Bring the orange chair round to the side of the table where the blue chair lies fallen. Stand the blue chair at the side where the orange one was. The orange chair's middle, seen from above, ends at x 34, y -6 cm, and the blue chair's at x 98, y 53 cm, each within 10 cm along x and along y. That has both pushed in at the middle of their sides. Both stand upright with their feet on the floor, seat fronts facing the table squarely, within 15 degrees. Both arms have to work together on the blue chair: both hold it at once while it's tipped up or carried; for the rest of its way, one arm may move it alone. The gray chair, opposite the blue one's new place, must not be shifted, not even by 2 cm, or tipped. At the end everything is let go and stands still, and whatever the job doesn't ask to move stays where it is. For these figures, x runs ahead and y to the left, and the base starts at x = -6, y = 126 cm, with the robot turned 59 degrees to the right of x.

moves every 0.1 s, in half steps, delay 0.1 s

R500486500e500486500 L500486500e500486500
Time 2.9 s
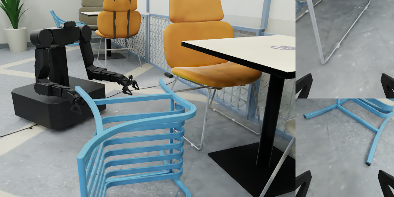C519 R404676683564554445443485419099e304652745 L481678793574554461446516418099e388652865

R500474500e500472500 L500472500e500472500
R500462500e500458500 L500458500e500458500
R500450500e500448500 L500446500e500448500
R500440500e501438502 L500438500e500438500
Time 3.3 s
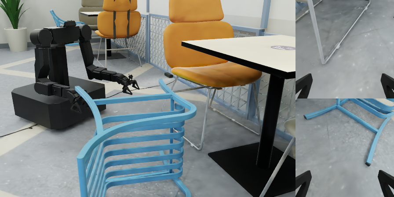C519 R404675683564554445443485419099e304651745 L481676793574554461446516418099e388650865

R500432500e501432502 L501432502e500430500
R501426502e500424503 L501424502e500424500
R501418502e500416503 L502418499e500416500
R503418500e500408503 L503416500e500408500
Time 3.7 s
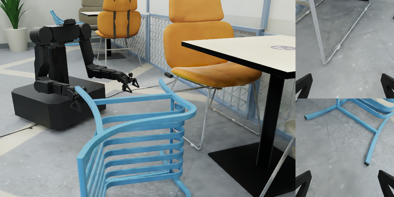C519 R404671683563555446443485419099e304648745 L481672793574555462446515417099e388647865

R502418499e501400504 L503416500e500400500
R500418497e501392504 L503416500e498392497
R499416496e500384507 L504416499e497386495
R500416497e500378507 L503416500e494378495
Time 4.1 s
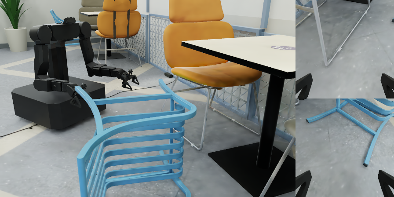C519 R404664684563556446443486419099e304645744 L480665794574555462446515417099e389644865

R500416497e502370510 L503416500e493370493
R502428496e504376512 L504428499e491378491
R502442496e505384514 L503442498e489384488
R502440496e505376514 L504440499e489376488
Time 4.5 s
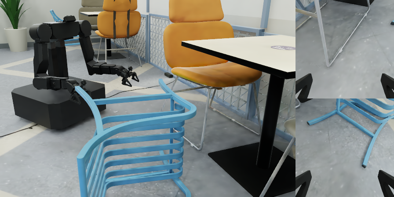C519 R404659684563556446443486419099e303642743 L480660794574555462446515417099e389641866

R500446497e505382514 L503444500e489382488
R500436497e505374514 L502436499e489374488
R500442497e505380514 L503444500e489380488
R502436496e505372514 L504436499e489372488
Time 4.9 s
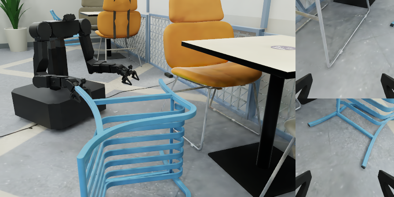C519 R404655684563555446443486419099e303638743 L480656794574555462446515417099e389638866

R500442497e506378515 L503442500e489378488
R502446496e506384515 L504446499e488384489
R501440494e506376515 L503440500e489376488
R499446496e506382515 L503444500e489382488
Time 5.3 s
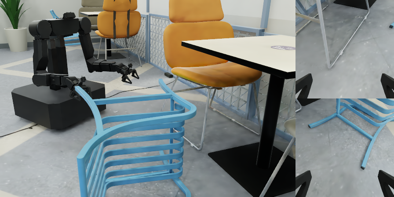C519 R404653684564555446443486419099e303636743 L480654794574555461446515417099e389635866

R499436496e506374515 L503436500e489374488
R499442496e506380515 L503444500e489380488
R501436494e506372515 L504434499e489372488
R499442496e506378515 L503442500e489378488
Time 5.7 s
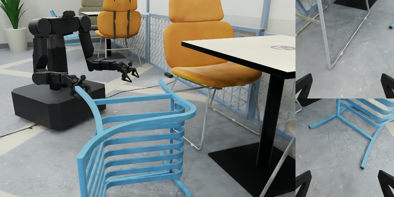C519 R404649684563555446443486419099e303632743 L480650794574555462446515417099e389632866

R502446496e506384515 L504446499e489384488
R501440494e506376515 L504438499e489376488
R500444497e506382515 L503444500e489382488
R499436496e506374515 L503436500e488374489
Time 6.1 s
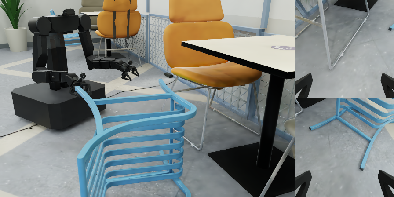C519 R404646684564555446443486419099e303629743 L480647794574555461446515417099e389629866

R500444497e506380515 L503444500e489380488
R501436494e506372515 L504436499e489372488
R499442496e506378515 L503442500e489378488
R501446494e506384515 L504448499e489384488
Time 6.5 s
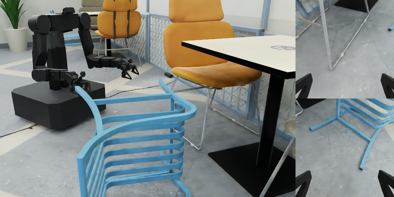C519 R404643684563556446443486419099e303626743 L480644794574555462446515417099e389626866

R501440494e506376515 L503440500e489376488
R500444497e506382515 L503444500e488382489
R500436497e506374515 L503436500e489374488
R499444496e506380515 L503444500e488380489
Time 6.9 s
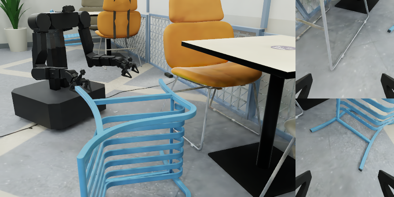C519 R404640684563555446443486419099e303623743 L480641794574555462446515417099e389623866

R501436494e506372515 L504436499e489372488
R499442496e506378515 L503442500e489378488
R501448494e506384515 L504448499e489384488
R501450494e506386515 L503450500e489388488
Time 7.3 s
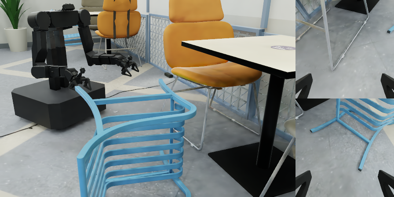C519 R404637684563555446443486419099e303620743 L480638794574555461446515417099e389620866

R500454497e506392515 L503456500e489394488
R500462497e506398515 L503462500e489400488
R499466498e505404514 L501468502e489406488
R499468498e505410514 L501466502e489410488
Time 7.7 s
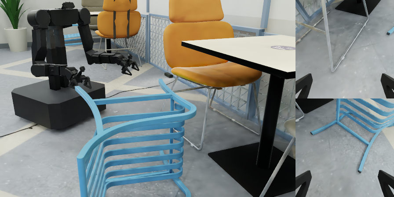C519 R404635683564554446443486419099e303617743 L481636793575554461446515417099e389617866

R497468500e504416512 L500468503e490416490
R496468498e504422512 L500468503e490422490
R499466498e504428509 L500466500e491428491
R500466500e504434509 L499466498e491434491
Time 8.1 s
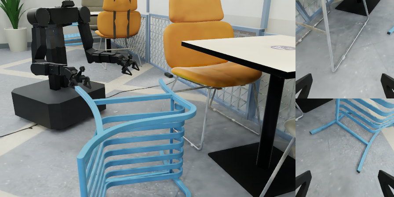C519 R404635682564554445443485419099e303614743 L481636794575554461445516418099e389614866

R502468503e504440509 L499466498e491440491
R502468503e504444509 L499468498e493446493
R501468502e502450506 L500466500e497450495
R500466500e501456504 L500466500e498456497
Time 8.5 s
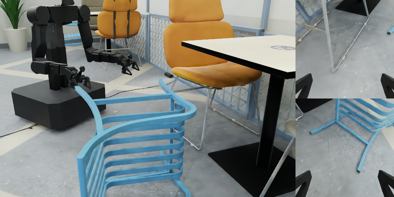C519 R404635683563555445443485419099e304612744 L481636794574554461446516418099e389611865

R500466500e500460503 L499466498e498460497
R500470500e500466503 L499470498e499466498
R501476502e501472502 L499476498e499472498
R501482502e501478502 L499482498e499478498
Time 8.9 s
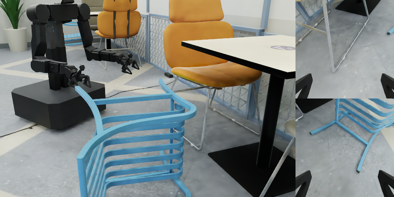C519 R404632682563555445443485419099e304609744 L481634794574555462446516418099e388608865

R501488502 L500488497
R503492500 L500492497
R503496500 L500496497
R503496500 L500496497
L500496497
L500496497
R512486511513498494491 L499486498489494508481
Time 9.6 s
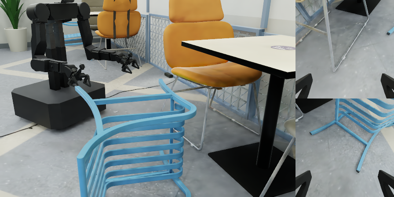C519 R404631682563555445443485419099e304607744 L481633794574555462446516418099e388607865

R522474521527496486491 L499476498480488517481
R528460522528498481500 L500460497474484516490
R531450517527498479500 L503454493471484515500
R531452520529496479500 L504452492471484515500
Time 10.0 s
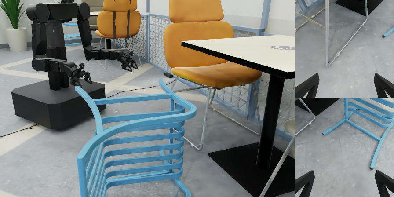C519 R406630687568559456444502417090e305608745 L480631794571559461450503413079e386608863

R528454519529498482500 L507452495473484517500
R528456519529498482500 L504452495473484517500
R532454521529498479500 L507452495473484514500
R530456518528498481500 L505452494471484515500
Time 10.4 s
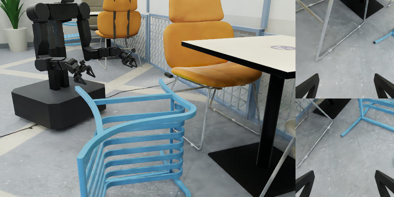C519 R412623693576558472449529419090e310608747 L480625794567562459462481409079e384609857

R529458521528498481500 L504454495473484517500
R529458521529498482500 L504452495473484517500
R529458521531496481500 L504452495471484515500e507496475
R530456518529498479500 L505454497471484515500e511496480
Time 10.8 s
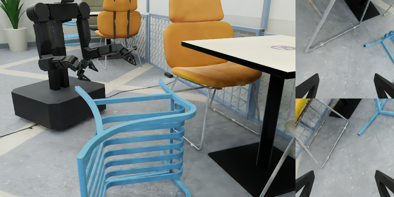C519 R418616699585552490457555428090e316609750 L479618793562564454479457412079e383609849

R527462518530498484500 L504456499476486514500
R529464524532496483500e520496498 L507452495474484516500
R529462521529498482500e517494493 L503452490473486517500
R527468520527496486500 L501452492471486515500e515494480
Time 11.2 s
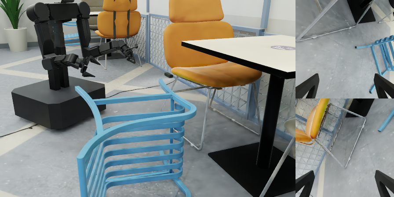C519 R423609703591542501467574442090e321609752 L479613794559565452494444418079e384609845

R529464524530494484500 L504456499473484514500e518494487
R533462526532496483500 L504456499478486513500
R530468523532498483500e520496501 L508452497474486516500
R528470522532496483500e513496494 L504450495471484515500
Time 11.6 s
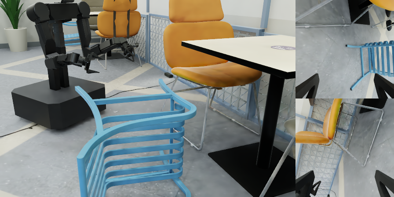C519 R429601709595527512480590461090e326608753 L479606793555564446514429431079e387608840

R527476525528492488500 L501456494474484516500e522492490
R528470522530496487500 L501458494474484516500e529492499
R533464526532496483500 L506454498479488512500
R531466527533496481500e514494500 L511448505476486512500
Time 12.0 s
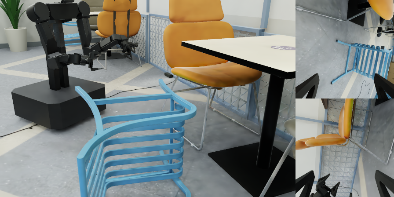C519 R433595714597513520491598481090e329608754 L477601791551562440534421448079e389607835

R529470521533496484500e506496488 L511450505475484513500
R515492519512494496500 L506468505486490508500e523492508
R504500499 L503482498e516496516
R502500496 L504490502504502495500
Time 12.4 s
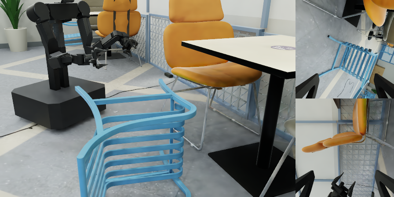C519 R438589718597499523501600500090e332607756 L478595791551558436545419463079e393605832

L506492513
L505494511
L505494511
L503496508
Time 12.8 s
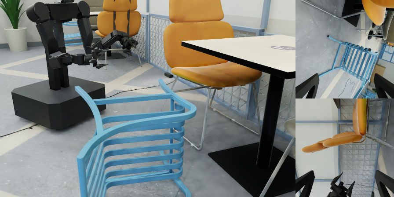C519 R438589718597499523501600500090e332607756 L478594791551557436544419462079e394605833

hold
hold
hold
hold
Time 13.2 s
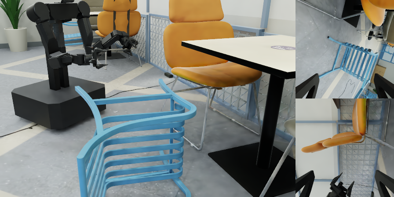C519 R438590718597499524501600500090e332607755 L479594792552558437543419461079e395605833

B505499498
B510498494
B515497491
B518496490
B520495489
B520494489
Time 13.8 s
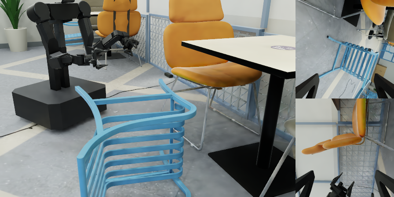C519 R438590714598499522501600499090e333607753 L480594788551558436543419461079e397605831

B520494489
B520494489
B520494489
B520494489
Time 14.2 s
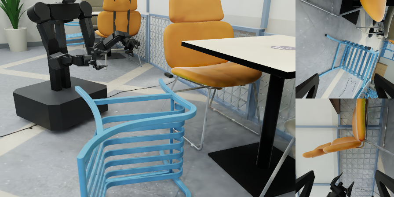C519 R439590707598499520501600499090e335607749 L483594781550558435542419460079e400605825

B520494489
B520494489
B520495489
B520495488
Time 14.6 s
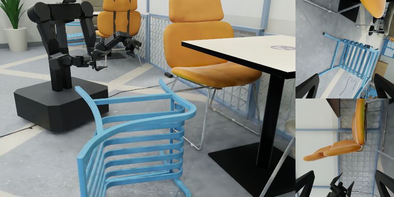C519 R440590701598499518501600499090e336607745 L485594773548558434541419459079e403605819

B520495488
B520494489
B520494489
B520494489
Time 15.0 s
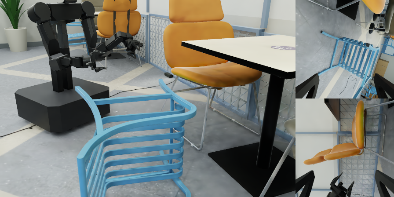C519 R440590694599499515501600499090e338607741 L487594765547558433540419458079e406605814

B520494489
B520494489
B520494489
B520495489
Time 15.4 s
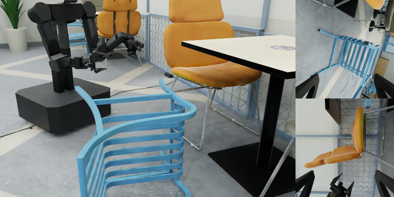C519 R440590688599499513501600499090e339607736 L488594758545558432539419457079e409605808

B520495489
B520495489
B520494489
B520494489
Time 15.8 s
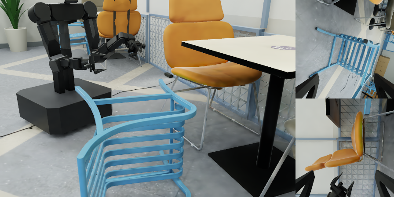C519 R440590682599499511501600499090e340607733 L490594751544558431538419456079e412605803

B520494489
B520494489
B520494489
B521495489
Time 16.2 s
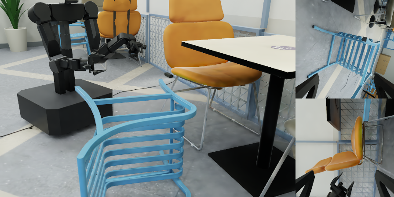C519 R440590675600499509501600499090e341607728 L492594742542558430537419455079e415605796

B521495488
B521495488
B520494489
B520494489
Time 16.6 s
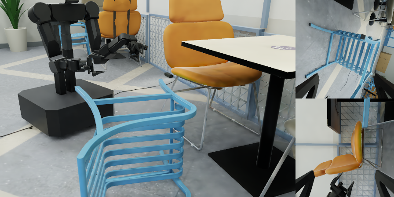C519 R440590668600499506501600499090e342607724 L493594734540558429536419454079e417605790

B520494489
B520494489
B520495489
B520495489
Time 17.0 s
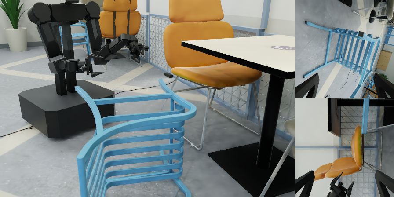C519 R439590662600499504501600499090e343607719 L494594727538558428535419453079e420605784

B520495489
B520494489
B520494489
B521494489
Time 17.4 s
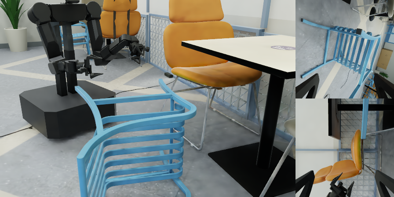C519 R439590655600499502501600499090e344607715 L495594719537558427534419453079e422605778

B521494489
B521495489
B520495489
B520495489
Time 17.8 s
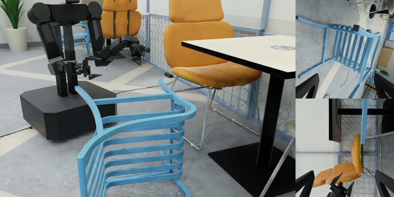C519 R438590649600499499501600499090e345607711 L496594711535558426533419452079e424605772

B520495489
B520494489
B520494489
B520494489
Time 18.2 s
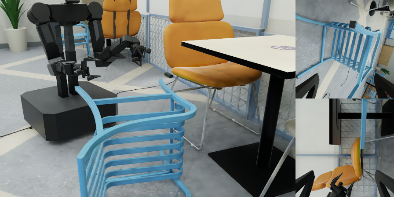C519 R437590642600499497501600499090e345607706 L496594703533558425531419451079e426605766

B521494488
B521495488
B521495489
B521495489
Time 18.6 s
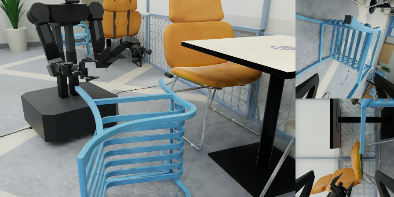C519 R436590635600499495501600499090e346607702 L497594695532558425530419450079e428605759

B520495489
B520495489
B520494489
B520494489
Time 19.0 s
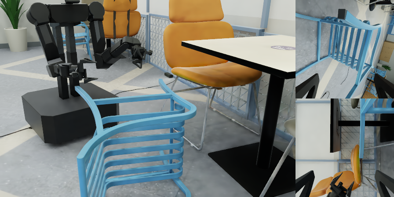C519 R435590630600499493501600499090e346607698 L497594688530558424529419450079e429605754

B520494489
B521495489
B521495488
B521495489
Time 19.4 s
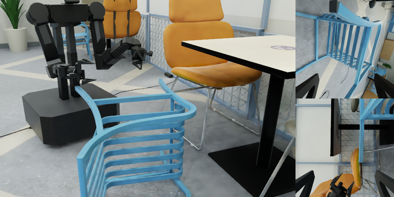C519 R434590623599499490501600499090e346607693 L497594680528558423528419449079e431605747

B521495489
B520494489
B520494489
B520494488
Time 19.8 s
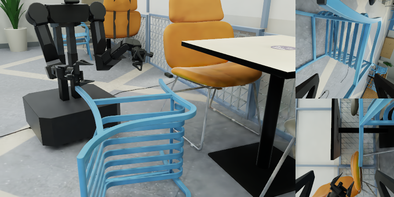C519 R432590616599499488501600499090e347607689 L497594672526558423527419448079e433605740

B520495488
B520495489
B521495489
B521495489
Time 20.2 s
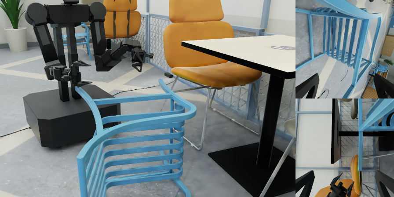C519 R430590610599499485501600499090e347607684 L496594664525558422526419448079e434605734

B521495489
B521495489
B520495489
B520495489
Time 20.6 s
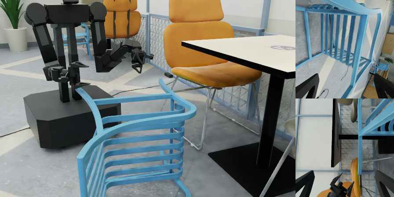C519 R429590603599499483501600499090e347607680 L496594656523558422524419447079e435605727

B520495489
B520494489
B521494489
B521494489
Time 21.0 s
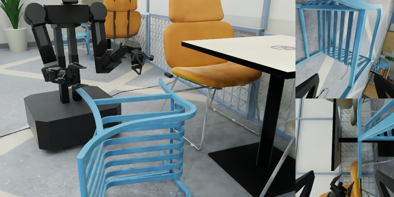C519 R427590597598499481501600499090e347607675 L495594648521558421523419447079e436605721

B521495488
B521495488
B520495489
B520495489
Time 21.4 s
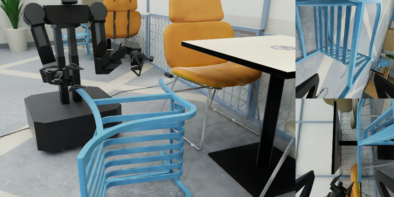C519 R425590591598499479501600499090e346607671 L494594640519558421522419446079e437605714

B520495489
B520495489
B521495489
B521495489
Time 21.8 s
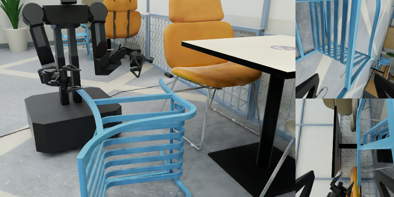C519 R423590585597499476500600499090e346607666 L493594632517558420521419446079e437605708

B521495489
B521495489
B521495489
B520495489
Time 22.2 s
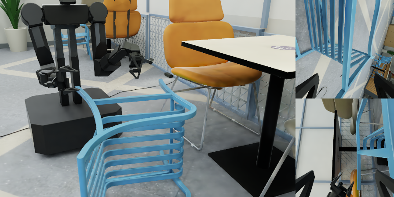C519 R420590578597499474500600499090e346607662 L492594624515558420519419445079e438605701

B520495489
B520495489
B521495488
B516496492
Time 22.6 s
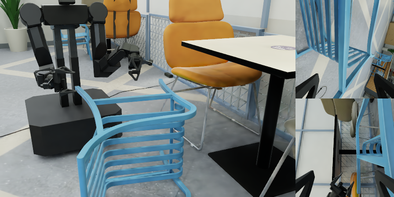C519 R418590573596499472500600499090e345607658 L491594618514558419518419445079e438605695

B511497495
B507498498
hold
hold
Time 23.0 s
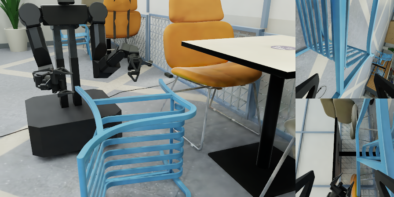C519 R417590569596499471500600499090e345607655 L490594612513558419518419445079e438605691

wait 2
R516524494 L505514485509500504500
R530548487 L510528469517500506500
R538564489506498501500 L516530461520502505500
R544564489506498501500e486490467 L518532460523502504500e562476480
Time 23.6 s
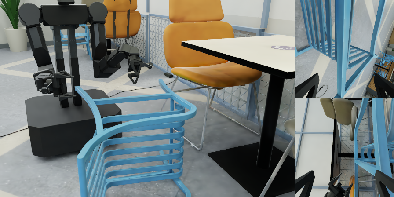C519 R419595566595499470501600498090e345607653 L490597609511563423520423440079e441604688

R549560485e486488458 L522540462526500505500e563472478
R543564487501494507500 L520538461524504504500
R544558480 L517544457523502504500
R552554482 L515552456523502504500
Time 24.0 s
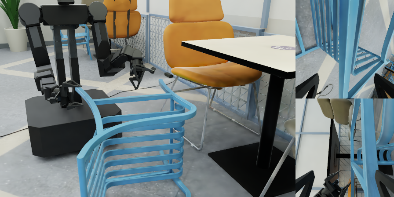C519 R427604564595498470502600499090e345605648 L492603602507572431523432431079e449600683

R557548486 L514554460522500505500
R553538489505498502500e516474450 L509546465515500505500
R553528495506498501500e514474456 L505538469509502504500
R543520497 L499534478508500506500
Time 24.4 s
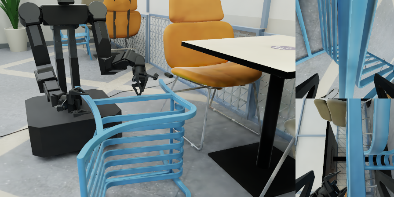C519 R438612559595499469501600499090e349600638 L496613593507581442523442422079e453595676

R527518493 L494528480506500505500
R524512496 L490518478
R521508498 L489514482
R520504500 L491512485e507492494
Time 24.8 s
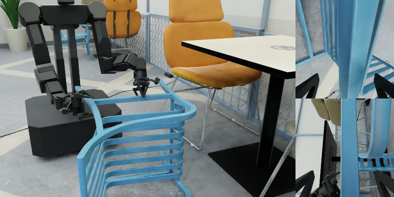C519 R442615557595500470500600500090e352597633 L497618591506583445524445420079e453593673

R523500502e505484478 L490510484500502504500e509492495
R525498503e506482476 L501510492
R523502504 L505508489
R515502496 L502508490
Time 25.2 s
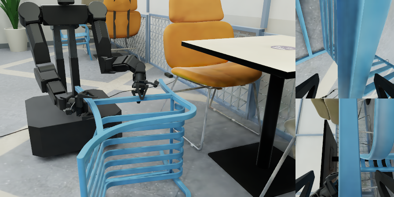C519 R446615557595499470501600501090e353595629 L495621588504583444524445420079e453593672

R511500500500500500460 L499504493501500503464
R505500502500500500460 L499500497501498503464
R503500503500498500460 L502496496502498501477
R503500503500498500460 L503496497
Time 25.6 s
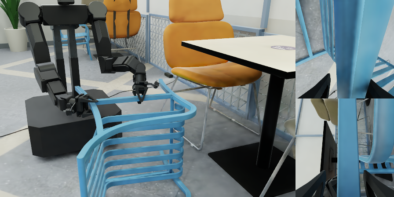C519 R447616556595500469501600500047e354593628 L496622587504583445524446419043e453592672

R505498502500500500462 L503498499
R505492502498498499477
R504494502500498500477
R502494501500500500477
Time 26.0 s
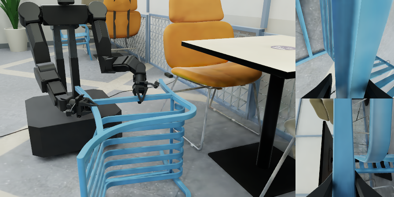C519 R447617556595500469500600501024e354593628 L496621587504584445524446419041e453592671

R504494502 L503496499
R502492501
R502494501
R502494501
R502494501
R500494500
R502494501
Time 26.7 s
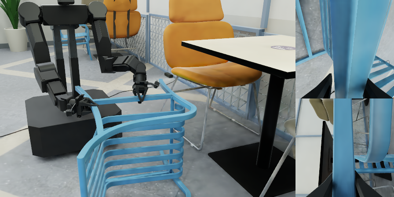C519 R447617556595501469500600501024e354593628 L496621587504584445525446419041e454592671

R500494500
R502496501
R500496500
R500496500
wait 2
R502496501
hold
R490484513498502499490 L504498482498510490500
R479472528498506499490 L509498465497520481500
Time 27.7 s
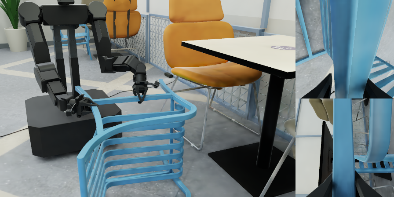C519 R447617556595502469499600502025e353594629 L496621586505583445523445419041e454592671

R472466533495508496490 L502500457498524479500
R473466534494506495490 L503488446496526476500
R500500500500500500490 L500500500500500500500 B500500500
R500500500500500500490 L500500500500500500500
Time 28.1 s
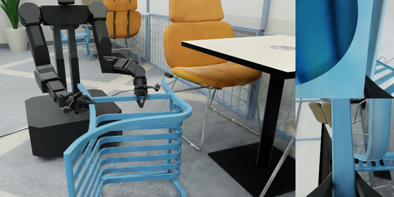C519 R443616562593503465498600504025e349601639 L497626584507583445511445417044e455591671

R501502494 L506496492493506490500
R497498497 L498500495497504497500
R497500497 L495498498
R492494503500504500490 L491490476497510492500
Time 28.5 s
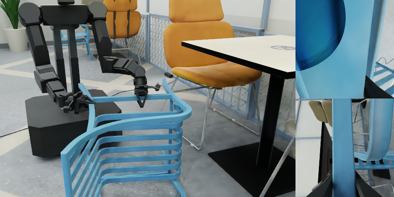C519 R442616563594503466498600503025e349601639 L498626584508583445510445417043e455591671

R482488510498506499490 L486480454492518483500
R479478517497506497490 L484468438489524480500
R500500500500500500490 L500500500500500500500 B500500500
R500500500 L500500500500500500500
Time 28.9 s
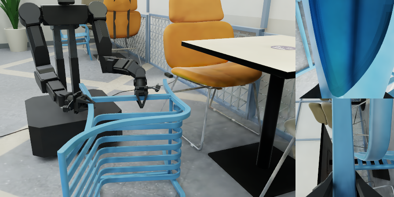C519 R441617564593504463497600503025e348602642 L498627585508584447511446416043e455591672

R500504500 L494504508504498506500
hold
hold
R494494504498502499490 L494484475495510491500
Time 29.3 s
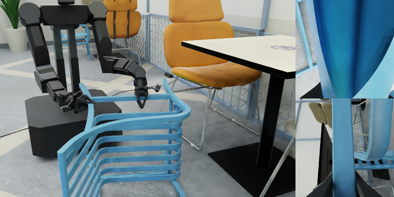C519 R441617564593504464497600503025e348602642 L498628586507585448512447416043e455591672

R490488508496502498490 L490472449490520482500
R486482511495502496490 L487464432489524480500
R484472515492502494490 L486454421489526477500
R500500500500500500490 L500500500500500500500 B500500500
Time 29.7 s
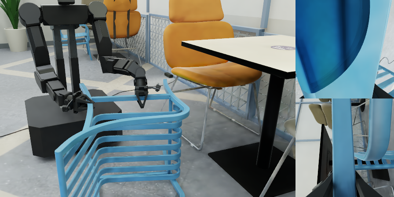C519 R440617566592504462497600503025e347603644 L498627586507584447510446416043e455591672

R500500500500500500490 L500500500500500500500
R503500497 L495496502
L497496501
hold
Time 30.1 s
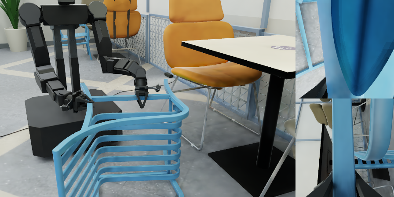C519 R440617567592503462497600502025e347604645 L498628587507585447511447416043e455592673

hold
B499505497
B498510493
B498514490
B497518488
B497520488
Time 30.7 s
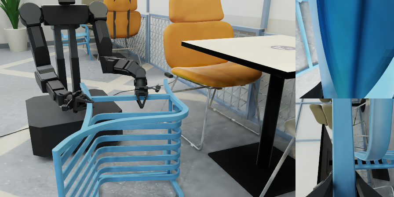C519 R439617567592504461497600502025e347604646 L498628586506585448511447416043e456592673

B497521488
B497521487
B497521487
B497521487
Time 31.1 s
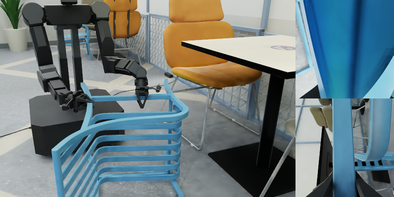C519 R440617567591504458497600502025e349604648 L498628586504585447509447416043e458592673

B497521487
R498500504 B497521487
R499500504 B497521487
R500500504 B497521487
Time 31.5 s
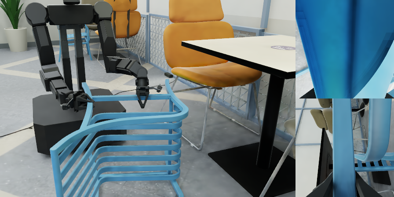C519 R440617568590504456497600503025e351604652 L499628586503585447507447415043e461592674

R500500504 B497521487
R500500506 B497521487
R500500506 B497521487
R500500506 B497521487
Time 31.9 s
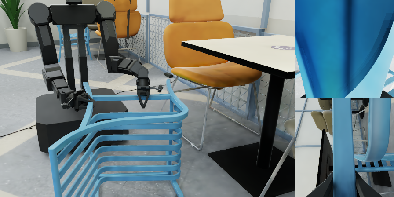C519 R440617569588504454497600503025e354604655 L500627585502585447505447415043e464592675

R500498506 B497521487
R500498506 B497521487
R500498506 B497520487
R503498505 B497520487
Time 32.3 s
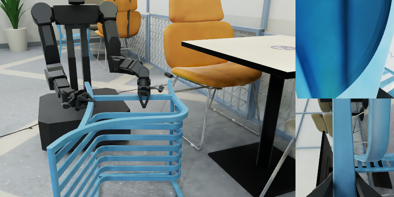C519 R440617570587504451497600503025e357604659 L500627585501585447503447415043e467592675

R503498505 B497520487
R502498507 B497521487
R500500506 L497504501 B497521486
R500500506 L497504501 B497521486
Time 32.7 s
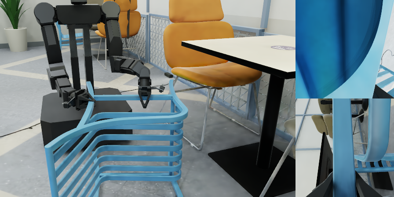C519 R440617571586504449497600503025e359604661 L501627585500584446501446416044e470592676

R502498507 B497521486
R502500507 B497521487
R500498506 L498504499 B497521487
R500498506 L498504499 B497521487
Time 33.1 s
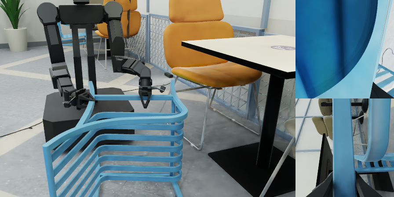C519 R441617572585504447497600503025e361604664 L502627584499584446498446416043e473592676

R501498504 L498506501 B497521487
R501496504 L497506503 B496521487
R500498506 L498506501 B496521487
R500498506 L498504501 B496520486
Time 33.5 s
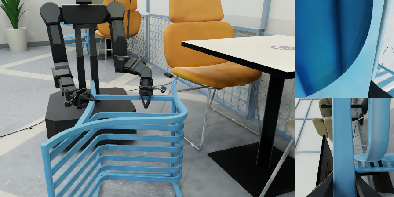C519 R441617574583504445497600503025e364604668 L503627583497584446496446416043e476592676

R501498504 L498506501 B497520486
R501498504 L498506501 B497521487
R501498506 L498506501 B497521487
R501498506 L498506502 B497521487
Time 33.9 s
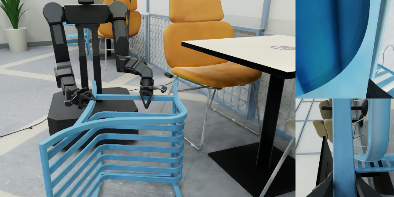C519 R441617575582504443497600503025e367604671 L503627583496584446494446416043e479592676

R501498504 L498506502 B497521486
R501496504 L496506501 B497521486
R501498504 L496506501 B497521487
R501498504 L498506502 B497521486
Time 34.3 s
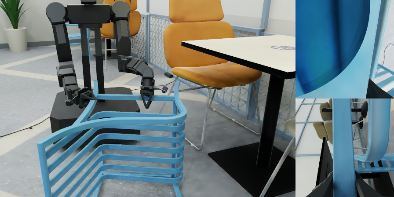C519 R442617576581504441497600503025e370604674 L504627583495584446492446416043e482592676

R501498506 L498506502 B496522485
R501498506 L498508502 B497519488
R501498504 L498508502 B498514492
R501496504 L497506504 B499508495
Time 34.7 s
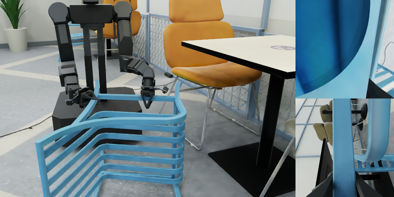C519 R442617577579504439497600503025e372604676 L504627582493584447490446416043e484592676

R501498506 L496506501
R501498506 L496504501
R501496504 L498506502
R501496504 L498506502
R501496504 L497504491 B495503499
R501498504 L497506483 B490504499
R501498506 L498508475 B485504499
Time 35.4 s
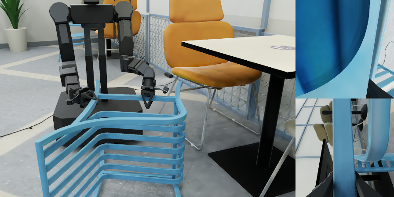C519 R442617577579504438497600503025e373604677 L505627582493584447489446416043e485591676

R501498508 L497508473 B482504498
R503496509 L496510475 B479504498
R503494507 L495508469e503474472 B478504498
R505496509 L493508456e503466462 B478504499
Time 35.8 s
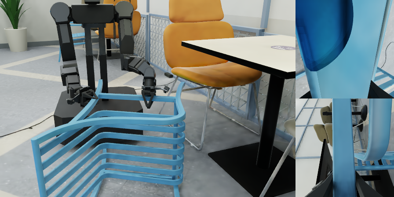C519 R442617580578504437498600504025e374604680 L506626582495584447488446416044e486589677

R506498511 L484510461505502509500 B478504500
R510496522498492500490 L492510476 B479503498
R511496520498492500490 L494510477 B477503497
R517500529500490500490e498504514 L488510474e502474476 B480501496
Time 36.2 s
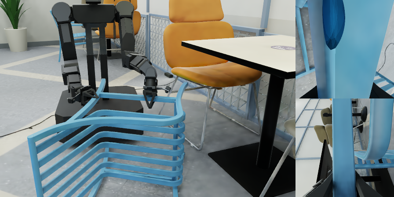C519 R442617582577504436498600503025e374603683 L507626581494584447489447416043e488585676

R514494523498492500490 L485508473501502506500e503470474 B478502496
R515494519498492500490 L482510474503502507500e504472476 B480501497
R512492514498494498490 L476514451501502508500e508454457 B478502498
R511494516498494498490 L477510459503504509500 B477503499
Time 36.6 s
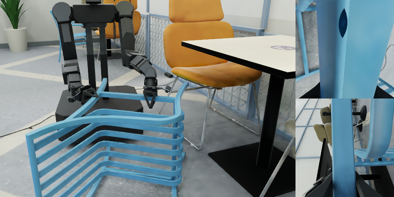C519 R442617586577504436497600504025e374603687 L508626581497584446489446416044e488583678

R514500527498490498490e500504512 L481510478503502507500 B477503498
R516494523498490498490 L485508471e507462471 B476504497
R515494517498492500490 L481510478503504507500 B480504498
R513496517498494500490 L482510485503502507500 B481504498
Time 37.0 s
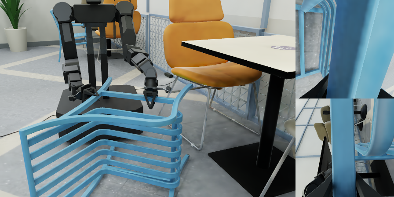C519 R442616590577504437498600504025e374603691 L508626580496584447489447416044e490576676

R514494515 L483508491 B486503498
R514494515498494500490 L484508497 B490502498
R515494517498494500490 L486506502 B494501497
R516492515498494500490 L487506502
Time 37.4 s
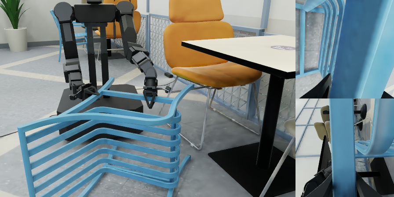C519 R441617595577504437498600504025e374604696 L508627582495585447489447416043e491573678

R516492515498494500490 L488504500
R516492515498494500490 L488504500
R516492515498494500490 L487508502
R518492534498494500490 L487508502
R522492549498494498490 L487508502
R524492559496492497490 L487508502
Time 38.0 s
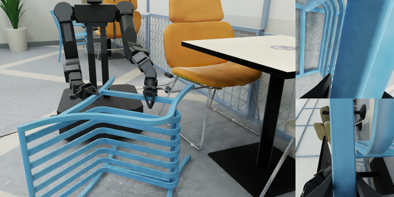C519 R441617596577505436497600504025e373604697 L508627583495585447489447416043e491573678

R525492557498492498490e482510531 L486504498
R526490539498492498490e480504511 L484502487494504501500e496498497
R524494537498490500490 L482504487496504501500e497496495
R522496534498492500490 L479506492
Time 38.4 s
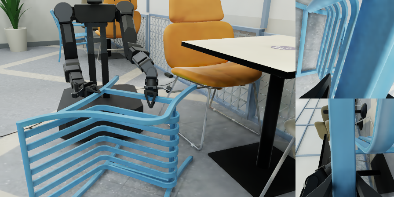C519 R442617602577504436498600504025e371606702 L509627584495586449490449415044e491574679

R521492532498494500490 L467506478493506503500e493490491
R520494536498492500490e482502509 L473506481495504503500e495490491
R522492538498492498490e478502508 L472506483495504503500e495488491
R522494538498490500490 L468508488499504508500
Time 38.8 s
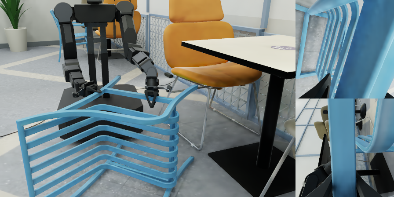C519 R443617604577504436498600504025e369606703 L510627585497586448489448415045e491574680

R521492530498492500490 L460508475495506507500e492484486
R518494527498492500490 L464508488501504508500
R517492521498494498490 L452508473496506510500e493478483
R515494521498494498490 L459508479498504510500e494482485
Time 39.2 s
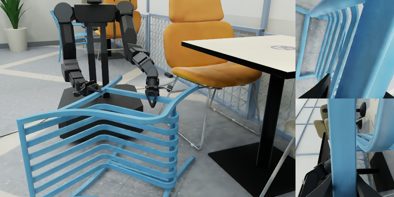C519 R444617606577504436497600504025e368606704 L511627585498585447489448416045e491575680

R515494519498494498490e494498501 L458510485500504510500
R516492515498494498490e494498499 L442514470498504514500e490472476 B498500495
R515494517498492500490 L449512479502504514500e494474479 B498500495
R515496517500494500490 L441516475501506516500e492472476
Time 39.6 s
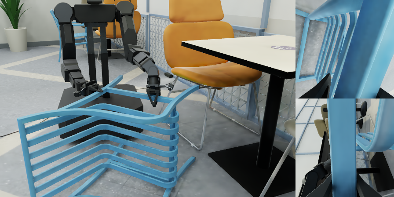C519 R444617607577504437498600503025e367606704 L513625585501584446488446416045e492576681

R512496512 L438518485505508517500
R513494517498494500490 L443512492502506511500
R513496517498494500490 L444512494502506511500
R513494517498494498490 L444514494502506511500
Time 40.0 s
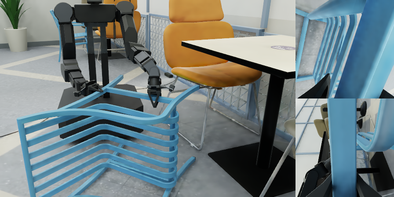C519 R444616607577504437498600503025e367606703 L514626584499585447490447416046e493573679

R513496517498494498490 L444514494503506509507
R513496517 L444514494503506509500
R513496517 L444514496500506510500
R513496517 L444514496500506510500
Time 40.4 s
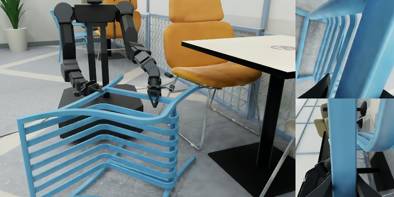C519 R444616607578504437498600503025e367606703 L514626584499585447490447416046e494572679

R513496517 L446510493501506508500
R513496517 L446510493501506508500
R513496517 L445510492501506508500
R513496517 L445510492501506508500
R513496517498494500540 L445510492501506508529
R513496517498494500540 L445510492501506508529
R508496510500498500535 L450506493501506508518
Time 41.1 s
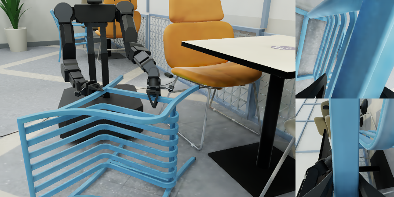C519 R446615609579503439498600502040e367606704 L512626583498585447489447416064e493572679

R492512499504504501515 L460512499503504509500
R490512498 L464512500503504507500
R494514499 L463512502503504507500
R496510499 L465512502501504506500
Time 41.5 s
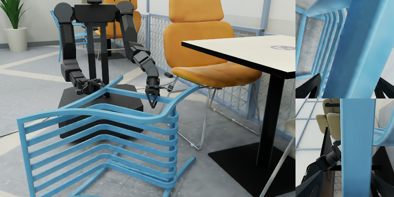C519 R447614610580501440499600501064e367606704 L511625582497584446489446416074e493572679

R496506497 L465512500501504506500
R496504499 L467512500501504504500
R498504500 L467512502501504504500
R480500511 L469486517500506498500
R465496524 L468460531497510491500
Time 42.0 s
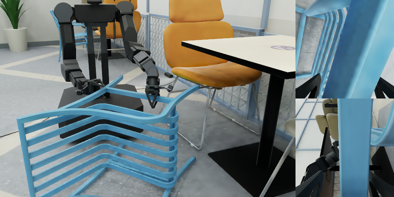C519 R447615610580502440499600502064e367607705 L509626583495585447490447416074e492574680

R458488533 L493438529489508480500
R442474530 L527416521483508471500
R435464534e441502538 L535410520480512462500
R437450536e442500543 L529418521480512460500
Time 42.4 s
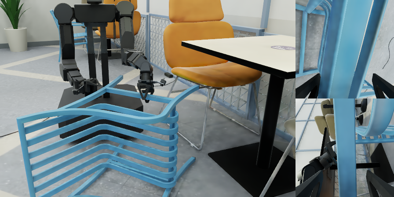C519 R439615617579503439500600504064e361608713 L502619590498584446476447419074e486584687

R441446539493498503500 L527426521480512460500
R453428524494500499500 L530428517480514460500
R456418511492504499500 L534428516480514460500
R456414496492506499500 L535436518482512460500
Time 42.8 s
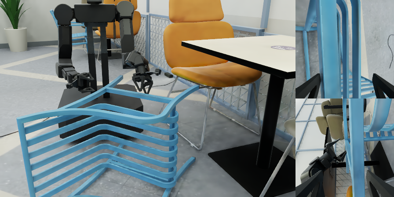C519 R429608623579504439499600505064e352609720 L500609593509577437455446429075e486590694

R454422494494508499500 L532450524484512461500
R443436478492512501500 L528454523486512461500
R436446471492516501500 L527452523486510461500
R455468478496512501500 L526460515488506474500
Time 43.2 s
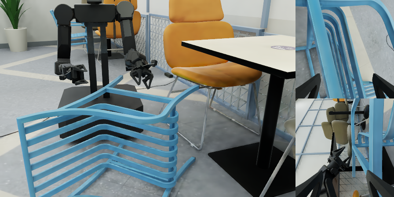C519 R422597621576502435500600504064e350608721 L500603595516569430438452438075e490593699

R458466474494510501500 L524464514488508474500
R447466465496514501500 L524460516488510465500
R454472472496512501500e499498494 L527470519493506472500
R456462470492512501500e502498490 L524470516490506474500
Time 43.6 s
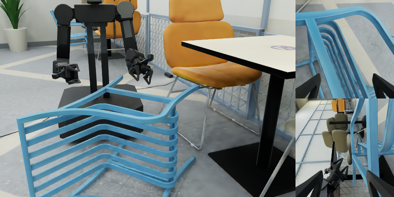C519 R412595617569504428499600505064e348608721 L500597597522560423425460447075e493595704

R448464463494516501500 L522458516488510465500
R461468469494512501500 L519470518492508474500
R461466467494512499500 L522470516490508474500
R448470461496516499500 L518462515487512467500
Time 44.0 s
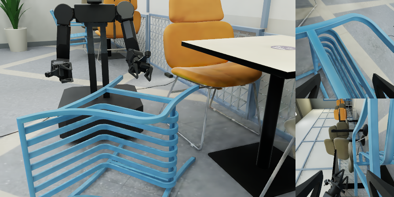C519 R403592611562503421500600504064e348608720 L500593598525551418416469455075e497595708

R459472469496512501500 L519470518492506474500
R459474469496512501500 L521472518490506474500
R444480460498516502500 L514462515486512465500
R453480466496512501500 L517474517492508474500
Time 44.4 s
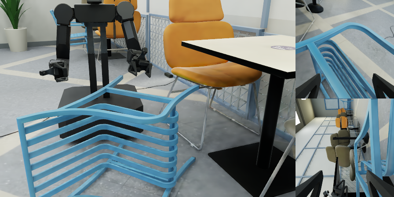C519 R395589605554502416500600503064e348607718 L499589600526541413409481464075e501595711

R453480466496512501500 L519474518492508474500
R444486460500516502500 L510462514487512467500
R455482466498514502500 L515474517492506474500
R453478464496514501500e504494476 L515476517492508474500
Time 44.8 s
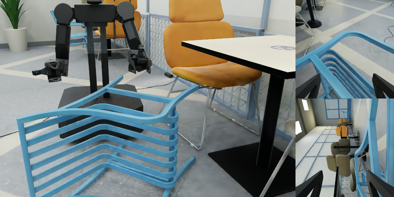C519 R386588599545502411500600502064e347607715 L499586601525532409404493471075e506594715

R446484460498516502500 L509466516488512465500
R457484466498512502500 L515474517492508474500
R465484470498510502500 L514478515494508477500
R459488469498514502500 L506472513490510474500
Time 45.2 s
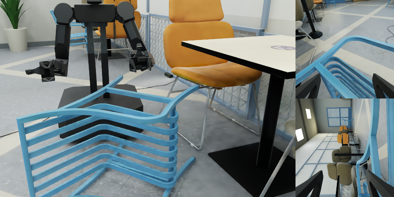C519 R378586593538501407501600502064e348606711 L499582602523524406403506478075e511593717

R453484466498514502500 L511474516492508474500
R471484477498508502500 L514482513495504483500
R473486481498506502500 L510482512495504483500
R471488481498506502500 L508482512495506481500
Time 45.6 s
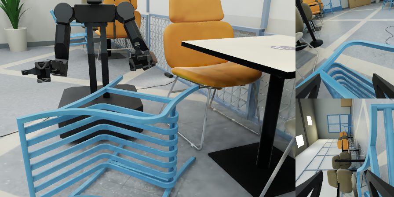C519 R372586589531502405501600502064e348605709 L499580603520517404403515482075e514592719

R469484478497508504500 L512482512495504483500
R475482481497508504500 L514482513494502485500
R478484484498506502500 L508484512496504487500
R478486484 L508486512496504485500
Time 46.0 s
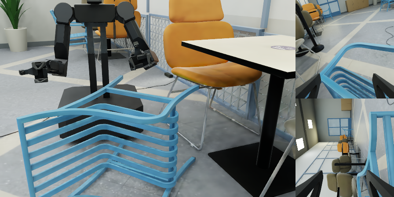C519 R369586587527501404501600502064e348605707 L498579603518514403403521485075e516591720

R478486484498504502500 L512484512496502485500
R476484484497506504500 L510486512496504487500
R482484487497504504500 L508486512496504489500
R487484492 L512490510499500492500
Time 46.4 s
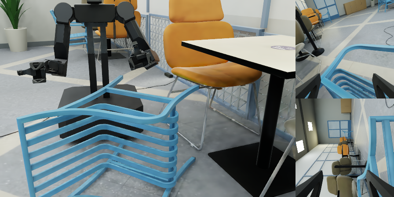C519 R367586585525502403501600502064e348605706 L498578604517511402404525487075e517590720

R489486494 L510490510499500492500
R489486494 L509488510497500491500
R489486494 L510486510497500491500
R489486494 L509492508
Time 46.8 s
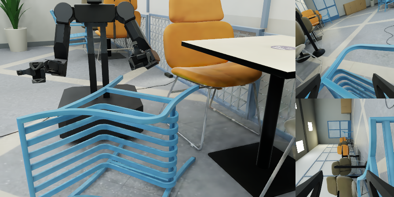C519 R366585585525502403501600502064e347604706 L499577604517511402405527487075e518589721

R493488495 L504496503
R498494498
hold
L504498501
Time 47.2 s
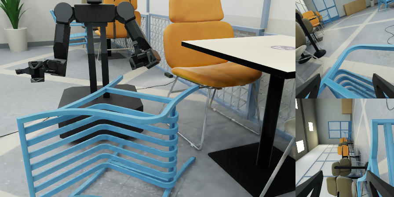C519 R365584584524501403500600501064e347604705 L499577605517510402405529487075e519589721

L502498500
hold
B500494504
B500489508
B501485511
B501481512
B502479513
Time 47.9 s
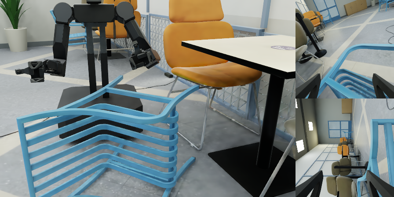C519 R365584584525501403500600501064e346604705 L499577605517510402405529486075e519589722

B502478513
B502478514
B502478514
B502479514
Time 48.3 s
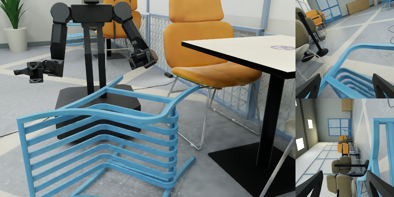C519 R365584581527501404500600501064e343604701 L499577606520510403406529484075e515589723

B502479513
B503479513
B503479513
B503479514
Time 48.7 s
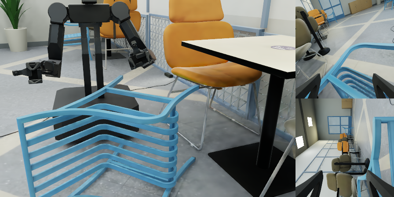C519 R366584578530501405500600501064e340604697 L499577607523510403406529481075e511589725

B502479514
B502479514
B502479514
B502479513
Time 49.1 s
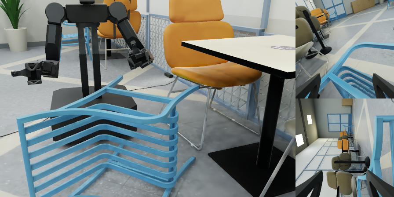C519 R366584575533501406500600501064e337604694 L498577608526510404407529478075e507589726

B502479513
B502479513
B502479513
B502479514
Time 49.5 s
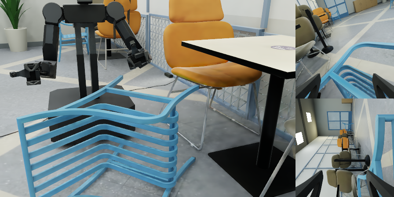C519 R367584572536501407500600501064e334604690 L498577609528510405408529475075e504589727

B502479514
B502478514
B502478514
B502478513
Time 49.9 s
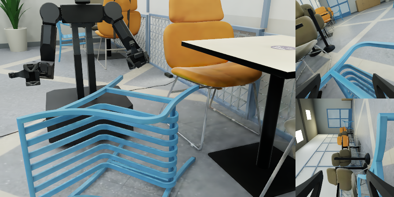C519 R368584570538501408500600501064e332604687 L498577610531510405408529473075e501589728

B502479513
B502479513
B502479514
B502479514
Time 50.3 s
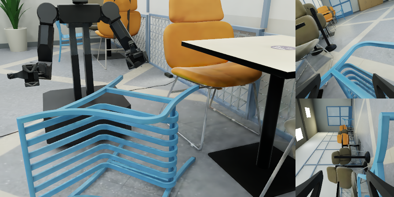C519 R368584567541501409500600501064e329604683 L497577611533510406409529471075e497589729

B502479514
B502479514
B502479513
B502479513
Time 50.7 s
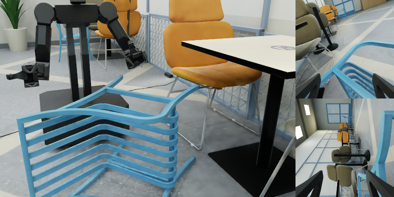C519 R369584564543501410500600501064e327604679 L497577612536510407410529468075e493589730

B502479513
B502479514
B502479514
B502479514
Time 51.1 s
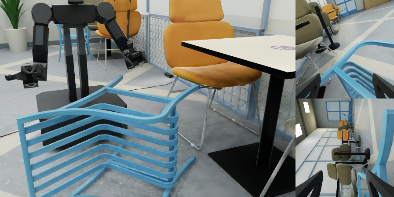C519 R370584561546501411500600501064e324604675 L496577613539510408411529465075e489589730

B501478514
B501478513
B501478513
B502479513
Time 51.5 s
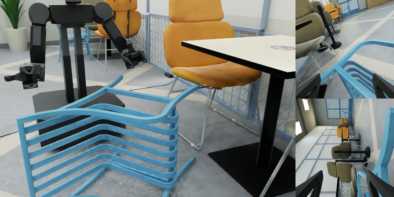C519 R371584559548501413500600501064e322604671 L495577614542510410412529463075e485589731

B502479514
B502479514
B502479514
B502479514
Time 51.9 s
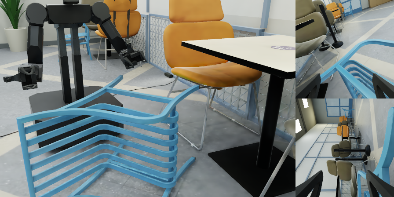C519 R372584557551501414500600501064e320604667 L495577614544510411413529461075e481589732

B502479513
B501479513
B501479513
B501479513
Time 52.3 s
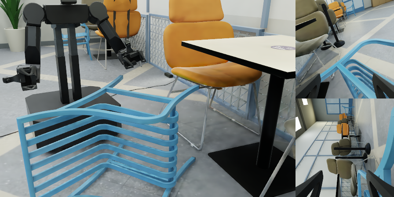C519 R373584554553501415500600501064e318604663 L494577615546510412414529458075e478589732

B502479514
B502479514
B502479514
B502478514
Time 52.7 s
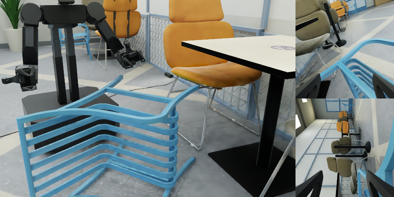C519 R374584551556501417500600501064e316604659 L494577616549510413415529456075e473589732

B501478513
B501478513
B501479513
B502479514
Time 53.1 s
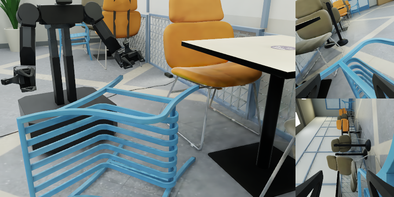C519 R375584549558501418499600501064e314604655 L493577617551510415416529453075e470589733

B502479514
B502479514
B501479513
B501479513
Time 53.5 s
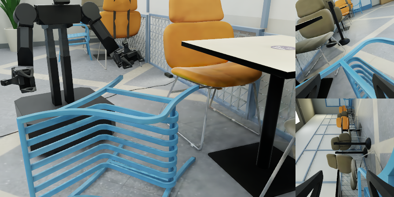C519 R376584546560501420499600501064e312604650 L492577618554510416418529451075e465589733

B501479513
B501479513
B501484510
B501489506
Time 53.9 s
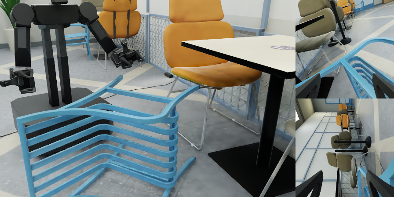C519 R377584544562501422499600501064e311604646 L491577618556510418419529449075e461589733

B500493503
hold
hold
hold
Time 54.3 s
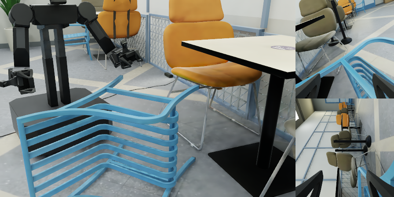C519 R377584543563501422499600501064e310604645 L491577618557510418420529448075e460589732

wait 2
R500516500500500500478 L476504500508500488500
R500534500500500500478 L454510500517498475500
R502556501504500501488 L433518495520502475500
R503560502 L433522495520502478500
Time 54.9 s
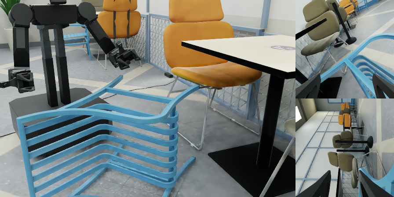C519 R377585542563498422501600498040e310604645 L486577618560508420426544449075e460589732

R502566504 L435520496521500476500
R503570507506500502500 L431518494520500475500
R505568506506500502500 L426520490518502478500
R507568507506500502500 L425522492519502479500
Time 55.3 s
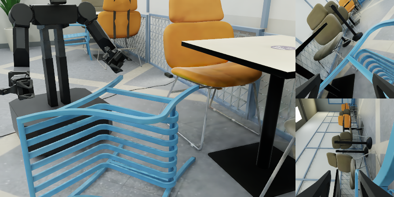C519 R376593540562497422500600497040e309604645 L476580619564508423439566456075e459589730

R509568508507500500500 L427524493520502478500
R512570508507498500500 L428524492520502478500
R515568506507498500500 L428526492520502478500
R518566503507500500500 L427524493520502475500
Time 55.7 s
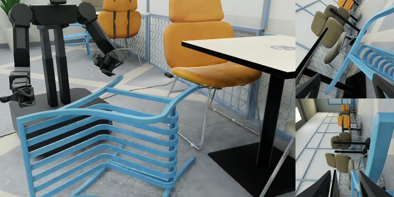C519 R376603539562498421500600497040e310605646 L464584618567506426455583467075e457590727

R522562503 L429526494521500476500
R524556500 L430528493520500478500
R531534487 L430528493519502476500
R538520477 L431532494521500476500
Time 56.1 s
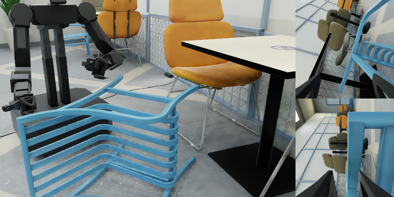C519 R377613538561499421500600499040e312604644 L451588618568503427474594479075e454592722

R544504472 L433542495521500476500e466518479
R544504472 L431546494521500476500e460522480
R531512487 L457540499515498489500
R529508493 L466550501512500494500
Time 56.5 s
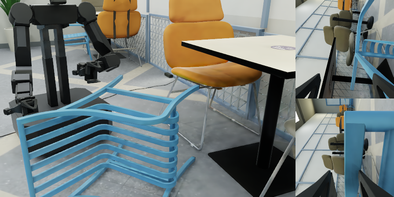C519 R382613532561499421500600499040e317601637 L439594617569499428492599492075e449595719

R529506493 L469560506511498488500
R530506489 L459574506514500490500
R530506491 L471584504511500498500
R531506494 L490580500e461520507
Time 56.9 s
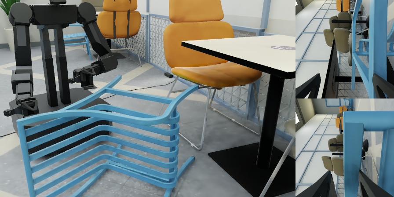C519 R383613529560499420501600499040e319600634 L433602618569498428499600497075e445597718

R531506494 L497588501506498499500e461520507
R531504494 L520566482508496503500
R532504495 L546534458507496500500
R531504497 L558506450
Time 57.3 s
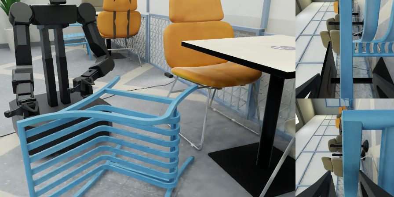C519 R385614526560499420501600499040e321598631 L433617617568500427499600500075e440600718

R528502502 L542498461
R525502503 L528504470
R522498503 L524506473
R519500501 L529500472
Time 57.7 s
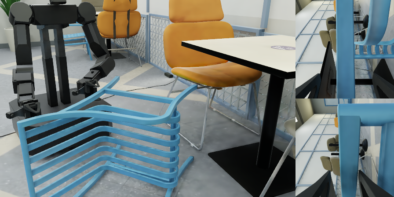C519 R387615525561500420500600500040e322596629 L439617611569500427500600500075e441598714

R517502504 L527496475
R517502504 L521500480
R514500505 L512502486
R515502503 L512500486
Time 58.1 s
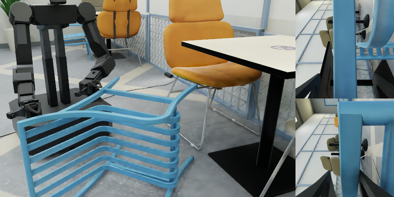C519 R389614524561500421500600500040e324595627 L444617607569499428501600500075e442597711

R515502503 L513498485
R516502501 L517496483
R516502501 L517498483
R515502503 L513498485
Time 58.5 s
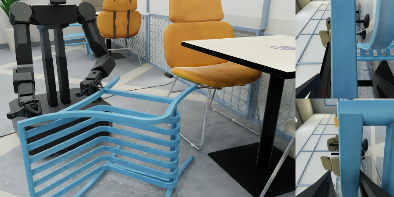C519 R389614523561500421500600500040e324595627 L446617605569499428501600500075e442597709

R514502505500498500460 L508498491501498503460
R513502506500498500460 L505498493499498504460
R512492504498498499474 L506498495498498503460
R512490504498498499476 L506496495499498502460
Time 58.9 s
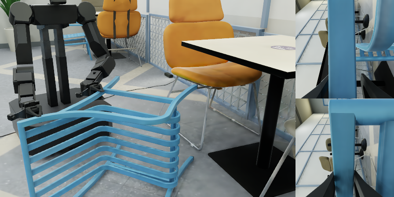C519 R390616523561501421500600501025e324594626 L446617605569500428500600499033e442596709

R512490504498498499476 L508500496502498501474
R512490504498498499476 L508500496502498501476
R512492504 L508500496502498501476
R512492504 L508500496502498501476
R512492504 L508500496
R512492504 L508500496
R509492504 L508500496
R509492504 L508500496
R509492504 L508502496
R509492504 L508500496
R509492504 L508500496
R509492504 L508500496
R509492504 L508500496
R509492504 L508500496
R509492504 L508500496
R509492504 L508500496
R509492504 L508500496
R501482530500504500490 L519500508502504501490
R493472556500512500490 L530500520502512501490
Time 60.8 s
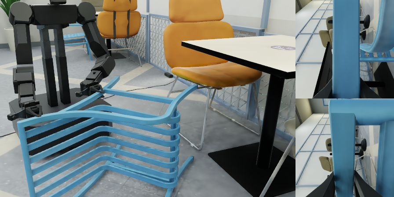C519 R390616523560503420498600503025e324595628 L446617604569499427499600498024e443596710

R490456571492512494490 L531502529502516501490
R492456575490512493490 L531500529501516498490
R489464572492514494490 L529500528501516498490
R486464570492512494490 L526500525502514501490
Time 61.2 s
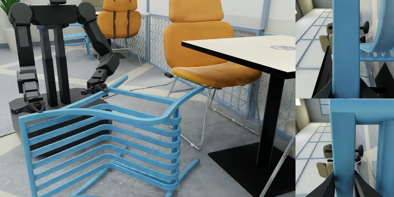C519 R387616536551505414497600505026e322603642 L452617610561499421499600498024e449594717

R487464569492512494490 L525500527502514501490
R487464571492514494490 L522500528502516501490
R488464570493514495490 L522500528502516501490
R488466570493514495490 L519500528500516500490
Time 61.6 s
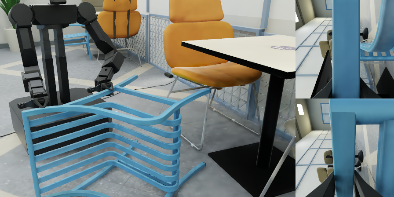C519 R385616549542505409498600505025e322608657 L458617616552500415499600499024e456591726

R488464570491514496490 L519500528500516500490
R489466568491512496490e478506556 L518502527502514501490
R489466568492512497490e473504549 L519502525502514501490
R489464571492512497490 L516502526502516501490
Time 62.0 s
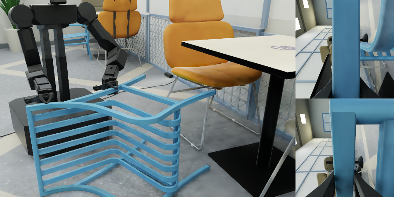C519 R384616563532505405498600505025e322610671 L463617622544499410499600499024e461587733

R490464566492512497490 L514502525502516501490
R491466569492514497490e476498544 L514500525502514501490
R491466569491514496490e466498535 L513502524502514501490
R491464565490510498490 L508500523500516500490
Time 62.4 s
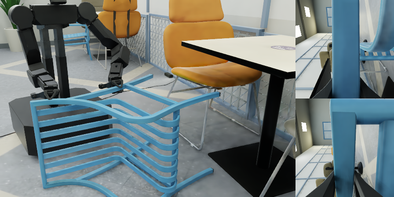C519 R383616578522506403498600505025e320610682 L468617628534500406499600500024e466583739

R490466564491510499490 L507500522499516502490
R493466566492512497490e477496533 L511502520500514503490
R492466560492512497490e469496517 L510502517502512501490
R495464535491504496490 L500500510500508500490
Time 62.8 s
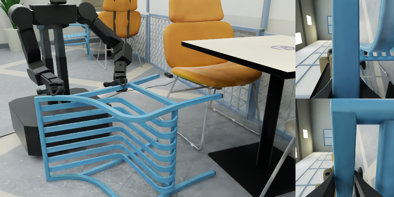C519 R383616591512506401498600506026e318610689 L472617633525500403499600500024e469579744

R494470498490498498490 L486502495499504502490
R490476476490496498490e459502447 L480500486500500503490
R491478467490494498490e455502432 L478500482500498503490
R493478468490494500490 L475500483
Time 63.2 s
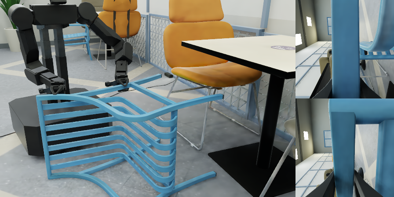C519 R383616593513505401500600505025e315610688 L473617634525500403500600500024e469578745

R489482470492498501490 L476502486
R490484473493498500490 L479500485499500502490
R492486470494498498490e476498451 L477500484
R491486467496498499490e475496446 L475500483499500502490
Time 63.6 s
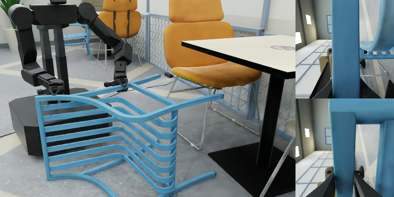C519 R383616591515504401499600504025e312610683 L473617633527500404499600500024e469579744

R492490470494496501490 L476502486
R489492470494498501490 L475502487
R489492478 L480502491
R489490480 L480500491
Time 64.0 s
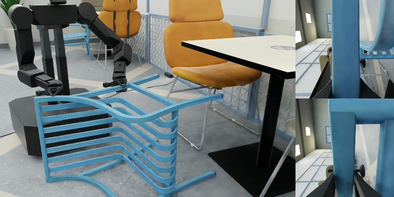C519 R383616588517503402500600503025e309610677 L472617631529500404499600500024e468580743

R490490483 L480500491
R490490483 L480500491
R490490483 L480500491
R488490482 L480500491
R488490482 L481500492
R492490487 L480500493
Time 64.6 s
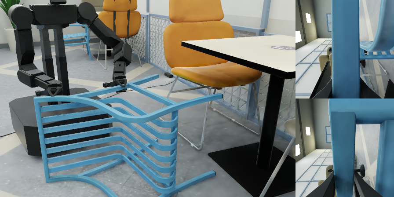C519 R383616587518503402500600503025e309610676 L471617631529500404499600500024e468580742

R492490490 L482500495
R492490490 L482500495
R493492493 L483500496
R493492493 L485500497
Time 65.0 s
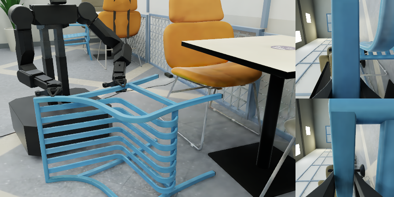C519 R383616587518503402500600503025e308610675 L471617630529500404499600500024e468580742

R495492497 L485500497
R497492498 L488500496
R498492499 L488498496
R498492499 L490500498
R498492499 L490500498
R498492499 L490500498
R500494500 L490500498
R500494500 L490500498
R500494500 L490500498
R498494499 L490500498
R500494500 L490500498
R500494500498500499514 L488500499499500502514
R500494500498500499508 L490500498499500502508
R500494500498500499507 L490498498499502502507
L517496507
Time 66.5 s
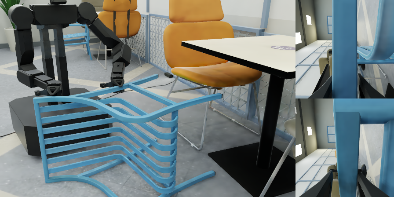C519 R383615586518501402501600501035e308610675 L466617628525500403498600499031e467581741

L532498513502494497500
L528500512502494497500
R502504490 L529500508502494497500
R505506482 L526498501
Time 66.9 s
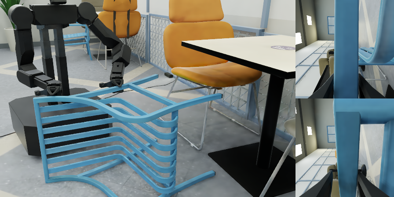C519 R383615586518501402501600501035e308610675 L466617629526500403498600499031e467581741

R504506476503500502500 L522496496
R504508483 L519498497
R504506488 L517496493
R504506488e499496477 L516494491
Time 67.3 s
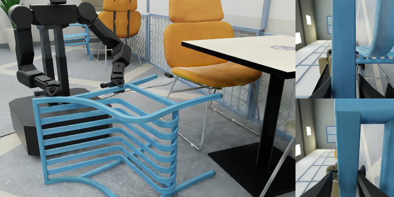C519 R383615583518502402500600502034e309610672 L468618629526500403498600500031e467581741

R505506482e498496472 L515494489
R504506481 L512494486
R504506488 L511494488
R503506492501500498466 L510494492500498500469
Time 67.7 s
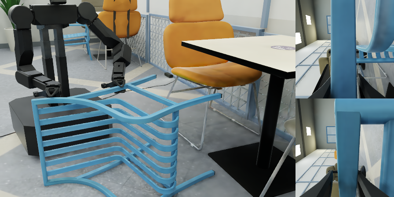C519 R383615580517502402499600502034e309610669 L469617628527500404499600500031e468581740

R503506495501500498466 L507496493499498502469
R504498498500500500476 L506498495502498501476
R504498498500500500476 L507498493502498501476
R504498498501500498476 L506498495500498500476
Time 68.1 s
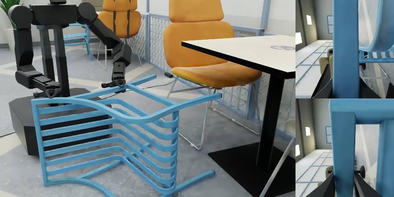C519 R383616580517503402499600503025e309610669 L469617628526500404499600500024e468580740

R504498498 L506500495
R504498498 L506500495
R504498498 L506498495
L505500496
L503500495
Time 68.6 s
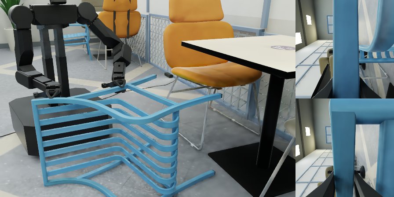C519 R383616580517503402499600503025e309610668 L470617627527500404499600500024e468581740

L502500497
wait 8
Re500504500 Le502502501
Re499510502 Le503506502
Re499516502 Le507508505
Re499522502 Le508512506
Re499526502 Le510514507
R500498503e497526500 Le510516507
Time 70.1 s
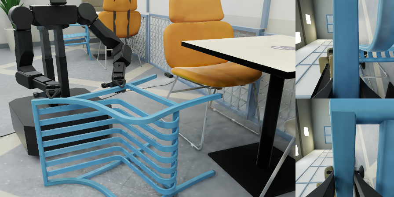C519 R383616579517504402499600504025e309611668 L470617627527501404499600500024e468581740

R500498503e497526500 Le510516507
R502498504e499526502 Le508516506
R502498504e499526502 Le508516506
R502498504e499526502 Le508516506
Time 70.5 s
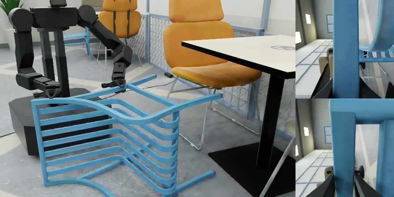C519 R383616579517504402499600504025e309614668 L470617627528500404499600500024e469583740

R502498504e500526500 Le508514506
Re500526500 Le508514506
Re500526500 Le508514506
Re501526498 Le508514506
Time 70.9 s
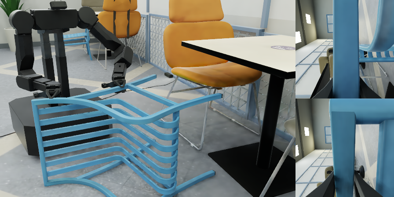C519 R383616579517504402499600504025e309617668 L470617627528500404499600500024e470584741

Re500526497 Le508514506
Re501526498 Le508514506
Re502526497 Le508514506
Re502526497 Le508514506
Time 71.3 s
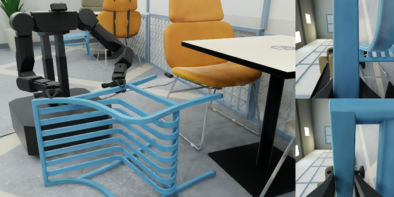C519 R383616580517504402499600504025e309620668 L470617627528500404499600500024e471586742

Re502524497 Le508514506
Re503524495 Le508514506
Re503524495 Le509514504
Re505524493 Le509512504
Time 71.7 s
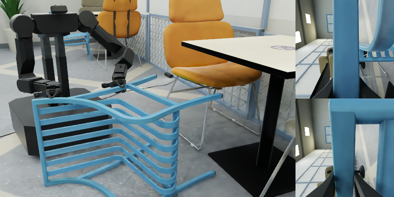C519 R383616580517504402499600504025e309623668 L470617628528500404499600500024e472588743

R501500496e505524493 Le509514504
R501500496e505524493 Le509514504
R501500496e505524493 Le509514504
R501500496e506524492 Le509514504
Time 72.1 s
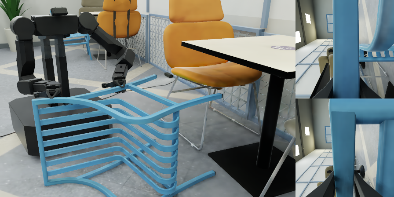C519 R383616580518503402499600503025e309626668 L470617628528501404499600500024e473589744

R501500496e506524492 Le508514503
R501500496e506524492 Le507514505
R502500494e506524492 Le507514505
R502500494e506524492 Le508514503
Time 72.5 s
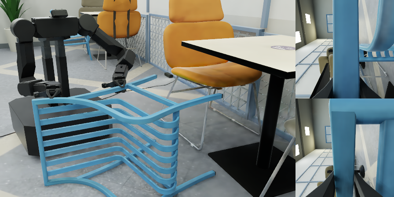C519 R384616580518503402499600503025e310629667 L470617627528501404499600500024e474591744

R501500496e506524492 Le508514503
Re506524492 Le508514506
Re506524495 Le507514505
Re506524495 Le507514505
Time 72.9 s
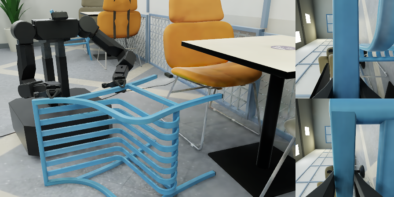C519 R384616580518503402499600503025e310632667 L470617627528501404499600500024e475593744

Re505524493 Le507514505
Re505524493 Le507512505
Re506524495 Le507512505
Re506524495 Le507514505
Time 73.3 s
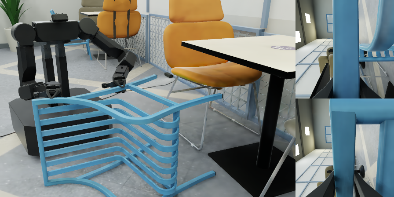C519 R384616579518503402499600503025e311635666 L470617627528501404499600500024e476595745

Re505520496 Le505512503
Re502516497 Le505508503
Re502514497 Le505504503
Re504514498 L496498502e505504503
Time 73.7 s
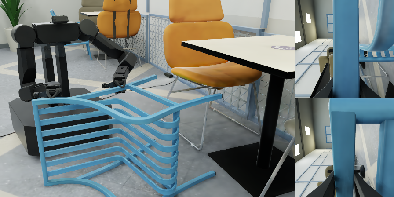C519 R384616579518503402499600503025e311637665 L470617627528500404499600500024e476596745

Re504512498 L496498502e505504503
Re504512498 L496498502e505504503
Re504510498 L496498502e505504503
Re504510498 L498498503e505502503
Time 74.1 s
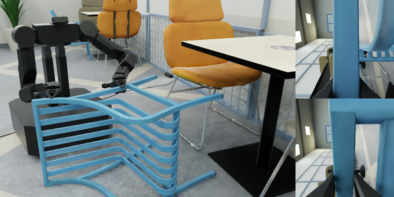C519 R384616579518503402500600503025e312638665 L471617627528500404499600500024e477597745

Re505512496 L499498504e507502505
Re504514498 L496498502e505504503
Re504512498 L495500504e505504503
Re504512498 L495498504e505504503
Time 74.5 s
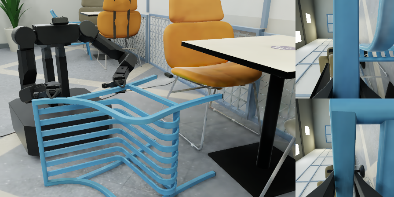C519 R384616579518503402499600503025e312639664 L471617627528500404499600500024e477597745

Re504510498 L496498502e505504503
Re504510498 L495498504e505502503
Re505512496 L498498503e505504503
Re504514498 L495498504e505504503
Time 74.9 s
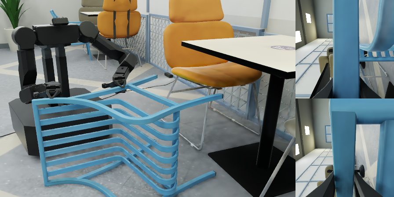C519 R384616579518503402499600503025e312640664 L471617627528500404499600500024e477598745

Re504512498 L495500504e504504505
Re504510498 L495498504e505502503
Re503506500 L495498504e502500504
Re503504500 L495498504e503500502
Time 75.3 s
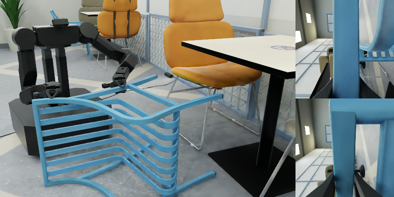C519 R384616579518503402499600503025e313641664 L471617627528500404499600499024e478598745

Re503504500 L495498504e503498502
Re503504500 L495498504e502498504
L495498504
L495498504
L495498504
L495498504
L495498504
L495498504
L495498504
L495498504
L495498504
L495498504
L495498504
L495498504
L495498504
R500494500e500494500 L495498504e500494503
R500488500e500488500 L495498504e499490502
R500482500e498482499 L496498502e496488502
R500478500e498476499 L499498504e496484502
R498472499e498472499 L499498504e494480501
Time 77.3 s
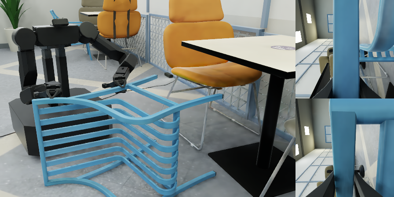C519 R384616580518504402499600504025e313641664 L471617627528499404499600499024e477598745

R497468498e497470498 L497500505e494480501
R497464498e495470497 L497500505e493480503
R496462499e495470497 L494502505e492482501
R494460498e495470497 L492502504e493482500
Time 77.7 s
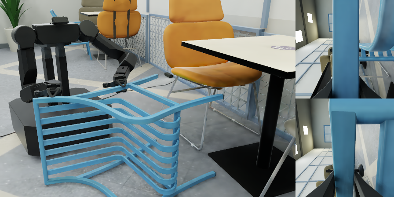C519 R385615580518505402498600505025e313639664 L472616627528498404499600498024e477596745

R494456498494500498490e495470497 L490502503e493482500
R492452497494500498490e495470497 L492502501e493482500
R492450497492502497490e496470495 L492504501e492482497
R491446496492502497490e496470495 L492504501e492482497
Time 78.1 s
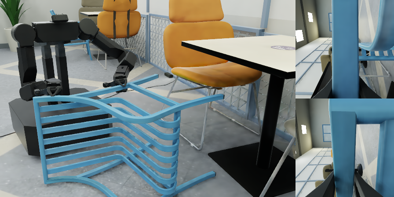C519 R385614580519506402497600506026e313636664 L472615627529498404500600498024e476595745

R491444496492502497490e497470493 L492506501e492484497
R491440496492502494490e497470493 L490508500e492484497
R491438496492502494490e497470493 L490510500e491484496
R491436496490502493490e497470493 L489512502e491484496
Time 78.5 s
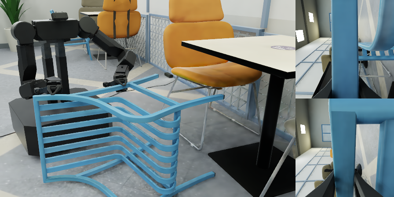C519 R385612580519508402496600507026e313632665 L473614627529497404500600497024e475593744

R491434496490502493490e497470493 L489514502506502502490e491486496
R491432496490502493490e497470493 L489516502506502502490e490486498
R491428496489502492490e499470492 L490518503506502502490e490486498
R492426494489502492490e499470492 L490520503506502502490e490486498
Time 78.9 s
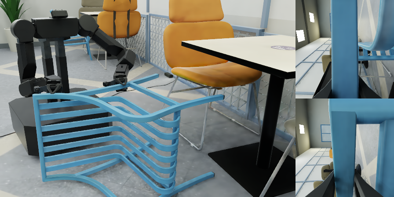C519 R385610580519509402495600508026e313629665 L473613627529496404500600496024e475591744

R492422494489500492490e500470490 L490520503506502502490e490486498
R492420494487500491490e500470490 L489522505508500503490e488486496
R492416494487502491490e500470490 L489524505508500503490e488486496
R491416496487502491490e500470490 L488526504509502501490e488488496
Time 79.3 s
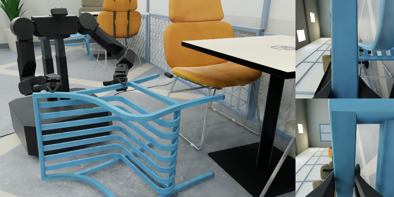C519 R385609580519510402494599509026e313627665 L473612627529496404499600495024e474589744

R492418494485502490490e500476490 L489528505509502501490e490490498
R492422494485502490490e501482488 L488530506509502501490e491494499
R492426494484502488490e501486488 L488534506509502501490e491498499
R492428494485502487490e501488488 L488534506509502501490e491500499
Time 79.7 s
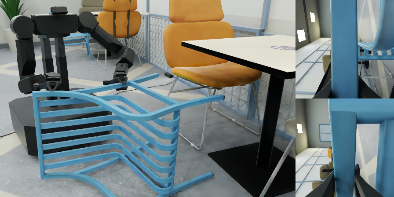C519 R385607580519511402493599510026e313624665 L473611626529496404499600495025e474588743

R492428494484502489490e501488488 L488534506509502501490e491500499
R492428494484502489490 L488534506509502501490
R492428494485502487490 L488534506509502501490
R492428494484502489490 L488534506509502501490
R492428494484502489490 L488534506509502501490
R492428494484502489490 L488534506509502501490
R492428494484502489490 L488534506509502501490
R492428494485502487490 L488534506509502501490
R492428494485502487490 L488534506509502501490
R492428494484502489490 L488534506509502501490
R492428494484502489490 L488534506509502501490
R492428494484502489490 L488534506509502501490
R492428494484502489490 L488534506509502501490
R492428494485502487490 L488534506509502501490
R500500500500500500490 L488534506509502501490
L488534506509502501490
R500496500 L488534506509502501490
R500488497 L491532506506500502490
R501482496 L493530507506500502490
R501482496 L491530506506500502490
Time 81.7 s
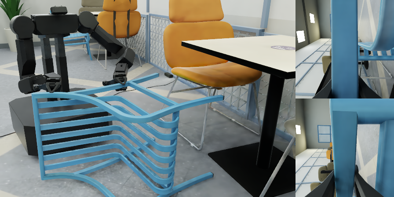C519 R384609580517512402493599511027e312624666 L472612626528496404500600496024e473588743

R501482496 L491528506506500502490
R501482496 L491528506506502502490
R501482496 L491530506506502502490
R501480496 L493530507506500502490
R500480497 L493530507506500502490
R501480496 L493530507506500502490
R501482496 L493528507506500502490
R501480496 L493528507506502502490
R508468503487498498490 L499524512505500506490
R514456508478494500490 L507518517505498511490
R522446513473492501490 L514512522502496514490
R528438519471490499490 L518508523502496514490
R536426525477490501490 L525502530501498513490
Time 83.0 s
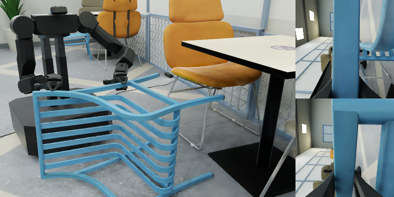C519 R386606582517504402491600502026e312624665 L473611627529496404495600495024e474587744

R543418530483492503490 L532496535500498510490
R537416524486494500490 L527494531499498509490
R539408525484496499490 L527490528499500509490
R543404533484496499490 L531486532499500509490
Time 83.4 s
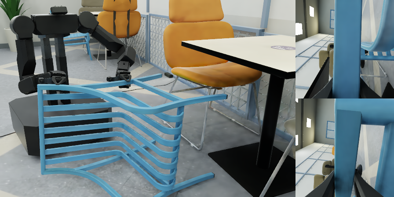C519 R391599586520499402485599496026e315624663 L479609631530496405489599492025e475585748

R540412530485496497490 L528490529499500509490
R541412531486496495490 L527492531499500509490
R545410534487496498490e551486462 L533490533499498509490
R541416531486496495490e543484459 L527492531499498509490
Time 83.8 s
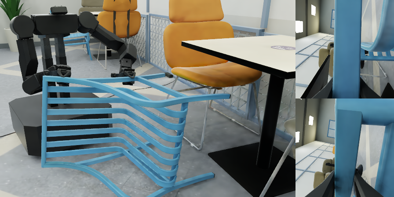C519 R397592590520497402481598493026e322624661 L484605635530495405485598490025e476581752

R543418530485496497490 L529494532497498508490
R545416536488496499490 L533492533499500509490
R542422534490496498490 L528494529499500509490
R541424531488498496490 L530496531500498507490
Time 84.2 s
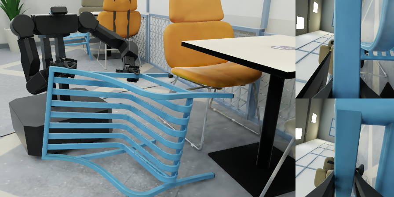C519 R406581597522494403477597488026e332621656 L491601641531493405480597486024e477577757

R545424537487498501490e561472465 L533496533497498508490
R542428534488498499490e556472461 L528496529497500508490
R545428534487496498490 L531498529499498509490
R548428539488498499490 L536496532499498509490
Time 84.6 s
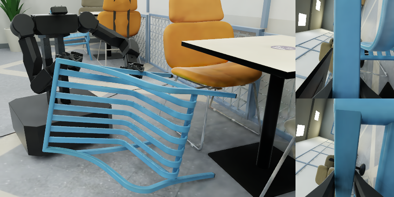C519 R412573602523491403473595485026e340619651 L496599645531491405477596483024e478574760

R548430536488498499490 L533496530500498507490
R529448521491498496490e538472470 L517502517e495494514
R533448526490500498490e543468469 L521502519499500504490
R528452520488500499490e535470468 L515504518e498494510
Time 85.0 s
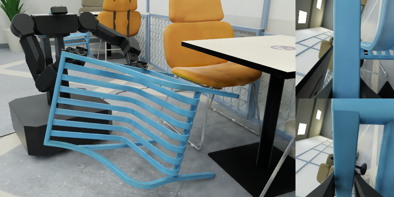C519 R418567607523489403471594483026e349615649 L502596650531490406473594481024e478571764

R521460512491500496490e525474471 L509508511e499494504
R511470505492500497490e514480473 L501510506e499496502
R528454520490500500490 L513506516501500506490
R528454520490500500490e537468475 L513506516501498506490e499490509
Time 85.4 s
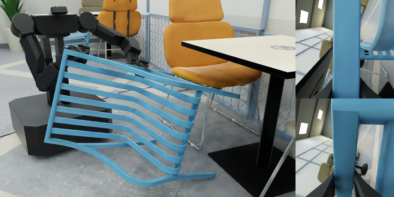C519 R421564609524488404470594481026e351613645 L504596651531489406472594479024e478571765

R529454521491500499490 L516506519501498506490
R502460497493500500490 L482508490
R482460480493500500490 L459510468
R467458470492502497490 L437508451
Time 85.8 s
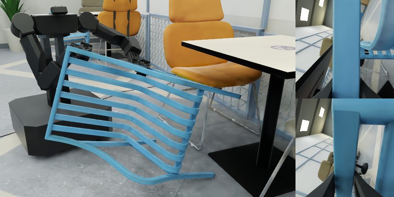C519 R424561610526488404468593479026e354610642 L506595653534489407472593478024e478570765

R455452463489506495490 L419508438498506506490
R454442465489506492490e480474445 L410510434497508508490
R455438466490504490490e482472443 L405512433498510510490
R458436466490502490490 L400514434498512510490
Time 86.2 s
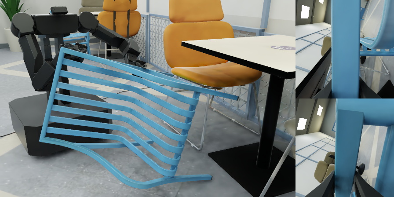C519 R417561603526489404465591480027e349609636 L500594645537488408474594477024e477575761

R500500500500500500490 L500500500500500500490 B500500500
R500500500500500500490 L500500500500500500490 B500500500
R515500513 L516504516504496498490
R522500513 L509502511
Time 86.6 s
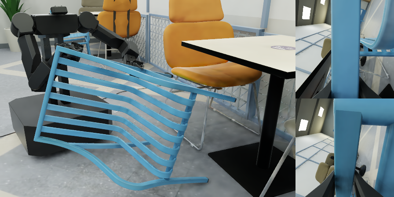C519 R414560601526488404466592479026e346609633 L497593642537487408473593476024e477577758

R528502520 L509504511
R534504524 L506504509
R539508525 L504504508
R542510527 L501502506
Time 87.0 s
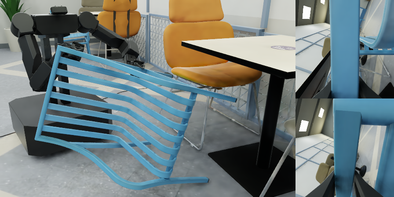C519 R414560603525487404467592479026e347609634 L499593643538487408474594476024e477576759

R545512529 L498502503
R549514532502496504490 L492500501
R550516533502494504490 L488500499
R552516534503492507490 L482500497
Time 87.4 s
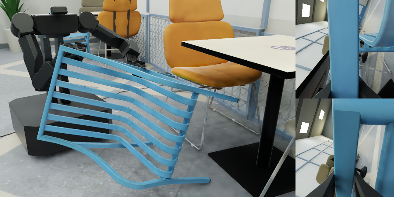C519 R417560605522486404468592479026e350609637 L502594644540488409476594477024e477575759

R554516538503492507490 L477498494
R557518540503492507490 L473496493498506503490
R555518536503490507490 L470496491498508503490
R550518533504488508490 L464498489498508503490
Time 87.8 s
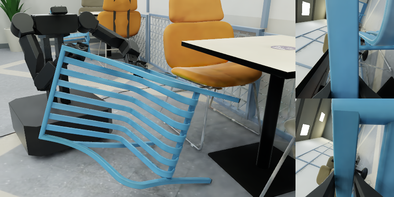C519 R418560607520485403468592479026e352609638 L504594645542488410476594476025e478575760

R547518530504488508490 L462496488499510502490
R547518530504488508490 L460496487499510502490
R545518529504488508490 L460496487499510502490
R525514510503488510490 L437494468498510503490
R504510491503488510490 L413492449498510503490
R482504473501492508490 L390490433494514505490
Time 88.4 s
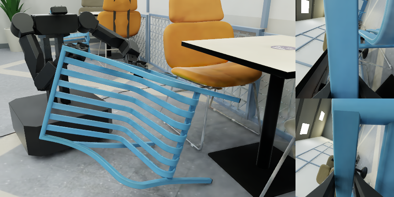C519 R418561607523486404467592479026e351609638 L504595645545489411477595477025e477576759

R471494465498496506490 L376490423493518507490
R465482463 L365486420493520507490
R459470464496496499490 L358484417491522509490
R457464464494498498490 L355484415490524510490
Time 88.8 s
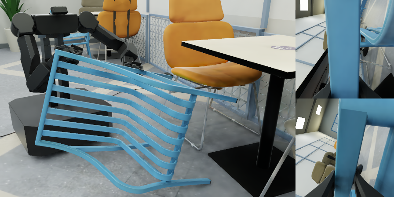C519 R411564598526490404463591481027e341609632 L496595638548490413478595477024e476581754

R458460463492498497490 L355484414490524510490
R461458462492496497490 L355484417491522509490
R462458463493494495490 L353484420490522507490
R461456462492496494490 L352484419490524507490
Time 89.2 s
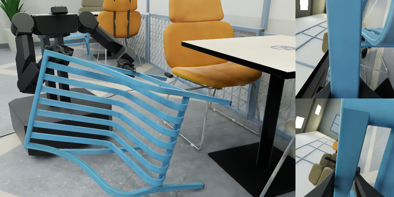C519 R401562589526490404460590480028e331608625 L486595629549490413477594476024e474587745

R478460482492496494490 L372484435491524509490
R477458481493496493490 L372484436493524507490
R474460474495492494490 L367484432493522507490
R462460461493494495490 L353484423493522507490e454546423
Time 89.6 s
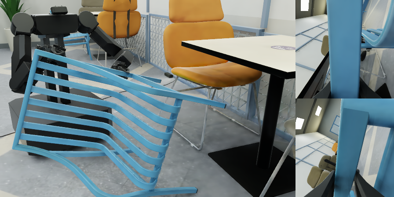C519 R393561581526490404459589480028e322606621 L477594621548489413475593474024e471592737

R475460480492498494490 L369484437493524507490e461536438
R476458483490498493490 L369482436491522509490
R476460478493492493490 L370482438493520507490
R469464471493492495490e456482489 L362484432494522505490
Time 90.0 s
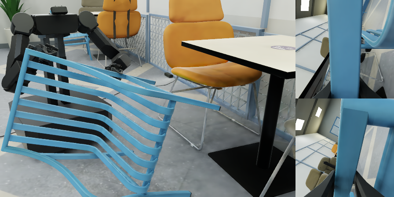C519 R386559574525489404459589479028e313603618 L469594614549489413474593473024e466596730

R468464475493496495490e466486493 L365484432494524505490
R474468484495498494490 L372486439494524505490
R484470491495494494490 L381486450495522504490
R505472506495494494490 L403486468495522504490
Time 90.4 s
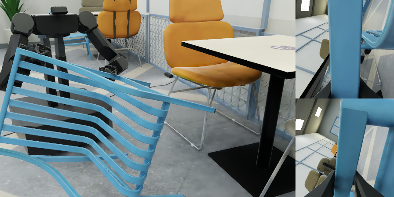C519 R379557568525489404458588479028e306602617 L461594608548488413473592472024e463599723

R520474517495494494490 L417488478496522502490 B500500493
R528474523495492494490 L426488484496522502490 B500500492
R533476526495490494490 L431486487496520502490
R536474526495490494490 L432484488495520504490
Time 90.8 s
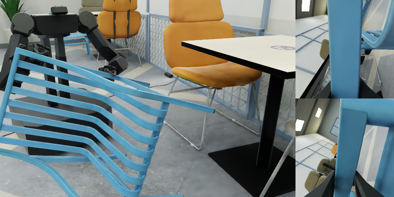C519 R378557568524488404458588479028e306601617 L461594607548488413473592472024e462599722

R538474527495490494490 L435484491495520504490
R539476528496490495490 L438486490497520505490
R534478524499488494490 L435486488498520503490
R532480520499488494490 L430486485496518502490
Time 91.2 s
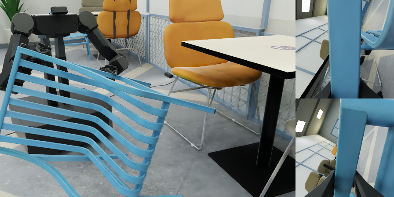C519 R379556569523487403458588478028e308602617 L462593608547488413472592472024e463599723

R529480518497488493490 L428486484495518504490
R529480518497488493490 L427488483497518505490
R527480517497490493490 L427488483497518505490
R527480517497490493490 L427486483495520504490
R527480517497490493490 L427486483495520504490
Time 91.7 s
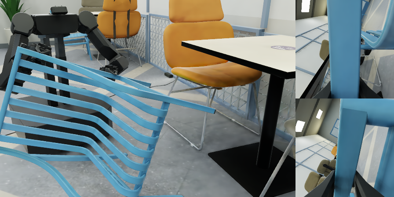C519 R379556569522487403458588479028e308602617 L462593608547488413472592472024e464599723

R527480517496490495490 L425486482495520504490
R526480518496490495490 L425488482495518504490
R525478517496490495490 L425486482497518505490
R525478517496490495490 L423486481497520505490
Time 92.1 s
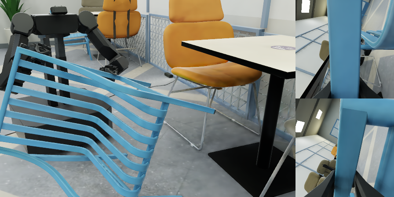C519 R379557569522487403458588479028e308602617 L462593608547488412472592472024e464598723

R525478517497490493490 L423486481495520504490
R525478517497490493490 L423486481495520504490
R525478517496490495490 L423486481495520504490
R500500500500500500490 L500500500500500500490 B500500500
hold
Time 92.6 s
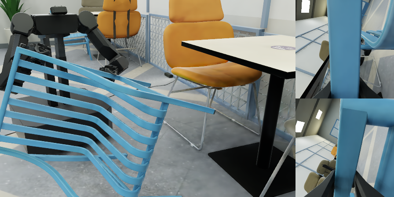C519 R378557569522488403457588479028e307602618 L461593607546488412472592473024e464598723

R493498495 L486498493
R486496488 L484496491
R480496484 L484496491
R478494480 L484496491
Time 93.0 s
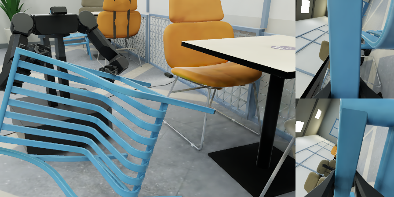C519 R378558569523488403458588480028e306602618 L461594607546488412473592473024e464598722

R471492475 L486494493
R466490472 L487494494
R460488470497506501490 L491494496
R456486465496508502490 L494492498
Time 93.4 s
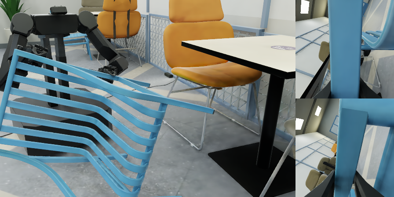C519 R376559568526490404459589479027e302602619 L460594606546488412472592473024e463599721

R453482463494508501490 L496490499
R446480458494510501490 L500490500
R441478455494514501490 L502490501
R436476452492516502490 L506488502
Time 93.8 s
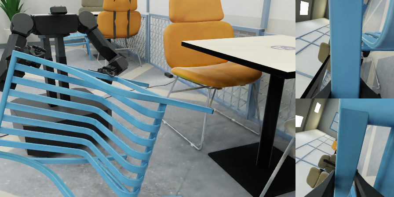C519 R375560567530492405460589479027e298601619 L458595605544489411472593474024e463599721

R440472454492516502490 L509488504
R443472456492518502490 L511490505
R444470457490520500490 L511490505
R444470457490520500490 L511490505
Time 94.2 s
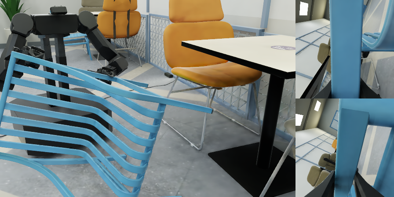C519 R374561566531492405460589479027e297601619 L457595605544489411472593475024e463599721

R466454472489520502490 L523484516495500504490
R487438487487520505490 L537480528493502507490
R487436487486518500490 L539480529493498503490
R497432493484514499490 L542482534493498503490
R502434497484518501490 L545482538495500504490
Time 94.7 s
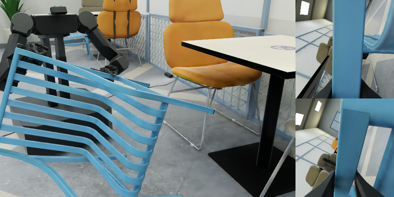C519 R378557569530491405457587478028e303600616 L460594607542488410468590472025e464598724

R507432497484516499490 L549482538495498504490
R508432498485514497490 L548486540495498504490
R513436502486516500490 L550486544495500504490
R511438498486516500490 L548488540495500504490
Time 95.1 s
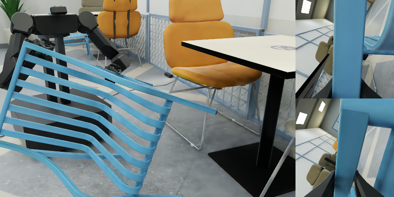C519 R386551575530487405454585474028e314598612 L467592612541486410463588470025e467596729

R514438497487516498490 L547488542495498504490
R517440500487518501490 L548490543495500504490
R513444495488518499490 L545490540495500504490
R517444492488518499490 L545492540495498504490
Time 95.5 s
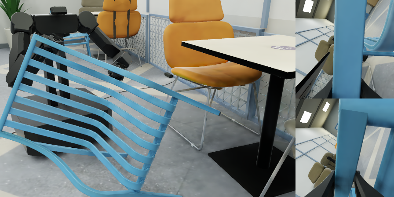C519 R395544582531483406452583470027e328594610 L474591617540484410459585467025e469594735

R521446495487520501490 L547494542495500504490
R517450490489520502490 L546494539
R522452489489520502490 L548496540496498502490
R528454495489520502490 L551498542495500504490
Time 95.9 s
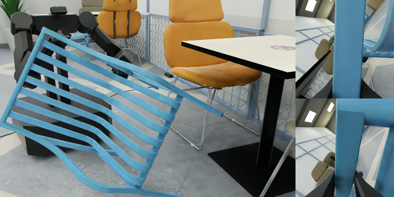C519 R402539588531480407451580466027e338591609 L479590622539482410455582465025e470592740

R526458491490520500490 L549500541
R527464489492520502490 L549508541498498503490
R510470478493520503490 L537502530
R518474481494518505490 L541506533502494501490
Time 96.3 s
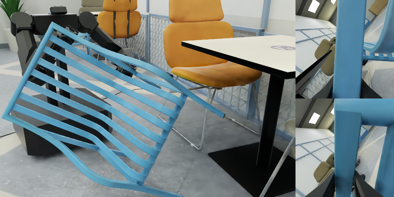C519 R411535594530475408450578462026e349587611 L485590627536478409451578462026e471590745

R506472473495518504490 L534496525
R514478480495518504490e527480511 L540506530500496500490
R504476473497518505490e519482508 L535498524
R496482473498518503490 L530500523504494501490
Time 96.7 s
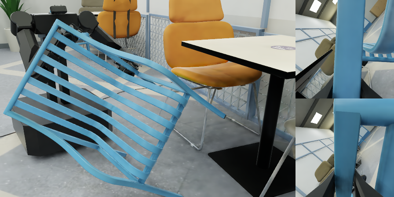C519 R415532596530473409450577461026e354585612 L488590629536477410449577460026e471589747

R499482473498518503490 L530500523504496501490
R508480481495518504490 L537500528
R510482485495518504490 L540502530500496500490e498490525
R506484480496518502490 L536504529e496494524
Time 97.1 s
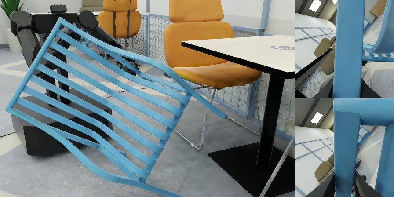C519 R418530599530473409448576460026e358585615 L490590631536477409448576460025e471587749

R503488478496518502490 L534504525502494501490
R501488474496518502490 L533504523502494501490
R500500500500500500490 L500500500500500500490
R500500500 L500500500
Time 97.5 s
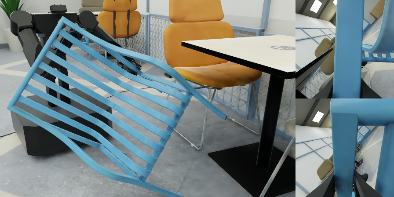C519 R420531602534473410451577459025e361586618 L491591633535476409447575460025e470588751

R496498485497506501490 L501496498
R487502479498506503490 L503496499
R479504474498506503490 L501496498
R477504470497508501490 L503496499
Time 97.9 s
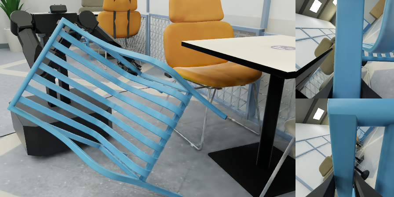C519 R419531603536474410452577458025e359587618 L491591634535477409447575460025e470588751

R474504468497510501490 L504494501
R470504463497510501490 L507494500
R466504457497512501490 L509494501
R464504454499514502490 L511494502
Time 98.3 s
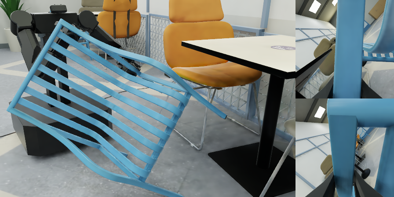C519 R417533603539474412454577457026e356588617 L490591633534477409447575461025e470588751

R461504451499514502490 L517492504
R459502450497516501490 L520492506
R456504448497518501490 L522492507
R455502445497518501490 L525492510
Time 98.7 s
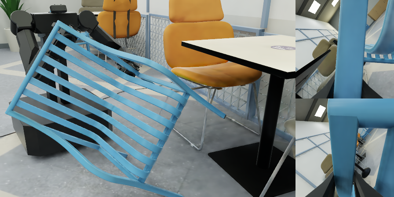C519 R414534601540474412454577456026e352590616 L488592632533477408446575462026e470589750

R461500447497518501490e466498482 L528492509498494499490
R466496450497520501490 L531490511499494497490
R468494451497520501490 L534490514501492498490
R469494453497520501490 L534490514499492497490
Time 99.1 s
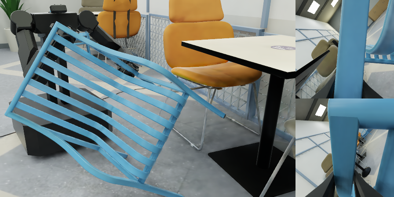C519 R413535600541474413455577456026e348590615 L487592631532477408445575462027e469589750

R469494453497520501490 L533490513499492497490
R469494453497520501490 L534490514499492497490
R469494453497520501490 L533490513499492497490
R447490435497522501490 L513490492499492497490
R427486419496524502490 L490490472499492497490
R414482413496526502490 L481490460498492499490
R500500500500500500490 L500500500500500500490
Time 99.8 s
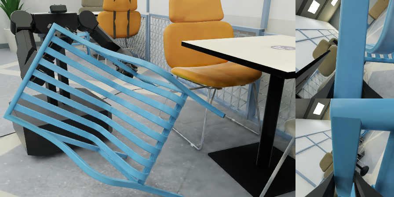C519 R410536598542477412453578457026e345591613 L485592629534477409448576461026e469590748

R500500500500500500490 L500500500500500500490
R519494515 L513496509501496498473
R526496515 L509496504501496498473
R528498512 L508496503500498500474
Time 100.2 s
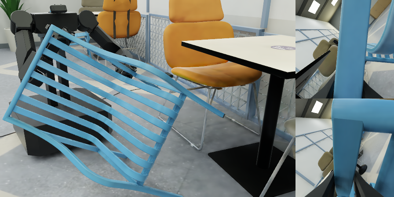C519 R408538597543479412453578458027e343591613 L484592628534477409448576462027e468591747

R531500511
R534504514
R538508516 L497498498
R542510517 L493500495
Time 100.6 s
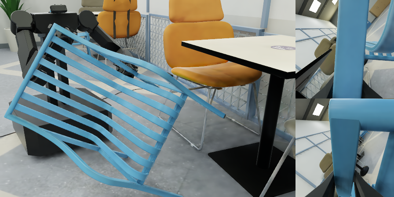C519 R410536599541477412454578458026e347591615 L487592630536477409449577461026e469590748

R545514519 L489500495
R548518521501498506490 L487498494
R552520524503496507490 L484496491
R553524525504496508490 L481496489
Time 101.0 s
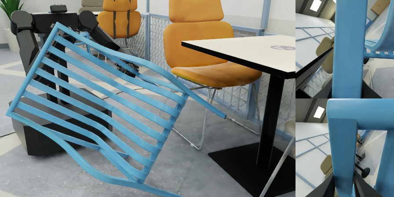C519 R413535602539475411455579458026e351592617 L489593631538477410451577460025e469590749

R558526528503494509490 L477494487
R553528525503494509490e527504521 L474494485499506502490
R548530521505492511490 L470494484498506503490
R546530517505492511490 L468494483498508503490
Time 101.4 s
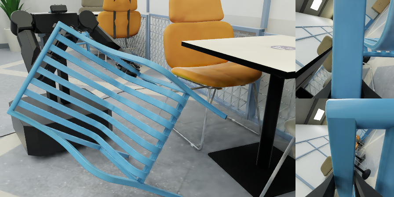C519 R414535603537474411455579458026e354592619 L491593632539477411452577459025e469590749

R545530519505492511490 L466494482498508503490
R545530519505492511490 L468494483498508503490
R538530512505492511490 L460494477498508503490 B500505499
R530530506505492511490 L453494470498508503490 B499510499
R523528499503492509490 L445494464498508503490 B499515499
R515528493503494509490 L436494459498510503490 B499519500
R512528494503494509490 L432494458497510505490 B499520500
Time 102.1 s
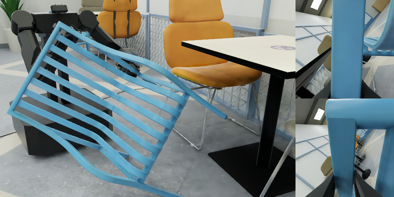C519 R414535603537474411455579458026e354592619 L491593632540478411453578459024e469590749

R510528492503494509490 L432494458497512505490 B499521500
R508528491505494511490 L430494457497512505490 B499521500
R508528491505494511490 L430494457497512505490 B499521500
R508528491503494509490 L429494458497512505490 B499521500
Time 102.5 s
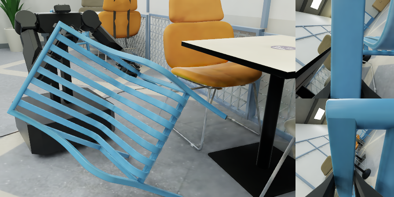C519 R415535604537474411455579458026e353591620 L491593632540478411453578459024e472592749

R508528491503494509490 L429494458497512505490 B499521500
R507530490504494508490 L429494458497512505490 B500521500
R507530490504496508490 L429494458497512505490 B500521500
R507530490506496509490 L427494457497512505490 B500521500
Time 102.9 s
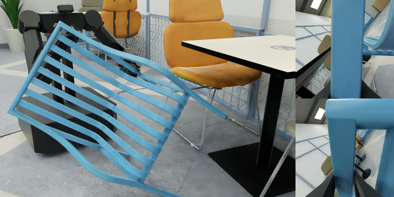C519 R415535604538473411455579457026e353591621 L492593632540478411453578459024e475594750

R508530488505494511490 L427494457497510505490 B499521500
R506530487506494509490 L427494457497510505490 B499521500
R506530487506494509490 L427494457497512505490 B499520500
R506530487504496508490 L427494457495512504490 B499520500
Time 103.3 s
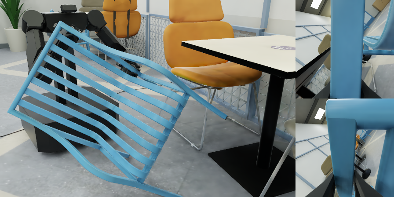C519 R415535604538474411455578458026e352591623 L492593632541478411453578459024e478595750

R506530487504494508490 L427494457497512505490 B499520500
R506530487506494509490 L427496457497512505490 B499521500
R506530487506494509490 L427494457497512505490 B499521500
R505530489506496509490 L427496457497512505490 B499521500
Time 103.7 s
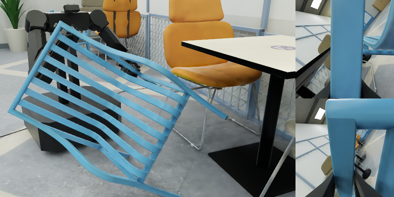C519 R415534604538473411455578457026e351592624 L492593632541478411453578459024e480597750

R504530488506496509490 L427494457497512505490 B499521500
R505530486506494509490 L427496457497512505490 B499521500
R503532485506494509490 L425496458497512505490 B499521500
R503532485506494509490 L425496458497510505490 B499521500
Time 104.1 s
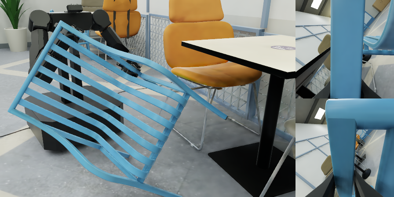C519 R416534605538473411455578457026e350591627 L492593633541478411453578459024e483598750

R503532485504494508490 L426496459497512505490 B500521500
R503532485506496509490 L425496458497512505490 B500521500
R503532485506496509490 L426496459498512503490 B500521500
R501532484507496507490e475512512 L425496458498512503490 B499521500
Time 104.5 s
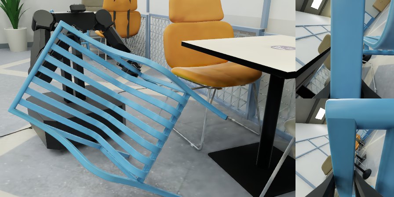C519 R416534605538473412455578457026e348592630 L493593633541478411453578459024e485600750

R501532484507496507490 L425496458498512503490 B499520499
R503534485507494507490 L425496458497512505490 B499520499
R501532484506494509490 L426496459498510506490 B499520500
R501534484506494509490 L425496458499510504490 B499521500
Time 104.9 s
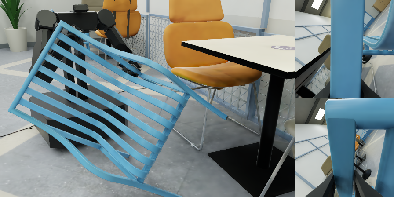C519 R416534606537473411455578457026e348592633 L493593633541477411453578458024e486601750

R501532484506494509490 L424496459498512503490 B500521500
R501532484507494507490 L424496459498512503490 B500521499
R501532484507494507490 L425496461497512505490 B500521499
R501532484507496507490 L424496459497512505490 B499521500
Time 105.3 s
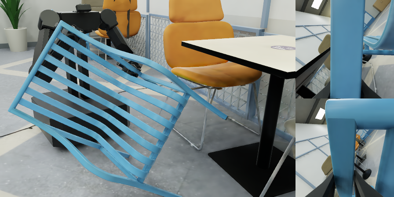C519 R416534606538473411455578457026e346593637 L493593633541477412453578458024e489602749

R501532484507494507490 L424496459499512504490 B499521500
R500534483507494507490 L424496459499512504490 B499521500
R508534488507494507490 L431496467498512503490e468514468 B500516500
R517532497506494509490 L441496474498510503490e473512476 B500511499
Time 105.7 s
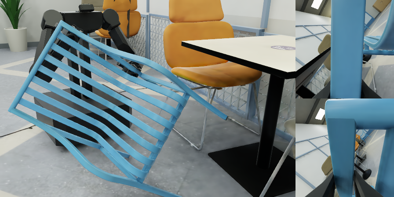C519 R416534606537473411455578457026e345593640 L493593633540477411452577458024e490603749

R523534499508494510490 L447496478498510503490 B500506499
R524534500509494508490 L448494481498510503490
R526534501509492508490 L448496481498510503490
R526534501509492508490 L448496481498510503490
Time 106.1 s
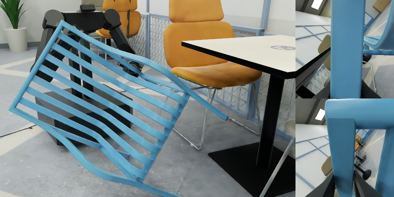C519 R417534607537472411455578457026e345593641 L493593633540477411452577458024e491604749

R526534501509492508490 L448494481498510503490 B501497498
R526534501509492508490 L448494481498510503490 B501492496
R526534501509492508490 L448494481498510503490 B501488494
R526534501507492507490 L448496481499510504490 B501483493
R525532503507494507490 L446496480499510504490 B500480492
R523530501507494507490 L443498480499512504490 B500479491
R525526503505492506490 L440498478499512504490 B501478488
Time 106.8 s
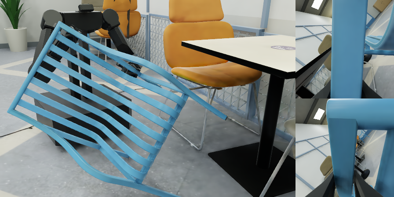C519 R414535605537474411454578458026e343593640 L492592631541477412453577458025e489604748

R525524502504492505490 L439496480498512503490 B503481488
R525522502504492505490 L436496480498512503490 B503479488
R522520503504494505490 L432500478499514504490 B503478489
R522516503504494505490 L429500477499516504490 B501478489
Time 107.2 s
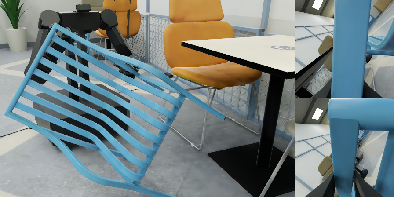C519 R409536602536475410453578460026e338593639 L488592628541477412453577458027e485604745

R524514504502492504490 L429498477499516504490 B500477488
R524514504502492504490 L429498477499516504490 B499480485
R522514503502492504490 L428500478499516504490 B499482483
R522514503502494504490 L428500478499516504490 B499480485
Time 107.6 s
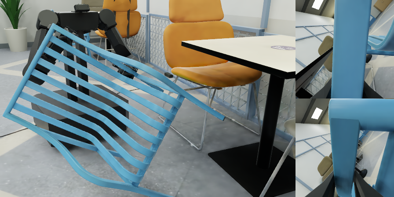C519 R407537600537476410453578460026e336593637 L487592626541477412453578457027e483604743

R519510503501494503490 L423500475499516504490 B500480485
R520506506501494503490 L418498475499516504490 B500480487
R520506506501494503490 L418498476498518506490 B501479487
R520504506499492502490 L418498476498518506490 B501481486
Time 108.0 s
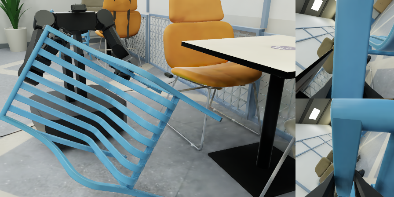C519 R402538597535477409451578462027e330593636 L482592623540477412453578458028e480603739

R520504506499492502490 L418498476498518506490 B502478482
R520504506499494502490 L417498477498518506490 B501478483
R517502506499494502490 L415498476500518504490 B501478483
R517502506499494502490 L415498477500518504490 B501477484
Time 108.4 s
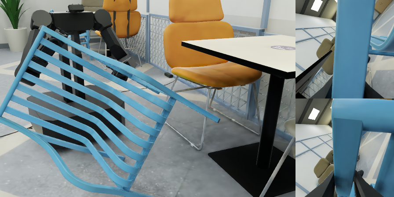C519 R398538595535478409451578462027e327593634 L479592620540476411453578458028e477603736

R517500506499494502490 L415498477498518506490 B502480484
R517500506499492502490 L414498479498518506490 B502482480
R520502506499492502490 L416498479498518506490 B502483479
R518502505499494502490 L416498479498518506490 B502481480
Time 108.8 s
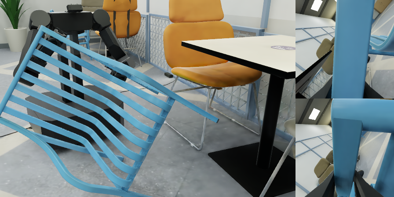C519 R396538594535478409451578462027e325593632 L477592619540477412453578458028e474603735

R517500504499494502490 L412498477500518504490 B501481480
R516498505500494500490 L403500474500522504490e473510476 B500480481
R512496503 L405498474499520506490 B501479483
R512494503 L405498475499520506490 B501481484
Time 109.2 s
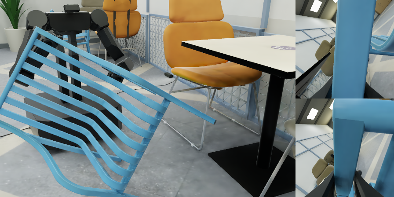C519 R391539591535479409450578463027e320593631 L473592615539477411453578459028e472603732

R512494503 L405498475499520506490 B502480483
R512494503497494498490 L404498476499520506490 B503478480
R514494504497494498490 L404498476499520506490 B504481478
R514494504 L404498476499520506490 B504483477
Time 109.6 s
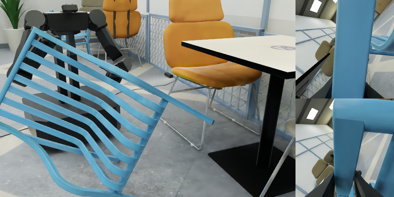C519 R388539590535479409450578463027e317593630 L470592614540477411453578459028e469603731

R514494504 L404498476499520506490 B503482477
R514494504 L404498476499520506490 B501482477
R514494504 L404498477499520506490 B500482477
R514494504 L404500477498520508490 B501481475
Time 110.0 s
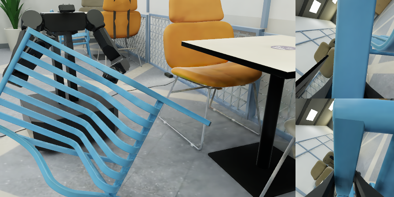C519 R383540587534479408450578463027e312594628 L465592611539477411453578459028e465603727

R514494504 L404498477498520508490 B502484475
R513494506 L404498477499520506490 B503482474
R511492504 L404498477499520506490 B502482474
R513492505 L404498478499520506490 B500481474
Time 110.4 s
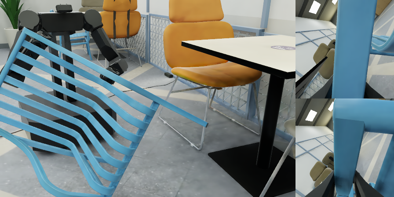C519 R379540585533479408449578464027e308594626 L461592607538477410452578460029e462603724

R513492505 L404498478499520506490 B500484475
R513492505 L404498478499520506490 B500483474
R513492505 L404500478499520506490 B500483473
R513490505 L404500478499520506490 B501482470
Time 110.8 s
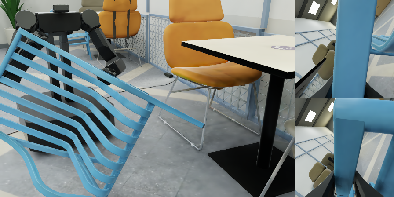C519 R374540583533479408449578464027e304594624 L457592605538477410452578460029e458603721

R513490505 L404500478499520506490 B502485468
R513492505 L404498478499520506490 B502487467
R514492504 L404498478499520506490 B501486467
R513490505 L404500478499520506490 B500485468
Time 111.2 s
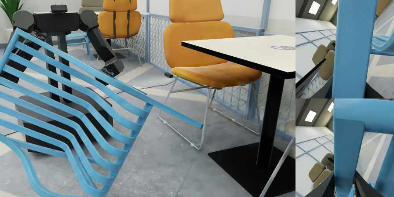C519 R372540581533479408449578464027e302594623 L455592604538477410452578460029e456603720

R513490505 L404500479499520506490 B500483470
R513490505496494500490 L403500480499520506490 B500484472
R513490505497494501490 L405500480499520506490 B500485469
R516492505 L407500481497520505490 B500486468
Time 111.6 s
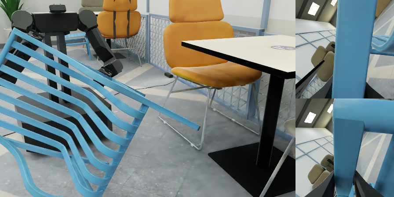C519 R369540580532479408449578464027e298594623 L452592601537477410452578460029e454603717

R514492504 L407500481499520506490 B500484468
R514490503497496498490 L404500479499520506490 B499483469
R513488505497496498490 L403500480499520506490 B500486473
R516488504496494500490 L405500482499520506490 B501490476
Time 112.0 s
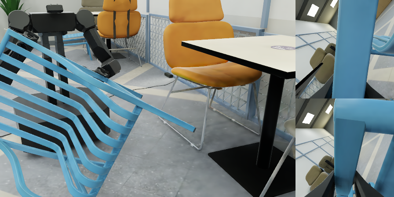C519 R363540578530480407448578466027e294594622 L446592598535477409451578461029e450603714

R516488504496494500490 L404500484499520506490 B502492474
R516490504497494498490 L404500483499520506490 B502494472
R516490504497494498490 L407500482499520506490 B501496475
R516490504496494498490 L405500482499520506490 B500497479
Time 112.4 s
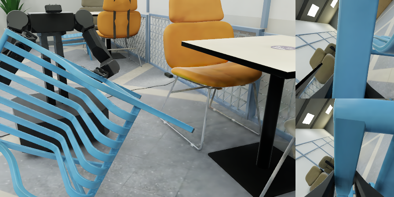C519 R361540577529480407447578466027e292594621 L444592596535476409451578461029e449603713

R516490504496494498490 L405500483500520504490 B500498483
R516490504496494498490 L405500484500520504490 B500498488
R514490503496494498490 L405500484500520504490 B500498492
R514490503496494498490 L404502485499520506490 B500498495
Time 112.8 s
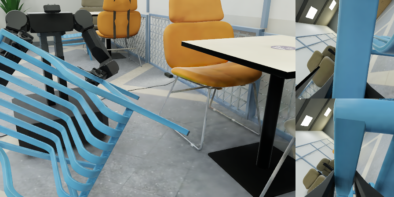C519 R356540576527480406447578468027e289594622 L440592593533477408450578462029e448603709

R514490503496494498490 L404500485499520506490
R514490503496494498490 L404502485500520504490
R514490503496494498490 L404500485500520504490
R514490503496494498490 L404500485499520506490
R514490503496494498490 L404500485500520504490
R514490503496494498490 L404500485500520504490
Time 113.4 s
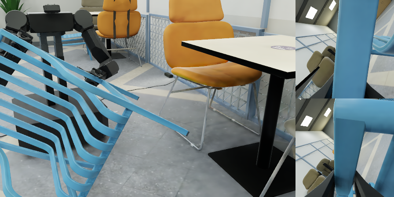C519 R356540576527479406447578468027e288594622 L439592593532477408450578462029e448603709

R514490503496494498490 L404500485499520506490
R514490503496494498490 L404500485499520506490
R510490494496494498490 L400500476500520504490 B497503498
R505490485496494498490 L395500467500520504490 B493506498
R502492479 L391502458500522504490 B490510498
R497494474 L388504455500522504490 B488513498
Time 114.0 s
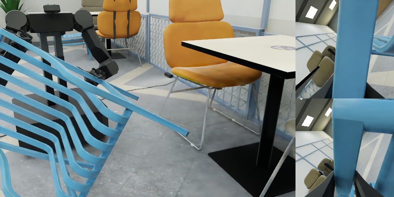C519 R356540575528479406448578467027e287594623 L439592592533477409449577462029e447603708

R497494476 L389504458500522504490 B486515498
R497494476 L389504458500520504490 B486516498
R497496476 L389504458500520504490 B486516498
R497496476 L389504458501520503490 B486515498
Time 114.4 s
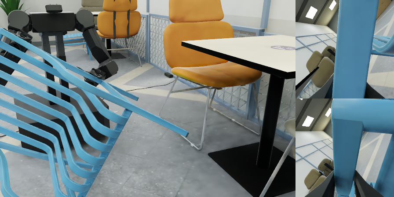C519 R356539575527478406448578467027e287593627 L439592592533476408449577462029e447603708

R495496475 L389504458501520503490 B486515498
R495496475 L388504459501520503490 B486515498
R495496475 L388504459500520504490 B487515498
R496496476 L389502458500520504490 B487515498
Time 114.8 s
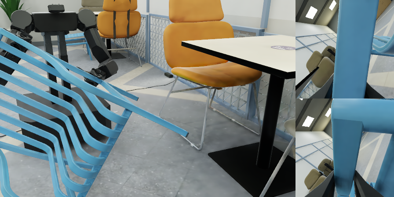C519 R356539575527478406448579467027e286592633 L439592592533476408449577462029e447603708

R495496475 L389502458501520503490 B487515498
R495498475 L388502459501520503490 B486515498
R495498475 L388502459501520503490 B486515498
R494496477 L388502460501520503490 B486515499
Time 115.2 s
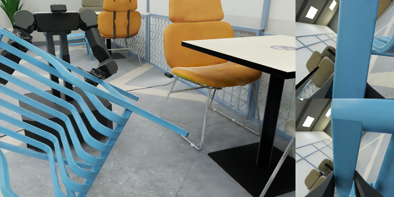C519 R356539575527478406448579466027e286592637 L439592592533476408449577462029e446602708

R492496476 L388502460501520503490 B486515499
R492496476 L388502460501520503490 B487515498
R493496474 L388502460501520503490 B487515499
R495496475e495496502 L388502460501520503490 B487515499
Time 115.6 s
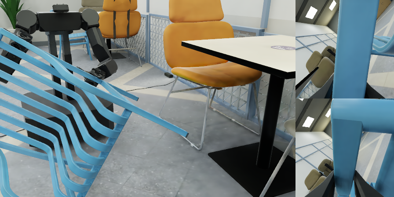C519 R356539575527478406448579466027e286591642 L439592591532476408448577462029e446601708

R493496474e495496502 L390502460501520503490 B486515498
R496496485 L393502468501520503490 B489512498
R501496494 L396502479501520503490 B492508499
R506496501 L400502486501520503490 B495504499
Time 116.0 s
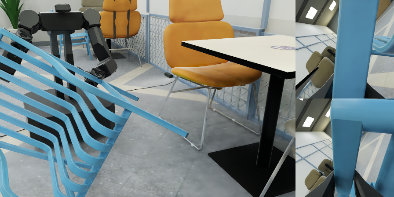C519 R356539575527478406448579467027e287591646 L439592591532476408448577462029e445600708

R506498501 L401502488501520503490
R507498499 L403502489501518503490
R507498499 L403502489501518503490
R534490513505498503490 L425502494506518501490
R559484525512500504490 L449504499512518499490
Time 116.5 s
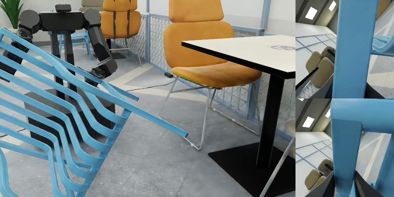C519 R356539576527478406448579467027e288591647 L439592592532476408448577462029e446600709

R577478534507494499490 L464502504510518498490
R590472543502490501490 L479500507504516500473
R589478542502492505490 L482500505504514504475
R585482536502490505490 L479500503504514504475
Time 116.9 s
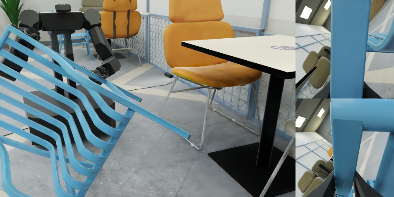C519 R362537580521485403444579476026e298588641 L444592594530481406448579467025e451599712

R585486536501490507490 L480498504502514505477
R589488538498492508490 L486498506498514508477
R585492532498490508490e567484487 L481498506496512507477
R587496533500490509490 L483500507496512507490
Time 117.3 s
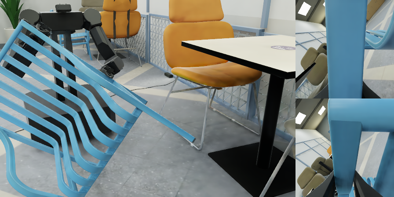C519 R376532588523485404441576474025e311582634 L455593598531483406444577468023e456598717

R587498532500494509490 L482500509496514507490
R584498529499492511490 L479500510496512507490
R589502529499492511490 L481500511496512509490
R589504529499492511490 L481502511496512509490
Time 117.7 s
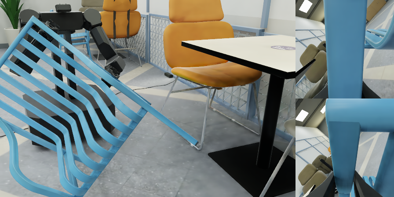C519 R386529593524484404438574472025e322579632 L462594601531482406441573467023e459598721

R587506528499492511490 L479502510496512509490
R564512516502494510490 L463498502497512505490
R558516513502494510490 L460498500498512504490
R559516516502496510490 L460498500496512503490
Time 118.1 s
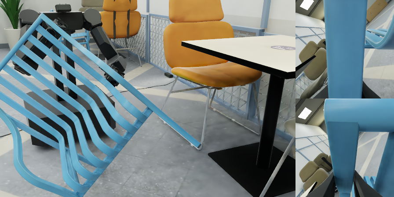C519 R394527598525482405436571470025e329575631 L467595603532482407438570465023e460599724

R561516517502496510490e548500511 L462498501496512504490
R558518513503494508490e545504513 L459498497496512503490
R551520510503494508490 L455498496498514504490
R549522509504494509490 L453496495498514504490
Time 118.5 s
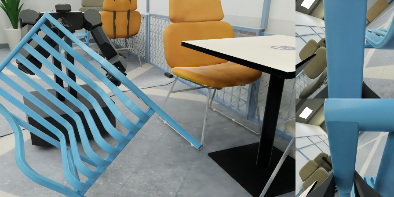C519 R398526600525481405435569469025e334574631 L470595605532481407437569464023e461599725

R551520510504494509490 L457498496496512503490
R549522509504496509490 L455496496496512503490
R551522510504496509490 L454496493496512503490
R546522507504496509490 L453496492497512501490
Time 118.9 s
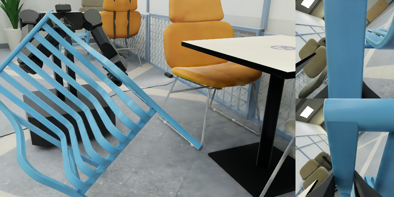C519 R401526601526481405434568468025e336574631 L472596606532481407436568464023e461599726

R541524503505496507490e524510514 L449496490497514501490
R538524501505496507490e522512513 L445494488497514501490
R536526500505496507490 L445494488499512502490
R531526500505496507490 L444494488497514501490
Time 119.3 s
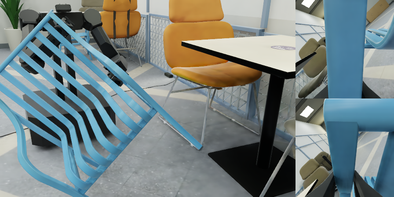C519 R402526602526481405434568468025e338574632 L473596607532481407436567464023e462599727

R531526500505496507490 L444494488497514501490
R531524500505496507490 L444494488497512501490
R533524501505496507490 L444494488497512501490
R531524500505496507490 L444494488497514501490
R531524500505496507490 L444494488497514501490
R531524500505496507490 L444494488497512501490
R531524500505496507490 L444494488497514501490
R531524500505496507490 L444494488497514501490
R531524500505496507490 L444494488497512501490
R500500500500500500490 L500500500500500500490 B500500500
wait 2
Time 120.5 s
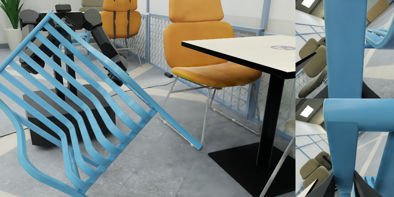C519 R402526602526481405434568468025e338574632 L473596607532481407436567464023e462599727

R496502494 L494500499
R487504489 L494500499
R481506484 L494502499
R483506485e480506499 L494502499
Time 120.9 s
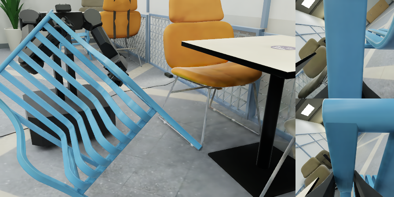C519 R402526603528481406434568467026e337574631 L473596607532481407435567464024e462599727

R486506484 L494500499
R487506485500506500490 L496500500
R488506483502506501490
R479506479502506501490 L488500496 B500505500
R470506476500506500490 L479500492 B500510500
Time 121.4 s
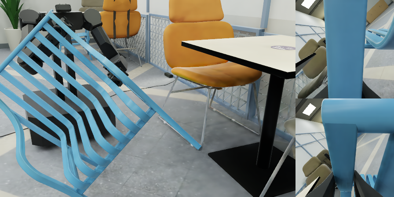C519 R401526603530481407435568465026e335574631 L472596606531481407435568464024e462599727

R462506472500508500490 L472498488 B501515500
R462504472499508502490 L470500488 B501519500
R463504471501508503490 L470500488 B501521500
R463504471499508502490 L469500487 B501521500
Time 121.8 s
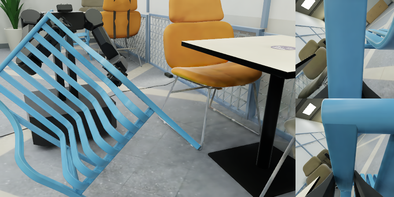C519 R399526603531481407435568465026e333575632 L471596606531481407436568464024e463599726

R462502468500508500490 L470500485 B501521500
R462504468500508500490 L470500485 B501521500
R462504468502508501490 L470500485 B501521500
R461504470502508501490 L469500487 B501521500
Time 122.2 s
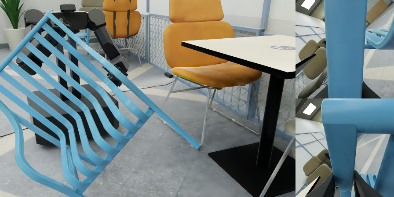C519 R399526603531481407435568465026e333575633 L471596606531481407436568464024e465600726

R461504470502510501490 L469500487 B501521500
R460504469500510500490 L468500484 B501521500
R461504467500508500490 L468500484 B501521500
R459504466502508501490 L468500484 B501521500
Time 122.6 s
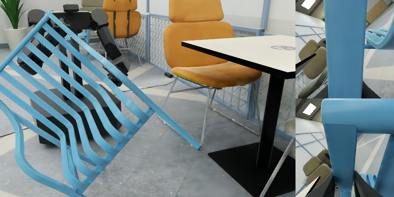C519 R400526603530481407435568465026e333576636 L471596606531480407436568464024e467601726

R460504469502508501490 L470500485 B501521500
R460504469502508501490 L469500487 B501521500
R460504469502508501490 L467500486 B501521500
R460504469500508500490 L467500486 B501521500
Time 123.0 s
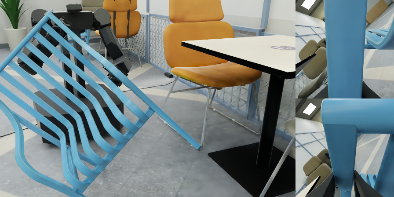C519 R400526603531481407435568465026e332576638 L471596606531480407436568464024e469601726

R460504469500510500490 L467500486 B501521500
R460504469502510501490 L467500486 B501521500
R458504468502508501490 L467500486 B501521500
R458504468502508501490 L465500485 B501521500
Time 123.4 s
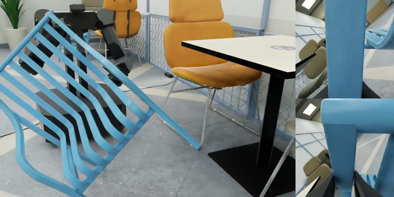C519 R400526603530481407436568465026e333577641 L472596607531480407436568464024e471602726

R460504469502508501490 L466500483 B501521500
R458504468502508501490 L467500486 B501521500
R457504470502508501490 L465500485 B501521500
R457504470502508501490 L465500485 B501521500
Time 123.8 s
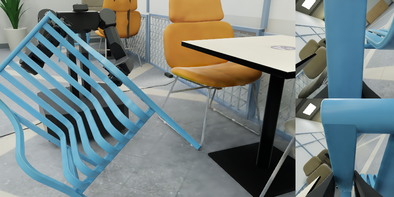C519 R400526603531481407436568465026e332577643 L472596607531480407436568464024e473602725

R457504470500508500490 L465500485 B501521500
R457506470500508500490 L465500485 B501521500
R457506470502508501490 L467500486 B501521500
R459506471502508501490 L467500486 B501521500
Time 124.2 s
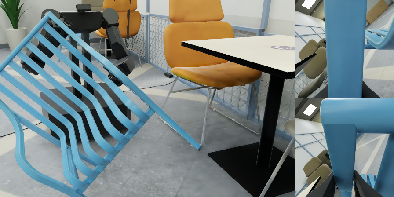C519 R400526603530480407436568465026e332579647 L472596607531480407436568464024e475602725

R459504471502508501490 L465500485 B501521500
R459506471502508501490 L464500487 B501521500
R456506471502508501490 L462500486 B501521500
R456506471502508501490 L462500486 B501521500
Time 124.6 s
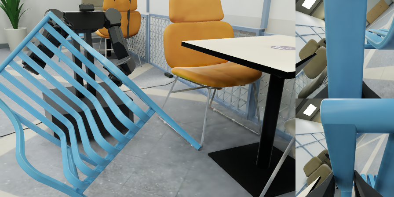C519 R401526603530480407436568465026e332579650 L472596607531480407436567464024e476602724

R456506471502506501490 L462500486 B501521500
R456506471502506501490e473510518 L462500486 B501522500
R456506471502508501490e476510517 L463500484 B501522500
R455506469502510501490 L465500485 B501522500
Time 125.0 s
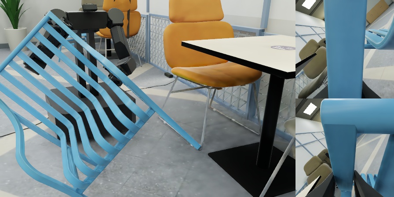C519 R401526604531481407436568465026e332580655 L472596607531480407436568464024e478602724

R455506469502508501490 L465500485 B501521500
R466506474502506501490 L474500489 B500516500
R475506479504508502490 L483500494 B500511500
R478506480504508502490 L490500497 B500507500
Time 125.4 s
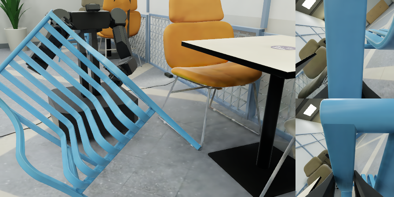C519 R401526604530480407436568465026e334581658 L472596607531480407435567464024e479602724

R480506481502506501490 L490498497
R483506480502506501490 L492500498
R481508480504506502490 L492498498
R481506480503506504490 L492498498
R508502493504510504490 L511504505503504504490
R538500505505512507490 L529510514505508507490
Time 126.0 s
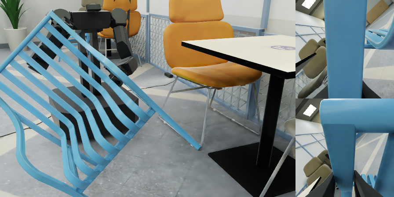C519 R401525605528481406435568467026e336581658 L472596607531481407435567464024e480602724

R548496511505508507490 L540514518505508507490
R560496514503502508490 L546514525502504505490
R561496512499504511490 L548516526501504507490
R554498509499504511490 L542514523501504507490
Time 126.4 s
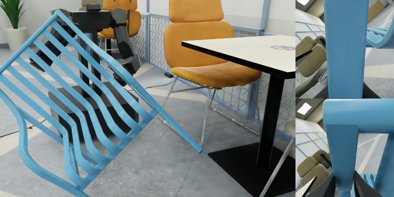C519 R410524609525483405430565470025e344573651 L479598609529484406430564468023e484602728

R555500507499504511490e557480484 L542516523499504506490
R559502507498506508490e567482486 L546516525496502507490
R555504502499506506490 L542516523497502505490
R557504502501504512490 L543518526499500506490
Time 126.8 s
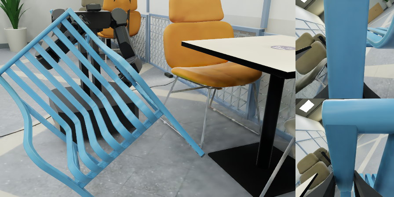C519 R422523615526482405427561468026e356569648 L486600613528484405426559468023e488603732

R555506501500508509490 L542518523499500506490
R556508499498508508490 L542518523499500506490
R534508490501506507490 L530512517
R527508486502508505490 L524510514499502502490
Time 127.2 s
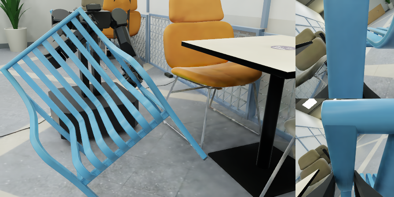C519 R432523619528481406425557466026e366568647 L492603616530484406424555466023e490604735

R525508486502510505490e534506508 L522510513
R527510486502510505490 L524510514499502502490
R519510485502510505490 L519508512
R515508483502510505490 L516508512500502500490
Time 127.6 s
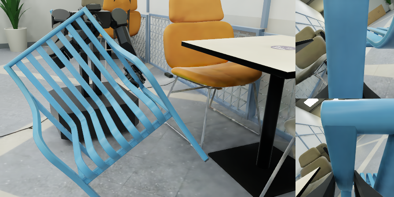C519 R437523621529481406424555465026e371568647 L495604617530483406423553466023e490604737

R515510483503508504490e525518512 L516508512
R515510483501508503490e525524517 L516508512500502500490
R513510482501510503490 L514506512
R513510482503510504490 L514506512500502500490
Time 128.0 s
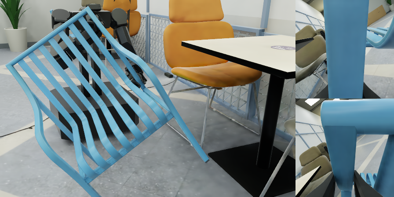C519 R440523623530481407423553464026e375571649 L497605618530483406422552465023e491605738

R508508479503510504490e524526519 L511506510
R504508478503510504490e519530520 L509504509
R497510474503512499490 L505502507
R496508476504510502490 L504502506
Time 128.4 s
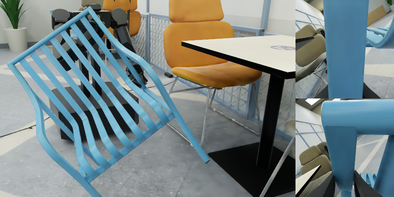C519 R442523623530481407423552464026e378574651 L499606618531483406422551465023e491605738

R497510474504510502490 L504502506
R496508476504510502490 L504502506
R496510476504510502490 L502502505
R496508476504510502490
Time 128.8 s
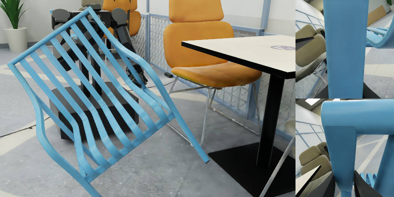C519 R442523623530481407423552464026e378574651 L499606618530483406421551465023e491605738

R496508476504510502490
R496508476504508502490 L498500504
R496508476504508502490 L498500504
R496510476504508502490 L498502504
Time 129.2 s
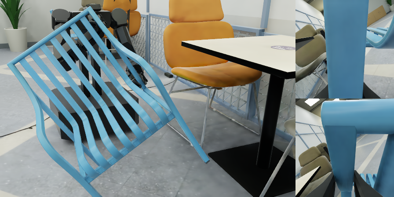C519 R442523623529481406423553465026e378574652 L499606618530483406421551465023e491605738

R495510478504508502490 L498500504
R495510478504506504490
R495510478504506504490
R493510479503506504490 L498502504
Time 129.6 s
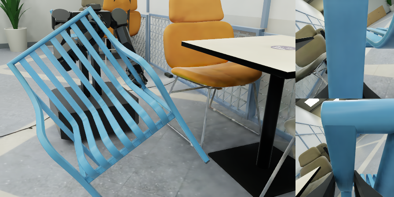C519 R442523623529480406423553465026e379574652 L499606618530483406421551465023e491605738

R494510477503508504490
R493510479504508502490
R493510479504508502490
R493510479504508502514
R493510479504508502507
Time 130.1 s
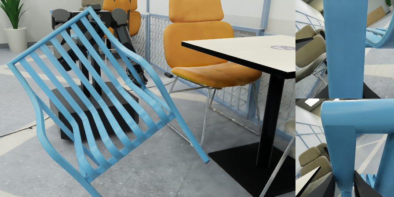C519 R442523623529480406423553465026e379574652 L498606618530483406421551466023e491605738

R493512479505508504506
R500500500500500500500 B500500500
R500500500500500500500
R504510500 L497496501
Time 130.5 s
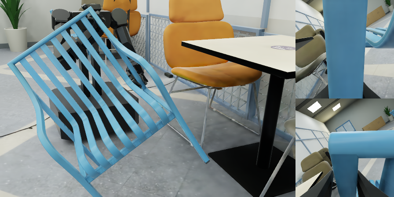C519 R440517624527475407424554464034e379572651 L499606619529483406421552466023e492605739

R505514498 L496496500
R505518494505500504500 L496496498
R509530495508502506500 L496496498
R513540497512502508500 L496494498
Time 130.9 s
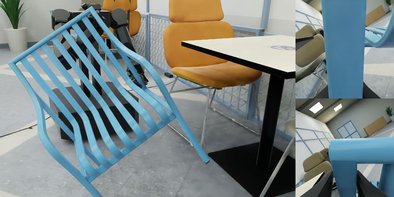C519 R440516625527474407425554462033e379572651 L499607619530483406422552466023e492605739

R519554494514502512500e513536524 L496496498
R523566494515502514500e516556535 L496494498
R526576493522500511500 L495494497
R526582488522500515500 L493492496
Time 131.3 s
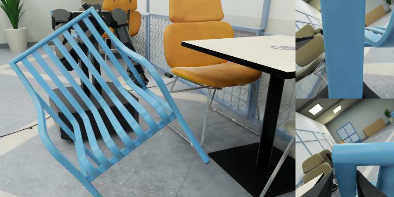C519 R440515627526474407424554463033e382575653 L500607620530484406422552466023e492605740

R505594503522500515500e495574547 L493492496
R483602516520498514500e482598563 L494492495
R480604514523496507500 L494492495
R462594495518498509500 L497494496
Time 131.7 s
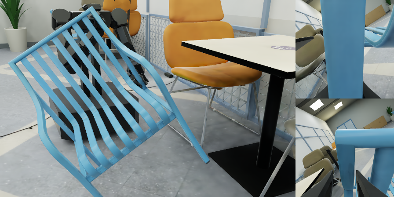C519 R439520632530476408424552462033e382583659 L499607619529483406422552466023e492605740

R449592486518498509500e430568543 L501496498
R435602483518500513500e412578552 L503496499
R458604481522502509500 L503496499
R458590477516502512500 L503496499
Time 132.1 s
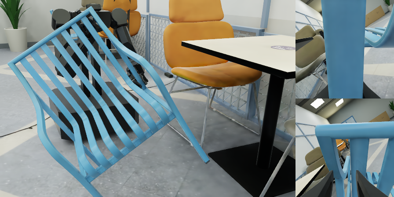C519 R430525635533477408426554460033e375593664 L499607619529483406422552467023e492605739

R451592473518498513500 L503496499
R430604470518500513500e379546547 L503498499
R454594475518500513500e415542550 L503498499
R451594473521502512540 L503498499
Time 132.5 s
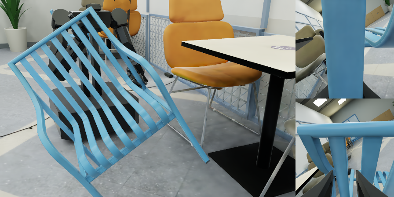C519 R420532634537478410427553457033e359598668 L499606619529483406422552467023e492605739

R447594467518500513540
R426602464517504515528 L503498499
R452600470522502515509 L503496499
R451592469520502514500 L501496498
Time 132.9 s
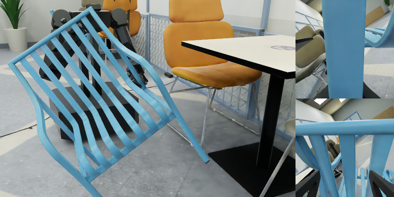C519 R411537632540478411429553454072e345602675 L499606619529483406422552467023e492605739

R445594466519500512500
R420610458522506515500e390516595
R446602464523504516500 L504498500
R444598459522506515500 L504498500
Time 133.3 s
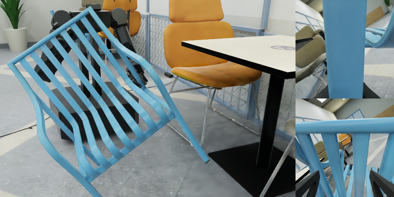C519 R401544630544478413430553452074e329605687 L498606619529483406421552467023e492605739

R443602458522498515500 L504498500
R418620448525504517500 L504498500
R439612452525508517500e437490565 L504498500
R444610455525508517500e450490560 L504498500
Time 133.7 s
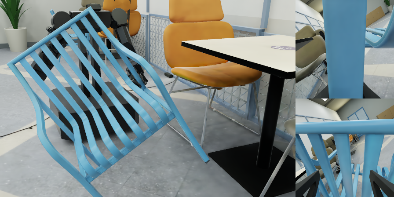C519 R392549627548478415432552448074e317604698 L498606619529483406421552467023e492605739

R444616456525500512500 L504498502
R427636450529504514500 L504498502
R437624451527508518500 L504498500
R445622457526506515500 L504498502
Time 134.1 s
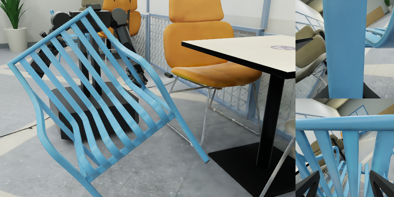C519 R385556624550479416433552447074e310603708 L498606619529483406421552467023e492605739

R445628462525502512500 L504498502
R433650455530504515500 L504498502
R444630461529506514500 L504498500
R447628463529508514500 L504498502
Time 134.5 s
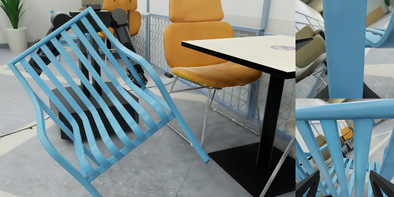C519 R380565620552481417434552446074e305601713 L498606619529483406421552467023e492605739

R451634469525506512500 L504498502
R442654464529506514500
R450632471529508514500 L504498502
R455604478527508513500e484488519 L504498502
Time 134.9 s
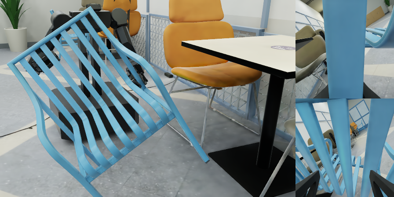C519 R376576617553483417434552446074e304601716 L498606619529483406421552467023e492605739

R463610484523506512500
R461636480523508512500
R458664477530508512500
R464642487530506512500
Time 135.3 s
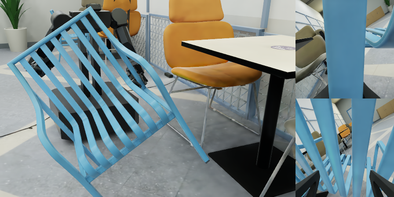C519 R374580614553483417432551447074e304601716 L498606619529483406421552467023e492605739

R466616492528508512500
R470620497524506510500 L498496499
R474648494526506511500
R470640492528508512500
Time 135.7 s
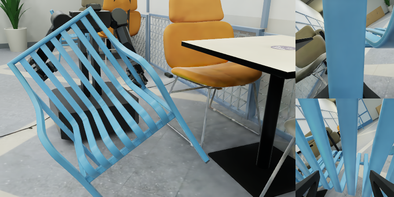C519 R373588612553484417432551447074e304601716 L498606619529483406421552467023e492605739

R470638494528508512500
R470614497523508512500
R475634496526508511500
R480644499523508512500
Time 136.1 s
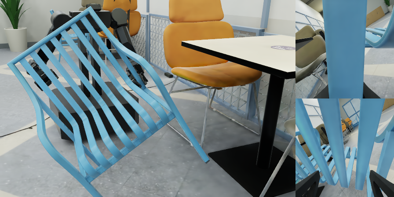C519 R373601610552488415431552450074e307603716 L498606619529483406421552467023e492605739

R481662497528510512500e522516509
R477640502526508511500e513510513
R477636506526508511500
R481642506525508512500
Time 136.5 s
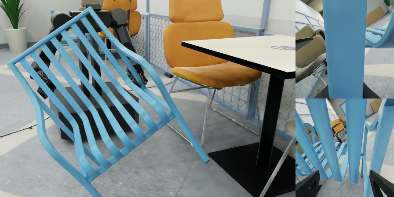C519 R376613609550490414429553453074e312607716 L498606619529483406421552467023e492605739

R487656507526510511500
R481638511526508511500
R479638514527508513500
R482642513522510513500
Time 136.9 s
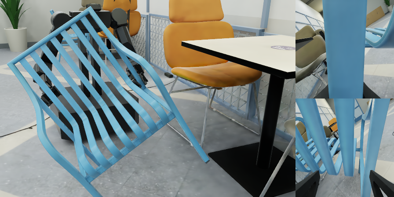C519 R379623607548492413429554456074e317609714 L498606619529483406421552467023e492605739

R494656517526508511500
R483640521528506512500
R478638522526508515500
R482642522522510515500
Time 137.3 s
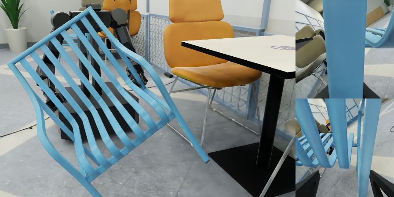C519 R383634606546494411428555458074e323612711 L498606619529483406421552467023e492605739

R494652526525510512500
R483640530527508513500
R473628531524506514500
R471622530522506513500
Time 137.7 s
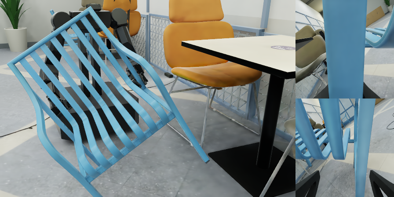C519 R388645605543495410426555462074e331614707 L498606619529483406421552467023e492605739

R476620530524506514500
R474614534524506514500
R467606535522506513500
R467602535522506515500
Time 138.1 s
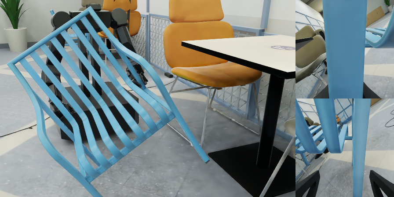C519 R391652604541497409425555464074e335615704 L498606619529483406421552467023e492605739

R467598535520506514500
R466596537521504512500
R464598536522504513500
R463596538520506514500
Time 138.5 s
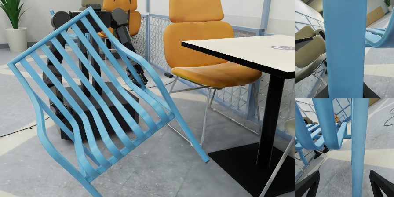C519 R392655604540497409425555465074e337615703 L498606619529483406421552467023e492605739

R463590538520504514500
R463588539522504513500
R457582537520504514500
R457580537518504513500
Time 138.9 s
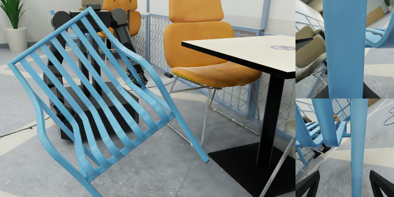C519 R393656604540497408424555465074e338615702 L498606619529483406421552467023e492605739

R457580537520504514500
R457580537520504514500
R465556530513502509500
R471542522510502507500
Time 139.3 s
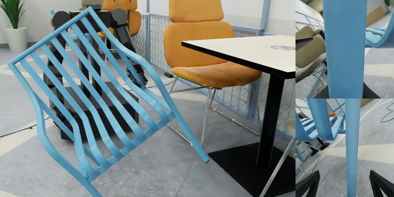C519 R392662606540503408423555468074e338615702 L498606619529483406421552467023e492605739

R484520510505502503500
R492504503
R495500502
R495500502
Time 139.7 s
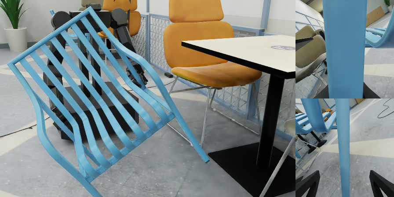C519 R390666608539506408422554470074e338615703 L498606619529483406421552467023e492605739

R496498500
R496496498
R496496498
R496496498
hold
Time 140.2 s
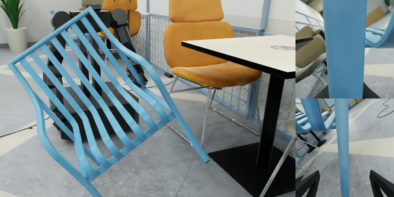C519 R390666608539507408421555471074e338615703 L498606619529483406421552467023e492605739

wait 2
R512498472
R523496444498500499500
R527492437
R536486433496498498500
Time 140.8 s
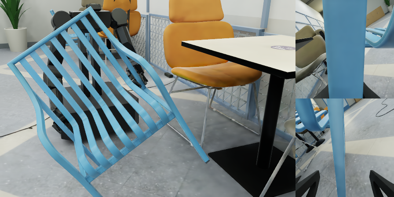C519 R390667603538507408421554472074e340614698 L498606619529483406421552467023e492605739

R537500444
R528512449
R527506455
R531510469
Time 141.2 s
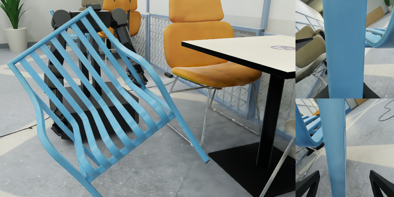C519 R393665592539505408421554470074e347609684 L498606619529483406421552467023e492605739

R531510478504498502500
R522516491505500503500
R519514498
R520518501
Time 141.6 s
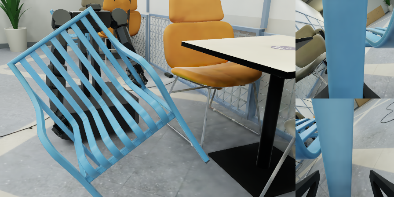C519 R396662584539503408422554469074e356601671 L498606619529484406421552467023e492605739

R523512494
R527506491
R535496484 L504500502
R535498484 L504502502
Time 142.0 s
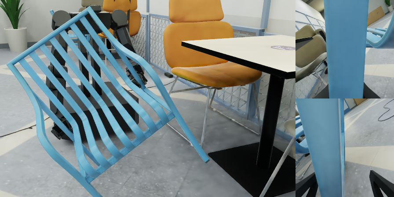C519 R395666584538505408421553471074e356602670 L498606619529483406421551466023e492607739

R533500487 L504502502
R531498491 L504502502
R529498496499498497460 L504502502
R525498499499498497460 L504500500
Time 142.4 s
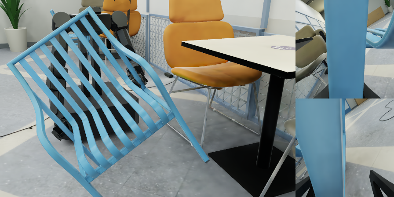C519 R396666582538505408421554470067e357603669 L498606619529483406421551467023e493609740

R524498501501496498460 L504500500
R519500498500498500461 L505502503
R510500498500500500476 L505504503
R507502499500500500477 L506504501
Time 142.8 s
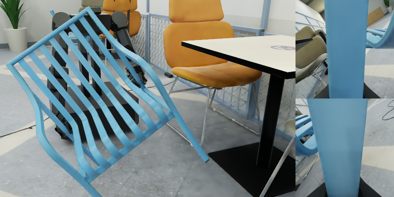C519 R399665582540504408423555469024e358603669 L497606619528483406421552467023e493609739

R509500500500500500477 L504504500
R507500499 L504506502
R505500498 L502504501
R505498498e504498495 L503504499
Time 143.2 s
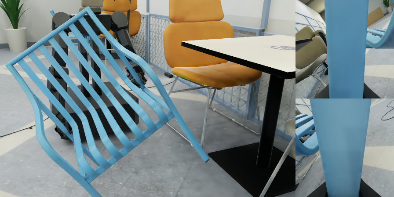C519 R399666582539505408422554469023e358604669 L497606619528483406421552467023e493609739

R504498500e505496494
R508500502 L504504502
R511496501497492501490 L506504501
R506500501 L504504500
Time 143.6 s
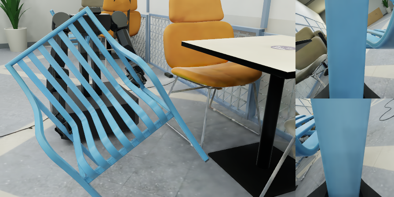C519 R399666582538505408422555470023e358603669 L496605618527483405421552468023e493609739

R499504502e497506505
R496504500e494508508
R492500494504508493490
R496502498 L494502499
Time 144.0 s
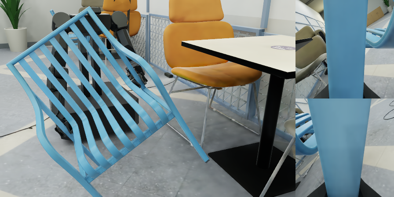C519 R400665582542505409422554467023e358603669 L498606619528483406421552467023e494609739

R496504500 L496502498
Re504498497 L496502498
Re509492491 L496502498
R507502504495488511476
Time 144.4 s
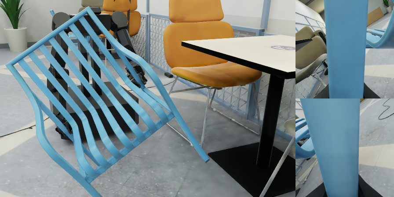C519 R399666582537505407422557472025e358604670 L497606618528483405421552467023e494609739

R503498499497496501477
R491504500500502500478e496506507
R494504499500502500478e490510511
R495496496500506496490
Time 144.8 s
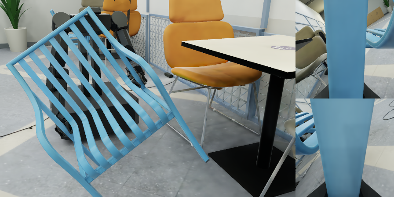C519 R400666582541505409422553468024e358603668 L497606619528483406421552467023e494609739

hold
Re504498497
Re509494491
R505502503496490507476
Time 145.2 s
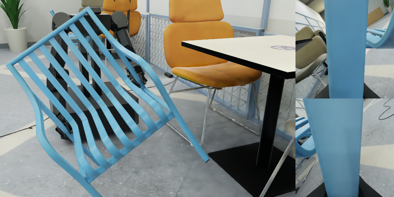C519 R399666582537505407422556472024e358604669 L497606619528483406421552467023e493609739

R503500499499496502477
R492506498501504503478e496508509
R496502498500502500478e492512512
R500496496
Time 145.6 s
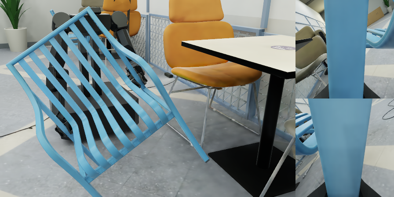C519 R400666582540505409422554468023e359603668 L497606619528483406421552467023e493609739

R495502497
R492504498
R496502498
hold
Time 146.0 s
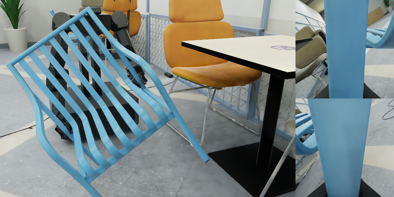C519 R400666582540505409422554469023e358603668 L497606619528483406421552467023e493609739

R496504500
R496504500
Re477524520 Le502508501
Re464538529 Le504512502
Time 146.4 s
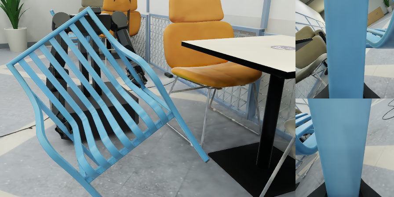C519 R400666582540505409422554468023e358603669 L497606619528483406421552467023e493609739

R490498493502510492477e461542530 Le504516500
R510496507491486509476e453540524 Le508522502
R500498500496496500477e457542524 Le508524502
R504492502491492500477e462546524 L503504504e510528503
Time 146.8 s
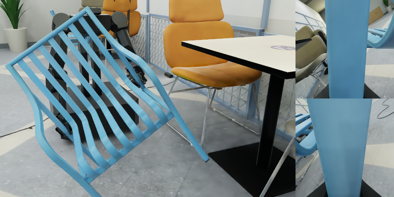C519 R399667582537508407421555474024e354608673 L497605618528484405421552468023e494610739

R504494497492496498478e473542518 L505510504e510528503
R504496497494496499490e477540515 L503508504e508528502
R504496497494496499490e478540514 L501508503e508528502
R504496497494496499490e480538513 L501508503e508528502
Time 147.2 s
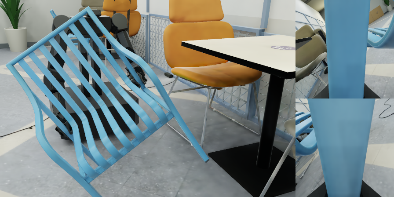C519 R400666582538508408421554472023e349613676 L497606618528484405421552467023e494612739

R502498496495498497490e480538513 L501508503e508528502
R502498496e481538511 L501508503e509528500
R502500496e483538512 L500508500e509528500
R502500496e483536512 L500508500e507526499
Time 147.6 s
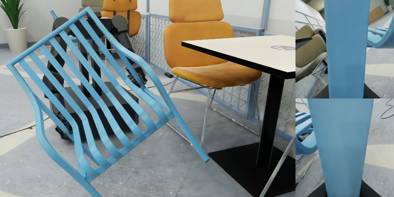C519 R400666582539507408421554470023e347617678 L497606619529484406421552467023e495615739

R500500496e484536510 L500508500e507526499
R500502496e484536510 L500508500e507526499
R500502496e484536510 L500506500e508526497
R499504497e484536510 L500506500e508526497
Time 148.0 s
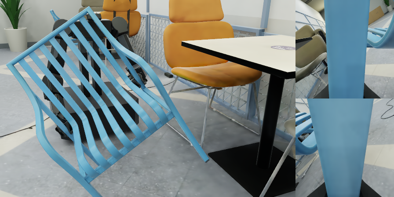C519 R400666583539506408421554470023e344621680 L498606619529484406421552467023e496617739

R498508499e487534509 L500506500e506526496
R499508497e487534509 L501506498e506526496
R499508497e488534507 L501508498e506526496
R499508497e488534507 L501508498e506526496
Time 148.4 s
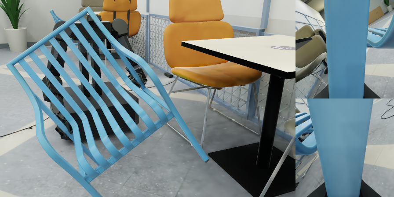C519 R400666583540506408422554470023e342624682 L497606619528484405421552467023e497619739

R499508497e489534508 L501508498e506526496
R499508497e489534508 L501508498e506526496
R499508497e490534506 L500508500e506526496
R501506498e488532505 L502510501e506526496
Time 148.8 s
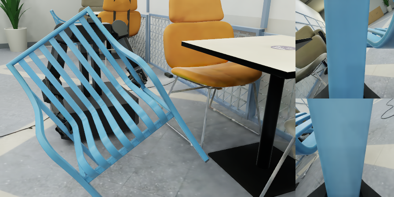C519 R400666583539506408422554470023e341628683 L497606619528484405421552468023e498622739

R501506498e489532504 L502510501e506526496
R501506498e491532505 L500510500e504526496
R501508498e491532505 L500510500e504526496
R499506497e491532505 L500510500e504526496
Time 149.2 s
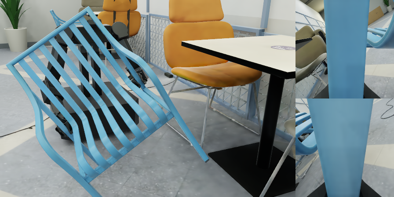C519 R400666583539506408422554470023e339631684 L497606619528484405421552467023e499624738

R501506498e491532505 L502510501e506526496
R501506498e492532503 L502510501e506526496
R501508498e492532503 L502510501e504526496
R501508498e495528502 L500510500e504524497
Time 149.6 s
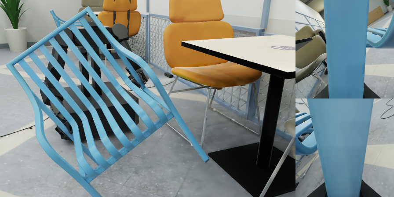C519 R400666583539506408421554470023e338634684 L497606619528484405421552467023e500626738

R499508497e495522502 L502510501e504520497
R501508498e496520500 L502510501e501518498
R499508497e496516500 L502512501e501516498
R501506498e496516500 L502510501e501514498
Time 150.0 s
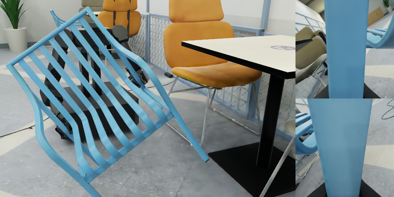C519 R400666583540505408422554469023e337636685 L497605618528483406421552467023e500628737

R498508499e496514500 L502512501e503514499
R498508499e495516502 L502512501e503514499
R500506500e495516502 L502510501e503514499
R498508499e495516502 L502512501e503514499
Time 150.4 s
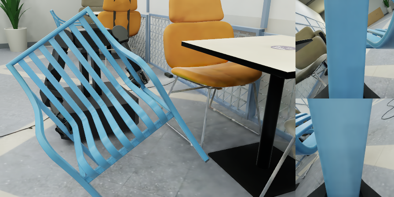C519 R400666582540505408422555469023e337637685 L497605618528482406421552467023e501629737

R498508499e495516502 L502512501e503514499
R500506500e495516502 L502510501e503514499
R498508499e495514502 L502512501e503514499
R498508499e495516502 L502512501e503514499
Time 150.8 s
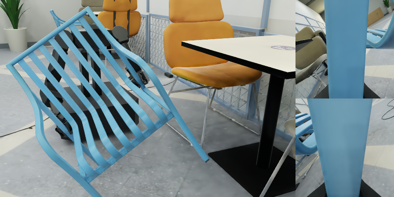C519 R400666582540505408422554469023e337638685 L497605618528482406421552467023e501629737

R500506500e495516502 L502510501e503514499
R497508501e495514502 L502512501e503514499
R497508501e495514502 L502512501e503514499
R497508501e493516501 L502512501e503514499
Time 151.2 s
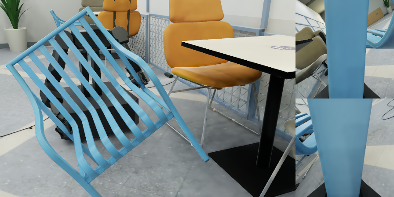C519 R400666582540505408422554469023e336639685 L497605618528482406421552467023e501630737

R499506502e493518501 L502510501e503516499
R497508501e493516501 L502512501e503514499
R499508502e495514502 L502510501e503512499
R497508501e496510500 L502512501e502510501
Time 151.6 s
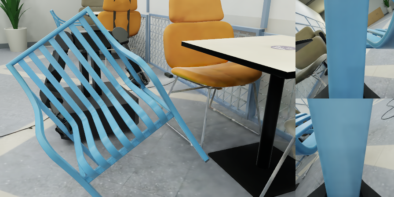C519 R400666582539505408422554469023e336640685 L497605618528482406421552467023e501631736

R499508502e497510501 L502512501e502508501
R499508502e497510501 L502512501e502508501
R497508501e496510500 L502510501e502508501
R499508502 L502508501
R499508502 L502506501
R499508502 L502504501
R499506502 L502504501
R499506502 L502504501
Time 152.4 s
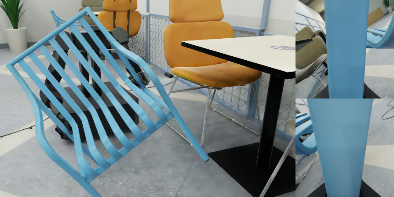C519 R400666582540505408422555469023e336640685 L497605618528483406421552467023e501631736

R501504503
R501506503
R501504503
R497504501
R499504502
R500504500
R500504500
R500504500
R505500503498500504490 L511508505500500504490
R513496506497500505490 L522516509501498507490
R522490511497498510490 L541526516502498510490
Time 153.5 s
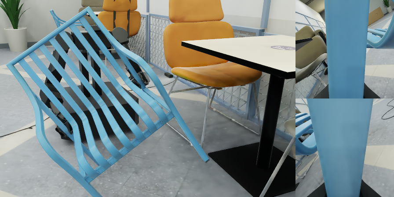C519 R400666583540505408421554469023e336640685 L498606619528483406421551467023e501631737

R531488513497498510490 L550530520501496512490
R537484516495498511490 L557534524502496514490
R539486517494498513490 L558536522502496514490
R540486518494498513490 L560538523500496513490
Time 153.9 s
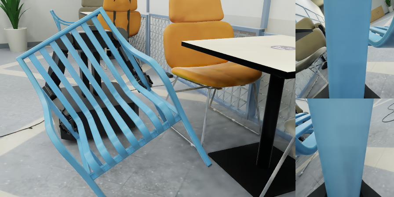C519 R406663585539506408418547468023e338641686 L508612623531487406417544467023e503632743

R540488518496498512490 L559538520500496513490
R543490517496498512490 L559538520503496513490
R541490516496498512490 L557536520501496512490
R541492516496498512490 L553538520501498512490
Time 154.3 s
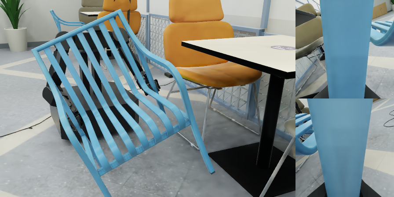C519 R414659588539506408414537466023e341642685 L520621628535492407413535465023e505634749

R541492516496498512490 L551538519501498512490
R539494515496498512490 L552538517502498510490
R539496515497498510490 L550538516502500510490
R539496515496500509490 L548536515500500509490
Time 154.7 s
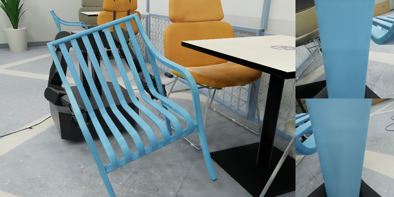C519 R421657590540506408411529464023e344642684 L530629633537496407411527463023e507634754

R538496514495500511490 L550538516500498509490
R539498515496500512490 L550540516502498510490
R539498515496500512490 L551538514500500509490
R538498514496500512490 L547534513496502507490
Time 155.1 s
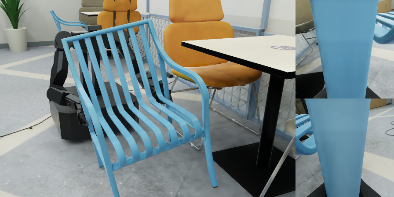C519 R429655594539506408409519462023e350642683 L540641637538502408409517463023e508634757

R537500512497500510490 L546532512495502506490
R537500512497502510490e533506501 L546530510495500506490
R535500511496502512490e535506502 L544524506493500505490
R522502505 L530496497493500501490
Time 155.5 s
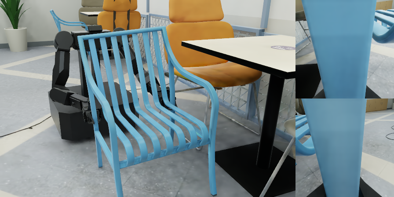C519 R436654597540506408408510461024e354643683 L547652641538504408408509462024e508634758

R516502499500502504490 L526478488492502498490
R514500498499504506490 L524466483485504499490
R517500497498504508490 L530474486488500501490
R521502502497500505490 L531484491493498501490
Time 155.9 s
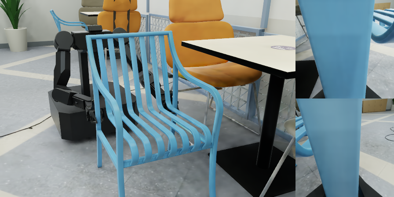C519 R440654599538506408408506462025e358643684 L551659643536504407407504464024e509633758

R521502502497498505490 L529488492493498501490
R523502503497498505490 L529494496496496500490
R522502504499498506490 L530498499497494501490
R522502504 L529504501497494501490
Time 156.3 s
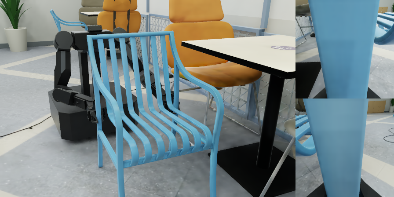C519 R441654599537506407407503463024e359643683 L552659642534501406406501466023e510632755

R521502506498498504490 L528508503499494502490
R521502506497498505490 L527514504501494503490
R521502506 L524516505501494503490
R520502505 L524516505503494504490
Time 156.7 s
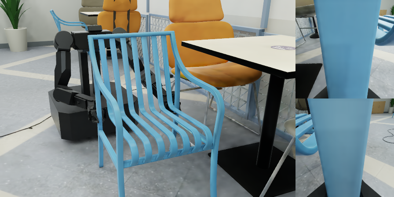C519 R441654599537506407407502463023e360643683 L554659642534499406406500466023e511631754

R514502503 L520516505504494502490
R513502502 L517516506504494502490
R513502502 L517516506504494502490
R511502501 L517516506504494502490
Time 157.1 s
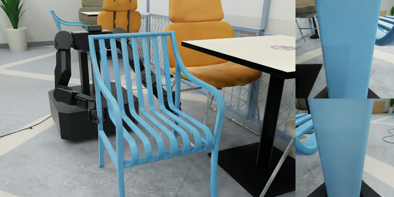C519 R442654599536506407407501464023e360643683 L554659641533498406406500467023e511630753

R509500500 L515516505504494502490
R508498502 L513516504504494502490
R506498501 L513516506504494502490
R504498500 L513516506504494502490
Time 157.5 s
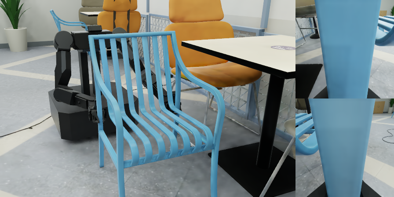C519 R442654599536507407407501464023e361643683 L554659641534498406406500466023e511630753

L511516505504496502490
L509516504
L509516504
L509516504
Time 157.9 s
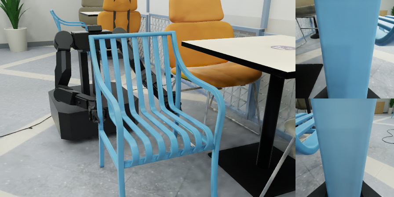C519 R442654599536506407407500464024e361643682 L555659641534499406406500466023e511630752

L509516504
L506516505
R496502498 L506516505
L507514504
L507512504
L506514505
L507514504
L507512504
L507514504
R502496496 L508510502504496502490
R501492494502502501490 L510504498505496503490
R503484488504502502490 L512498493507496504490
R508476484504500500490 L512490490507496504490
R510466480504500500490 L512480486505498503490
R510458476504500497490 L511470481504498502490
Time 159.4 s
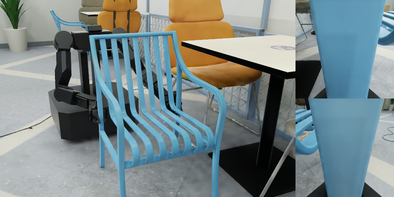C519 R443655598536512407407499464024e362642681 L556660640535505407407500465023e511630752

R502448472502498496490 L503460479
R494440471 L492450476500498500490
R477440473495498496490 L476454481
R462440477492498494490 L458452486488500497490
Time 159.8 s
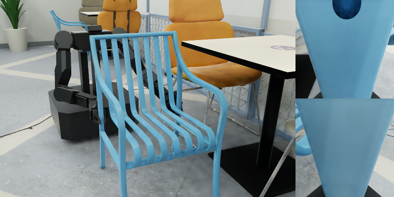C519 R444655596537519409407499462024e362640679 L556660639538514408408500462023e511630752

R447440476490498493490 L440452486488500497490
R437440478488500492490 L429452485488502496490
R425440476488500492490 L419452484487502496490
R417440474489500490490 L410452484487502496490
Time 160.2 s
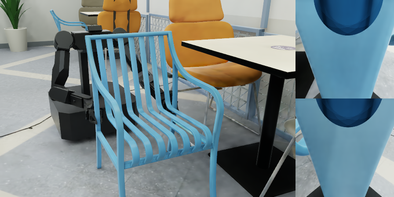C519 R440655596541520411409499458024e355640678 L551660642541514410409500458023e508634757

R430440474488504492490 L429452480487504496490
R427440472490504493490 L425452480488504496490
R423442470490502493490 L415452482490502497490
R425442471487504494490e445490506 L421452483487504496490
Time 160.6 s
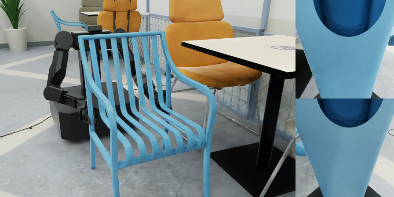C519 R431655595544520413411500455023e346639679 L541660644544514411410500455023e502639760

R420442471487506494490e445490508 L416452480487506496490
R414442470487504494490 L411452482489504495490
R421442470489504495490 L416452480488506496490
R415442469489506495490 L414452479488508496490
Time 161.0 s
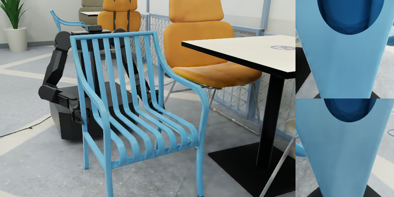C519 R422655595547519414412501452023e337638681 L530660646548514413412501452023e495644763

R412442469489504495490 L406452482488506496490
R422444472489504495490 L416452485487504496490
R417444469489504495490 L415452482487506496490
R414444470489502495490 L407454485489504495490
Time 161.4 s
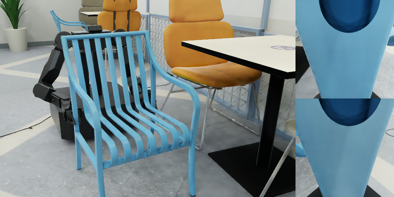C519 R410654593549519415413501451023e327635682 L517660647549513414413500451023e488648764

R428444470489506495490 L425452485488506496490e457516492
R436444472489506495490 L433452482488508496490
R443446476489504495490 L438452485488504496490
R440446477489504495490 L436452486488504496490
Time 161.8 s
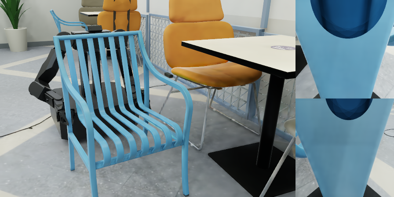C519 R401654592550519415414501450023e321632683 L508660647549514414413501450023e481651765

R441446475491504496490 L441452484488504496490
R447458485487506494490 L451464491485506495490
R454466493484506492490e480502521 L457474496483506494490
R462476496486506493490e486506524 L464484500486506493490
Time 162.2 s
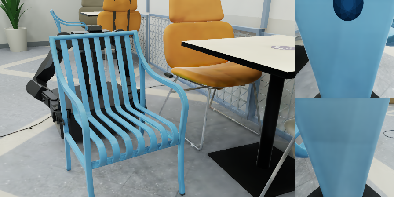C519 R396654592551516416414501448023e317630685 L502660649550511414414500450023e477652766

R468478493491508496490 L472484497489504495490
R471486495493508496490 L475490496491504496490
R470490496493508496490 L473494500493504496490
R470496498493506496490 L474500503494504499490
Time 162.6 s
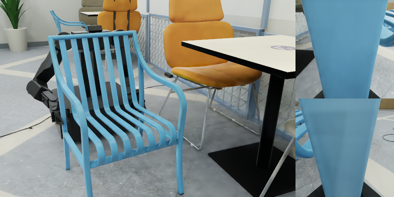C519 R395653593551511415414501448023e316632687 L501659649550505413413500450023e476653767

R470500501495506497490 L474502503494504499490
R469506500496506498490 L471506504495504497490
R470510503496508498490 L471512504495504497490
R470512501498508499490 L471514504
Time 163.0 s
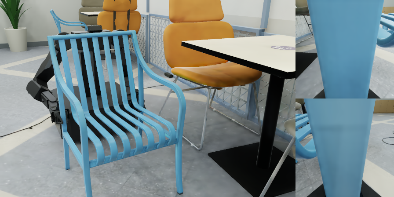C519 R394653594552507415414501448023e316632689 L500659650549501413413500451023e475653768

R474508498500506500490 L474514503
R475506496500506500490 L472514502
R475506496502506501490 L472514502
R475506496502506501490 L474514503
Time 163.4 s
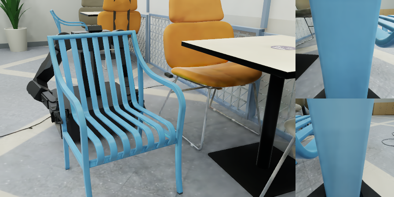C519 R394653594552505414414501448023e316632689 L500659650549499413413500451023e475653768

R475506496502506501490 L474514503
R476506495502506501490 L475514501
R478506496502506501490 L478514500
R478504496502506501490 L478514500
R480504495 L479512501
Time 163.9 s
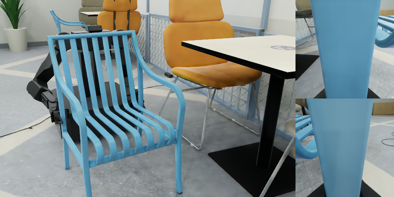C519 R393653595551505414414501449023e315633689 L499659651549498413413500451023e474653768

R480504495 L480512499
R482504496 L482512500
R484504496 L482512500
R484504496 L482512500
R485504495 L482512500
R485504495 L484512501
R485504495 L484512501
R485504495 L484512501
R485504495 L484512501
R485504495 L485512499
R485504495 L485512499
R487504496 L485512499
R485504495 L485512499
R485504495 L485512499
R485504495 L485512499 B502496498
R487504496 L485512499 B505491497
R485504495 L485512499 B507487497
R485504495 L485512499 B509483497
R486504493 L487512496 B510481496
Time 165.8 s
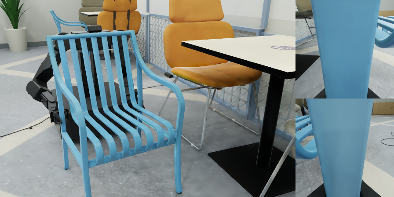C519 R392653594551505414414501449023e315633689 L498659651550498413413500450023e473653768

R484504492 L487512494 B510481496
R484504492 L487512494 B510481495
R485504490 L488512492 B510481495
R487504491 L488512492 B510481495
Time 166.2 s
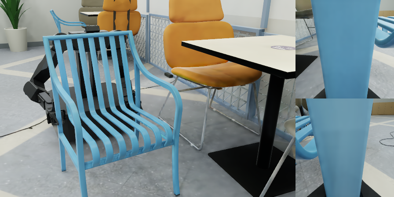C519 R388653590551505414414502450023e311633685 L494659646550498413413500450023e470653764

R486504493 L490510493 B510481495
R487506494 L490510493 B510481495
R487506494 L492510494 B510480495
R487504494 L492510494 B510480496
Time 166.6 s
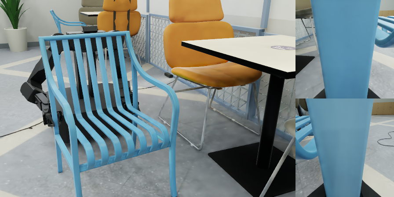C519 R384653586550505413413502450023e308633681 L491659642549498413413500451023e467653759

R489506495 L493510496 B510480495
R489506495 L493510496 B510480495
R489506495 L493510496 B510479495
R489506495 L493510496 B510479495
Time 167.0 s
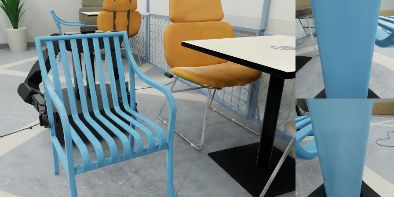C519 R381653582549505413413502451023e305633678 L488659638548498413412500452023e464653755

R491506496 L493510497 B510480495
R491506496 L495510496 B510480495
R491506496 L495510497 B510480495
R491506496 L495510497 B509480495
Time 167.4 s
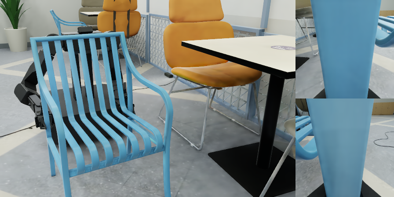C519 R376653577549505413413501451023e301633674 L483659632548498412412500452023e461653750

R493506497 L495510496 B509480495
R493506497 L495510496 B509480496
R493506497 L496510498 B509480496
R493506497 L496508498 B509480495
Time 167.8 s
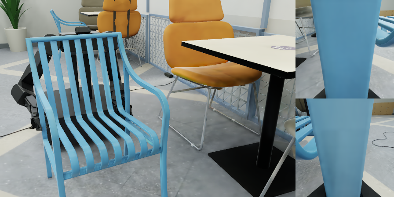C519 R372653573548505412412501452023e298633670 L480659627547498412412500453023e458653745

R494506499 L496508498 B509480495
R494506499 L498508499 B509480495
R495504497 L498508499 B509480495
R495504497 L498508499 B509480495
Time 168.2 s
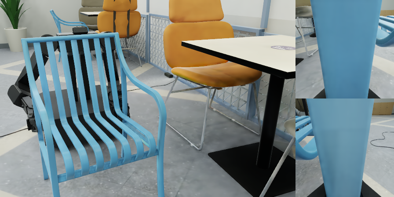C519 R369653569548505412412501452023e294633666 L476659623547498412412500453023e455653741

R495504497 L498508499 B509480495
R496506498 L500508500 B509480495
R496504498 L500508500 B511479495
R496504498 L500508500 B510483495
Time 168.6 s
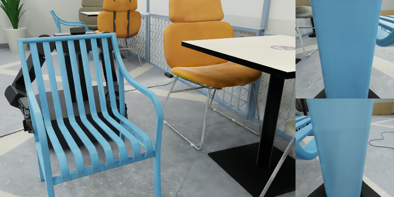C519 R365653566547505412412501453023e292633663 L473659620546498411411500454023e452653738

R496506498 L500506500 B510482495
R496506500 L500508500 B509483495
R496506500 L500508500 B509482495
R498504499 L500508500 B510481494
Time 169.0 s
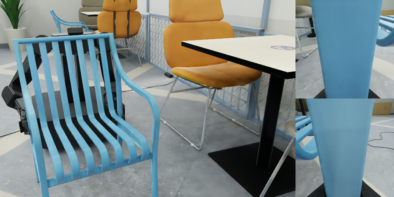C519 R362653562547505412412501453023e288632660 L469659615546498411411500454023e449653733

R498504499 L502508501 B511479494
R498504499 L500508500 B509482495
R498504499 L502506501 B509483495
R498504499 L502506501 B508483495
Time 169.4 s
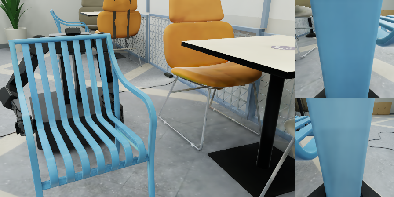C519 R358653558546505412411501454023e285632656 L466659611545498411411500455023e446653729

R497506501 L502506501 B508482495
R497506501 L502506501 B509481495
R498504499 L502506501 B509480495
L502506501 B509480495
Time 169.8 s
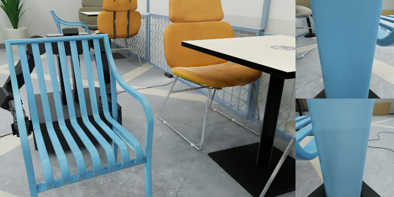C519 R355653554546505411411501454023e282632653 L463659607545498411411500455022e444653725

R500504500 L502506501 B509480495
R499504502 L504506502 B510478495
R499504502 L504506502 B509480495
L504506502 B508480494
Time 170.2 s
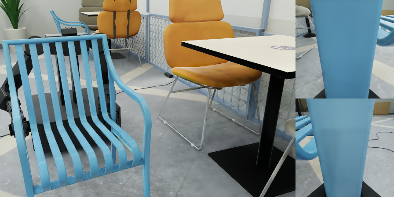C519 R353653552546505411411501454023e280632651 L461659604545499411411500455023e442653723

L504506502 B507481496
L504506502 B508478496
L504506502 B508479495
L504506502 B508479495
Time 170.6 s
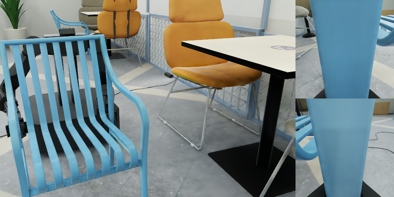C519 R350653549545505411411501455023e278632648 L458659601545499410410500455023e440653720

L504506502 B508480495
L503506503 B509480495
L503506503 B509480494
L503506503 B509479492
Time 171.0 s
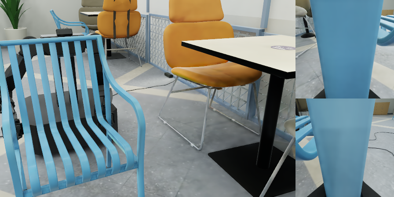C519 R347653545545505411411501455023e275632645 L455659597544499410410500456023e437653716

L505506504 B510478492
L504506502 B510478493
L504506502 B510478494
L504506502 B510479494
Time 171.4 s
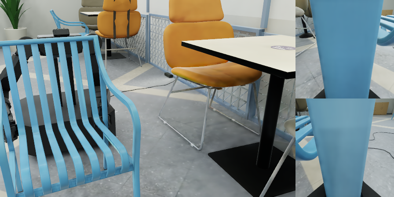C519 R342653542545505411411501455023e271632641 L451659593544499410410500456023e434653712

L504506502 B509480495
L506504502 B509480494
L505504502 B509479493
L505504502 B508482493
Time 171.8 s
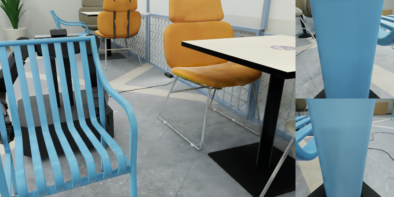C519 R339653538545505411410501455023e268632637 L448659589544499410410500456022e430653707

L506506502 B508482494
L504504502 B508482494
L506504502 B508482495
L506504502 B508481495
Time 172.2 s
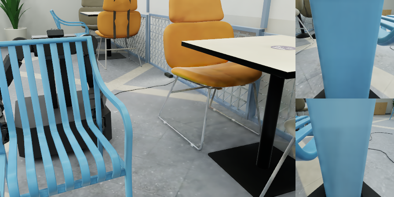C519 R335653534544505410410501456023e265632635 L444660585543499410410500457022e428653703

L506504502 B509480495
L506504502 B509480495
L504504502 B509480495
L506504502 B509480495
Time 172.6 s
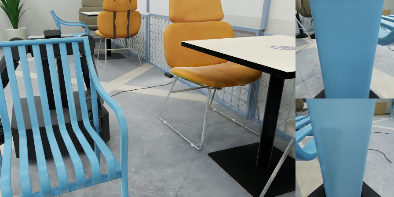C519 R331653530544505410410501456023e261632631 L440660580543499410410500457022e424653699

L506504502 B509480495
L506504502 B509480495
L506504502 B509480495
L506504502 B509480495
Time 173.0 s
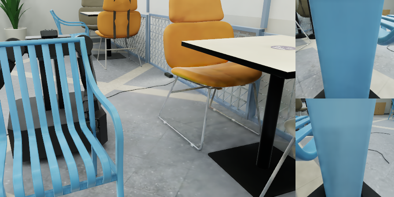C519 R327653526543505410410501457023e257632627 L436660576542499409409500458022e421653695

L506504502 B509480495
L506504502 B509480495
L506502502 B509480495
L506502502 B509480495
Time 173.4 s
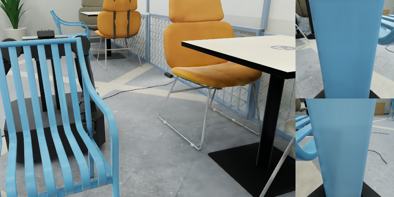C519 R323653523543505410410501457023e254632624 L433660572542499409409500458022e418653691

L506502502 B509480494
L506502502 B511479494
L504502502 B510483495
L504502502 B510482495
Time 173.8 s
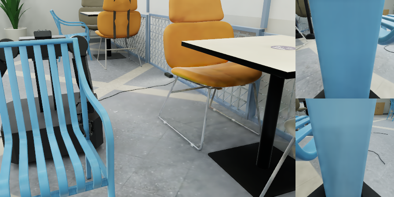C519 R319653520543505410410501457023e251632621 L429660569542499409409500458022e415653688

L506502502 B509483495
L504502502 B509483495
L504502501 B509482496
L506502502 B509481495
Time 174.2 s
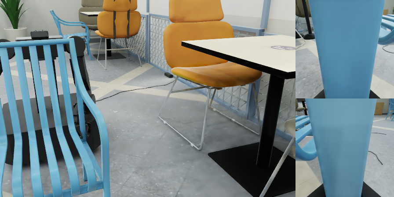C519 R315653516542505409409501458023e247632618 L425660564541499409409500459022e412653683

L504502501 B509480495
L506502502 B509480495
L504502501 B507484496
L506502502 B505488496
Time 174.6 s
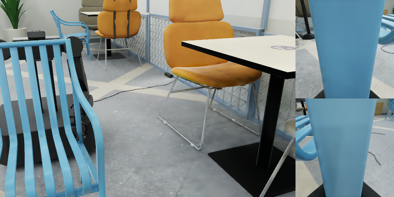C519 R312653513542505409409501458023e244632615 L422660560541499409409500459022e409653679

L504502501 B503493497
L506502502
L506502502
L506502502
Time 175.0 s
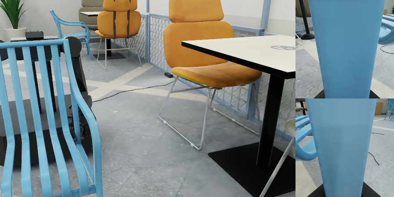C519 R310653511542505409409501458023e242632613 L420660558540499409409500460022e407654677

L506502502
R502504501500500500540 L506502502500498500540
R502502501500500500540 L506502502500498500540
R506502502501498498540 L506492502498498499540
R519500507499494497521 L509456495489498500522
R520500508501496498507 L509454493487498499508
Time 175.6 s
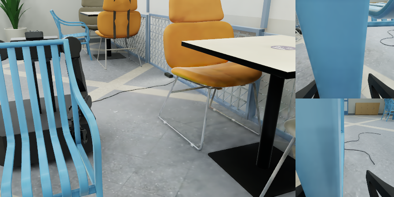C519 R306653509539506408408499461065e241632613 L419667559540505408408501460065e407654678

R515500506 L509464493490498498500
R515496506 L507478494
R509498504 L506486496
R507498503 L504492500
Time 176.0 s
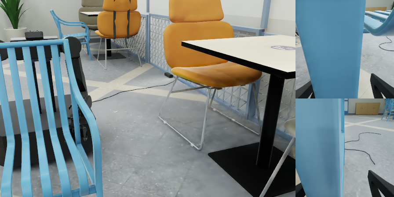C519 R306653509539506408408499461069e241632613 L419662558539501408408500461069e407654677

R506498502 L504496500
R506498502 L504498501
R495498528 L495498528502500501500
R483498555502500501500 L486498557503500503500
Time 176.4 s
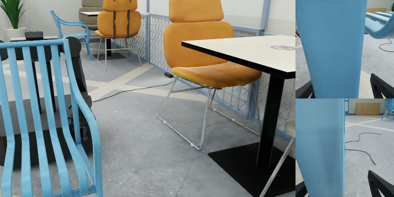C519 R307653510540505408408500460069e241632614 L419661558540501408408499460069e406654678

R475502574505498504500 L479504582505500504500
R474496544 L487512561506500500500
R481484538500500504500 L500500556507500498500
R482488551504500506500 L503494563510500502500
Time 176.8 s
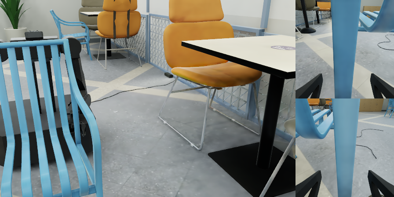C519 R305655522541509409409500459069e235631622 L415661568541505409409496459069e403655689

R481490572507498509500 L499496585509500504500
R484498547505498508500 L499506562507500503500
R491486544503496508500 L504496555509500505500
R486488552508500512500 L513490565512500507500
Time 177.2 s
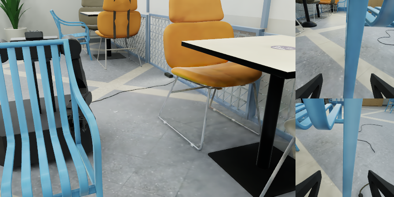C519 R302654533540516410409498459069e229628629 L414660580540512409409494459069e403654700

R487490572509498514500e465476545 L516492586513500510500
R496496550505496508500 L512502563510500506500
R496490543506498507500 L511492554509498505500
R489492551512498513500 L514494563515498512500
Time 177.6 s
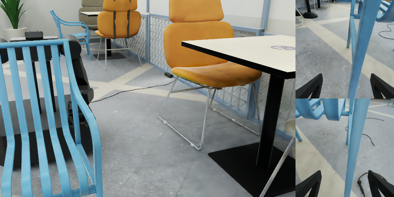C519 R301654544540525412410493457069e224625635 L415659591540522411410490457069e405651710

R494490571513494516500 L519494583516500513500
R497492546506496511500 L516494558511500504500
R502490544507496509500 L518490552510500506500e507478548
R497498557513498516500 L518492563516500513500
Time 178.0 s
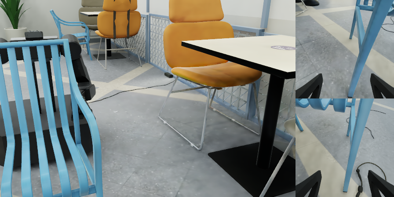C519 R300653554538535414411489456069e220620638 L417658603538534414412486455069e406647720

R502500572515494517500 L526490581518496514500
R507498571516494515500 L525488579518498514500
R504496566515496517500e490488515 L524484570516500513500
R507494559514496514500e494492515 L524486565515500510500
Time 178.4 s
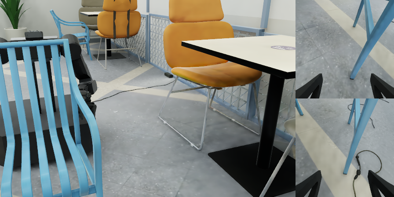C519 R299654566533549420413482453069e217617640 L421657616534549420415480452069e408642729

R506496539510498506500 L517490543511500504500
R505496530507496505500 L512492535509500504500
R501500530507498509500 L511496532510502506500
R501502530507498509500 L516498536509502504500
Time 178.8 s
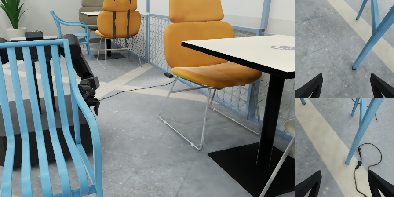C519 R300653574531557424415480451069e217616642 L424655624531557424417478449069e411637735

R503500525507498505500 L516498532508500501500
R499500519505498504500 L511500528508500501500
R500500517505498504500 L507498522507502503500
R498502516504498506500 L509500521507502503500
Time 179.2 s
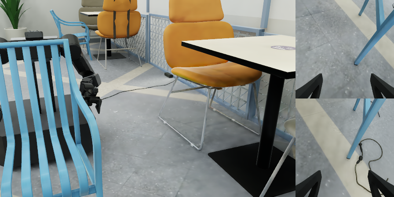C519 R301653578530561426416479449069e217616642 L426654628530560426418477448069e413634739

R499500514502498505500 L509500521506502500500e502486516
R498502516504500506500 L508502523508502501500e498488516
R498502512 L505502519506500502500
R502502507 L501502509
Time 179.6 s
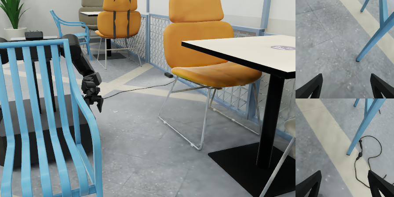C519 R300653581528564428418477448069e217616643 L427654631528564428418477447069e414632741

R499502504 L497504507
R499502504 L498504506
L498504506
R497502503 L498504506
L498504506
L499502504
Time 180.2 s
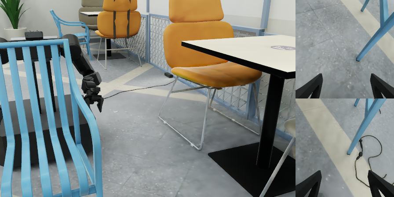C519 R301653582528564429418477448069e217616643 L427654632528564429418477447069e413631742

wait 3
B497503503
B494507506
B492511509
B489515509
B488516511
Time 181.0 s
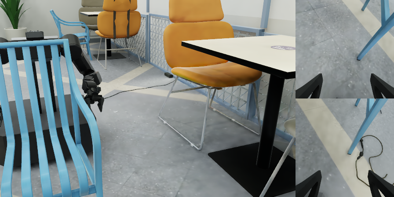C519 R302654583528565429418477447069e218616643 L428654634528565429418477447069e414631744

B488517511
B488517512
B488517512
B488517511
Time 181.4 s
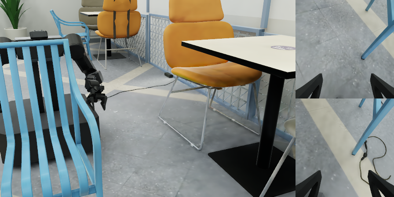C519 R307654586529565429419477446069e221616645 L432654640529565430420477445069e416631749

B488517511
B488517511
B488517511
B488517512
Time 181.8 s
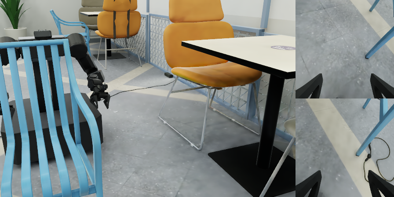C519 R313654590531565430421477444069e226616647 L437654647531565430421477443069e418631756

B488517512
B487517511
B487517511
B487517511
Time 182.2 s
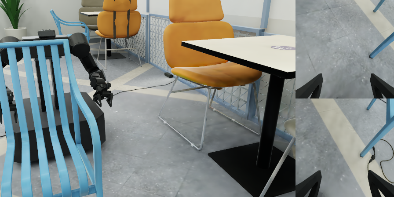C519 R318654593533565431422477442069e230616648 L441654653533565431422477441069e419631761

B488517511
B488517512
B488517512
B488517511
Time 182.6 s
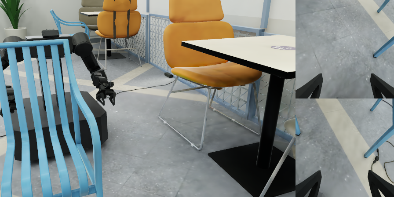C519 R324654598534565432423477440069e234616650 L445654661535565432424477439069e420631768

B488517511
B487517511
B487517511
B487517512
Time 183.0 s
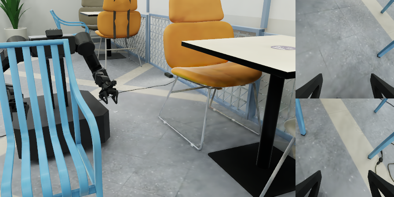C519 R329654602536565433425477438069e238616652 L449654667536565433425477438069e422631774

B488517512
B488517511
B488517511
B488517511
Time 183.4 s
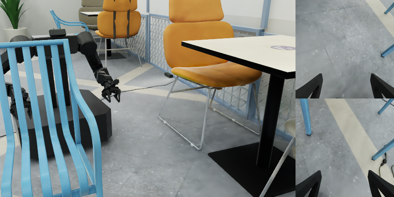C519 R334654606538565433426477436069e242616654 L452654675538565434427477436069e423631781

B488517511
B488517511
B488517511
B488517512
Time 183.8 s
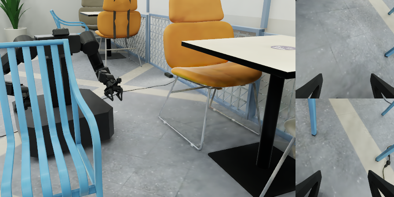C519 R339654610539565434428477435069e246616656 L456654681539565435428477434069e424631787

B487517512
B487517511
B487517511
B488518511
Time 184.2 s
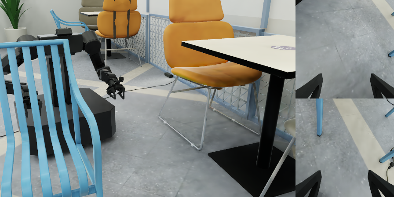C519 R344654615541565435429477433069e250616658 L459654689541565436430477433069e424631793

B488518512
B488518512
B488517512
B488517511
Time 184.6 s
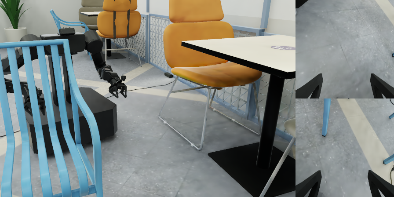C519 R349654619542565436431477431069e254616661 L462654696542565437431477431069e425631800

B488517511
B488517511
B488517511
B488517511
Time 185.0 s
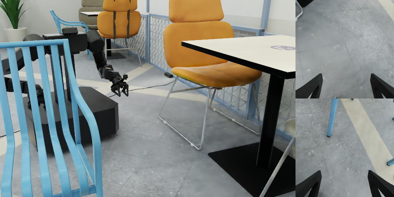C519 R353654623543565437432477430069e257616663 L465654702543565437433477430069e426631805

B488517511
B488517511
B488517511
B488518511
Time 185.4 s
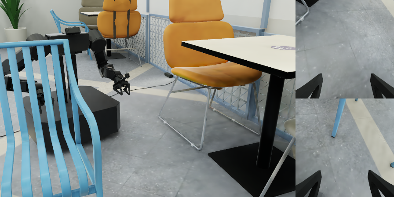C519 R358654629545565438434477428069e261616666 L468654710545565439435477428069e426631812

B488518512
B487518512
B487517512
B487517511
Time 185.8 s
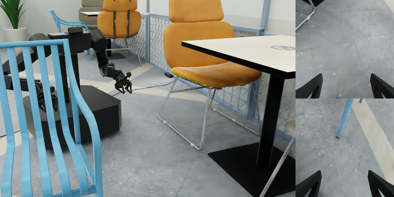C519 R363654634547565439436477427069e265616668 L470654718547565440436477426069e426631819

B488517511
B488517511
B488518511
B488518511
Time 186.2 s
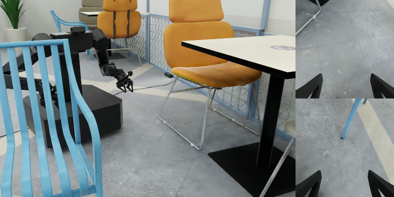C519 R367654638548565440437477425069e268616671 L472654724548565441438477425069e426631825

B488518511
B488517511
B488517511
B488517511
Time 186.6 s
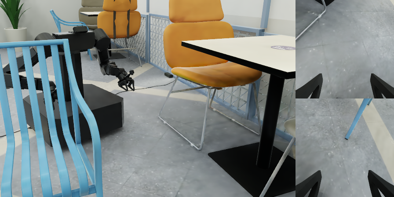C519 R371654643549565441439477424069e272616673 L475654732549565442440477424069e426631831

B488517511
B488518511
B488518512
B488518511
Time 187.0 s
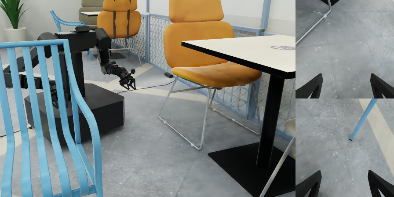C519 R376654649551565443441477422069e276616677 L477654740551565443442477422069e426631838

B488517511
B488517511
B488517511
B488517512
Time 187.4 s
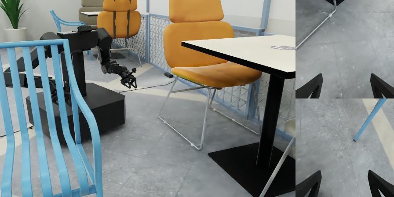C519 R379654653552565444443477421069e279616679 L479654747552565444443477421069e426631844

B488518512
B488518512
B488518511
B488518511
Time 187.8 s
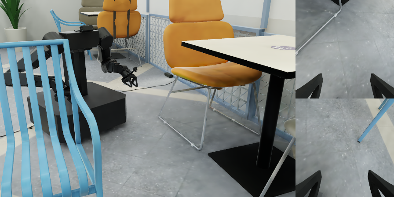C519 R384654659553565445445477420069e283616682 L481654755553565445445477419069e425631851

B488517511
B488517511
B488517511
B488518511
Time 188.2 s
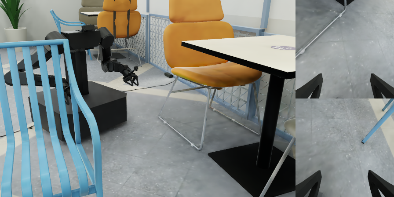C519 R388654665554565446447477418069e286616685 L482654763555565447447477418069e425631857

B488518511
B488518511
B488518511
B488517511
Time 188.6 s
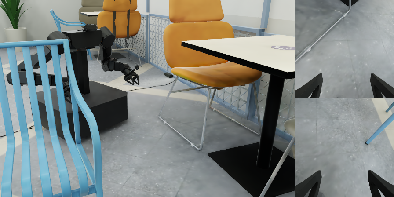C519 R391654669556565448448477417069e289616688 L483654770556565448449477417069e424631863

B488517511
B489517512
B489518511
B493518512
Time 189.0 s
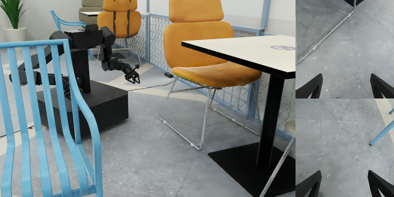C519 R395654676557565449450477416069e292616692 L485654778557565449451477416069e423631870

B497519513
B501519514
B504519515
B506519515
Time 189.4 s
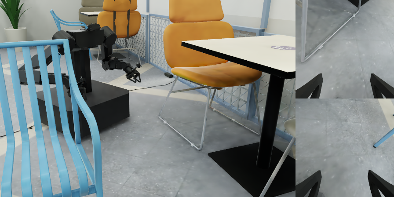C519 R400654681558565451453477415069e297616694 L487654785558565451453477415069e423631875

B508519514
B508519514
B508520514
B508520514
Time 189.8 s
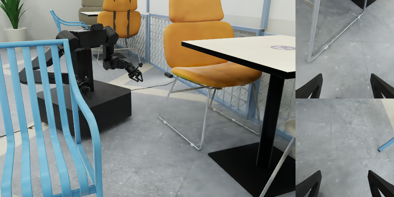C519 R407654684560565452455477413069e304616694 L491654791560565453456477413069e424631879

B508520514
B509520514
B509519514
B509519514
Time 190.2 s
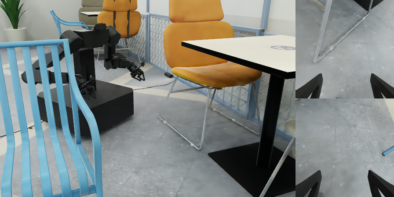C519 R414654687561565454457477412069e311616695 L495654797561565454458477412069e426631883

B508519514
B508519515
B508520515
B509520515
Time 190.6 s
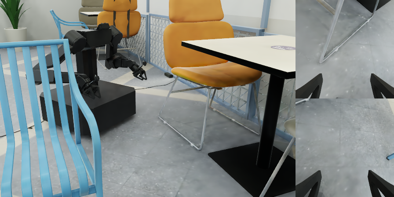C519 R421654691562565456460477411069e318616696 L500654803562565456461477411069e428631887

B509520514
B509520514
B509519514
B508519514
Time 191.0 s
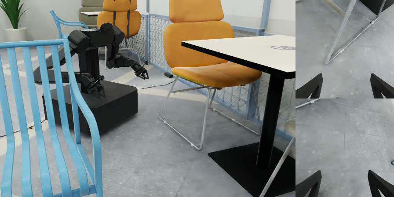C519 R430654696564565458463477410069e326616697 L504654810564565458464477410069e430631891

B508519514
B508519514
B509520514
B509520514
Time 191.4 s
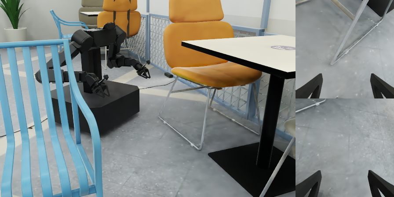C519 R437654700565565460466477409069e333616698 L508654816565565460466477409069e431631896

B509520514
B509520514
B508519514
B508519514
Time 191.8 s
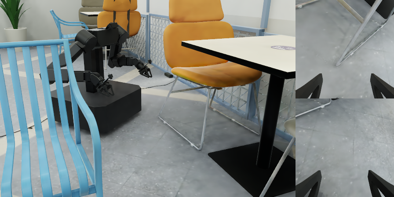C519 R444654704566565461468477408069e341616699 L512654823566565462469477408069e433631900

B508519515
B509519515
B509519515
B509519514
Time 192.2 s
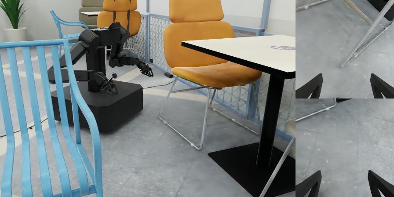C519 R451654709567565463471477407069e348616701 L515654829567565464472477407069e434631904

B509519514
B509519514
B509519514
B509520514
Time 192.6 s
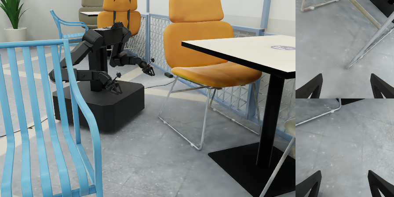C519 R458654714568565465474477406069e355616703 L519654836568565466474477406069e435631908

B509520514
B509520514
B509519514
B508519514
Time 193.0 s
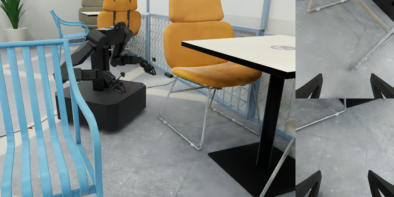C519 R465654719569565467476477405069e362616705 L522654843569565468477477405069e436631912

B508519514
B508519515
B509519515
B509519515
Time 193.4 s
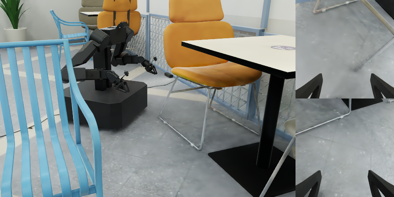C519 R471654723570565469479477405069e368616707 L524654849570565469479477405069e437631916

B509519514
B509519514
B509519514
B509519514
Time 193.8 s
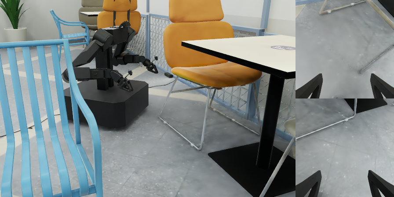C519 R477654729571565471482477404069e375616709 L527654856571565472482477404069e438631921

B509519514
B509519514
B509519514
B509519514
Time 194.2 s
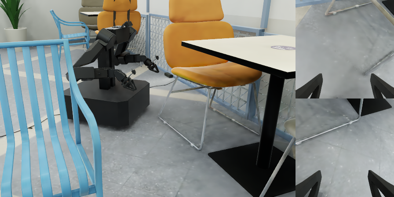C519 R483654734572565473484477404069e382616712 L530654863571565474485477404069e439631925

B509519514
B509519514
B509519514
B509519514
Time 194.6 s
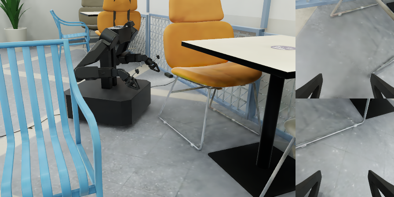C519 R490654741572565476488477403069e390616715 L532654870572565476488477403069e439631930

B509519515
B509519515
B509519514
B509519514
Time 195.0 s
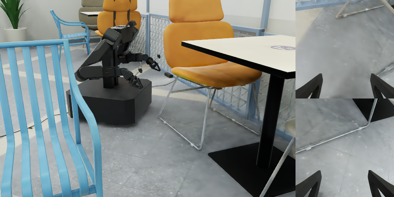C519 R496654747573565478491477403069e397616718 L535654878573565478491477403069e440631934

B509519514
B509519514
B509519514
B509519514
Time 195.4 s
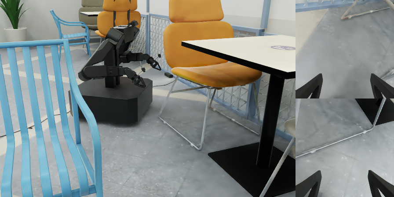C519 R502654753574565480493477403069e403616721 L537654885574565480494477403069e440631939

B509519514
B509519514
B507514510
B505510506
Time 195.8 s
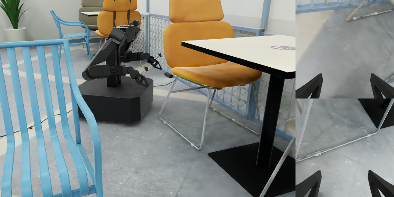C519 R507654758574565482496477403069e409616724 L538654891574565482496477403069e440631942

B503505503
hold
hold
hold
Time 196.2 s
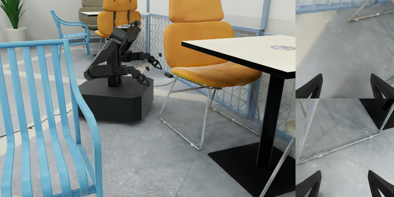C519 R509654761574565483497477403069e412617726 L539654894574565483497477403069e442632944

R510504516495496505500 L522504481497496503500
R517508531490494509500 L546506461491492506500
R530506542493492504500 L567500442486492501500
R519506530 L538508459490494502500
R518510525495496505500 L532514460491494506500
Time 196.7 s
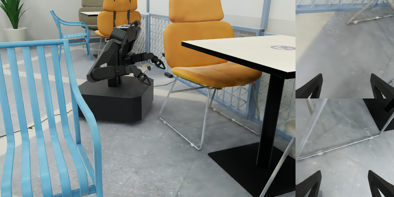C519 R512654766572567482502472404069e417622728 L547653889574565483502473404069e452640938

R523512530490494509500 L541516456492492508500
R534510541491494506500 L561508437486492503500
R520510526495496505500 L537510457491494504500
R521510528497496505500 L531514458491496506500
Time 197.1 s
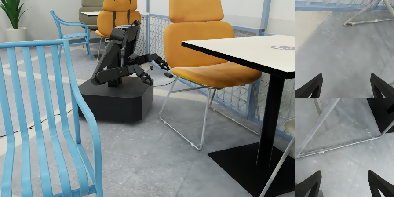C519 R515655772569569480507465406069e423629732 L556654881573567483507469405069e462647928

R524512532490494509500 L542514451490494509500
R536508541491492506500 L559508437487492507500e562534414
R525508527495496503500 L539506454491494504500e537522436
R528508522493496504500 L533514456491494506500
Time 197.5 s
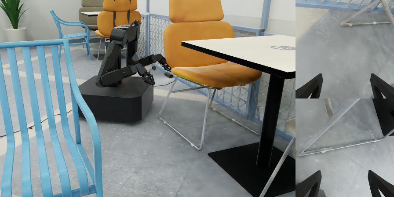C519 R519657778567572479513461409069e430635736 L565654874571568483512464408069e472652918

R530512532492494510500 L541516454492494508500
R543506537491494506500e553540543 L559510433487494507500
R530506524495496503500e528528535 L536506451491496504500
R528510522497498505500 L532512454493496506500
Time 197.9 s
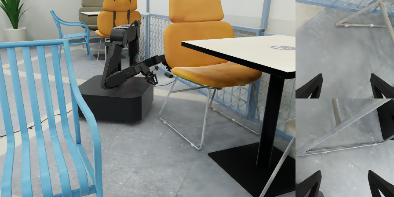C519 R524658783564573477519456412069e437640741 L572656868570570482518460410069e480654909

R536508523491496506500 L540514450492494508500
R551502534491494504500 L556508430489494507500
R532504525495496503500e531524538 L537504448493498504500
R531506520493498504500e525522539 L532512452493498506500
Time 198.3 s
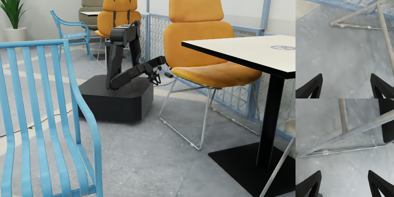C519 R530659788562575476525452416069e445644747 L581656859568571481523455414069e490654899

R534510523494498508500 L541514447491494506500
R544510529494496508500 L553508428489494507500
R537500518494498501500 L535504445491498506500e545488465
R535504519497498503500e525516539 L531510454492498508500e544486476
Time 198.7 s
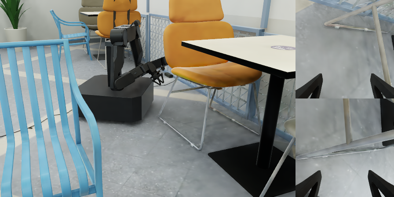C519 R535660792559576474528450418069e451647752 L589657852568571482527453416069e496653891

R543506517493496506500e531516544 L542510449495498505500
R553502517497500505500 L554508440493496506500
R538500506 L531504446491498506500
R539498501496500501500 L526510445492498508500e538482469
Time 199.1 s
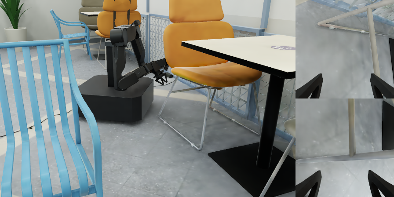C519 R542660796558577473533448421069e458650759 L598658845567572481531450419069e505650886

R545502508497500505500e531510538 L539512446494496508500e549474470
R554498512498500502500e537510547 L550504441499498504500
R541496509 L531500446495500503500
R530500497496500501500 L514510445493502506500
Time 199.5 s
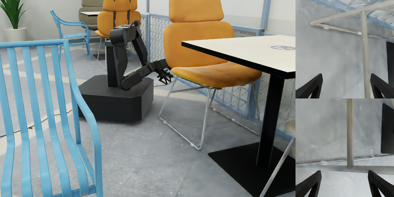C519 R550660798557578473535447422069e464651765 L607658836566573481534448422069e515645880

R530500497 L517512459495500505500e529480483
R533496501e516506533 L519506459495500505500e536476488
R528498504e510510543 L521494466
R519500504 L514502472
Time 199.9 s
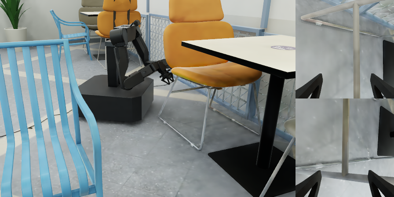C519 R555659798558577471535445424069e467651767 L611659829564573479536446424069e519642876

R514504499 L507510476
R514504499 L506504472
R516500500500500502500e506506534 L505498466497500503500e523484495
R519496502e505508540 L504498464e526482496
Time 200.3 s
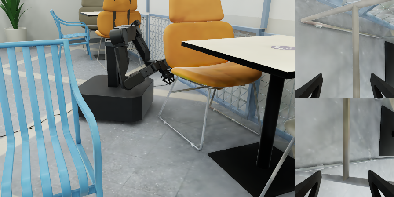C519 R557660798556577471535446424069e468652770 L613661829564574480536448423069e522640875

R515498505 L511494475
R508504500 L508502490
R506504499 L500504492
R504502499e501502514 L498502492
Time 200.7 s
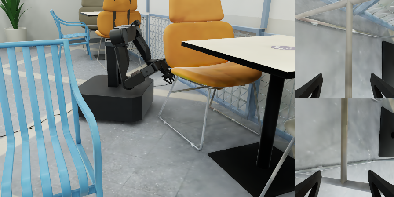C519 R559659798557577472536446424069e469653774 L614660824564574479537447424069e525638874

R504502501e499502515 L498500490
R503502503 L498500492
R503502503 L500500490
R502502502 L500500492
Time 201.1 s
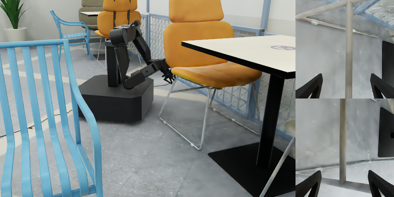C519 R560658798557577471535446424069e469653775 L614660824564574479537447424069e525638874

L499498494
L499498496
L499498496
hold
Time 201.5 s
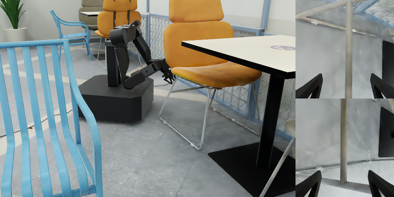C519 R560659798556577472535446424069e469653776 L614660824563574479537447424069e525637874

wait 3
R517524492 L516522498
R533548484498502500500 L533546499498502500500
R532562476497504505500 L532562507
R530550479 L523560509501498506500
R526538480 L517550504
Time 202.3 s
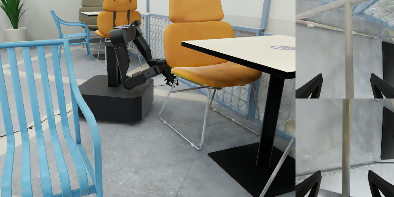C519 R565668797557577472536446424069e470653775 L620666824565573477534446423069e527636874

R522532479e509498502 L513540501e520486508
R518526479e507500503 L511532502e521484510
R512520491 L513522511
R511512495 L513524522
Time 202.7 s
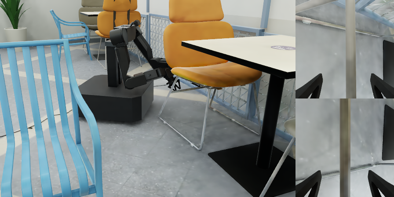C519 R569673794556578471535446423069e471652776 L622672821563573475535444425069e530633873

R513508495 L510524518
R513508493 L510520516
R513508493 L509518514
R513508493 L509520514e515490513
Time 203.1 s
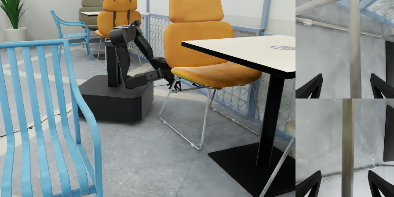C519 R570677793556578471536446424069e472652775 L624675821564574476534446423069e532632874

R511506493 L510518516e516488515
R507502494498502500460 L510512524506500501460
R505498497498502500460 L506508519502498502460
R506494499500500498460 L503508514502498500460
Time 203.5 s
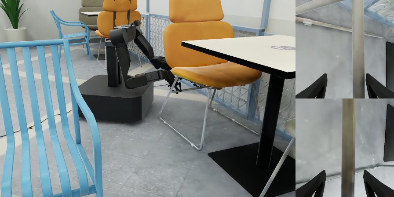C519 R571678792555578470536446424045e472652775 L626676821563573475535444424046e534630874

R506494499500500498466 L498516519503498503464
R502496500500500500482 L493524524505496505480
R500498500500500500484 L494526528505496505484
R502498501500500500484 L494526526503496505484
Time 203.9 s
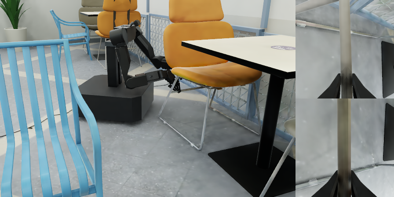C519 R572678792555578470534446423017e473652775 L627673819564572474533443425017e535629874

R502498500500500500484 L494526526505496505484
L494526526505496505490
L494526526505496505490
L494526526505496505490
L494526526503496505490
L494526526503496505490
L494526526505496505490
L494526526505496505490
L494526526505496505490
L494526526505496505490
L491526525503496505490
L494526526503496505490
L494526526505496505490
L494526526505496505490
L493526524505496505490 B497499503
L492526527505496505490 B492497504
L492526527503496505490 B488495505
L494526526503496505490 B484493507
L494526526505496505490 B481492507
L493526524505496505490 B480491508
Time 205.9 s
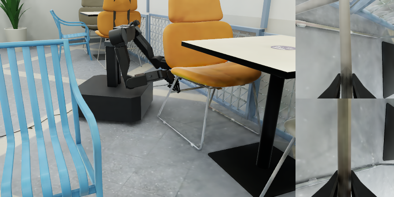C519 R570678792555578470535445424017e472652775 L625673820565572475533443425017e533629874

R496502501 L491526525503498505490 B480491508
R495502503 L491526523503498505490 B480491507
R495502503 L492526522503498505490 B480491507
R494502501 L492526522503498505490 B480491506
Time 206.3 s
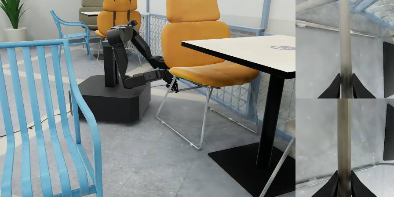C519 R567678793556578471537445425017e469652774 L621673822565572476535443425017e528629874

R496502501 L490526520503498505490 B480491506
R496502501 L492526520503498505490 B480491506
R494502501 L492526520503498505490 B480491506
R494502501 L489526518 B480491506
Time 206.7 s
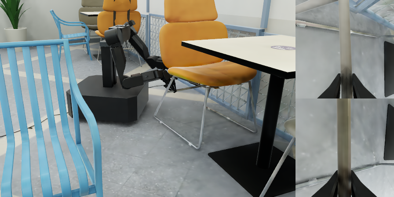C519 R563678793556577472538445425017e464652774 L616673824565572477536443426017e522629875

R494502501 L489526516 B480491506
R494500501 L491524516 B480491506
R494502501 L491524518 B479491506
R494500501 L491524516 B479491505
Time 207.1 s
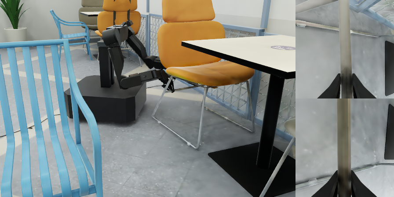C519 R559678794557577472539445426017e460652773 L612673825566572478537444426017e517629875

R494500501 L491524516 B479491505
R494500501 L490524514 B480491506
R494500501 L490524514 B480491506
R494500501 L490524514 B480491506
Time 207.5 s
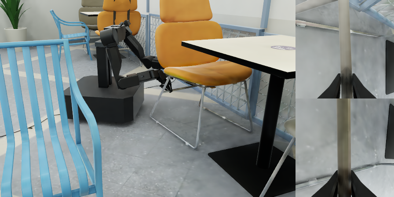C519 R555678794557577473540445426017e457652772 L608673826566572478538444427017e513629875

R494500501 L490524514 B480491505
R494500501 L490524514 B479491505
R496500501 L490524514 B479491505
R496500501 L490524512 B479491506
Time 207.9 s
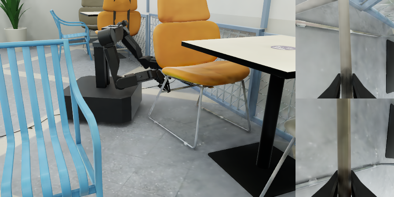C519 R550678795558577474541445427017e453652771 L603673827566572479539444427017e507629874

R494500499 L490524512 B479491506
R494500499 L490524512 B480491506
R494500499 L490524512 B480491506
R494500499 L490524512 B480491505
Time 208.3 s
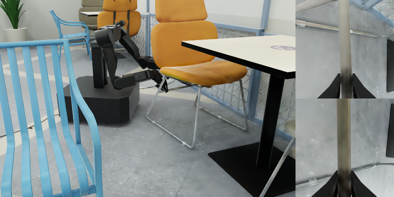C519 R547678795558577475541445427017e449652770 L598673828566572480539444428017e502629874

R494500499 L490524512 B480491505
R494500501 L490524512 B480491505
R494500499 L489524512 B479491505
R494500501 L489524512 B479491506
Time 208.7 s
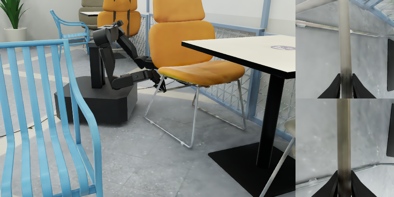C519 R542678795558577475542445428017e445652769 L593673829567572481540444428017e496629874

R496498499 L489524511 B479491506
R494498501 L489524511 B479491506
R494498499 L489524511 B480491505
R494498501 L489524511 B480491505
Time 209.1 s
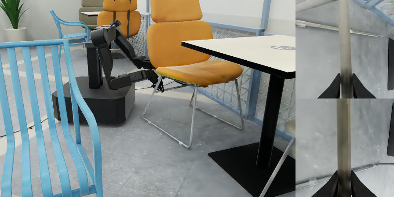C519 R538678795559577476543445428017e441651768 L588673830567572482541444428017e491629873

R494498501 L489524511 B480491505
R494498499 L489524511 B480491506
R494498499 L489524509 B479491506
R496498498 L489524511 B479491506
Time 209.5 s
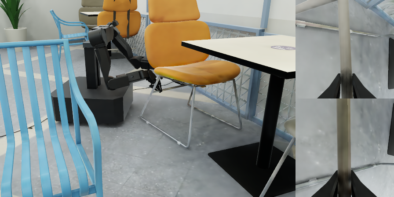C519 R533678795559577477544445429017e437651767 L584673830567572482542444429017e486629873

R496496500 L489524509 B479491505
R496498500 L489524511 B479491505
R494498501 L489524509 B480491505
R494498501 L487524509 B480491506
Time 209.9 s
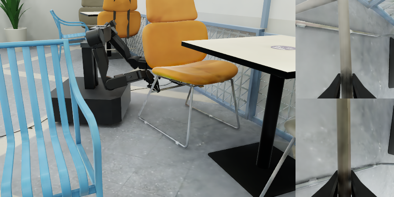C519 R529678795559577477545445429017e433651766 L579673831567572483543444429017e481629872

R494498501 L487524509 B480491506
R494498501 L489524511 B480491505
R494498501 L489524509 B479491505
R496498500 L489524509 B479491505
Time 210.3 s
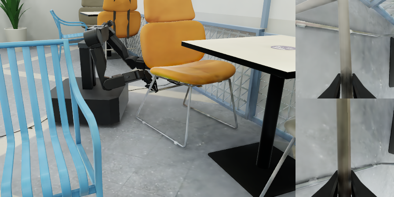C519 R525678795559577478546445430017e429651765 L574673832567572484544444430017e475629872

R494498501 L489524509 B479491506
R494498500 L489524509 B479491506
R494496500 L489524509 B480491506
R494498500 L489524509 B480491505
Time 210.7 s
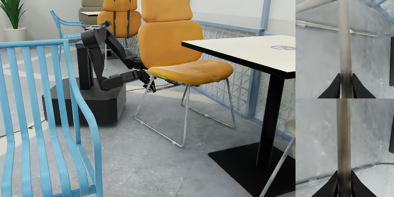C519 R520678795560577479547445431017e425651763 L570673832568572485545444430017e470629871

R494498500 L487524509 B480491505
R494498500 L489524509 B480491505
R494498500 L489524509 B479491506
R494498500 L489524509 B479491506
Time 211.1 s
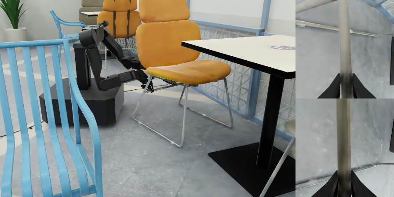C519 R517678795560577479547445431017e422651762 L566673833568572486545444431017e466629870

R494498500 L487524509 B479491506
R494498500 L486524509 B479491505
R494498500 L488524509 B480491505
R494498500 L488524509 B480491505
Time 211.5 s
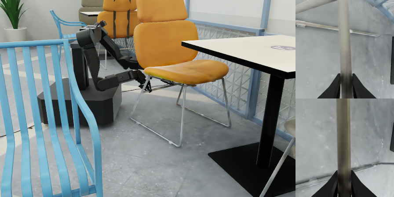C519 R512678795560577480548445432017e417651761 L560673833568572487546444432017e460629870

R494498500 L488524509 B480491506
R494498500 L486524509 B480491506
R494498500 L486524509 B479491505
R494498500 L488524506 B479491505
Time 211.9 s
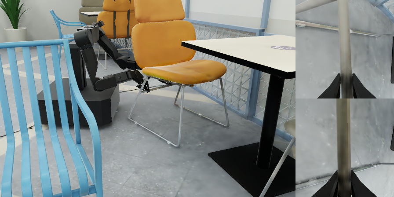C519 R508678794560577481549445432017e413651759 L555673833568572487547444432017e455629869

R494498500 L488524508 B479491506
R494498500 L488524508 B479491506
R494498500 L486524506 B479491506
R494498500 L488524506 B480491505
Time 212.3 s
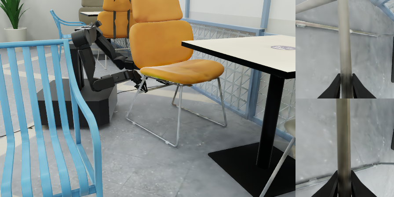C519 R503678794561577482550445433017e409651758 L551673834568572488548444433017e449629868

R494498500 L488524506 B480491505
R494498500 L486524506 B480491505
R494498500 L488524506 B479491505
R494498500 L488524506 B479491506
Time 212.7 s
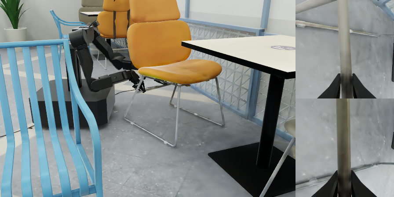C519 R499678794561577482551445433017e406651757 L546673834568572489549444433017e444629867

R494498500 L488524506 B479491506
R494498500 L486524506 B479491505
R494498500 L486524506 B480491505
R494498500 L488524506 B480491505
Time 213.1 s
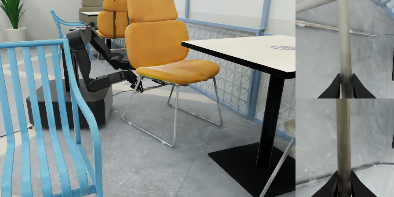C519 R495678793561577483551445434017e402651755 L541673834569572490549444434017e439629866

R494498500 L488524506 B480491506
R494498500 L488524506 B479491506
R494496500 L486524506 B479491505
R494498500 L486524506 B479492505
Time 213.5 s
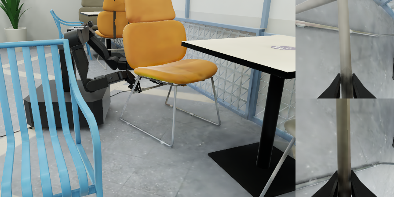C519 R491678793561577484552445435017e398651754 L537673834569572491550444434017e435629865

R494498500 L488524506 B479492506
R494498500 L488524506 B479492506
R492498500 L488524506 B480491505
R494498500 L488524506 B480491505
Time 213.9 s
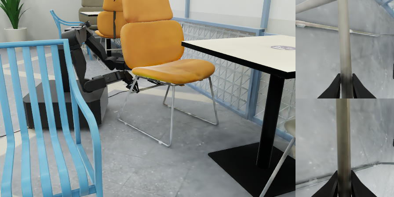C519 R486678792561577484553445435017e394651752 L531673834569572491551444435017e429629864

R494498500 L488524506 B480491506
R492498500 L486524506 B479491506
R492498500 L486524506 B479491505
R494498500 L488524506 B479491505
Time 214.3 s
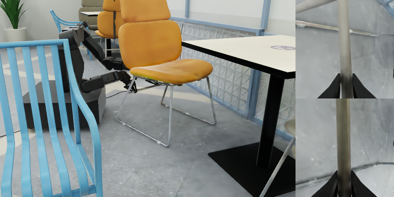C519 R482678792562577485554445436017e390651750 L527673834569572492552444436017e424629862

R494498500 L486524506 B479491505
R494498500 L486524506 B479491506
R492498500 L488524506 B479491506
R492498500 L488524506 B480491506
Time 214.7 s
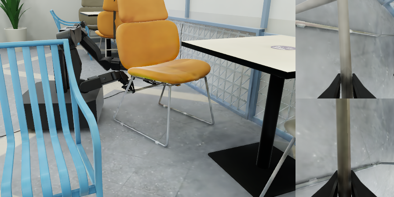C519 R478678791562577486554445437017e386651749 L522673834569572493552444436017e419629861

R494498500 L488524505 B480492505
R492498500 L488524505 B480492505
R494498500 L488524505 B480492505
R492498500 L486524505 B479491505
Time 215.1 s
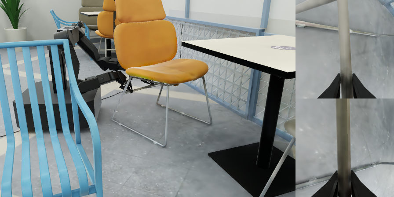C519 R474678791562577487555445437017e383651747 L518673834569572494553444437017e414629860

R494498500 L488524505 B479491506
R492498500 L488524505 B479491506
R494498500 L486524505 B479491506
R494498500 L486524505 B479491506
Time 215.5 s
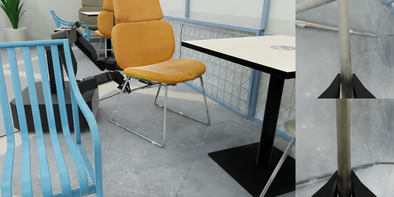C519 R469678790562577487556445438017e379651745 L512673834569572495554444437017e408629858

R492498499 L488524505 B479491505
R494498500 L488524505 B479491505
R494498500 L488524505 B479491506
R492498499 L486524505 B480492505
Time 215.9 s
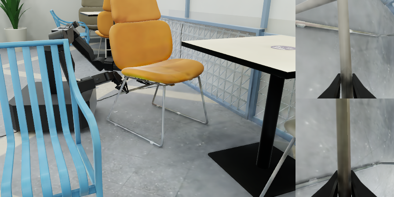C519 R465678789562577488557445438017e375651743 L507673834569572496555444438017e403629857

R492498499 L488524505 B480492505
R492498499 L488524505 B480492506
R492498499 L486524505 B480491506
R492498499 L486524505 B479491506
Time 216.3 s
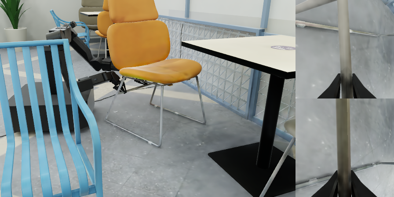C519 R461678788562577489557445439017e371651742 L503673833569572496555444439017e398629855

R494498499 L488524505 B479491505
R494498499 L487524505 B479491505
R494498499 L487524505 B479491505
R492498499 L487524505 B479491506
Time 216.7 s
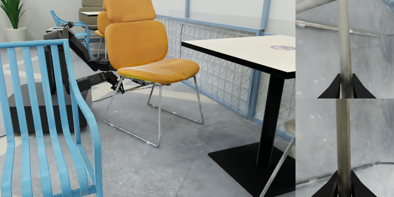C519 R456678787562577490558445440017e368651740 L498673833569572497556444439017e393629854

R492498499 L485524505 B479492506
R492498499 L487524505 B479492505
R492498499 L487524505 B479492505
R492498499 L485524504 B480492506
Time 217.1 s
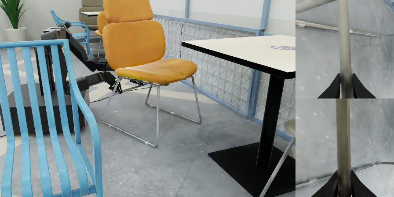C519 R452678787563577490559445440017e364651738 L493673833569572498557444440017e388629852

R492498499 L485524504 B480491506
R494498499 L487524505 B480491505
R494498499 L487524505 B479491505
R492498499 L487524504 B479491506
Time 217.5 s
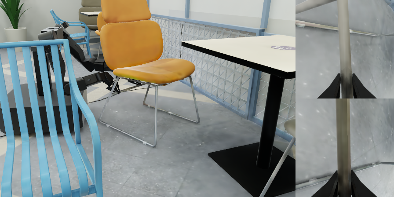C519 R448678786563577491559445441017e360651736 L488673832569572499557444441017e383629850

R494498499 L487524504 B479491505
R492498499 L485524504 B479491505
R492498499 L485524504 B479492506
R494498499 L487524504 B479492506
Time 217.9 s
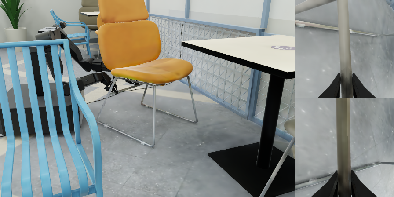C519 R444678785563577492560445442017e357651734 L484673832569572500558444441017e378629849

R492498499 L487524504 B479492506
R494498499 L487524504 B479492506
R494498499 L487524504 B480491505
R494498499 L487524504 B480491505
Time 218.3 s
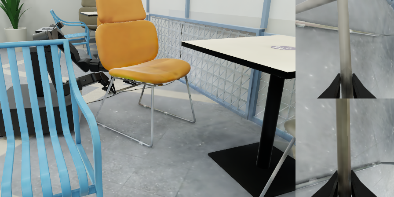C519 R439678784563577492561445443017e353651732 L479673831569572500559444442017e373629847

R492498499 L485524504 B480491506
R492498499 L485524504 B479491506
R492498499 L487524504 B484494504
R492498499 L487524504 B488496502
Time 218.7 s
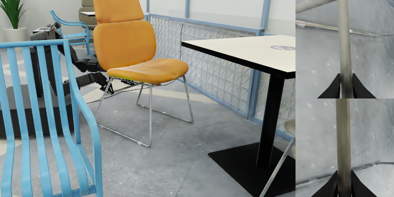C519 R436678783563577493561445443017e350651730 L475673831569572501559444443017e369629845

R494498499 L487524504 B492498501
R494498499 L487524504
R494498499 L487524504
R492498499 L487524504
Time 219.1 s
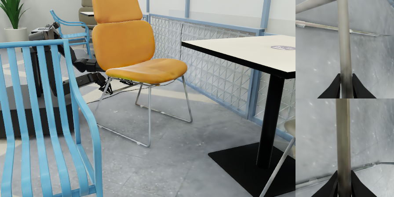C519 R434678782563577493562445444017e348651729 L472673830569572501560444443017e366629844

R492498499 L487524504
R494498499 L494510499500500502540
R494498499 L503498494498502500540
R494498499 L505496495498502498540
R492498499 L514478490499502494527
R492498499 L498448489499502492513
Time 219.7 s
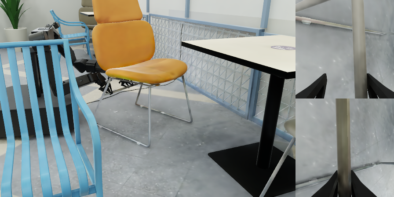C519 R434678782563577493562445444017e348651729 L470678832566575502562446443060e365631845

R492498499 L475426490499502492505
R492498499 L473408491500504486500
R494498499 L470410499501504484500
R494498499 L470404499501504482500
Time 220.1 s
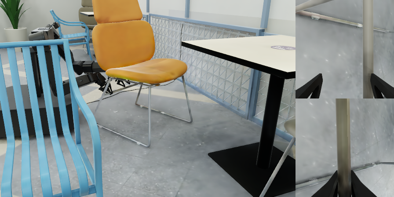C519 R434678782563577493562445444017e348651729 L460674833563578502565448445069e358636848

R494498499 L469406493501506482500e472512536
R494498499 L464418500501506484500e469512539
R492498499 L460428508501506484500
R494498499 L458438511501504484500
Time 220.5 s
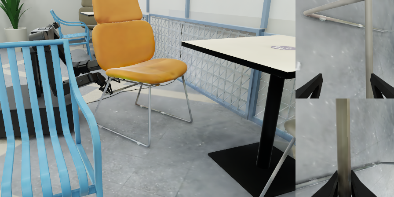C519 R434678782563577493562445444017e348651729 L449666837564577503565448445069e350640855

R499498469 L454448507502508486500
R504498440498500502490 L456450511504508487500
R508496418e499492433 L455454515504508487500
R509496424494504499490 L477456502504508487500
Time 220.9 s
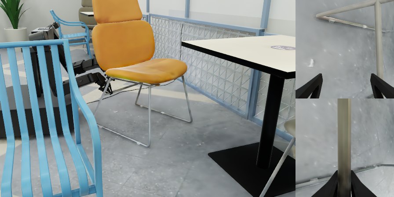C519 R433678781562579498565448444017e348651726 L436664844565576503564448443069e340643863

R516496407490504500490 L476458498506510487500
R520498396487502502490 L464456496510514488500
R524500374485502504490 L446462507512514490500
R523500390486506502490 L469466501508512491500
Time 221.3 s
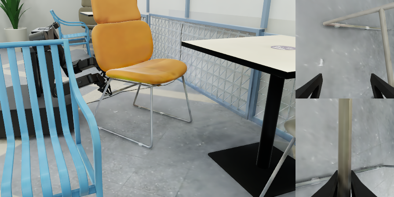C519 R433678774560580501569449448017e349650718 L426663848566575505561451438069e331643870

R526500387484506501490 L475458494508512487500
R526500387486502502490 L463456494512516488500
R528498375483500503490 L443462500514518490500
R525496391484504501490 L466468498510512490500e466496522
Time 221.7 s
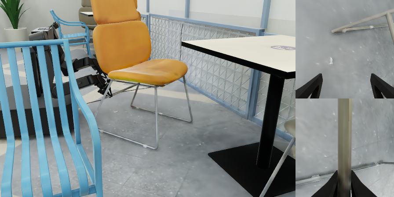C519 R435678763558581501572449453017e350647709 L416661852566575507557456430069e323642878

R528496387482506501490 L471464489508514487500e469498517
R528496387484504501490 L461462489510518490500
R532496376483504503490 L443464502514518490500
R527496389484508501490 L468464498510514490500
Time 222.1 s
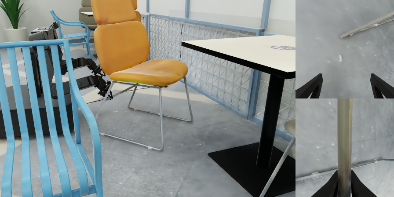C519 R437678752557582501575449459017e351643700 L405661855567574509551463423069e314640884

R526496383482508501490 L469466489508514489500
R525498379481504503490 L461462489512518488500
R530496363479504503490 L439468500516520491500
R525496380481508503490 L465472492510516492500
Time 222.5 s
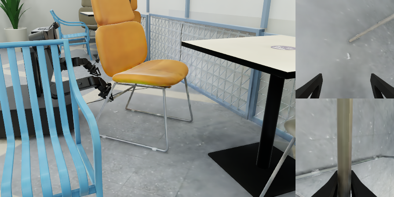C519 R439678742556583500578448464017e352639693 L395660858568572511545470416069e304636891

R524496374479508503490 L470468487508516491500
R526496375481502503490 L463462490512518488500
R528494363479500503490 L439468500516520491500e438468528
R520494382479506503490 L464474488507514493500e459484511
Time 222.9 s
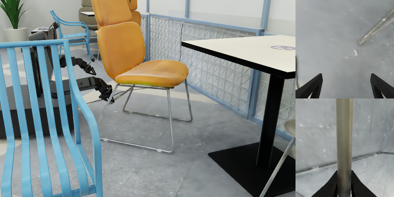C519 R442678730555584499580447470017e353634686 L385659861570570513537480409069e295630898

R517496379477508502490 L469472491505512493500
R519496377479504502490 L470460497513516486500
R524494362477504502490 L444468505516518491500
R517494377479508503490 L467472492507514493500
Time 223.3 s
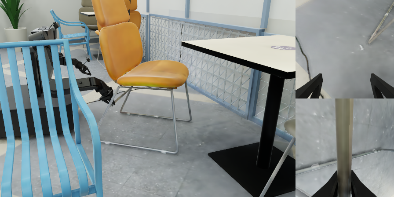C519 R444678721554584498581447475017e354629681 L376658862571569514531487406069e286625902

R515494369477508504490 L473468491507512493500
R517494365477504502490 L468462495510516488500
R520494349473506503490 L444472496513520494500e450444522
R510494370477510504490 L467476492507512495500e466470508
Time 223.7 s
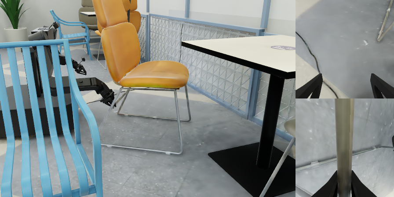C519 R448678709554584497582446482017e356622675 L364657865573567515521499402069e278615907

R509494364477510502490 L502474486497504491500
R511494358475504502490 L521470483494502489500
R513494346473502503490 L521470483494502489500
R507494365475508504490 L522470481496504489500
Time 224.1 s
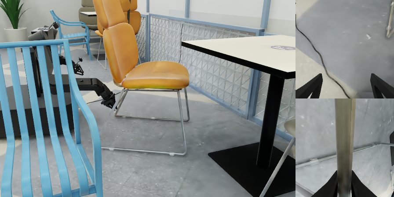C519 R451678699555584496583445489017e358617671 L359658866572568515519502402069e274610908

R502494358475512504490 L520472481495504491500
R505494353477508504490 L515480486495502491500
R506494339473508503490 L508490491e491508492
R496494357475514504490 L501496494
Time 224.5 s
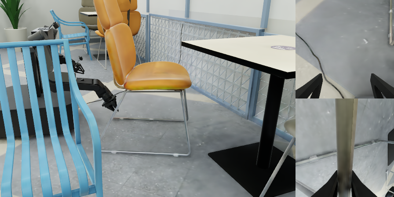C519 R453678690555583495583445495017e360612669 L361655865575565514517501401069e274611908

R487496378479516506490 L501498496
R490494370479512504490 L496502497
R497494351475508504490 L498504498
R497494329473510503490 L498502498
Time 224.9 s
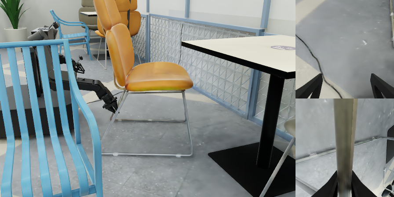C519 R456678681555583493583444499017e362609668 L362654864575564513517500401069e274611908

R488494348475516504490 L500502500
R476494368477518506490
R479494362477514506490
R487492343475510506490
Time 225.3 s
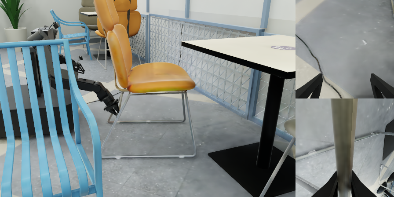C519 R459678673557582490582443502017e364606668 L362654864575564513517499402069e274612907

R481494351477514506490 Le491506492
R475494339475518506490 Le489506492
R474494359477514506490
R474494343475516506490
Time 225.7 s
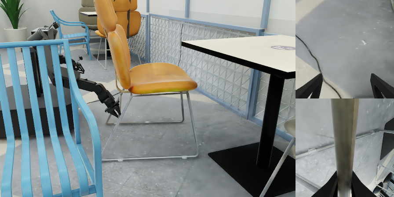C519 R462678664558581489582443507017e368603669 L362654864576564512517499402069e272612907

R478492334477512504490
R471494351477516506490
R465494352477520506490
R468492371481514505490
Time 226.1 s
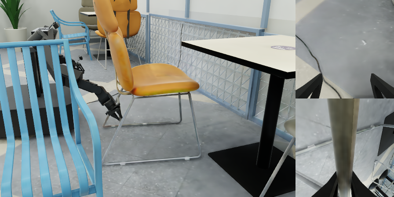C519 R464678653559580486581442512017e371600670 L362654864576564513517499402069e272612907

R462496402483516507490
R457496430484516507490
R460492450489512504490
R466488453491510503490
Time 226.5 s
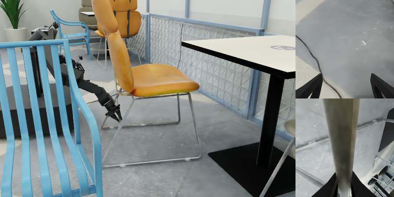C519 R464678649558579481582444513017e373600671 L362654864576564513517499401069e272612907

R473488459493506503490 Le491506492
R476490465493506503490 Le490508490
R474490465493506503490
R477490472494506501490
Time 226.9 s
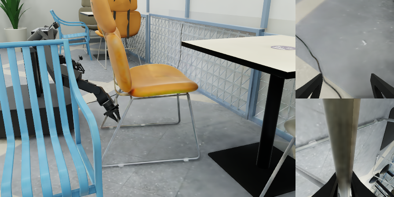C519 R462678649557579479582444511017e370600669 L362654864576564513517499402069e271613906

R480490476494504501490
R483490481496504501490
R485490481
R487490480
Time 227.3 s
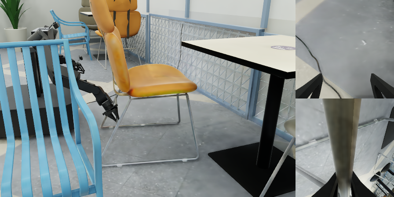C519 R460678649556579477583445510017e368600667 L362654864576564512517499401069e271613906

R490490476
R490490476
R490490476
R492490476
R490490476
R490492476
R490492476
R490490476
R490490476
R490490476
R490490476
R490490476
R492492486498500500540
R494494497498500500540
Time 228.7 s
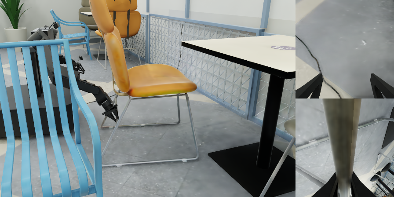C519 R459678650556579477583445510020e367600667 L362654864576564512517499401069e271613905

R492496497498502500540
R490506498500500502522
R459472501502502502508
R428436504502504502500
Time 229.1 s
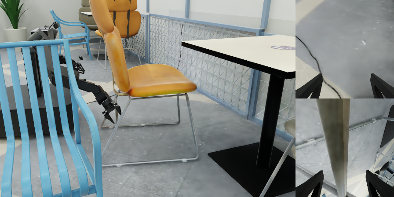C519 R458676650556579476583444509063e364599665 L362654864576564512517499401069e271613905

R415414512505502497500
R420414531512506492500
R426444542515506494500
R429464535517506497500
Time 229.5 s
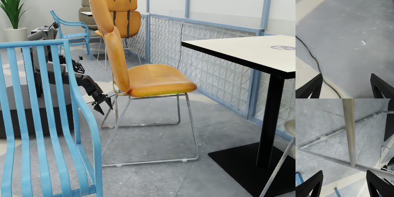C519 R444663652555580477582443499064e349593654 L362654864576564512517499401069e271613905

R434472519515510496500
R431476515517512495500
R430482521521516495500
R445494511510510500500
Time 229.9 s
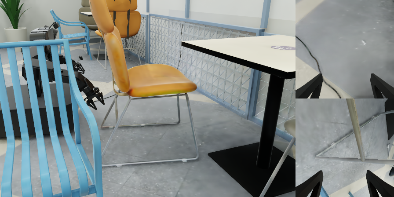C519 R429657659557581486578441478064e335585648 L362654864576564512517499401069e271613905

R455496525512508498500
R453492541523518494500
R457498529512508500500
R459504540514506500500
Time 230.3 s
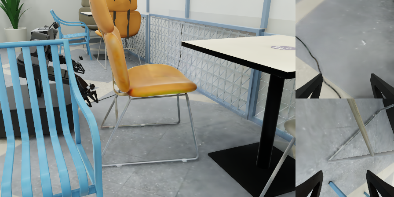C519 R421655663559580489572442463064e328579646 L362654864576564512517499401069e271613905

R464492547521516493500
R460502544516510499500
R455514553520512499500
R458506556525518496500
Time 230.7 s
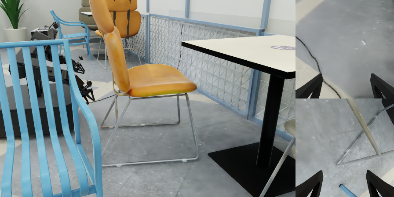C519 R414653671560579493567445450064e321581645 L362654864576564512517499401069e271613905

R461508552523512498500
R461508552520512499500
R463500555523518496500
R464506555521512497500
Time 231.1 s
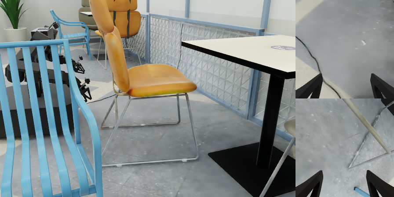C519 R409653679562578497560450437064e314588647 L362654864576564512517499401069e271613905

R460510558520512499500
R462504560523516496500
R463506561523512498500
R464506559523512498500
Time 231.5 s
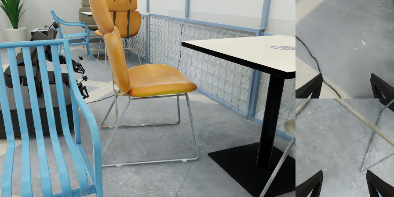C519 R403653691566575502549460423064e305600652 L362654864576564512517499401069e271613905

R465504563525516496500
R463508561523512498500
R465506565521512497500
R467502563521516495500
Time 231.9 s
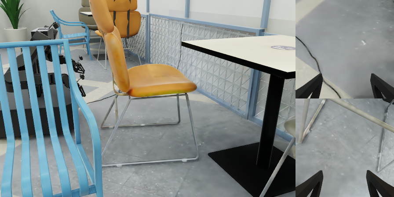C519 R397653701568573507541471414064e297609658 L362654864576564512517499401069e271613905

R468504568523512498500
R471504564523512498500
R476498559521514493500
R473502562521512495500
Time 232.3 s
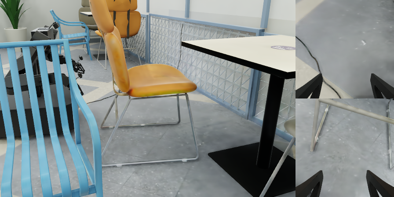C519 R392653712571570508529482406064e291620668 L362654864576564512517499401069e271613905

R483502540512506500500
R487500530510506500500
R489500529511508498500
R484504536512506498500
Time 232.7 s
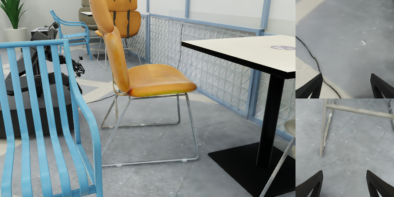C519 R389653720573568510522490403064e286627676 L362654864576564512517499401069e271613905

R487502526508504499500
R488502520506504499500
R489504518506504499500
R488506520508504501500
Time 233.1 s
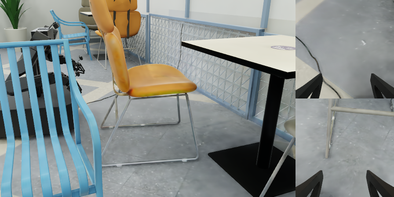C519 R387653724575566511519495402064e283630681 L362654863576564512517499401069e271613905

R489504518506504501500
R489504518506504501500
R489504514
R493504507
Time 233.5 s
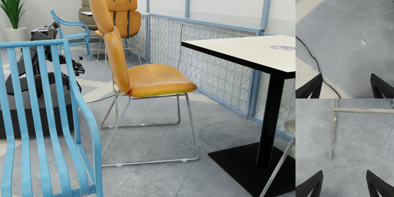C519 R386653727575565511516499401064e282632685 L362654863576564512517499401069e271613905

R493504503
R493504503e490502511
R495504503
R496504501
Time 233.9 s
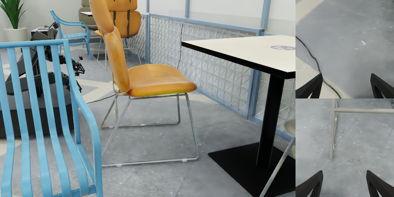C519 R386653728575565512516499401064e281632685 L362654863576564512517499401069e272613905

R496504499
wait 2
B502504494
B504508489
B507512484
B509516481
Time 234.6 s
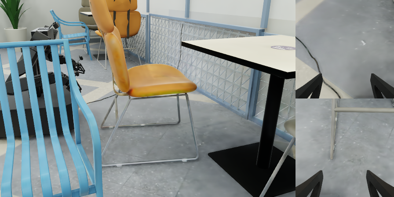C519 R385653728575565511515500401064e281633687 L363654863576564512516499401069e273613906

B510518480
B510519481
B509519481
B509519481
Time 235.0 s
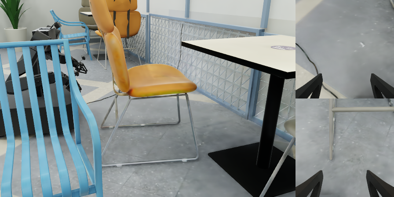C519 R385653728576565508511500401064e279633691 L368654864576564509512499401069e279613910

B509519481
B509519481
B509519481
B510519481
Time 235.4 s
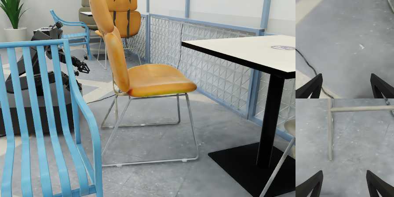C519 R385653729576565505507500400064e277633696 L373654866576564506508499400069e286613915

B510519481
B510519480
B509519480
B509519480
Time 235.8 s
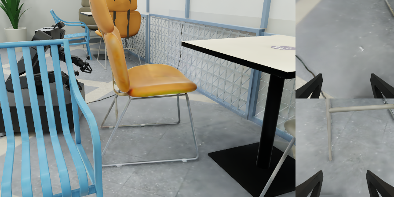C519 R385653729576565502503500400064e276633701 L378654867577564503504499400069e293613920

B509518481
B509518481
B509518481
B509519481
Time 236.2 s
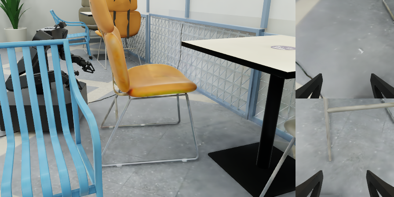C519 R385653730576565499499500400064e275633706 L384654868577564500500499400069e301613924

B509519481
B509519481
B509519481
B509519481
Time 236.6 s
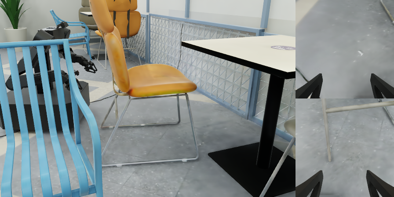C519 R384653731576565496496500400064e274633711 L389654869577564497497499400069e308613928

B509519481
B509519481
B509519481
B509519481
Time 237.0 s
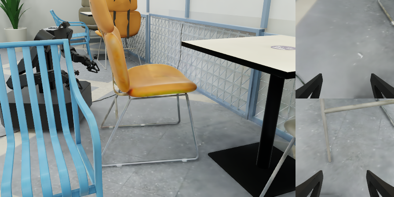C519 R384653732576565493492500400064e273633717 L394654869576564494493499400069e315613932

B510519481
B510519481
B509519480
B509519480
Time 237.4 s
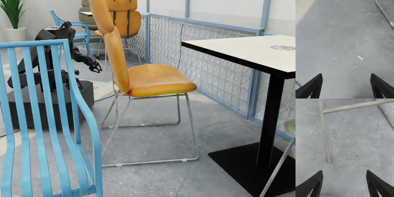C519 R384653733576565491488500401064e272633722 L399654870576564491489499401069e323613935

B509518481
B509518481
B509518481
B510518481
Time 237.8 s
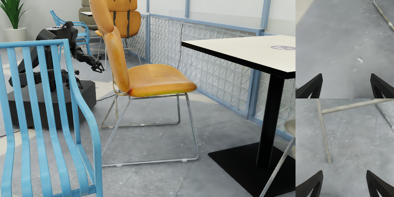C519 R384653734575565488484500401064e272633726 L404654870576564488485499401069e330613938

B510518480
B510519481
B510519481
B511518481
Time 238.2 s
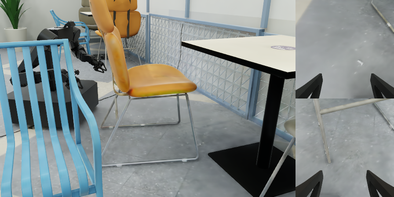C519 R384653735575565485480500402064e271633732 L409654870575564485481499402069e339613941

B511518481
B511518481
B511518481
B511518481
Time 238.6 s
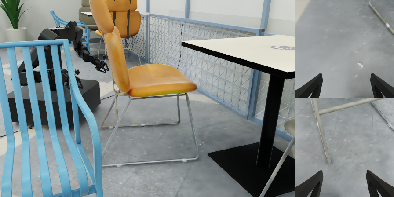C519 R384653736574565482476500403064e271633738 L414654870575564482477499403069e346613944

B511518481
B511518481
B511518481
B511518480
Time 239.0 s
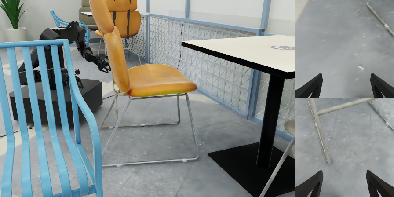C519 R384653737573565479473500404064e271633743 L419654870574564479474499404069e354613946

B511517481
B511517481
B512517481
B512518481
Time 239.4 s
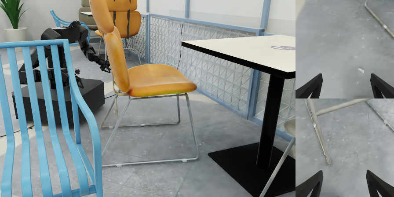C519 R384653738572565476469500405064e271633748 L424654869573564476470499405069e363613948

B512518480
B511518480
B511518480
B511518481
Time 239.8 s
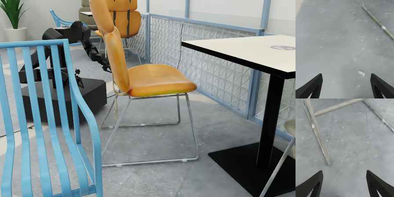C519 R384653739571565473465500406064e272633754 L430654868572564474466499406069e371613949

B511518481
B511518481
B511518481
B511518481
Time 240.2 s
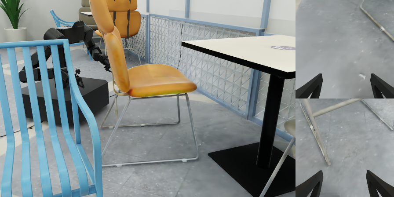C519 R384653739570565471462500408064e273633759 L435654867571564471463499407069e379613950

B511518481
B511518481
B511518481
B511518481
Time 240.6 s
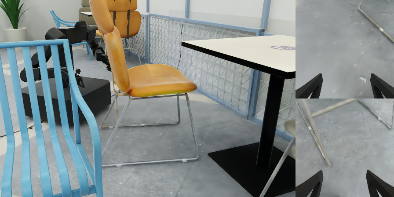C519 R384653740569565468458500409064e274633764 L440654866570564468459499409069e387613951

B511518481
B511518481
B511518481
B511518481
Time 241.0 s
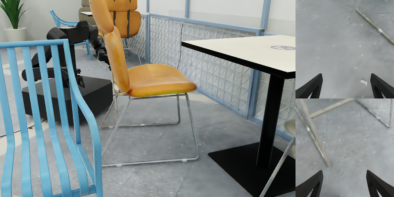C519 R384653741568565465455500411064e275633769 L445654865569564466456499410069e396613952

B511518481
B511518481
B511518481
B511518480
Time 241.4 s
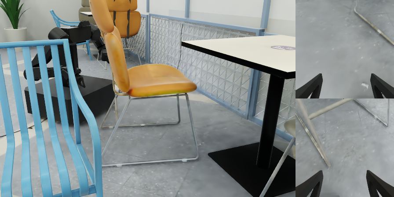C519 R384653742566565463451500413064e276633774 L450654863567564463452499412069e404613952

B511518480
B511519480
B511519481
B511519481
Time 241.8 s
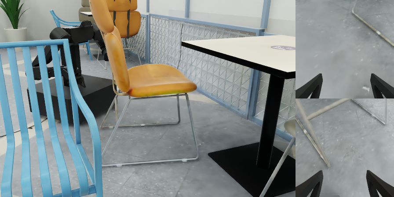C519 R384653743565565460448500415064e278633779 L455654862566564460449499414069e412613952

B511518481
B511518481
B510518481
B510518481
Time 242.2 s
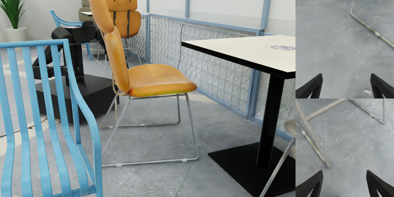C519 R385653744564565458445500416064e279633784 L459654860564564458446499416069e420613952

B510518481
B511518481
B511518481
B511518481
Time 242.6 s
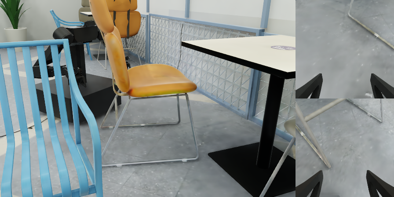C519 R385653745562565456442500419064e281633789 L463654858563564456443499418069e428613951

B511519481
B511519481
B511519481
B511519481
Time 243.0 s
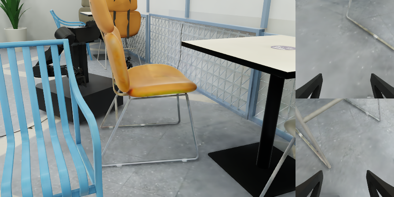C519 R385653746560565453438500421064e283633794 L469654855561564453439499421069e437613950

B510518480
B510518481
B510518481
B510518481
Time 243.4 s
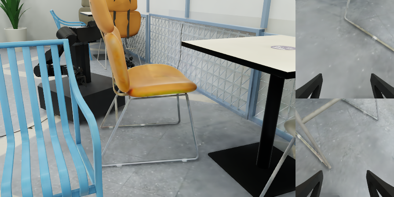C519 R386653747558565451435500424064e286633799 L473654853559564451436499423069e445613949

B511518481
B511519481
B511519480
B511519481
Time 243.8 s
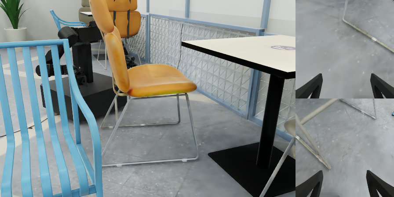C519 R386653748556565448433500426064e288633804 L477654850557564448433499426069e453613948

B510519481
B510518481
B510518481
B510518481
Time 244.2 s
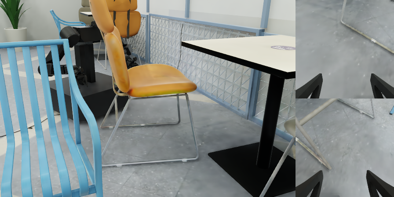C519 R386653748554565446430500429064e291633808 L482654848555564446430499428069e461613946

B511518480
B511519480
B511519480
B510519481
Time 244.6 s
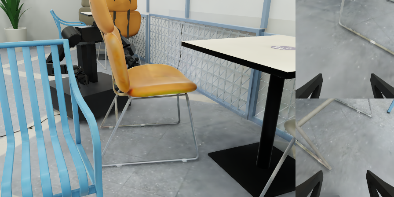C519 R386653749552565445427500431064e293633812 L485654845553564444428499431069e468613944

B510519481
B510518481
B510518481
B510518481
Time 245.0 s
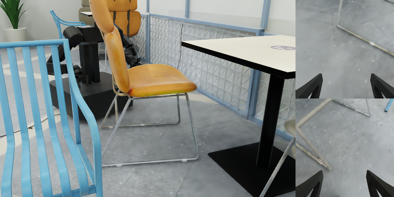C519 R387653750550565442424500435064e296633817 L490654842550564442425499434069e477613941

B510518481
B510519481
B510519481
B510519481
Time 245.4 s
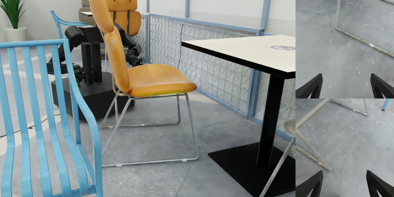C519 R387653751548565441422500437064e299633821 L493654839548564441423499436069e484613938

B510519481
B511519481
B511518481
B511518481
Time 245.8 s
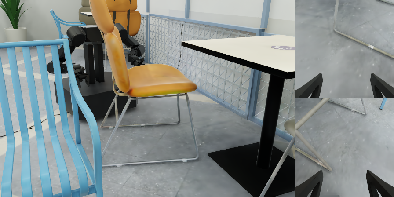C519 R388653752545565439420500441064e303633826 L497654835546564438420499440069e492613935

B510518481
B510519481
B510519481
B510519481
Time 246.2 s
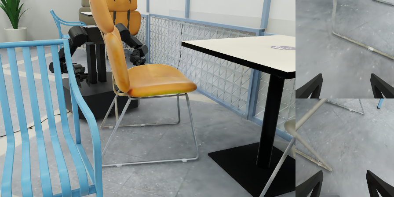C519 R388653752543565437417500444064e306633829 L501654831543564437418499443069e500613932

B510519480
B510519481
B510518481
B510518481
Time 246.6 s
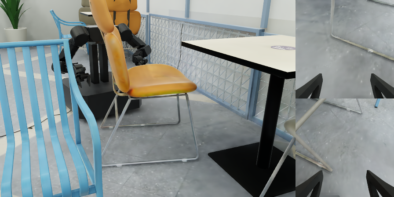C519 R389653753540565435415500447064e310633833 L505654828541564435416499446069e507613928

B510518481
B510518481
B510519480
B510519480
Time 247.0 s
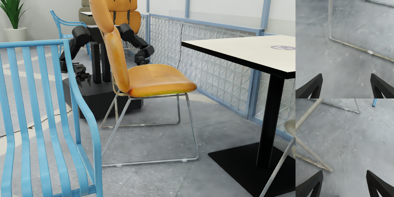C519 R389653754538565434413500450064e313633837 L508654824538564434414499449069e514613924

B510519481
B510519481
B510519481
B509519481
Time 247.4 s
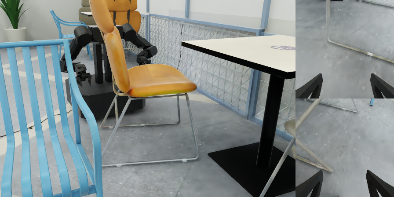C519 R390653755535565432411500454064e317633841 L511654820536564432412499453069e522613920

B509518481
B509518481
B510518481
B510518481
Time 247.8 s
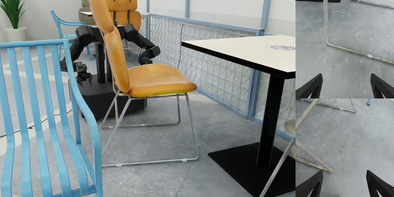C519 R390653755533565431410500457064e321633844 L514654816533564431410499456069e528613915

B510519481
B510519481
B507515486
B505510492
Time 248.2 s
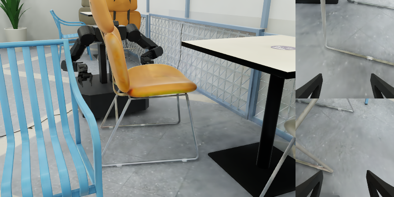C519 R391653756530565430408500461064e325633847 L517654812530564430408499460069e534613911

B502506496
hold
hold
hold
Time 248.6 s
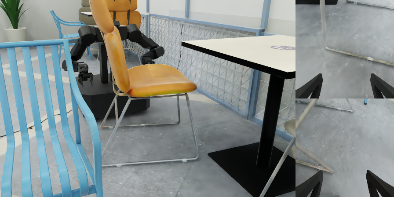C519 R391653756529565430408500462064e327634847 L518654811530564429408499461069e537613909

hold
R524500480507502488506 L518512484497498492500
R545500461514506478506 L538526468494496484500
R539492456505506483500 L534524471497494488500
R542500462508504482500 L533530475498494488500
R546512463518504477500 L536530466494496484500
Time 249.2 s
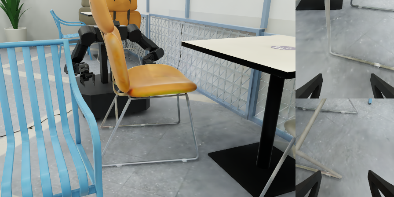C519 R397652751534566433407512464069e333640841 L523657807536560428409505458069e536617907

R541504461510504482500 L531528472497496488500
R540498456507504483500 L531528474498494490500
R549510462516504477500 L536530466496496485500
R545504461510504481500 L530526469496496490500
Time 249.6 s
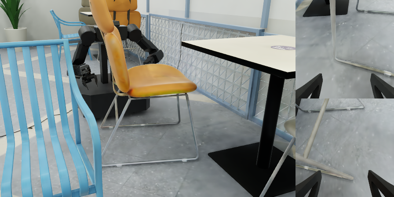C519 R405654745542567439409528469069e340645834 L530662801543553427411511455069e535621903

R542502457510504482500 L531528472498496490500
R550510458516504478500 L536530466497496488500
R544510462512506483500 L530524469496496490500
R548504459510504482500 L530526471498496490500e485526478
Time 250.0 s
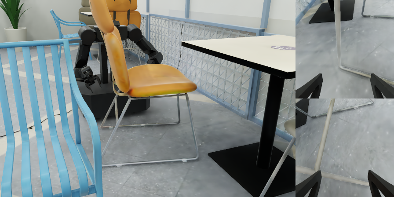C519 R412654738548566443413542474069e349650826 L536666796548548427413515453069e533625899

R553512457516504478500 L533528468498496488500
R549512458514504482500 L536524467495494491500
R550508454510504482500 L539518469496496490500
R551516457512504481500 L539520469499496491500
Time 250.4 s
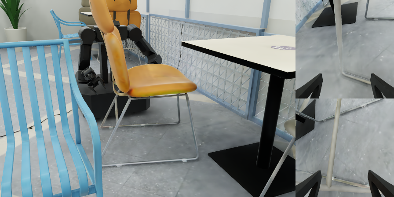C519 R422655729556564447419555481069e360653818 L541671790553542426415520451069e531630894

R552516455514504482500 L536520467499496493500
R533508468509502489500 L523512477498496495500
R524510475505502493500 L517514486
R523514477505502493500 L516510483
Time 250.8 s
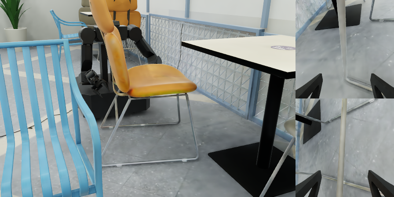C519 R430658723561562450424564486069e368654812 L546674785556540427417523449069e531632890

R530512476505502493500 L518506479497498497500
R525508478502502494500 L514506482
R520508483 L510510487
R519508486504500495500 L510506487
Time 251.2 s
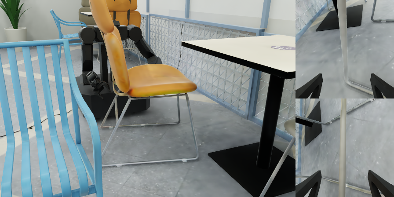C519 R434660720562561451426567489069e371655809 L548676783557538427418524448069e530633887

R519504486 L510504487
R519502486502502496500 L508504486
R516502487502502496500 L507504488498500499500
R515502489 L509504489
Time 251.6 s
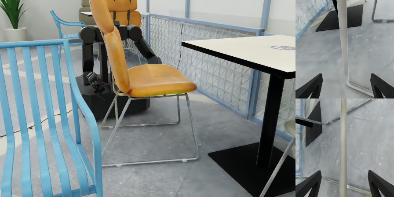C519 R436662718563561452427568491069e373655808 L550677781557538427418524448069e530634886

R511500489 L506504492
R509498493 L503500493
R509496495 L501498494
R508494497 L501498494
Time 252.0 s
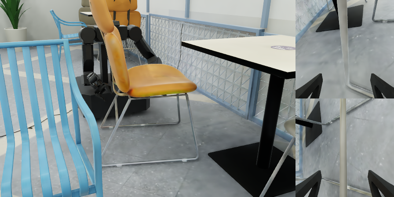C519 R437663717563561452427568492069e374655807 L551677781557538427418525448069e530634885

R509494495 L501498494
R506496496 L501498494
L502500496
hold
hold
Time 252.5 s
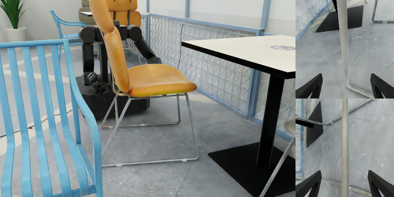C519 R438662717563560452428569491069e375655806 L551677780557537427418524448069e531634884

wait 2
R519518486 L518510477
R536534472501498498500 L536522457
R546546468 L550526449501496498500
R540546472 L545528461
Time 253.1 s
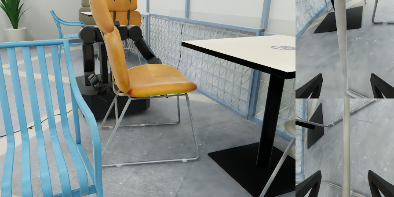C519 R442665712564559451429570491069e377654804 L555679774557537426418523448069e531635880

R532542481 L536530472
R526534485 L529524478
R521526487 L525520482
R518520493 L517516486
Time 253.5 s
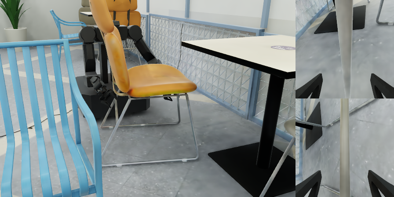C519 R447672707564560451429570491069e381653799 L562683767558537427419524447069e531636872

R515516496e494496484 L513514490
R512514497e492496483 L508512491
R506512492 L508510491
R497512486 L507510490501500498500
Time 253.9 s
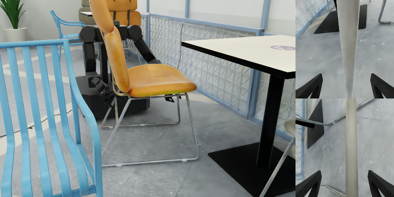C519 R453674707566559453430571491069e382652797 L565685765558537428419524447069e532636868

R497512488 L507510490
R499514491 L504512491
R498510495 L502508494
R497506497499498502460 L501506498502500501460
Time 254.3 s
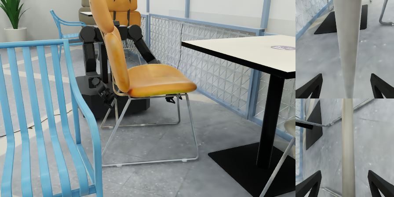C519 R453676705565559452429570492069e383652795 L566686763559536428419524446069e532636866

R494502498499498502460 L497504501500500500460
R493502497499500502460 L496502498500500500460
R493500497499500502466 L496502500502500501465
R496496498497498501481 L499500502500500500480
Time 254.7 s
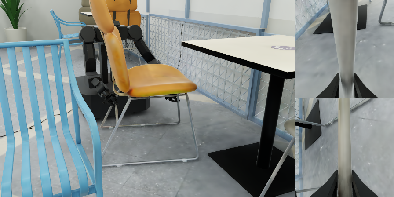C519 R453677705565560453429570492019e383652795 L566686762559537428419524447020e531637865

R496498498497500501484 L502500501501500498483
R496498498498500499484 L501500503501500498483
R496498498498500499484 L501500503501500498483
hold
hold
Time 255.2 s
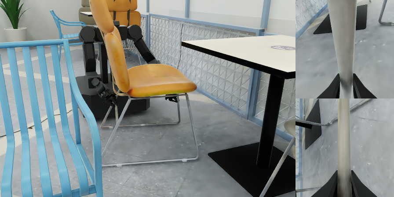C519 R453677705565560453429570492017e383652795 L566686762559537428419524446018e531637865

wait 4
R498496499
R498496499
R499496497
R499496497
hold
B505499501
B509496502
B513493503
B516490504
R504498495 B518488504
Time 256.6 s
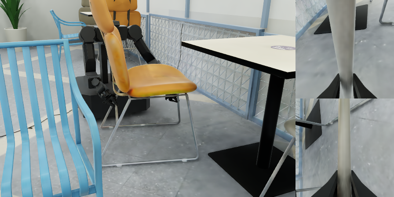C519 R453677705565560453429570491017e382652795 L566686762559536428419525446018e531637865

R503498493 B519488504
R503498493 B519488504
R504498491 B519488504
R504498491 B519488504
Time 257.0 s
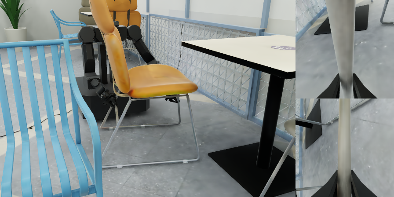C519 R454677701566560454430570490017e382652790 L566686759561536429420525445018e530637861

R502498490 B519488504
R503498488 B519488504
R503498488 B519487504
R503498488 B519487504
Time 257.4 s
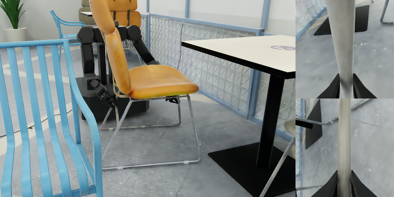C519 R454677697567560455430570489017e381652784 L566686755561536430421525444018e529637857

R503498488 B520487505
R501498487 B521487505
R501498487 B520487504
R501498487 B520487504
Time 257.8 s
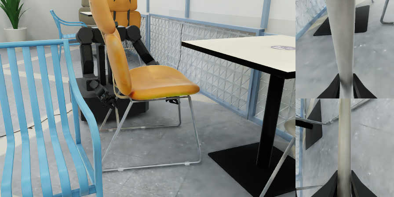C519 R455677692567560456430570489017e381652779 L566686752562536430421525443018e528637853

R503498488 B519487504
R501498487 B519488504
R503498488 B519488504
R502498487 B519488504
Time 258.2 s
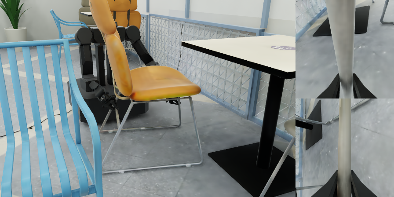C519 R456677687568560457430570488017e381652774 L567686748562536431422525443018e527637849

R502498486 B519488504
R502498486 B519488504
R502498486 B519488504
R503498486 B519487504
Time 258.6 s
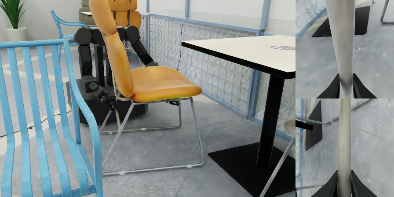C519 R456677683568560457430570487017e380652768 L567686745563536431423525442018e526637845

R503498486 B519487504
R503498486 B519487504
R503498486 B519488504
R503498486 B519488503
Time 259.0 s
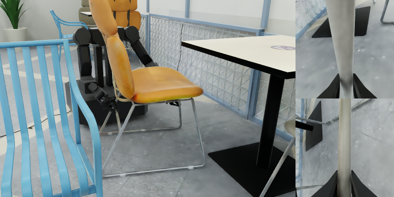C519 R457677678569560458430570486017e380652763 L567686741564536432423525441018e525637841

R503498486 B519488503
R503498486 B519488504
R503498486 B519488504
R501498485 B519487504
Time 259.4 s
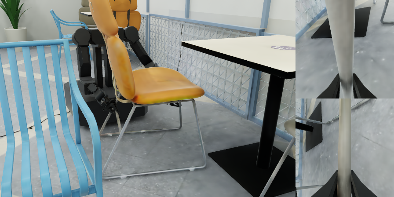C519 R458677674569560459431571486017e380652758 L567686737565536433424525440018e525637837

R501498485 B519487504
R501498485 B519487504
R501498485 B519488503
R501498485 B519488504
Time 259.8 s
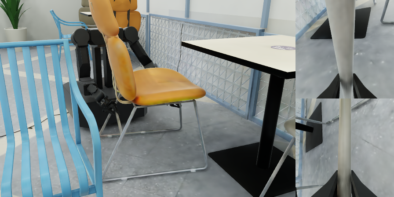C519 R458677669569560459431571485017e380652752 L567686734565536433424525440018e524637833

R501498485 B518488504
R501498485 B518488504
R501498485 B518487503
R503498486 B519487503
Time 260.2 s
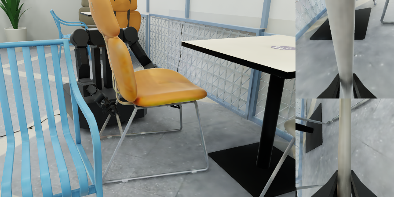C519 R459677665570560460431571484017e380652747 L567686730566536434425525439018e523637829

R503498486 B519487504
R501498485 B519487504
R501498485 B519488503
R501498485 B519488503
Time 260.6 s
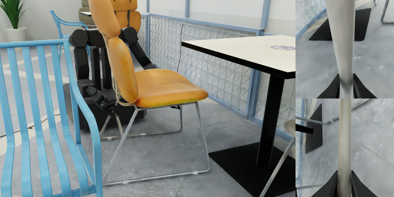C519 R459677661570559461431571484017e380652742 L567686727566536435425525438018e522637826

R501498485 B519488504
R501498485 B519488504
R502498485 B519487504
R502498485 B519487503
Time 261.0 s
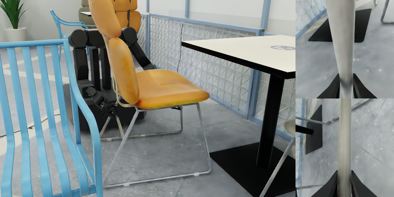C519 R460677656571559461431571483017e380652737 L567686723567536435426525438018e521637821

R502498485 B519487503
R503498486 B519488504
R502498485 B519488504
R503498486 B519488504
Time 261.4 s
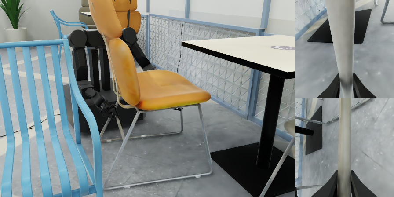C519 R461677651571559462431571483017e380652731 L567686719568536436427525437018e521637817

R503498486 B519488503
R503498486 B518487503
R504498486 B518487504
R504498486 B518487504
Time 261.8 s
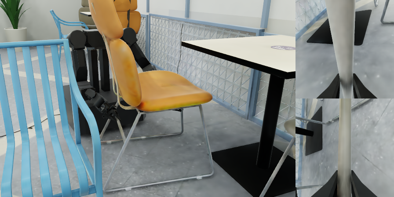C519 R462677647571559463432571482017e380652727 L568686716568536436427525436018e520637814

R504498486 B519487504
R504498486 B519488504
R504498486 B519488503
R504498486 B519488503
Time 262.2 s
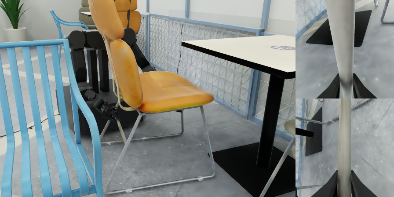C519 R463677642572559463432571481017e380652721 L568686712569536437428525436018e519637809

R504498486 B519488504
R504498486 B519487504
R504498486 B519487504
R504498486 B519487504
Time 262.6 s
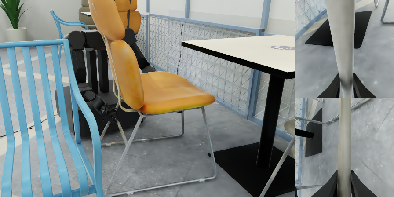C519 R464677638572559464432571481017e380652715 L568686709569536438428525435018e519637805

R504498486 B519487503
R504498486 B519488503
R505498484 B519488504
R505498484 B518488504
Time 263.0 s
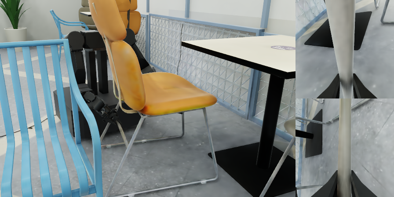C519 R465677633572559465432571480017e380652710 L569686705570536438429525434018e518637801

R504498486 B518487504
R504498486 B518487504
R504498486 B519487503
R504498486 B519487503
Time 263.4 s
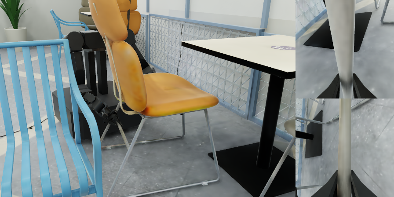C519 R466677629573559465432571479017e381652705 L569686702570536439429525434018e518637797

R505498484 B519488504
R505498484 B519488504
R504498486 B519488504
R504498486 B519487503
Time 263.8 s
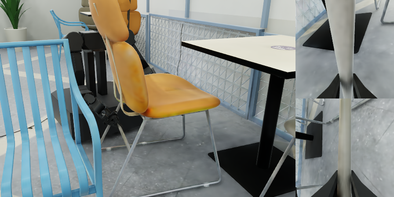C519 R467677624573559466432571479017e381652700 L569686698571536439430525433018e517637793

R504498486 B519487503
R504496486 B519487504
R504496486 B519487504
R504496486 B518487504
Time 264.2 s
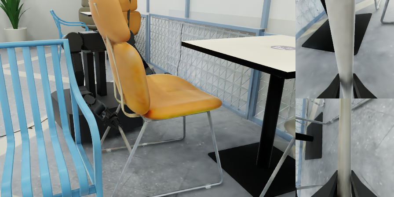C519 R468677619573559466433571478017e382652694 L570686694571536440431525433018e517637789

R504496486 B518488503
R504498486 B518488503
R505498489 B519488504
R503498488 B519488504
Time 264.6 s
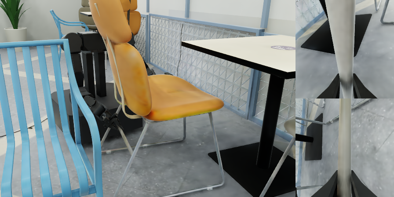C519 R469677615573559467433571478017e382652689 L570686691572536441431525432018e516637785

R505498489 B519487504
R505498489 B519487503
R505498489 B519487503
R505498489 B519487504
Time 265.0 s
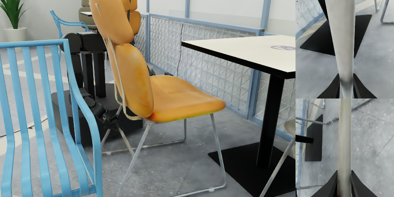C519 R470677610574559468433571477017e383652684 L570686687572536441432525431018e516637781

R505498489 B519487504
R505498489 B518487504
R505498489 B518488504
R505498489 B518488504
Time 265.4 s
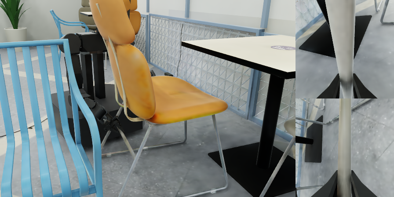C519 R471677606574559468433571477017e383652678 L571686683573536442432525431018e516637777

R505498489 B518488503
R505498489 B519488503
R504498491 B519487504
R504498491 B519487504
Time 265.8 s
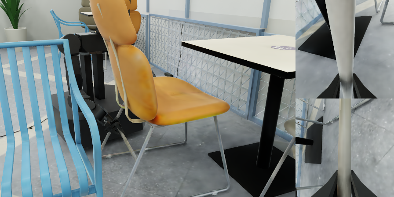C519 R472677601574559469433571476017e384652673 L571686680573536443433525430018e515637773

R504498491 B519487504
R504498491 B519487503
R504498491 B519487504
R504498491 B519487504
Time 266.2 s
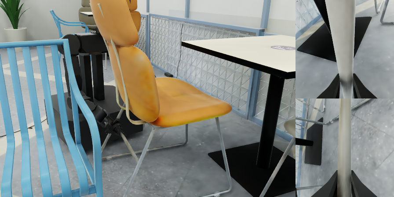C519 R473677597574559469434571476017e384652668 L572686677574536443434525430018e515637769

R504498491 B518487504
R504498491 B518487503
R504498491 B518488503
R504498491 B519488503
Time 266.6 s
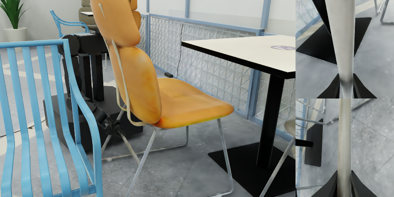C519 R475677592575559470434571475017e385652663 L572686673574536444434525429018e515637764

R504498491 B519488504
R504498491 B519487504
R504498491 B519487504
R504498491 B519487504
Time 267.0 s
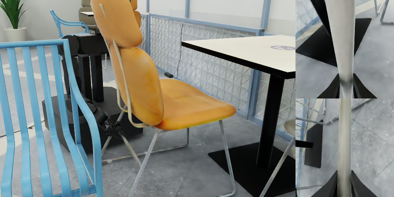C519 R476677588575559471434571474017e386652658 L573686670575536444435525428018e515637761

R504498491 B519487504
R504498491 B518487504
R504498491 B518487503
R504498491 B518488503
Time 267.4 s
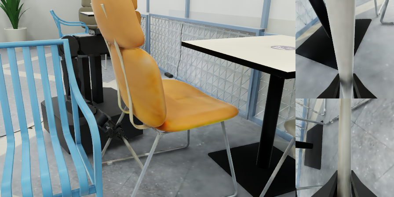C519 R478677584575559472434571474017e386652653 L574686666575536445435525428018e514637757

R504498491 B518488503
R505498491 B519488504
R505498491 B519487504
R505498491 B519487504
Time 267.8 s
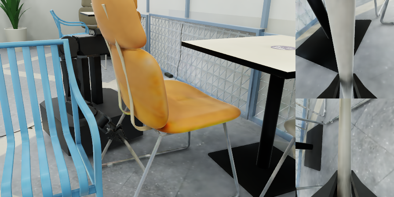C519 R479677579575559472434571473017e387652647 L574686662576536446436525427018e514637752

R505498491 B519487505
R505498491 B520486505
R505498491 B517488504
R505498491 B517488504
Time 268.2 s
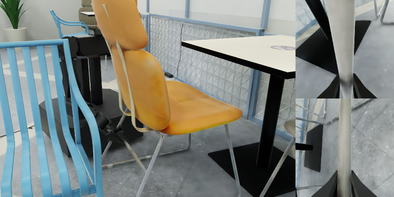C519 R480677576576559473435571473017e388652643 L575686659576536446437525427018e514637749

R505498491 B517488504
R505498491 B517488504
R505498491 B518488504
R505498491 B518488504
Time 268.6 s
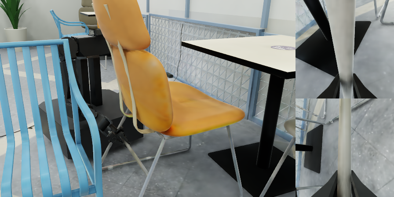C519 R481677572576559473435571472017e389652638 L575686656577536447437525426018e514637746

R505498491 B519488504
R505498491 B519487504
R505498491 B519487504
R505498491 B519487504
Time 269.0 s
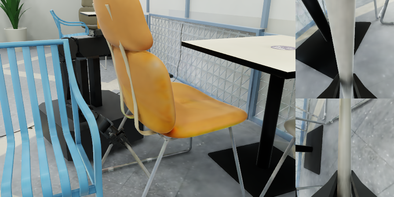C519 R483677568576559474435571472017e390652634 L576686653577536448438525426018e514637742

R505498491 B519487504
R505498491 B521486504
R505498491 B518488503
R505498491 B520487503
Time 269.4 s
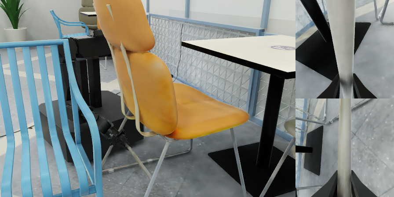C519 R484677565576559475435571471017e390652630 L577686651577536448438525425018e514637739

R505498491 B520487503
R505498491 B519487504
R505498491 B519487504
R505498491 B515490502
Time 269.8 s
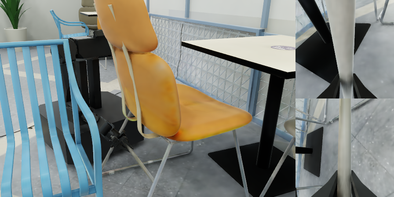C519 R486677560577559475436571470017e391652624 L578686647578536449439525425018e514637734

R505498491 B510493501
R505498491 B507496500
R505498491
R505498491
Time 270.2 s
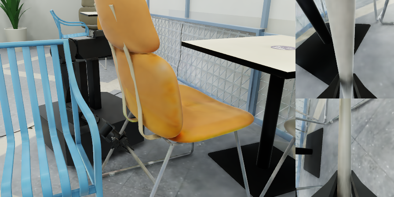C519 R487677557577559476436571470017e392652621 L578686644578536449440525424018e514637732

R505498491
R505498491
R503498497500500500540 L502500501500500500540
R502498501501500498540 L502502501500500500540
R502502504501500498540 L503500505501498498540
R497516513503498503526 L506498508501496498526
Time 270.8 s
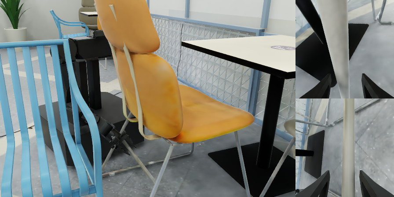C519 R487675555577558474436571470044e393652620 L577687643577537448438525425044e514637731

R472504524503498505512 L486488514500498500512
R450486531500498506505 L466480524499500502505
R434472531498498506500 L451474529
R428484538496496507500 L460470537501502498500
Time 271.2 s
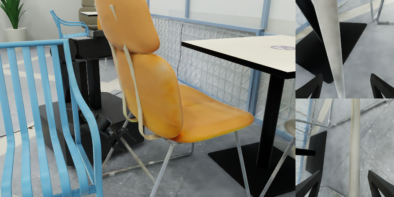C519 R485669556578557473437571467069e391652621 L573686644577538449439523425069e513637733

R434480541492494506500 L466464537
R434482546492494509500 L464460533497502497500
R455494535496496507500 L478474523
R459494539492494506500 L481472526498502499500
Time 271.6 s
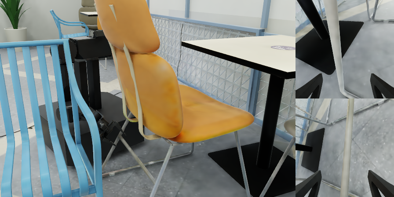C519 R472663562576558471435566462069e379654626 L562682650575539447437522426069e509636743

R449496548488492511500 L478466532500500500500
R435498561487490515500 L468464538
R460504547494492510500 L479474524
R465498547491490508500 L473472522497502500500
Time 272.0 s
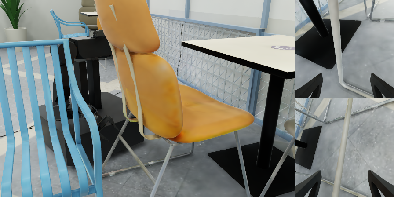C519 R462659567574559468433558454069e369654630 L556679654574541447436520426069e507635749

R452500556486488514500 L466464531499502502500
R445504558486488517500 L463466534500504503500
R451508564486486517500 L461462530497504503500
R455500562481486516500 L457456532497504503500e481480547
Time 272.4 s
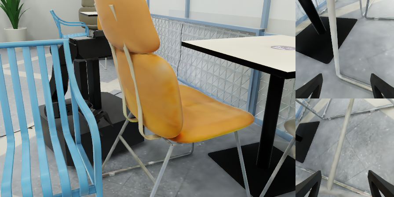C519 R455656574572560465433549444069e360652634 L548676658572543445434518427069e505633755

R461506556487488512500 L463464529499504504500
R462510554487490512500 L461464527496504505500
R459508554481488516500 L457458529496504505500
R465512557490488515500 L463464529498504506500
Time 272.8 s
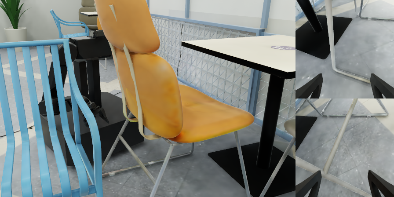C519 R447653582570559459434531432069e349649638 L537670663567546442431512429069e501630762

R466512552489490517500 L459466523498506506500
R469510549484490515500 L463462521496506507500
R467514554488488514500 L461468524498506509500
R479518537497492510500 L483476517
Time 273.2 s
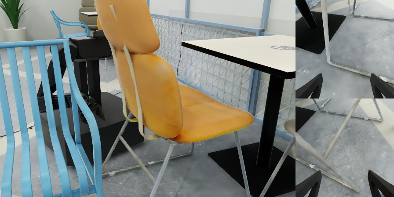C519 R441652590567559455436515424069e341645641 L527665667562549439427506432069e499626768

R484514528498494509500 L488478514499502502500
R484514528495496509500 L488480514500502503500
R480518533498494509500 L484482515500502506500
R483520533501494508500 L490484512
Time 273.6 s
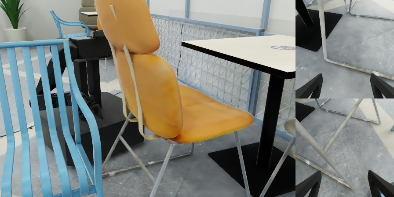C519 R439651593567558454438508422069e337643643 L522662669558551437425503433069e498624771

R483518523499496510500 L492484512500500500500
R488516524501496508500 L495486512500502500500
R485516524501496508500 L494486510
R485518524499498507500 L497488510502502501500
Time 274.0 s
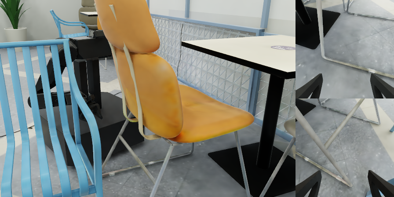C519 R437651595566558453440504420069e334641644 L519661670557552436425501434069e497623773

R485518524499498507500 L495488509
R489520522505498507500 L501488508e497490510
R493518518506498505500 L505492507
R494516513505498504500 L509492505
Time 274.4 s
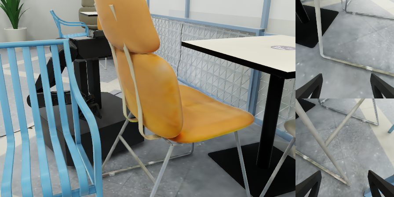C519 R436651597566558452441501420069e333640646 L517660671555554436424499435069e497622774

R492516512503498505500 L507492504
R492518512505500507500 L507492504
R494518513506500505500 L507492504
R495514512 L504496501
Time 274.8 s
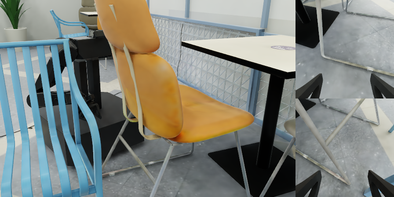C519 R436652597566559453441500419069e332640645 L518659671555553436425500434069e497621774

R496510507 L503498503
R499508504
R500504500
hold
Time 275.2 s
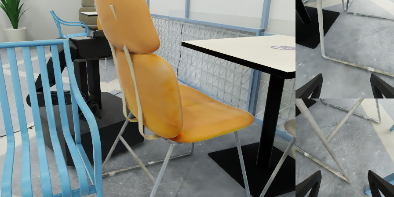C519 R436653598565560454442501419069e331640646 L518659671556553436425500434069e496621774

hold
B499494497
B496490494
B494486492
B492483490
B491481490
B491481489
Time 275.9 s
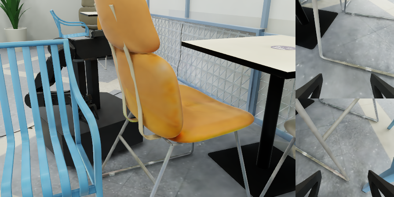C519 R431653597564560453440501420069e328640646 L515659669555553435424501436069e495621772

B491481489
B491481489
B491481490
B491481490
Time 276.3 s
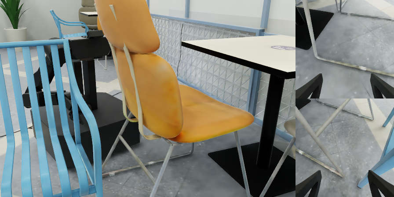C519 R424653595563560451439501421069e322640647 L510659665553553434422501437069e492621769

B490481490
B490481490
B490481489
B491481490
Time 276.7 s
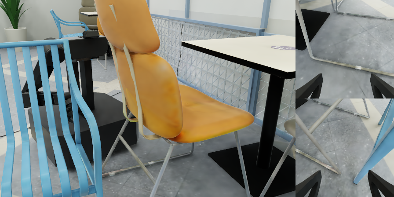C519 R417653593562560450437501422069e316640647 L504659661552553433421501439069e488621766

B491481490
B491481490
B491481489
B491481489
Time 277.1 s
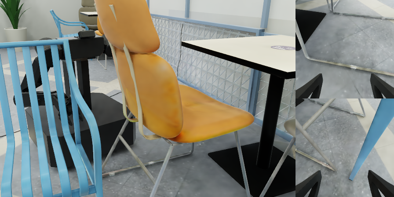C519 R410653592561560449435501424069e310640648 L498659658551553432420501441069e485621763

B491481489
B491481490
B491481490
B491481490
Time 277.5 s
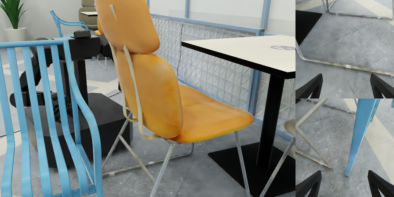C519 R403653590560560447434501425069e304640648 L493659655549553431418501442069e482621760

B491481490
B491481489
B491481490
B490481489
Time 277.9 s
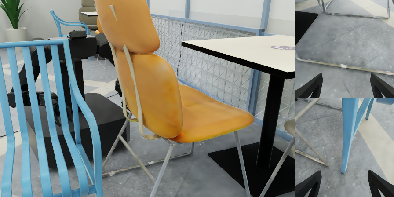C519 R396653589559560446432501427069e299640649 L487659652548553430417501444069e478621757

B490481489
B490481489
B491481489
B491481490
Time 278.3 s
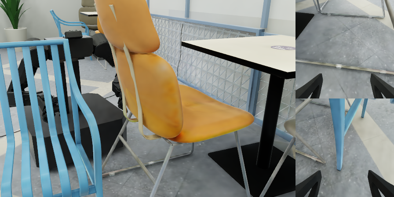C519 R388653588558560445430501428069e293640650 L481659649546553429416501446069e474621754

B491481490
B491481490
B491481490
B491481490
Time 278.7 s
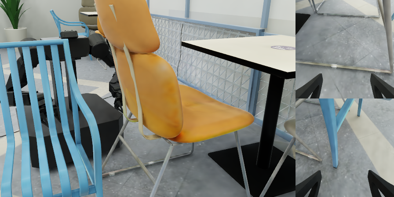C519 R381653587557560444429501430069e287640651 L475659646545553428415501448069e471621751

B491481490
B491481490
B491481490
B491481489
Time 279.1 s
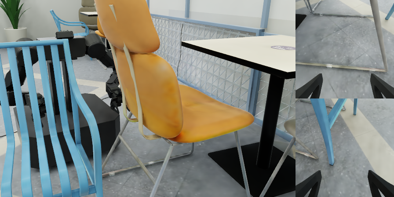C519 R375653587556560443428501431069e282640653 L470659643543553427414501449069e467621749

B491481489
B491482489
B491482490
B491482490
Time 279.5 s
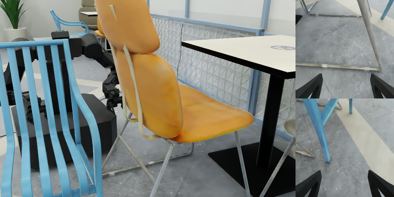C519 R367653586554560441426501433069e275640654 L463659640541553426413501451069e463621746

B491481490
B491481490
B491481490
B491481490
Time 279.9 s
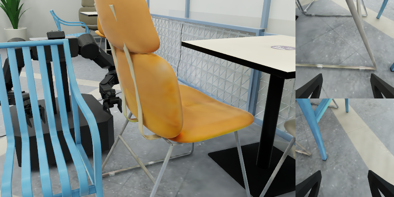C519 R360653586553560440425501434069e270640656 L458659638540553425412501453069e460621744

B491481490
B491481489
B491481489
B491481489
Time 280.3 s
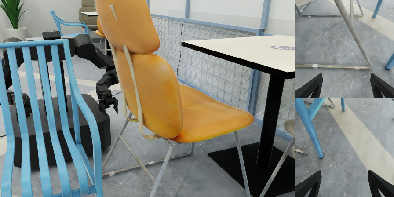C519 R353653585552560439423501436069e264640657 L452659636539553424411501455069e456621741

B491481490
B491481490
B491481490
B492481490
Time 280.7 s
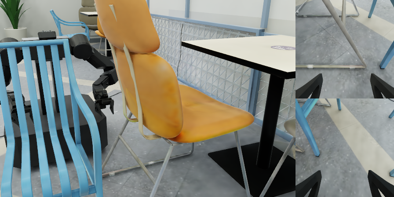C519 R345653585550560438422501438069e258640659 L445659633537553423410501457069e452621739

B492481489
B492481489
B491481489
B491481490
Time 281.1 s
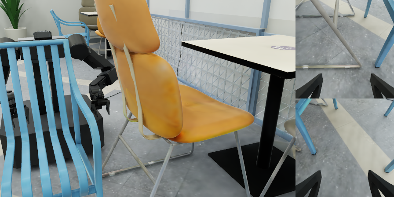C519 R338653585549560437421501439069e252640661 L438659631535553423409501459069e448621736

B491481490
B491481490
B493485493
B496490496
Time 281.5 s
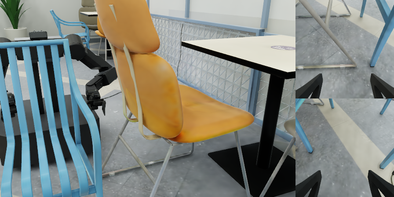C519 R332653585548560436419501441069e248640663 L433659629534553422408501461069e444621734

B498494498
hold
hold
hold
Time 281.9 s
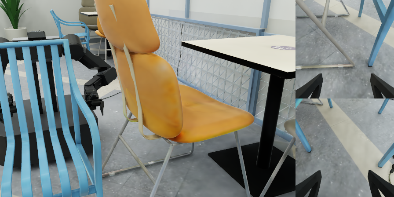C519 R329653585547560436419501441069e245639663 L430659629533553422408501461069e442622733

hold
R481500477491502494506 L484496481490500498506
R460498454482506491506 L471494460483500495506
R446508452484508498500 L463500457484498498500
R447512455486508497500 L467506454484498496500
R449508449485508494500 L467504452483498493500
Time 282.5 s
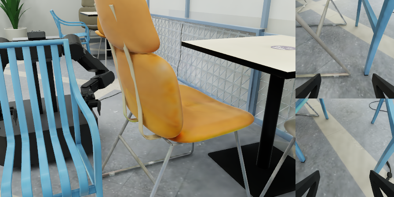C519 R323651577549548427417501444073e241637663 L425656622535543416408500462074e437628730

R449510451486508497500 L470506456485498494500
R451508450485508494500 L469506453484498496500
R451508446484510491500 L471506449483498493500
R451508446486510497500 L469504449485498494500
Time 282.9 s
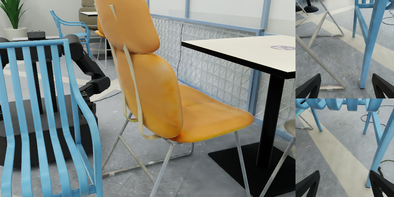C519 R315651568548535420414501449073e238635661 L420655614537529412408500461074e430636724

R454508443486508497500 L469506449485498494500
R455498434481508493500 L470504445483500493500
R455500436483508493500 L472506446485500494500
R459504436485508494500 L475504445488500493500e459534453
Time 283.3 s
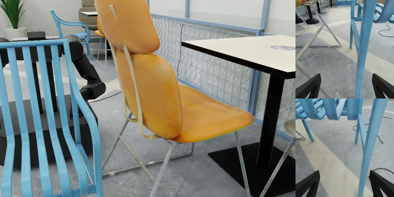C519 R307652557545523414411500454073e237634659 L414654604539516409408499460074e422644716

R462504433485508494500 L476506443488498493500e459532451
R463500436485508494500 L483504446486496497500
R473502459493506497500 L492506462493498495500
R484504465496504499500 L495508470499500497500
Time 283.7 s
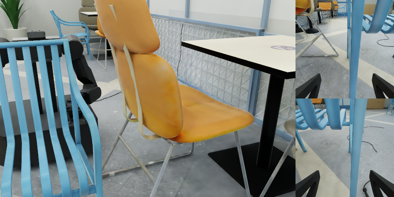C519 R301652547543512410410500457073e238636654 L411653595540506409409498460074e416649708

R493496465494502498500 L493506469496500499500
R494494461494502498500 L495500465
R495496470 L493504469498500499500
R495498474496500500500 L495506474
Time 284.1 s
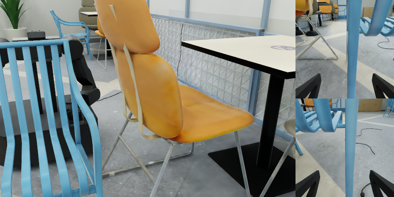C519 R300653540541509409409501459073e240637650 L411653590541503409409499459074e415650703

R496496479 L494506478498500499500
R496496479496502499500 L493504480
R497496480 L493504480498502499500
R499496480 L496502479
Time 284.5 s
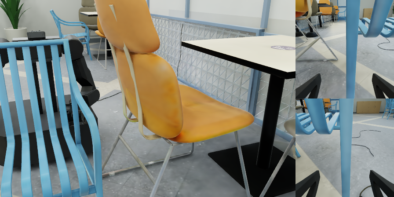C519 R299653537540507409408501460073e240638647 L411653587541501409409499459074e415651701

R500496485 L497504481
R501496492 L494504487
R500496496 L493506491
R501496496 L494506493
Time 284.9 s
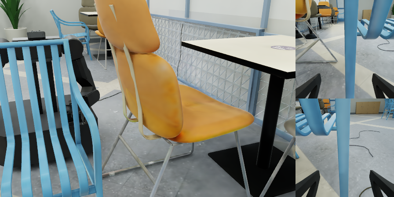C519 R298653535539506408408501461073e241638645 L411653585541500409409500459074e415651699

R501496496 L494506493
R501496496 L494506493
L494502493
L497500497
hold
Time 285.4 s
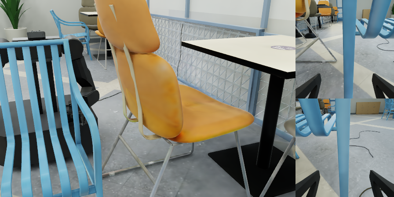C519 R298652535540506408408501460073e241638644 L410653584540500409409500460074e415652698

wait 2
R510502474498500499500 L509502471
R523502449 L521502444
R528502436498502499500 L529496428
R528506447 L529500438
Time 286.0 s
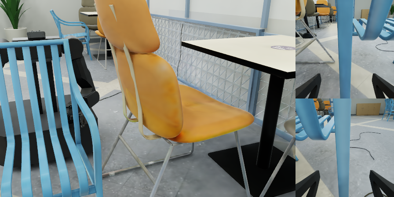C519 R300652530540505408408501460073e243639640 L411654579539501408408499461074e415652694

R523514460 L529506454
R521514470502502501500 L528506464
R520512478 L523504470
R517512485 L520500478
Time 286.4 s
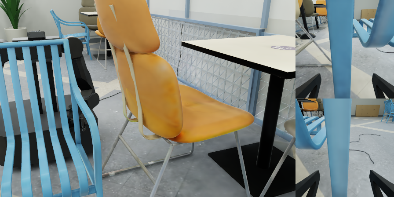C519 R304651519539504408408499461073e247641630 L414654567539500408408499461074e417652683

R515512489 L518502481
R515510489 L517502485
R516510492 L517500485
R515508491 L514498486
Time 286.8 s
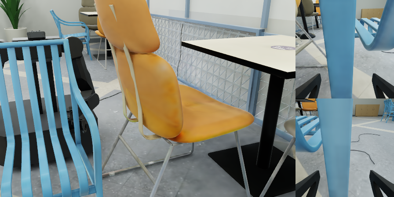C519 R305652516539504408408499461073e249641627 L416654564539501408408500461074e418651680

R514508493 L516498487
R516508492 L516498487
R514508497 L514498493
R513508501501502498460 L510498497498498499460
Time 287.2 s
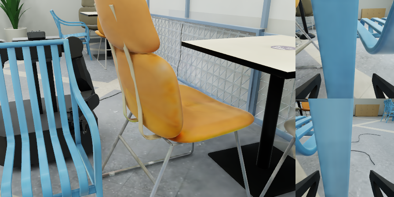C519 R306652513539504408408499461073e250641625 L417654561539501408408500461074e418651678

R511508504501502498460 L508500501498500499460
R513508505501500498460 L510500502499498502460
R509506504501500498461 L514500503500496500460
R503506503503502499476 L502500501500500500475
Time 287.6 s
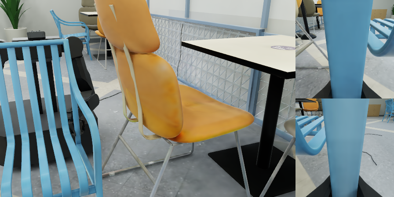C519 R308652514540504408408500460025e251642625 L419654561540500408408499460024e418651677

R503506503503502499476 L500498500500500500477
R503506503500500500476 L502500501500500500476
R505506504 L500498500500500500476
R503506503
R503506503
R501506503
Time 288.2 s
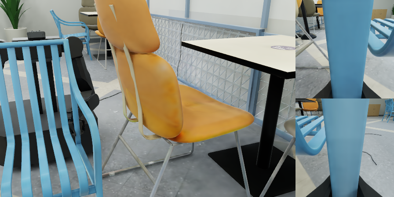C519 R308652514539504408408500461025e251642625 L419654561540500408408499460024e418651677

R502504501
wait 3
B495500499
B490501498
B485502498
B481503497
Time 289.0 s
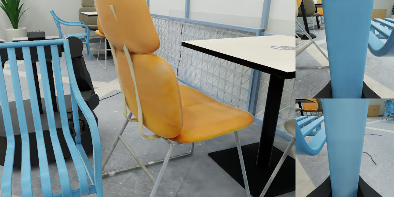C519 R308652514539504408408500461025e252642626 L419654561540500408408499460024e418651678

B479504497
B478504497
B478504497
B478504497
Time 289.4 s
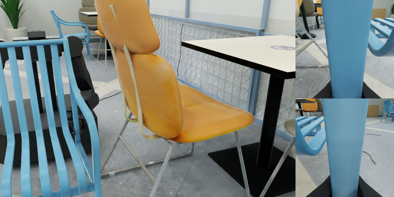C519 R306652518538503408408500461025e251642630 L417654565540501408408499460024e417651681

R499496502 B478504497
B478504497
B479504497
B479505497
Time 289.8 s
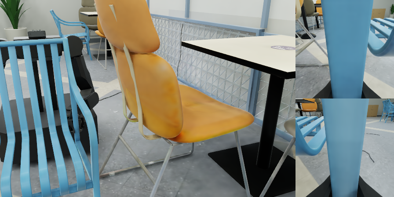C519 R304652523538503408407500462025e249642635 L415654569539501408408500461024e416651686

B479505497
B479505497
B478504498
B478504498
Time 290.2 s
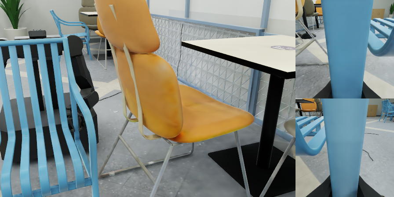C519 R303652528537504407407500463025e248642641 L414654574538501408408500462024e415651690

B478504497
B478504497
B478505497
B478505497
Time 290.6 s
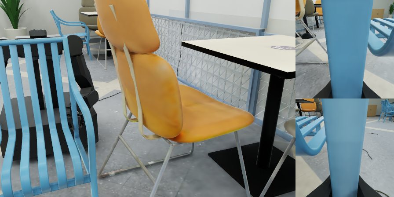C519 R301652533537504407407500463025e247642646 L412654579538501408408500462024e414651695

B478505497
B478505498
B478504498
B479504497
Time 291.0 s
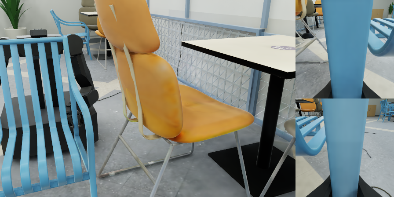C519 R299652539536504407407500464025e246642652 L411654583538501407407499462024e413651700

B479504497
B479504497
B479504497
B478505498
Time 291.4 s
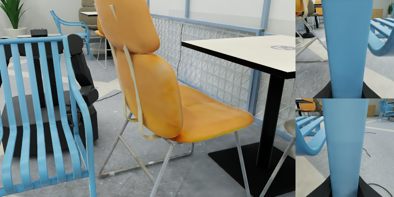C519 R298652544535504407407500465025e245642657 L410654588537501407407499463024e412651704

B478505497
B478505497
B478505497
B478504498
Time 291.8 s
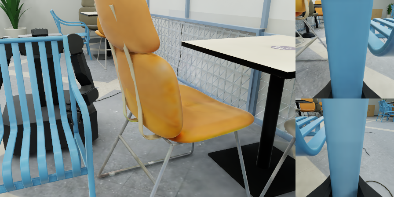C519 R296652549535503406406500465025e244642663 L408654592537501407407499463024e412651709

B478504498
B478504497
B479504497
B479504497
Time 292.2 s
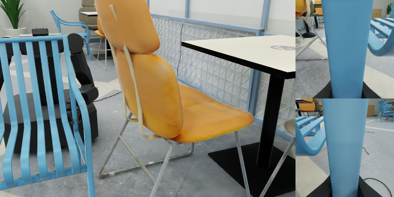C519 R294652554535503406406500465025e243642668 L407654597536501407407499464024e411651714

B479505497
B478505498
B478505498
B478504497
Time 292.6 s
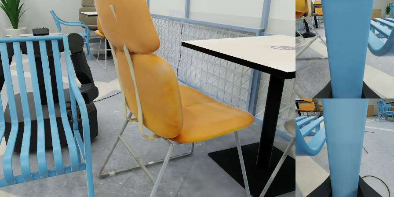C519 R293652558534503406406500466025e242642673 L406654601536501407407499464024e410651717

B478504497
B478504497
B478504497
B478505497
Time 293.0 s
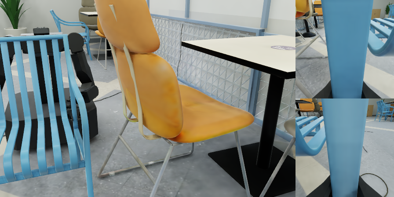C519 R292652564534504406406500466025e241642678 L404654606535501406406499465024e409651722

B479505498
B479505498
B479504497
B478504497
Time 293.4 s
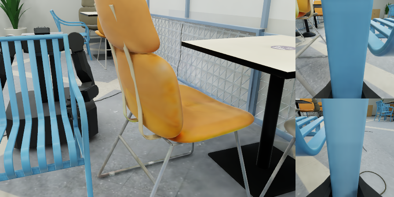C519 R290652569533503406406500467025e240642684 L403654611535501406406499465024e409651727

B478504497
B478504497
B478505497
B478505498
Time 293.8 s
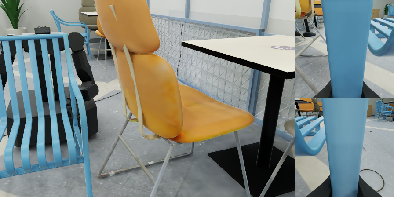C519 R288652575533504406405500467025e239642690 L402654615534501406406499466024e408651732

B478505498
B478504498
B479504497
B479504497
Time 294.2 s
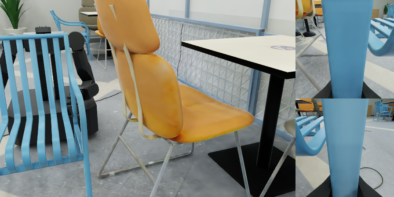C519 R287652580532503405405500468025e239642695 L401654620534501406406499466024e407651736

B479504497
B479504497
B478504497
B478505497
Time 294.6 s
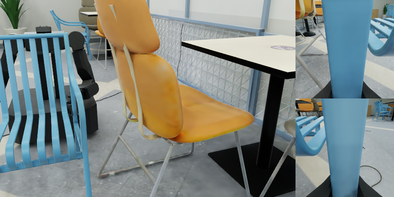C519 R286652584532504405405500468025e238642700 L399654624534501406406499466024e407651740

B478505497
B478505498
B478504498
B478504497
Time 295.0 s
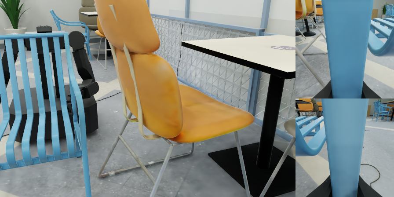C519 R284652590531503405405500469025e237642706 L398654629533501406406499467024e406651746

B478504497
B478504497
B479505497
B479505497
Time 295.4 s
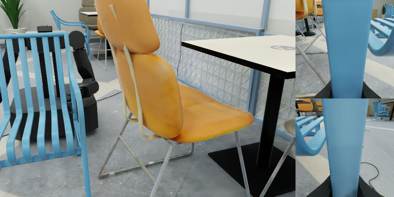C519 R283652595531503405405500469025e236642711 L397654634533501405405499467024e405651750

B479505498
B478504498
B478504497
B478504497
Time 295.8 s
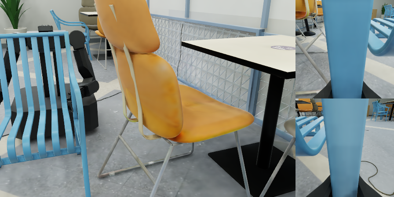C519 R282652600530503405405500470025e236642716 L396654638532501405405499468024e405651754

B478504497
B478504497
B478504498
B478504498
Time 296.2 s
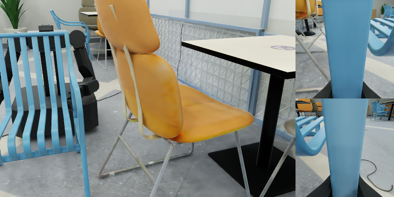C519 R281652605530503405405500470025e235642722 L395654643532501405405499468024e404651759

B478505497
B479505497
B479505497
B479504497
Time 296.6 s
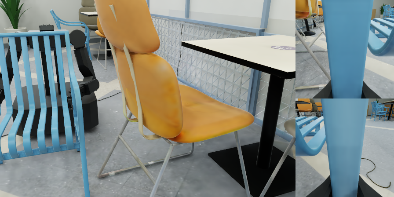C519 R279652611529503404404500471025e234642728 L394654648531501405405499469024e404651764

B478504497
B478504498
B478504498
B478504497
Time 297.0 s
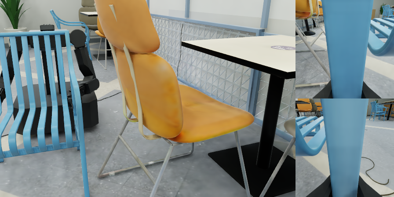C519 R278652616529503404404500471025e233642733 L393654653531501405405499469024e403651769

B478504497
B478504497
B478505497
B479505497
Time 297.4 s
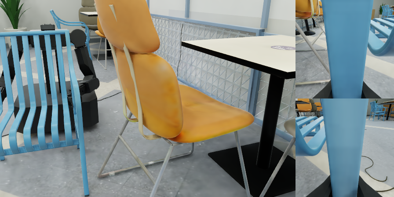C519 R277652622528503404404500472025e233642739 L391654657530501405405499470024e403651773

B479505497
B479504498
B478504498
B478504498
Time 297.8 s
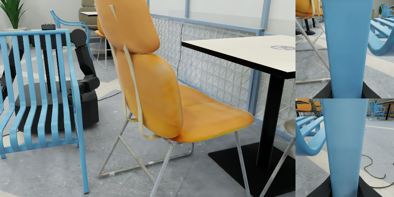C519 R275652627528503404404500472025e232642744 L390654662530501405405499470024e402651778

B478504497
B478504497
B478504497
B478504497
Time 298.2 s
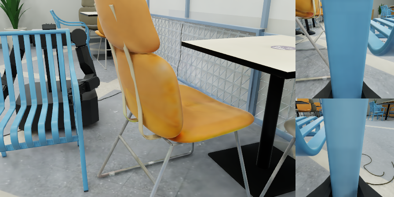C519 R274652632528503404404500472025e231642749 L389654667529501404404499471024e402651783

B478504497
B478505497
B478505497
B479505497
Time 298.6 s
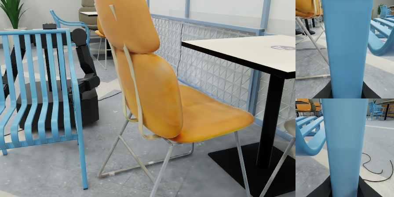C519 R273652637527503404404500473025e231642755 L388654671529501404404499471024e401651787

B479504497
B479504497
B478504498
B478504498
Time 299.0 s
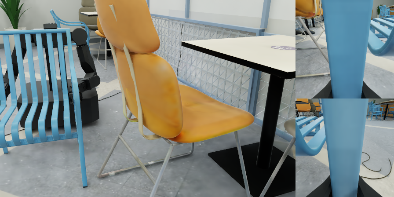C519 R272652642527503404404500473025e230642760 L387654676528501404404499472024e401651792

B478504497
B478504497
B478504497
B478504497
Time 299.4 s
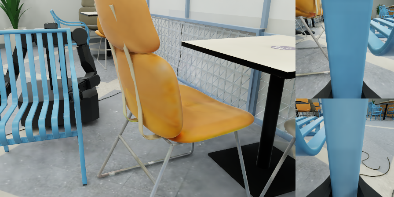C519 R271652648526503404403500474025e230642766 L387654681528501404404499472024e401651796

B478505497
B478505497
B479505498
B479504498
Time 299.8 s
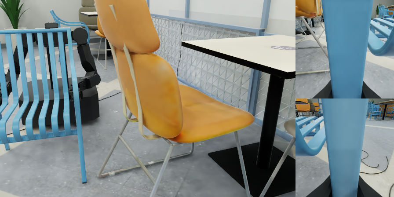C519 R270652652526503403403500474025e229642771 L386654685528501404404499472024e400651800

B479504497
B478504497
B478504497
B478504497
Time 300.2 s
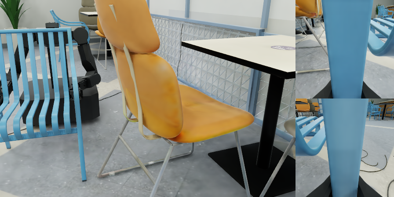C519 R269652658525503403403500475025e229642777 L385654690527501404404499473024e400651806

B478504497
B478504498
B478504498
B478504497
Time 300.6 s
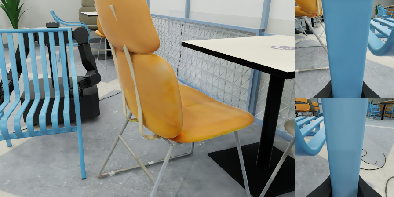C519 R268652663525503403403500475025e228642782 L384654694527501404404499473024e400651810

B478504497
B478505497
B479505497
B479505497
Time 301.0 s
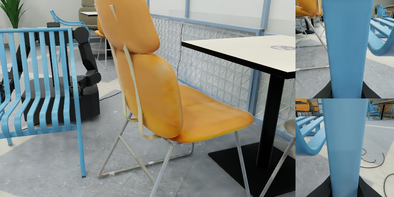C519 R267652669524503403403500476025e228642788 L383654700526501403404499474024e399651815

B479504497
B478504498
B478504498
B478504498
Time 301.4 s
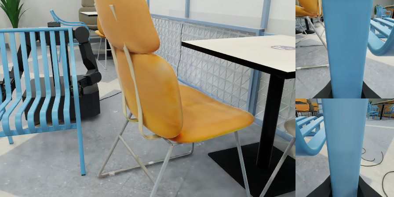C519 R266652674524503403403500476025e228642793 L382654704526501403403499474024e399651819

B481507504
B485509510
B488512515
B490513517
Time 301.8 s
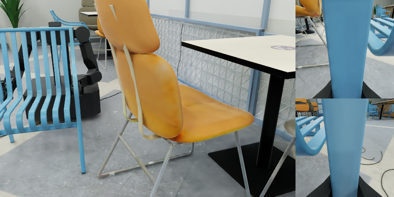C519 R266652679523503403403500477025e228642798 L382654709525501403403499475024e400651824

R504500501 L504500501 B491514520
R506502499 L506500501 B492514522
R508502500 L508500502 B493515522
R508502500 L508500500 B494515522
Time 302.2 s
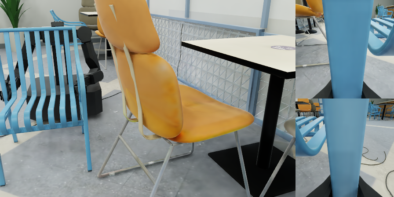C519 R273652680526503403403500474025e232642798 L388654714527501404404499473024e403651830

R508500500 L508500500 B494516522
R508500500 L508500500 B494516522
R508500502 L508500500 B494516522
R506500502 L508500500 B494516522
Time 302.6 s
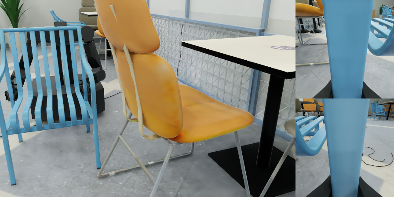C519 R283653681530504405405500470025e237642797 L397654720531501405405499469024e407651836

R504500499 L508502501 B494516522
R504500501 L508502501 B494516522
R504500501 L506502500 B494516523
L506502502 B494516523
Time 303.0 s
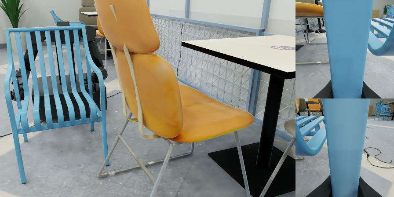C519 R291653682533504406406500467025e241642797 L404654725534501406406499466024e410651841

L506502502 B495517523
L506500500 B495516524
L504500500 B494517525
L504502501 B494518525
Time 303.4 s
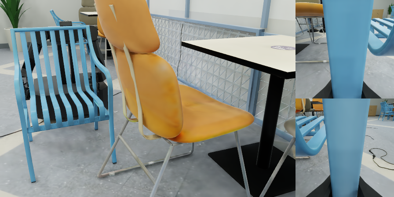C519 R301653684537504407407499463025e247642796 L412654731538501408408499462024e413651847

L504502501 B494518525
L504500502 B494517524
B494517523
B495516522
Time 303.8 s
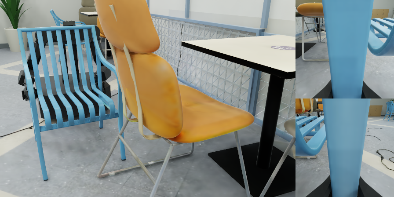C519 R313653686542504409409499458025e253642796 L421654738543501410410499457024e417651854

B495516522
B495516522
B494516522
B494516522
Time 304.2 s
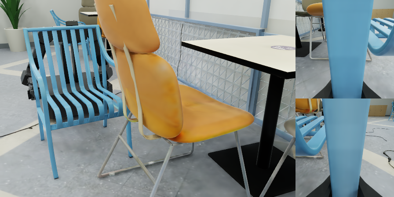C519 R321653688545504411411499455025e258642796 L428654744546501411411499454024e419651860

B494516522
B495516522
B495516522
B495516522
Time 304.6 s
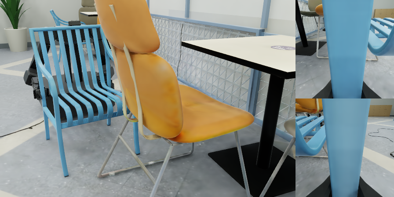C519 R332653691549504413413499451025e264642796 L436654752550501413413499450024e423651867

B495516522
B495516522
B495515522
B494515522
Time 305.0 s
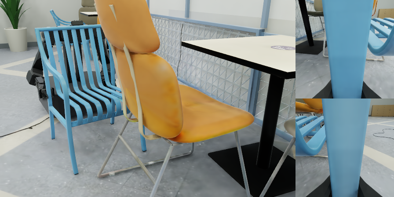C519 R341653694552504415415499448025e269642796 L443654758553501415415499447024e425651873

B494515522
B494516522
B494516522
B494516522
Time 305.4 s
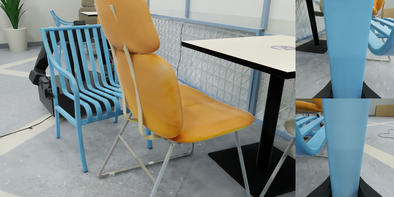C519 R351653698555504417417500444025e275642797 L450654766557501418418499443024e427651881

B494515522
B496512516
B497508511
B498505507
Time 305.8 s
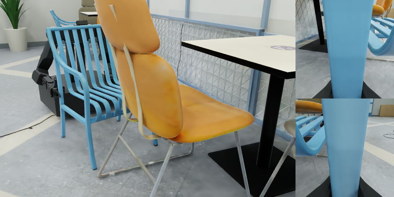C519 R359653701558504419419500442025e279642798 L456654773560501420420499440024e429651886

hold
hold
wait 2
R501494496502502501490 L501496496
R503490492 L503492492
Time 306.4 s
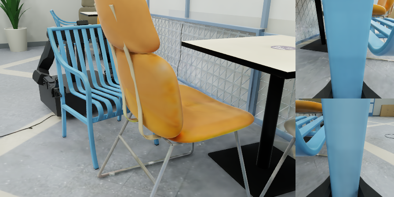C519 R361653702559504419419500441025e281642798 L457654775560501420420499440024e429651888

R508484489503500502490 L507484487502502501490
R509480487 L512476484503502502490
R513470482503498502490 L514466478503502502490
R517460480502498501490 L518456476500500500490
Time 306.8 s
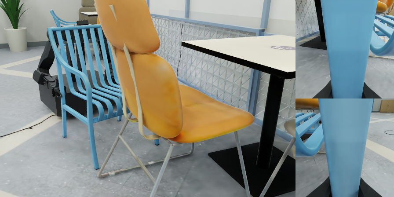C519 R362653701558509419419500442024e282642797 L458655774560506420420499440024e431651887

R524452488500502500490 L530448472500504497490
R531444495498504499490 L541440470497506498490
R533442509492504497490 L555440475494508495490
R538442520489504495490 L561440480490508493490
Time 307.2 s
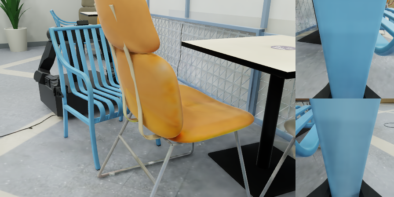C519 R365653700555518418417501444024e284642795 L461655772558513420419499441024e434649886

R541444532487506493490 L572440483489510492490
R543444543487508493490 L579440486487512491490
R547444551489510492490 L588440485489512492490
R550444554489512492490 L589442483489514492490
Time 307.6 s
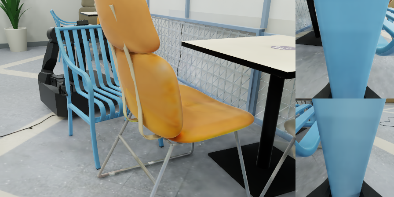C519 R371653708548519414413499451025e291647801 L473655772550514415414499449024e444644888

R539446538487508491490 L573442481487510493490
R541446539487508491490 L570442482487510493490
R542448545489512492490 L576442481489514495490
R539448541490510490490 L569444481490510493490
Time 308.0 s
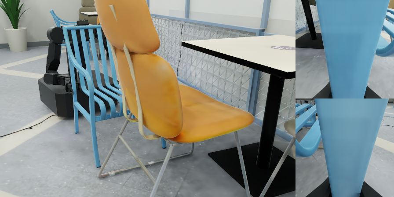C519 R379653717540518410409498459025e300652808 L486655772543513411410498457024e453639890

R543448543490508490490 L572444483490510493490e539468484
R543450546489512492490 L574444480488514496490
R541450539489510492490 L567444479488510496490
R543450539490508490490 L566446481489510495490
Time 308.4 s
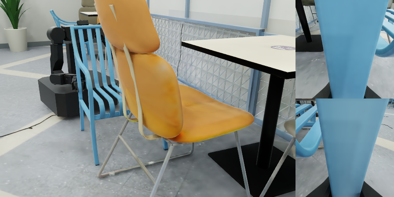C519 R385653726532518407406498467025e309655816 L496654772535513407407499464024e459633889

R544450542489512492490 L569446481488514496490
R542452538489510492490 L563446481491510496490
R546452536489508492490 L563446481491510496490
R546452539488512493490e550498496 L564448477490516497490
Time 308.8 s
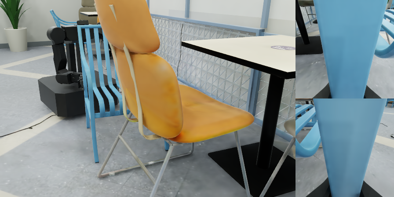C519 R392653736525518405403499474025e319656824 L507654772529513405404499471024e466627886

R540452529489508492490e536496481 L555448478492510497490
R542454521488504493490 L551448480492506497490
R535454516489508495490 L544448480490510497490
R537454520489508495490e541494478 L549448481491508496490
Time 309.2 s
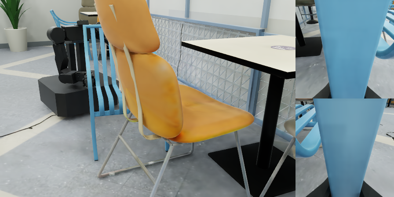C519 R398653745519518403402499481025e325656826 L515654771521513403402498478024e471620881

R533454512488506493490e529494460 L541448481491506496490
R522466506483500493490 L529460491488502496490
R512474504480498493490 L517470497485500497490
R500484503484500495490e491498471 L504478501485502497490
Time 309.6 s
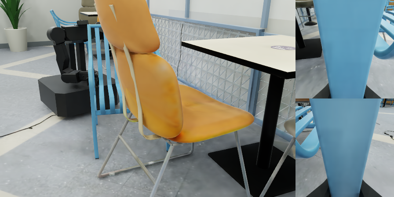C519 R403653751515517403401500485024e331656826 L522654772518511402402499482024e474614875

R494486498488502499490e489498460 L500478497490504497490
R496490495490500500490 L497486498493504500490
R492496494488502499490 L496490499493504500490
R492502497490502500490e490498476 L493494503493504500490
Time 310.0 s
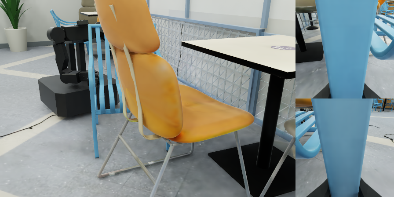C519 R404652753515511402401501485024e330655822 L523654773518505402402500481024e474614875

R490506500494502501490e489498470 L494500505493504500490
R494508501494498501490 L492504504494504501490
R492512501 L494510505
R490512500496502502490 L494510505497502500490
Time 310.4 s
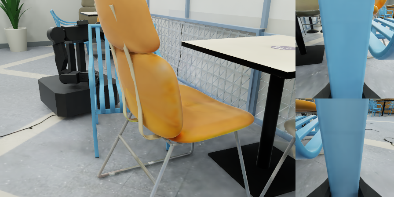C519 R404652754515506401401502485024e329655820 L523653774518501402402500482024e474615875

R492508497e495498484 L492510504
R491510496e493498483 L492512504
R497510498 L493510503
R492508494 L494508501
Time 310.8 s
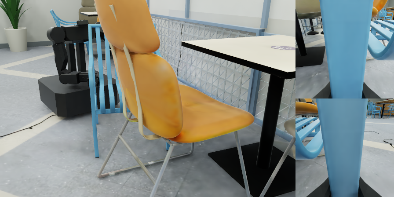C519 R404652755515504401401502485024e329655818 L523653774518499402402500482024e474615875

R494508495 L494508501
R494508495 L493510503
R494508495 L492508501
R494508495 L494506501
R494508495 L496504499
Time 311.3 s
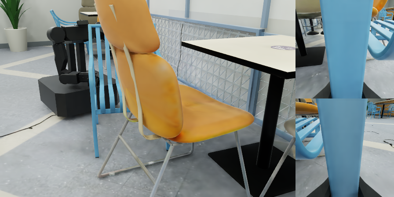C519 R404652755515504401401502485024e329655818 L523653775518499402402500482024e474615875

R494506495 L496504499
R494506495 L496504499
R494506495 L496504499
R494506495 L496506499
R494506495 L496506499
R494506495 L494506501
R494506495 L494506501
R495506496 L496504499
R495506496 L497506500
R495506496 L497506500 B504504504
R495506496 L496504499 B508506508
R495506496 L496506499 B512509511
R500506497 L499504502 B516511513
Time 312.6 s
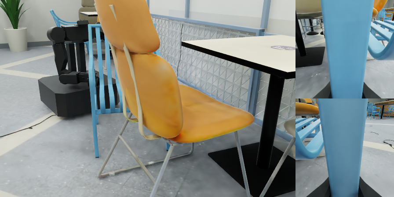C519 R404652755514503401401502486024e330655817 L523653775518499402402499482024e475615875

R506506499 L502506504 B517513514
R509506502 L504506505 B518513514
R510506503 L505506506 B517514514
R511506506 L505506506 B517514515
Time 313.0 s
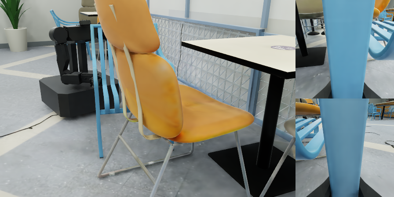C519 R410652753515502401401501485024e334655815 L528653776518498402402499482024e479615875

R512506504 L508506506 B518514516
R514506505 L507504508 B518514516
R513506506 L509506507 B518514515
R513506506 L507504508 B517514515
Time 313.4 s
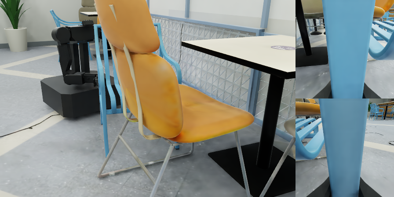C519 R417652753517502402402501483024e340655813 L535653779520498402402499480024e483615877

R512506507 L506504508 B517513515
R514506509 L506504508 B517513516
R512506507 L505504507 B514511516
R512506507 L505504507 B516513518
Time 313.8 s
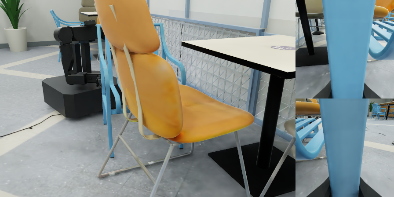C519 R423652753519502402402501481024e346655812 L540653780522498402402499478024e487615878

R512506507 L505504507 B516513519
R514506509 L506504508 B516513518
R513506509 L506504508 B517514517
R512506508 L505504507 B517514516
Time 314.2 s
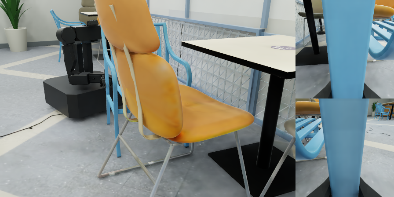C519 R431652754522502402402501478024e352655811 L547653785525498403403499475024e492615881

R512506508 L505504507 B517514515
R512506508 L505504507 B517513515
R513506509 L505504507 B517513515
R512506508 L505504507 B517513515
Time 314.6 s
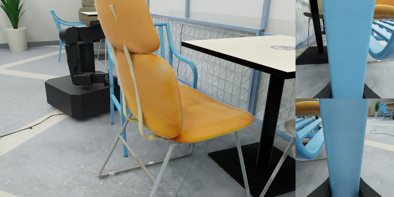C519 R439652755525502403403501475024e359655809 L555653789527498404404499473024e497615883

R512506508 L504504507 B517513515
R512506508 L506504506 B517513515
R513506510 L506504506 B517513515
R511506508 L504504504 B517513515
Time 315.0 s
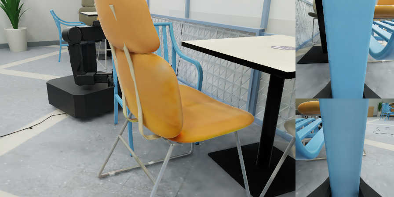C519 R447652755527502404404501473024e365655808 L562653793530498405405499470024e501615885

R510506510 L506502506 B517514515
R510506510 L504502504 B517514515
R510506510 L504504504 B517514516
R507506507 L504502504 B519513519
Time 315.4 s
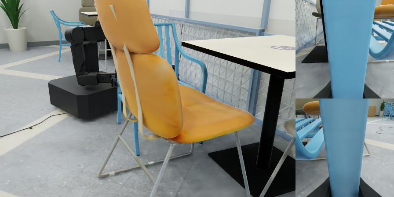C519 R453652756529502404404501471024e370655807 L567653795531498405405499469024e505615887

R507506507 L504504504 B516510517
R508506509 L504502504 B516510517
R508506509 L503504506 B515511516
R507506507 L503502506 B515511515
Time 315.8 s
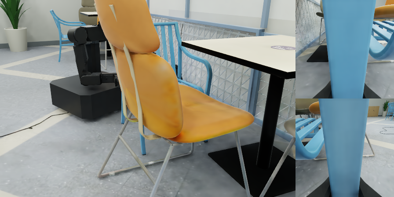C519 R461652758531502405405501469024e376655807 L574653799534498406406499466024e509615889

R507506507 L503502506 B516511517
R507506507 L503502506 B517512517
R507506507 L503502506 B517513517
R507506507 L503502506 B518513517
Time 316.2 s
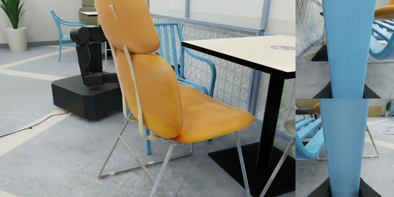C519 R468652759534502406406501466024e383655806 L580653804536499407407499464024e513615892

R507506507 L503502506 B519513519
R505506506 L502502506 B516510517
R505506506 L504502505 B516510516
R505506506 L503502503 B515511515
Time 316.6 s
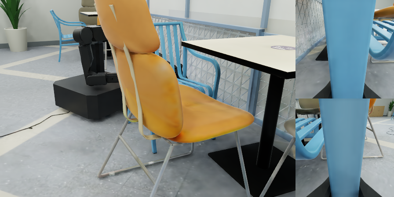C519 R476652761536502407407501464024e389655805 L586653808539498408408499461024e517615895

R504506505 B515511515
R504506505 B516512515
R504506505 B517513515
R502506506 B517513515
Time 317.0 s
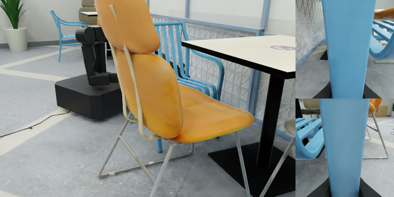C519 R483652762539502408408501461024e395655805 L592653812541499409409499459024e521615897

R502506506 B517513515
R502504503 B517513516
R501506504 B518514517
R502506503 B518514517
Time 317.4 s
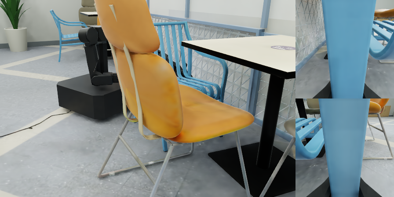C519 R490652764541502409409501459024e401655805 L598653817543499410410499457024e525615900

R502506503 B518514516
R501504504 B518514516
R501506504 B518513515
R501504504 B518513515
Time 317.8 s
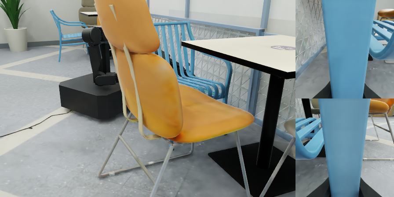C519 R498652767544503410410501456024e408655805 L605653822546499411411499454024e529615903

R501504504 B518513516
R501504504 B518514516
R501504504 B515512513
R502504503 B515512512
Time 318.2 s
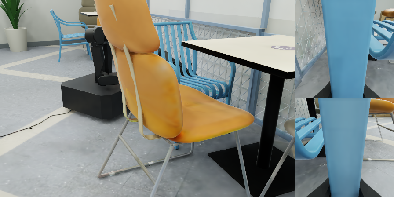C519 R504652769545503411411501455024e413655805 L610653826547499412412499453024e533615906

R501504502 B514511513
R499504503 B516512514
R499504503 B518513516
R501504502 B516512513
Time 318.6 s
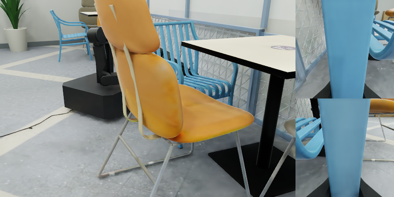C519 R510652771547503412412501453024e418655805 L615653831549499413413499451024e536615908

R501504502 B517513513
R501504502 B516513514
B516513515
B518514517
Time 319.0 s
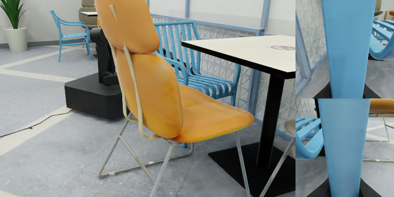C519 R516652773549503413413501451024e424655805 L620653835551499414414499449024e539615911

B516512515
R500504500 B516512515
B516512515
B516512515
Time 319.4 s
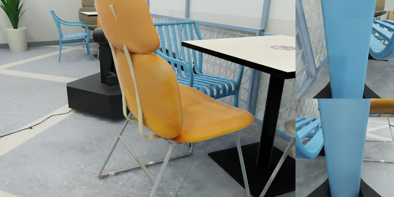C519 R523652776551503414414501449024e429655806 L624653840553499415415499447024e542615914

B517513516
B515512513
B516509508
B517505503
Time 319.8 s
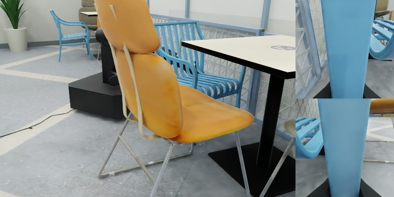C519 R529652778553503415415501447024e435655806 L630654845555499416416499445024e546615917

L498500497 B518503500
L497500495 B520501498
R495502496 L496500493 B521501497
R494502494 L494500490 B521500496
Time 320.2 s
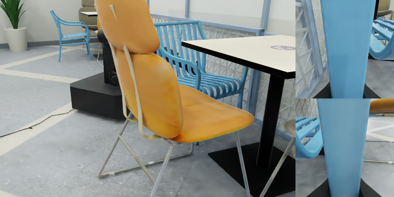C519 R534652778554503416416501446024e439655805 L634654845556499417417499444024e550615916

R495502491 L495500487 B521500495
R495502491 L494500485 B521500495
R492502491 L493500483 B521500494
R493502492 L492500482 B521500493
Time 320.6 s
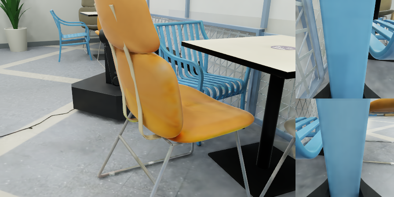C519 R538652776554503416416501446024e443655803 L638654842556499417417499444024e554614914

R493500492 L490500478 B522500493
R493500492 L493498483 B522500493
R493500492 L491498482 B522500493
R495500491 L491498482 B521500493
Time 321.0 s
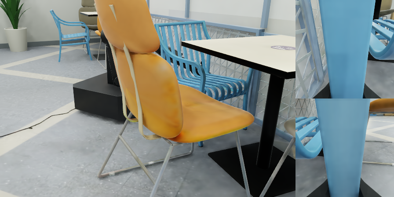C519 R541652772554504416416501446024e447655800 L642654838555499417417500445024e558614910

R495500491 L493498481 B521500493
R495500491 L492498479 B521499492
R495500491 L493496481 B521499492
R495500491 L493496481 B521499492
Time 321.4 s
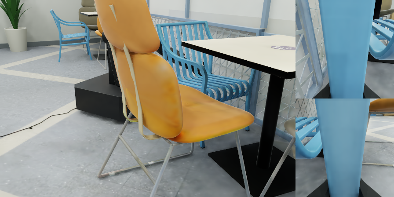C519 R545652769553504415415501447024e450655798 L646654833554499416416500446024e563614906

R495500492 L492496479 B516499494
R493500493 L492496479 B511500496
R493500493 L492496479 B507500497
R495500492 L492496479
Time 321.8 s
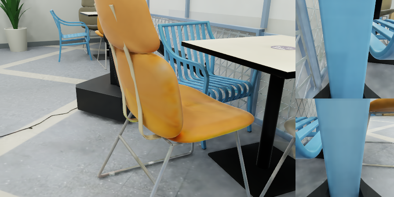C519 R547652765552504415415501448024e453655795 L649654829554500416416500446024e566614903

R495500492 L492496479
R493500493 L493496481
R493500493 L493496481
R499500498499500498540 L497500495498502501540
R502500503499500498540 L501502509500498500540
R502494503496500498540 L502500506499498498540
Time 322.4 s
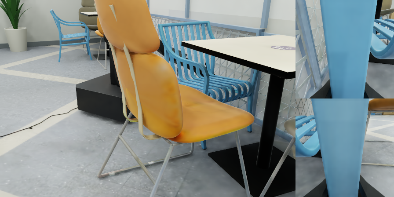C519 R547655765552506415415501448039e453655795 L649655829554501416416500446039e566615902

R508472505496498493521 L495490496496502498521
R496466519497494492506 L483480499494506499507
R480464536496490490500 L468478509494506499500
R475464547496488490500 L468478532497504495500
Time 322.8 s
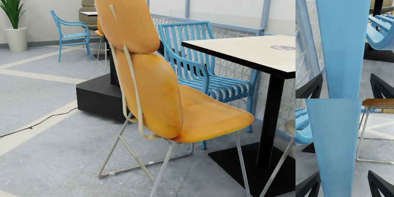C519 R545658765551508415414498448069e452655796 L648657829554502416416498446068e566616903

R482462542496488490500e477502493 L478472540496504493500
R494456535496490486500e489500490 L487466532494502494500
R501456521494492487500 L493466512494502494500
R498466520498494489500 L490472506494504494500
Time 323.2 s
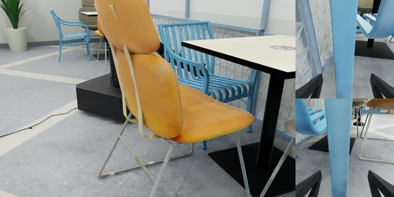C519 R540657773557507418418498443069e445656796 L643658837554503416416498446069e561618914

R498464520496494490500 L491472508494502494500
R497464521496494490500 L494474516495500496500
R499462517495494489500 L494476516
R500462514497494488500 L496472509497502495500
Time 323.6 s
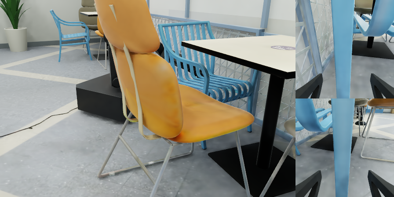C519 R539658776559508420420498441069e443656797 L640658840554502416416498446069e559619917

R500462514497494488500 L496472509497502495500
R499462517496496490500 L496472509494502494500
R500464514496496490500 L496474509495502496500
R504464510497496488500 L498474501495502496500
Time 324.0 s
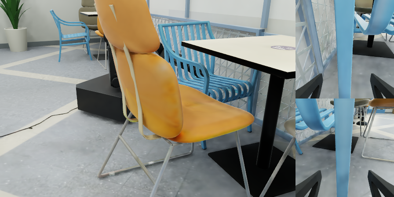C519 R537657779561508421421498439069e441656797 L639658843554503416416498446069e558619919

R505464504498498489500 L501472497497502495500
R506464501496498490500 L501474494495502496500
R507462503495498489500 L501474494495504496500
R507464503495498489500 L501476497495502496500
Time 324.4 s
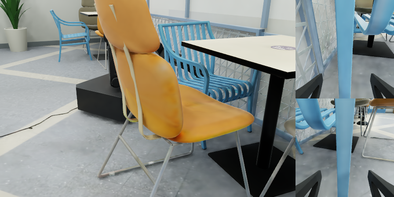C519 R537657779561508421421499439069e441656798 L639658843554503416416498446069e557619920

R506472501497498492500 L503476498497502495500
R504482500 L503478498
R502490499 L503486498
R502496499 L501492497
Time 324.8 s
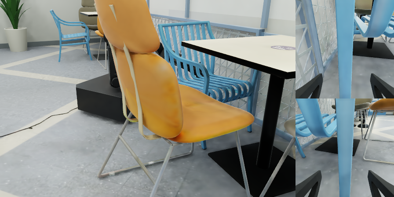C519 R537654780562505421421501438069e441656798 L639656843554501416416499446069e557619921

L501492497
L501494497
L502494499
L502496499
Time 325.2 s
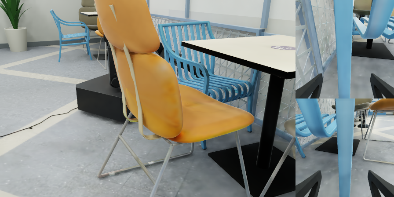C519 R537654780562505422421501438069e441656797 L639656843554501416416499446069e557619921

hold
hold
hold
hold
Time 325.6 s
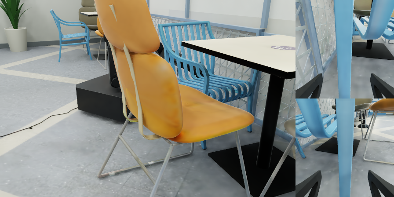C519 R537654780562504422421501438069e441656797 L639656843554501416416499446069e557619921

hold
hold
hold
hold
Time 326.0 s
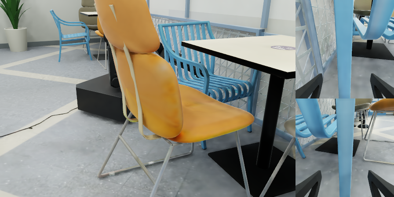C519 R537654780562504422421501438069e441656797 L639655843554501416416499446069e557619921

hold
hold
hold
hold
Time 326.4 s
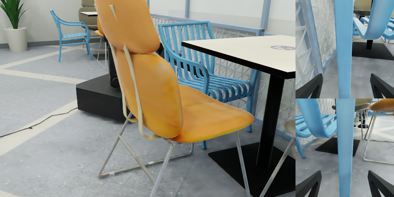C519 R537654780562504422421501438069e441656797 L639655843554501416416499446069e557619921

hold
hold
hold
hold
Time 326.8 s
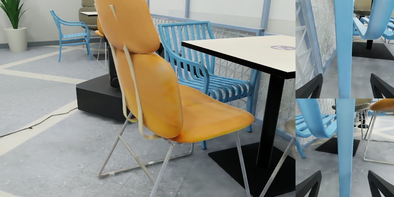C519 R537654780562504422421501438069e441656797 L639655843554501416416499446069e557619921

done
